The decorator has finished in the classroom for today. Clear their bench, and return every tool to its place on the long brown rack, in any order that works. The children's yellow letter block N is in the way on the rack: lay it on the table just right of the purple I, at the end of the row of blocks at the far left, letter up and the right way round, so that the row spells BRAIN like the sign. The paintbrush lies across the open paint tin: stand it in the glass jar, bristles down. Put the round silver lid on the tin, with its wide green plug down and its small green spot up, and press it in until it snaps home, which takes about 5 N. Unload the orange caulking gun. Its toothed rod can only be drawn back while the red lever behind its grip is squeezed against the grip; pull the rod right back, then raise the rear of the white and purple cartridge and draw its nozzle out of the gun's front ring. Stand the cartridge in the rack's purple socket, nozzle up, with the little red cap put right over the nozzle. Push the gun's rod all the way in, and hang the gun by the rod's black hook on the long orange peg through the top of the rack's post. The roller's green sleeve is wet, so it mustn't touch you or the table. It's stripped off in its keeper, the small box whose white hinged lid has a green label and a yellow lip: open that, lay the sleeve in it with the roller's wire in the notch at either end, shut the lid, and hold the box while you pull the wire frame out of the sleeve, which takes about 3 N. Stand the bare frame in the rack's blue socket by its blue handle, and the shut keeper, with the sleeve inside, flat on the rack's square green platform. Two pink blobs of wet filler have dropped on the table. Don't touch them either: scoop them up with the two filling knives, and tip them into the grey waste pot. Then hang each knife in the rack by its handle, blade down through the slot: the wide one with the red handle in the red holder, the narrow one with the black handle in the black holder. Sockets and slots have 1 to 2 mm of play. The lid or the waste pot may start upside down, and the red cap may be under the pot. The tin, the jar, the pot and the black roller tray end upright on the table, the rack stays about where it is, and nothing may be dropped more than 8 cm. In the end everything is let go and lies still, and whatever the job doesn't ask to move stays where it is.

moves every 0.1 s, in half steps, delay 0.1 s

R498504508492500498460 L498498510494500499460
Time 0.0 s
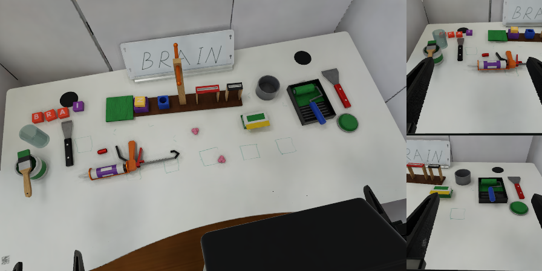C569 R592629274476506597597502524098 L431631240481510598598503519098

R497502514484500497460 L496496520490500498460
R492504529471500492460 L492498539481498492460
R489502543463500490474 L487502550475496484472
R490502549462504498487 L482510545475490474485
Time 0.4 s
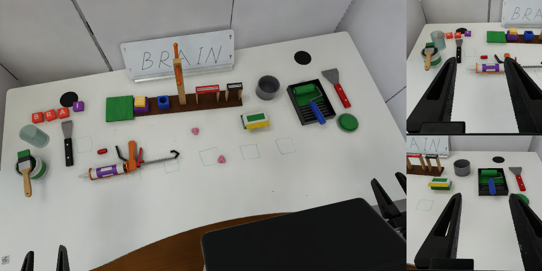C569 R591630277476519595597502524047 L430629244481515597598500519047

R490502549463506509500 L484512537483488466500
R495500542470512518500 L484508529491486465500
R495500534474514525500 L485506523495484466500
R495498532478516528500 L483506521497482465500
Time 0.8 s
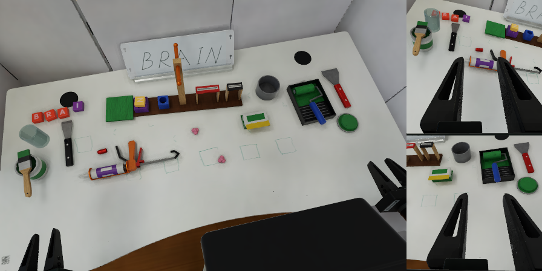C569 R590630285479537591597516516039 L428631250478527594594479528037

R493498531480514528500 L485506521499484465500
R495500534480514528500 L487508522499486467500
R503500535480520528500 L481508521499480467500
R502500537480520526500 L481508523499480465500
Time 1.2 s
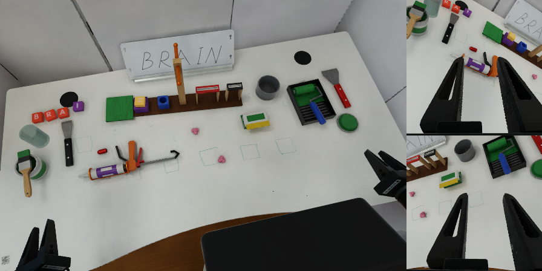C569 R589630290480545587592538502039 L425632254475533591581456539037

R500500537482520527500 L485508523499484465500
R500502539482520529500 L481510523501482467500
R502504539482520529500 L479510520501480467500
R503506542482522527500 L479514520501480467500
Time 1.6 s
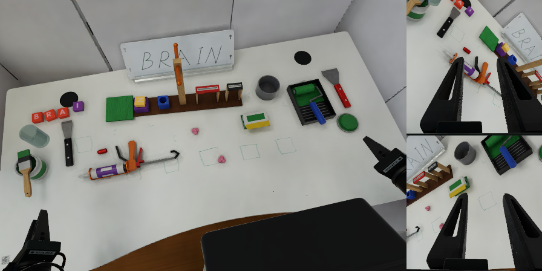C569 R589631297482552583581556483039 L422633258472538588562436547037

R503506542482522527500 L477514520501478467500
R503508542484522527500 L477514520501478467500
R505510542484522527500 L477514522503480468500
R505512544484522527500 L477516522502478470500
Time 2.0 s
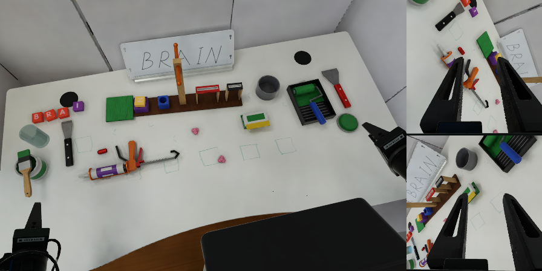C569 R589632303484558580564568464039 L418635262469542585537423552037

R507510546484524527500 L475520519500476469500
R509514545484524525500 L477518520503478468500
R509516545484524525500 L477518520505478468500
R509518545484524527500 L474520517504476470500
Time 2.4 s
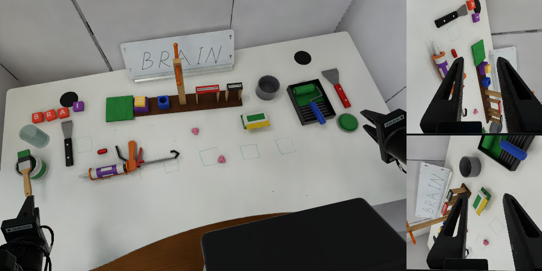C569 R590634311486563576542573447039 L414638265466547582509415552037

R511518545486524526500 L474522517502478470500
R513522546486526526500 L474524517502476470500
R513522546486526526500 L474524515504474470500
R513524546484526525500 L474526515504476470500
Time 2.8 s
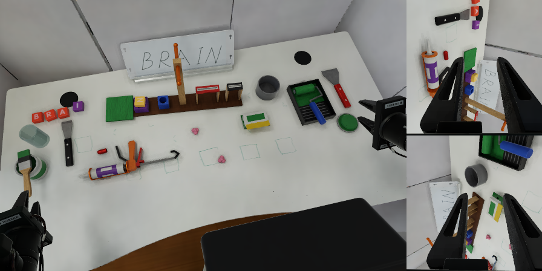C569 R592637318486568572516573434039 L410642268465551578481414548037

R515526546486526526500 L472526515504476472500
R517528546486526526500 L472526515504474472500
R517532545486528526500 L473528513504474470500
R519532545487528524500 L473528513506474471500
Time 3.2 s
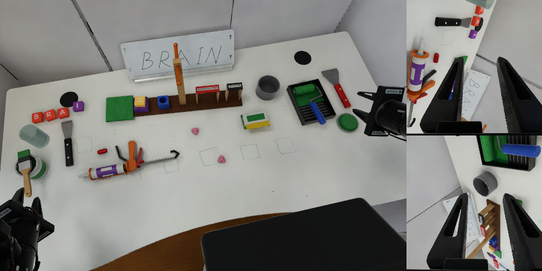C569 R594642326487572568489567427039 L405646271462556574455419538037

R520534543487528524500 L471530510506474473500
R522534543487528524500 L474532509506474473500
R522536543487528524500 L474532509506474473500
R522540541487528524500 L474534509506474473500
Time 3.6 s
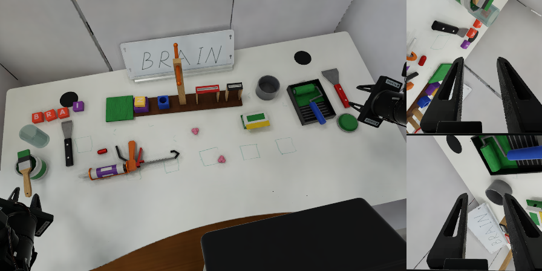C569 R597647334488575565463557427039 L401651272460559570433429522037

R522542539489528524500 L472534508506472473500
R525544538489530524500 L472536506506472473500
R525544538487530524500 L472536506505472475500
R525546538487530524500 L473536502507472475500
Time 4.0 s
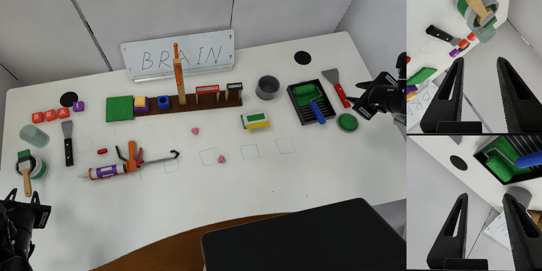C569 R601655341488578561439542433039 L396657274459563566418443503037

R527546536489530524500 L475536503507472475500
R528550532489530522500 L475538501505472475500
R530552533487530522500 L475538501505474477500
R526548530490528520500 L480528500505482485500
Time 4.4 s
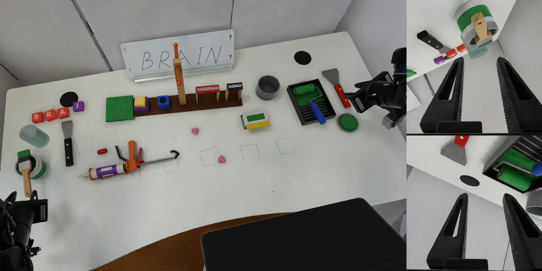C569 R605663347487581557420526446039 L392663274458566562410459483037

R525544526492524517500 L488518499502490492500
R521538519493518515500 L492512500501492494500
R516520513496510507500 L494506501
R514516511497510505500 L496502501
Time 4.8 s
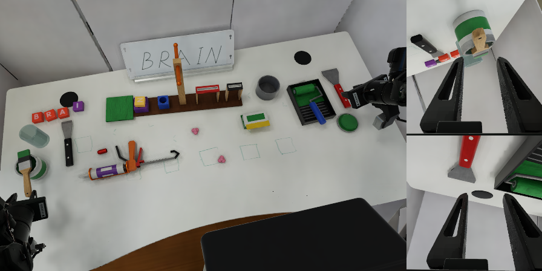C569 R608670350487583554410514458039 L390667274458568560409466475037

R512514513498512508500
R514516511498510508500
R514516509497508505500
R512514511499508506500
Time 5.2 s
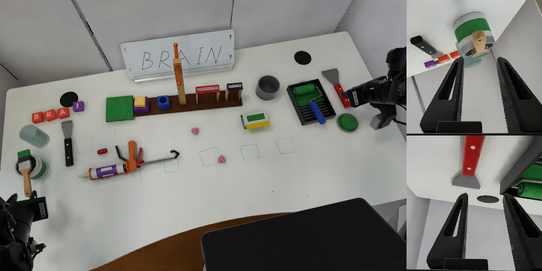C569 R609673352487584553407509463039 L390667274458568560409466475037

R512514511499510506500
R512516509498510508500
R511508508499506504500
R509504506
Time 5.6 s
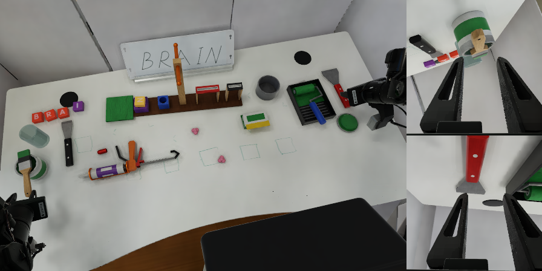C569 R611675353487584552405505469039 L389667275458568560409466475037

R507498506
R505498505
R505498503
R505500503
R505500503
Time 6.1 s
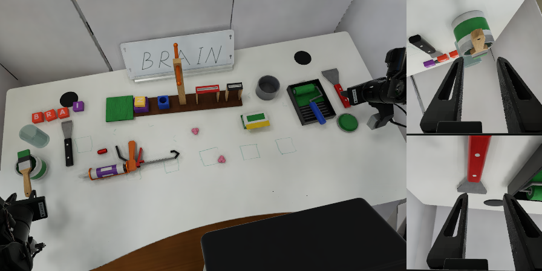C569 R611675353487584553405505469039 L389667275458568560409466475037

hold
hold
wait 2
R504506503500502502500
R505510503499506506500
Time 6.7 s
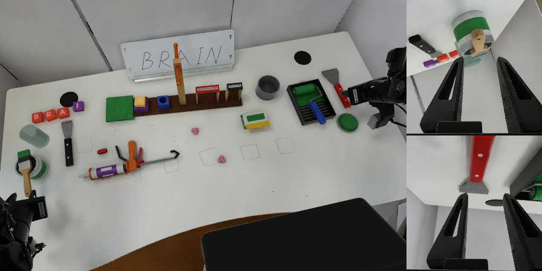C569 R612675354487584553405504470039 L389667275458568560409466475037

R507514504497508505500
R507514506497508505500
R504510503
R502506500
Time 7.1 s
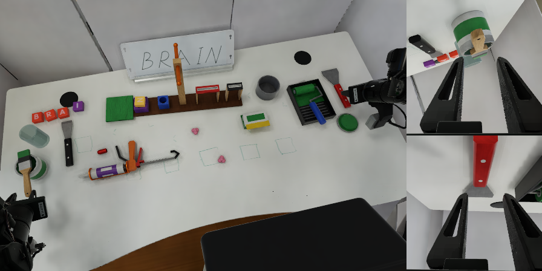C569 R613677355486584552403500475039 L389667275458568560409466475037

hold
hold
hold
L497506505
L493514513
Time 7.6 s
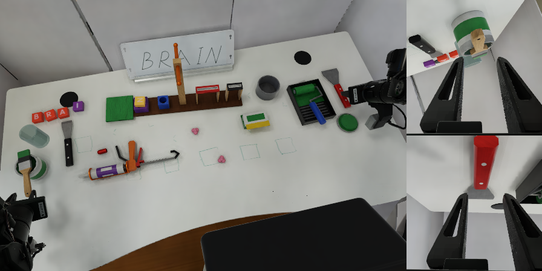C569 R613678355486584552403500475039 L389667275458568560409466475037

L487524524
L486534530
L486536526498498500500
L490534520
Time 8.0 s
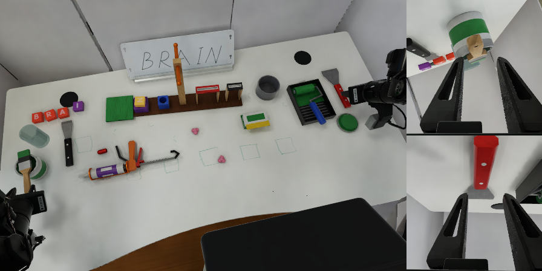C569 R613678355486584552403500475039 L386670279457567561410466474037

L495526515
L498518512
L500510508498502500470
L501504504498502500470
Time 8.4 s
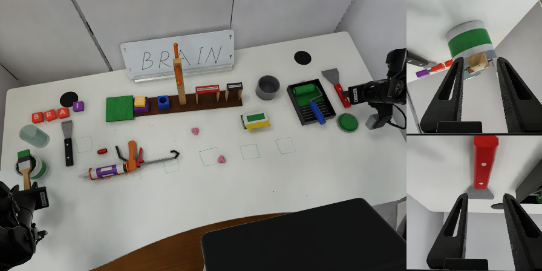C569 R613678355486584552403500475039 L384674281457568560410466473030

L504500503500502500483
L504500501500502500492
L504500501500502500492
L502500500500500500492
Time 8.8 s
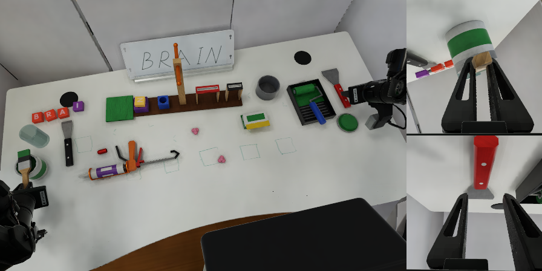C569 R613678355486584552403500475039 L384674282457568560410466473016

L502486500
L504470503
L504462501
L501452504
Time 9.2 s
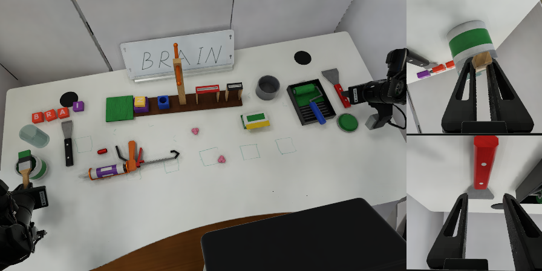C569 R613678355486584552403500475039 L385673281458570558409467474016

L497462505
L497476505
L498490502
L500494502
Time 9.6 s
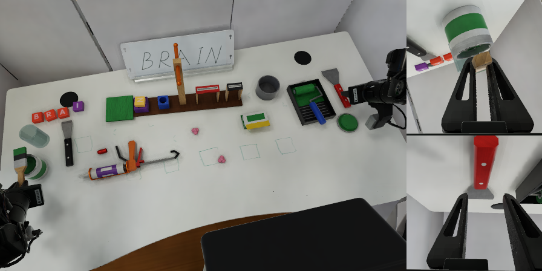C569 R613678355486584552403500475039 L385668282458569559409466474016

L500496502
L498496502
hold
hold
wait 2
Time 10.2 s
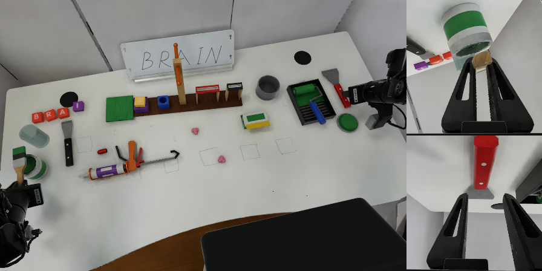C569 R613678355486584552403500475039 L385668282457568559410466474016

hold
L500496500497504504490
L500494502494508507490
L499486506491514514490
L498480508488520520490
L500476510487522524490
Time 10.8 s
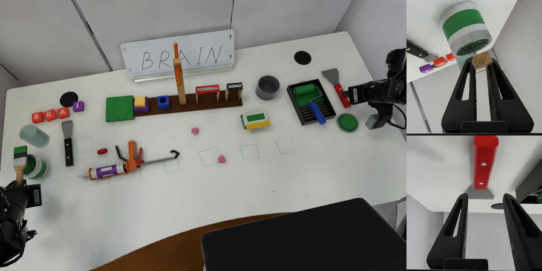C569 R613678355486584552403500475039 L384666282457569559410459483016

L499476512486524526490
L502478511484524525490
L500478510484524525490
L499478512484524525490
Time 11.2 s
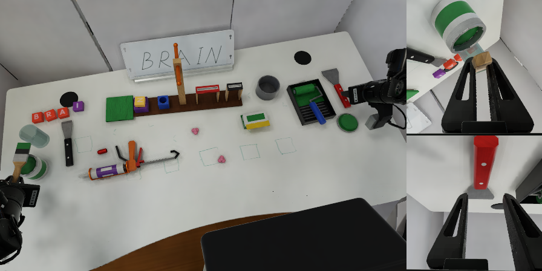C569 R613678355486584552403500475039 L384663284455567558418442504016

L499480512484524525490
L502480511484524525490
L502482511485524523490
L500482510485524523490
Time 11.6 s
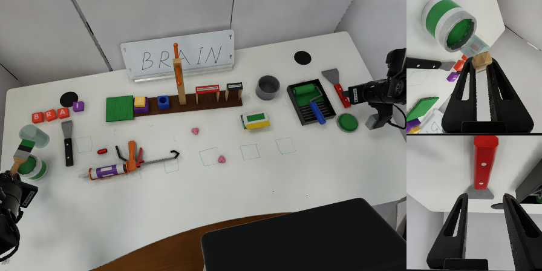C569 R613678355486584552403500475039 L384659286453566558433430525016

L500482510482524525490
L500482510482522525490
L499482512484522525490
L499482512482524525490
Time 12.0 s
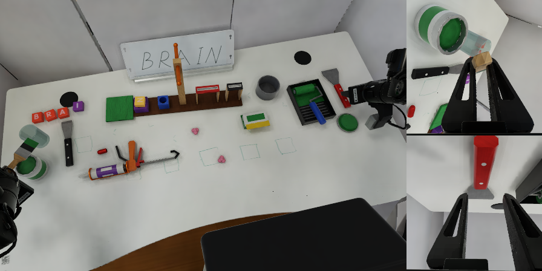C569 R613678355486584552403500475039 L383656287451565558452424544016

L502486511482524525490
L502484511482522525490
L502486511482522525490
L499484512483524523490
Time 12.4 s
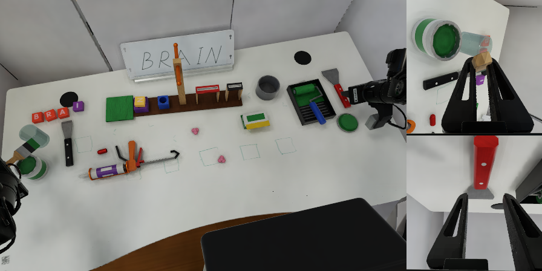C569 R613678355486584552403500475039 L383653289449563558475425561016

L500486510481522523490
L500486510482522525490
L502486511482522525490
L500488510481522525490
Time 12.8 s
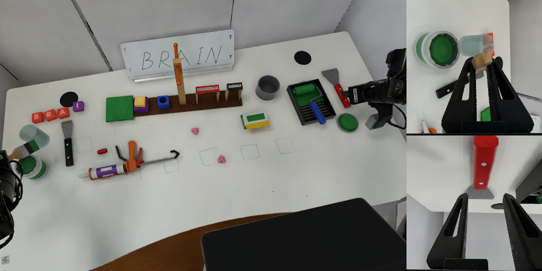C569 R613678355486584552403500475039 L382651291448562558499432573016

L499488512481522525490
L500490510481522525490
L502490511481522523490
L502490511481522523490
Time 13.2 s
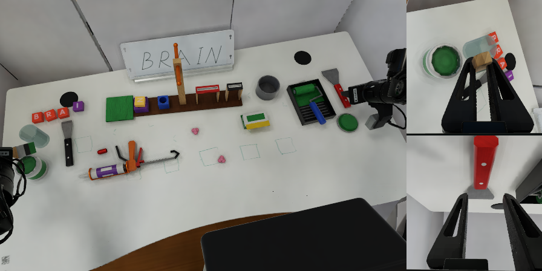C569 R613678355486584552403500475039 L382648293446561558523445580016

L500490510481522525490
L500490510481520525490
L500492510481520525490
L502494511481522525490
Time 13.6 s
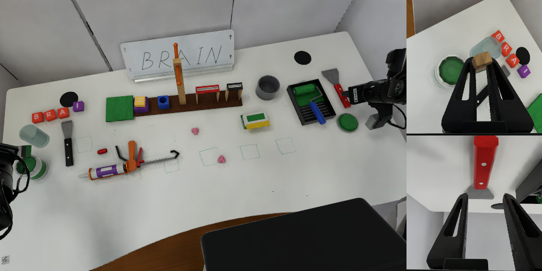C569 R613678355486584552403500475039 L381646294444559558544463581016

L502496511479522524490
L500494510479520524490
L500494510479520522490
L500498510479520522490
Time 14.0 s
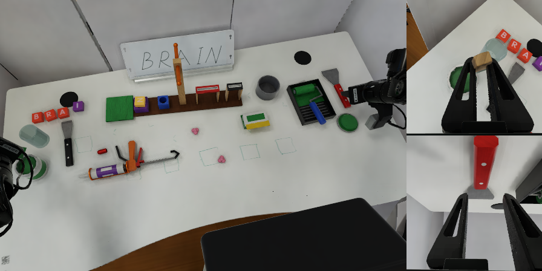C569 R613678355486584552403500475039 L381644296442557558562485577016

L500498510481518523490
L502500509487514516490
L503502507490508508490
L501504504495504505490
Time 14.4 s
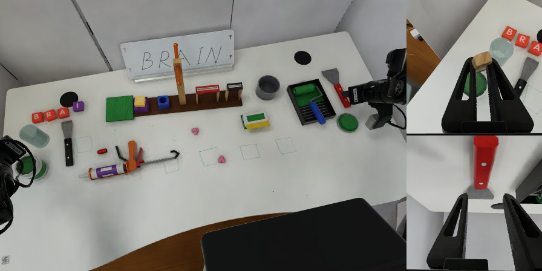C569 R613678355486584552403500475039 L381643297441556558571502570016

L502504502
L502506500
L502504500
L502504500
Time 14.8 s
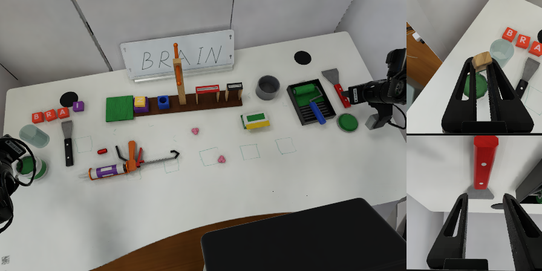C569 R613678355486584552403500475039 L381642298441556558572504570016

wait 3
L501502515
L500502529
L501504553
L502506570498502500490
L505512575
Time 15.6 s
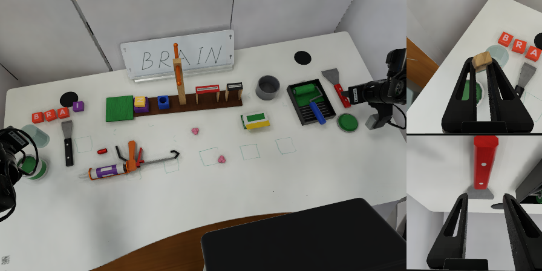C569 R613678355486584552403500475039 L381642305440555558572505569016

L504520568496502497490
L503534542
L502546519
L501558504500500500490
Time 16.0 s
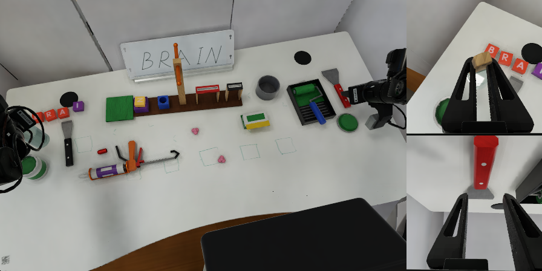C569 R613678355486584552403500475039 L381644316441555559573505568016

L502564498500500502490
L503568495499500504490
L503570495501500506490
L505560495
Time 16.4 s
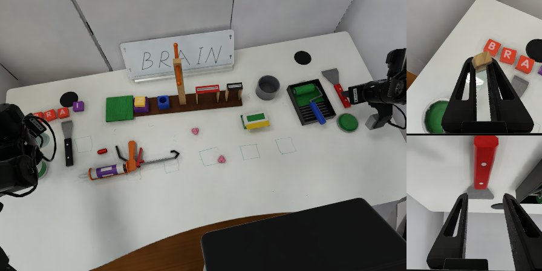C569 R613678355486584552403500475039 L381654316439552560573505569016

L505552495499500504490
L503534496
L503526496500500502490
L502514498500500502526
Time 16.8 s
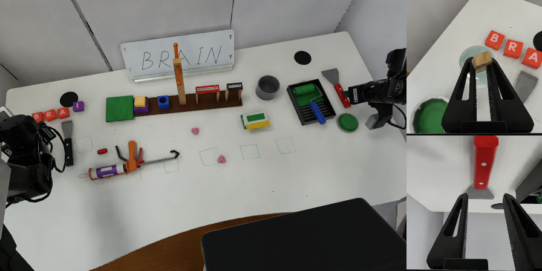C569 R613678355486584552403500475039 L382662316438549561572507569016

L500506498500500502526
L500504498498500500518
hold
hold
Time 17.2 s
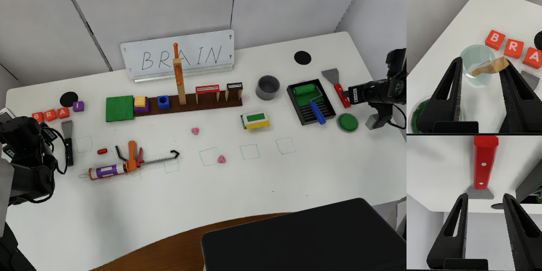C569 R613678355486584552403500475039 L382663316437549561572508569040

hold
hold
L508494493
L515490487
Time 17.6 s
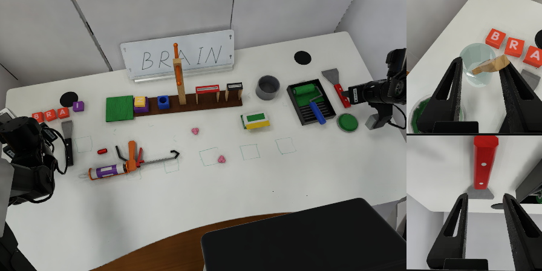C569 R613678355486584552403500475039 L382663315437549560572508569040

L523484480
L523478480
L520476484
L517480487
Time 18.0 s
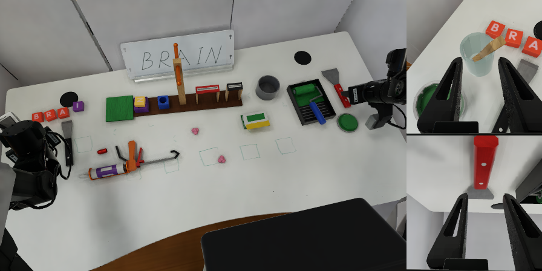C569 R613678355486584552403500475039 L386662312437550560572509568040

L515484489
L510488492
L510490492
L510490492
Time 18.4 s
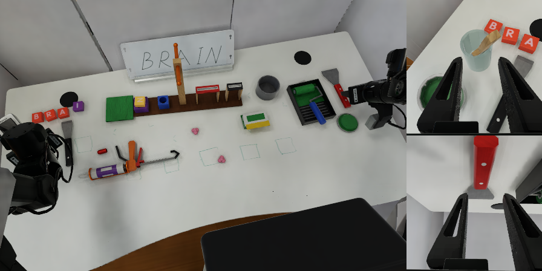C569 R613678355486584552403500475039 L388660310437550560572509568040

L510488490
L510488492
L507492495
L502496498
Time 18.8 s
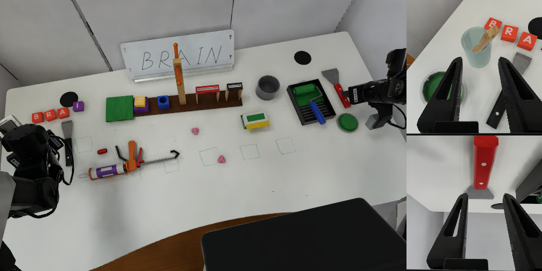C569 R613678355486584552403500475039 L390658308437550560572509568040

hold
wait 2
L522502511496506497508
L544506524491514492508
L562508534490520490505
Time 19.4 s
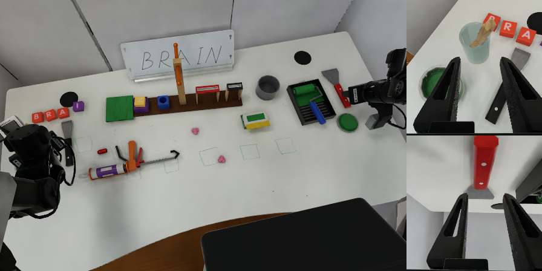C569 R613678355486584552403500475039 L392660308439553560574510566046

L567504541489520492500
L569508539488522491500
L545504528493514492500
L544506526493514494500
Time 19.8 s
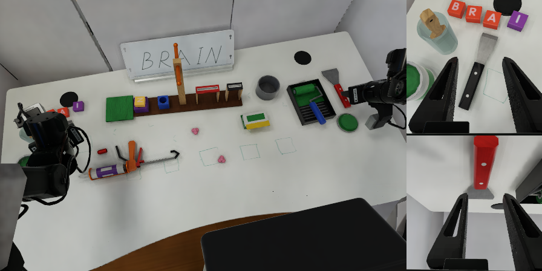C569 R613678355486584552403500475039 L404661315451561562583510556048

L557510532489518492500
L571510540488522491500
L546510526491514494500
L546512526489514494500
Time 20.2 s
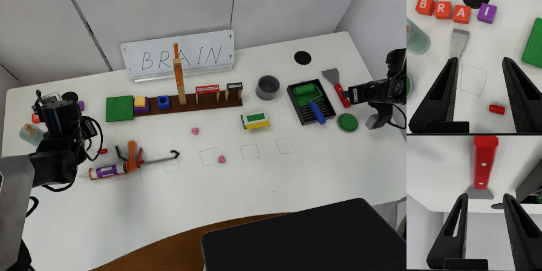C569 R613678355486584552403500475039 L414661321461567563589509546048

L557514530485518493500
L569514539486522491500
L548512526491514494500
L546514526491512496500
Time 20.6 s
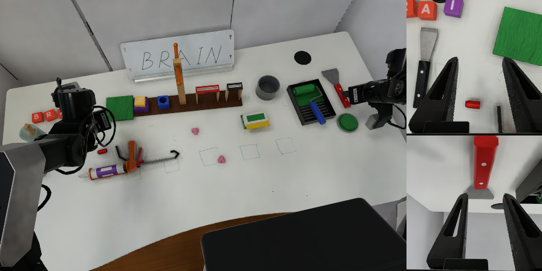C569 R613678355486584552403500475039 L424663326471574561593507535048

L557516530487516493500
L571518540486522491500
L548514526489514494500
L546516524489514496500
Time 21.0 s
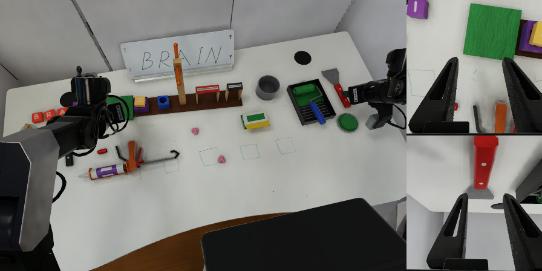C569 R613678355486584552403500475039 L435665332481579558597504525048

L550516527487516495500
L553516530489516494500
L544518524489512496500
L531516517490510498500
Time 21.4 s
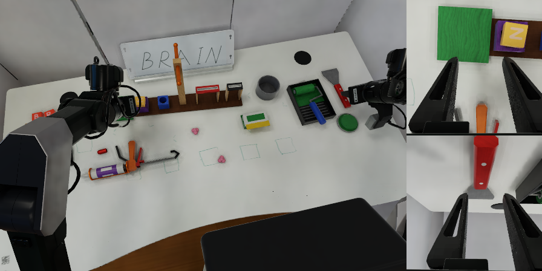C569 R613678355486584552403500475039 L443666336490584553599502516048

L528514514493508496500
L524512511495506497500
L520510510496506499500
L519510508496506499500
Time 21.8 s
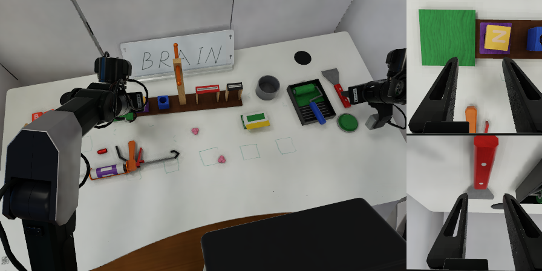C569 R613678355486584552403500475039 L448667339493586550599501512048

L517510508494506499500
L517510508494506499500
L517508508496506497500
L515508505
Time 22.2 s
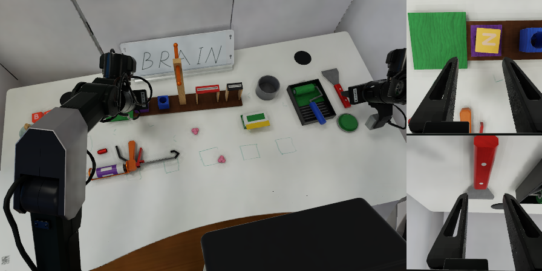C569 R613678355486584552403500475039 L451668340496588548600500509048

L508506502
L504506501
L502504500
L502504500
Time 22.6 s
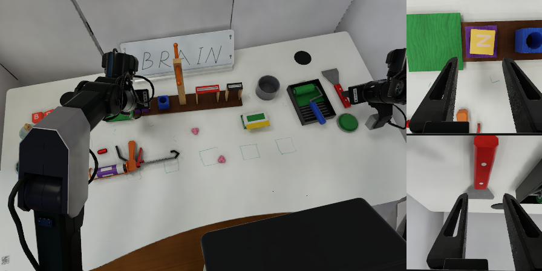C569 R613678355486584552403500475039 L452669341497588548600499507048

L502504498
L502504498
hold
L503510505500502500500
L504518509500504500500
L503534513500506500500
L503542517500506500500
L499544516
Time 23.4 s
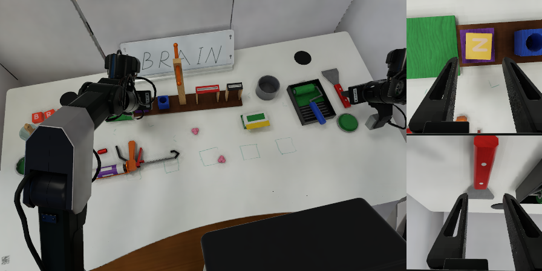C569 R613678355486584552403500475039 L453672342499588548600499504048

L497538516
L498528512
L496520509
L495510505500500500470
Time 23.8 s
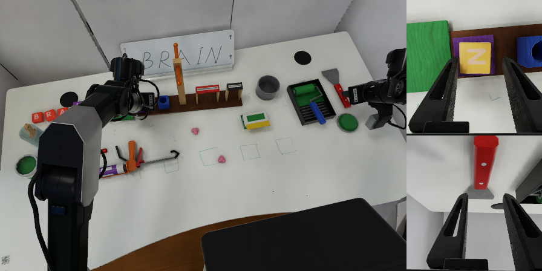C569 R613678355486584552403500475039 L454678345499588547600499502048

L495504503500500500470
L493500503500498500483
L493500503500498500490
L494500501500498500490
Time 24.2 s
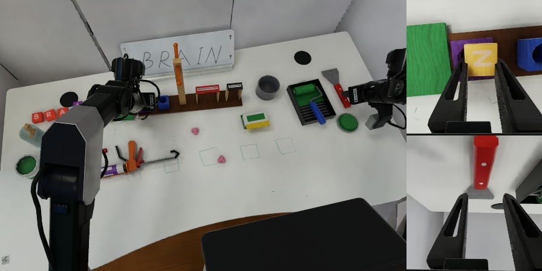C569 R613678355486584552403500475039 L454679345500588547600499502029

L492500500500498500490
L494486501
L496472501
L500464502
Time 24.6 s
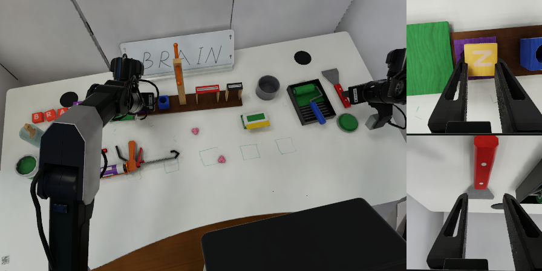C569 R613678355486584552403500475039 L454679345499589546600500502029

L500464502
L499472504
L501484504
L500494500
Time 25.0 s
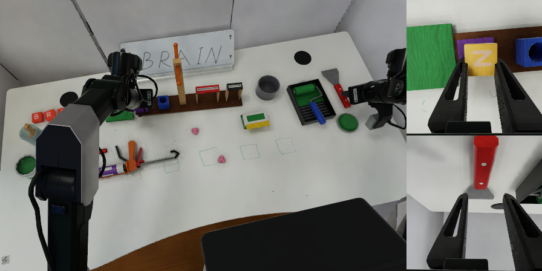C569 R613678355486584552403500475039 L453675345499589546600500502029

hold
L500496500
L500494502
L500496500
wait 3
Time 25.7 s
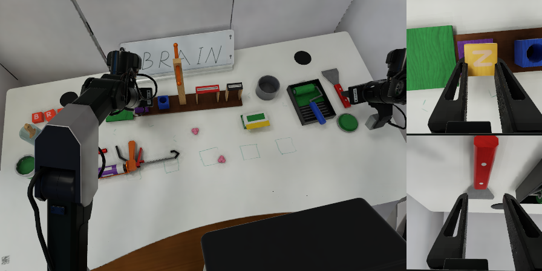C569 R613678355486584552403500475039 L453674346499588547600499502029

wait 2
L492496498500494500490
L484492497500488500490
L467488493500476500490
L451486488500466500490
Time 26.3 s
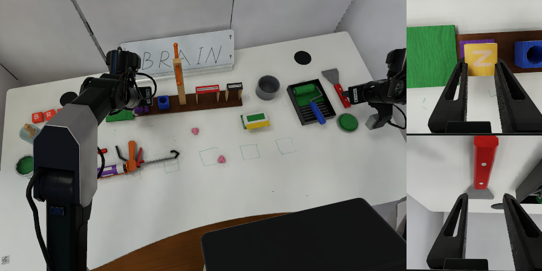C569 R613678355486584552403500475039 L452673345497588547600499508029

L444488484498462500490
L443492482498460502490
L443498482498460502490
L444504482498460500490
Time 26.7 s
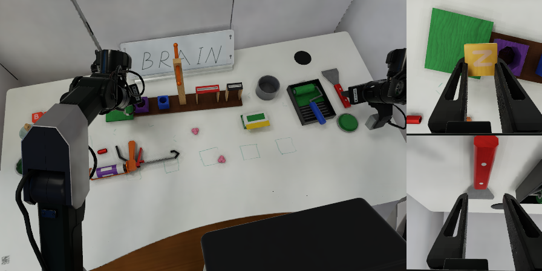C569 R613678355486584552403500475039 L442671343485589544594499535029

L443510480498460500490
L443514478498460500490
L444522474498460500490
L446526474498462502490
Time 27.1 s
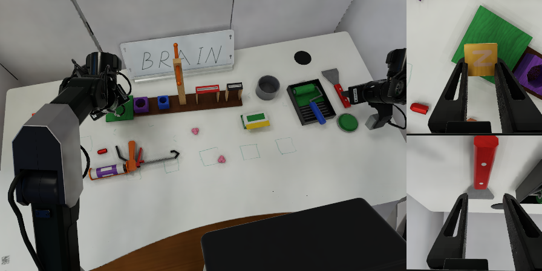C569 R613678355486584552403500475039 L431672339474589538580498560029

L447532472498462502490
L450536475498462500490
L467528481496476499490
L475530484496484501490
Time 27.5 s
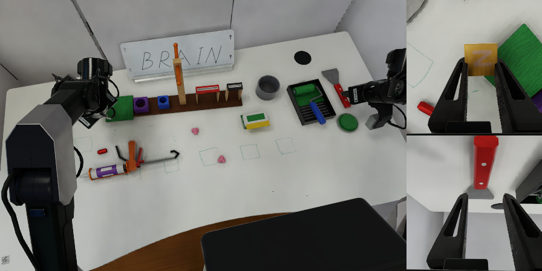C569 R613678355486584552403500475039 L422676335465589530562497579029

L479532485498484500490
L478532487498484500490
L480528488496486501490
L487526493498492502490
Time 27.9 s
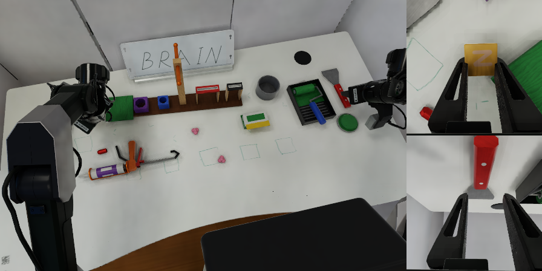C569 R613678355486584552403500475039 L418681332462589525553498585029

L493526494
L495522497500496500490
L495522495
L495520495
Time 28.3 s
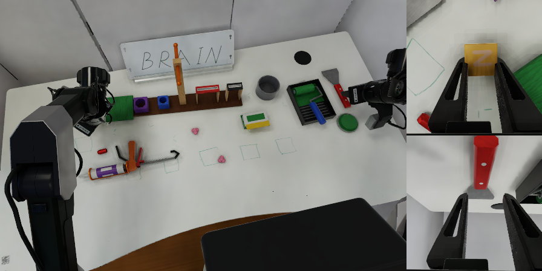C569 R613678355486584552403500475039 L417684332462589524551498586029

L495516495
L496514497
L496510499
L496508497
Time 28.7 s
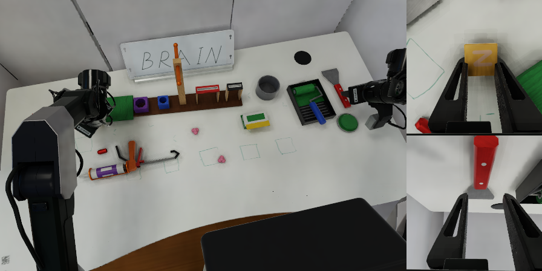C569 R613678355486584552403500475039 L417686332461589524550498586029

L496506499
L498504500
L498504500
L498504498
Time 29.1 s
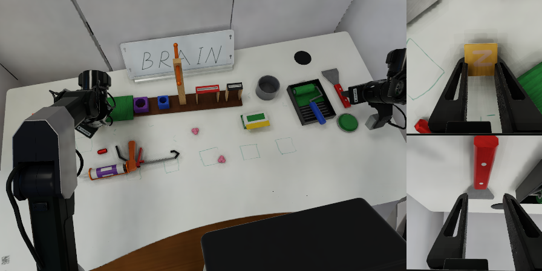C569 R613678355486584552403500475039 L417686332461589524550499586029

L498504498
hold
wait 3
L500500500500500500520
L500500500498500500520
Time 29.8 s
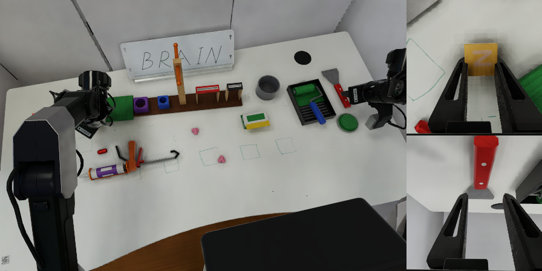C569 R613678355486584552403500475039 L417687331461589523550499587032

L500500500500500500513
hold
hold
hold
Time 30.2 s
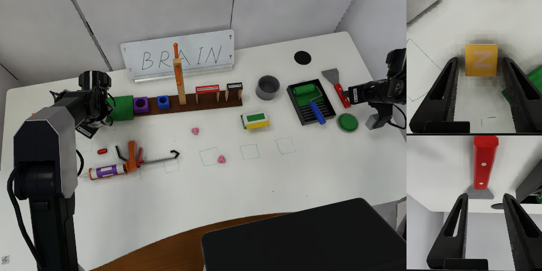C569 R613678355486584552403500475039 L417687331461589523550499587048

hold
L504490499
L507482495
L514468493498504500500
L520454492498508498500
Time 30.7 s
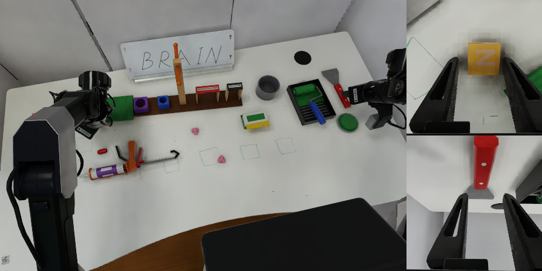C569 R613678355486584552403500475039 L416686330461589522549500587048

L517460495495518495500
L513470499493528492500
L503484496493534492500
L495492497493536492500
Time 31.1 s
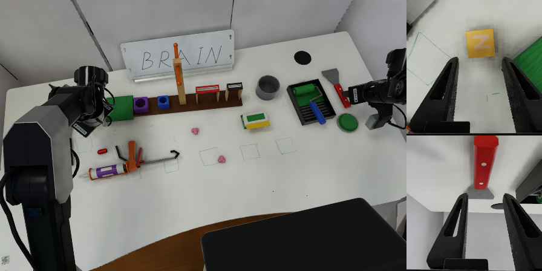C569 R613678355486584552403500475039 L419681329467592523562502579048

L490494498493534492500
L490492500495534493500
L492494498497536493500
L492494498497536493500
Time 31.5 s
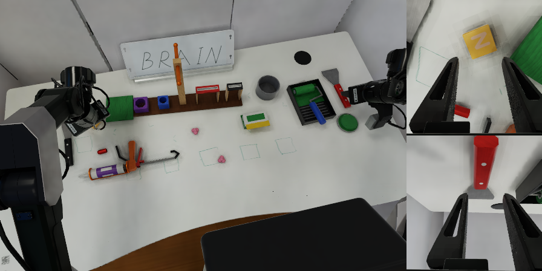C569 R613678355486584552403500475039 L418680329479594525581502559048

L492494498499536494500
L492496498501538494500
L490496498503538495500
L490496498503536495500
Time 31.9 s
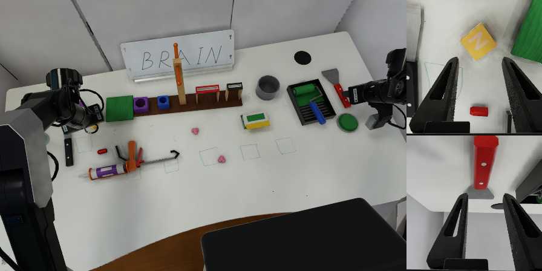C569 R613678355486584552403500475039 L417680328491595529594499534048

L490494498505536495500
L490496498507536495500
L490496498509536498500
L490496498511536498500
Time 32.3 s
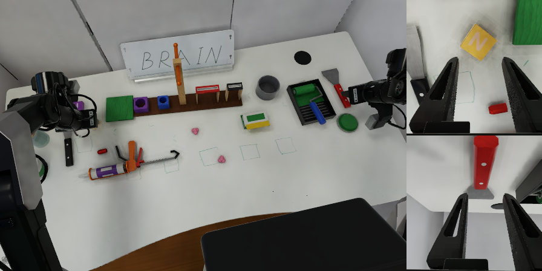C569 R613678355486584552403500475039 L416680328503594533600495507048

L493496496511536498500
L493496496512534501500
L492496498512534501500
L492496498514536501500
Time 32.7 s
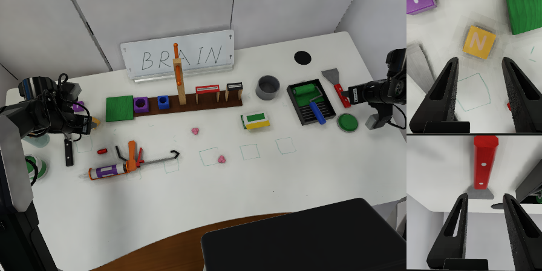C569 R613678355486584552403500475039 L415680328513592538598495480048

L492496498516534501500
L493496496514530501500
L495496497510522500500
L494496501508514500500
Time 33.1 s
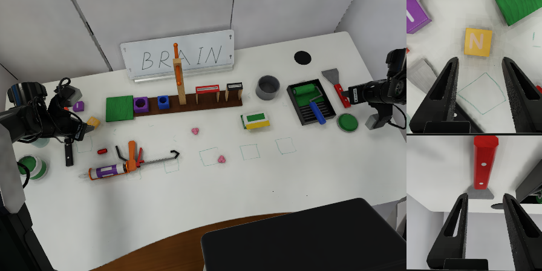C569 R613678355486584552403500475039 L414679327522588543591498458048

L498498500504508501500
hold
hold
hold
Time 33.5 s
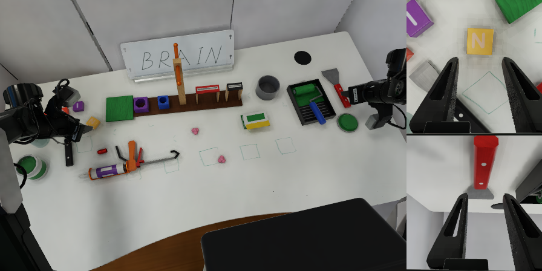C569 R613678355486584552403500475039 L413679327523587544589499454048

L503506505
L507512508
L509522514
L512532519500502500500
L517536518
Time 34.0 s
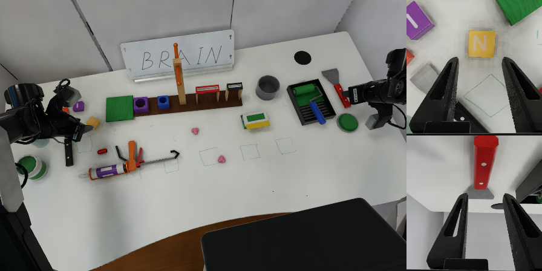C569 R613678355486584552403500475039 L414681329523586544588500453048

L516534513
L510524510
L509518508
L507510506500502500471
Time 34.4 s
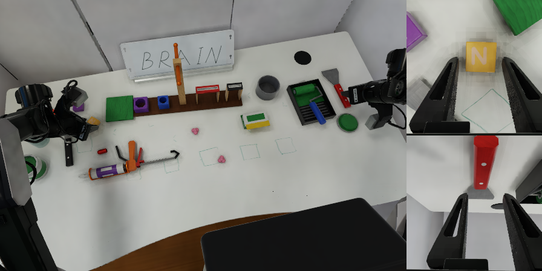C569 R613678355486584552403500475039 L415685331524586544588500452048

L505506503500502500471
L505502503500500500483
L506502501500500500490
L506502501500502500490
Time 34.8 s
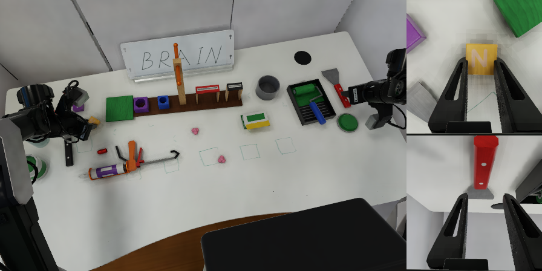C569 R613678355486584552403500475039 L415686331524586544588500452029

L504500501500500498490
L502488500
L500476500
L500466500
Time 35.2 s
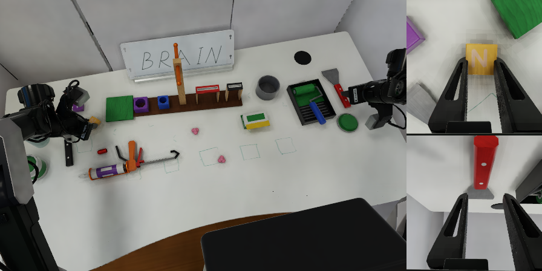C569 R613678355486584552403500475039 L416686331524587544588500452029

L500464502
L499470504
L499482504
L500492502
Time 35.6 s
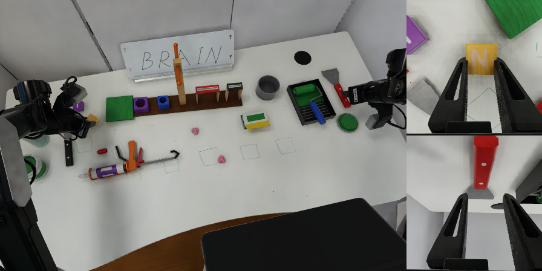C569 R613678355486584552403500475039 L416682331524587543588499452029

L500496500
L500496500
L500496500
L500496502
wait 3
L499500504498496502490
L498498508498490502490
L498500518496480501490
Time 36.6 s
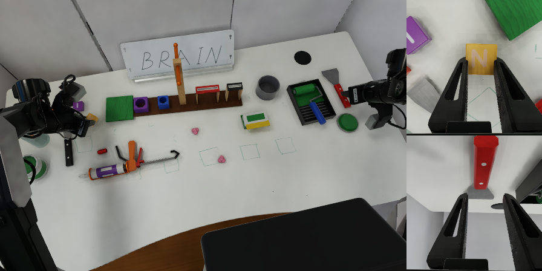C569 R613678355486584552403500475039 L416681332523587544589499455029

L499502526495470503490
L499502533497466504490
L502506531496466501490
L500506531498466502490
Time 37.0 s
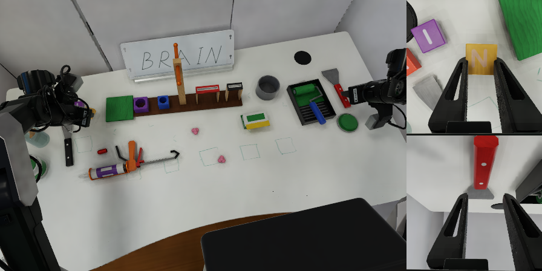C569 R613678355486584552403500475039 L414679337512588546597499477029

L500506531498466502490
L502508529500466500490
L501510527502470500490
L500510518500480500490
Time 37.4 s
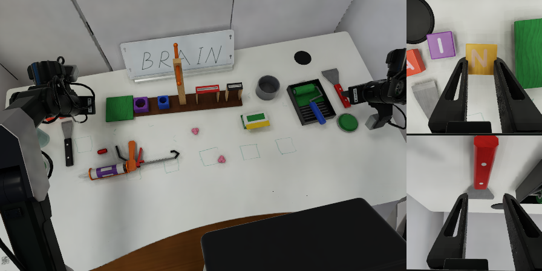C569 R613678355486584552403500475039 L413678343499588547600499503029

L501508515500484500490
L501508515502482500490
L501508515502482500490
L501508513502486500490
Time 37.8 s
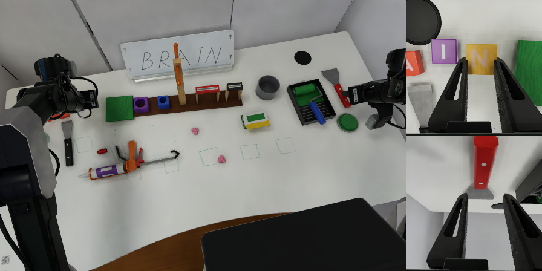C569 R613678355486584552403500475039 L413678346492588548598499518029

L502508511502490500490
L502508511500490500490
L501506506500494500490
L502508502
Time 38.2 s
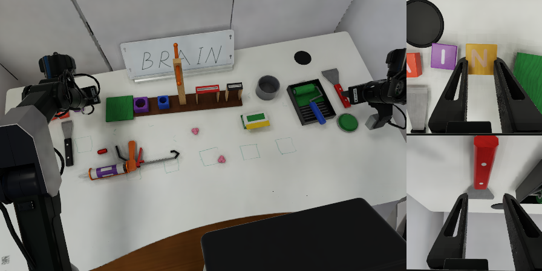C569 R613678355486584552403500475039 L412678348488587548597499526029

L502508498
L502506500
L502504500
L502504500
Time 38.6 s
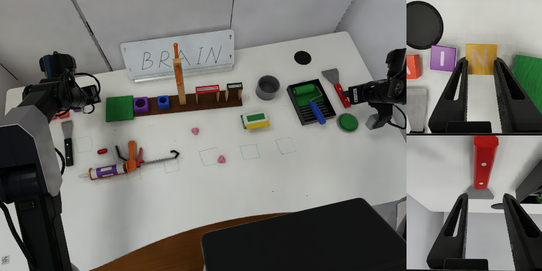C569 R613678355486584552403500475039 L413678349488587549597499526029

L500504500
hold
hold
hold
hold
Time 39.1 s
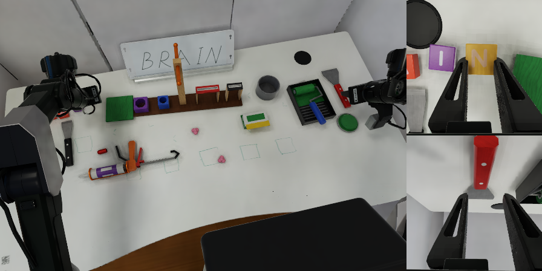C569 R613678355486584552403500475039 L413679349488587548597499526029

hold
L502508498
L504516499
L506526499
L506532499
L505528497
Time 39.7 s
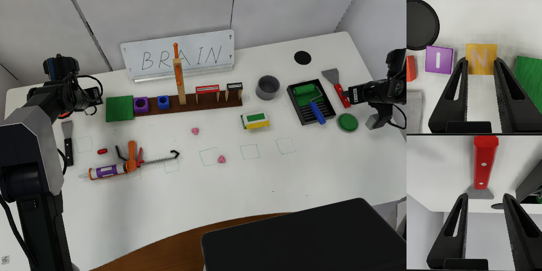C569 R613678355486584552403500475039 L413682349488586549597499526029

L503522496
L500510500500498500514
L500502500500498500506
hold
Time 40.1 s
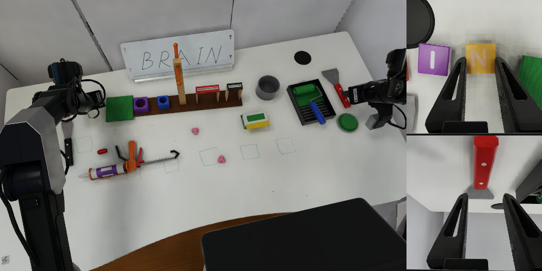C569 R613678355486584552403500475039 L413685349488587548596499527035

hold
hold
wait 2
L501490496
L502482490
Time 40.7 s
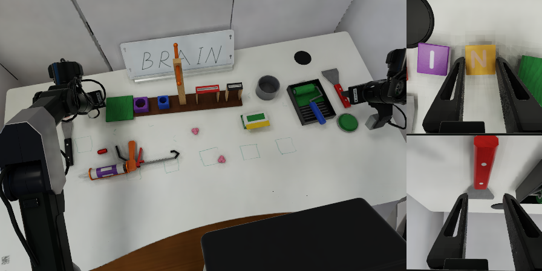C569 R613678355486584552403500475039 L414685348488587548596499527035

L506464481
L506442479
L506442483
L504452489
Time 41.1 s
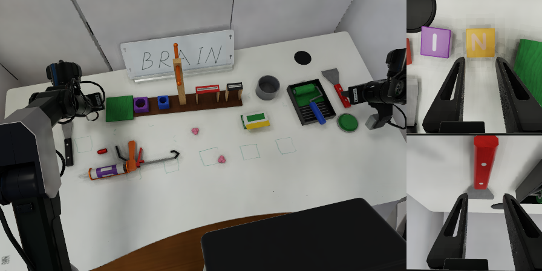C569 R613678355486584552403500475039 L415681344488588547596499527035

L503474495
L502488498
L500496498
hold
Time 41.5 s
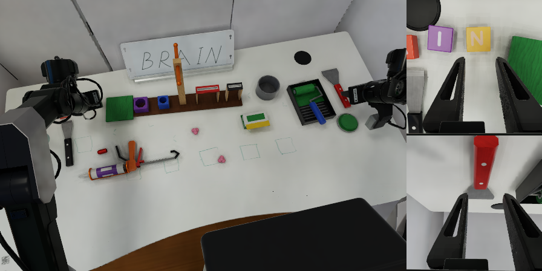C569 R613678355486584552403500475039 L415677343488587548596499527035

hold
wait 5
L495502485504500501500
L490504469510500500500
L481502447516500501500
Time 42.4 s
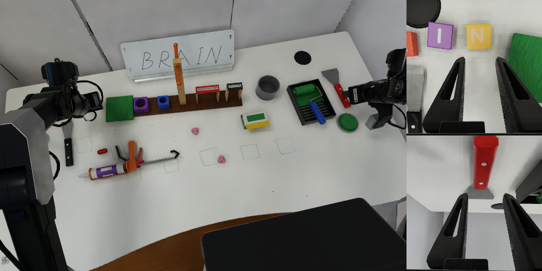C569 R613678355486584552403500475039 L415678342487586549596499527035

L471498433522500503500
L468496430522498505500
L470496428522498505500
L472496429521500506500
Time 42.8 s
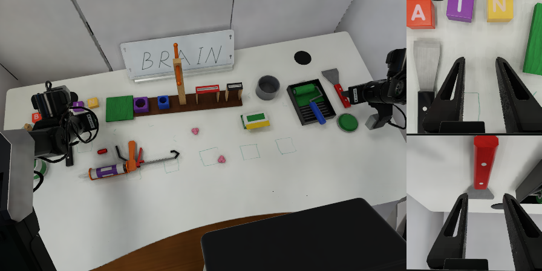C569 R613678355486584552403500475039 L412679332486579559596497527035

L469502424521500506500
L476502448514500503500
L480504451511498504500
L480500457515500507500
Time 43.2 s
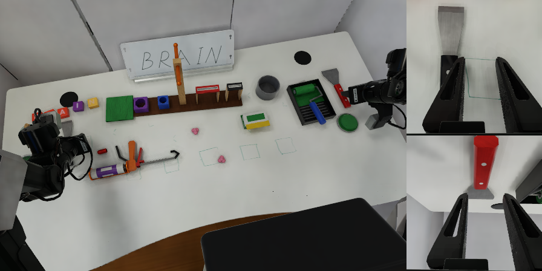C569 R613678355486584552403500475039 L407680318484570570597497526035

L481506453511500506500
L482508459509500504500
L486508468507500504500
L487510473
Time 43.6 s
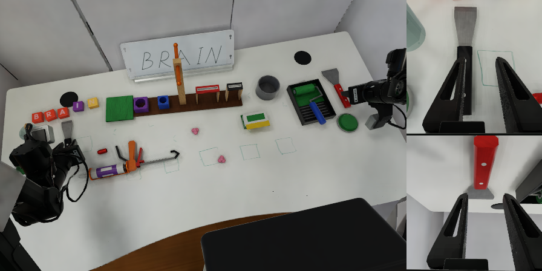C569 R613678355486584552403500475039 L404678312481561577597498525035

L490510479502500502500
L489504483505500503500
L492508482
L492510482502500502500
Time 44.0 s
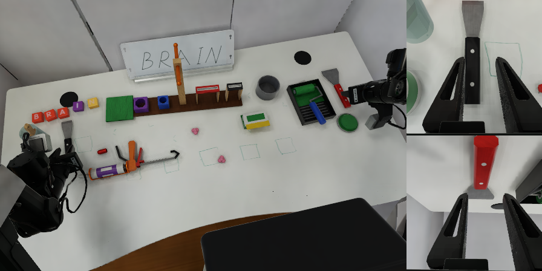C569 R613678355486584552403500475039 L403678308480558579597499525035

L491508484504500503500
L493506486
L494508491
L496504497
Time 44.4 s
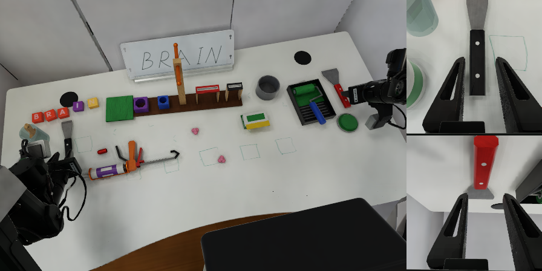C569 R613678355486584552403500475039 L402679306480557580597499525035

L496502499
hold
hold
hold
hold
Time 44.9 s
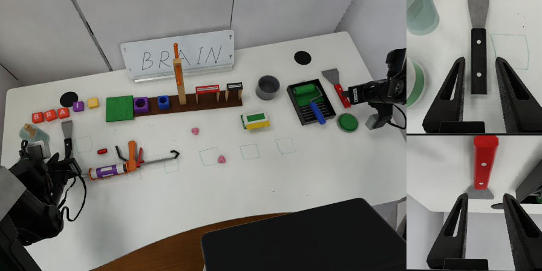C569 R613678355486584552403500475039 L402679305480557580597499525035

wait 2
R499506506 L498506508
R499514512 L497514514
R498528520 L497526524
R495538523 L497534532
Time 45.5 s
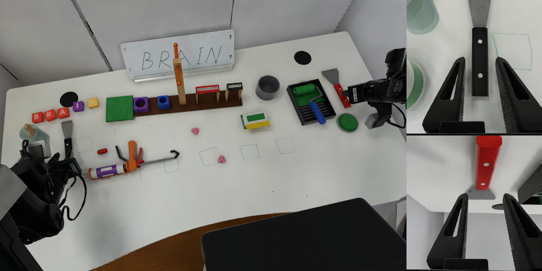C569 R613679356486584552403500475039 L401681306480557580597500525035

R495538522 L498532530
R492534519 L499530524
R493526515 L500520518
R494518509 L501514515
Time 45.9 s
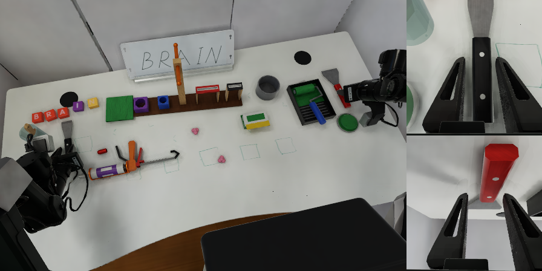C569 R613685360486584552403499475039 L400686312480557580597500525035

R497510505500502500470 L505508507500502500475
R495504503500500500470 L504506503500502500475
R496502501500500498484 L504504501498500500487
R496502501500500500490 L502504500498500500490
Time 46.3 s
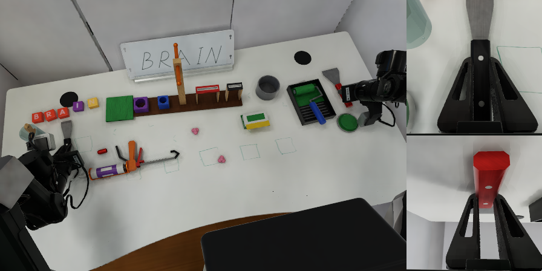C569 R613686361487584552403499476020 L400687313480557580597500524020

R496500501500498500490 L504502501498500498490
R496500501500498500490 L504502501500500498490
R496492501 L504494501
R496484501 L504486501
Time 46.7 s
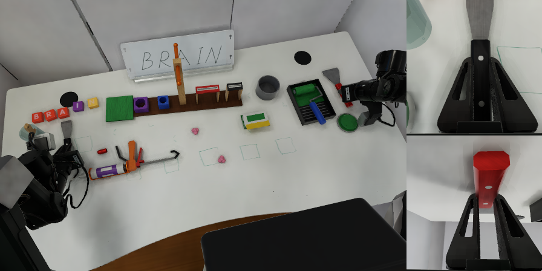C569 R613686361487584552403500476020 L399687313480557580597500524020

R498466502 L504468501
R500454500 L504456501
R501448506 L501450506
R502454509 L500452508
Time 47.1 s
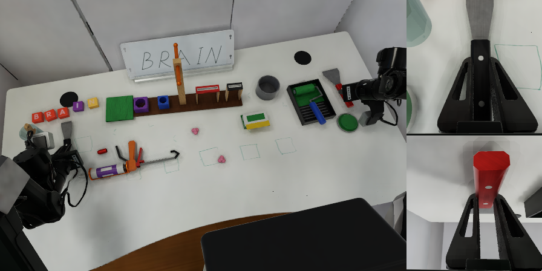C569 R612683360486586550403498476020 L400684312481559578597499524020

R503470507 L501468506
R503484505 L499480504
R504490503 L499488504
R502490502 L500492502
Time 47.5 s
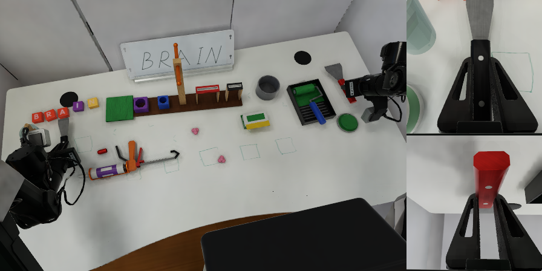C569 R612680360487585551403499476020 L400681313481558579597499524020

R502490500 L500492502
R504490503 L499492504
R502492502 L499492504
R502496502 L500494502
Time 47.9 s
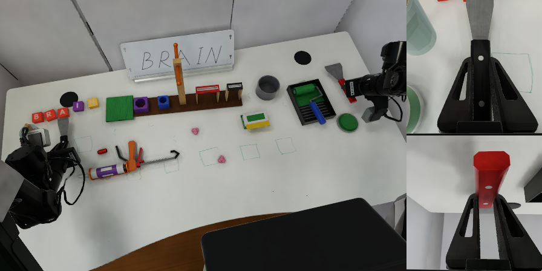C569 R612679360487585551403499476020 L400680313481558579597499524020

hold
hold
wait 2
R489488492498496500490 L515494497496506501490
R481476486498490498490 L528488496491512502490
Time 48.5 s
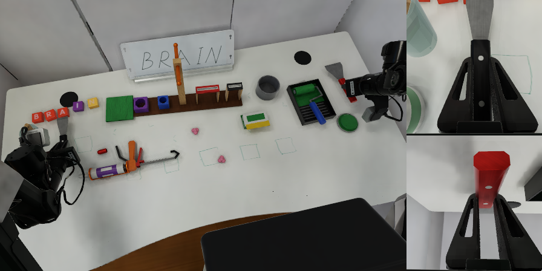C569 R612678360487585551403500475020 L400680313481558579597499524020

R466460477499480496490 L546478493489520506490
R452454467496474497490 L557472494487526505490
R453456470496476497490 L552472495491524504490
R453460470496476497490 L552470495491524506490
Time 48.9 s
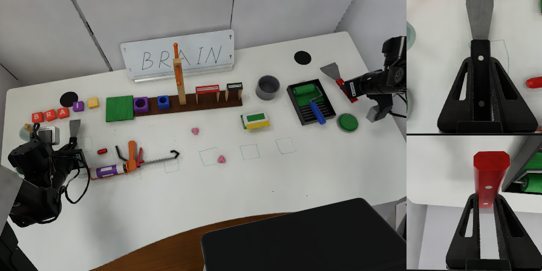C569 R606672356482586547407502462020 L409678311489565575599503511020

R447464462496472497490 L557474494488528508490
R452470467496474497490 L552476497491524504490
R452472467498474498490 L552474497491524504490
R445476460496470497490 L561478492489528506490
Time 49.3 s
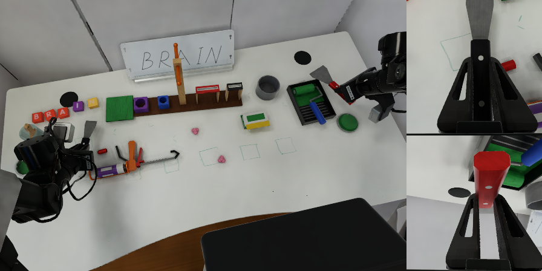C569 R598666349477588541416503446020 L419674309499571570600507494020

R452478467496476499490 L552480495493524505490
R452482465496474499490 L552482495493526505490
R447486458496468497490 L559484490488530508490
R454490468498476498490 L550486494491524504490
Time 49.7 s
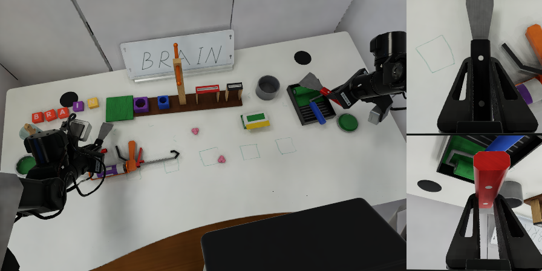C569 R589662342472590534428504430020 L429672307508577563597509476020

R454494466496476497490 L552486497493524505490
R446498458496468497490 L559488492489530506490
R454498466496476499490 L551492492491524504490
R456502464496476499490 L550490494493524505490
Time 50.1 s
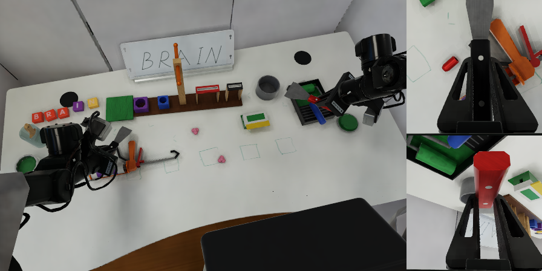C569 R579661336468591527443504418020 L439670305516582555591510459020

R448508456496468497490 L559494490489530506490
R454508464496474499490 L551494492491524504490
R456512464496476499490 L548496494493526503490
R449518459496470497490 L557500490491532504490
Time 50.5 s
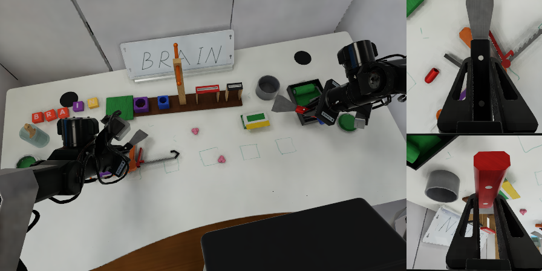C569 R570662329465592519459503409020 L449669303522585547582510444020

R456516464496474497490 L549500492491524504490
R456520464496474499490 L551502492491524504490
R453528460495470497490 L556506487489530506490
R459528463495476497490 L549506490491526504490
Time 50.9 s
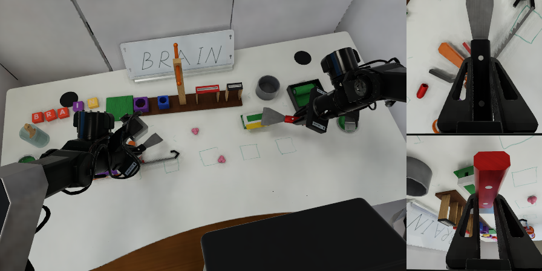C569 R562664323463592512477503403020 L459667302528588539570509429020

R457536462494476499490 L549508490491524504490
R455542460496472497490 L554510487489528504490
R457540462495474497490 L552510488491526504490
R459544463494474499490 L549512490491526504490
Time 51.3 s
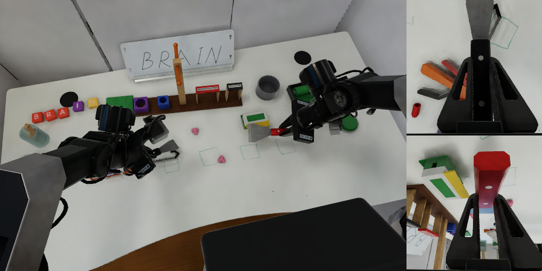C569 R553669316462592504496502400020 L468667300531591529557507418020

R460550465496474499490 L552514488491528504490
R463550462495476497490 L550514488491526502490
R476540470495484497490 L546516487489524502490
R485530483496490497490 L539516490491522504490
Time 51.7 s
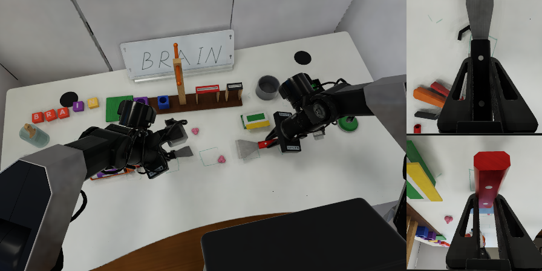C569 R545675310462593497512502401020 L477669298533592519542504409020

R490524488496494497490 L535514491493520503490
R492520488496494499490 L528514492493516503490
R494518489 L522512492493512503490
R495514493 L515510495496508501490
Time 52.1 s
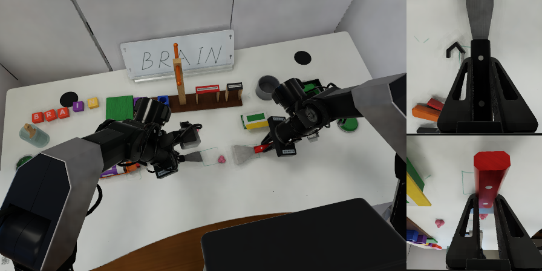C569 R543678309463593495517501401020 L483670297533593512531501405020

R497510493 L511510494496508501490
R499508494 L512508492496510501490
R501508496 L516508493496510501490
R501506496 L518510494496510501490
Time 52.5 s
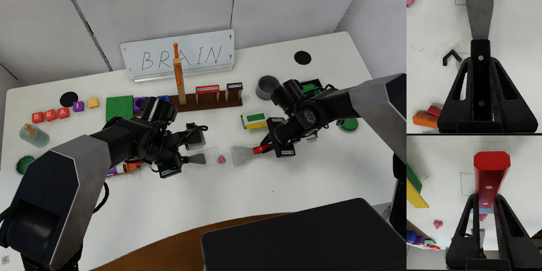C569 R543679308463593494517501401020 L486671297533594509526500403020

R501504496 L513510495496508501490
R501504496 L505508495
L501506496
L501504496
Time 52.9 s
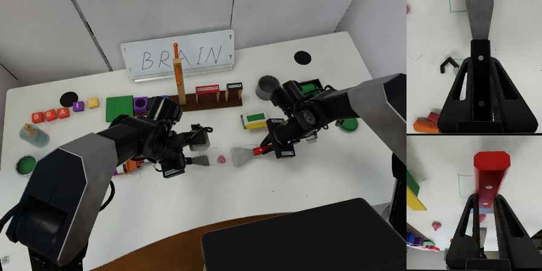C569 R543680308464593493517500402020 L488672297533594507523499403020

L501504496
L501502496
L501502496
hold
hold
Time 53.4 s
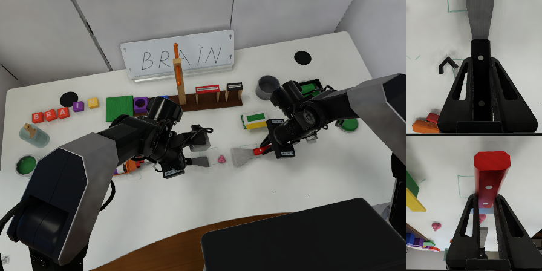C569 R543680308464593493517500402020 L488672296533594506522498403020

hold
R494504501 L508506502
R490510500 L516510503500498502490
R484516497 L523514505497498504490
R481520494 L527514506
R479516494 L525512505
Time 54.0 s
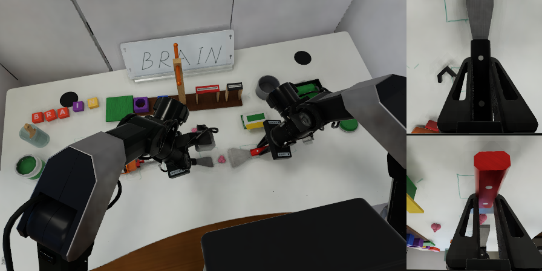C569 R541682308463593494517500401020 L491673297533594505522498402020

R483510494 L522508505
R488504498 L520504504
R492502498 L521500506
R496504499 L523500505
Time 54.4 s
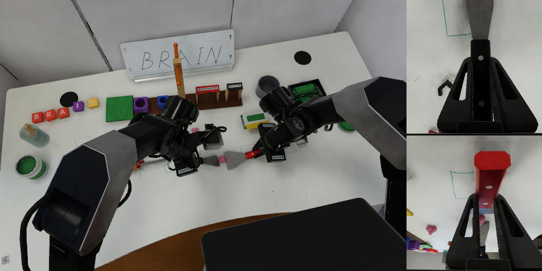C569 R538683306463593493517499402020 L495674297533594505522497402020

L525498505
L523498505
L525498507
L519498506
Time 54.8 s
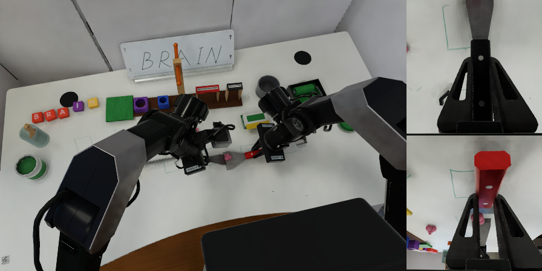C569 R537684306463593493517499402020 L501673299533594504522497402020

L516500503
R502500500497498504490 L508494502
R502496500496498511490 L502488502
R502494500497500516490 L498486502
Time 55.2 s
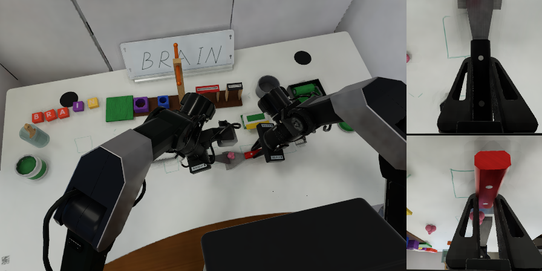C569 R537684306462592492519499402020 L503673299533594504521497402020

R505490505498502518490 L498484502
R505488503496500518490 L498484502
R505488505498500518490 L499480504
R503486505499502512490 L493482503
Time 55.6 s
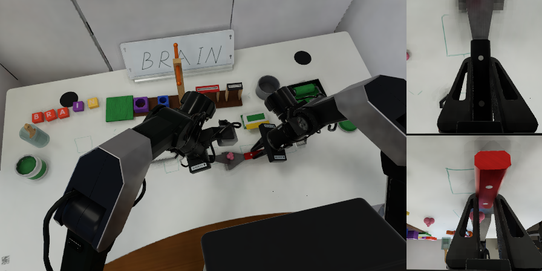C569 R537683306452587488519497402020 L503671299532595503521496402020

R504486503500502508490 L487484501
R499478504500500508490 L470480498
R501474506501500506490 L458474495
R501476506503500505490 L464478498
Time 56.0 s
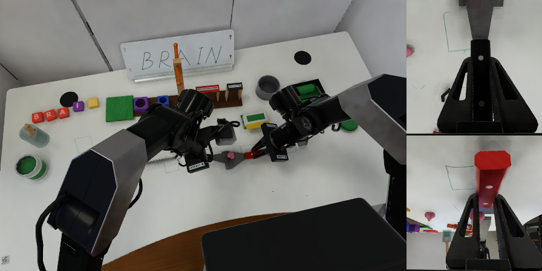C569 R537682305448585487519496402020 L501669298532595504521497402020

R499480506503500505490 L469480500
R501482506 L472484498
R501486506 L469484500
R501486506 L473486501
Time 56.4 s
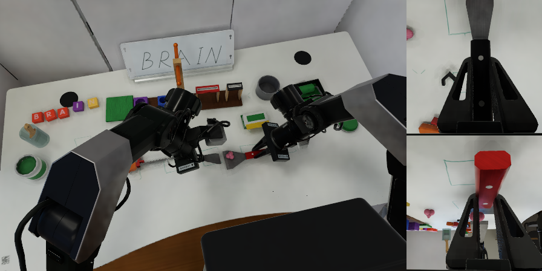C569 R537681305448584487519496402020 L495666297532595504521497402020

R499486504 L478488499
R499486504 L484490501
R499488504 L484490501
R499488504 L482492500
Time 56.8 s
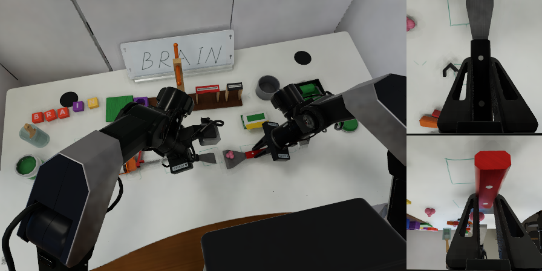C569 R537680305448584487519497402020 L492665297532595504522497402020

R501492504 L480492500
R501494504 L485492501
L491494502
L494496501
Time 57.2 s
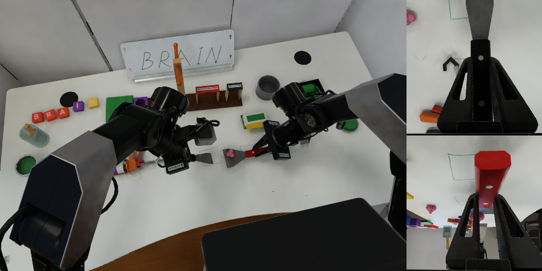C569 R537679306447584488519498402020 L490664297532595504522497402020

L494496501
L493496503
L498498502
L498500502
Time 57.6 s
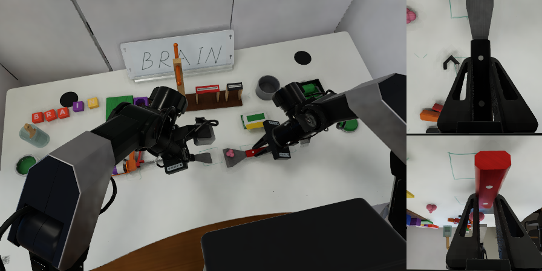C569 R537679306447584488519498402020 L490663297532595505522497403020

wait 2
R516494513500508500490
R529488527500516500490
R544482544500524500490
R547480551500526500490
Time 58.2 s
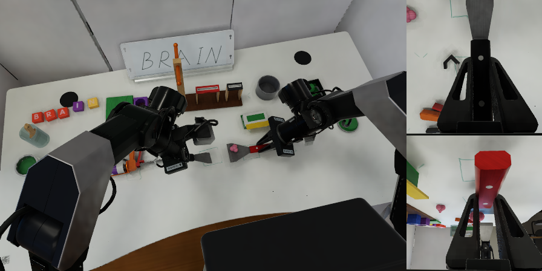C569 R541678309446584491512498401020 L490663297532595505522497403020

R544482552502524498490
R542486554500524498490
R543488558500526498490
R543490558500524498490
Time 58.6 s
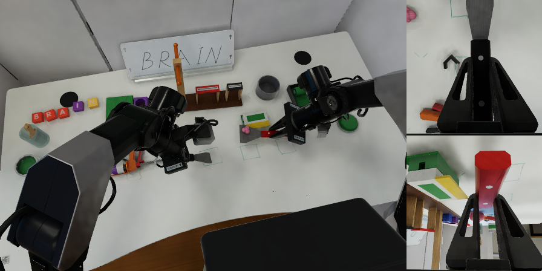C569 R550674320445584501495498400020 L489663297532595505522497403020

R543496556498524500490
R545500559498524500490
R544504554498522498490
R541506556498522498490
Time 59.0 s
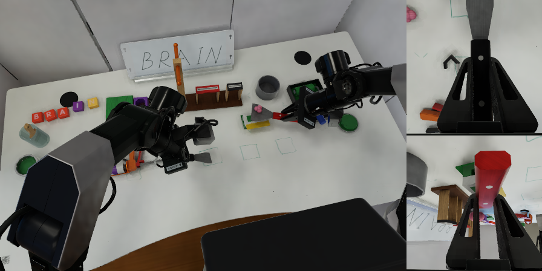C569 R558671332446584511479499402020 L489663297532595505522497403020

R543506558498522498490
R543508556496522499490
R540512551496520499490
R535514546498516498490
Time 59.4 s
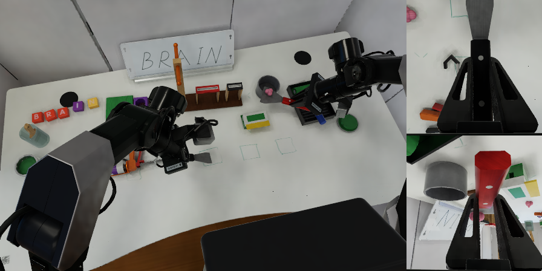C569 R566670343448584518465499406020 L489663297532595505522497403020

R531514539498514498490
R526512532496512499490
R519510525496510499490
R516510522498508498490
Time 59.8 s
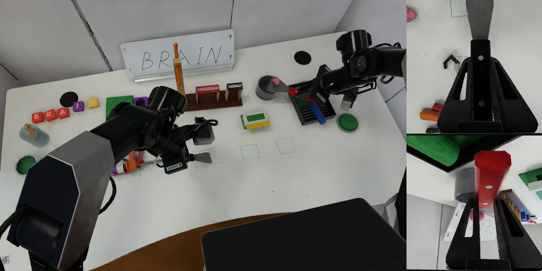C569 R571671350450584522457499410020 L489663297532595505522497403020

R513512517
R512510513498504500490
R512510513498506500490
R512510513498506500490
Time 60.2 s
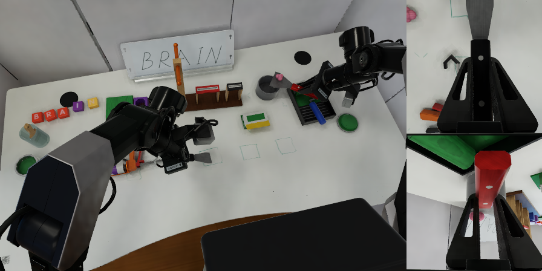C569 R574671353451584524455499411020 L489663297532595505522497403020

R510510512
R508510510496504497490
R505510505
R502508500
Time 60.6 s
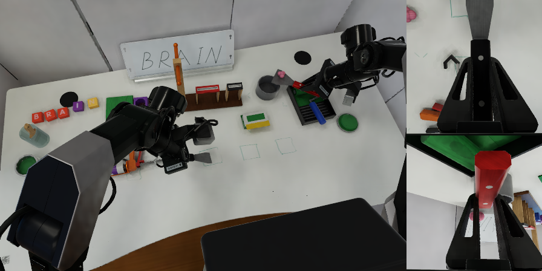C569 R575672356452584525453499412020 L489663297532595505522497403020

R500508498
R500508500
R500508498
R500506498
hold
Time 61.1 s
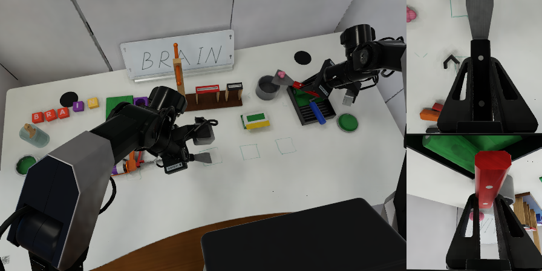C569 R575672356452585524452498412020 L489663297532595505522497403020

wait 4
R500500502503500496490
R502502502504500493490
R502500502507500485490
R503498505511498478490
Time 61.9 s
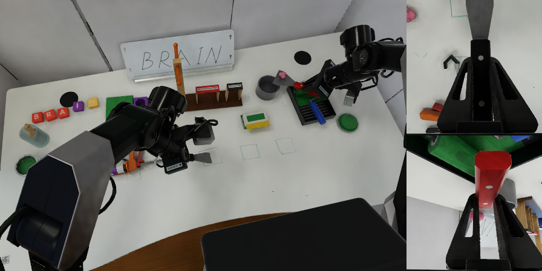C569 R577674356457586526451501413020 L489663297532595505522497403020

R493486505513496476490
R491478504516494475490
R491474504516494473490
R491474502516492473490
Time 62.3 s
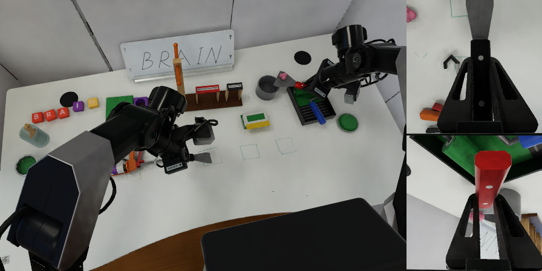C569 R578673357473591531453516413020 L489663297532595505522497403020

R489474502516492473490
R489474502516492475490
R489474502514490474490
R489474504514490472490
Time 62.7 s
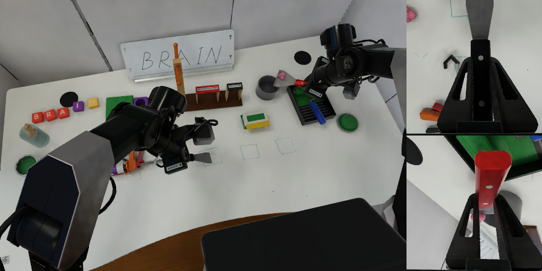C569 R577670357489592538462532413020 L489663297532595505522497403020

R487476503514490474490
R487478503513490476490
R491482502510492484490
R491484502508494489490
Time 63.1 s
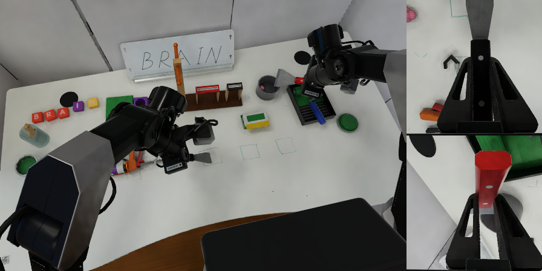C569 R575667357502589545474544414020 L489663297532595505522497403020

R495488503506498493490
R495490503
R496478501
R498464500
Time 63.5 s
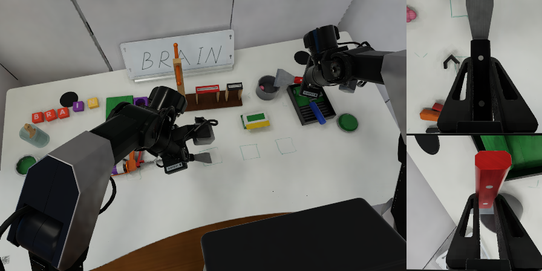C569 R575666357505589546477546414020 L489663297532595505522497403020

R497452504
R497446505
R497464505
R497480505
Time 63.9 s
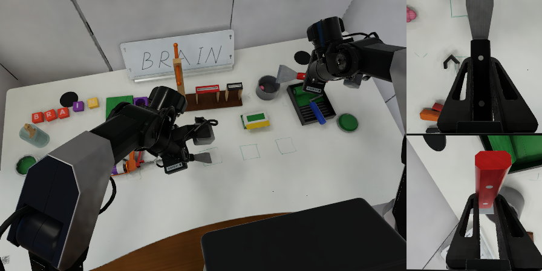C569 R575660357505589546477546414020 L489663297532595505522497403020

R498490502
R498492502
R498492502
R498492502
R498494502
R498496502
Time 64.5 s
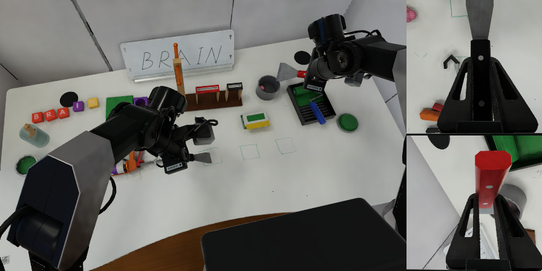C569 R575659357505588547477547415020 L489663297532595505522497403020

hold
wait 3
R482490486497498505490 L485508515499502496490
R467482475494498511490 L469518530498502491490
R448480465492498517490 L452526545498500489490
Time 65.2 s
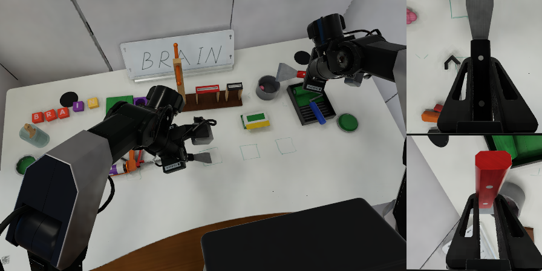C569 R573658356504589545477545414020 L488663298534594504520497402020

R441484459492496517490 L447534548499500487490
R438488454490496516490 L445536550499500487490
R458492467493498513490 L460528534500500492490
R460502469491498512490 L462528535500500492490
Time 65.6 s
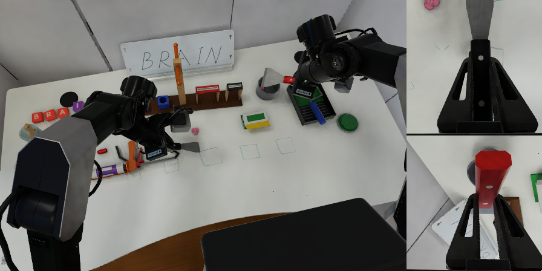C569 R562654349493591541475538411020 L479668307542590504519495402020

R451512461489498514490 L458528542503502486490
R440516453487496516490 L448532552503500484490
R458512465490498510490 L458528536500498492490
R462518467490500510490 L470528524499498494490
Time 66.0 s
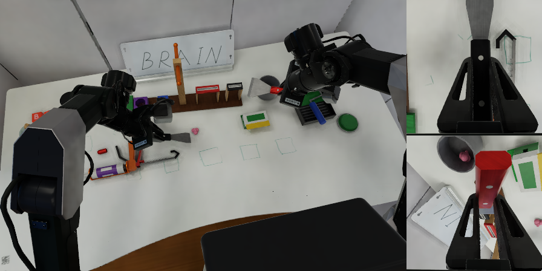C569 R552656341485593535473530408020 L471672315550586505517497401020

R455528462487500512490 L479522520502500492490
R444534455485496513490 L477520522504500493490
R461528469488498508490 L480512518
R465536472489500506490 L490508508
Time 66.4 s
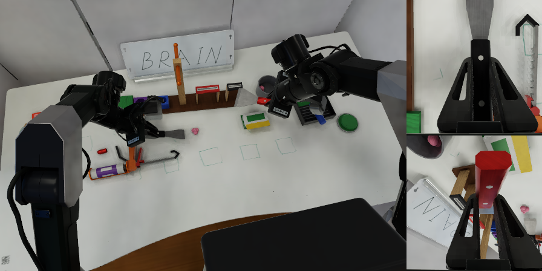C569 R544658335477593529472522407020 L467676318554584506516496401020

R458546467486500509490
R450556457483496511490
R468544469487498505490
R471544471487500503490
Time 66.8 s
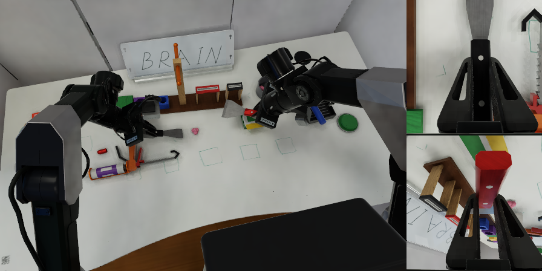C569 R535665329471593521472513405020 L466677319554584506517496401020

R469548473487500505490
R467548473489498506490
R475546474489500502490
R480538477489500502490
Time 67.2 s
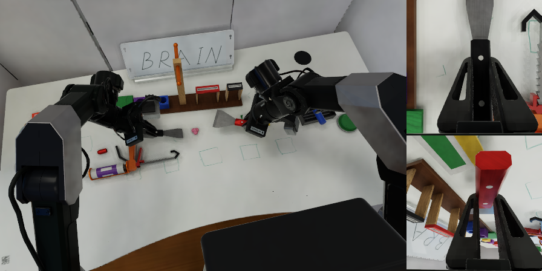C569 R529672324467593516471506404020 L466677319555584506517497401020

R488524487494500501490
R493522492496500501490
R492522490494500501490
R490522488494500501490
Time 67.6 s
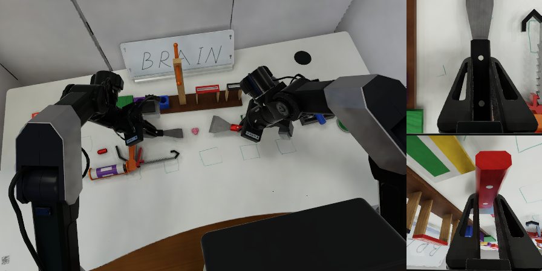C569 R527675323466593513472504404020 L466677319555584506517497401020

R492524488494500501490
R492522490
R494522491494502501490
R492520488494500501490
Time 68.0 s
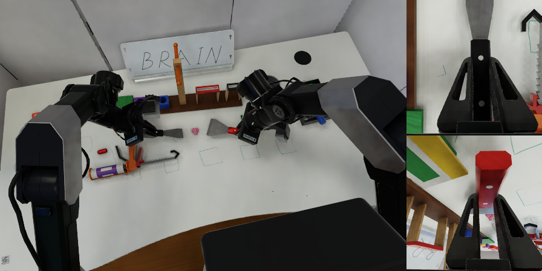C569 R525678321466593512472502404020 L466677319555584506517497401020

R495516493
R497512493
R499508496
R499506496
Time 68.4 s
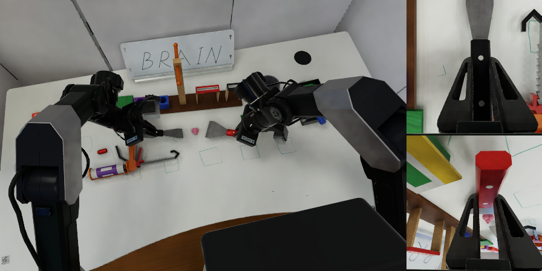C569 R524679321465593510472500404020 L466677319555584506517497401020

R501506496
R501508496
R500506498
R500504498
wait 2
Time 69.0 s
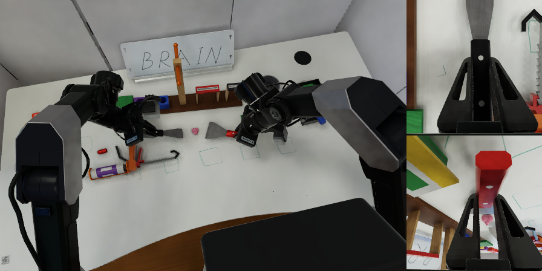C569 R524680320465593509472499404020 L466677319555584506517497401020

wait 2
R493506503 L506502501
R487510505 L511506504502500500490
R481518504 L517510506
R476520507 L525514505504500499490
R478516508 L526510503
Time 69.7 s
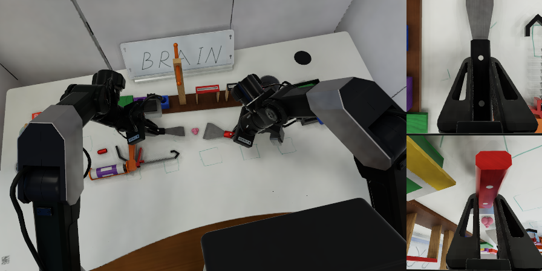C569 R522682320465593509472499404020 L468677321555583509516500401020

R480512506 L522508501
R487508503 L524504503
R492506500 L524502503
R496504499 L526500503
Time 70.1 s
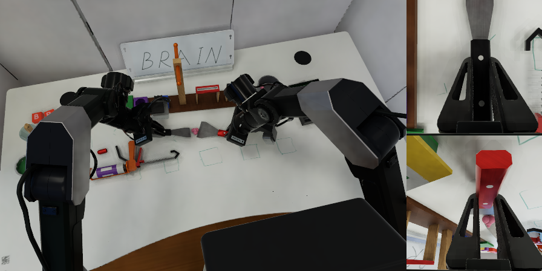C569 R518684322464593509472499404020 L472679321556583508516498401020

R500504498 L527498506
R502504498 L527496506
R502504498 L528496504
R502504498 L526498503
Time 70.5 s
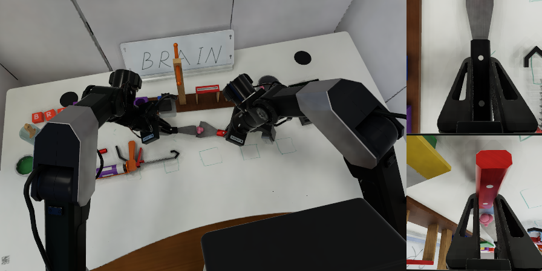C569 R517684322464593509472499404020 L477677322556582509516499401020

R502504498 L526498503
R502504498 L520500502
R502504498 L515502499
R502502498501500506490 L506498499
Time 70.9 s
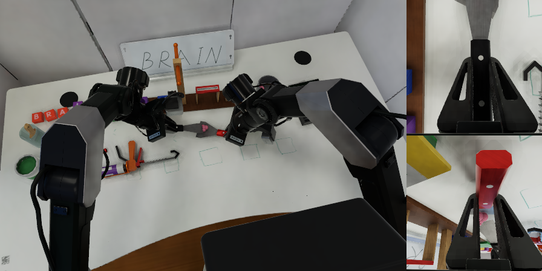C569 R517684322464593509472499404020 L481676323556582509516500401020

R502498498503500513490 L502492498
R504492499505500515490 L502488498
R505488497505500515490 L502484500
R505482503505500517490 L502484500
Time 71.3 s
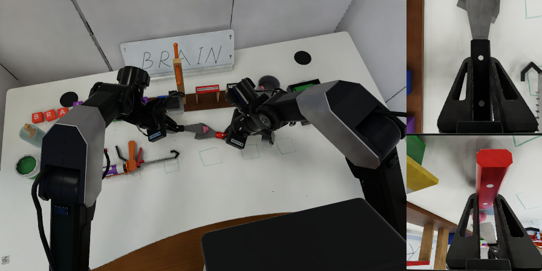C569 R517685320458590510473498404020 L481676322556582508516499401020

R505478507506500520490 L502484500
R502476509507500516490 L494486499
R500478508506500509490 L490484500
R498472508504500509490 L470480498
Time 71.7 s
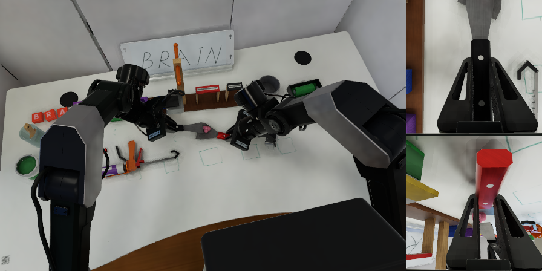C569 R518684320451587511473497404020 L481674322556583507516498401020

R498468508504500509490 L458476495
R498470510505500507490 L461480500
R498476510505500505490 L467482499
R498482508 L472486496
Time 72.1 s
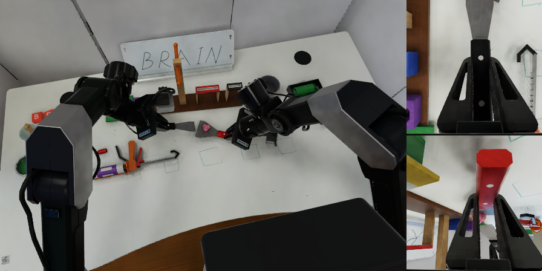C569 R517682320449585512473498404020 L475670322555583509516500401020

R501482506 L472486496
R501482506 L474488499
R500482508 L480490498
R498484508 L484492499
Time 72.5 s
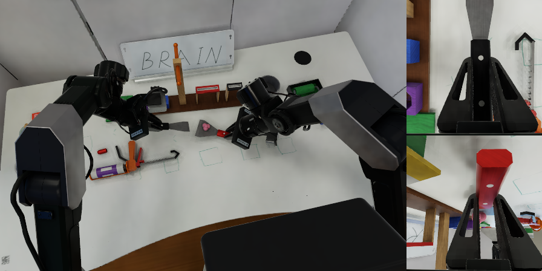C569 R517681320449585512473498404020 L471669321555583509516500401020

R498486508 L484492499
R501488506 L484492499
R501488506 L482492498
R499488506 L486494499
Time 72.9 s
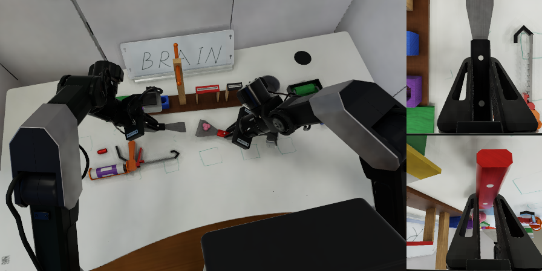C569 R518680320448585512473498404020 L468668320555583508516499401020

R499492504 L492496500
L496496501
L498498500
hold
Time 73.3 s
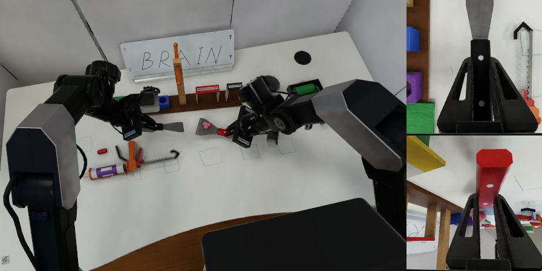C569 R518679321448584513473498404020 L467668320555583508516499401020

hold
L498496502
hold
hold
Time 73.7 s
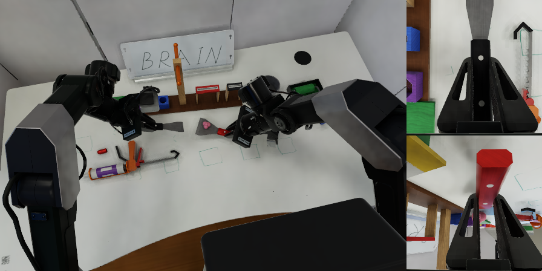C569 R518679321448584513473498404020 L467667320555583508516499401020

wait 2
R505490505500504500490 L514502493
R512478513 L526506485
R524462523500508500490 L549508473503502496490
R530450533500512500490 L569508465503504495490
R528448532500512500490 L571506464503504495490
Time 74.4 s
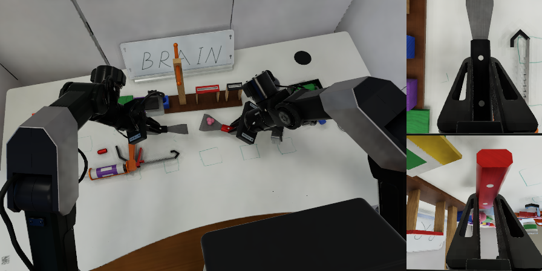C569 R521675323449585514470498405020 L472669318556582510517501401020

R530452533502512502490 L572504470504504493490
R536456534500514502490 L574506471504504493490
R544458536500516500490 L578510471504504493490
R525470526500510500490 L554508479501504494490
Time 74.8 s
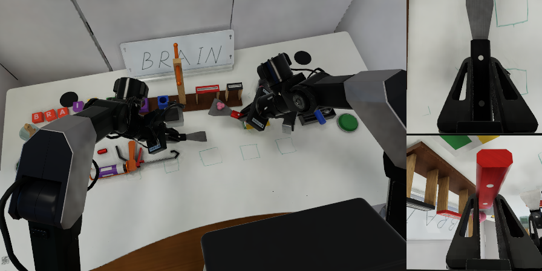C569 R528667330450585518462498407020 L485671313560579512516502401020

R528474524500510500490 L553508481501506494490
R539476529500512500490 L563512483501504494490
R551472537500516500490 L580514480502504492490
R532478525500512500490 L557512481499504494490
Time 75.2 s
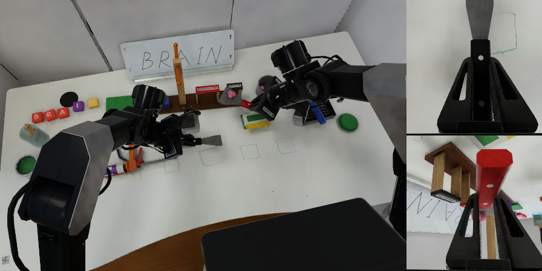C569 R535662335452585522455498411020 L496672310564576512515504401020

R532486523500512500490 L554514485499506494490
R545492528498514498490 L564518489499504494490
R558492535498518498490 L581522484500506492490
R538494524500512500490 L559518484499504496490
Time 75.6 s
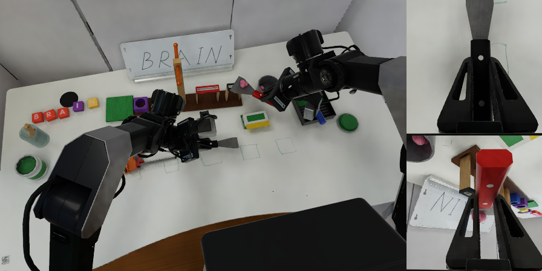C569 R543659341455585526448498415020 L507673308568572512513504401020

R537502520500510500490 L556518487497504495490
R546510524498514500490 L567518492497504493490
R559514529498518500490 L581518493500506490490
R539514518498512500490 L559516490499506494490
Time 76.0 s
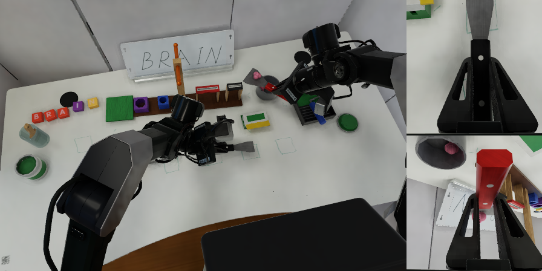C569 R552659346457585530440499420020 L518675307572569510511503401020

R536522514496510499490 L555520491497504495490
R544532515496512499490 L566518496497504493490
R555540520496516497490 L580518497500506492490
R538530512496512497490 L559518490497506493490
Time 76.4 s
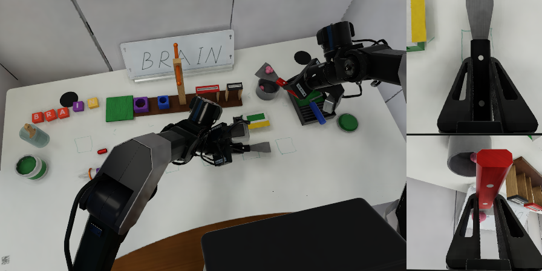C569 R560661350459585534434499425020 L530677307575565508509502400020

R529532508496508499490 L551520492497504495490
R527534508498508500490 L550518496497502495490
R531534509496510499490 L549514498499504496490
R526532503496508499490 L544514493498504498490
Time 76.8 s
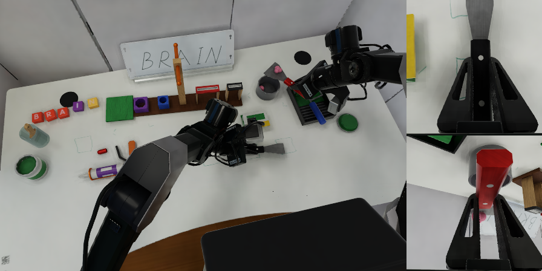C569 R567666353462585537430499429020 L539679307578562506507501400020

R520528502496506499490 L534514495496502497490
R514522501 L526512495
R510520502 L524512495
R510518502498504500490 L522510494498502500490
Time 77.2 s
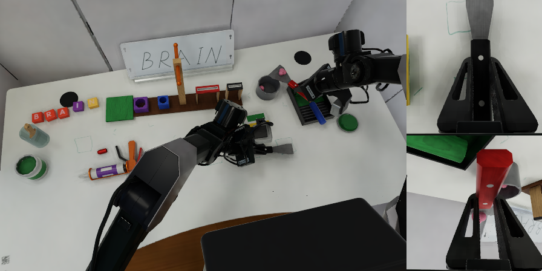C569 R570669353464586537428499431020 L545680307579561505506500400020

R510518500 L522508494
R510518500 L521508496498502498490
R510520500498504500490 L521508496
R508516500 L515508495
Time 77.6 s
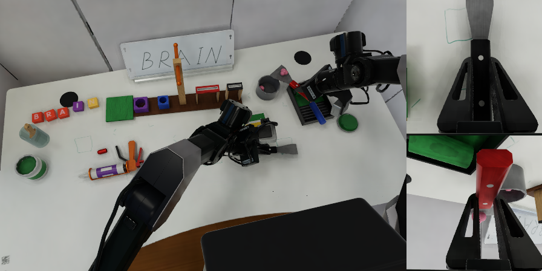C569 R572671354464585538427499432020 L548681307580559504505500400020

R504512499 L509508494
R500508500 L506506493
R500508498 L506504493
R500508498 L506504493
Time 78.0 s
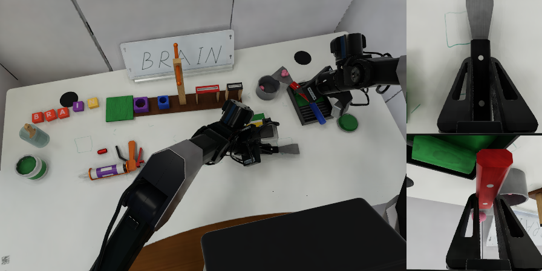C569 R573672354464585538426499433020 L549681307580559504505500400020

R500508498 L503504495
R500506498 L502504498
R500504498
hold
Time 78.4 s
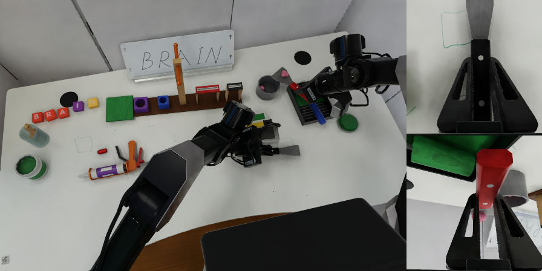C569 R573673354464586537426498433020 L550682307580559503504499400020

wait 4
R498500502501500496490 L500506500
R498502502504500493490 L500512500
R498502500507500485490 L498520500
R496502499509498477490 L498528500
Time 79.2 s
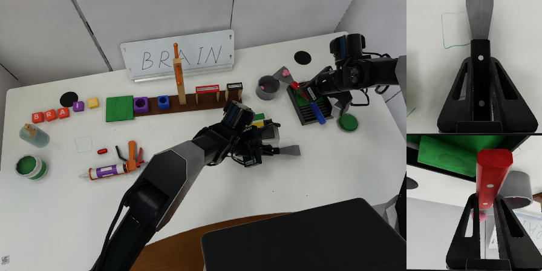C569 R574673355468586539425502434020 L550682307581559504505500400020

R488498498512496474490 L498524500
R490490500514496474490 L498520500
R490484500514494474490 L498510502500500500515
R492484498514494472490 L498506502500500500515
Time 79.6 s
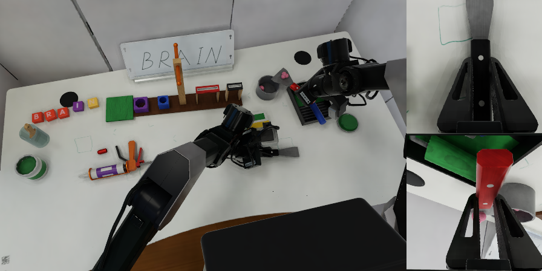C569 R574674354484588545427520434020 L550686306580559503504499400022

R492482500516494473490 L498500502500500500511
R490484498514494474490
R490484498514494474490 L498502502
R490484498514494474490
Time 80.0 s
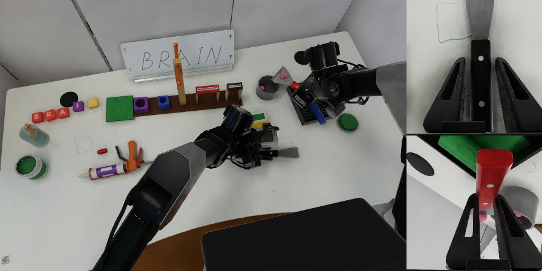C569 R573672354500585553435540435020 L550686306580559503504499400034

R490484500512494474490 L487496501
R490484500511494476490 L482488500
R492488500510494482490 L465472501
R494492499506496489490 L456462505
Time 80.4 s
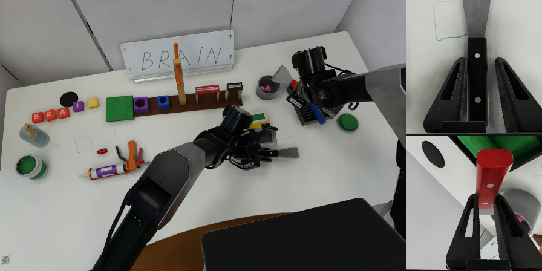C569 R572670355512580559445555437020 L548686305580560502504498400034

R496492499503498495490 L465466509
R496492499 L476472509
R496492501 L479478504
R498480502 L485486503
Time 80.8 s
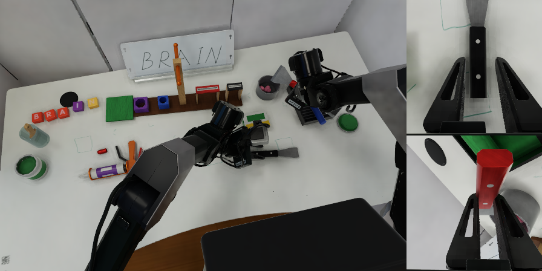C569 R572670354514579560448558437020 L543681306580559502504498400034

R498472500 L491490506
R498466502 L497496504
R497472504
R498478502 L497500504
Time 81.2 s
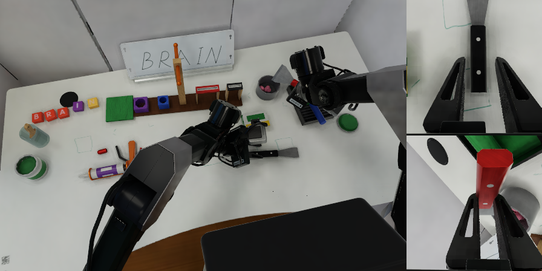C569 R572668354514579560448557437020 L542680306581559503504499400034

R498480502 L497500504
R498476502
R498474502
R496472501
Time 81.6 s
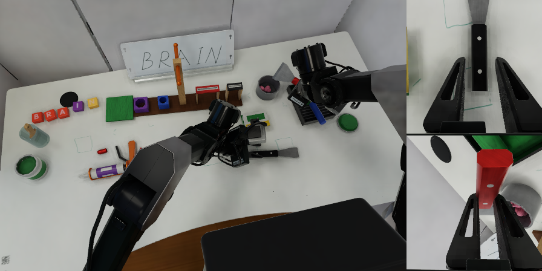C569 R572665354514579560448557437020 L541680306581559503504499400034

R495478503
R495486503
R498492502
R498492500
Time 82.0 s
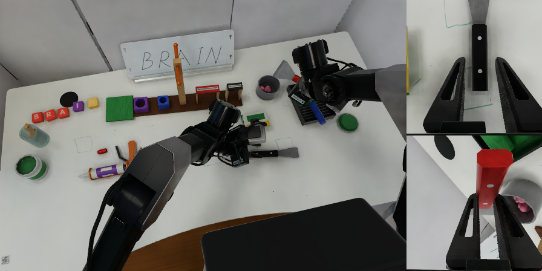C569 R572663354514579560448557437020 L541680306581559503504499400034

R498492500
R498492500
R498494500
hold
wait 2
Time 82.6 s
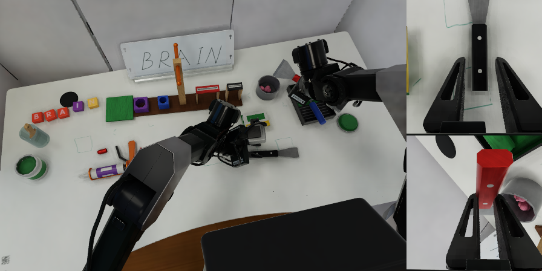C569 R571662354514578560449558437020 L541680306581559503504499400034

hold
R494494501501494496490 L487496495500494502500
R486486499502488492490 L473492492497488504500
R473478501502480488490 L449480489494480507500
R467472499501476484490 L435468490496472509500
R473476501502482488490 L446466493499476506500
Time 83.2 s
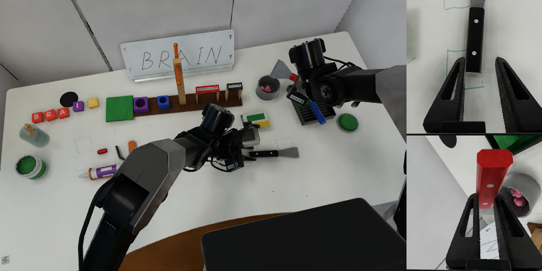C569 R568660354513577562460562432020 L534680304577563508514496401034

R471478500502480488490 L449462491501478504500
R469480500503476484490 L439466489499472506500
R471480500502480488490 L441470488497476505500
R471480500502482488490 L441466490499476506500
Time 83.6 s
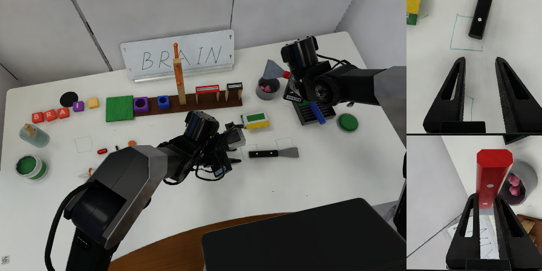C569 R562656354511575565478566428020 L523676301571567519531495405034

R469480500503478484490 L437466489499470506500
R469484500503480486490 L445470488499474504500
R471484500503480486490 L443468488499476504500
R469482500504478482490 L435468488499470504500
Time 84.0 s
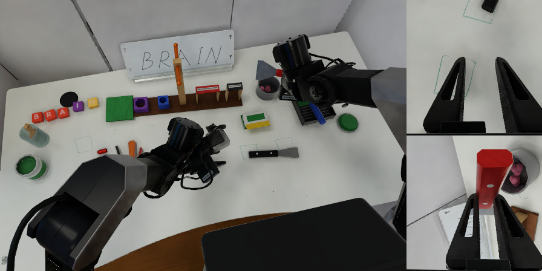C569 R557652353509573568496568427020 L512672299563571530548494412034

R472484498503482486490 L443470490501474504500
R469486500503480486490 L445468488502474502500
R469486500504478482490 L437468487500470502500
R469488500503482486490 L443472490500476502500
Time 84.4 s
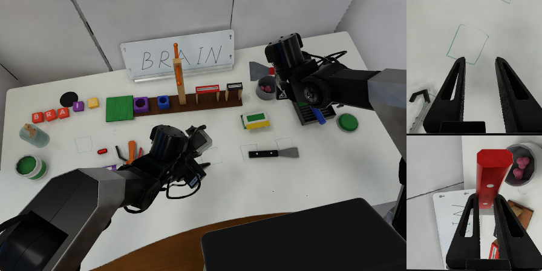C569 R551649353507570571516569430020 L500669296554574539564495423034

R469492500503480486490 L443470490502474502500
R467492499504478482490 L435470488502468502500
R471494500503482486490 L445474488502474502500
R467494501503482486490 L445470490504474501500
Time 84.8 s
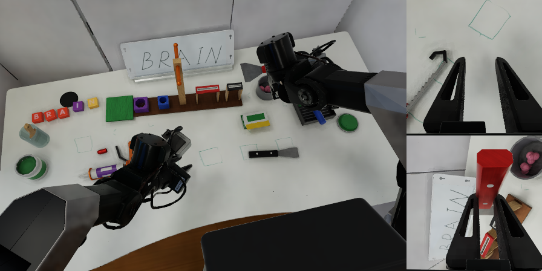C569 R545645353504567574534569436020 L488665294543576548577496437034

R467494501504478480490 L435472486502470502500
R470498498501482484490 L443474488502474502500
R467498499503482484490 L443472488504474501500
R465496501505478478490 L436472484504470501500
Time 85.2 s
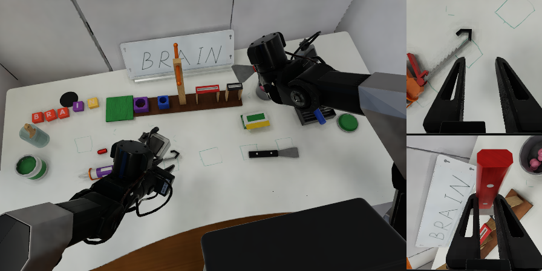C569 R539643353501565576550565443020 L477661292532577555587498452034

R469500500503482486490 L448476487502476500500
R467500499503480484490 L463480492504482501500
R461498500505476477490 L466484495504484501500
R449496499507472475490 L478490495502490498500
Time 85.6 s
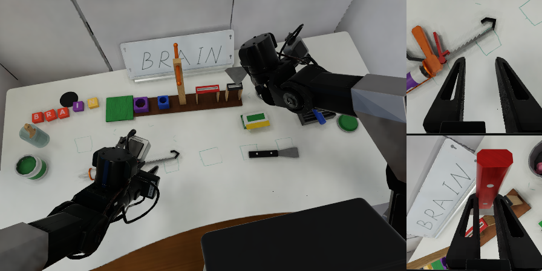C569 R533641353498563578567559455020 L467658290523577560594500465034

R449500499507472475490 L492492498
R453504500507474475490 L498496500
R451504500509474475490
R451504500509474475490
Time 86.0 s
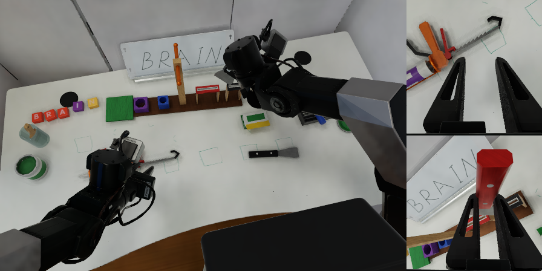C569 R524639352493559581585546474020 L465657289521576561595500468034

R451506498508474473490
R453508500509474475490
R457510499508478479490
R469512500505486485490
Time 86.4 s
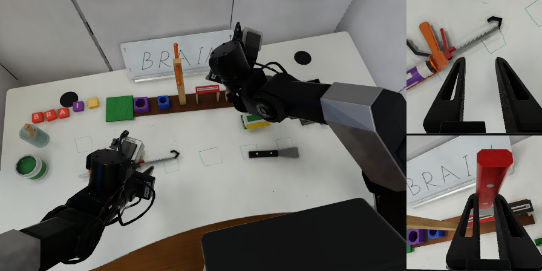C569 R515638352488554583595531494020 L465657289521576561595499468034

R475514501505488487490
R477514501504490489490
R480514500502492490490
R482514500502492490490
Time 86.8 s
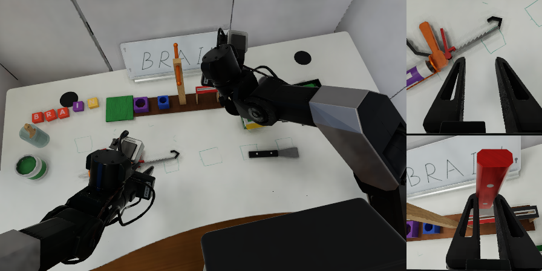C569 R510639352486553584598522503020 L465657289521576561595499468034

R485514501502492492490
R489516502501496494490
R490520500501496496490
R492518498
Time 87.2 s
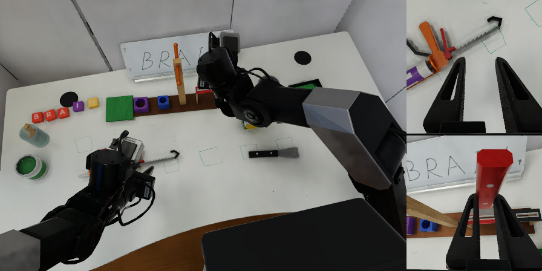C569 R508640352485552584598517508020 L465657289521576561595499468034

R496514499
R498512500
R498510500
R498508500
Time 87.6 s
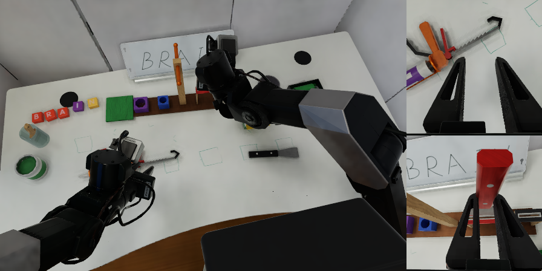C569 R507642352485552584598516508020 L465657289521576561595499468034

R498508500
R498506500
R500504500
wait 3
R500504500
R498510502
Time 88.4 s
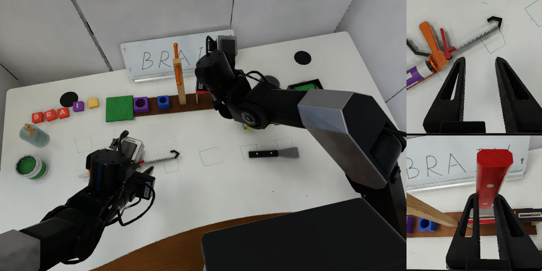C569 R507642352484552584598516508020 L465657289521576561595499468034

R498512500
R500516500
R500510500
hold
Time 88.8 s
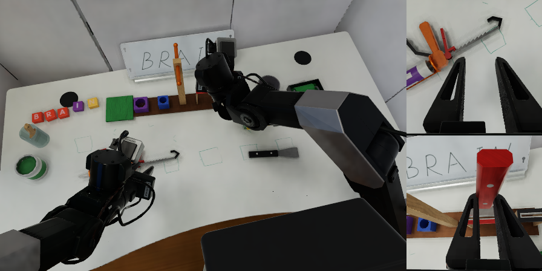C569 R507644352484552584598516508020 L465657289521576561595499468034

hold
hold
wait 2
R500504500
R500508500
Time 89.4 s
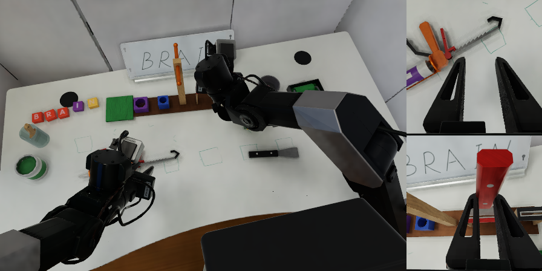C569 R507645352485552584598516508020 L465657289521576561595499468034

R500510500
R500512500
R502510500
R502506500
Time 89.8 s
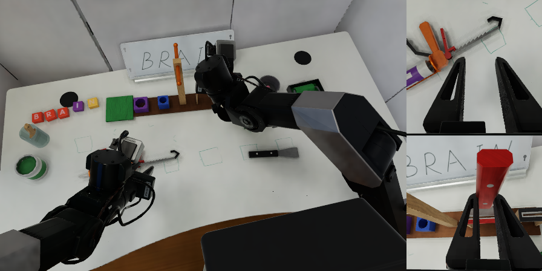C569 R506646352484551584598516508020 L465657289521576561595499468034

R506502501
R508502502
R506502501
R504500501
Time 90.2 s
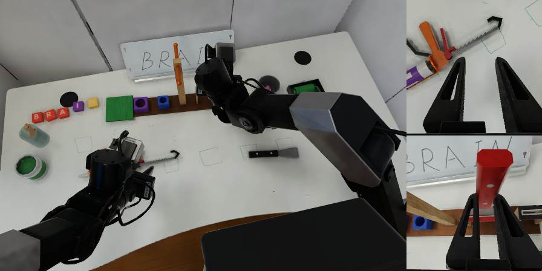C569 R507647352484552584598516509020 L465657289521576561595499468034

R502502500
R500506500
R496508499501500494490
R492510498501500488490
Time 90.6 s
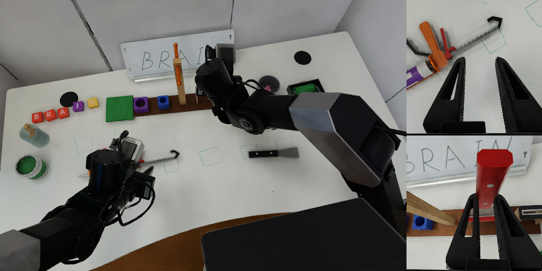C569 R507648352484551584598515509020 L465657289521576561595499468034

R494510499500500490490
R496506499
hold
hold
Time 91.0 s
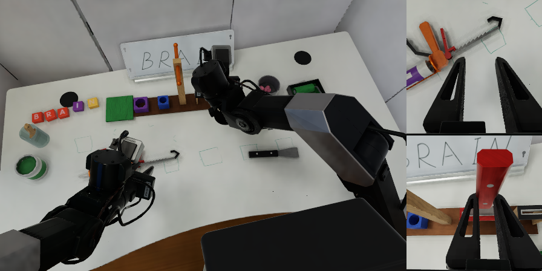C569 R506649352487552584599511509020 L465657289521576561595499468034

hold
R498502500501502496490
R494504499502502492490
R488514499501500488490
R486526499501500484490
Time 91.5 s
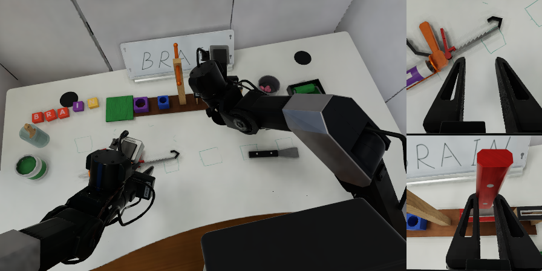C569 R505649352489552585599507508020 L465657289521576561595499468034

R488544499501500488490
R492558498499500494490
R498558500
R500552500
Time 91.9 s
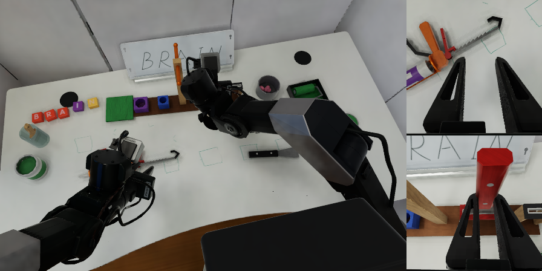C569 R503656352492551585600501509020 L465657289521576561595499468034

R500536500
R500524500
R500512500500500500518
R502506500500500500518
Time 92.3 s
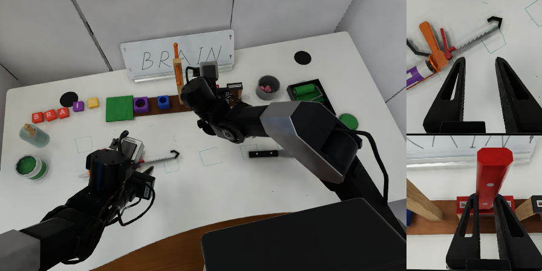C569 R503662352493552585600500508022 L465657289521576561595499468034

R502502500498500500512
hold
hold
hold
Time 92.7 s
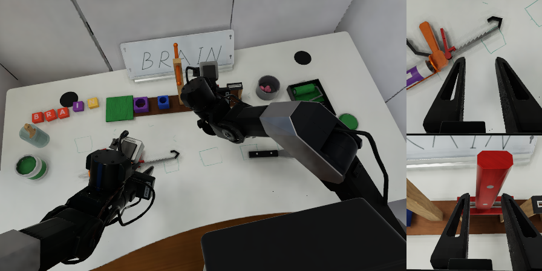C569 R503662352493552585600500508036 L465657289521576561595499468034

R502496490
R502490480
R504476462
R501462445
R500460451
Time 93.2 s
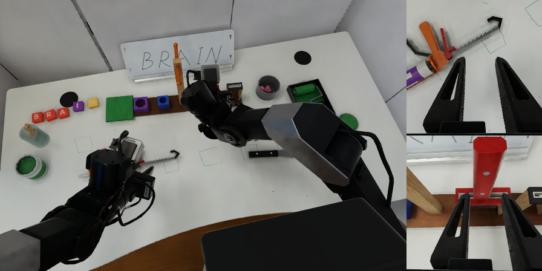C569 R504661347493552585600499508036 L465657289521576561595499468034

R501466465
R503480484
R502492492
R501496496
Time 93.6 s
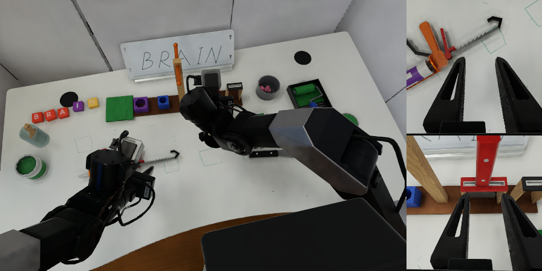C569 R504656342493552585600500509036 L465657289521576561595499468034

R498498498
hold
hold
hold
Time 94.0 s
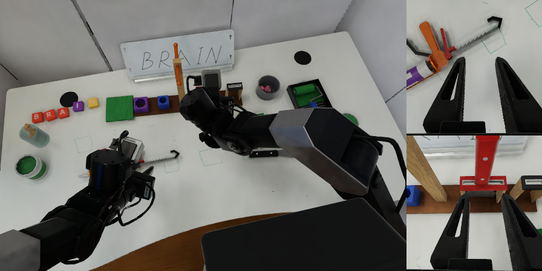C569 R504656341493552585600500509036 L465657289521576561595499468034

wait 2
R505502495499496496500
R510506492496494489500
R517510485490490478500
R520512482486486470500
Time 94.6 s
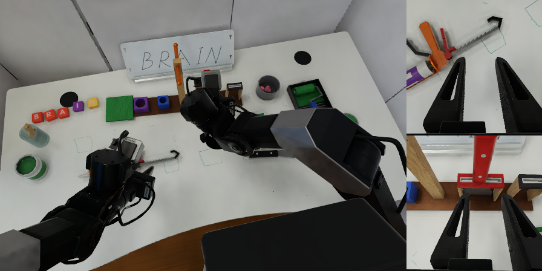C569 R506657340494554584599494511036 L465657289521576561595499468034

R523512480484482468500
R525508481484482470500
R526510481482484470500
R524510483482484470500
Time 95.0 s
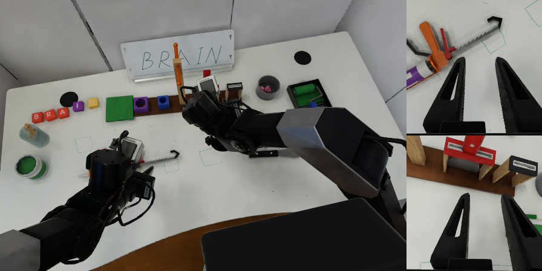C569 R510660335498565576593473525036 L465657289521576561595499468034

R524510483482482470500
R525512481481482472500
R526512481481482472500
R526512481481482472500
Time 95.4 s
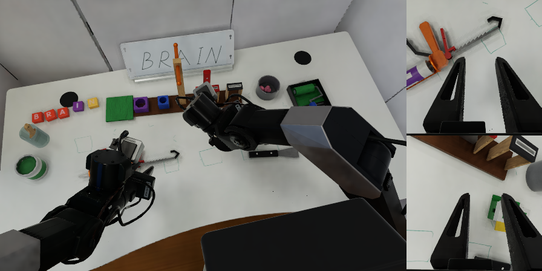C569 R515663330504574567581458541036 L465657289521576561595499468034

R528514483479484473500
R528514483479484473500
R528516483479484473500
R528520481477482473500
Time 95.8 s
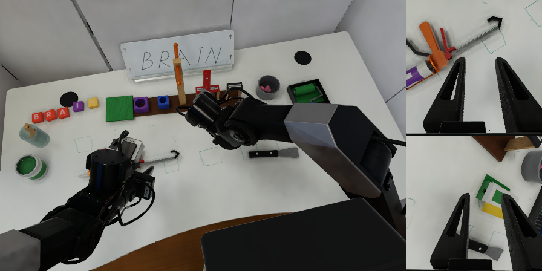C569 R520664325511581558566450557036 L465657289521576561595499468034

R528524481475482472500
R530524482475482472500
R528524481475482472500
R529524480473484474500
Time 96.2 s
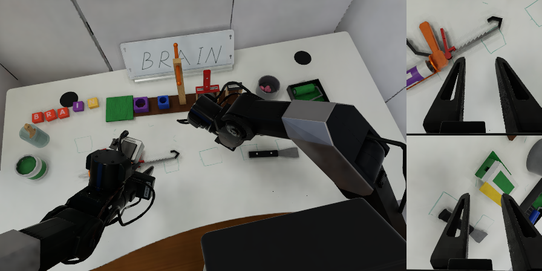C569 R525667321520586547547450573036 L465657289521576561595499468034

R529524480473484474500
R530524482473482474500
R531524480470482475500
R531524480470484477500
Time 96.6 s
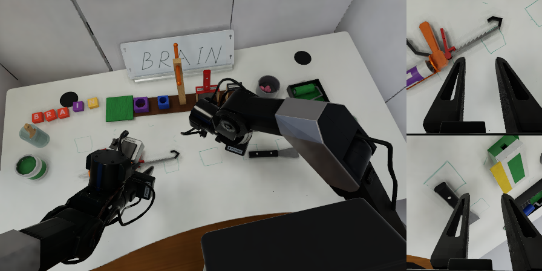C569 R531670316531589534527458586036 L465657289521576561595499468034

R531524480470484477500
R529524480470484477500
R529524478470486479500
R526524481471488482500
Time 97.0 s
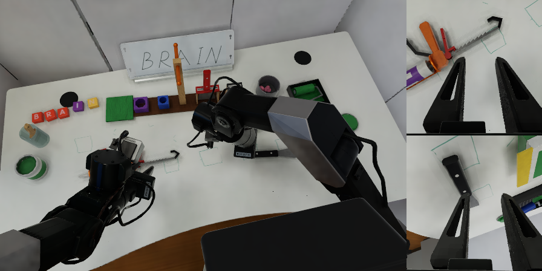C569 R536672312541589521510473596036 L465657289521576561595499468034

R521518488479492485500
R516518491482494488500
R515516489484494490500
R516516491483494492500
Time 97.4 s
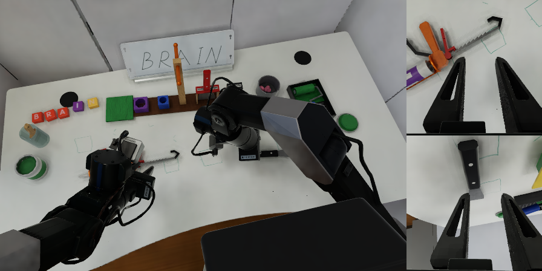C569 R539674309548587512502485599036 L465657289521576561595499468034

R516514491485494493500
R513510495489496494500
R512510492487496493500
R512512492485496493500
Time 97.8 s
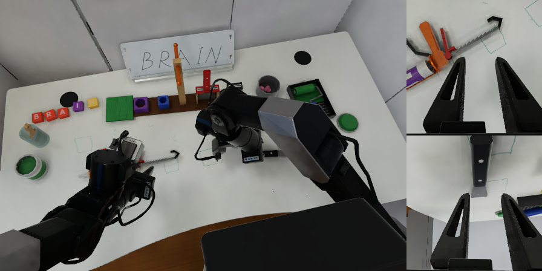C569 R542675307552585507497494600036 L465657289521576561595499468034

R509512496489498494500
R506510499495500497500
R504508501
R504506501
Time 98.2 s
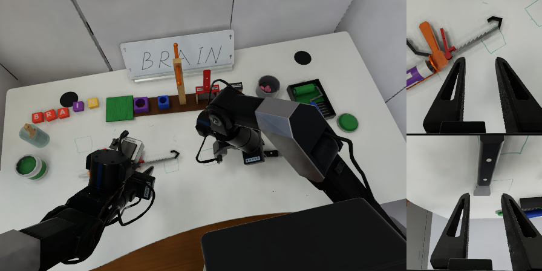C569 R543676306554584504495499600036 L465657289521576561595499468034

R504506501
R504506501
R502504500
hold
hold
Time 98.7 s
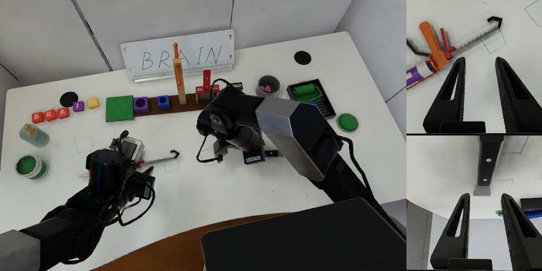C569 R543677306554584503495499600036 L465657289521576561595499468034

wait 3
R506508501
R512518502
R523528505
R529534506
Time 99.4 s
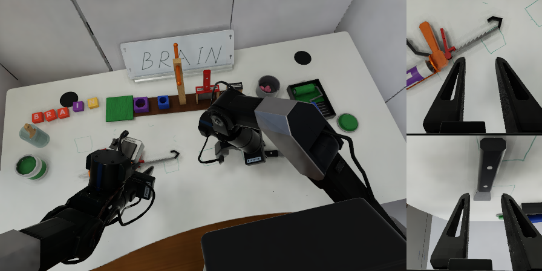C569 R545680306554584502495500600036 L465657289521576561595499468034

R526528503
R522522501
R514514501
R512508502
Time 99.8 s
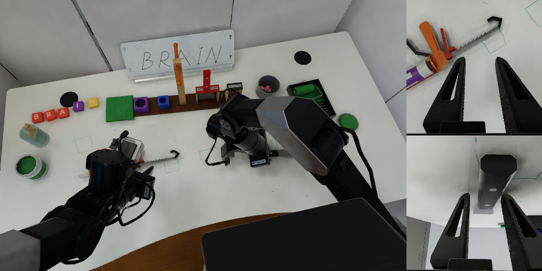C569 R549687306555584501495501600036 L465657289521576561595499468034

R505500503502500500473
R502498502502500500473
R500498502502500500486
R500498500502500500490
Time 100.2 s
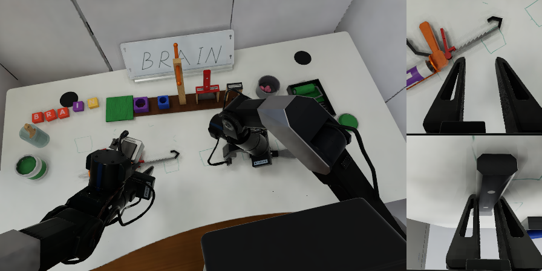C569 R550687307554584502495501600020 L465657289521576561595499468034

R500498500502500500490
R500498500500500500490
R498490500
R498482502
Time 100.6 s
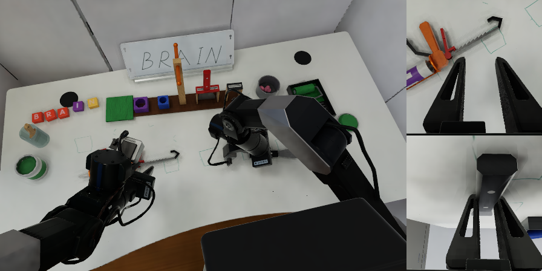C569 R550687307554584502495501600020 L465657289521576561595499468034

R500468500
R498454502
R495456503
R495464503
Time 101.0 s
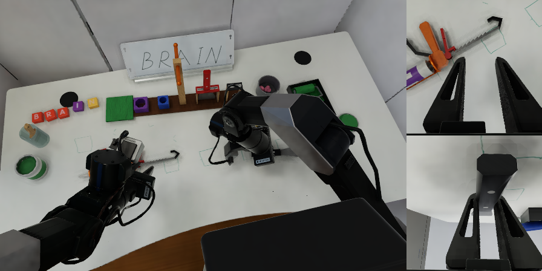C569 R551682307555583501495502600020 L465657289521576561595499468034

R498480502
R498490500
R498494500
R500496500
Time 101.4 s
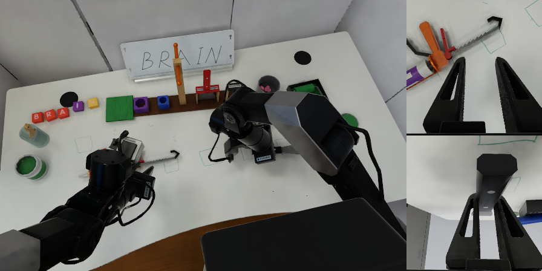C569 R551679307555584502496501600020 L465657289521576561595499468034

R500496500
R500494502
R500496502
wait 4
R497492505505504503490
R494486511511508506490
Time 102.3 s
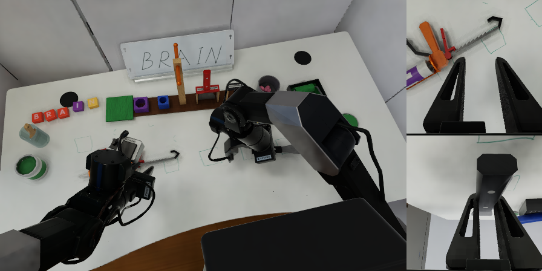C569 R551679307555584502496500600020 L465657289521576561595499468034

R489476522519516514490
R486470530524520521490
R485466534528522524490
R487466532528524524490
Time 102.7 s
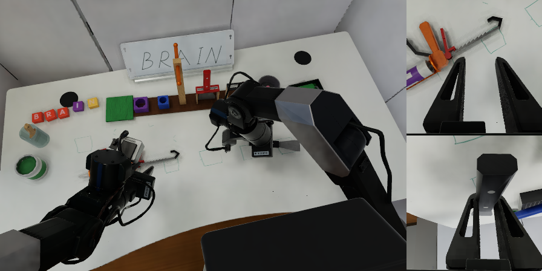C569 R548675311546588508508487599020 L465657289521576561595499468034

R487468532526522524490
R487468532524522523490
R489468532524524523490
R487468532524524523490
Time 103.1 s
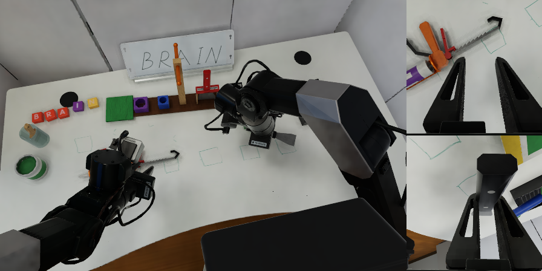C569 R545669317534592518527472592020 L465657289521576561595499468034

R487470532523524525490
R487470534523522525490
R489470534523522525490
R489470534523524525490
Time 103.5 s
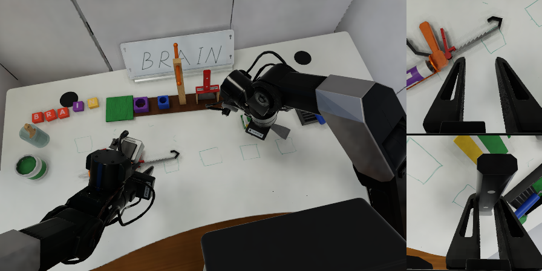C569 R542664323522593528547465581020 L465657289521576561595499468034

R487472532521524527490
R487472532521522527490
R489472532521522527490
R489474532521522527490
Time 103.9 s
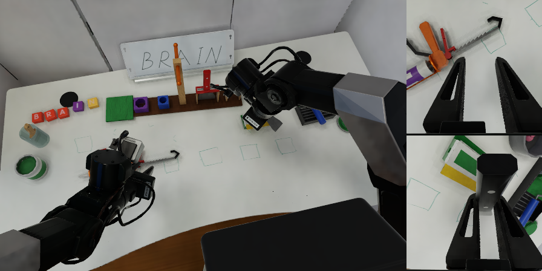C569 R539659330511592539566464566020 L465657289521576561595499468034

R489474534520522529490
R487474532520522529490
R489474532519520528490
R489476532519520528490
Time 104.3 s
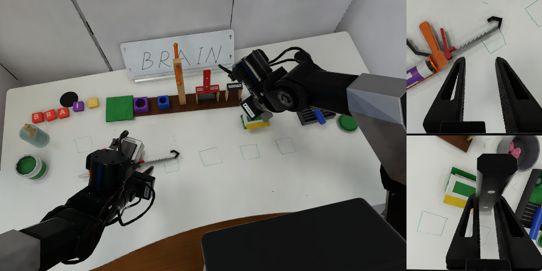C569 R536654336500587550582471550020 L465657289521576561595499468034

R489476534520522531490
R489478534518520530490
R489478532518518530490
R489478534518518530490
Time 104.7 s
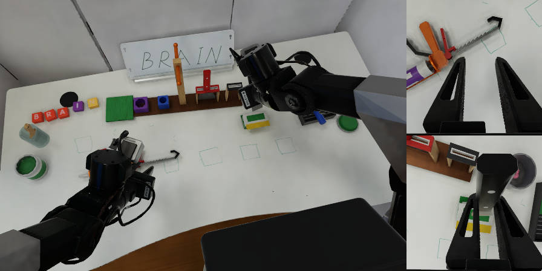C569 R533650342491578561593485534020 L465657289521576561595499468034

R487478532518518532490
R489480532518518532490
R491482531516516530490
R492486529513514525490
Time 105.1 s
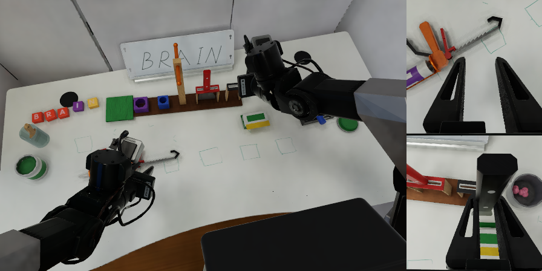C569 R530646348483567572598503520020 L465657289521576561595499468034

R494490521510510521490
R494496519509508516490
R494502517507508516490
R496502518507508516490
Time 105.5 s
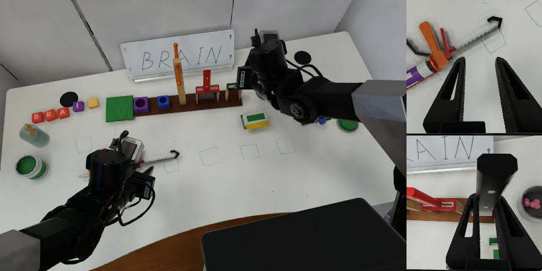C569 R529643352479559578598517514020 L465657289521576561595499468034

R497504516508506512490
R498512512504504509490
R498516510503504507490
R500514508
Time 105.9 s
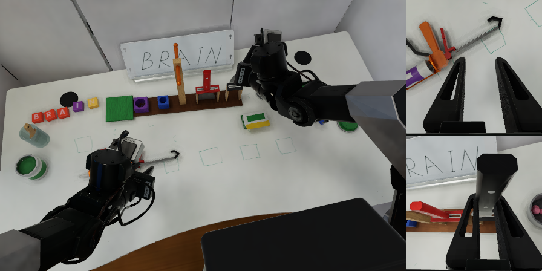C569 R528643354477553581596525511020 L465657289521576561595499468034

R501510504
R502506502
R501504504
R501504504
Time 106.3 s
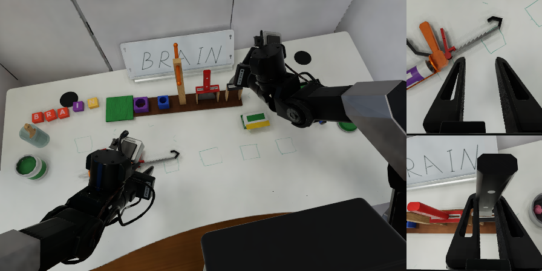C569 R528644355477553581596526511020 L465657289521576561595499468034

R501504504
R502504502
hold
hold
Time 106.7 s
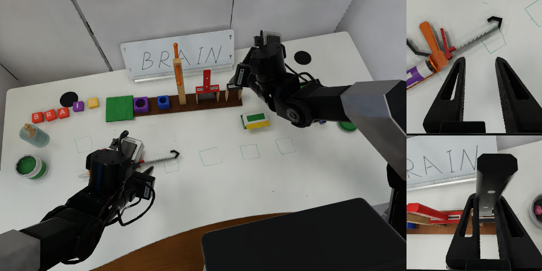C569 R528644355477553582596526511020 L465657289521576561595499468034

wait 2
R502504500
R504510503
R504514503
R502514500
R500508500
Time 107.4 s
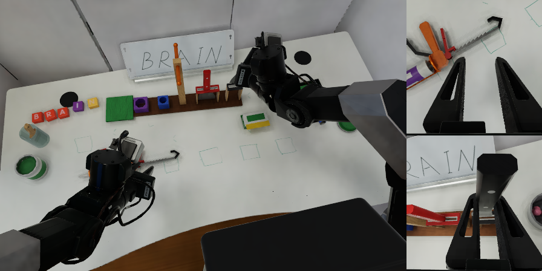C569 R529646356477553582596526510020 L465657289521576561595499468034

hold
hold
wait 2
R498506500
R498512500
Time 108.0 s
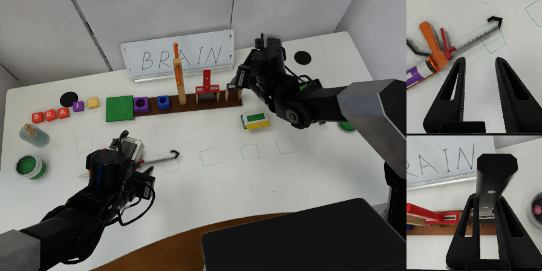C569 R529647356477553582596526510020 L465657289521576561595499468034

R500514498
R500514498
R500508500
R500506500
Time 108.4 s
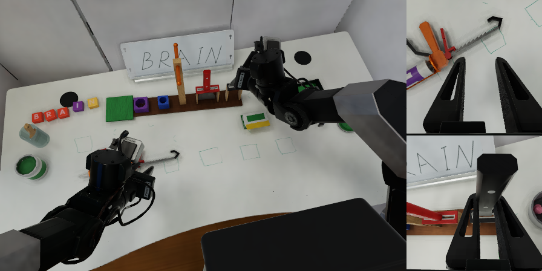C569 R528649356477553582596526510020 L465657289521576561595499468034

R504502501
R508502500
R506502501
R502504500
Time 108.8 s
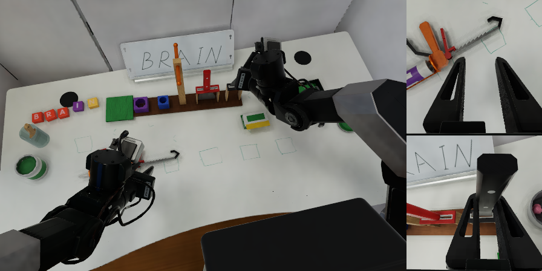C569 R529650356477553582596526510020 L465657289521576561595499468034

R500506500
R500508500
R494508499500500492490
R490506498501500484490
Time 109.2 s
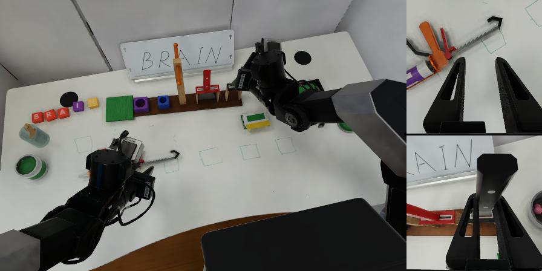C569 R529650356477553582596526510020 L465657289521576561595499468034

R486506497503500478490
R486508497501500478490
R490508498499500485490
R495506497499500494490
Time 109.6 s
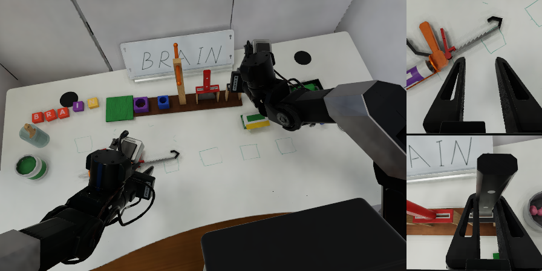C569 R527651356483554582598514511020 L465657289521576561595499468034

R498504498
hold
hold
hold
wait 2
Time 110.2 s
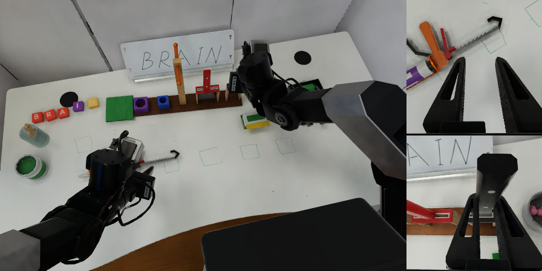C569 R526651356484554582599513511020 L465657289521576561595499468034

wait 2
R496504499501500496490
R494504499500500492490
R490514498501500484490
R484520499502500482490
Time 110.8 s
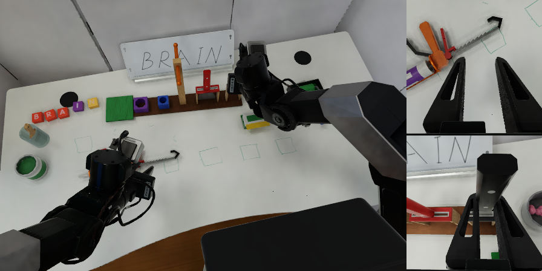C569 R526652355486554583599508511020 L465657289521576561595499468034

R488540499501500488490
R490552500
R494554501
R496550499
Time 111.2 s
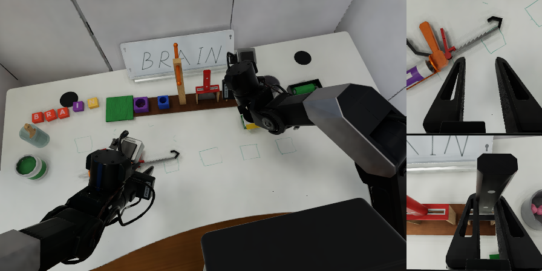C569 R524658355491555583599501511020 L465657289521576561595499468034

R498532500
R498518500
R496506501500500500518
R496502499500498500518
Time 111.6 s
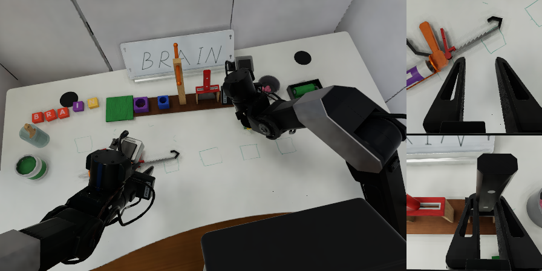C569 R524664355491555583599500511022 L465657289521576561595499468034

R498504500500498500512
R496500499
R496498501
R496498501
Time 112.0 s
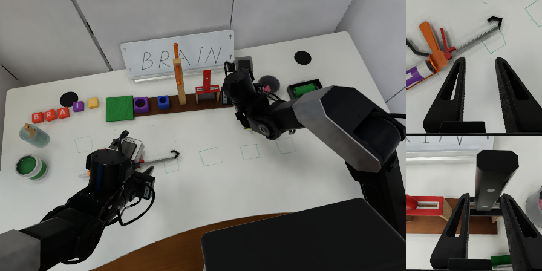C569 R524664355492555583599499511036 L465657289521576561595499468034

R500494492
R500488482
R504474462
R502456449
R499454455
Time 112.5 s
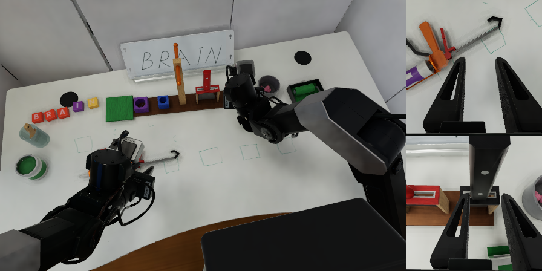C569 R525664351492556583599498510036 L465657289521576561595499468034

R499460467
R501478484
R499488494
R500494498
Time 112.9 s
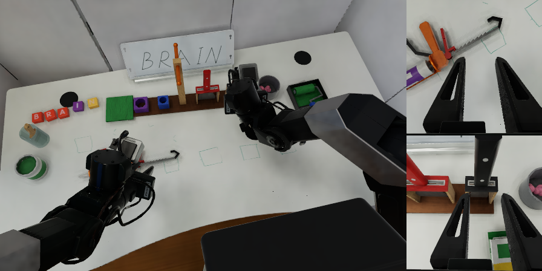C569 R525659346491555583599499511036 L465657289521576561595499468034

R498494498
R498494500
R498494500
R498496500
hold
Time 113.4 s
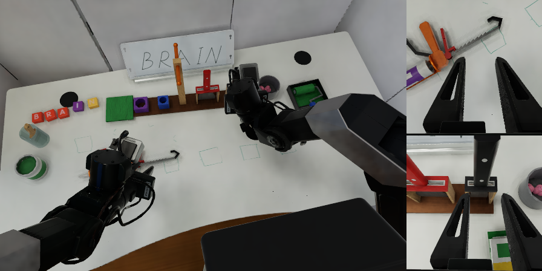C569 R525658346491555583599499511036 L465657289521576561595499468034

hold
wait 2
R517504497498500500506 L519506508504498503466
R531508496496498499506 L536510514507498504466
R552512495495498497500 L562518517510500502481
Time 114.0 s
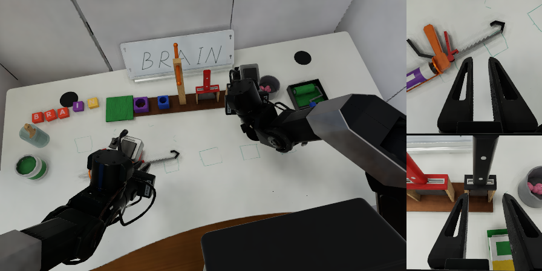C569 R526659344491556583599499512040 L466656291519574564596501471010

R568512498493498496500 L572526519511500504500
R574512497493498496500 L577532520511502504500
R549504500 L553528509505502503500
R549506498496498499500 L553528511506500501500
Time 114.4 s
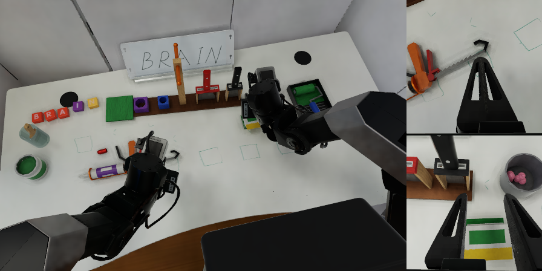C569 R537662343491560579599498513041 L477659295516569571596506473000

R560514494494494499500 L561524519510498500500
R581516495493498496500 L577526524514500501500
R558510498 L557528512507500504500
R554508497498498500500 L557530512506500501500
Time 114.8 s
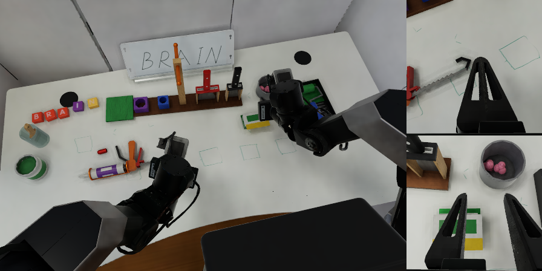C569 R548664342489563577599497516041 L488662299514563577597508476000

R562512495496494499500 L563528519510498500500
R581518495494498499500 L577530522513498499500
R556510497 L555530512506498499500
R556510495498498500500 L555530512508498500500
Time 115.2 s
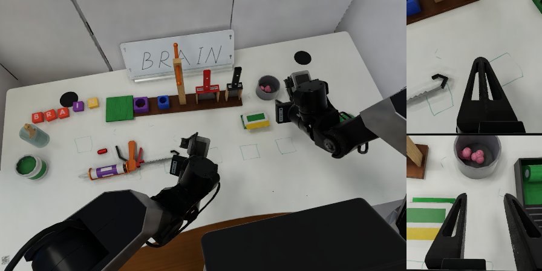C569 R560667341487566574598498519041 L499665303512556582597509479000

R562512495498494500500 L563526519513496499500
R581516495496498499500 L579530521513498495500
R556512495 L555532510507500497500
R552512495500500500500 L553532511507498497500
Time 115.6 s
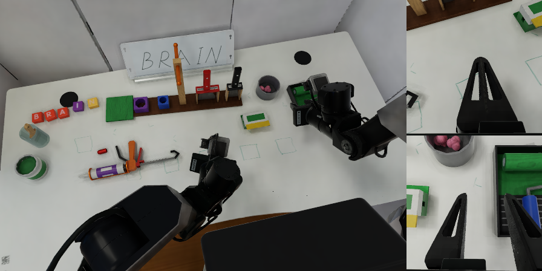C569 R571669340485567572597498523041 L510668307511548587598508483000

R556512495500496502500 L561528519511494496500
R571518493 L577528522514496493500
R552514495498500500500 L555530510507500497500
R532514494 L549532508505498497500
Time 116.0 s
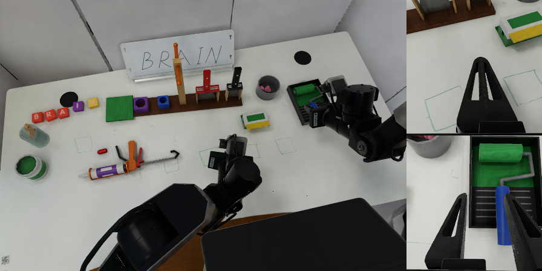C569 R581670339482567572597499525041 L521671312509541591599506487000

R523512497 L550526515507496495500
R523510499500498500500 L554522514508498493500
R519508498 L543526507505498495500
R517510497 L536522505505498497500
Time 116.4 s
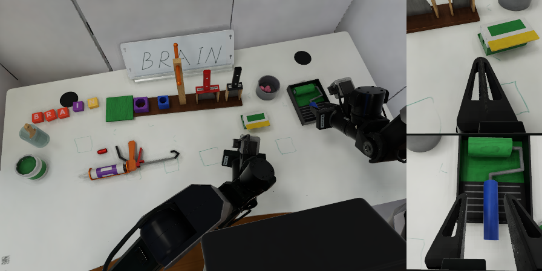C569 R585671339481566572597499526041 L529673315508536593599503490000

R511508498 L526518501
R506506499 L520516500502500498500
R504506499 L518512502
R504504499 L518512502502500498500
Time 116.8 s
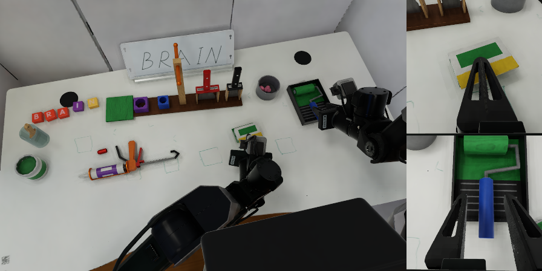C569 R586672339481566572597499526041 L534675316508533594600501492000

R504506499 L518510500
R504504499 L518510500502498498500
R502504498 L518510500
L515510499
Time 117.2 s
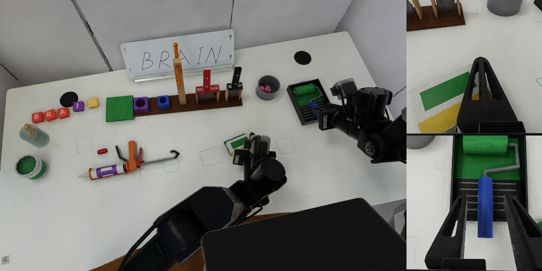C569 R586672339481567572597499526041 L536676318507531595600500493000

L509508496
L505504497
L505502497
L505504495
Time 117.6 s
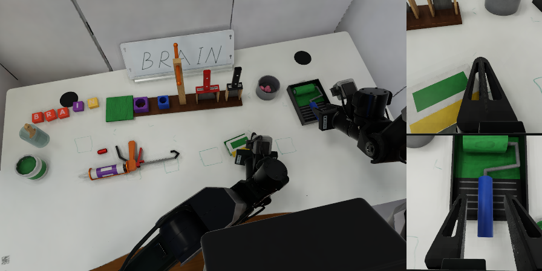C569 R586672338481567572597499526041 L537676318507531595600500493000

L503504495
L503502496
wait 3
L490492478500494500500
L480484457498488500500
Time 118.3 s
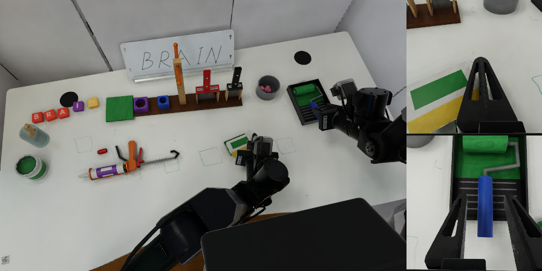C569 R586672338481567572597499526041 L537677317506531595600499494000

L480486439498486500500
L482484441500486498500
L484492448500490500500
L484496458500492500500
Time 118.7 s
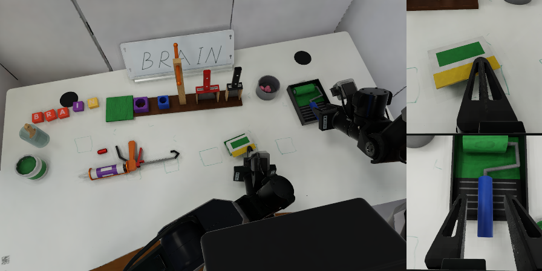C569 R586672338481567572597499526041 L533677306496532595600499505000

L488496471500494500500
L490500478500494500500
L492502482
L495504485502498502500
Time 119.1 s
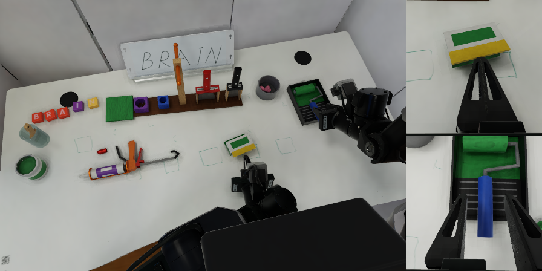C569 R586672338481567572597499526041 L530677301491532594599499510000

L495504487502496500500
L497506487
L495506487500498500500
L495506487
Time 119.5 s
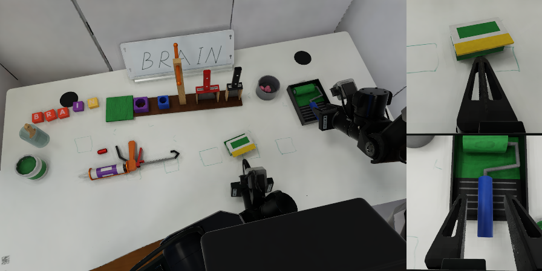C569 R586672338481567572597499526041 L529678298489531594599499512000

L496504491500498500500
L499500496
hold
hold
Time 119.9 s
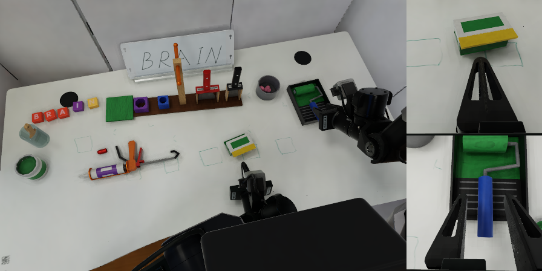C569 R586672338481567572597499526041 L529678296488531594599499514000

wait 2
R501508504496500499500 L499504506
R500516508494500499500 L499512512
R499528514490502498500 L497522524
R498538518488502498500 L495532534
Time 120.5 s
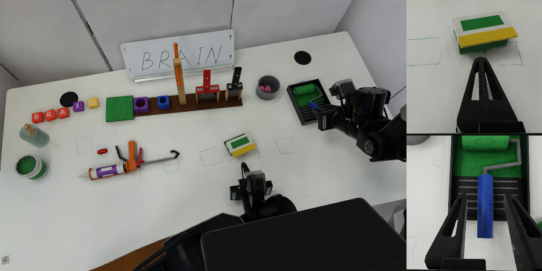C569 R587674339481569570597500526041 L529679297488531594599498513000

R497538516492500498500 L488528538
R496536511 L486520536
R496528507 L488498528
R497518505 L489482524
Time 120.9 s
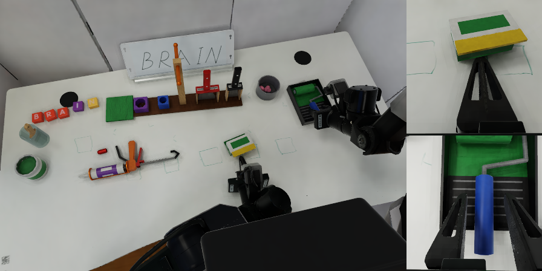C569 R587681341482572567597500526041 L528683303487531594599499514000

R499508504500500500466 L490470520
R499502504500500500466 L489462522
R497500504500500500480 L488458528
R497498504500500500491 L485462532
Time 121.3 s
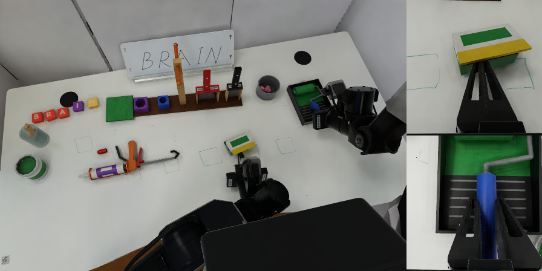C569 R587683342482572567597500526018 L527679306487531594599500513000

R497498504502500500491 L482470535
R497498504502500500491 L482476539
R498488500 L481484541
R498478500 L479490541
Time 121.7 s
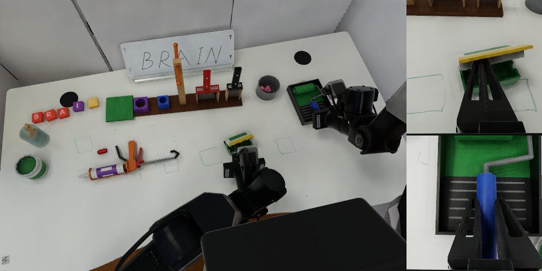C569 R587683342482572567597500526018 L524675311488531594599500513000

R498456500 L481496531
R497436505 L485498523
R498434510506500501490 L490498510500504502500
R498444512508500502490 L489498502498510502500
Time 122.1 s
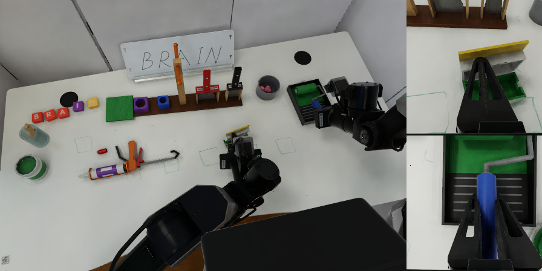C569 R587677341483575564597501525018 L522673316488531594599499513000

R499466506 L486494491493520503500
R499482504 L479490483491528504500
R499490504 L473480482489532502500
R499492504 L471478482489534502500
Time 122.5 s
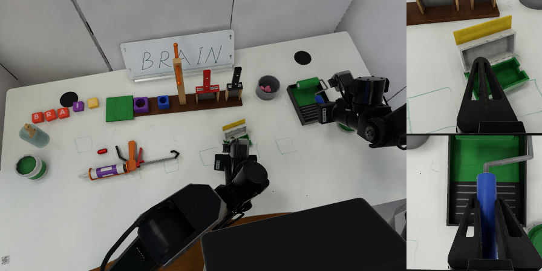C569 R587673341483573566597500525018 L521674313504537593600502495000

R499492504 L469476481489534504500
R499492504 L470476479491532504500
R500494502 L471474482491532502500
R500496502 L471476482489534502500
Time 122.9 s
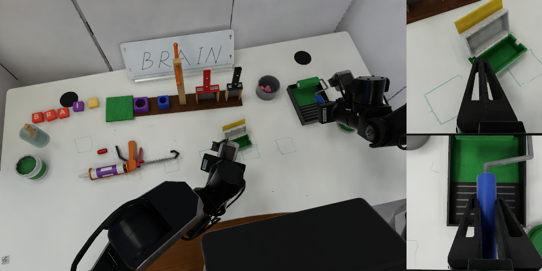C569 R587672342483573566597500525018 L518673307526546585595503469000

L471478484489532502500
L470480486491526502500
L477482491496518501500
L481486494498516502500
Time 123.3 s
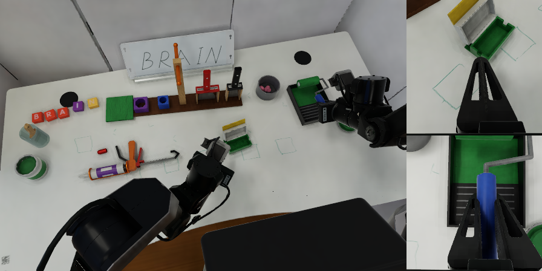C569 R587672342482573566597500525018 L514670303544552573586501448000

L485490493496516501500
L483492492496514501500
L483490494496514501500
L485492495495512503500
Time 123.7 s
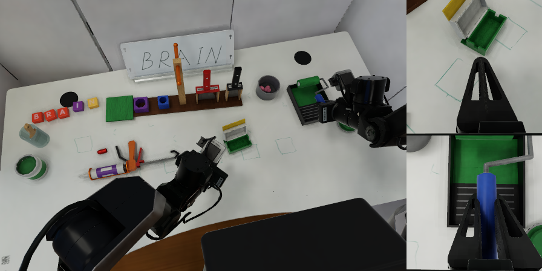C569 R587672342482573567597500525018 L512669300552555565578500438000

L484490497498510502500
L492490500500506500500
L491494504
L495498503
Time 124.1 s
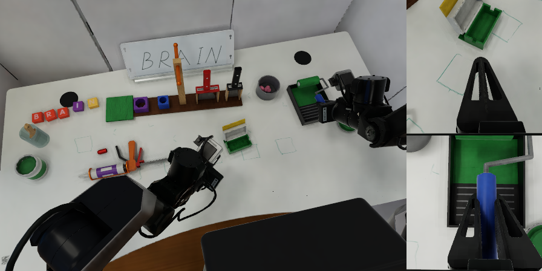C569 R587672342482573567597500525018 L511669299555557561575499433000

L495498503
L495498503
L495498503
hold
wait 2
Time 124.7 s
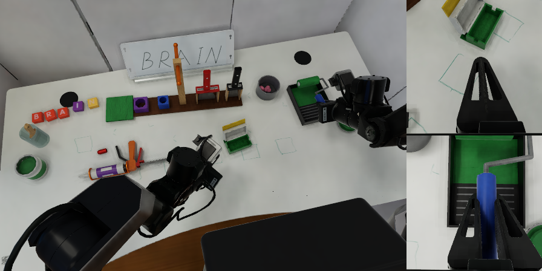C569 R587672342482573567597500525018 L510668300555557561575499433000

hold
R491496486498500498490
R483490472496500497490
R467484452494498499490
R461480441493498496490
R456478438495496497490
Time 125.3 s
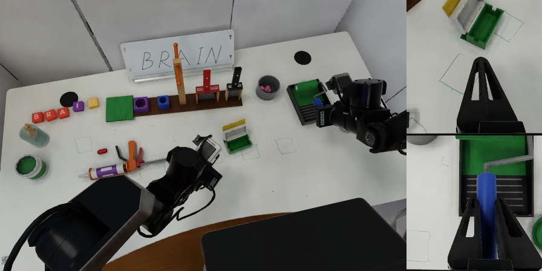C569 R583670336484575565597500525018 L510668300555557561575499433000

R454478439497496495490
R454482439495496495490
R452484439495496495490
R468488458
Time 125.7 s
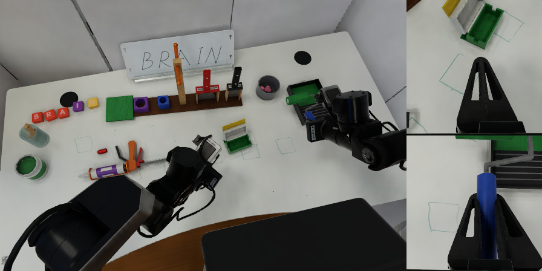C569 R574667324486578561597497526018 L510668300555557561575499433000

R464492460501494496490
R457498452499496494490
R443500441497494493490
R462500459499494494490
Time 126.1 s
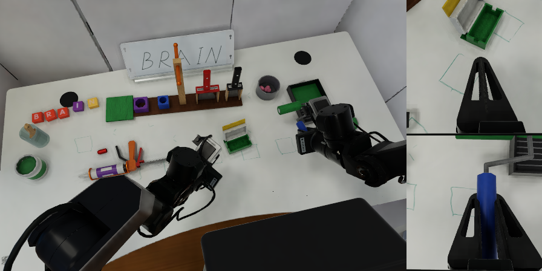C569 R566666316488578561596494527018 L510668300555557561575499433000

R461504463501492494490
R453508460504496493490
R437514450504492493490
R458514465499494494490
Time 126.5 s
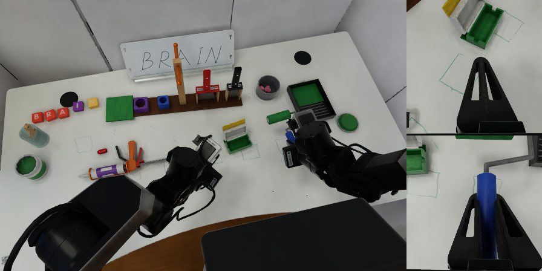C569 R557665308489576563595491528018 L510668300555557561575499433000

R458520469502492492490
R449522469506494493490
R435528462506490493490
R457524472504494493490
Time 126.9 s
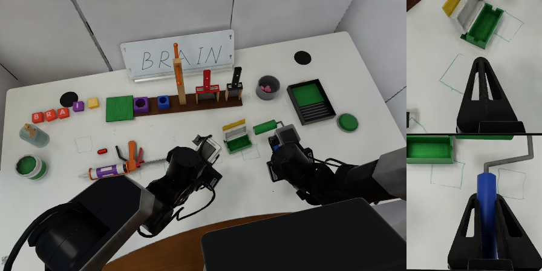C569 R548667301489575566594487531018 L510668300555557561575499433000

R461524480503494495490
R464524484505496495490
R464524484505496497490
R472522486503496495490
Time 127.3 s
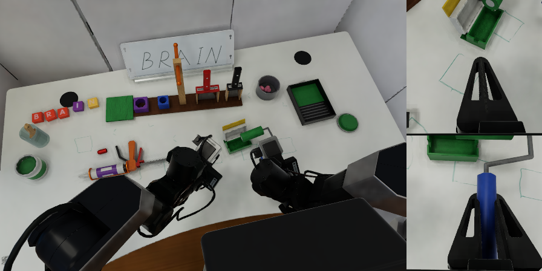C569 R540670298488572568593484533018 L510668300555557561575499433000

R478518489503496495490
R482516490
R487514493
R489514494
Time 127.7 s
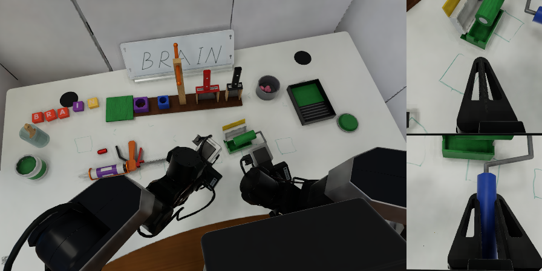C569 R536673296488571569592483535018 L510668300555557561575499433000

R491514494502498498490
R491516494
R493516494
R497512495
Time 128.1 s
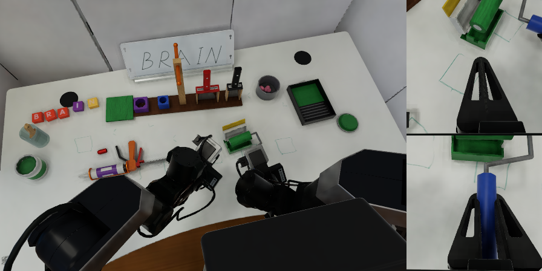C569 R534674296486570570592483535018 L510668300555557561575499433000

R500508498
R500504498
R500504498
R500504498
R500504498
hold
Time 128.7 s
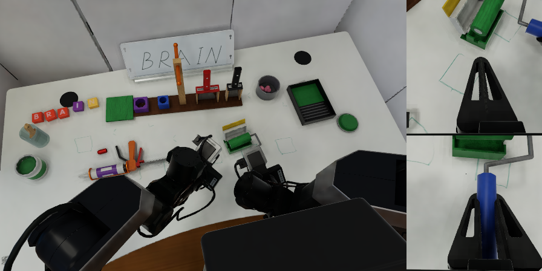C569 R534675295487570570592482535018 L510668300555557561575499433000

hold
hold
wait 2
R500510500
R500518500
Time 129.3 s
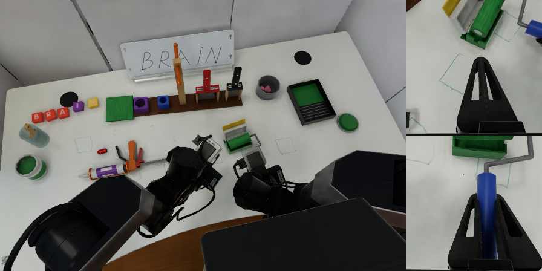C569 R533675295487570570592482535018 L510668300555557561575499433000

R502522500
R504520499
R500514498
R496508497
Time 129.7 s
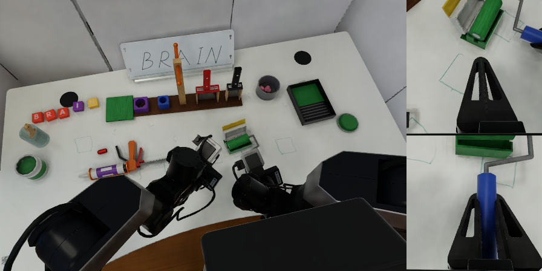C569 R533678295487570570592482535018 L510668300555557561575499433000

R498508498496500507490
R500510500494500517490
R506516501492500521490
R512518502492500517490
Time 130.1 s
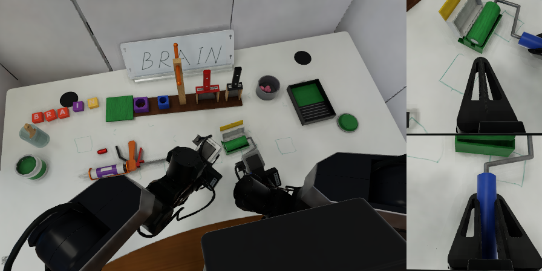C569 R531679294480570569593490536018 L510668300555557561575499433000

R512516502493502513490
R510516502497502505490
R508516502
R506514501
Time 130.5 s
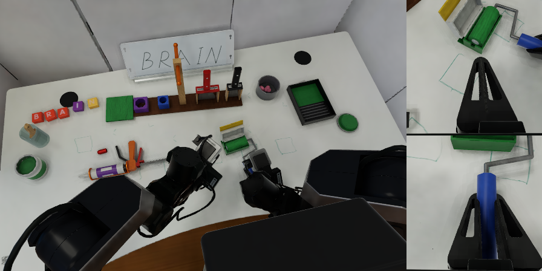C569 R532682295475570567593499536018 L510668300555557561575499433000

R506508501
R504504501
R506504501
R504504501
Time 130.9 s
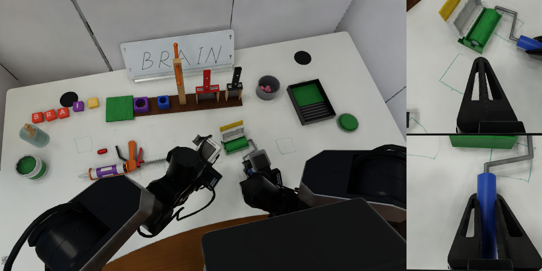C569 R532683295475570567593499536018 L510668300555557561575499433000

R506504501
R504502501
hold
hold
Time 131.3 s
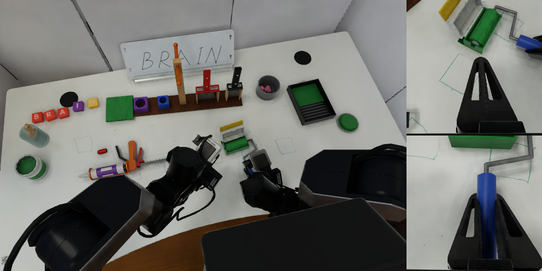C569 R532683295475570567594499535018 L510668300555557561575499433000

hold
L496506520500506500500
L491514541500512500500
L481520563502514498500
L479528563500512498500
L480528555500508498500
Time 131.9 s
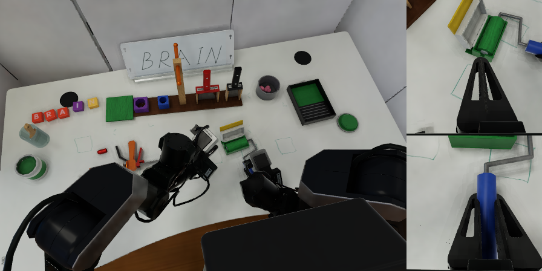C569 R532683295475570567594499535018 L509669307562555556567500426000

L485524544500508500500
L489522534500508500500
L494516521
L494514517498502500500
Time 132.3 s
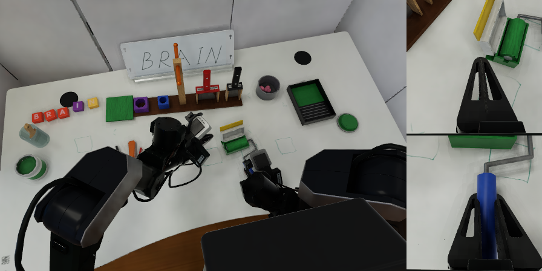C569 R532683295475570567594499535018 L506672315566554553563500422000

L497512516498504500500
L494510519500504500500
L495510515
L495510513500502500500
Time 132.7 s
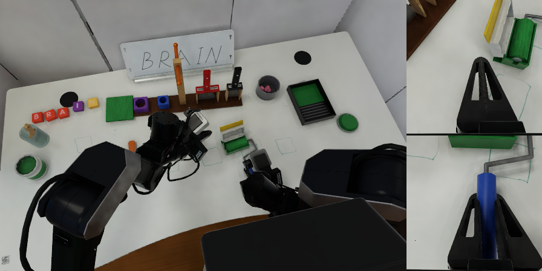C569 R532683295475570567594499535018 L506673318567553551561500421000

L497510514500504498500
L495512515
L496510509
L498508502
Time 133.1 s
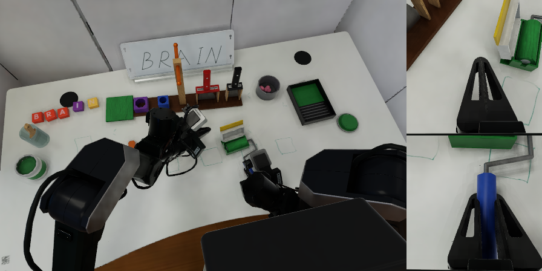C569 R532683295475570567594499535018 L505674320569552550559500419000

L500504500
L500504500
L500504500
L500504500
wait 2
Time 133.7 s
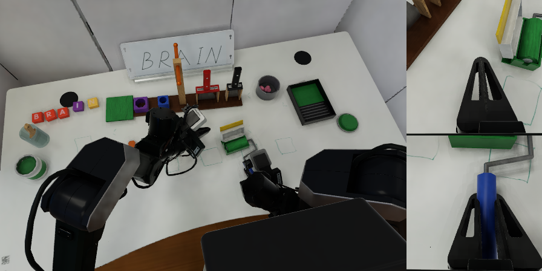C569 R532683295475570567594499535018 L505674321569553550559499419000

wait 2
L507506504500502500500
L515512507
L528522512500504500500
L536528516
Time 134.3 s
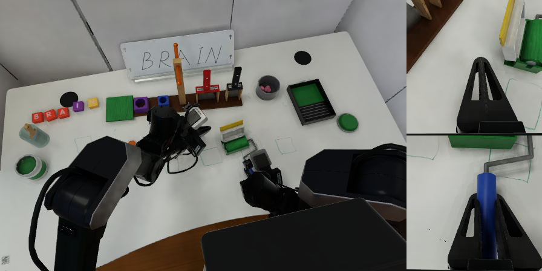C569 R532683295475570567594499535018 L506675322569552550559500419000

L544524513
L545518509
L537502498
L531488490
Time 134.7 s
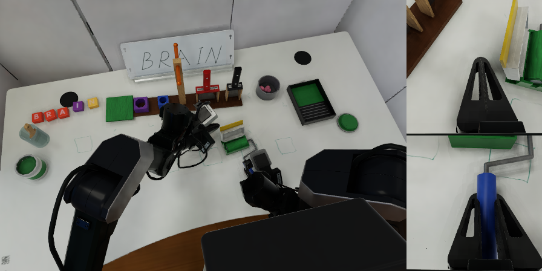C569 R532683295475570567594499535018 L512678325570552549557500418000

L523476480
L519468475
L519464469
L520468465
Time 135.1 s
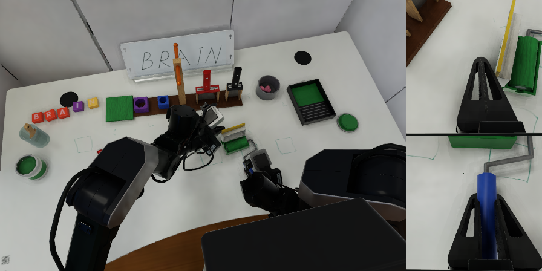C569 R532683295475570567594499535018 L516676322569554548557499418000

L520476461
L519482459
L516488464
L514490472
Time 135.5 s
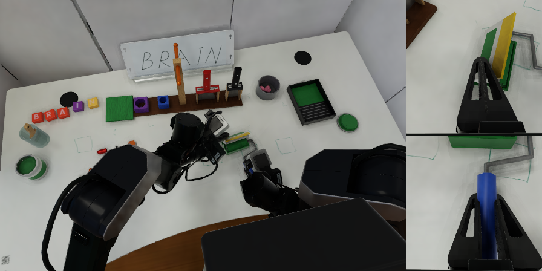C569 R532683295475570567594499535018 L518674315570553548557500418000

L506500483503510496540
L499510485503516495540
L490522490504518493540
L481528492501516494525
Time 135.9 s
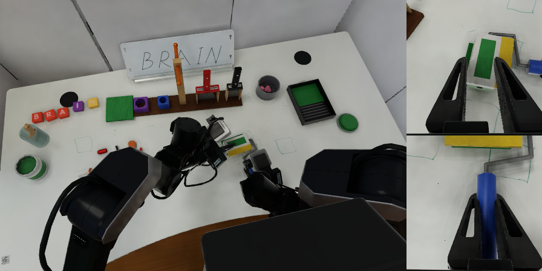C569 R532683295475570567594499535018 L520673312575549544550500414038

L481532492501514496512
L487524495501512496500
L491520496501510496500
L493516496501508496500
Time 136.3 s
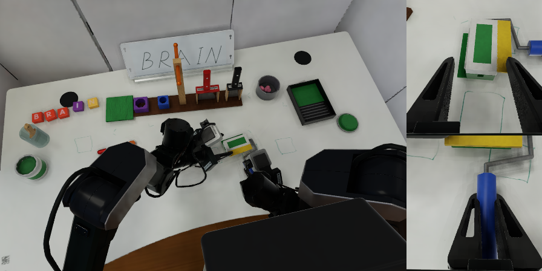C569 R532683295475570567594499535018 L517677310581546536541500409057

L493516496501508496500
L491516496502510498500
L493514496502508498500
L496508499
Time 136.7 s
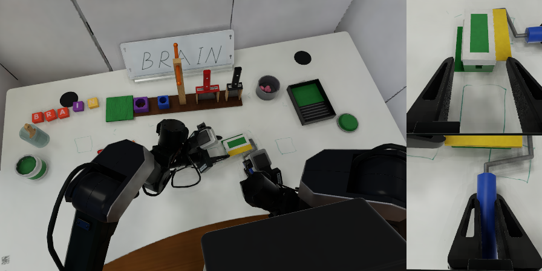C569 R532683295475570567594499535018 L516680309584544531534500406057

L498504500
hold
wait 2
L504504501
L505510503
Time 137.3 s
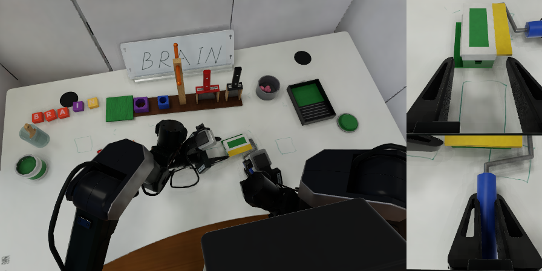C569 R532683295475570567594499535018 L515681309585544530533500406057

L511520504
L516524503
L514524501
L516516499
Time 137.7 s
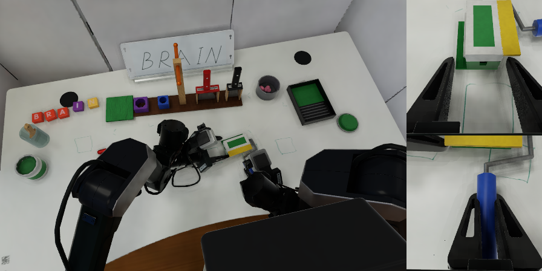C569 R532683295475570567594499535018 L516683310585543530533501406057

L518512502
L520508502
L518508502
L516506499
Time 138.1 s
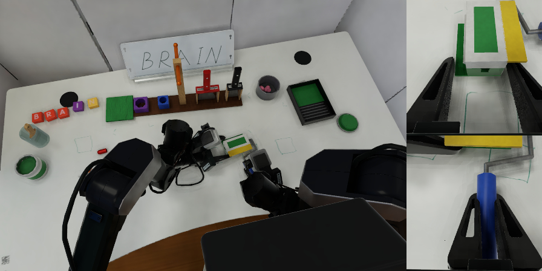C569 R532683295475570567594499535018 L519685311585543530533501406057

L515504499
L511504496498500502466
L507502497498500500466
L505502497498500500479
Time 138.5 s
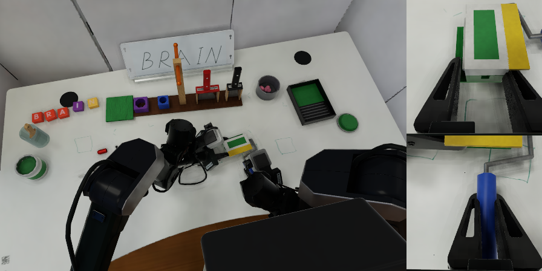C569 R532683295475570567594499535018 L521686312585543530533501406041

L505502497498500500485
L505502497498500500485
L505502497498500500485
L505502497
L503502496
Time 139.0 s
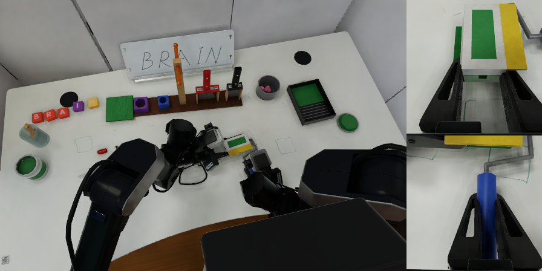C569 R533683295476570567594499535018 L521686312585543530533500406038

L503502496
L503502496
hold
hold
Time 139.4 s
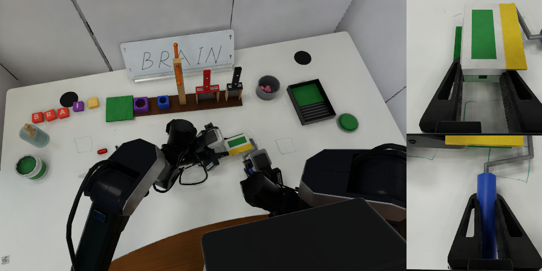C569 R533683295476570567594499535018 L521686312585543530533501406038

hold
R502500500
R504500501
R511500504
R517500508
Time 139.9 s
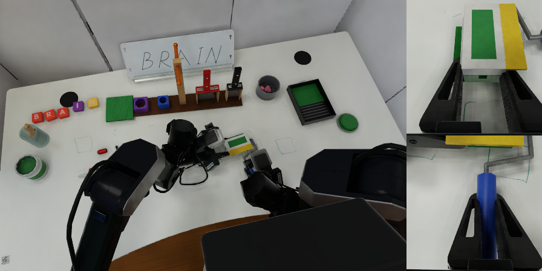C569 R533683295475570567593499536018 L521686312585543530533501406038

R527500510
R534500513
R544500515498502498490
R553500521497506495490 L495498503
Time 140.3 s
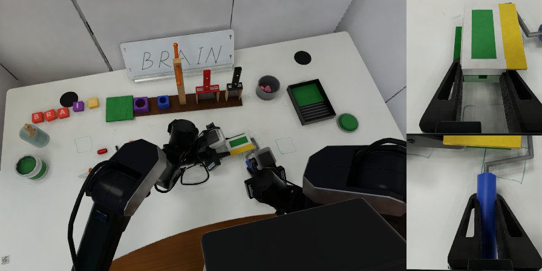C569 R535683296471571565592502539018 L522685312585543530533501406038

R562496525492508490490 L496498501
R568494527489512485490 L492500500
R560494525491512486490 L492502500
R528486514493504494490 L493502503
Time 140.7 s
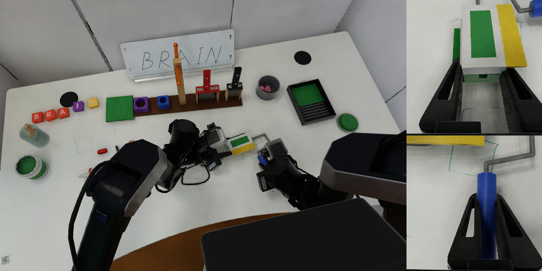C569 R544683299476576560593500537018 L523685312585542530533501406038

R520486512493502496490 L495500503
R518486514493502496490 L495500503
R516486513494502499490
R516488513495504497490
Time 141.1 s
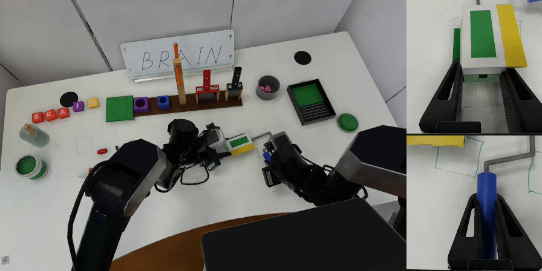C569 R548681301479581554593499537018 L522685312586542529532500405038

R514488513495504497490
R505482515498502502490
R501482516
R499488512
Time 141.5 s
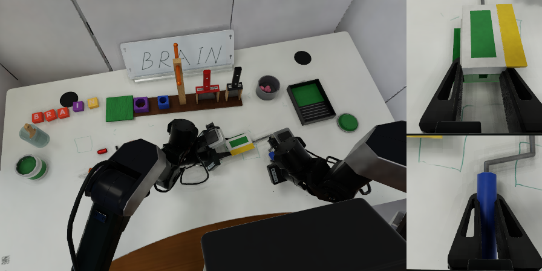C569 R551682301483585549593498537018 L522685312586542529532500405038

R496490509
R496492507
R496492507
R496492507
R499494506
R499496504
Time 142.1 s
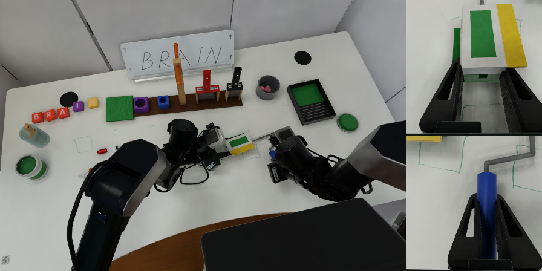C569 R552681301482585550593498536018 L522685312586543530533500405038

R499496504
hold
hold
hold
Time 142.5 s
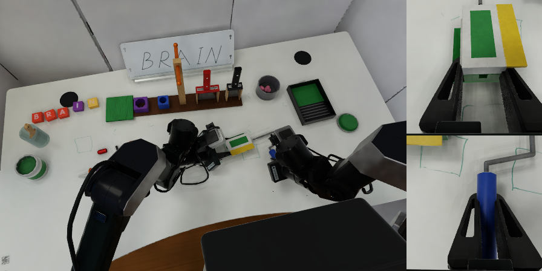C569 R551680302482585550593499536018 L522685312586543530533500405038

hold
R500486500 L500488500
R500472500 L498474500
R485464501502492502490 L485452495500498500490
R473466501501486504490 L471434490500496498490
R476474499501488506490 L477426493503496496490
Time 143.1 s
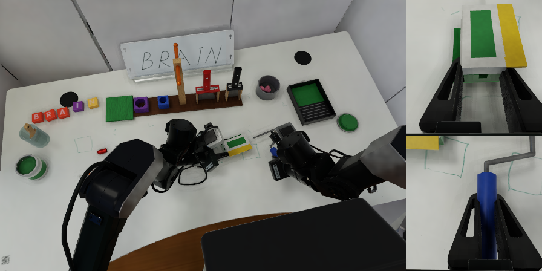C569 R551676302481585550592498539018 L519684310584546530535498406038

R469490500503484507490 L470424496505494495490
R460504496503478507490 L461422492505492495490
R454512494501476506490 L451422492505490495490
R471516492498484502490 L468438495507494495490
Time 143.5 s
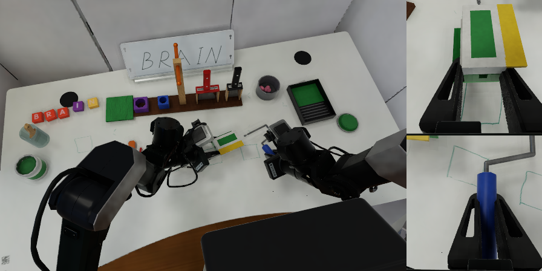C569 R544673303471582549587502549018 L511674309581546535540498408038

R471516494500484502490 L466438497507492495490
R461514492503476505490 L458436497505488495490
R455516491503474505490 L446428497505486495490
R471516492500484502490 L464442498507492495490
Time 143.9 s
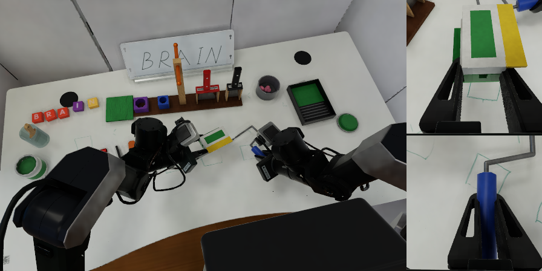C569 R538675302461580546579503561018 L502666307579546541547498412038

R471518492500484502490 L461444500507490495490
R462514494503478505490 L453444498505486497490
R457516493503474507490 L441436500505484495490
R471516492501484504490 L461448500507490495490
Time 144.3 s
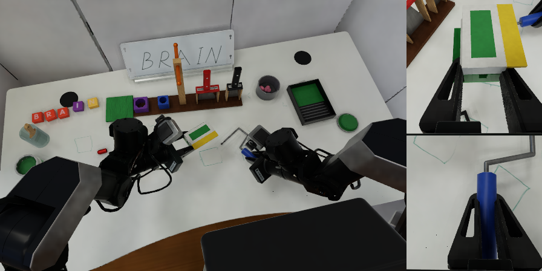C569 R531676302453578542570504571018 L493658307574546549555499417038

R471516494504484503490 L456454503507486497490
R463516490505478503490 L446456505505482497490
R457518491505476505490 L433452506505478495490
R471516492501484504490 L456462505505486495490
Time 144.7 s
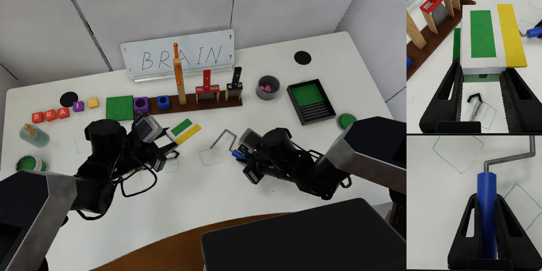C569 R525678302445574538560503580018 L482652308568545558565499424038

R471516492501484504490 L457472511507486497490
R463516492505478505490 L445482519507480497490
R455518492507476506490 L431484524507474497490
R471516492504484503490 L458486516505486497490
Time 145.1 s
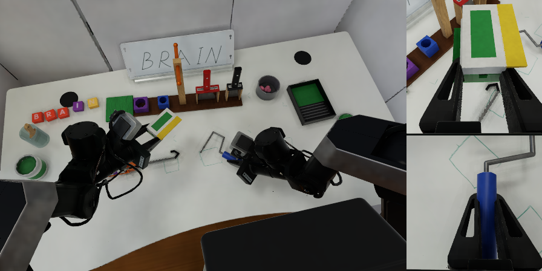C569 R518679301437570533548502587018 L471650310559544567575500434038

R475516491504486503490 L465498519505488497490
R469516491505482505490 L457508530505484497490
R463520490507480506490 L443520537503480496490
R475520491504486503490 L462518525500486498490
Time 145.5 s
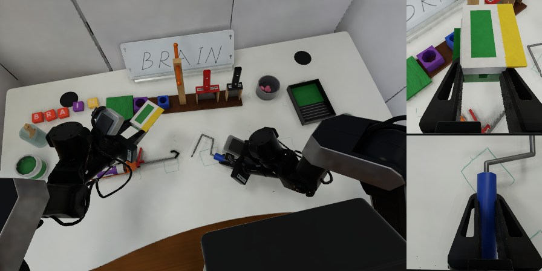C569 R512681301431566529538499592018 L461650315551541576583501444038

R486524491500492500490 L468524528502488498490
R491526494500494500490 L464530533503488496490
R491530494 L454536541503484496490
R495524493 L470530528500490498490
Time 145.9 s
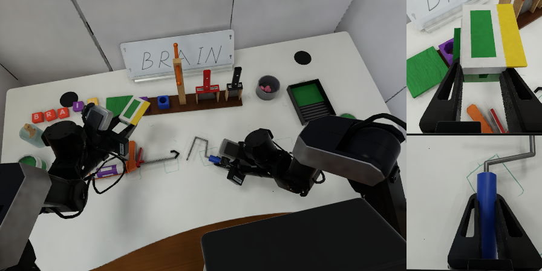C569 R510684301429565527533498594018 L452656321542541581589501454038

R497518493 L473534529502492498490
R497514493 L468538536502490498490
R497512495 L460544543503488496490
R497512493 L473534529501492496490
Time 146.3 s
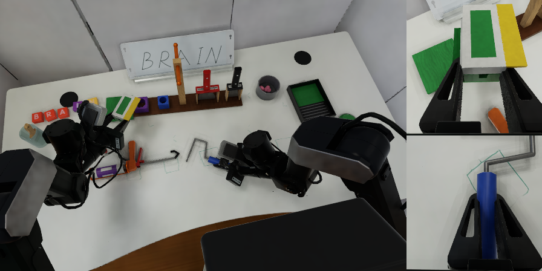C569 R509686301429565527533498594018 L445663327535541584592501462038

R497508493498498500520 L475538530502492498490
R497504495500498502520 L474542535502492498490
R497504495500498500514 L469548542502492498490
R501508494 L480538528
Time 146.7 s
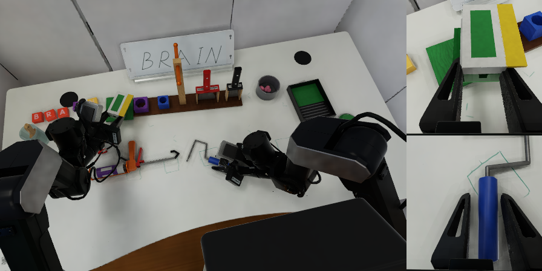C569 R509686301428564527533498594036 L438672334528541587595500469038

R501506494 L486532526502496498490
R499504496 L488528530502496498490
R499502496 L494518521
L500508508
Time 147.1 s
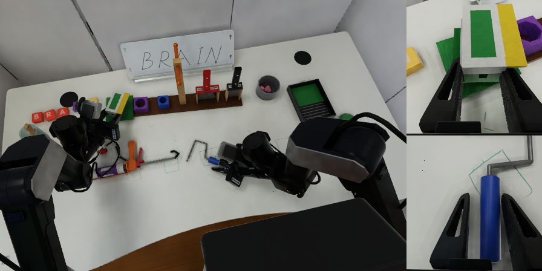C569 R509687300428564526532498595036 L434679338525541588596500473038

R507490497 L505496503
R511478496 L507490506
R515464497 L507488506
R515456499 L505490503
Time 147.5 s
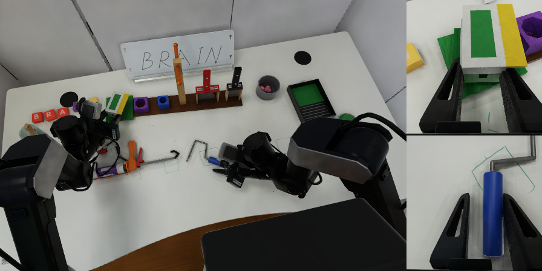C569 R510686299429566525532498595036 L434680339524542587596500473038

R512456501 L505492503
R510464500 L504494501
R508470500 L502496500
R506478501
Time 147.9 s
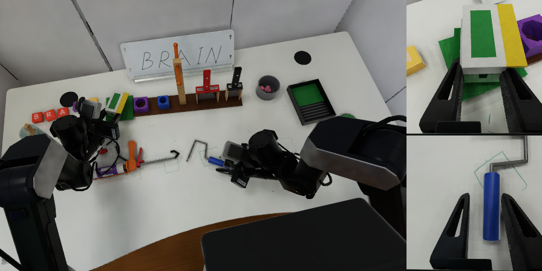C569 R512680298428565525531498595036 L434679339524541588596500473038

R506480501
R506482501
R508480502
R508478502
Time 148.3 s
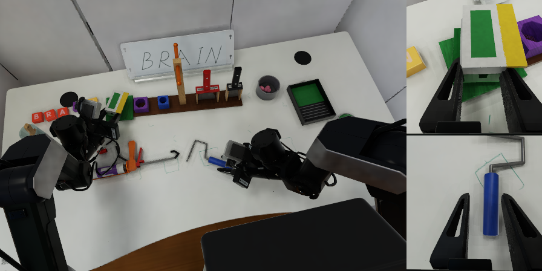C569 R513677297428565525531498595036 L434679339524541588596500473038

R505482503
R503488505
R503494505
R503496505
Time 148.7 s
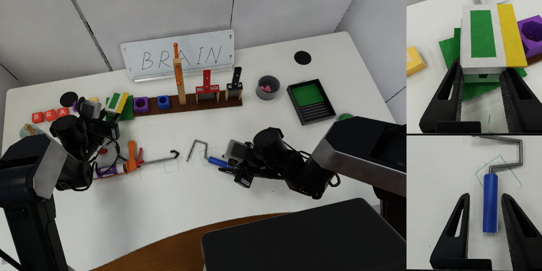C569 R513675297428565525531498595036 L434679339524541588596500473038

R503494505
R503496505
R504496503
hold
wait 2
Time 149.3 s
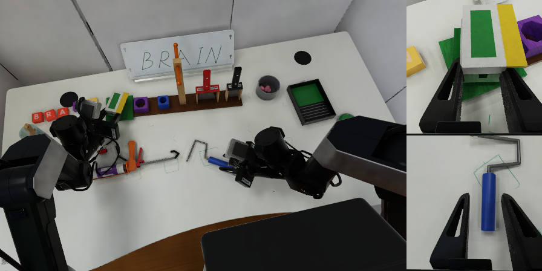C569 R514675297428565525531498595036 L434679339524541588596500473038

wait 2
L500504500
L502508500
L502516498
L503524496500500500490
L503524496
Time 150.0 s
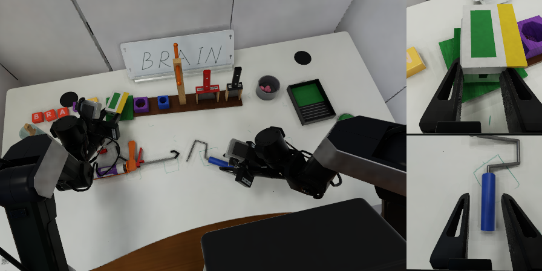C569 R514675297428565525531498595036 L434680339524540589596501473038

L503522496
L502514498498500500517
L502508500498500500517
L502508498498500500513
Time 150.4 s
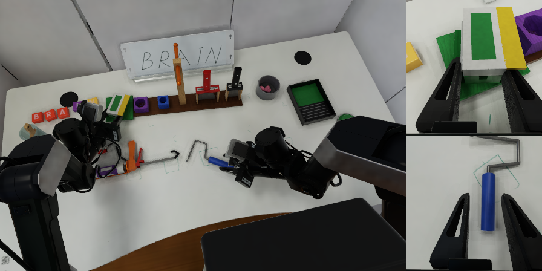C569 R514675297428565525531498595036 L434681339524539589596501473047

L501510496
L501510496
L500508498
L500506498
L499504494
L497500487
L493494476
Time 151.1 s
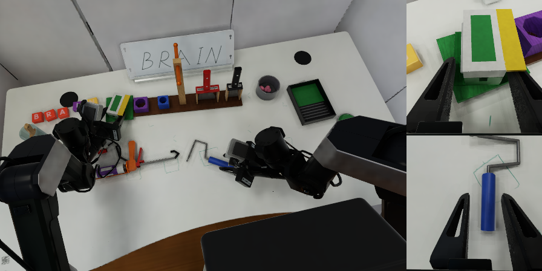C569 R514675297428565525531498595036 L434681339525539589596501473054

L489492467
L488490477
L486486481
L488484481
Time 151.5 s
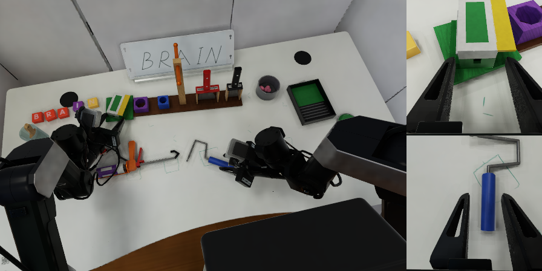C569 R514675297428565525531498595036 L434681334525540588596499472054

L488484481
L489486485
L488488487
L488484487
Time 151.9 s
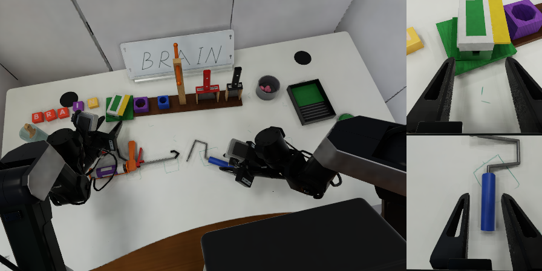C569 R514675297428565525531498595036 L433679331525540588596499473054

L489482485
L492484490
L493490496
L492494500
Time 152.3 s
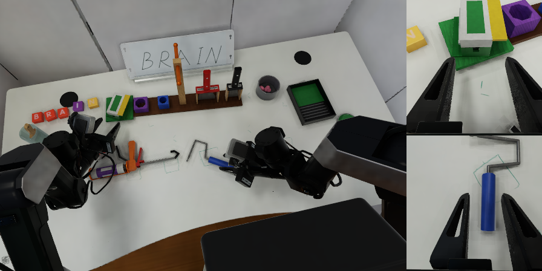C569 R514675297428565525531498595036 L432678329525540588596499473054

L492496500
L494498501
L494498501
L496498499
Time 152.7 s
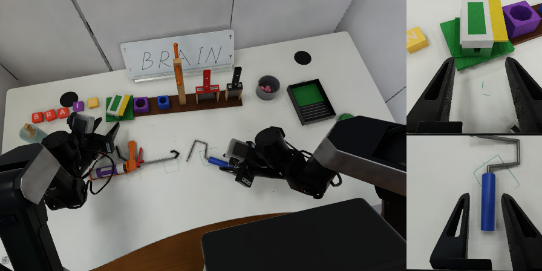C569 R514675297428565525531498595036 L432677329525539588596500473054

hold
hold
hold
hold
R517494506500498500508 L505498497497498495486
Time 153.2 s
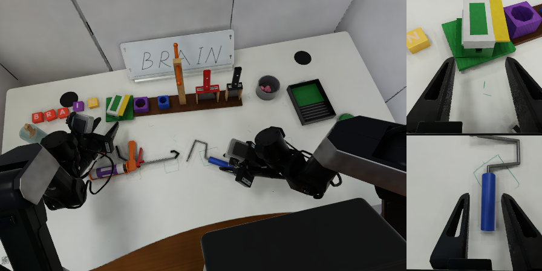C569 R514675297428565525531498595036 L431677329525539589596500473054

R537488510498494500508 L511498496494498491486
R557480518498496502500 L522494494489498485492
R567474520499496504500 L528494492485498483500
R571472521501496504500 L534488493487500483500
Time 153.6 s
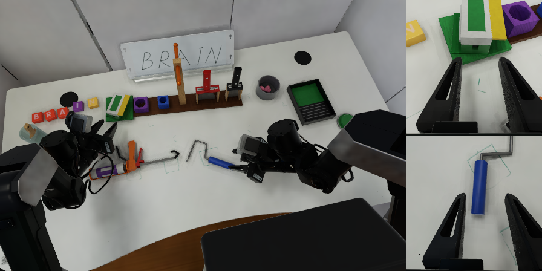C569 R522673299426564521527499596044 L433677327526543587597492475041

R546480516 L526490495492500490500
R546480516501500504500 L526492495490498488500
R556478514501496506500 L532494492485498483500
R573476524501498506500 L537492491483498482500
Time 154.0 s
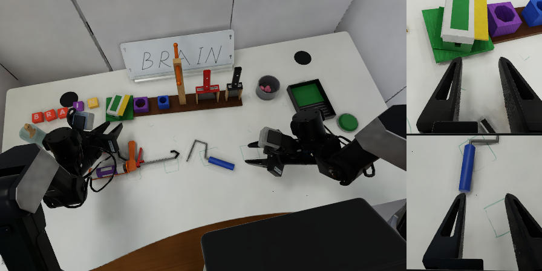C569 R532669302424562518523500597044 L437676326530547583595480478041

R546482516 L526490495490498488500
R537484516501502506500 L532488494485498485500
R539484510502498509500 L543492489476494477500
R532492513 L554486487475494474500
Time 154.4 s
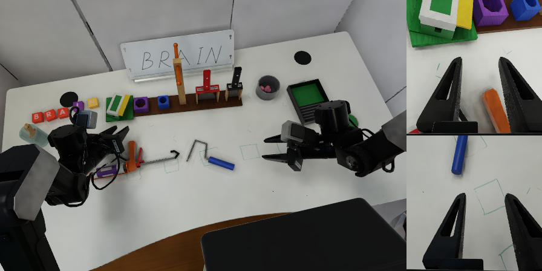C569 R542666304421559517521501598044 L443676323533554577592465484041

R509496506 L556484487474494476500
L554486487472492478500
L556486487472492478500
L556486487472492480500
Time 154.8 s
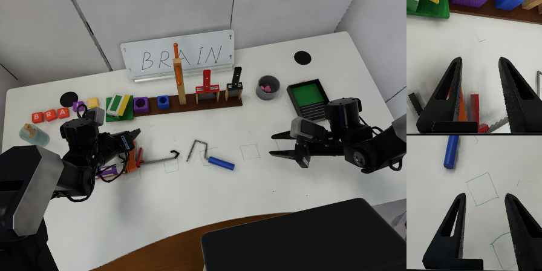C569 R546665306421558519523500597044 L452675320539563567585448500041

L556488487470492479500
L556490487469490481500
L556492485469490483500
L559492484468488485500
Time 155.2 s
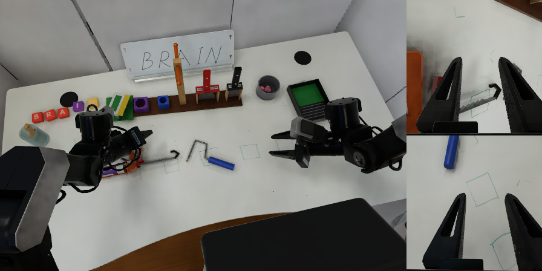C569 R546665306421558519523500597044 L462674316543571555576438520041

L556492485468488487500
L559494484468488487500
L559496484468486489500
L559500482467486491500
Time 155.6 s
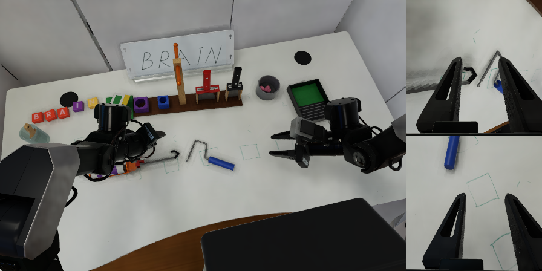C569 R545665306421558518523500597044 L472673313545579542566439543041

L559500482467486493500
L559504482464486495500
L561506482464486496500
L561508480465486499500
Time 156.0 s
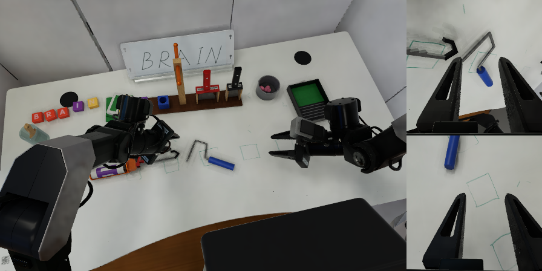C569 R545665306420558518523500597044 L482672309546584528556448565041

L562510478465484501500
L562512478465484503500
L562514478464484505500
L560516478466484507500
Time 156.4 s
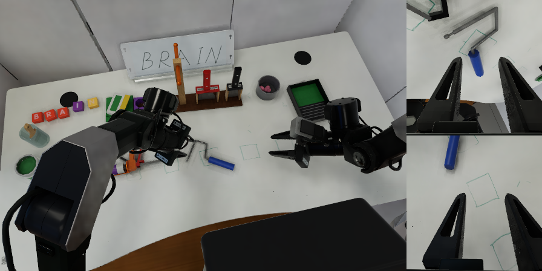C569 R545665306420558518523500597044 L492672306543589512546467582041

L553516481470486508500
L542516486478492508500
L533516489484492507500
L529516488484492507500
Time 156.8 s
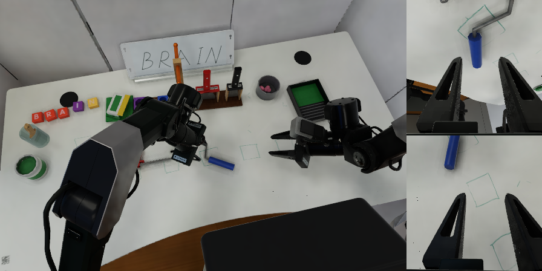C569 R545665306420558518523500597044 L501673303539592500538484591041

L527512487487494505500
L522512490489494506500
L521512490489496506500
L516510491493498503500
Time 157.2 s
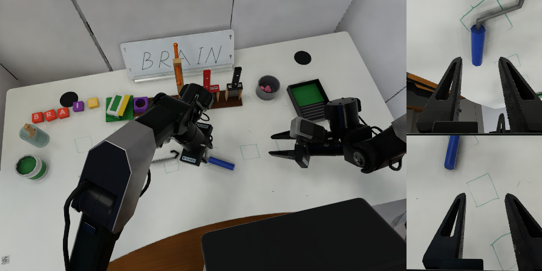C569 R545665306420558518523500597044 L504674302536593495534492594041

L516512491493498503500
L516508491491496504500
L518508492491496504500
L513508495
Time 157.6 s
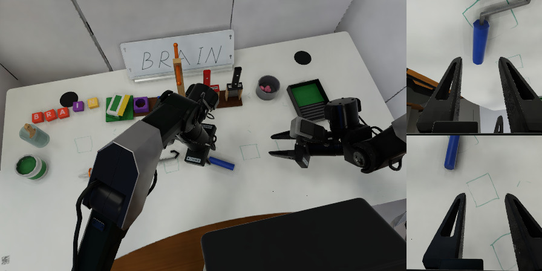C569 R545665306420558518523500597044 L507674301534593491531498595041

L507508495
L503508495
L503504495
L503502496
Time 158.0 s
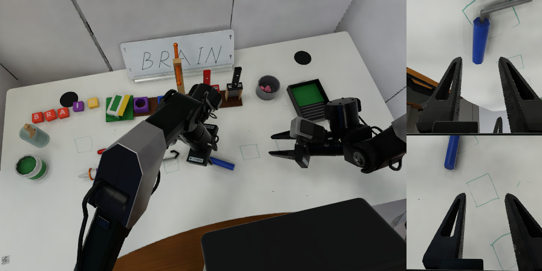C569 R545665306420558518523500597044 L508675301534594490531499595041

L505502497
L505502497
L503502496
hold
hold
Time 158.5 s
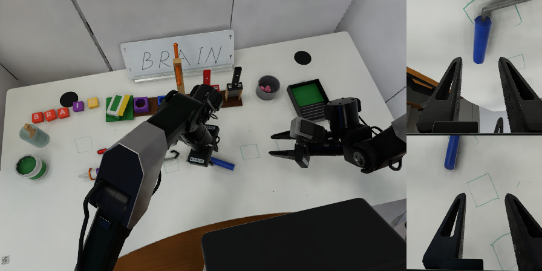C569 R545665306420558518523500597044 L508675300534594490531500595041

hold
L504510501
L508520500
L513536499
L517548495500502502500
L516546493
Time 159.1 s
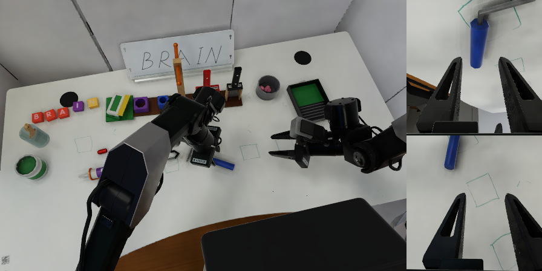C569 R545665306420558518523500597044 L510679301534594491531498595041

L512542492
L507528495
L505520497
L502510498500500500467
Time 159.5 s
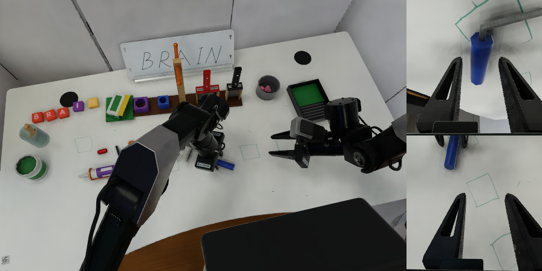C569 R545665306420558518523500597044 L512686300533594490531499595041

L500506498500500500467
L500502500500500500482
L500500500500500500490
L500500500500500500490
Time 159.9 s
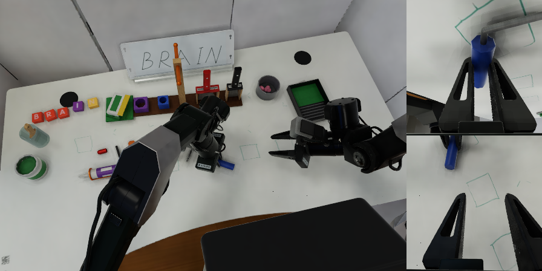C569 R545665306420558518523500597044 L513686300533594490531499595019

L500502500500500500490
L500492500
L500482500
L500462500
L502448500
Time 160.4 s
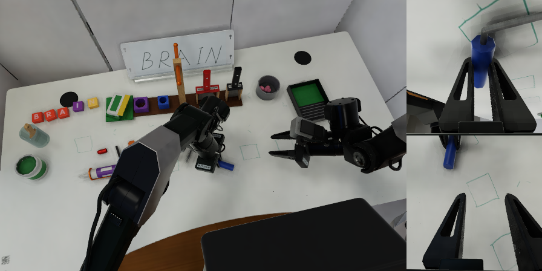C569 R545665306420558518523500597044 L512686299532594488531501595019

L503450505
L505458505
L502476502
L502486502
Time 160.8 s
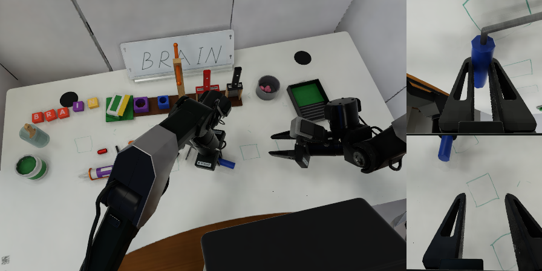C569 R545665306420558518523500597044 L512679299532594488531501595019

L500492502
L500494502
L500494502
L500494502
L500494500
L500496500
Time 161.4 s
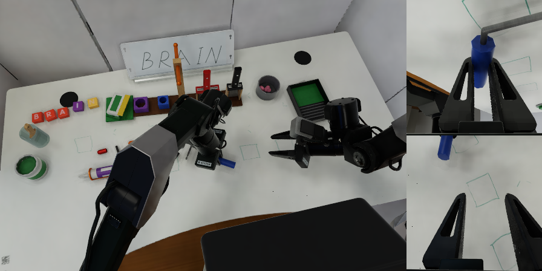C569 R545665306420558518523500597044 L512679299532594488531501595019

hold
hold
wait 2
L487498495504504499490
L473496490511508498490
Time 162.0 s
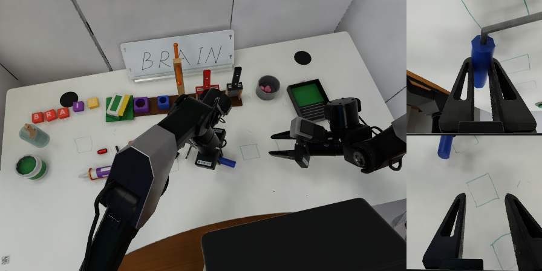C569 R545665306420558518523500597044 L512678299533594489532500595019

L450488483520514500490
L434480484529518500490
L429472487533520501490
L432470494535520501490
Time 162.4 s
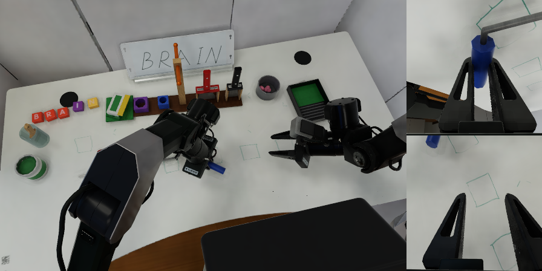C569 R545665306420558518523500597044 L504679296532595499544487589019

L439472499535518501490
L443476500534518505490
L448478505533520507490
L451478508533520507490
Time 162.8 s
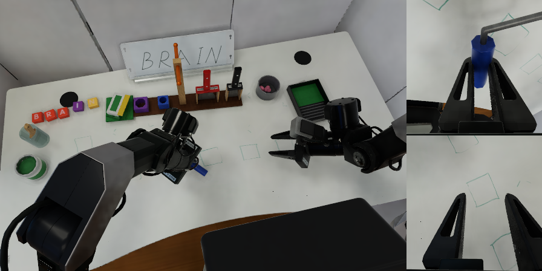C569 R545665306420558518523500597044 L493675295530594516558468575019

L454480515533518509490
L457482518532516511490
L462484523532516513490
L462484527532516515490
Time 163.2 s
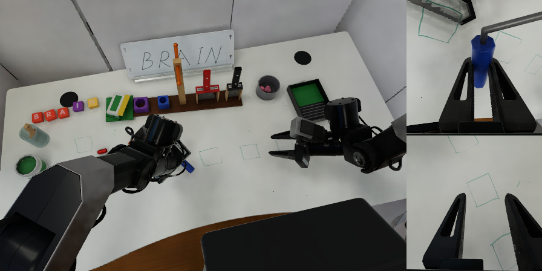C569 R545665306420558518523500597044 L485672298527590534571458557019

L464486533531516517490
L467486538531514519490
L470488545530514521490
L471488549528514520490
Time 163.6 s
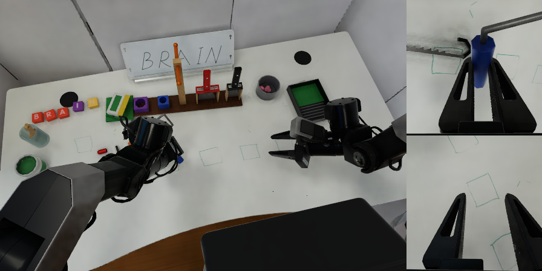C569 R545665306420558518523500597044 L479669305521584550583458537019

L472490557528512522490
L473492562528510524490
L476498566523508525490
L476498573523508527490
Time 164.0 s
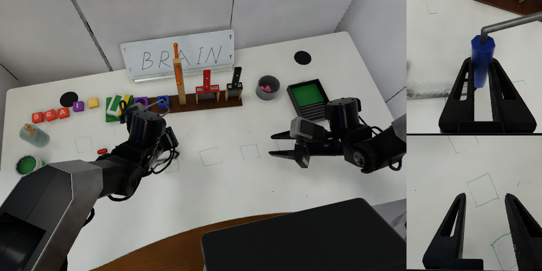C569 R545665306420558518523500597044 L474666316513575565592466520019

L483500552515504517490
L483504550511502515490
L481500563514504521490
L482498564515504517490
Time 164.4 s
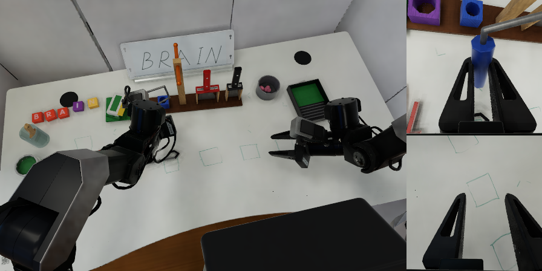C569 R545665306420558518523500597044 L471664327506568573597479512019

L484502564513502517490
L484504564512502519490
L487504561511500517490
L488508547508500512490
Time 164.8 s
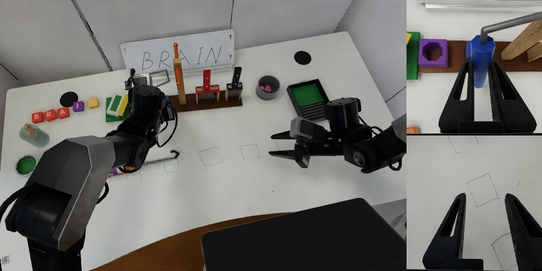C569 R545665306420558518523500597044 L469662340500560580599490508019

L494512538504500509490
L498512530503500507490
L501512525501500506490
L502510521501500506490
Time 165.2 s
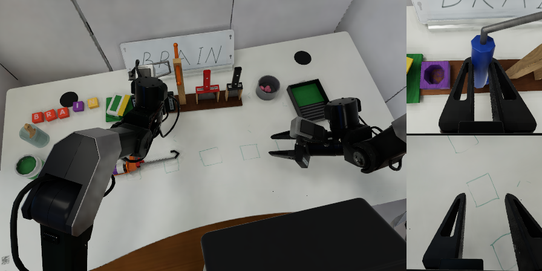C569 R545665306420558518523500597044 L468662347497557582600495507019

L502510519
L503510515501500504490
L506510509
L509512504
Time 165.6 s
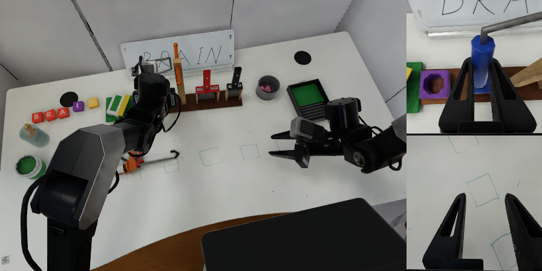C569 R545665306420558518523500597044 L469663350495556583600498507019

L512512502
L508508502
L504506501
L502504500
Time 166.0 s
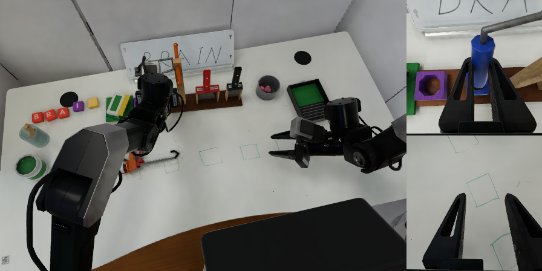C569 R545665306420558518523500597044 L470664350495556583600499507019

L502504500
hold
hold
hold
hold
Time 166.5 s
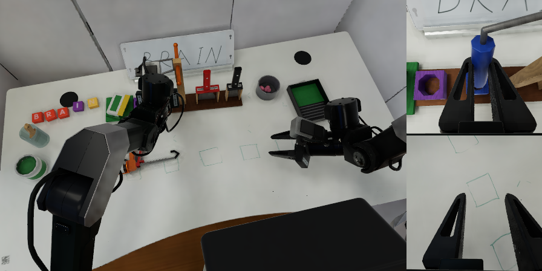C569 R545665306420558518523500597044 L470664350495556583600499507018

hold
L496504499
L494510499
L494512499
L494514499
L494510499
L496504499
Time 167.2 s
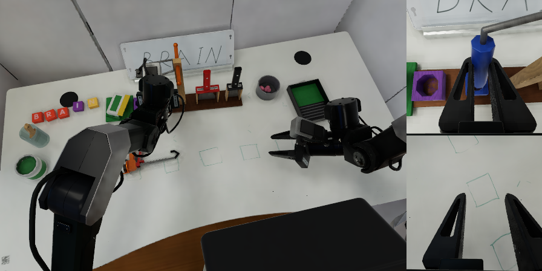C569 R545665306420558518523500597044 L470666351495555583600499507018

L496500501
L496500501
L496500501
L496500501
L496500501
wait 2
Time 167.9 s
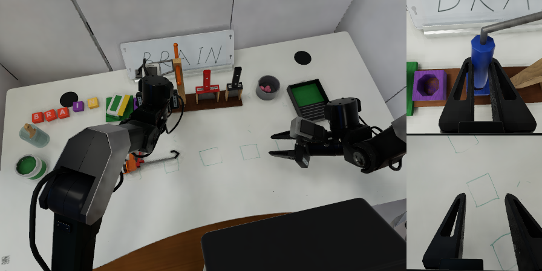C569 R545665306420558518523500597044 L470666351494555583600499507018

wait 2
L500504498
L501508494504498503490
L503510495
L505514495
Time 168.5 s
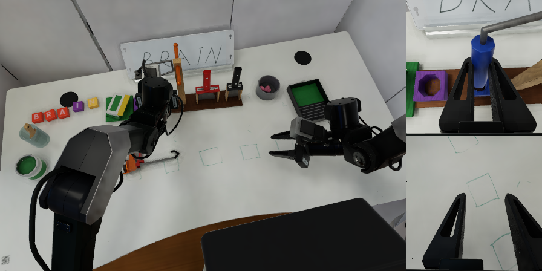C569 R545665306420558518523500597044 L469666350493554584600499508018

L505508497
L505504497
L506500499
L506500499
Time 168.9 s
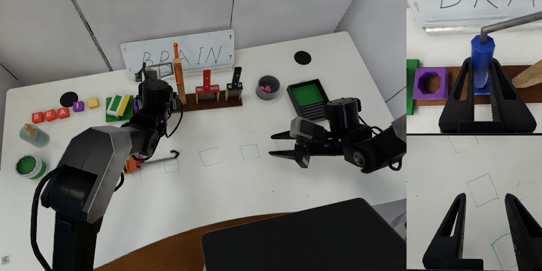C569 R545665306420558518523500597044 L469668350493554584600500509018

L506500499
L507500497
L505502497
hold
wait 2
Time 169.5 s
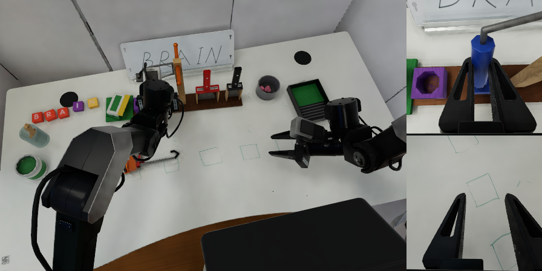C569 R545665306420558518523500597044 L469668350493554584600500508018

hold
L500502500
L500506500
L500510500
L500510500
L500506500
L499502506
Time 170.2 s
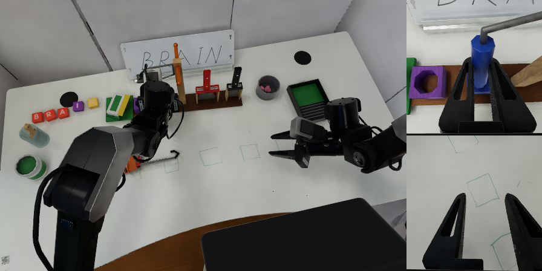C569 R545665306420558518523500597044 L470669350493554584600500508019

L500502510
L498506508
L497508504
L496508501
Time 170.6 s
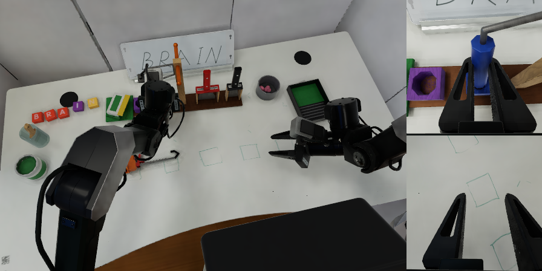C569 R545665306420558518523500597044 L470670351493554584600500508019

L496510499
L496508499504494501490
L496506497506490501490
L496508497508484502490
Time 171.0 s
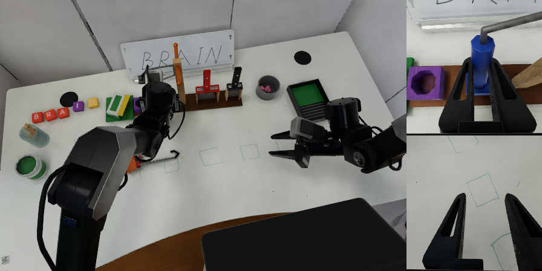C569 R545665306420558518523500597044 L470671350491553584600501510019

L497508495510482500490
L497510495512480501490
L499510494512480501490
L499512496506490501490
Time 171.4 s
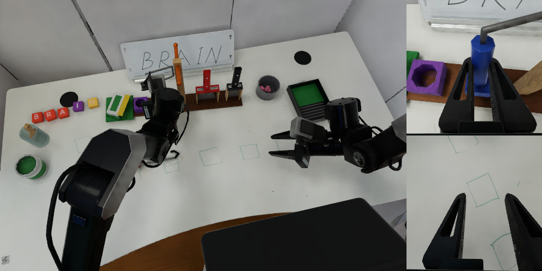C569 R545665306420558518523500597044 L470671350480546587597500523019

L500510498
L498504502
hold
hold
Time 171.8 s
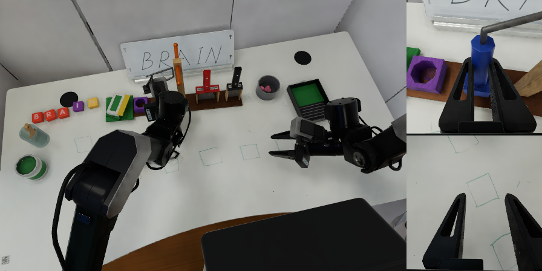C569 R545665306420558518523500597044 L470672349477544587597500526019

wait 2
L498500500502496500490
L498502500504492501490
L501504496508486502490
L501508494509482504490
L502512492511480506490
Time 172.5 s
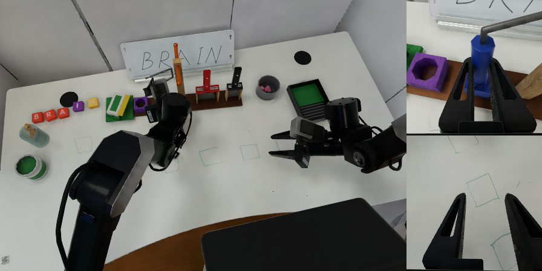C569 R545665306420558518523500597044 L469672349471541587595500532019

L502514492511478506490
L502520492507484504490
L501524494504488503490
L501522496502494502490
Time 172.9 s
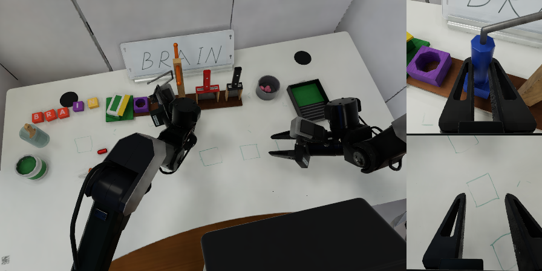C569 R545665306420558518523500597044 L470673348459533585590499543019

L501518496
L501512496500500502517
L500506498500498500517
L502502498500498500512
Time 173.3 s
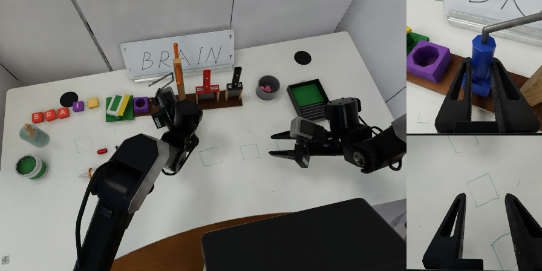C569 R545665306420558518523500597044 L470675348458532585589499545028

hold
hold
hold
hold
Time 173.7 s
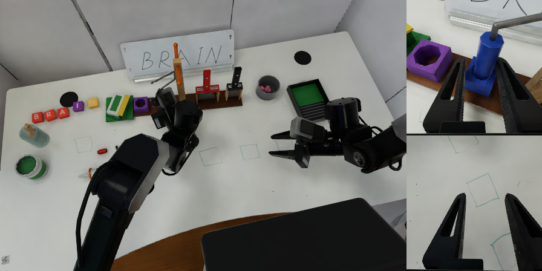C569 R545665306420558518523500597044 L469676348457532584589499546034

L504498491
L510492482
L518486473
L523484470
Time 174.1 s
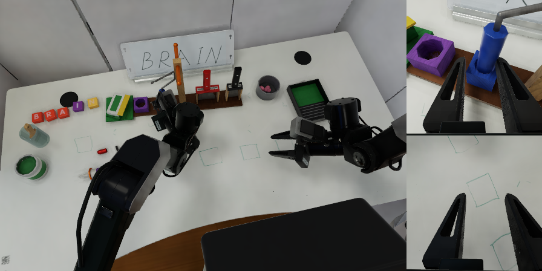C569 R545665306420558518523500597044 L470677345456533583589501547034

L522478474
L517482479
L513484484
L508488489
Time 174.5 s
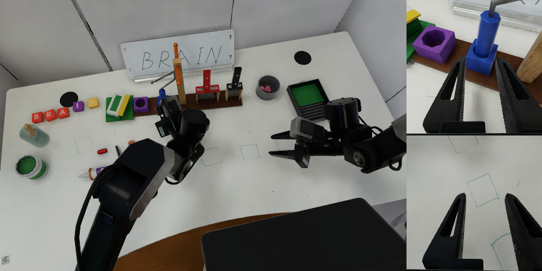C569 R545665306420558518523500597044 L473675341456533584589501546034

L508488489
L509490488
L513488488
L513488488
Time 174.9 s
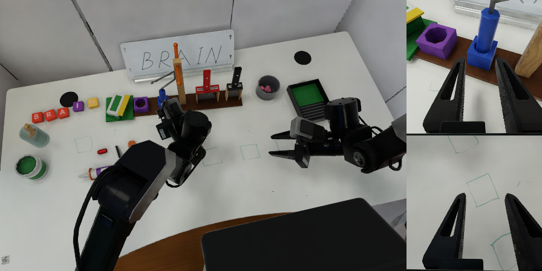C569 R545665306420558518523500597044 L473674339456533584589501546034

L508490491
L505492497
L502494498
L502494500
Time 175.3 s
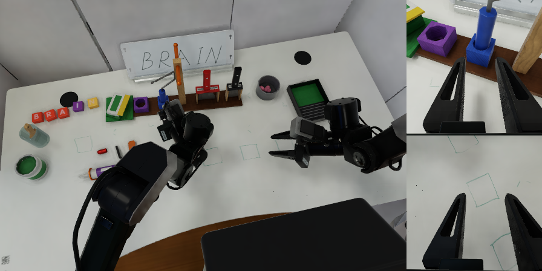C569 R545665306420558518523500597044 L474673337456533584589500546034

L502496500
L504494501
L502496500
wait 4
R486504499500498500500 L496494491494504501521
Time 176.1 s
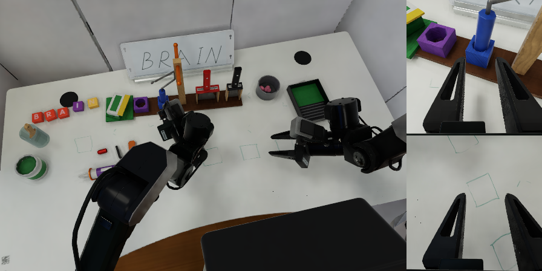C569 R545665306420558518523500597044 L475673337457532584589500546034

R469506500502494502500 L489488483487506501521
R445510499501488504500 L481478475482508500511
R433518500499488504500 L473472472478510497500
R431522498499486504500 L467468473480508498500
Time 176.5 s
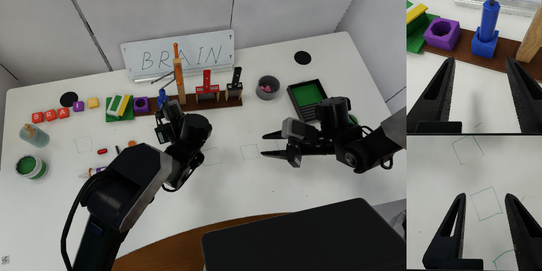C569 R538665306418555515518500598044 L474672333461541582591505540055

R431522498499486506500 L465470474482506498500
R429524499497486505500 L467478473478506495500
R425524498499486504500 L467482471477506495500
R449520499498492502500 L473482482486502497500
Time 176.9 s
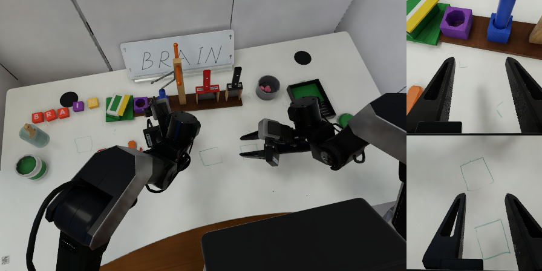C569 R524667306415551507508500600044 L469669327467555577594510533055

R449520499497490504500 L475486482488502498500
R438520501499488504500 L472498476481506494500
R425524496499486504500 L465500470477504495500
R450520496497490504500 L471492482486500497500
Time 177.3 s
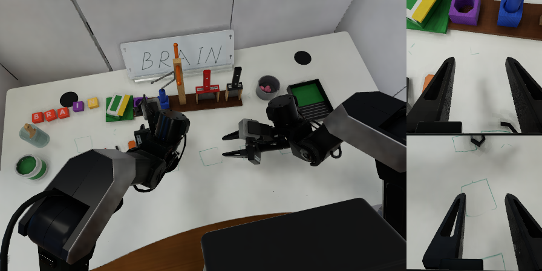C569 R512669306413549501501499600044 L465669322472565571596510528055

R451522498497490504500 L477494483487502495500
R439520499497488504500 L477504475479504492500
R425522496497484505500 L467506471475502491500
R450520496497490504500 L473500482485500495500
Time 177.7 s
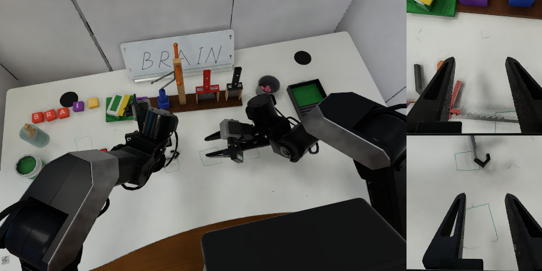C569 R501671306411545495493498600044 L461670317478575562597509523055

R451524498498492502500 L473504482485500495500
R443522498497488504500 L475512474479502492500
R438520495497486504500 L470512475479500492500
R458520497498492502500 L477506485487500493500
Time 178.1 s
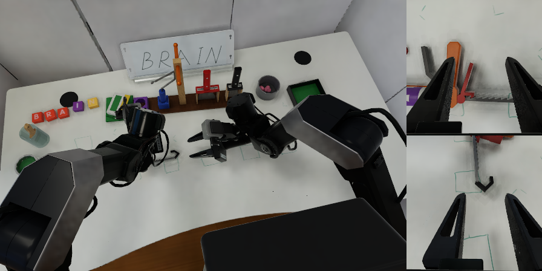C569 R490673306410542488486499599044 L457672312483584551597507521055

R472518496498494502500 L479510485487500493500
R480514498 L477516481485500493500
R482512498 L477516481485498493500
R484510497498496500500 L481514484487498495500
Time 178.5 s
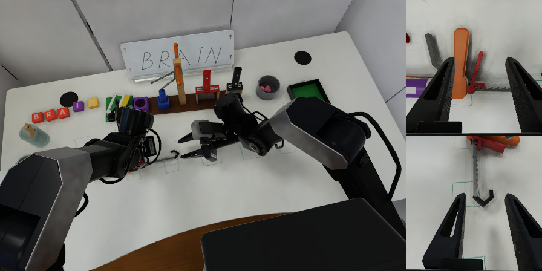C569 R484675306410541484482499598044 L455674308488589543598503520055

R489510496 L482512488489500496500
R493510496 L487508493495500497500
R497508495 L487508493494498499500
R499506496 L489510492493500496500
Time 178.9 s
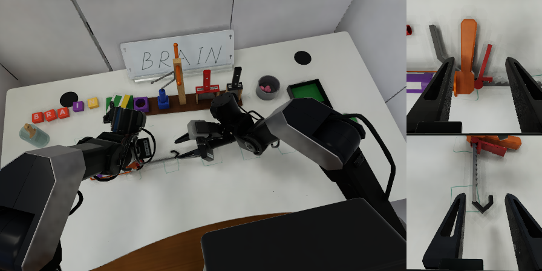C569 R482675306410541483481499598044 L453676306491592538598501520055

R498506498 L488512491491500496500
R498506498 L486512491493498496500
R498506498 L491508496
R500506498 L492506498
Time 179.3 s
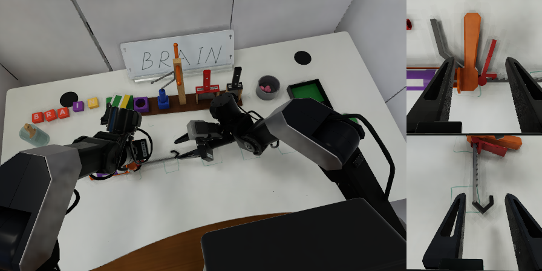C569 R482675306410541483481499598044 L451676305493593535598499520055

L494504499
L496504499
L496504499
L496504497
L496504497
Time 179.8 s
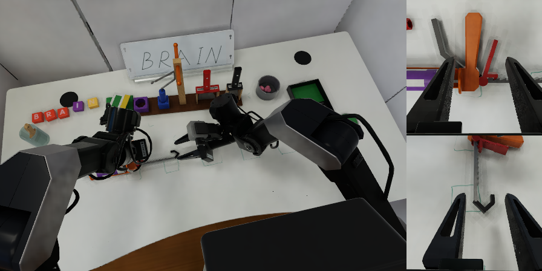C569 R482676306411541483481500598044 L451677305494594535598499521055

hold
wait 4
R496506499 L500508502
R490512500 L499516504
R482526498 L498530510500502500500
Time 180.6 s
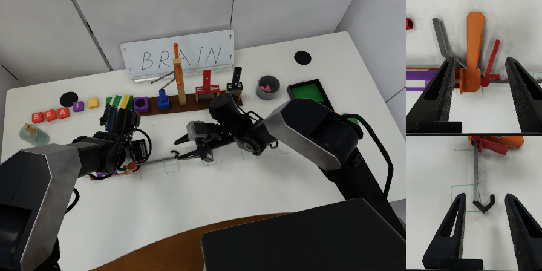C569 R482677306411541482481500598044 L451678305493594534598499521055

R478534495 L497538514
R481536494 L496540511
R484534497 L496538507
R488524499 L499526506
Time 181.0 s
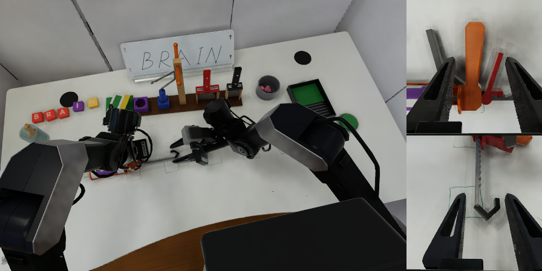C569 R478682305411541481479500598044 L450683308494594535598499520055

R492516500 L499518504
R496508501500502500469 L499508504500500500460
R498502502500502500469 L500504502500500500460
R498500502500502500482 L500500502500500502472
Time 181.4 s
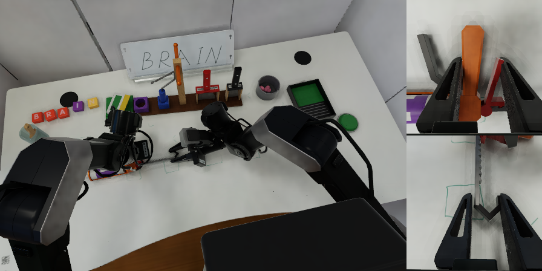C569 R477684305411541481480500598030 L450687308494594534598499520033

R498500500500500500486 L504500501500500500487
R498500500500500500486 L502502500500500500488
R498500500500500500486 L502502500500500500488
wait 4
R506500501
R510500502
R522498505
R527498508
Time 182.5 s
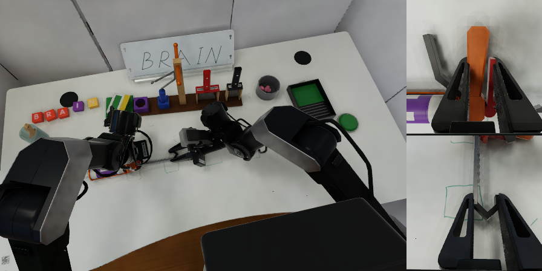C569 R477685305411541482480500598028 L449687308493594534598500520026

R523500505
R522500505
R522500503
R524500503
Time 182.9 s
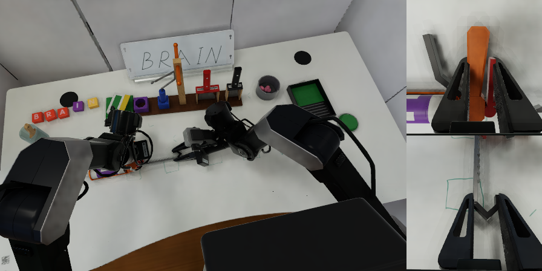C569 R479685305410541482480500598028 L450687308493594534598500520026

R522500503
R522500503
R522500503
R516500501
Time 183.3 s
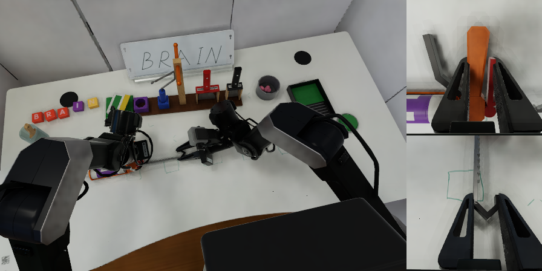C569 R482685306410541482480500598028 L450687308493594534598500520026

R510500500
R506500499
R508500502
R506500501
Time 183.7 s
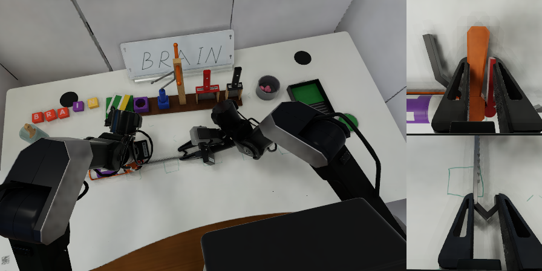C569 R483685306411541482480500598028 L450687308493594534598500520026

hold
hold
hold
L500500500500500500522
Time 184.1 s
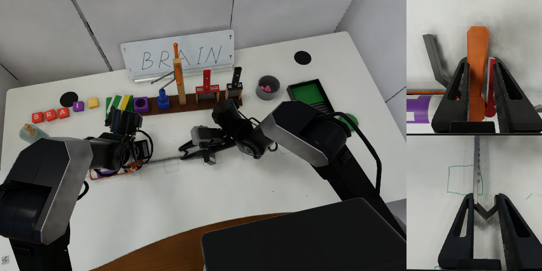C569 R484685306411541482480500598028 L450687308493594534598500520026

L500498500500500500522
L498496500502500500514
L497492504
L499492504
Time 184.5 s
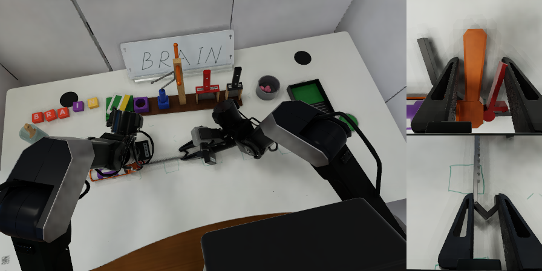C569 R484685306411541481479499598028 L451688308495594533598499519046

L498494502
L498496502
L498484502
L498470500
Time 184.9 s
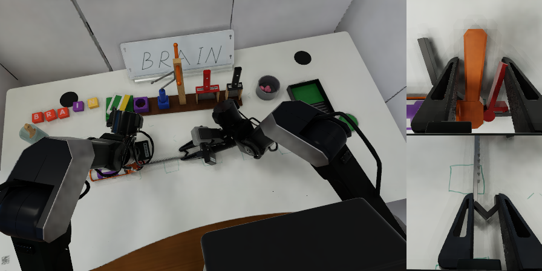C569 R484685306411541481479500598028 L451688308495594533598499519046

L496452499498496498500
L496440499499492496500
L488448499498478489500
L483464494497470483500
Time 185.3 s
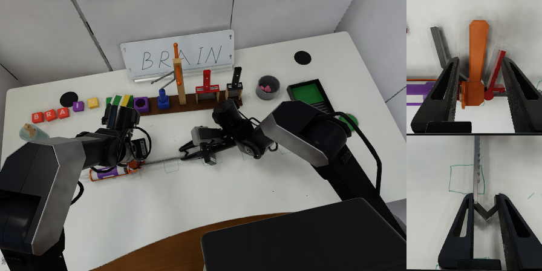C569 R484685306411541481479500598028 L450680306494595530597498524046

L480478490494468482500
L480484488492466482500
L482486490492466482500
L480488490491466484500
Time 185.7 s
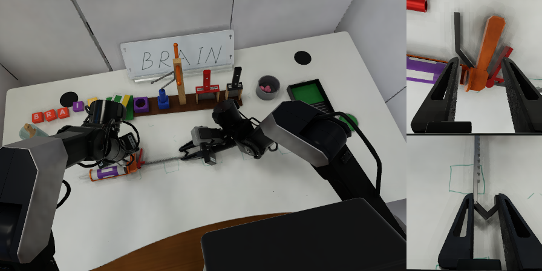C569 R484685306411541481479500598028 L446677304499597524588489547046

L480490488491466484500
L480490488492466482500
L480490488491464484500
L478492489491464484500
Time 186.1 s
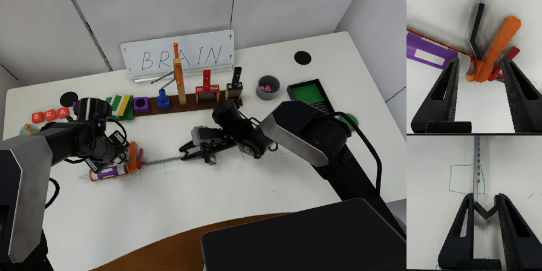C569 R484685306411541481479500598028 L442675301506598518572484568046

L482494490491466484500
L480496488489464485500
L480496488489466485500
L482498488489466483500
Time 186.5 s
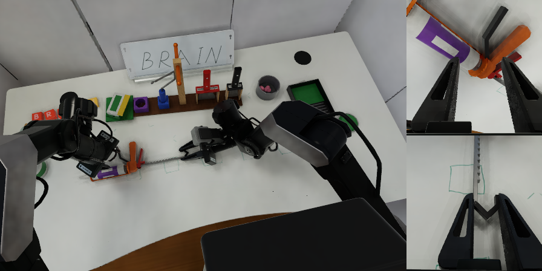C569 R484685306411541481479500598028 L439674299512598513550483585046

L480500488489464483500
L480502488489464485500
L480504488489464485500
L482504488489466485500
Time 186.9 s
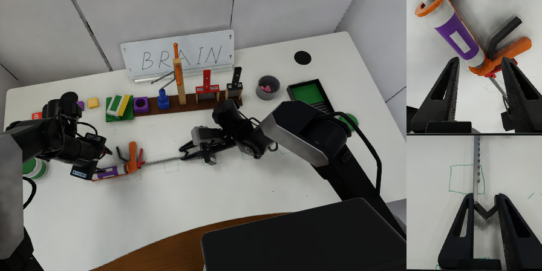C569 R484685306411541481479500598028 L435673296520597510525485596046

L481508486487466485500
L482508486486468487500
L488506491491478492500
L491506494493482492500
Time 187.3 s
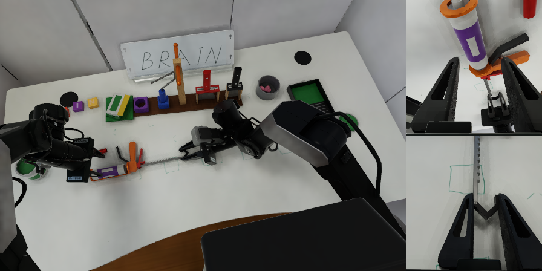C569 R484685306411541481479500598028 L432674294526596508502491600046

L491506492492480490500
L490508490490478490500
L493506492493486492500
L495506495495488495500
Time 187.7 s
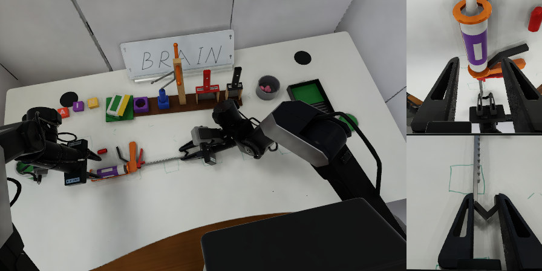C569 R484685306411541481479500598028 L430675292531595507488496599046

L495506495495486493500
L496506497497490495500
L496504497
hold
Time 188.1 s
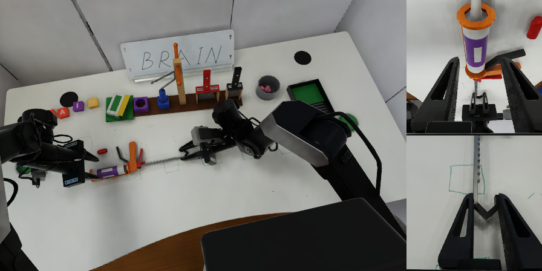C569 R484685306411541481479500598028 L429675292533594508481499598046

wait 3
L504510501
L508516500
L515528497
L519536496498498498500
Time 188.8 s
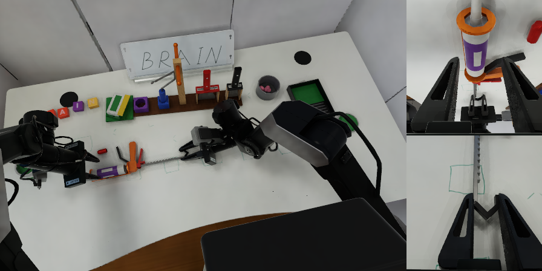C569 R484685306411541481479500598028 L429676292533594508480498598046

L521536496
L517534495
L513524499
L511516498
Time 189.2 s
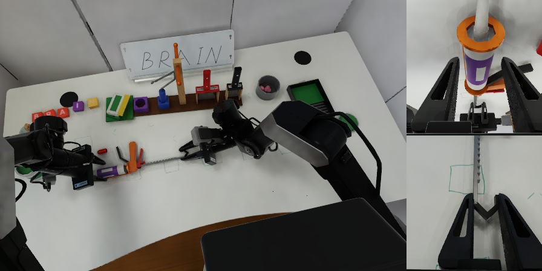C569 R484685306411541481479500598028 L431683292533594509479498598046

L508508500500500500470
L506504499500500500470
L506502501500502500483
L506502501500502500490
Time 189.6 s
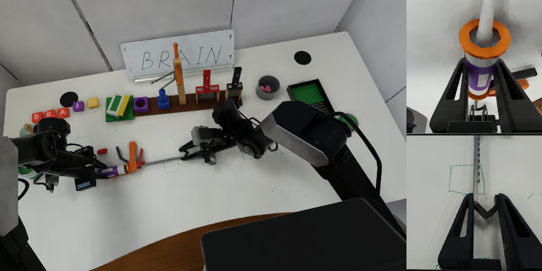C569 R484685306411541481479500598028 L432684292533594509478499598028

L506502501500502500490
L504502501500502500490
L504500501501502496490
L502498500501502494490
L500496500501500488490
L498492498502498482490
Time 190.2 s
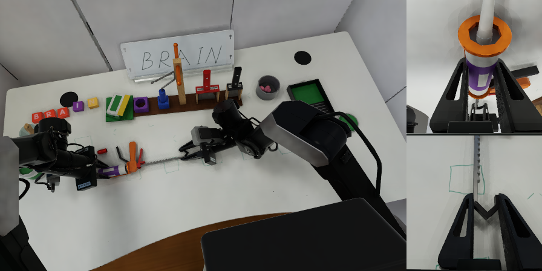C569 R484685306411541481479500598028 L433684292536593509479499598028

L496492497503498478490
L496490497503498476490
L496490497503498476490
L498490498503498476490
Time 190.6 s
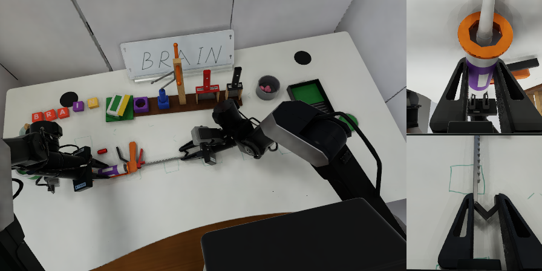C569 R484685306411541481479500598028 L434683292549587511479499598028

L498488498505498477490
L498486498505498475490
L498488498502498480490
L494492499501498486490
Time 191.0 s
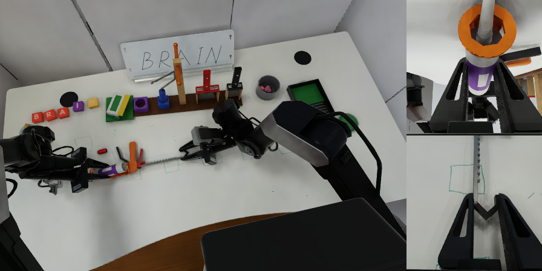C569 R484685306411541481479500598028 L435681292562577513480500598028

L502494500501500494490
L506492501
L521484506
L533478509
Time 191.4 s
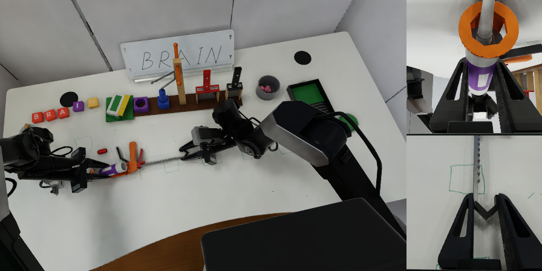C569 R484685306411541481479500598028 L436681292565575513479501598028

L527480506
L522470505
L521460506
L515458507
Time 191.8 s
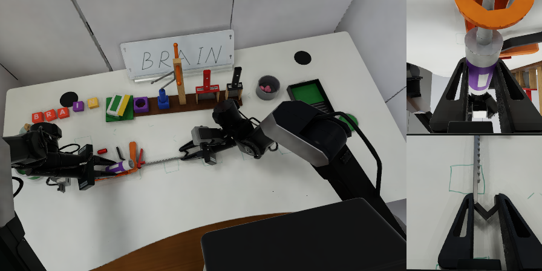C569 R484685306411541481479500598028 L441678293565575513479501598028

L507460504
L500474502
L497484504
L498490502
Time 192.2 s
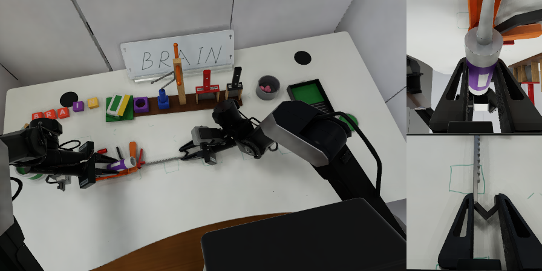C569 R484685306411541481479500598028 L443674293565575513480501598028

L498492500
L498492500
L498492500
L498494500
L498496500
hold
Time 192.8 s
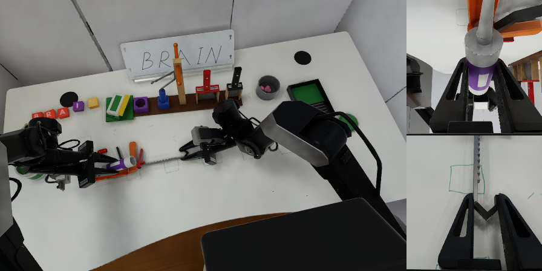C569 R484685306411541481479500598028 L443673293565574513480500598028

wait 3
L499500504504502503490
L500500508507506508490
L502498519513514515490
L506494528521520519490
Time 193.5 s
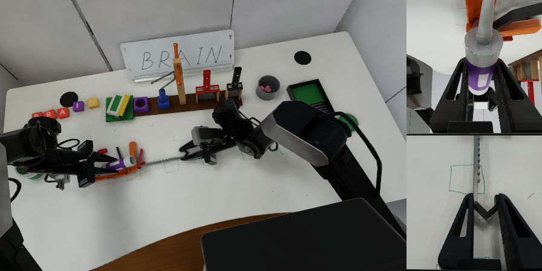C569 R484685306411541481479500598028 L443672294564576513482498598028

L509492535524524521490
L509492535524526523490
L511492537525526526490
L511492537525526526490
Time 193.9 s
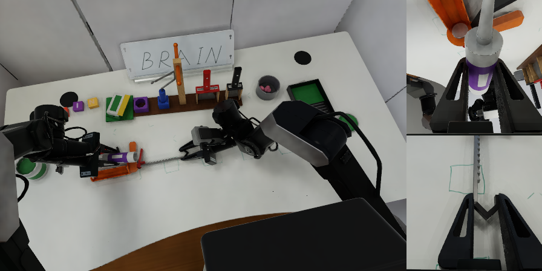C569 R484685306411541481479500598028 L443672300554583516499482598028

L511490537524526523490
L510490539524524523490
L510492539525524526490
L511492537525524526490
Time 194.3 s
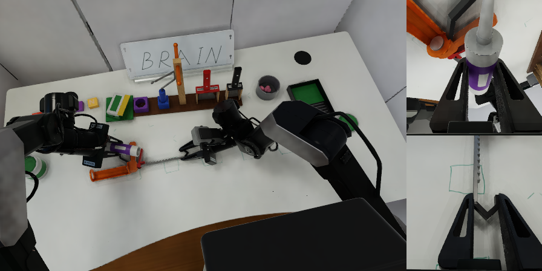C569 R484685306411541481479500598028 L444671306542588521519469593028

L511490537523524525490
L511490537523524525490
L512490539523524525490
L512492539523524525490
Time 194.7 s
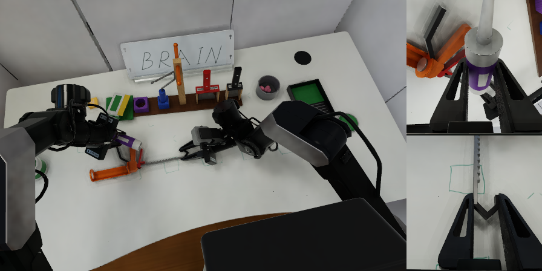C569 R484685306411541481479500598028 L445670313529591529541461582028

L512492539523524525490
L510492539523522527490
L512492539523522527490
L514494540523522527490
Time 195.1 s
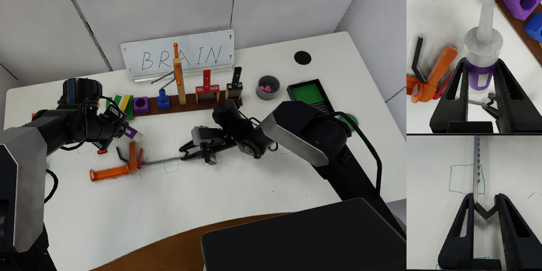C569 R484685306411541481479500598028 L446668320517590540560458568028

L512496539521520527490
L512496539520518529490
L512496539520518529490
L516498538520520529490
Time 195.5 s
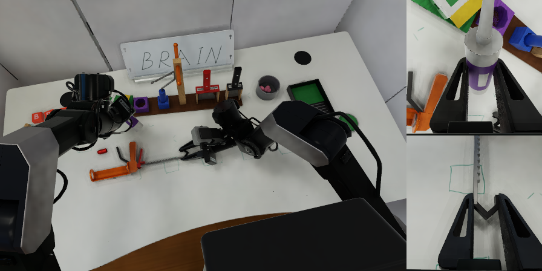C569 R484685306411541481479500598028 L448665329506585553577462552028

L514498540520518531490
L514498542520516531490
L514498542520514531490
L514500542520514531490
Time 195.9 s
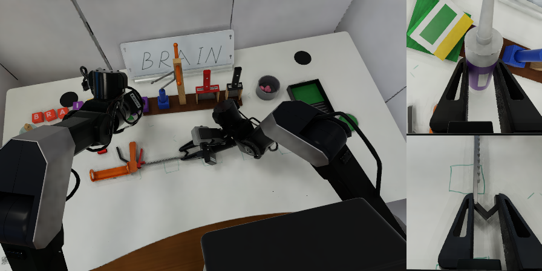C569 R484685306411541481479500598028 L449662337495576565589474538028

L514500540519512528490
L513504533513508523490
L511504527512508521490
L509506516507506514490
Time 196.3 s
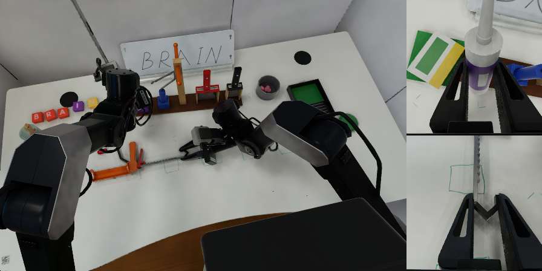C569 R484685306411541481479500598028 L450662344486566574595488529028

L507506514506502509490
L505504515506502511490
L507506516506504511490
L506504518508504512490
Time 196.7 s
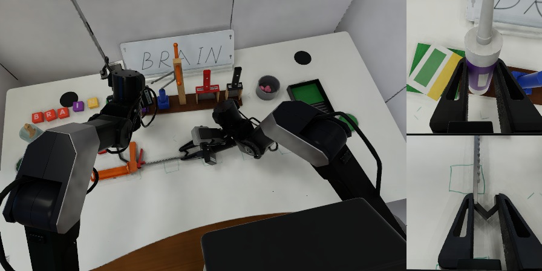C569 R484685306411541481479500598028 L451662347483561577596494526028

L505506513504502509490
L506510509503502505490
L505510507503502505490
L503508505
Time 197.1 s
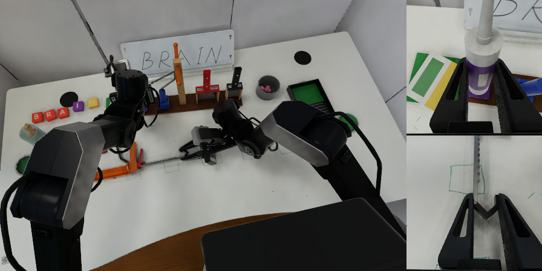C569 R484685306411541481479500598028 L452662349481558579597497525028

L504506503
L504502501
hold
hold
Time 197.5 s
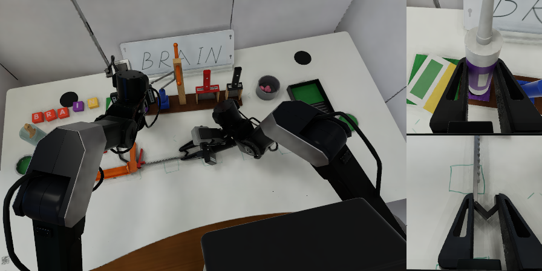C569 R484685306411541481479500598028 L452663349481558580597498524028

hold
hold
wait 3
L496506499
L494512499
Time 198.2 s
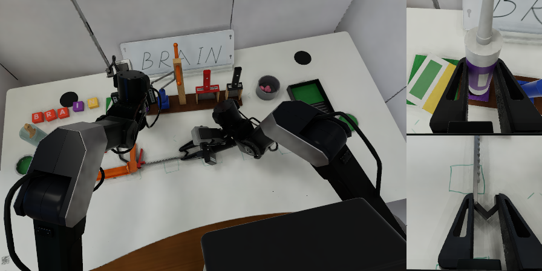C569 R484685306411541481479500598028 L452663350481557580597498524028

L494510499
L495514497
L494512499
L496508499
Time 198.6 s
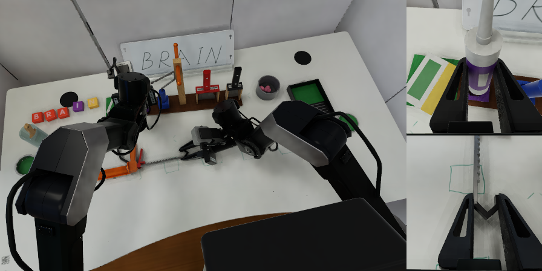C569 R484685306411541481479500598028 L452664350481556580597498524028

L496504499
L496502499
L496500499
L496500501
L496500501
L496502499
hold
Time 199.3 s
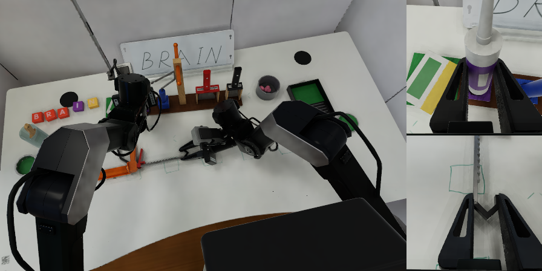C569 R484685306411541481479500598028 L452665349481557580597499524028

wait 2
L498506502
L500514500
L500518500
L500518498
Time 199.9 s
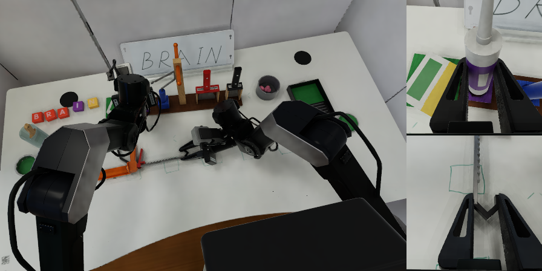C569 R484685306411541481479500598028 L451666350481556580597498524028

L500510498
L500506500
L499502506
L498502510
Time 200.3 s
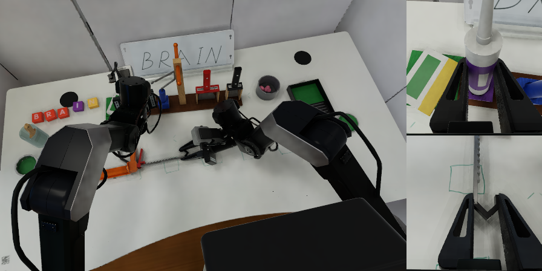C569 R484685306411541481479500598028 L451668349481557580597499524028

L497506505
L497506504
L498508502
L498512502
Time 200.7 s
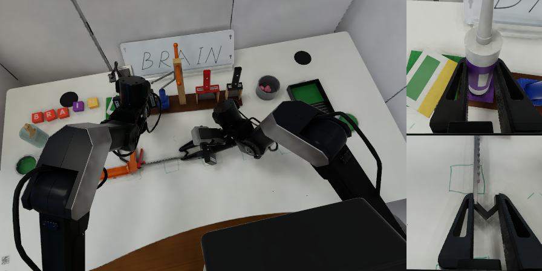C569 R484685306411541481479500598028 L451669350481557580597499524028

L498514500504498501490
L498514498505498503490
L501514494507500504490
L504514493509500504490
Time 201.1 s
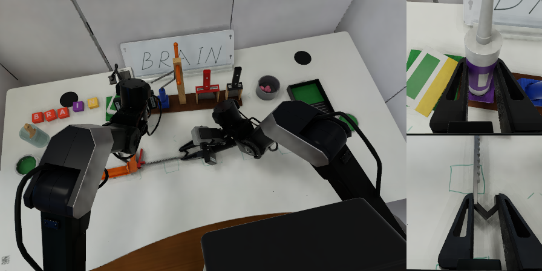C569 R484685306411541481479500598028 L451669350480554582597499524028

L504514493510500502490
L504516491509500504490
L503512495
L503510496
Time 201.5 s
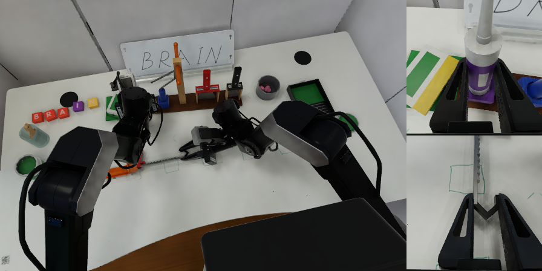C569 R484685306411541481479500598028 L452670349479547586597498524028

L503506496
L502504498
L502504498
L502504498
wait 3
L501504496504502501490
L501506494510502502490
L503508495516500503490
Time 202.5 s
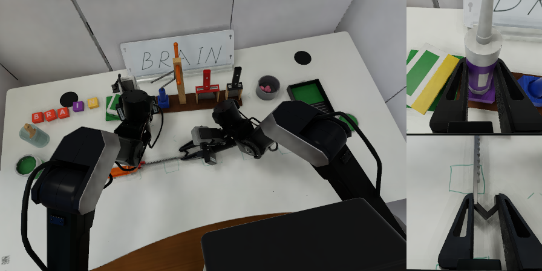C569 R484685306411541481479500598028 L452671349479545587597499524028

L502514490518500504490
L502518490512500502490
L504520493
L501512496502500500518
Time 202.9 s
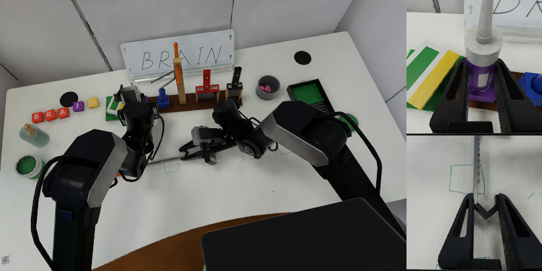C569 R484685306411541481479500598028 L452673347478536591597499524028

L500502498502500500518
L500502500500500500512
hold
hold
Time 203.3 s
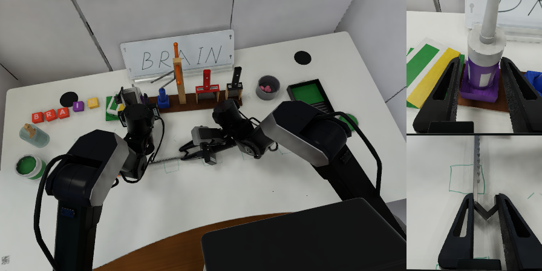C569 R484685306411541481479500598028 L452674347478535591597499524044

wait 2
L504494489
L506490479
L511486470
L512478470
L512480474
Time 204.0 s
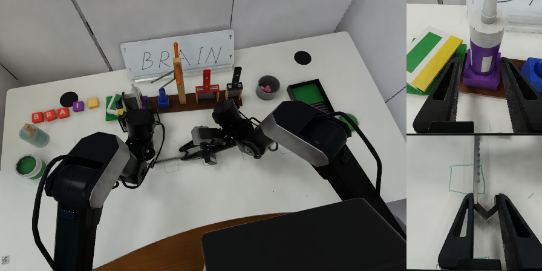C569 R484685306411541481479500598028 L452674343477536590597500524044

L510482480
L508486483
L506488489
L506490489
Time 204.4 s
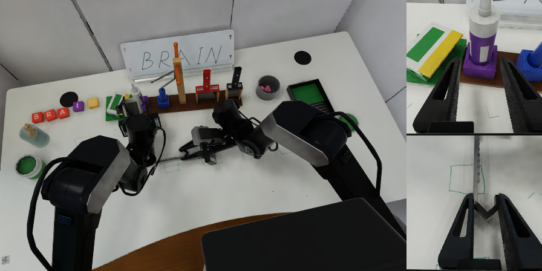C569 R484685306411541481479500598028 L454672339477536591597500524044

L507488487
L507488485
L507488487
L506492493
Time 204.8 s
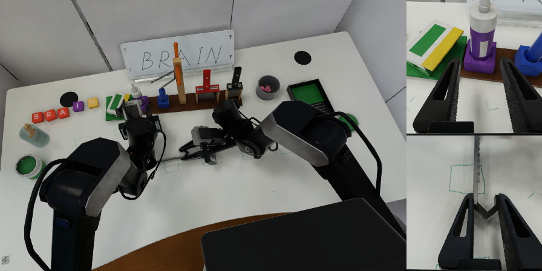C569 R484685306411541481479500598028 L454671336477536591597500524044

L505494497
L502494498
L502494500
L502494500
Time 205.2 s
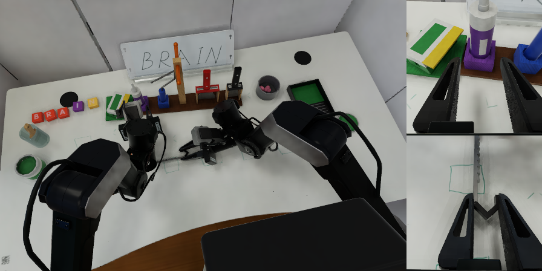C569 R484685306411541481479500598028 L454671336477536591597500524044

L502496500
L502498500
hold
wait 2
L499500494494502499511
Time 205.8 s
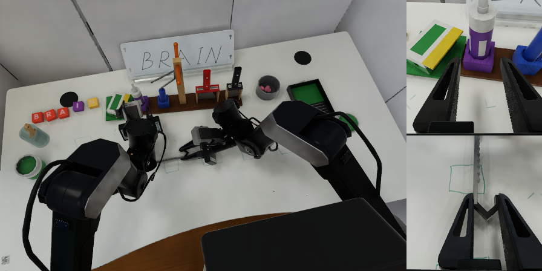C569 R484685306411541481479500598028 L455670336478535591597500524044

L499502485488504499511
L496504472476504499506
L494504462466506495500
L491498457464506495500
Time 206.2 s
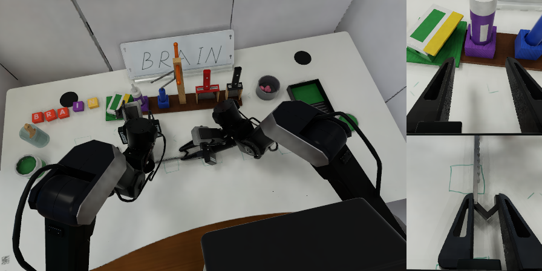C569 R484685306411541481479500598028 L455673331481548586598502521055

L486492458466502495500
L486494460465502493500
L490496461463502492500
L487494463465498493500
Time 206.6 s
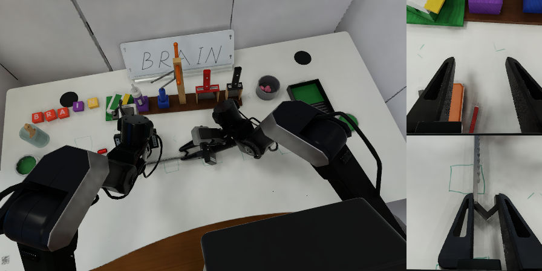C569 R484685306411541481479500598028 L454676321486571569599503517055

L487496463465498493500
L487500465465498491500
L488500469469496491500
L490500479478496495500
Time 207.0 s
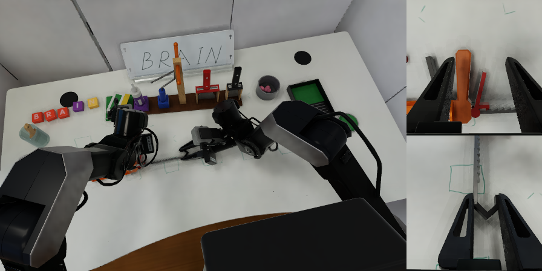C569 R484685306411541481479500598028 L453676313491587549599501517055

L491502484480496496500
L492504482482496496500
L491504486484496497500
L493504484484498497500
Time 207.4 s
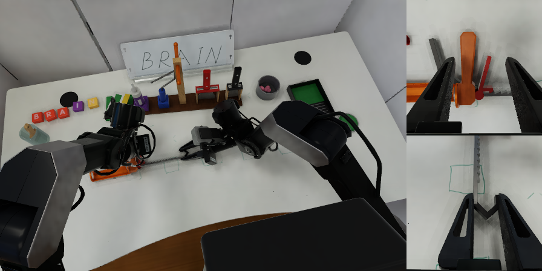C569 R484685306411541481479500598028 L453676309492593537598501518055

L492504488488498498500
L492506488486496497500
L493508486484496497500
L493506492490498498500
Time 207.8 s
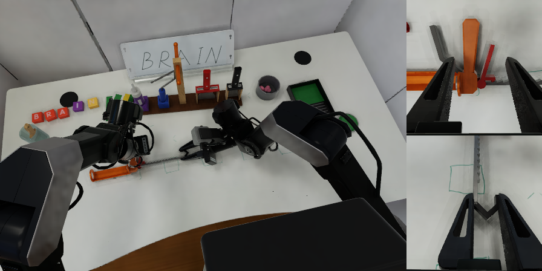C569 R484685306411541481479500598028 L452676306494596529598500519055

L495506497
L496506497
L494504499
L496504499
L496504499
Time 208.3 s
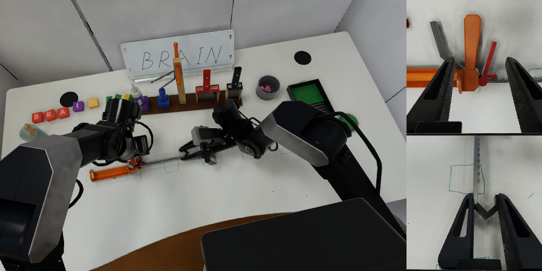C569 R484685306411541481479500598028 L452676306495596526598500520055

hold
hold
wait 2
L500508502
L499516504
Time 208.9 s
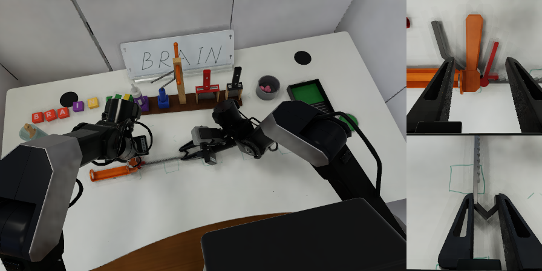C569 R484685306411541481479500598028 L451677305495597526598500520055

L499530506
L496540509
L496540507
L495538503
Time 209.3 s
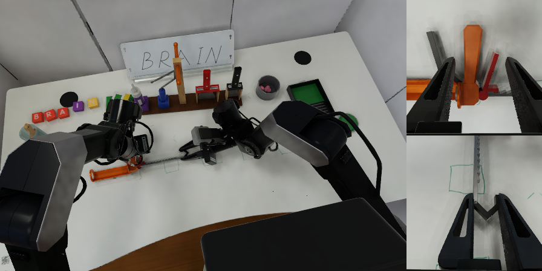C569 R484685306411541481479500598028 L451681308495596527598499521055

L498528502
L498520502
L500510500500500500460
L500504500500500500460
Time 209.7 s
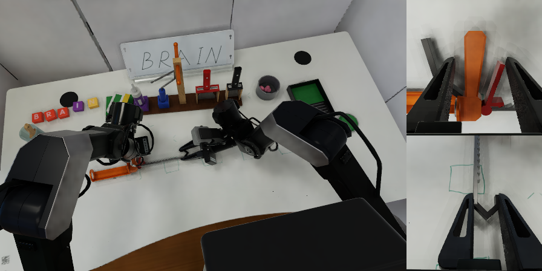C569 R484685306411541481479500598028 L451686309495596526598500521048

L500502500500500500472
L502500500500500500487
L502500498500500500487
L502502498500502500487
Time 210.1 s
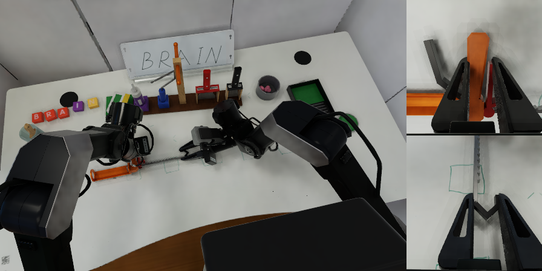C569 R484685306411541481479500598028 L451686309494596527598500521026

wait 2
R489500496
R477500493
R458500493
R441500490
R433500488
R435502488
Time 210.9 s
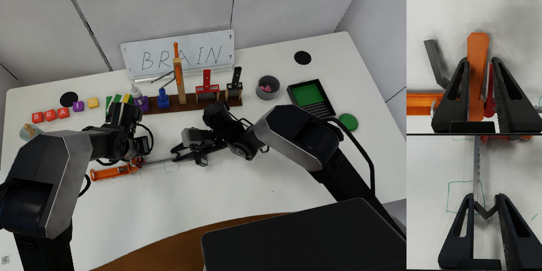C569 R477684304411541481479500598028 L450686309495596527598500521026

R458502493
R466502495
R464502495
R462502494
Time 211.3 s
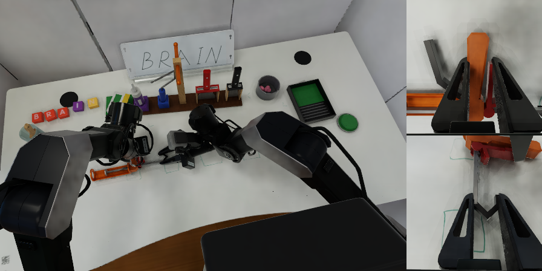C569 R468684303411541481479500598028 L450686309494596527598500521026

R472502496
R478502497
R480502498
R482502498
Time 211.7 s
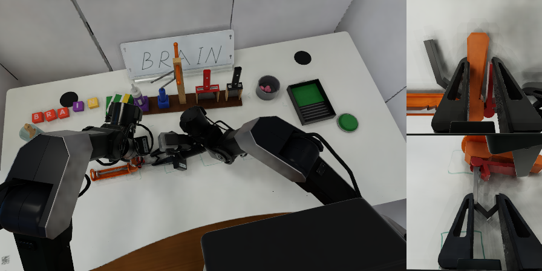C569 R463684302411541481479500598028 L450686309494596527598500521026

R482502498
R486502499
R486502499
R484500497 L504500499
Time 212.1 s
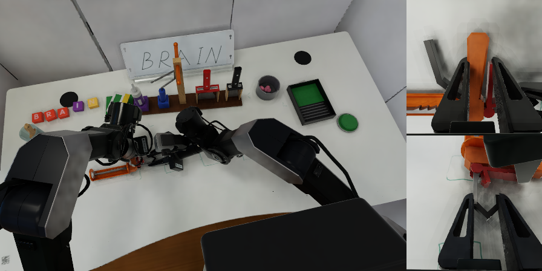C569 R461684301411541481479500598028 L450686309494596527598500521026

R486500497 L506500499
R491500496 L509500498
R491500496 L509500498
R491500496 L509500498
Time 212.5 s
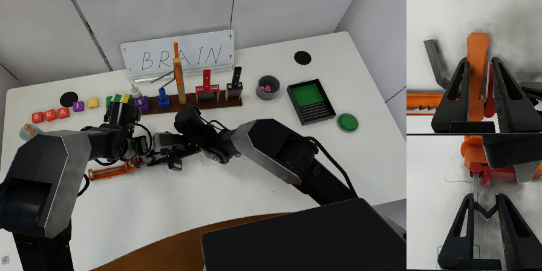C569 R460685301411541481479501598028 L449686309493596527598501522026

R491500496 L511500498
R491500496 L509500498
R491500496 L509500498
R491500496 L509500498
R491500496 L509500498
R491500496 L509500498
R491500496 L509500498
R491500496 L509500498
R491500496 L509500498
R491500496500502500516 L509500498
R491500496500502500516 L509500498
R493500496502500502511 L507500497
L496500501
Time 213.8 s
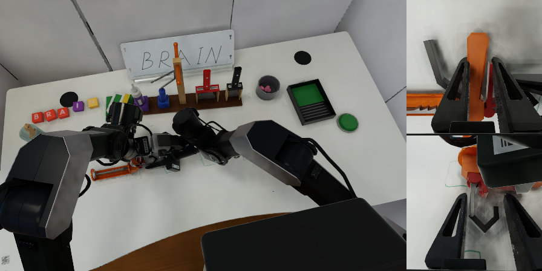C569 R459684301411541482480500598042 L451686309495596527598499520026

R504504501 L494500501
L494500501
L494500501
L496500501
R514492503 L496500501
R527486506
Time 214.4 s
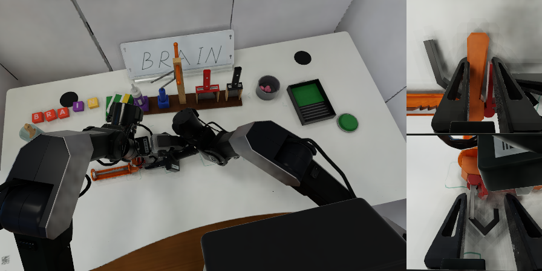C569 R459685301411541482480500598042 L451686309495596527598499520026

R549478510
R563462521502502500500
R549466521
R548468514502508500540 L500494500
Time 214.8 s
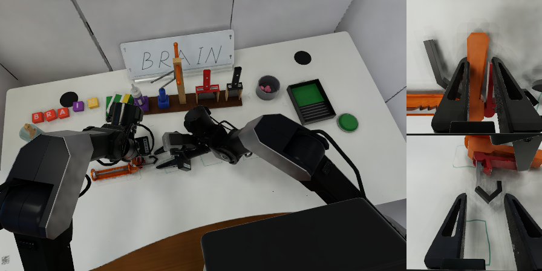C569 R468683302411542481480502598042 L451686309495596527598499520026

R559472512502512500540 L500488500
R569474511500514498529 L500484500
R575474520502518498509 L500472502
R576474516502518498500 L501460506
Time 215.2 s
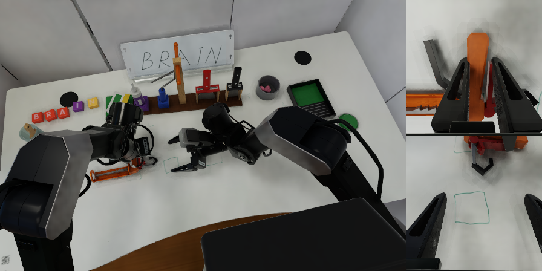C569 R479679303410543488487501599084 L451686308495597525598500520026

R577476514501518496500 L502454509
R553482511500514498500 L503458515508498500490
R553482511500514498500 L505458515515496499490
R565486510500516498500 L506458509516494501490
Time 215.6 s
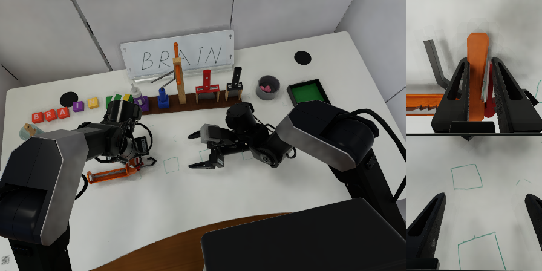C569 R492677306411545497498502600085 L450682306494597523598501522026

R579486515501520496500 L511452508518494502490
R555486512500514498500 L511460508514498501490
R551486509500514498500 L510464510518494502490
R565488512500516498500 L512464511524488501490
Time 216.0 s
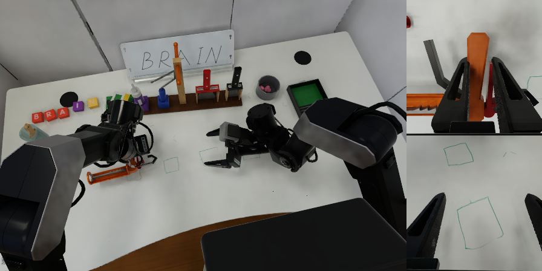C569 R503676307412547506508502600085 L451677306491595529596501527026

R579488515501520496500 L517462506526488501490
R555490512500514498500 L513466507520494502490
R554490507500514498500 L514468509520494500490
R565492510500516498500 L514466511523488499490
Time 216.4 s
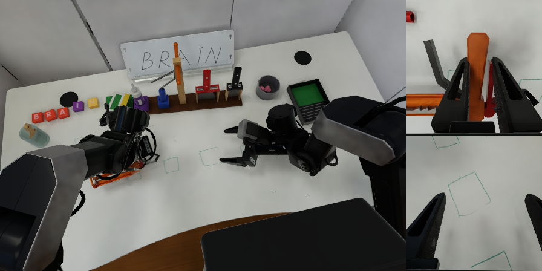C569 R515674309414548515519502598085 L453674306487591538594499535026

R579492513498520498500 L516464510525488499490
R555492510500514498500 L514470509521492498490
R554492507500514498500 L514470509521492498490
R563492509500516498500 L514468511523488499490
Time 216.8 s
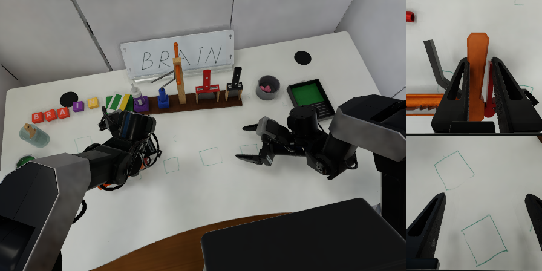C569 R527674312417550524529502596085 L454671307483587547590495543026

R579496513500520498500 L518466512525488497490
R555494510500514498500 L514472511521494496490
R554498505500514498500 L514472509521494496490
R563496509500516498500 L512470511524488495490
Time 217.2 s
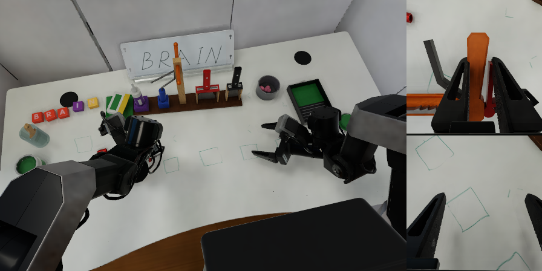C569 R539673314421551534541502591085 L456669307479581555586489549026

R580500511499518496500 L518468512526488495490
R554496507500512498500 L514472511519492496490
R552496507500514498500 L514474511520494494490
R564500507500516498500 L514470513524490493490
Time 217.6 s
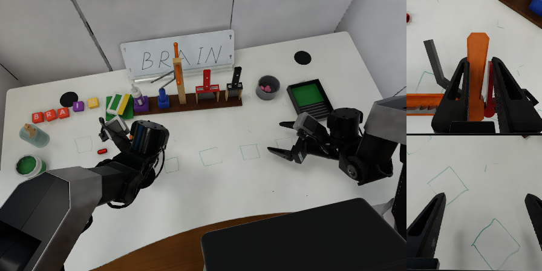C569 R552674316426553541550502587085 L458666308476575562582481555026

R580500511500520498500 L516468512524488493490
R554500507500514498500 L514474509517492495490
R552502507500512498500 L514474511520492494490
R564502507500514498500 L514472513524490491490
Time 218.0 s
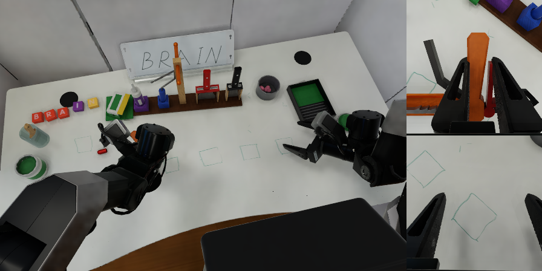C569 R563674318431554549559502581085 L459663309473568568576472558026

R581506511498520498500 L518474514524490491490
R554504505498514498500 L514480511518494494490
R552506505498514498500 L514480511518494494490
R564506505498516498500 L514478513521488490490
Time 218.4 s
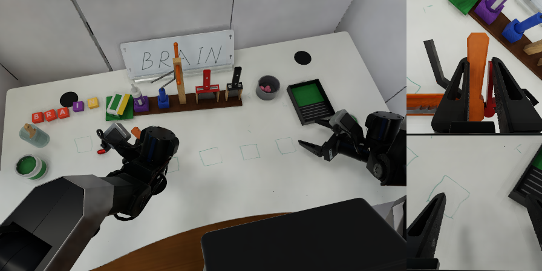C569 R576674320438554556567501574085 L461660311471560574570461559026

R580508509498520498500 L516476512523488488490
R554506507498514498500 L514480509518494494490
R552508507498514498500 L514482511518494492490
R563510509500516498500 L514478513521490488490
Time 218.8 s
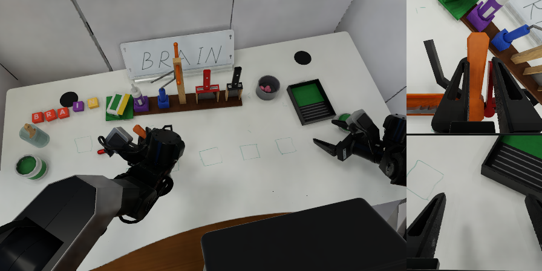C569 R587676321445556562575501566085 L463659312468554578564451560026

R578512510500520500500 L516476513523490488490
R554510507498512500500 L514480511516494491490
R552512507498512500500 L514482511516494491490
R563512509500516498500 L513478515521490488490
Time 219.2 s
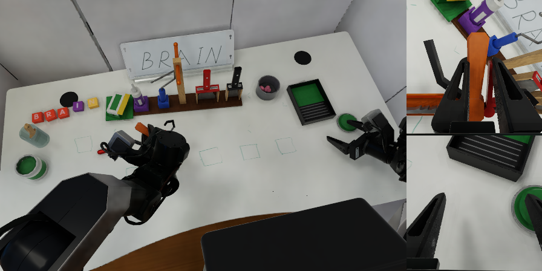C569 R599677323452556567581500558085 L464657314466548581557442558026

R578516508498520498500 L517478516523490487490
R552512505498512500500 L514482511516494491490
R544512505498510500500 L518480514521490486490
R546514506500512500500 L520474521531484480490
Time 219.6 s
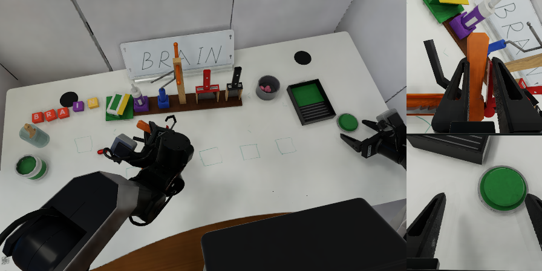C569 R611679324459557571587500550085 L466656315463541583548432555026

R536510504500510500500 L527474526534484476490
R512506501 L527478526532486476490
L525478526532486476490
L525478526532486476490
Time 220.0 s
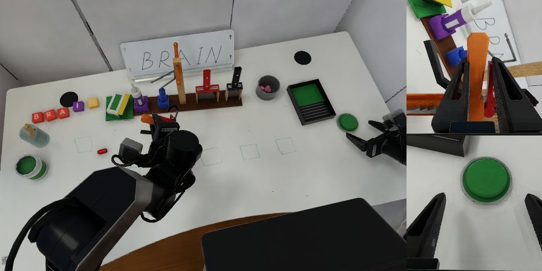C569 R616681325463557573589500546085 L469653319459531586533417546026

L527480526532486474490
L525480526530488476490
L519484518522492484490
L515486515517494487490
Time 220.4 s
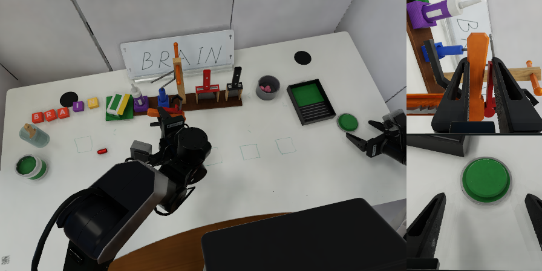C569 R616681325463557573589500546085 L473651324454521586514406531026

L514484513515494485490
L515482515515494485490
L513480515517494487490
L510484510512496490490
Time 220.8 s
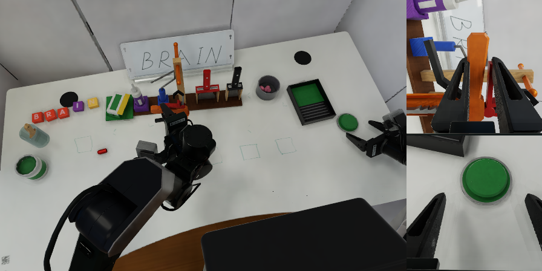C569 R616681325463557573589500546085 L475651326451518586505403523026

L510486510512498490490
L512482511512496490490
L509482508510496492490
L507484504507500495490
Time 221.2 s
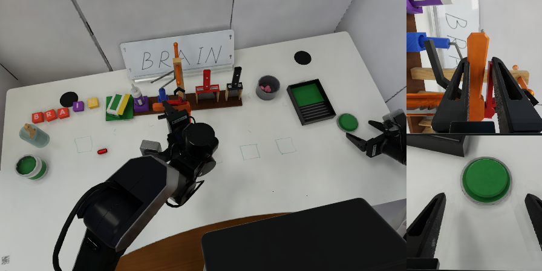C569 R616681325463557573589500546085 L476651328450516585500402518026

L504484503505500497490
L504484503
L504484503
L504482501507500497490
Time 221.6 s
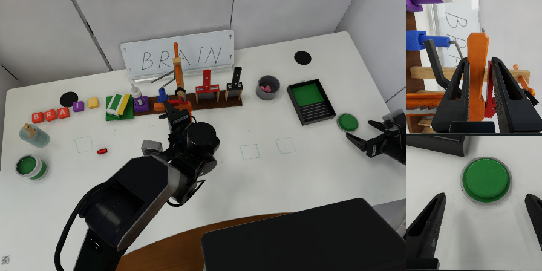C569 R616681325463557573589500546085 L476651328450516585500402518026

L502484500505500497490
L500490500
L500494500
L500496500
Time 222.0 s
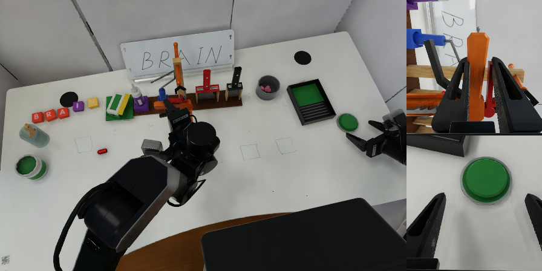C569 R616681325463557573589500546085 L477649328450515585499401517026

hold
hold
L499496504502502498490
L498492508
L494494509502502498490
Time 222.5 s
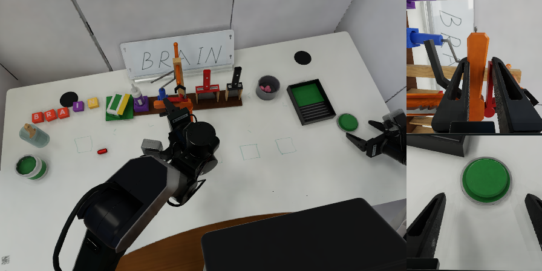C569 R616681325463557573589500546085 L477648328450514586498401515026

L494494509502502498490
L492496507
L493498505
L495500503
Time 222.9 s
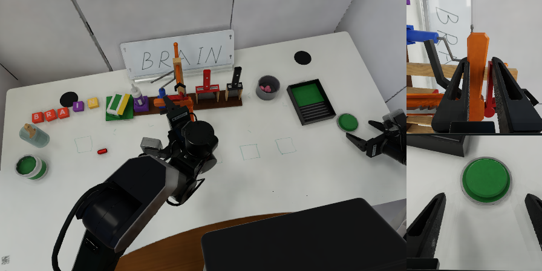C569 R616681325463557573589500546085 L477647329452513586497401514026

L495500503
L493500503
L495500503
L496500501
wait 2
L499500504
L498500508
L498502518
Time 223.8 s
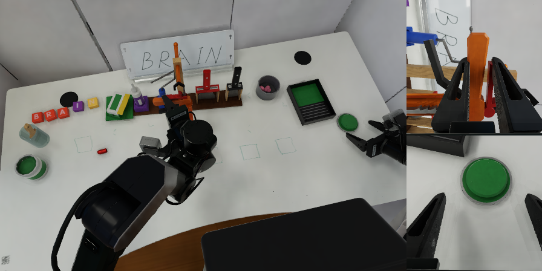C569 R616681325463557573589500546085 L476647330451513586497401514026

L497504524502500500490
L496506528504500501490
L496510528506500501490
L498510520
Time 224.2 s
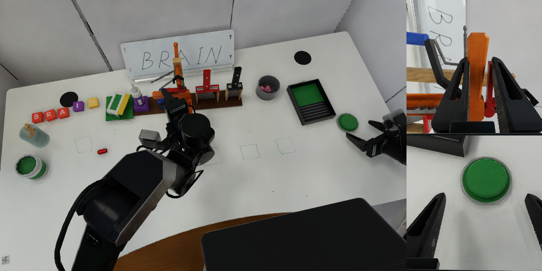C569 R616681325463557573589500546085 L476646335452511587497401511026

L499514516504500501490
L499512514506500501490
L499512516
L500512510
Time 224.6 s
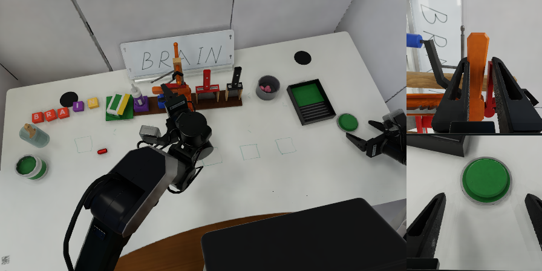C569 R616681325463557573589500546085 L475647338452507587497400507026

L501514506502500502490
L501518506504500503490
L499520504
L500520502
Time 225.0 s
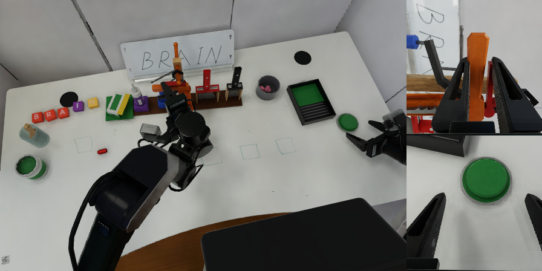C569 R616681325463557573589500546085 L475647339451504587497400504026

L502514500
L502506500
hold
hold
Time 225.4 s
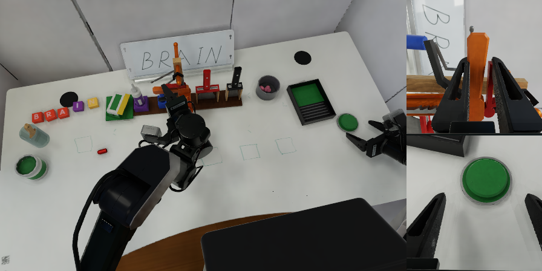C569 R616681325463557573589500546085 L475650340451505587498400505026

hold
L502502500500500500529
L500502500500500500529
L500504498498500500520
L500506498
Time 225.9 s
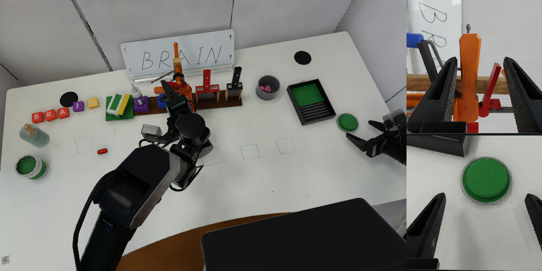C569 R616681325463557573589500546085 L475649340452504587497400503052

hold
hold
hold
L506498491
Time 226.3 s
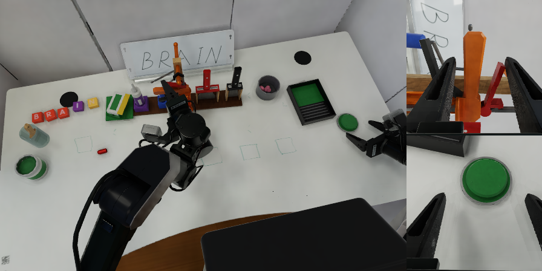C569 R616681325463557573589500546085 L475649340452505587498400504054

L510496482
L516492473
L520490472
L519490475
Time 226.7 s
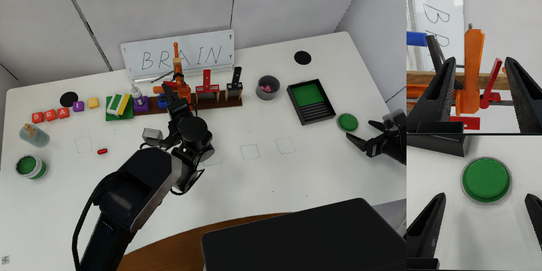C569 R616681325463557573589500546085 L476649337451505587498400505054

L515492479
L512494482
L509496488
L508496489
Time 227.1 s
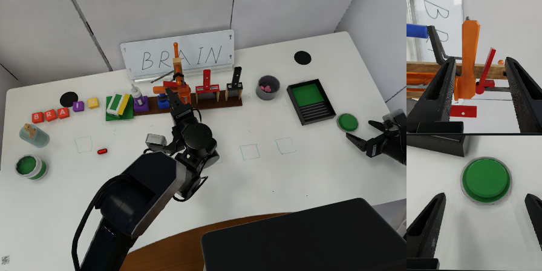C569 R616681325463557573589500546085 L479648333452505587497400504054

L509496488
L511496486
L509496488
L506498491
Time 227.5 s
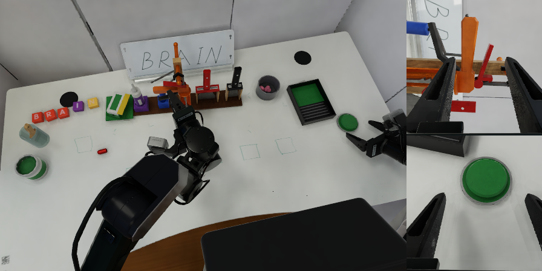C569 R616681325463557573589500546085 L480647331452505587497400504054

L503498496
hold
hold
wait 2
L493504494495504505481
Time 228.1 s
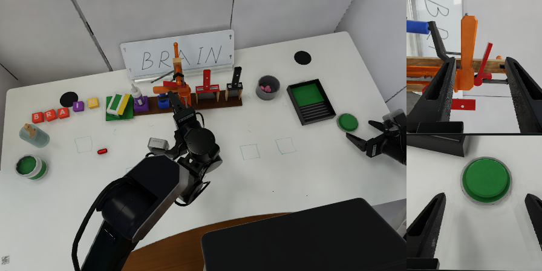C569 R616681325463557573589500546085 L480647331452505587497400504054

L481510492488508510481
L462516488479512514490
L446518486472514517500
L436518484468512516500
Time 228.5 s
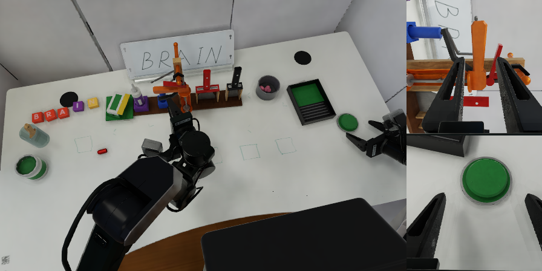C569 R616681325463557573589500546085 L478651328458511590507401515035

L438514483469512512500
L440512483466512507500
L438512483465510503500
L438510483465508499500
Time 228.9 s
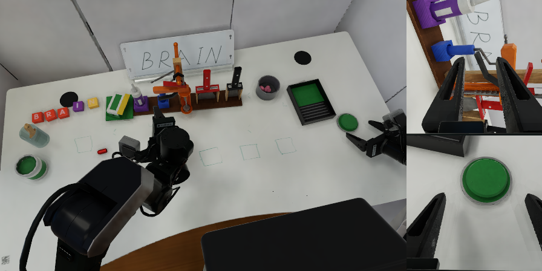C569 R616681325463557573589500546085 L468657325467531589518409538035

L438510483466508497500
L440510483465506493500
L440512483465504491500
L442510486466502487500
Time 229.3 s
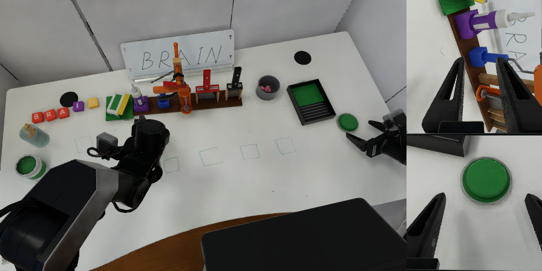C569 R616681325463557573589500546085 L458662320475555579521423560035

L443510488466500485500
L443512488469498483500
L443514488469498481500
L444516486468496479500
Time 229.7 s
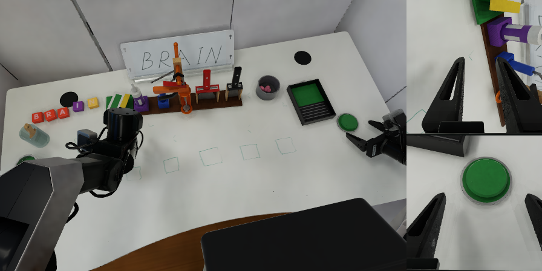C569 R616681325463557573589500546085 L449666317484576563515438577035

L443516488468494477500
L447516489470494475500
L448520487470492475500
L448524485471490473500
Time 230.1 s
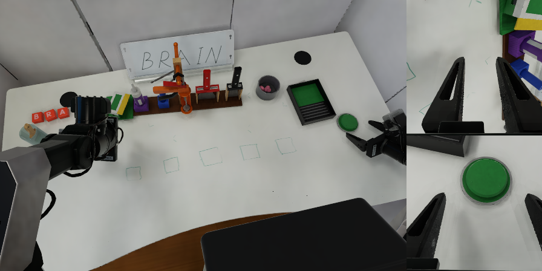C569 R616681325463557573589500546085 L441668314498589546505454589035

L448528485471490473500
L448528487473488472500
L450528487474486470500
L452528486474484470500
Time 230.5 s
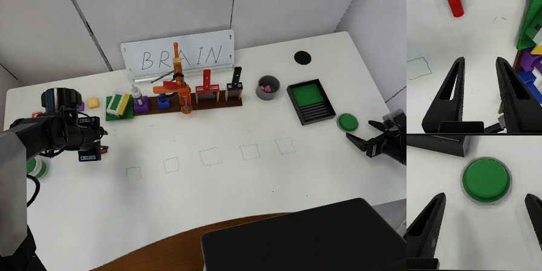C569 R616681325463557573589500546085 L433671311515594529492472596035

L454528486477486473500
L467524491485490483500
L471522492487490485500
L479516492487490483500
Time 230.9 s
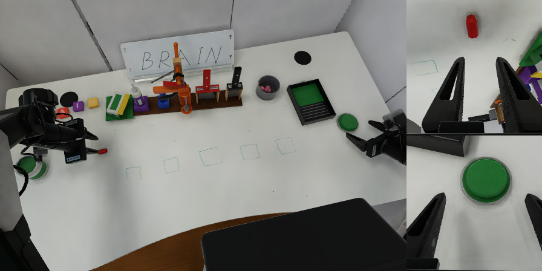C569 R616681325463557573589500546085 L426674309529594519482486597035

L477516491489490485500
L477516491491492486500
L483514494492494488500
L483512494494492491500
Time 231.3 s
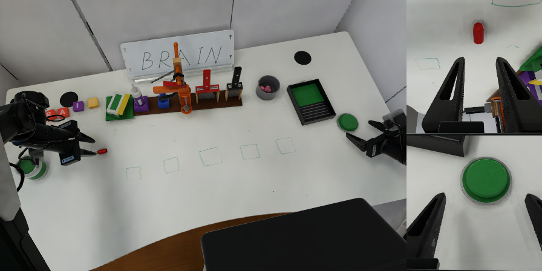C569 R616681325463557573589500546085 L424676308538591515477494597035

L485512495492492488500
L483510492492492488500
L487510495495496495500
L493508496
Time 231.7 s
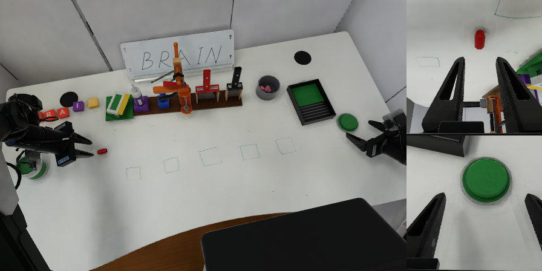C569 R616681325463557573589500546085 L422677307543589513473499596035

L496504499
L498504500
L498504498
L498504498
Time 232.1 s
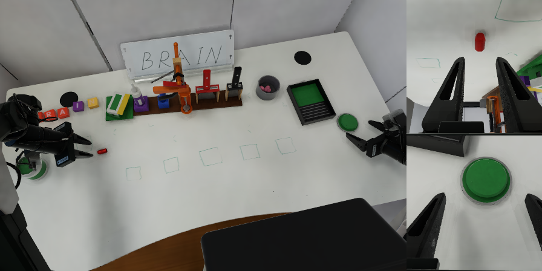C569 R616681325463557573589500546085 L421678307543589513472499596035

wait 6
L504506501
L509514504499498504500
L519528508499500506500
L529536508496502507500
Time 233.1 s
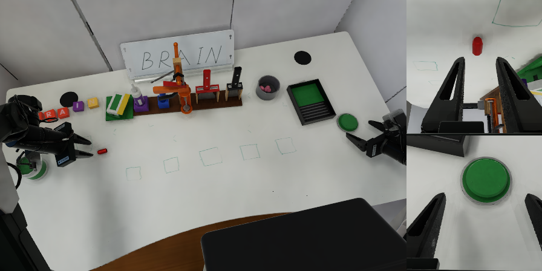C569 R616681325463557573589500546085 L421679308542590514471498596035

L527538506
L522536503
L512526501
L508518500
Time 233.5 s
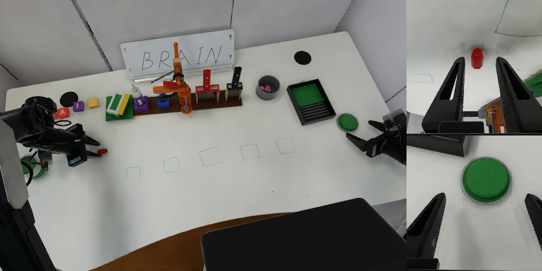C569 R616681325463557573589500546085 L424685309540591513472499596035

L506510501500500500465
L506504501500500500465
L506502501500500500480
L506500501500500500489
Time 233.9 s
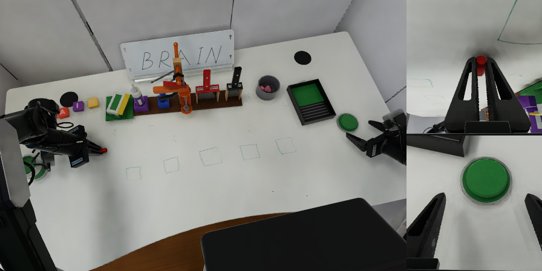C569 R616681325463557573589500546085 L425687309540591513472499596013

L506500501500500500489
L506500501500500500489
L506492501
L506484501
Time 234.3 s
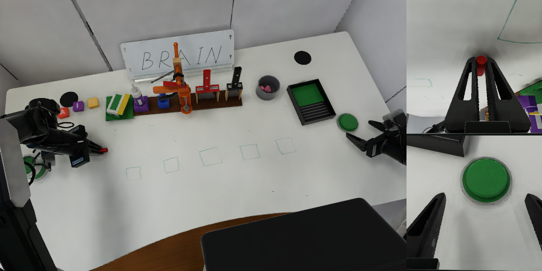C569 R616681325463557573589500546085 L425687309540591513471499596013

L506468501
L508456502
L505456505
L505462507
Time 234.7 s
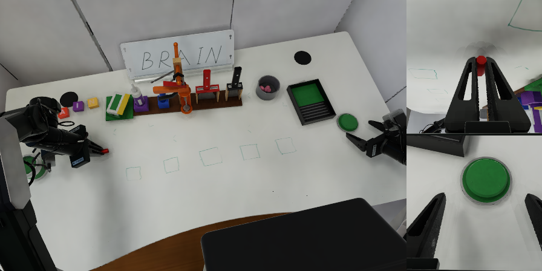C569 R616681325463557573589500546085 L427684308540591510472502596013

L501478504
L499488504
L500494502
L500496502
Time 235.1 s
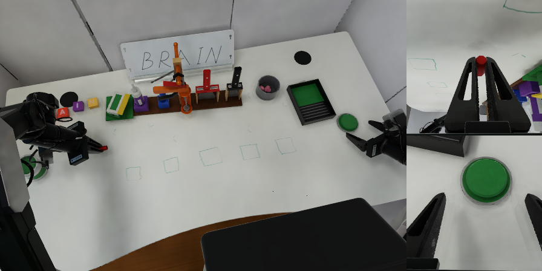C569 R616681325463557573589500546085 L427680308540591511472501596013

L500496502
L500496502
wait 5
L502494502504506503490
L505486507509510506490
L509474514516520510490
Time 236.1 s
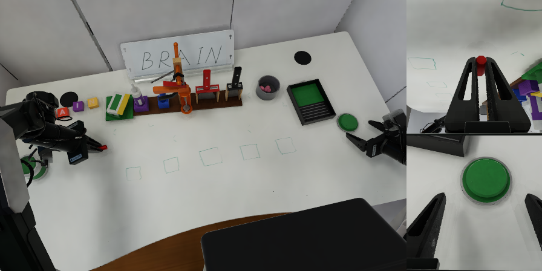C569 R616681325463557573589500546085 L427679309539591512473499596013

L514464519524528513490
L515462524526528514490
L517462524526528514490
L515464524525530516490
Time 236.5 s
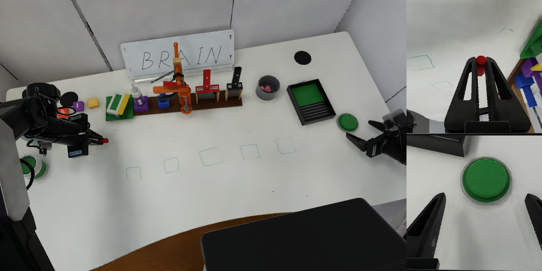C569 R616681325463557573589500546085 L430673313534592519491483598013

L516466522525530516490
L516468522525528516490
L516468522525528518490
L518468522525528518490
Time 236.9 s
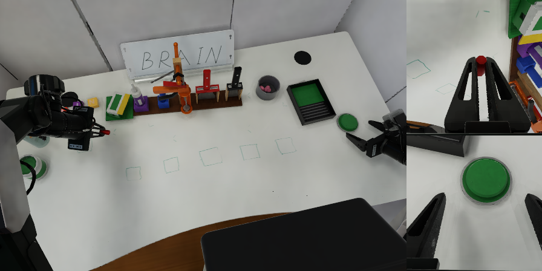C569 R616681325463557573589500546085 L432668317528592528514467593013

L518468522525528518490
L518470522525528518490
L518472522525528518490
L518472522525526519490
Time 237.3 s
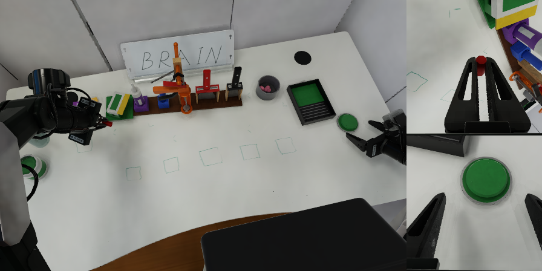C569 R616681325463557573589500546085 L435662322523589539537455582013

L518474522525526519490
L518474522525526519490
L518476522524526521490
L518476522524526521490
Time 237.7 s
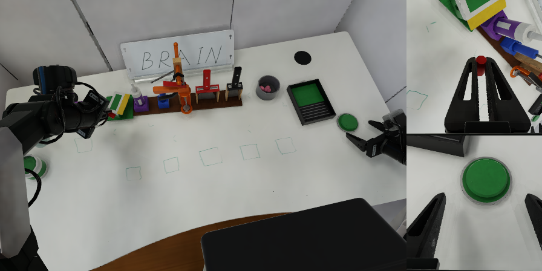C569 R616681325463557573589500546085 L438657326518585550557450565013

L520478523522526521490
L518478522522524521490
L518480522524524521490
L518482522524522523490
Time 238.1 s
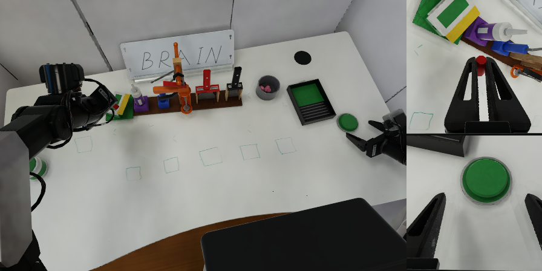C569 R616681325463557573589500546085 L442653331515578560575451545013

L518484522524522523490
L520484523524522523490
L518486522523522525490
L520488523523520525490
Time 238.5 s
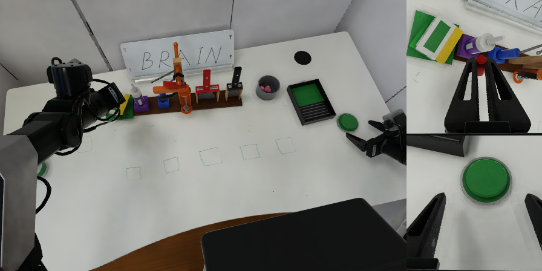C569 R616681325463557573589500546085 L445650336512570571588460524013

L520488523524520523490
L520492523523520525490
L518494522523518527490
L520498523521516525490
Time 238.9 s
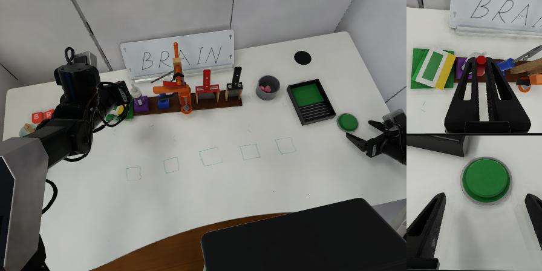C569 R616681325463557573589500546085 L448645341511558581597474505013

L518502520520514523490
L514508513513510517490
L510512510509506514490
L510512512509506514490
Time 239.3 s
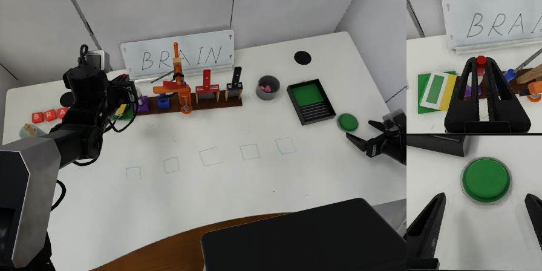C569 R616681325463557573589500546085 L451643345510548587599489495013

L512514513509508514490
L509514508508506510490
L505518505505504507490
L503522505503502507490
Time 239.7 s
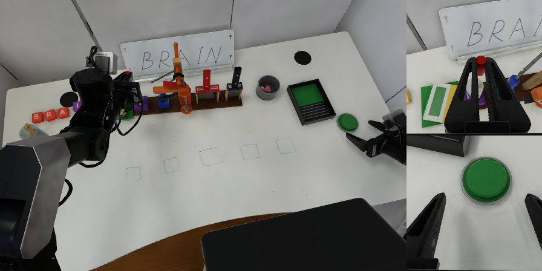C569 R616681325463557573589500546085 L453644347510542590599497490013

L502518502
L502514500
L500508500
L500504500
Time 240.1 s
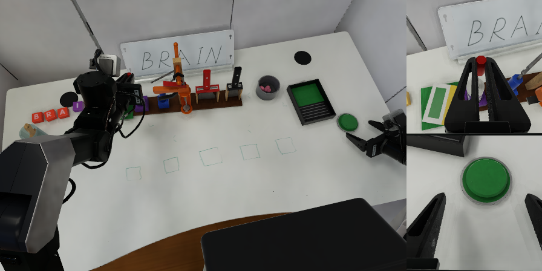C569 R616681325463557573589500546085 L453646347510542590599499490013

hold
hold
L500504500
hold
hold
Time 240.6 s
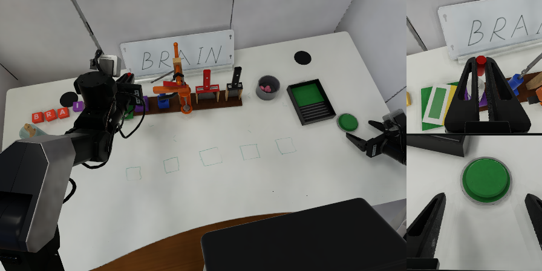C569 R616681325463557573589500546085 L453646347510542590599499490013

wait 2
L496506499
L492510498
L492512498
L492510498
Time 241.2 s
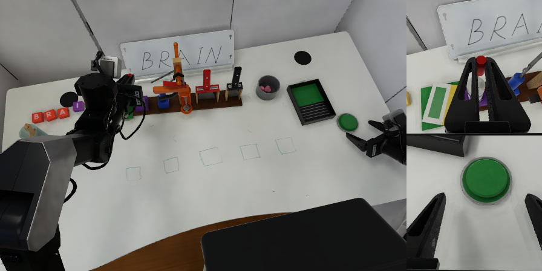C569 R616681325463557573589500546085 L453647347510542590599500490013

L492512498
L492508500
L494506501
L494502501
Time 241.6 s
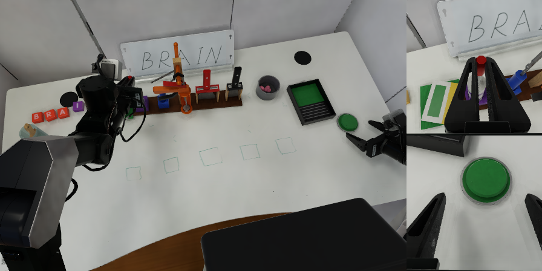C569 R616681325463557573589500546085 L453649347509542590599500490013

L494500501
L494500501
L494500501
L494500501
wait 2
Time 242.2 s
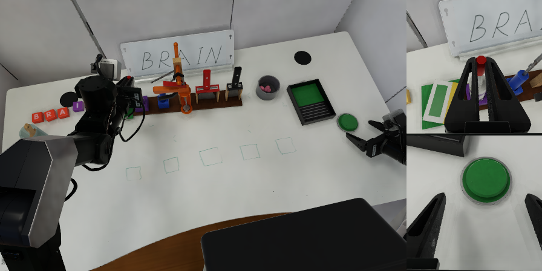C569 R616681325463557573589500546085 L452649347509542590600500490013

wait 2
L500504500
L500506500
L500512500
L500516500
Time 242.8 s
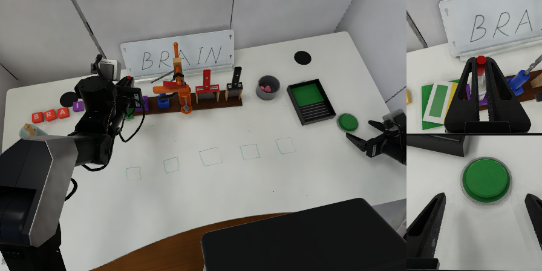C569 R616681325463557573589500546085 L452649347509542590600500490013

L500518500
L500516498
L500514498
L500508500
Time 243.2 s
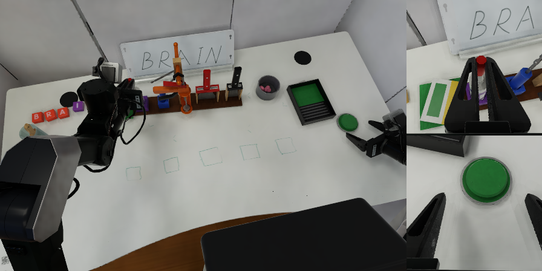C569 R616681325463557573589500546085 L452652347509542590600500490013

L500504500
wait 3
L500504500
L500506500
L500512500
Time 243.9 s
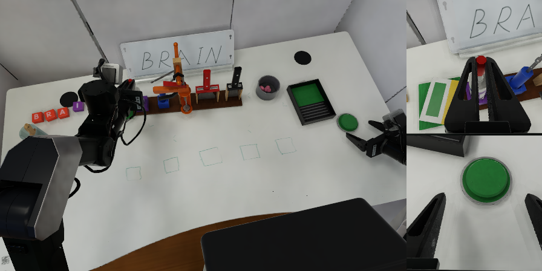C569 R616681325463557573589500546085 L452653347509542590600500490013

L500516500
L500516500
L500514498
L498510498498500500521
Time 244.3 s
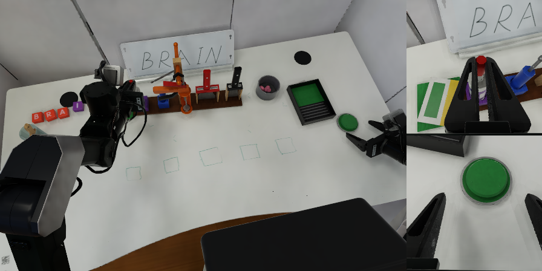C569 R616681325463557573589500546085 L452654347509541591600500490013

L498508498498500500521
L498508498498500500515
L500506498
L500504498
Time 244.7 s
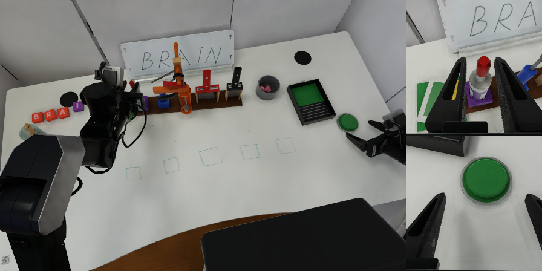C569 R616681325463557573589500546085 L452655347509541591599499490032

hold
hold
L499494485
L498488473
L495480464
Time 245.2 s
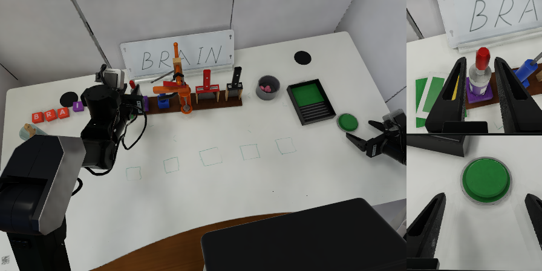C569 R616681325463557573589500546085 L452657345509543590599499490032

L497466467
L496468469
L497474475
L498478481
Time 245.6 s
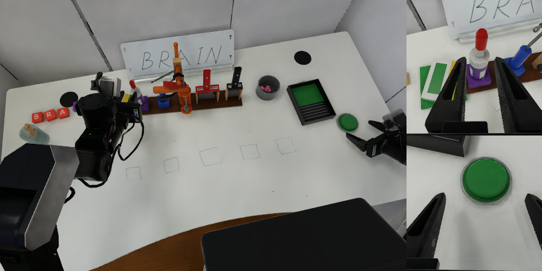C569 R616681325463557573589500546085 L451655339509544590599499490032

L499482485
L499482485
L499484485
L499484487
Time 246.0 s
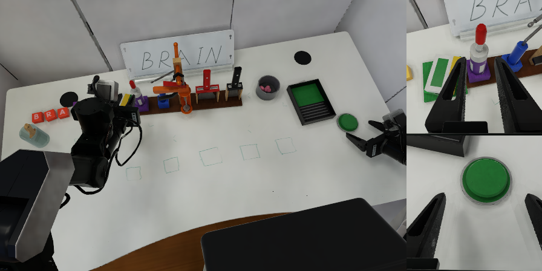C569 R616681325463557573589500546085 L451653335509543590599499490032

L499484487
L500486492
L500490498
L500492500
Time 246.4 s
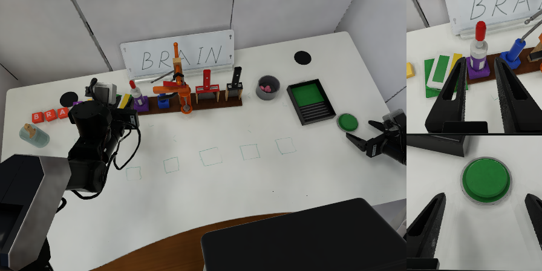C569 R616681325463557573589500546085 L450651333509543590599499490032

L500494500
L500494500
L500494500
L500494500
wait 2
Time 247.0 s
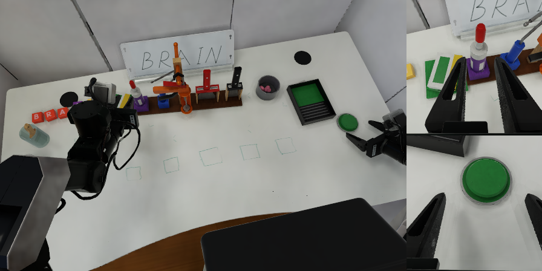C569 R616681325463557573589500546085 L450651333509542590599499490032

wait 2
R499506506
R495510513
R491520525
R485526532
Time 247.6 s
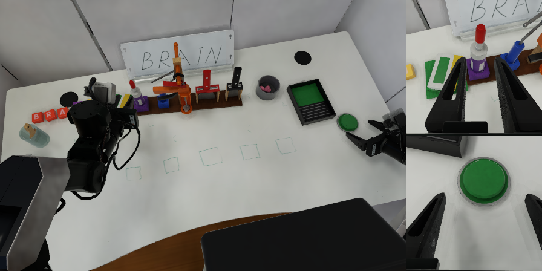C569 R616682327463557573589500545085 L450650333509542590599499490032

R484528529
R485524523
R488518516
R491512512
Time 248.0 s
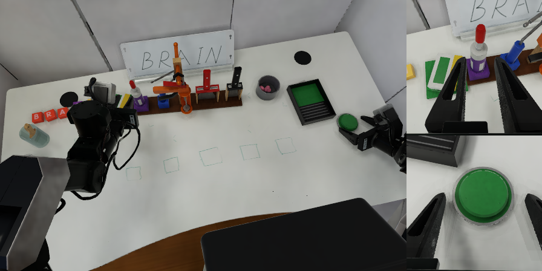C569 R614686332463557573589500545085 L450650333509542590599499490032

R496508507500498500468
R497502504500498500468
R498502502500500500482
R498500502500500498489
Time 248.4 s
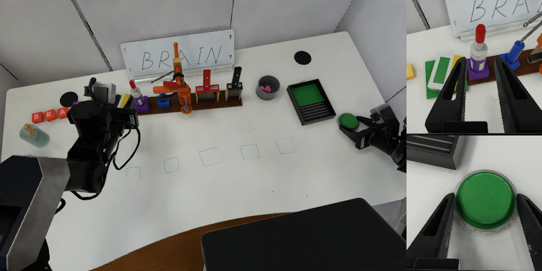C569 R613687333463557573589500545066 L450650333509542590599499490032

R498500500500500500489
R498500500500500500489
R498492500
R498484502
R498466502
R499444504
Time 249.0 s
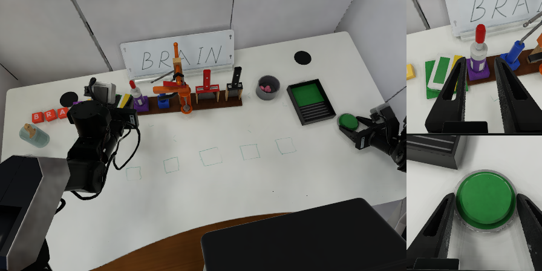C569 R613686332463558572589502545066 L450650333509542590599499490032

R501442506
R504448509507500497490
R505468505
R503482505
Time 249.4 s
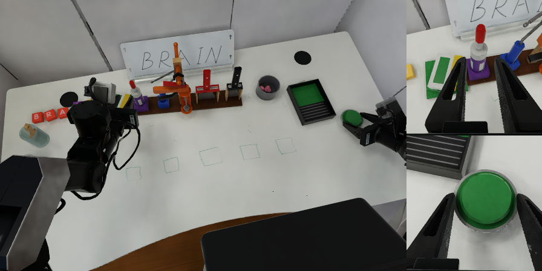C569 R612679332462558572589502545066 L450650333509542590599499490032

R502490502
R502494502
R502494502
R502494500
R502496500
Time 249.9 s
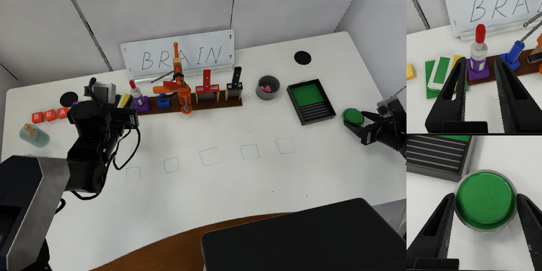C569 R612678333463558572589501545066 L450650333509542590599499490032

hold
hold
hold
R481496494498494500490 L506504491495504503540
R459492489498488500490 L512508480491508504540
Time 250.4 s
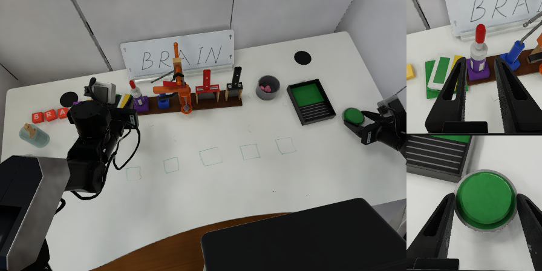C569 R612678333463558572589501545066 L450651333509543590599500490039

R440488485498484498490 L520512465487512505539
R426488482496480497490 L523512458484514507520
R423486480496480499490 L528510455482514506508
R450488487500486500490 L521502470489510504500
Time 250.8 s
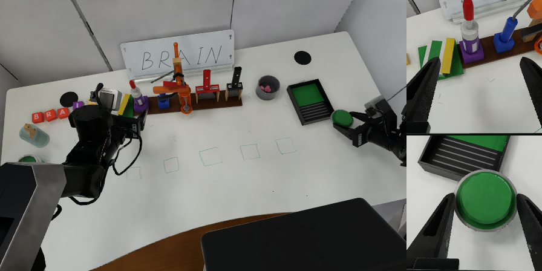C569 R601676330455560567583501555066 L453654326514552584598502483085

R450490487500486500490 L521502468489512504500
R438494483496484499490 L525510458485514505500
R423492480496480499490 L529514451482516506500
R448492485498486498490 L521506468489512504500
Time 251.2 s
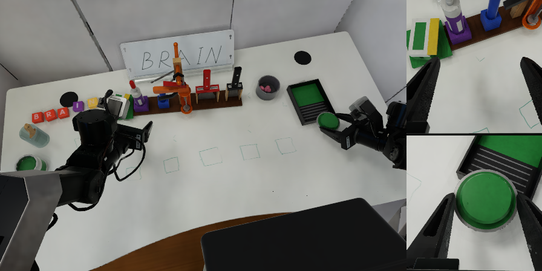C569 R589674327449561561577501564065 L457656319518561577597503474086

R448492485498486500490 L521506468489512504500
R436494482498484500490 L525512458487516505500
R423494480498480500490 L531514451482518506500
R448496485498486500490 L522508466489512506500
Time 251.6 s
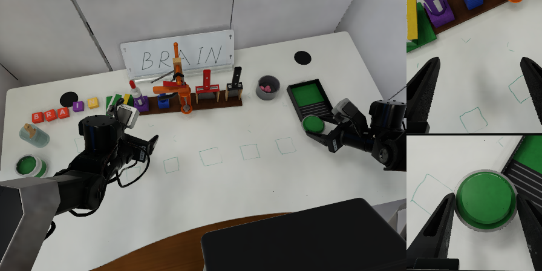C569 R578673324443562554570501572065 L461659311523569568594504465086

R448496485498486500490 L521506468489512504500
R438496483498484498490 L525510458485516505500
R423496478498478498490 L529514451482518506500
R447494489500486500490 L521508468489514504500
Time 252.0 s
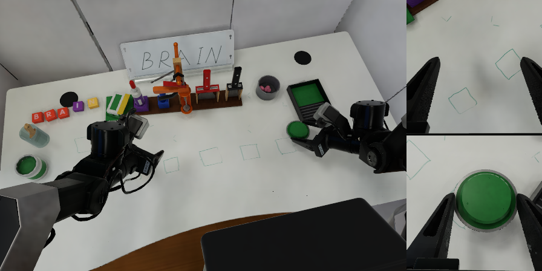C569 R566673320439564546561502579065 L465662303525577558590503456086

R447496489500486500490 L521508470489512504500
R438498485498484498490 L522510462487514505500
R423498480498480500490 L528512457485518505500
R447496489500486500490 L520506472491512502500
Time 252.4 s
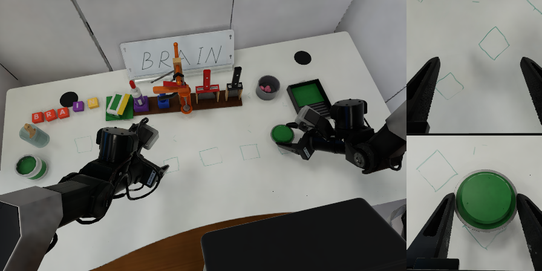C569 R556673317435565539553502585065 L468664296527583549586502449086

R448500487500486500490 L514504482495508503500
R438504485498484498490 L512504484495508503500
R423504478498480498490 L512506482493508503500
R448504487498486500490 L508502489496504501500
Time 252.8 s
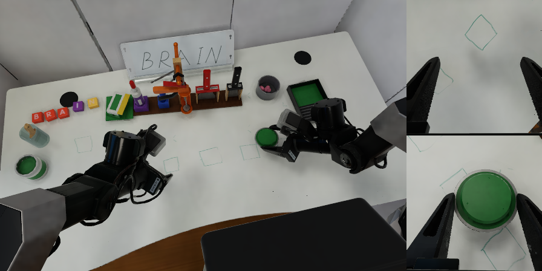C569 R543672314431566531542500591065 L471666291529586542582500443086

R448506485498486500490 L505500495
R438510483498484498490
R423510478498480498490
R446508485498486498490
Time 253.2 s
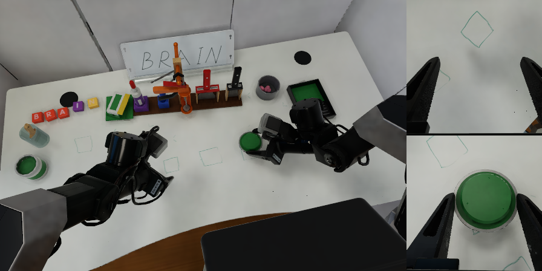C569 R531672311429566524532500595065 L472666290529587540582500442086

R450510487498488498490
R448510487498486498490
R444510484498484498490
R456510487498488498490
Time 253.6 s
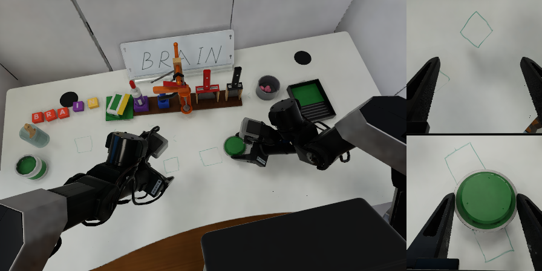C569 R521673308428567517523500597065 L472666290529587540582500442086

R465510491498492498490
R479510494
R483508494500494500490
R483508494
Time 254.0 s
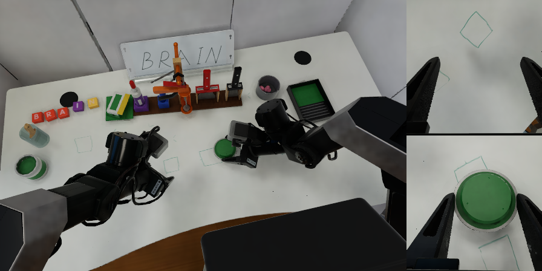C569 R515674306428568513517500598065 L472666290529587540582500442086

R481508494500496498490
R481508492498494498490
R483508494
R482508496500496500490
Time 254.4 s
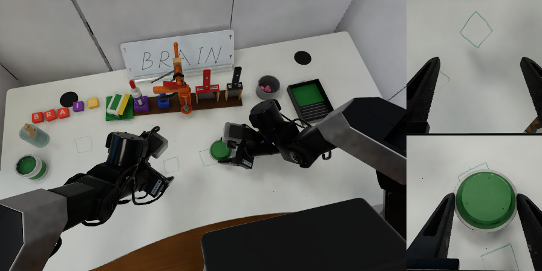C569 R512674306428568511515500599065 L472666290529587540582500442086

R485508495
R491506494
R496504497
R498504498
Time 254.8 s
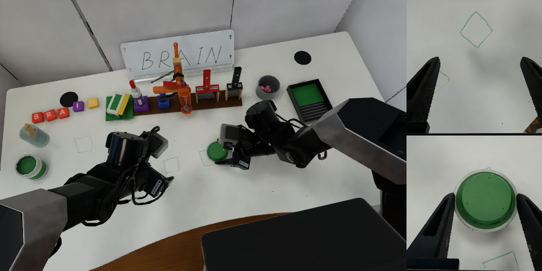C569 R510675305427568510513500599065 L472666290529587540582500442086

R498504498
R498504498
R498504498
hold
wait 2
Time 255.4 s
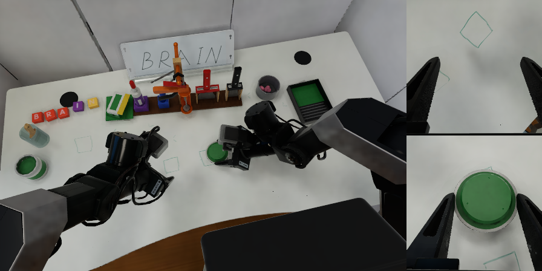C569 R510675305428568509513500599065 L472666290529587540582500442086

hold
R500500500479516502508
R500500502460534504500
R500500502443554506500
R502500502433566508500
R502500500429568509500
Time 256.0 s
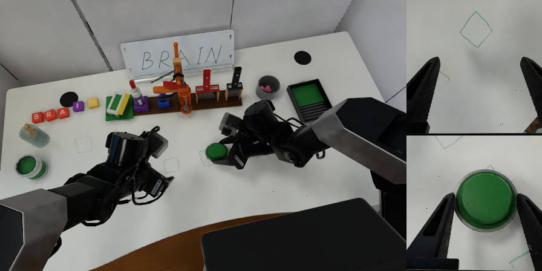C569 R510675305428569509542533585066 L472666290529587540582500442086

R502500500429566509500
R502500500429566509500
R502500500427568509500
R502502500427568507500
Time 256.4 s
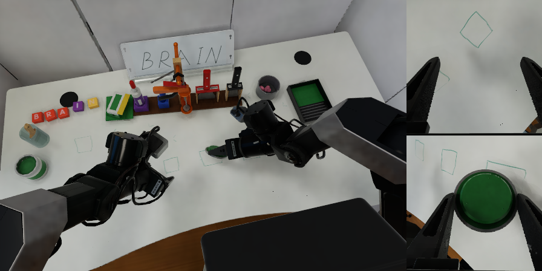C569 R510675305428569509568569525066 L472666290529587540582500442086

R502502500429568507500
R502500500429568509500
R502500498427568509500
R502500500429568509500
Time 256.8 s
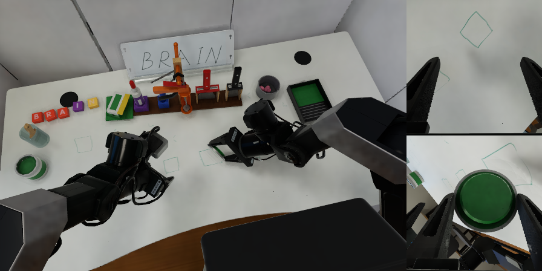C569 R510675305428569509557566451066 L472666290529587540582500442086

R502500500429568507500
R502500500429566509500
R502500500429566509500
R502502500439556508500
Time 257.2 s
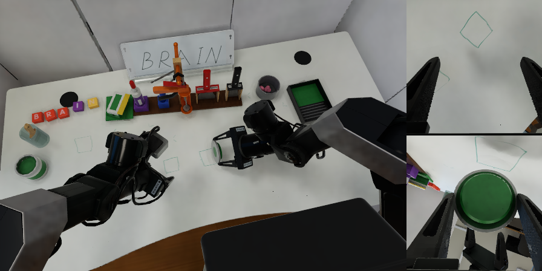C569 R510675305428569509514527405066 L472666290529587540582500442086

R502502500452544504500
R496512501475522503500
R487522503494506501500
R487532501
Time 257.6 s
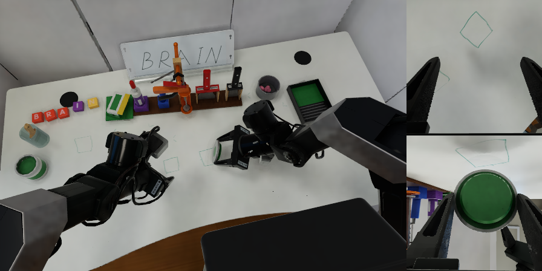C569 R509676305428569509488500401066 L472666290529587540582500442086

R492536498
R509530498499500494500
R523524497499500487500
R531524496496500479500
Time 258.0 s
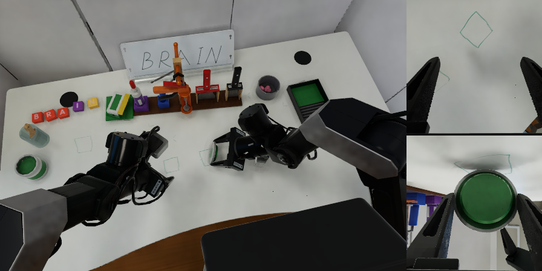C569 R508680305428569509489500401066 L472666290529587540582500442086

R536528493494502472500
R535532491494502472500
R533534491493500474500
R524528491495500483520
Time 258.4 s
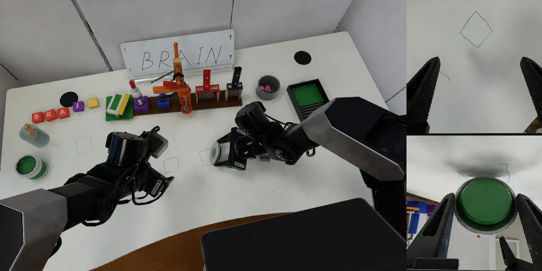C569 R511682305437577508489502401065 L472666290529587540582500442086

R514520493495500493521
R504504499498500498512
R504502501
R504502501
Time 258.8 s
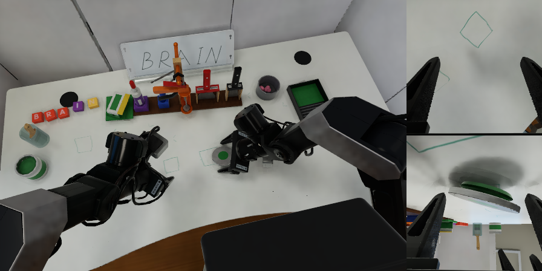C569 R513685304442581506489500401085 L472666290529587540582500442086

R504502501
hold
R511492498
R519482498
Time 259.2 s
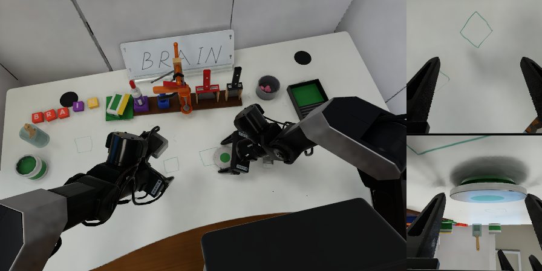C569 R513685304442581506489500401085 L472666290529587540582500442086

R535462497
R547442500
R540444502
R528454502
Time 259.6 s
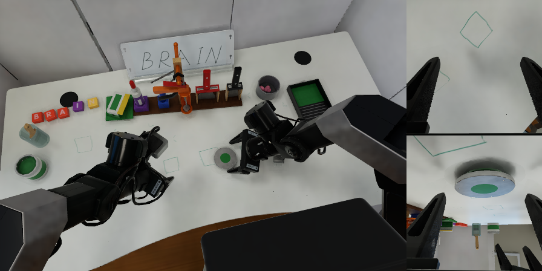C569 R520680303443582505489499401085 L472666290529587540582500442086

R513474499
R506486499
R502494500
hold
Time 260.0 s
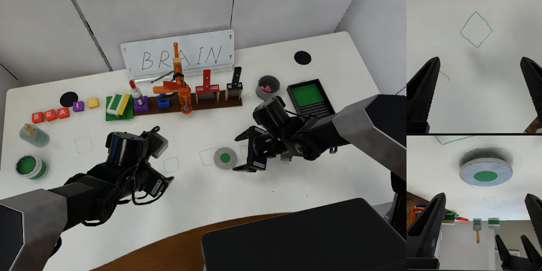C569 R523676303443582506489500401085 L472666290529587540582500442086

hold
hold
hold
hold
hold
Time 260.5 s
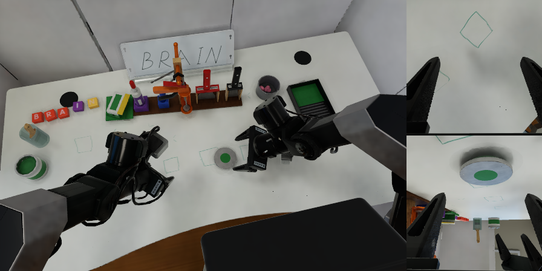C569 R523675303442582506489500401085 L472666290529587540582500442086

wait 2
R514494503 L517504506500504500500
R529488508 L535510509500508500500
R546478516 L556516514500512500500
R556472518500500498500 L568526514498514500500
R561470521 L574528516498516500500
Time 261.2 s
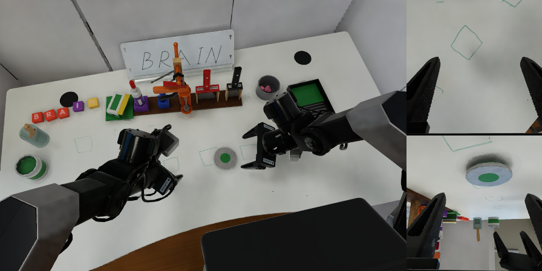C569 R530673305443582505490499401085 L480666292532586539578500437086

R536478516 L545522509498510502500
R537476518 L545524509498510502500
R550474517 L558524514498512502500
R564468524 L574528516498514502500
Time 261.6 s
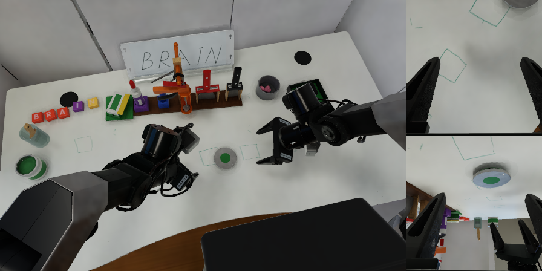C569 R539670307444583504491498400085 L490669295535586537573499431086

R543474519 L551526509498510502500
R535478518 L546526506498510502500
R536480514 L545522509498510502500
R539480516 L549520510500510500500
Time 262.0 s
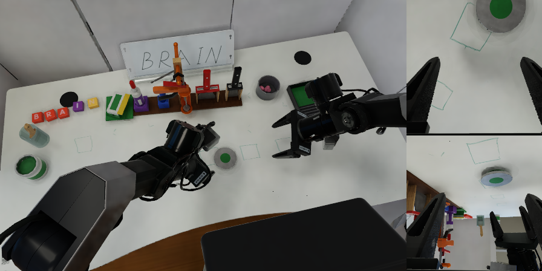C569 R549665309444582504490498400085 L501672297538586534567499426086

R532482515502502502500 L540520506500508502500
R524486513 L530518504498508502500
R518490510 L522514505498506502500
R513492507 L518512504
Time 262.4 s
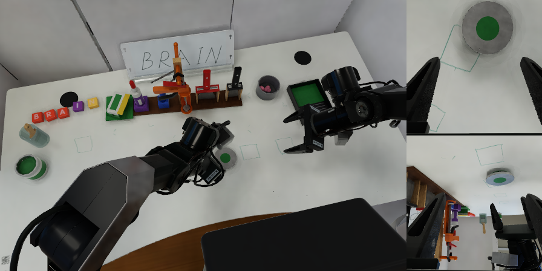C569 R555663312443582505490498401085 L508674299539586532564500423086

R511492506 L516510501500504500500
R511492506 L516510501
R511492506502502502500 L514510503500504502500
R511494506 L516510503
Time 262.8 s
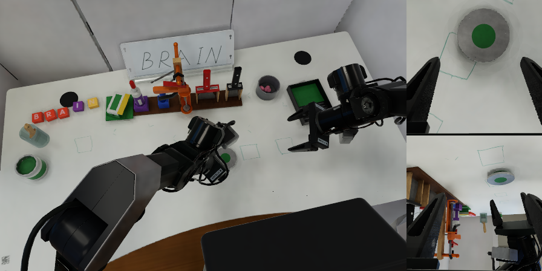C569 R557661312443582505489498401085 L511676300540586531562500422086

R511494506 L516510503
R505496503 L508508502
R501498504 L504506499
L500504498
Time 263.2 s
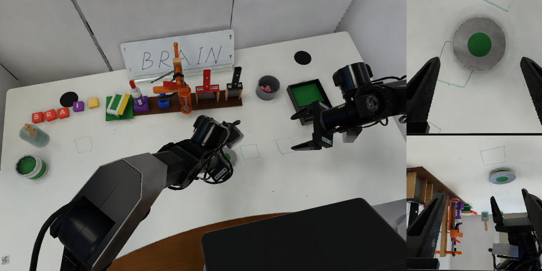C569 R559661313442581505489499401085 L513676300540586530561500421086

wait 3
L504510503
L507518506
L512532509
L516540512
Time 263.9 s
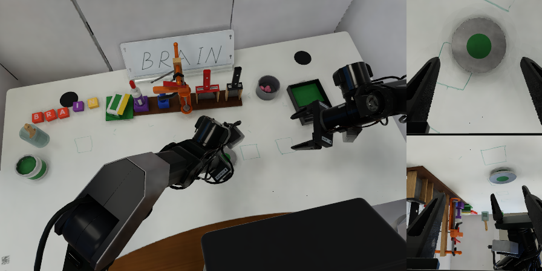C569 R559661313442581506489499401085 L514678300540587530561499421086

L514542511
L512538509
L509526506
L507518506
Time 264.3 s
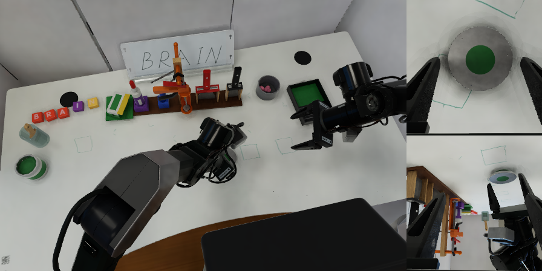C569 R559661313442581506489499401085 L517685302540587530561499420086

L503508505500502500468
L502504502500500498468
L500500502500500498481
L499500504502500500488
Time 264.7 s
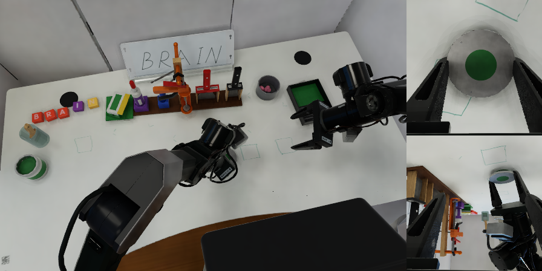C569 R559661313442581506489499401085 L518686303540587530561500420066

L499498504502500500488
L500498502500500500488
L500484502
L500468502
L500460500
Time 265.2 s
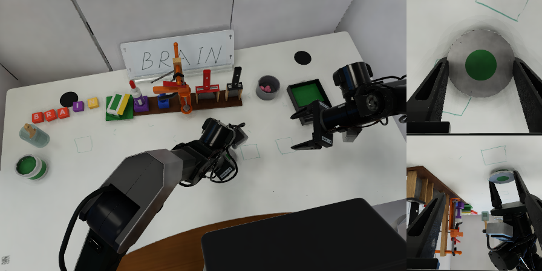C569 R559661313442581506489499401085 L517686303539587529560499420066

L504452503
L505462505
L505480503
L504492501
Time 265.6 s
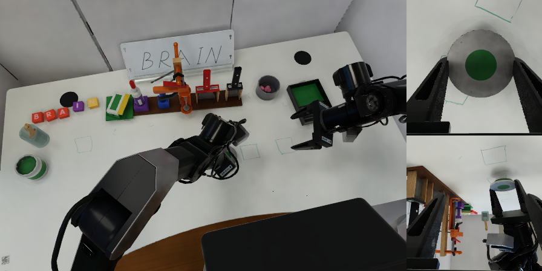C569 R559661313442581506489499401085 L517681303539587529560499420066

L502496500
L502496500
L502496500
L502496500
L502496500
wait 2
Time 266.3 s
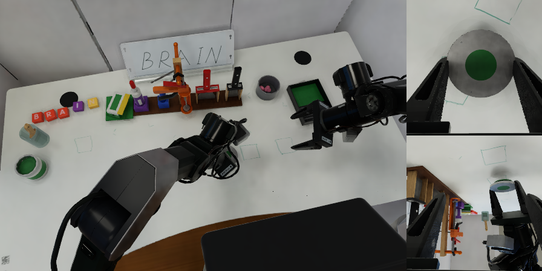C569 R559661313442581506489499401085 L517680303540587529560499420066

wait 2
L484496499500496500490
L470492498500490500490
L446486497498484502490
L425484498498480502490
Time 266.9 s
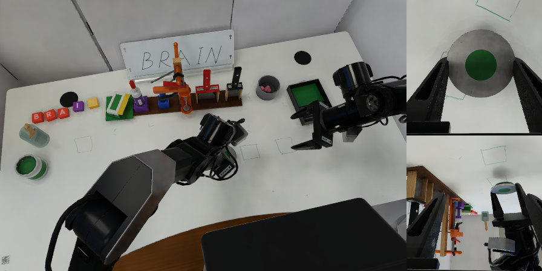C569 R559661313442581506489499401085 L515679302539587530562499422066

L422482502498478502490
L422480502500478502490
L420482502500478502490
L416484499498478502490
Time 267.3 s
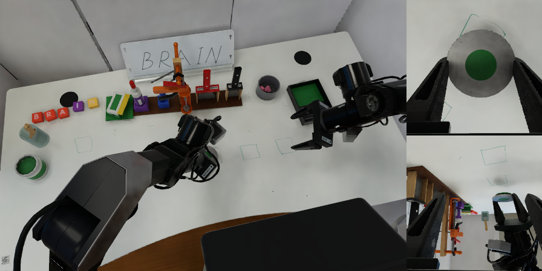C569 R559661313442581506489499401085 L501677301533589533572499431066

L442486502500484502490
L442486502500484500490
L431490498498480500490
L416488499498476502490
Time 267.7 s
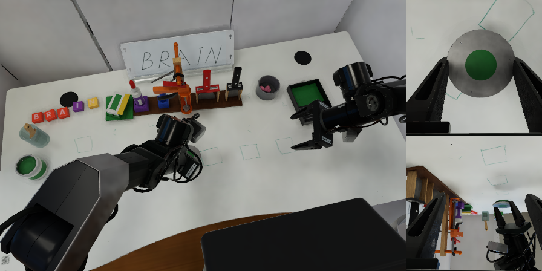C569 R559661313442581506489499401085 L489675301528589535579499439066

L441490500500482502490
L443488498500484502490
L431490498498480502490
L417490497498476502490
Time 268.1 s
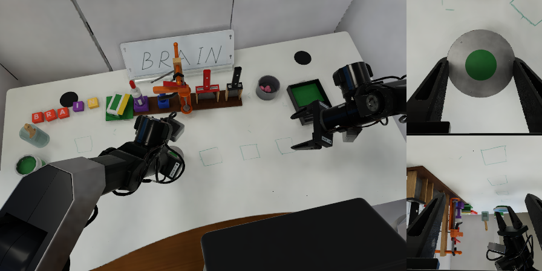C569 R559661313442581506489499401085 L478673300523590537586499448066

L439492497498484500490
L442494496498484500490
L429494495498480502490
L417494495495476503490
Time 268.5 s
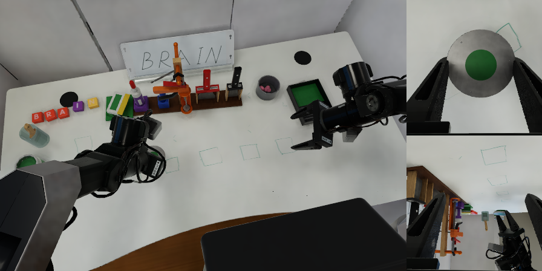C569 R559661313442581506489499401085 L465672299518591538591499459066

L441494498498484502490
L442494496498484500490
L430496493498480500490
L415496494498476502490
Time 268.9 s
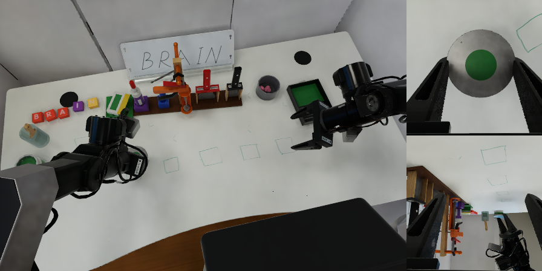C569 R559661313442581506489499401085 L454670299513592538595499470066

L442496496498484502490
L442498494498484502490
L430498493498482502490
L416498492498476502490
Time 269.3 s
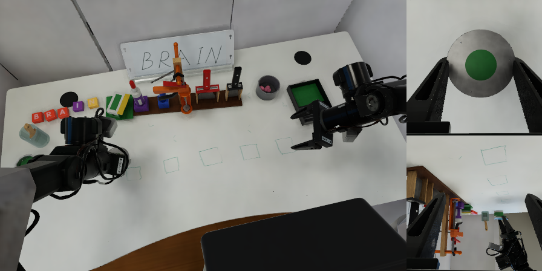C569 R559661313442581506489499401085 L442670298508592538598499481066

L442498494498484500490
L442500494496484499490
L432500494496482501490
L415500494498476502490
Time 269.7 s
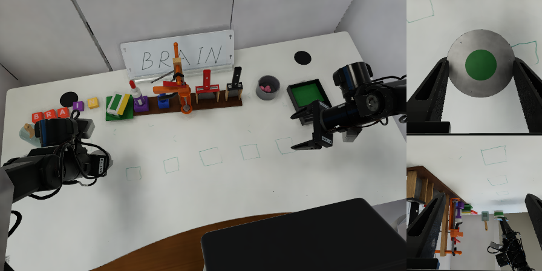C569 R559661313442581506489499401085 L430670296503593536600499493066

L442500494498484502490
L442502492498484502490
L432504494498482500490
L416504492496476499490
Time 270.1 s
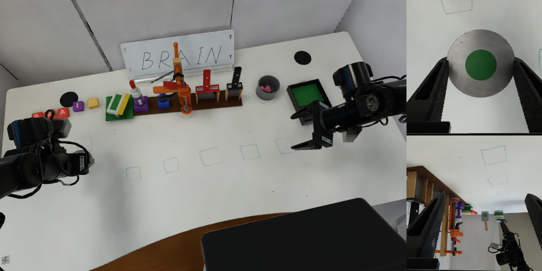C569 R559661313442581506489499401085 L418668296498593536600500504066

L440506493496484499490
L448506493498486500490
L450508494496486499490
L448508493496486501490
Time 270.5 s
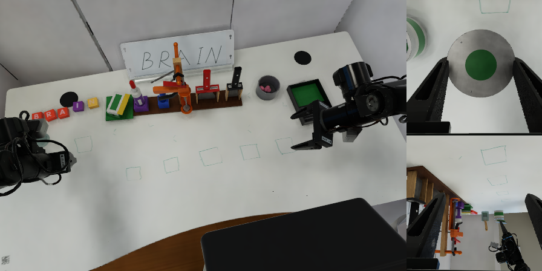C569 R559661313442581506489499401085 L407668295495594535599500515066

L456508495498488500490
L465508493498490500490
L471506494498492500490
L477506495498494500490
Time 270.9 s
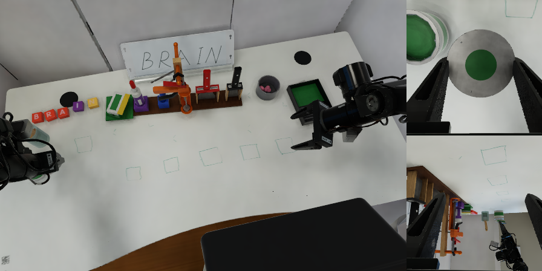C569 R559661313442581506489499401085 L400668295492594534598501522066

L478506495498494500490
L480506496498494500490
L480506496498494500490
L480506496498494500490
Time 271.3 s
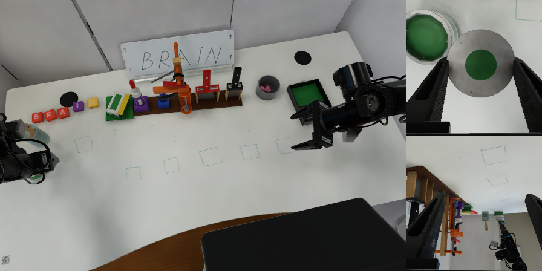C569 R559661313442581506489499401085 L396669294491594533597501525066

L483506494
L489506496
L495504497
L496504497
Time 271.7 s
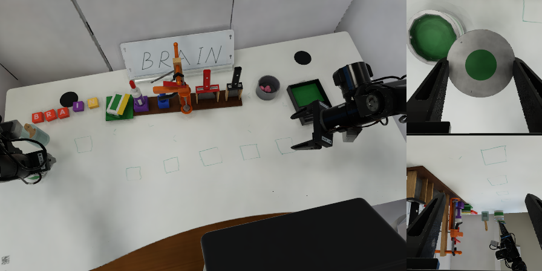C569 R559661313442581506489499401085 L394669294490594533596501527066

L496504497
L497504495
L496504497
L498502498
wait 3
L492500500
L485500501
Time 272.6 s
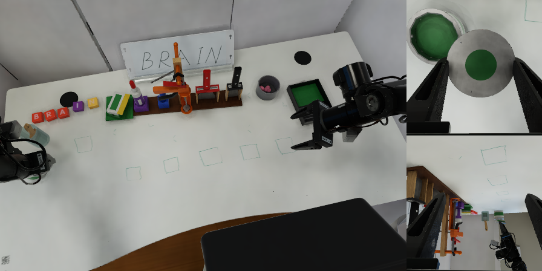C569 R559661313442581506489499401085 L394669294490594532596501527066

L467502501500498500490
L454502505500496498490
L448504503
L448508503502496500490
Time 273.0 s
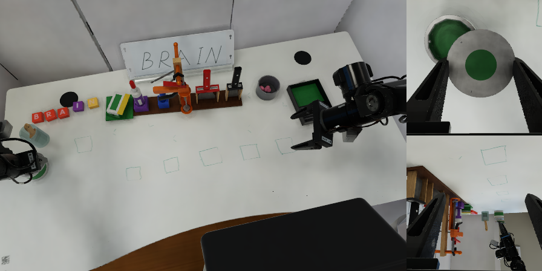C569 R559661313442581506489499401085 L388669294490594532596500528066

L469508502
L482514500
L485516503
L487518503
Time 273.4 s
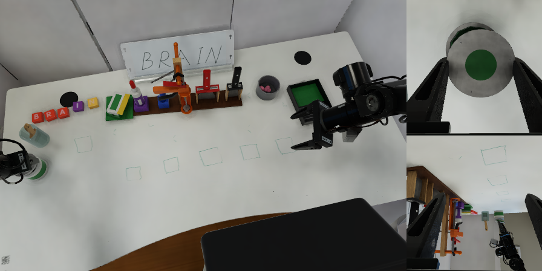C569 R559661313442581506489499401085 L382671294490594532595500530066

L493520503
L500514502
L502508502
L501504506
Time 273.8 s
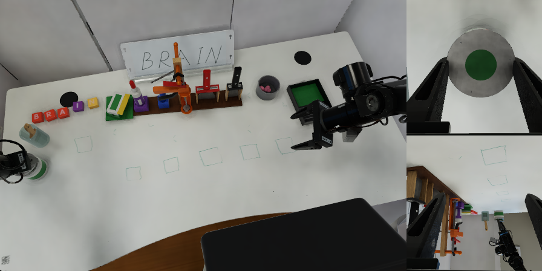C569 R559661313442581506489499401085 L380673295489594533595500530066

L498502512
L500504508506500501490
L501504504512500502490
L502504500513500505490
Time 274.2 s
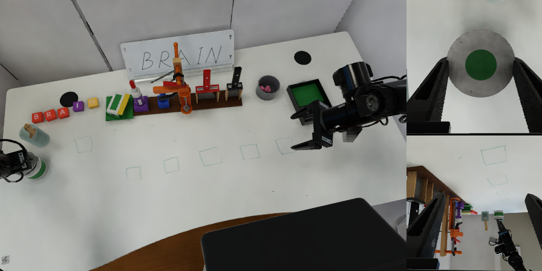C569 R559661313442581506489499401085 L380674296489593536595500530066

L505504497513500505490
L502504498510500502490
L503506496
L503512496504500501490
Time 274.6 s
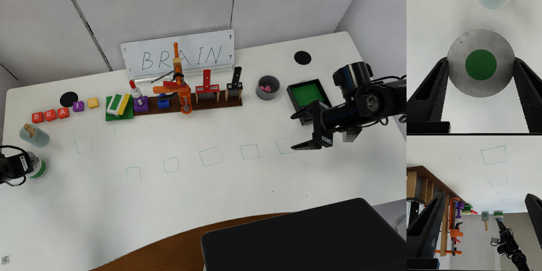C569 R559661313442581506489499401085 L380674296486589543596500530066

L503518496506500501490
L505518495504500501490
L506518493502500498490
L505512495
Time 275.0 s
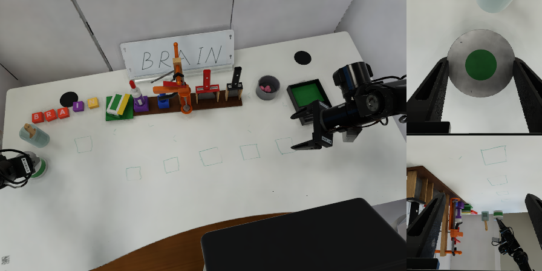C569 R559661313442581506489499401085 L380675297485587548596501529066

L505514495
L505514495
L505514495
L505514495
L505514495
L505514495
L505512495
L505512495
L505512495
L505512495
L505512495
L505512495
L505512495
L505512495
L505508495
L505504497
L503500495
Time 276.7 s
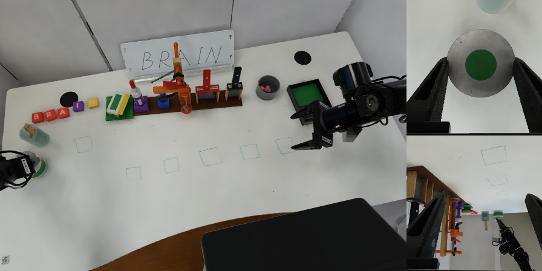C569 R559661313442581506489499401085 L380675297485586549596500529066

L503496496
L503496496496500499516
L502496498498500500516
L502496500500500500511
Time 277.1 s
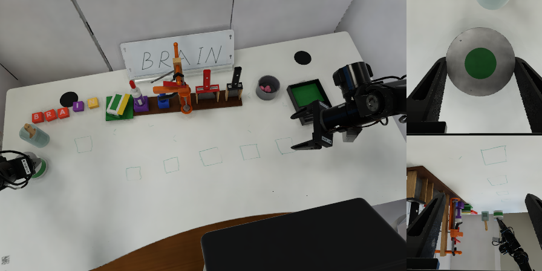C569 R559661313442581506489499401085 L380675296486587547596499529074

L499492504
L499492504
L499492504
L499494504
L501482496
L503470486
L507448477
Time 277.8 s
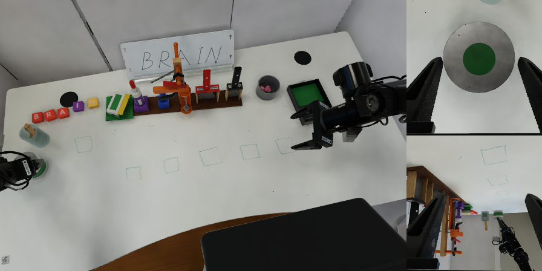C569 R559661313442581506489499401085 L381675295487588546595499530080

L506430471
L503434474
L502444480505500503500
L500468490
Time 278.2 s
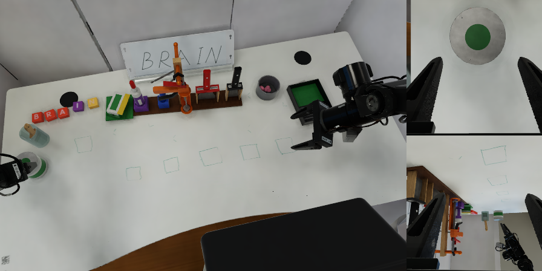C569 R559661313442581506489499401085 L382666290487588545595499530080

L499484496
L498494500
hold
hold
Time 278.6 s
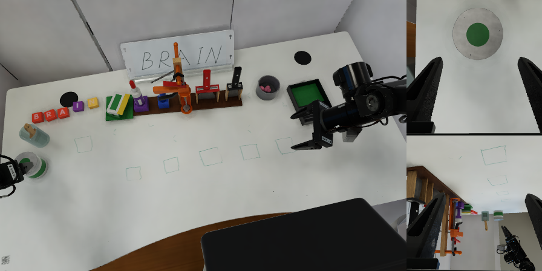C569 R559661313442581506489499401085 L382663289486587547595499531080

hold
hold
hold
hold
hold
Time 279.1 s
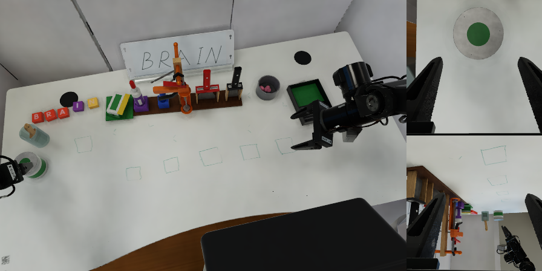C569 R559661313442581506489499401085 L382663289486587547595499530080

hold
hold
hold
hold
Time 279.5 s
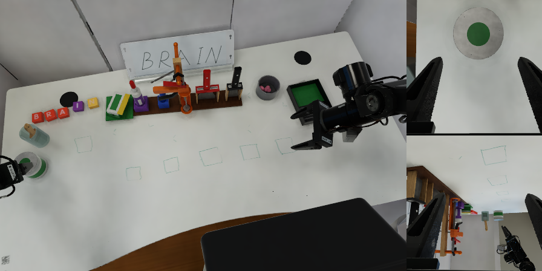C569 R559661313442581506489499401085 L382663289486587547595499530080

hold
hold
hold
hold
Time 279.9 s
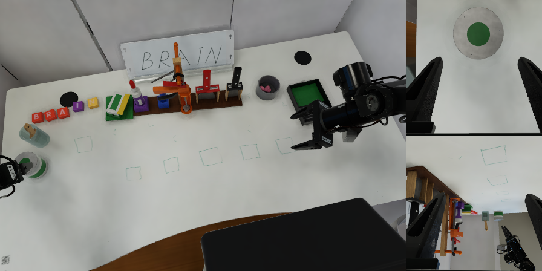C569 R559661313442581506489499401085 L382663289486587547595499530080

done
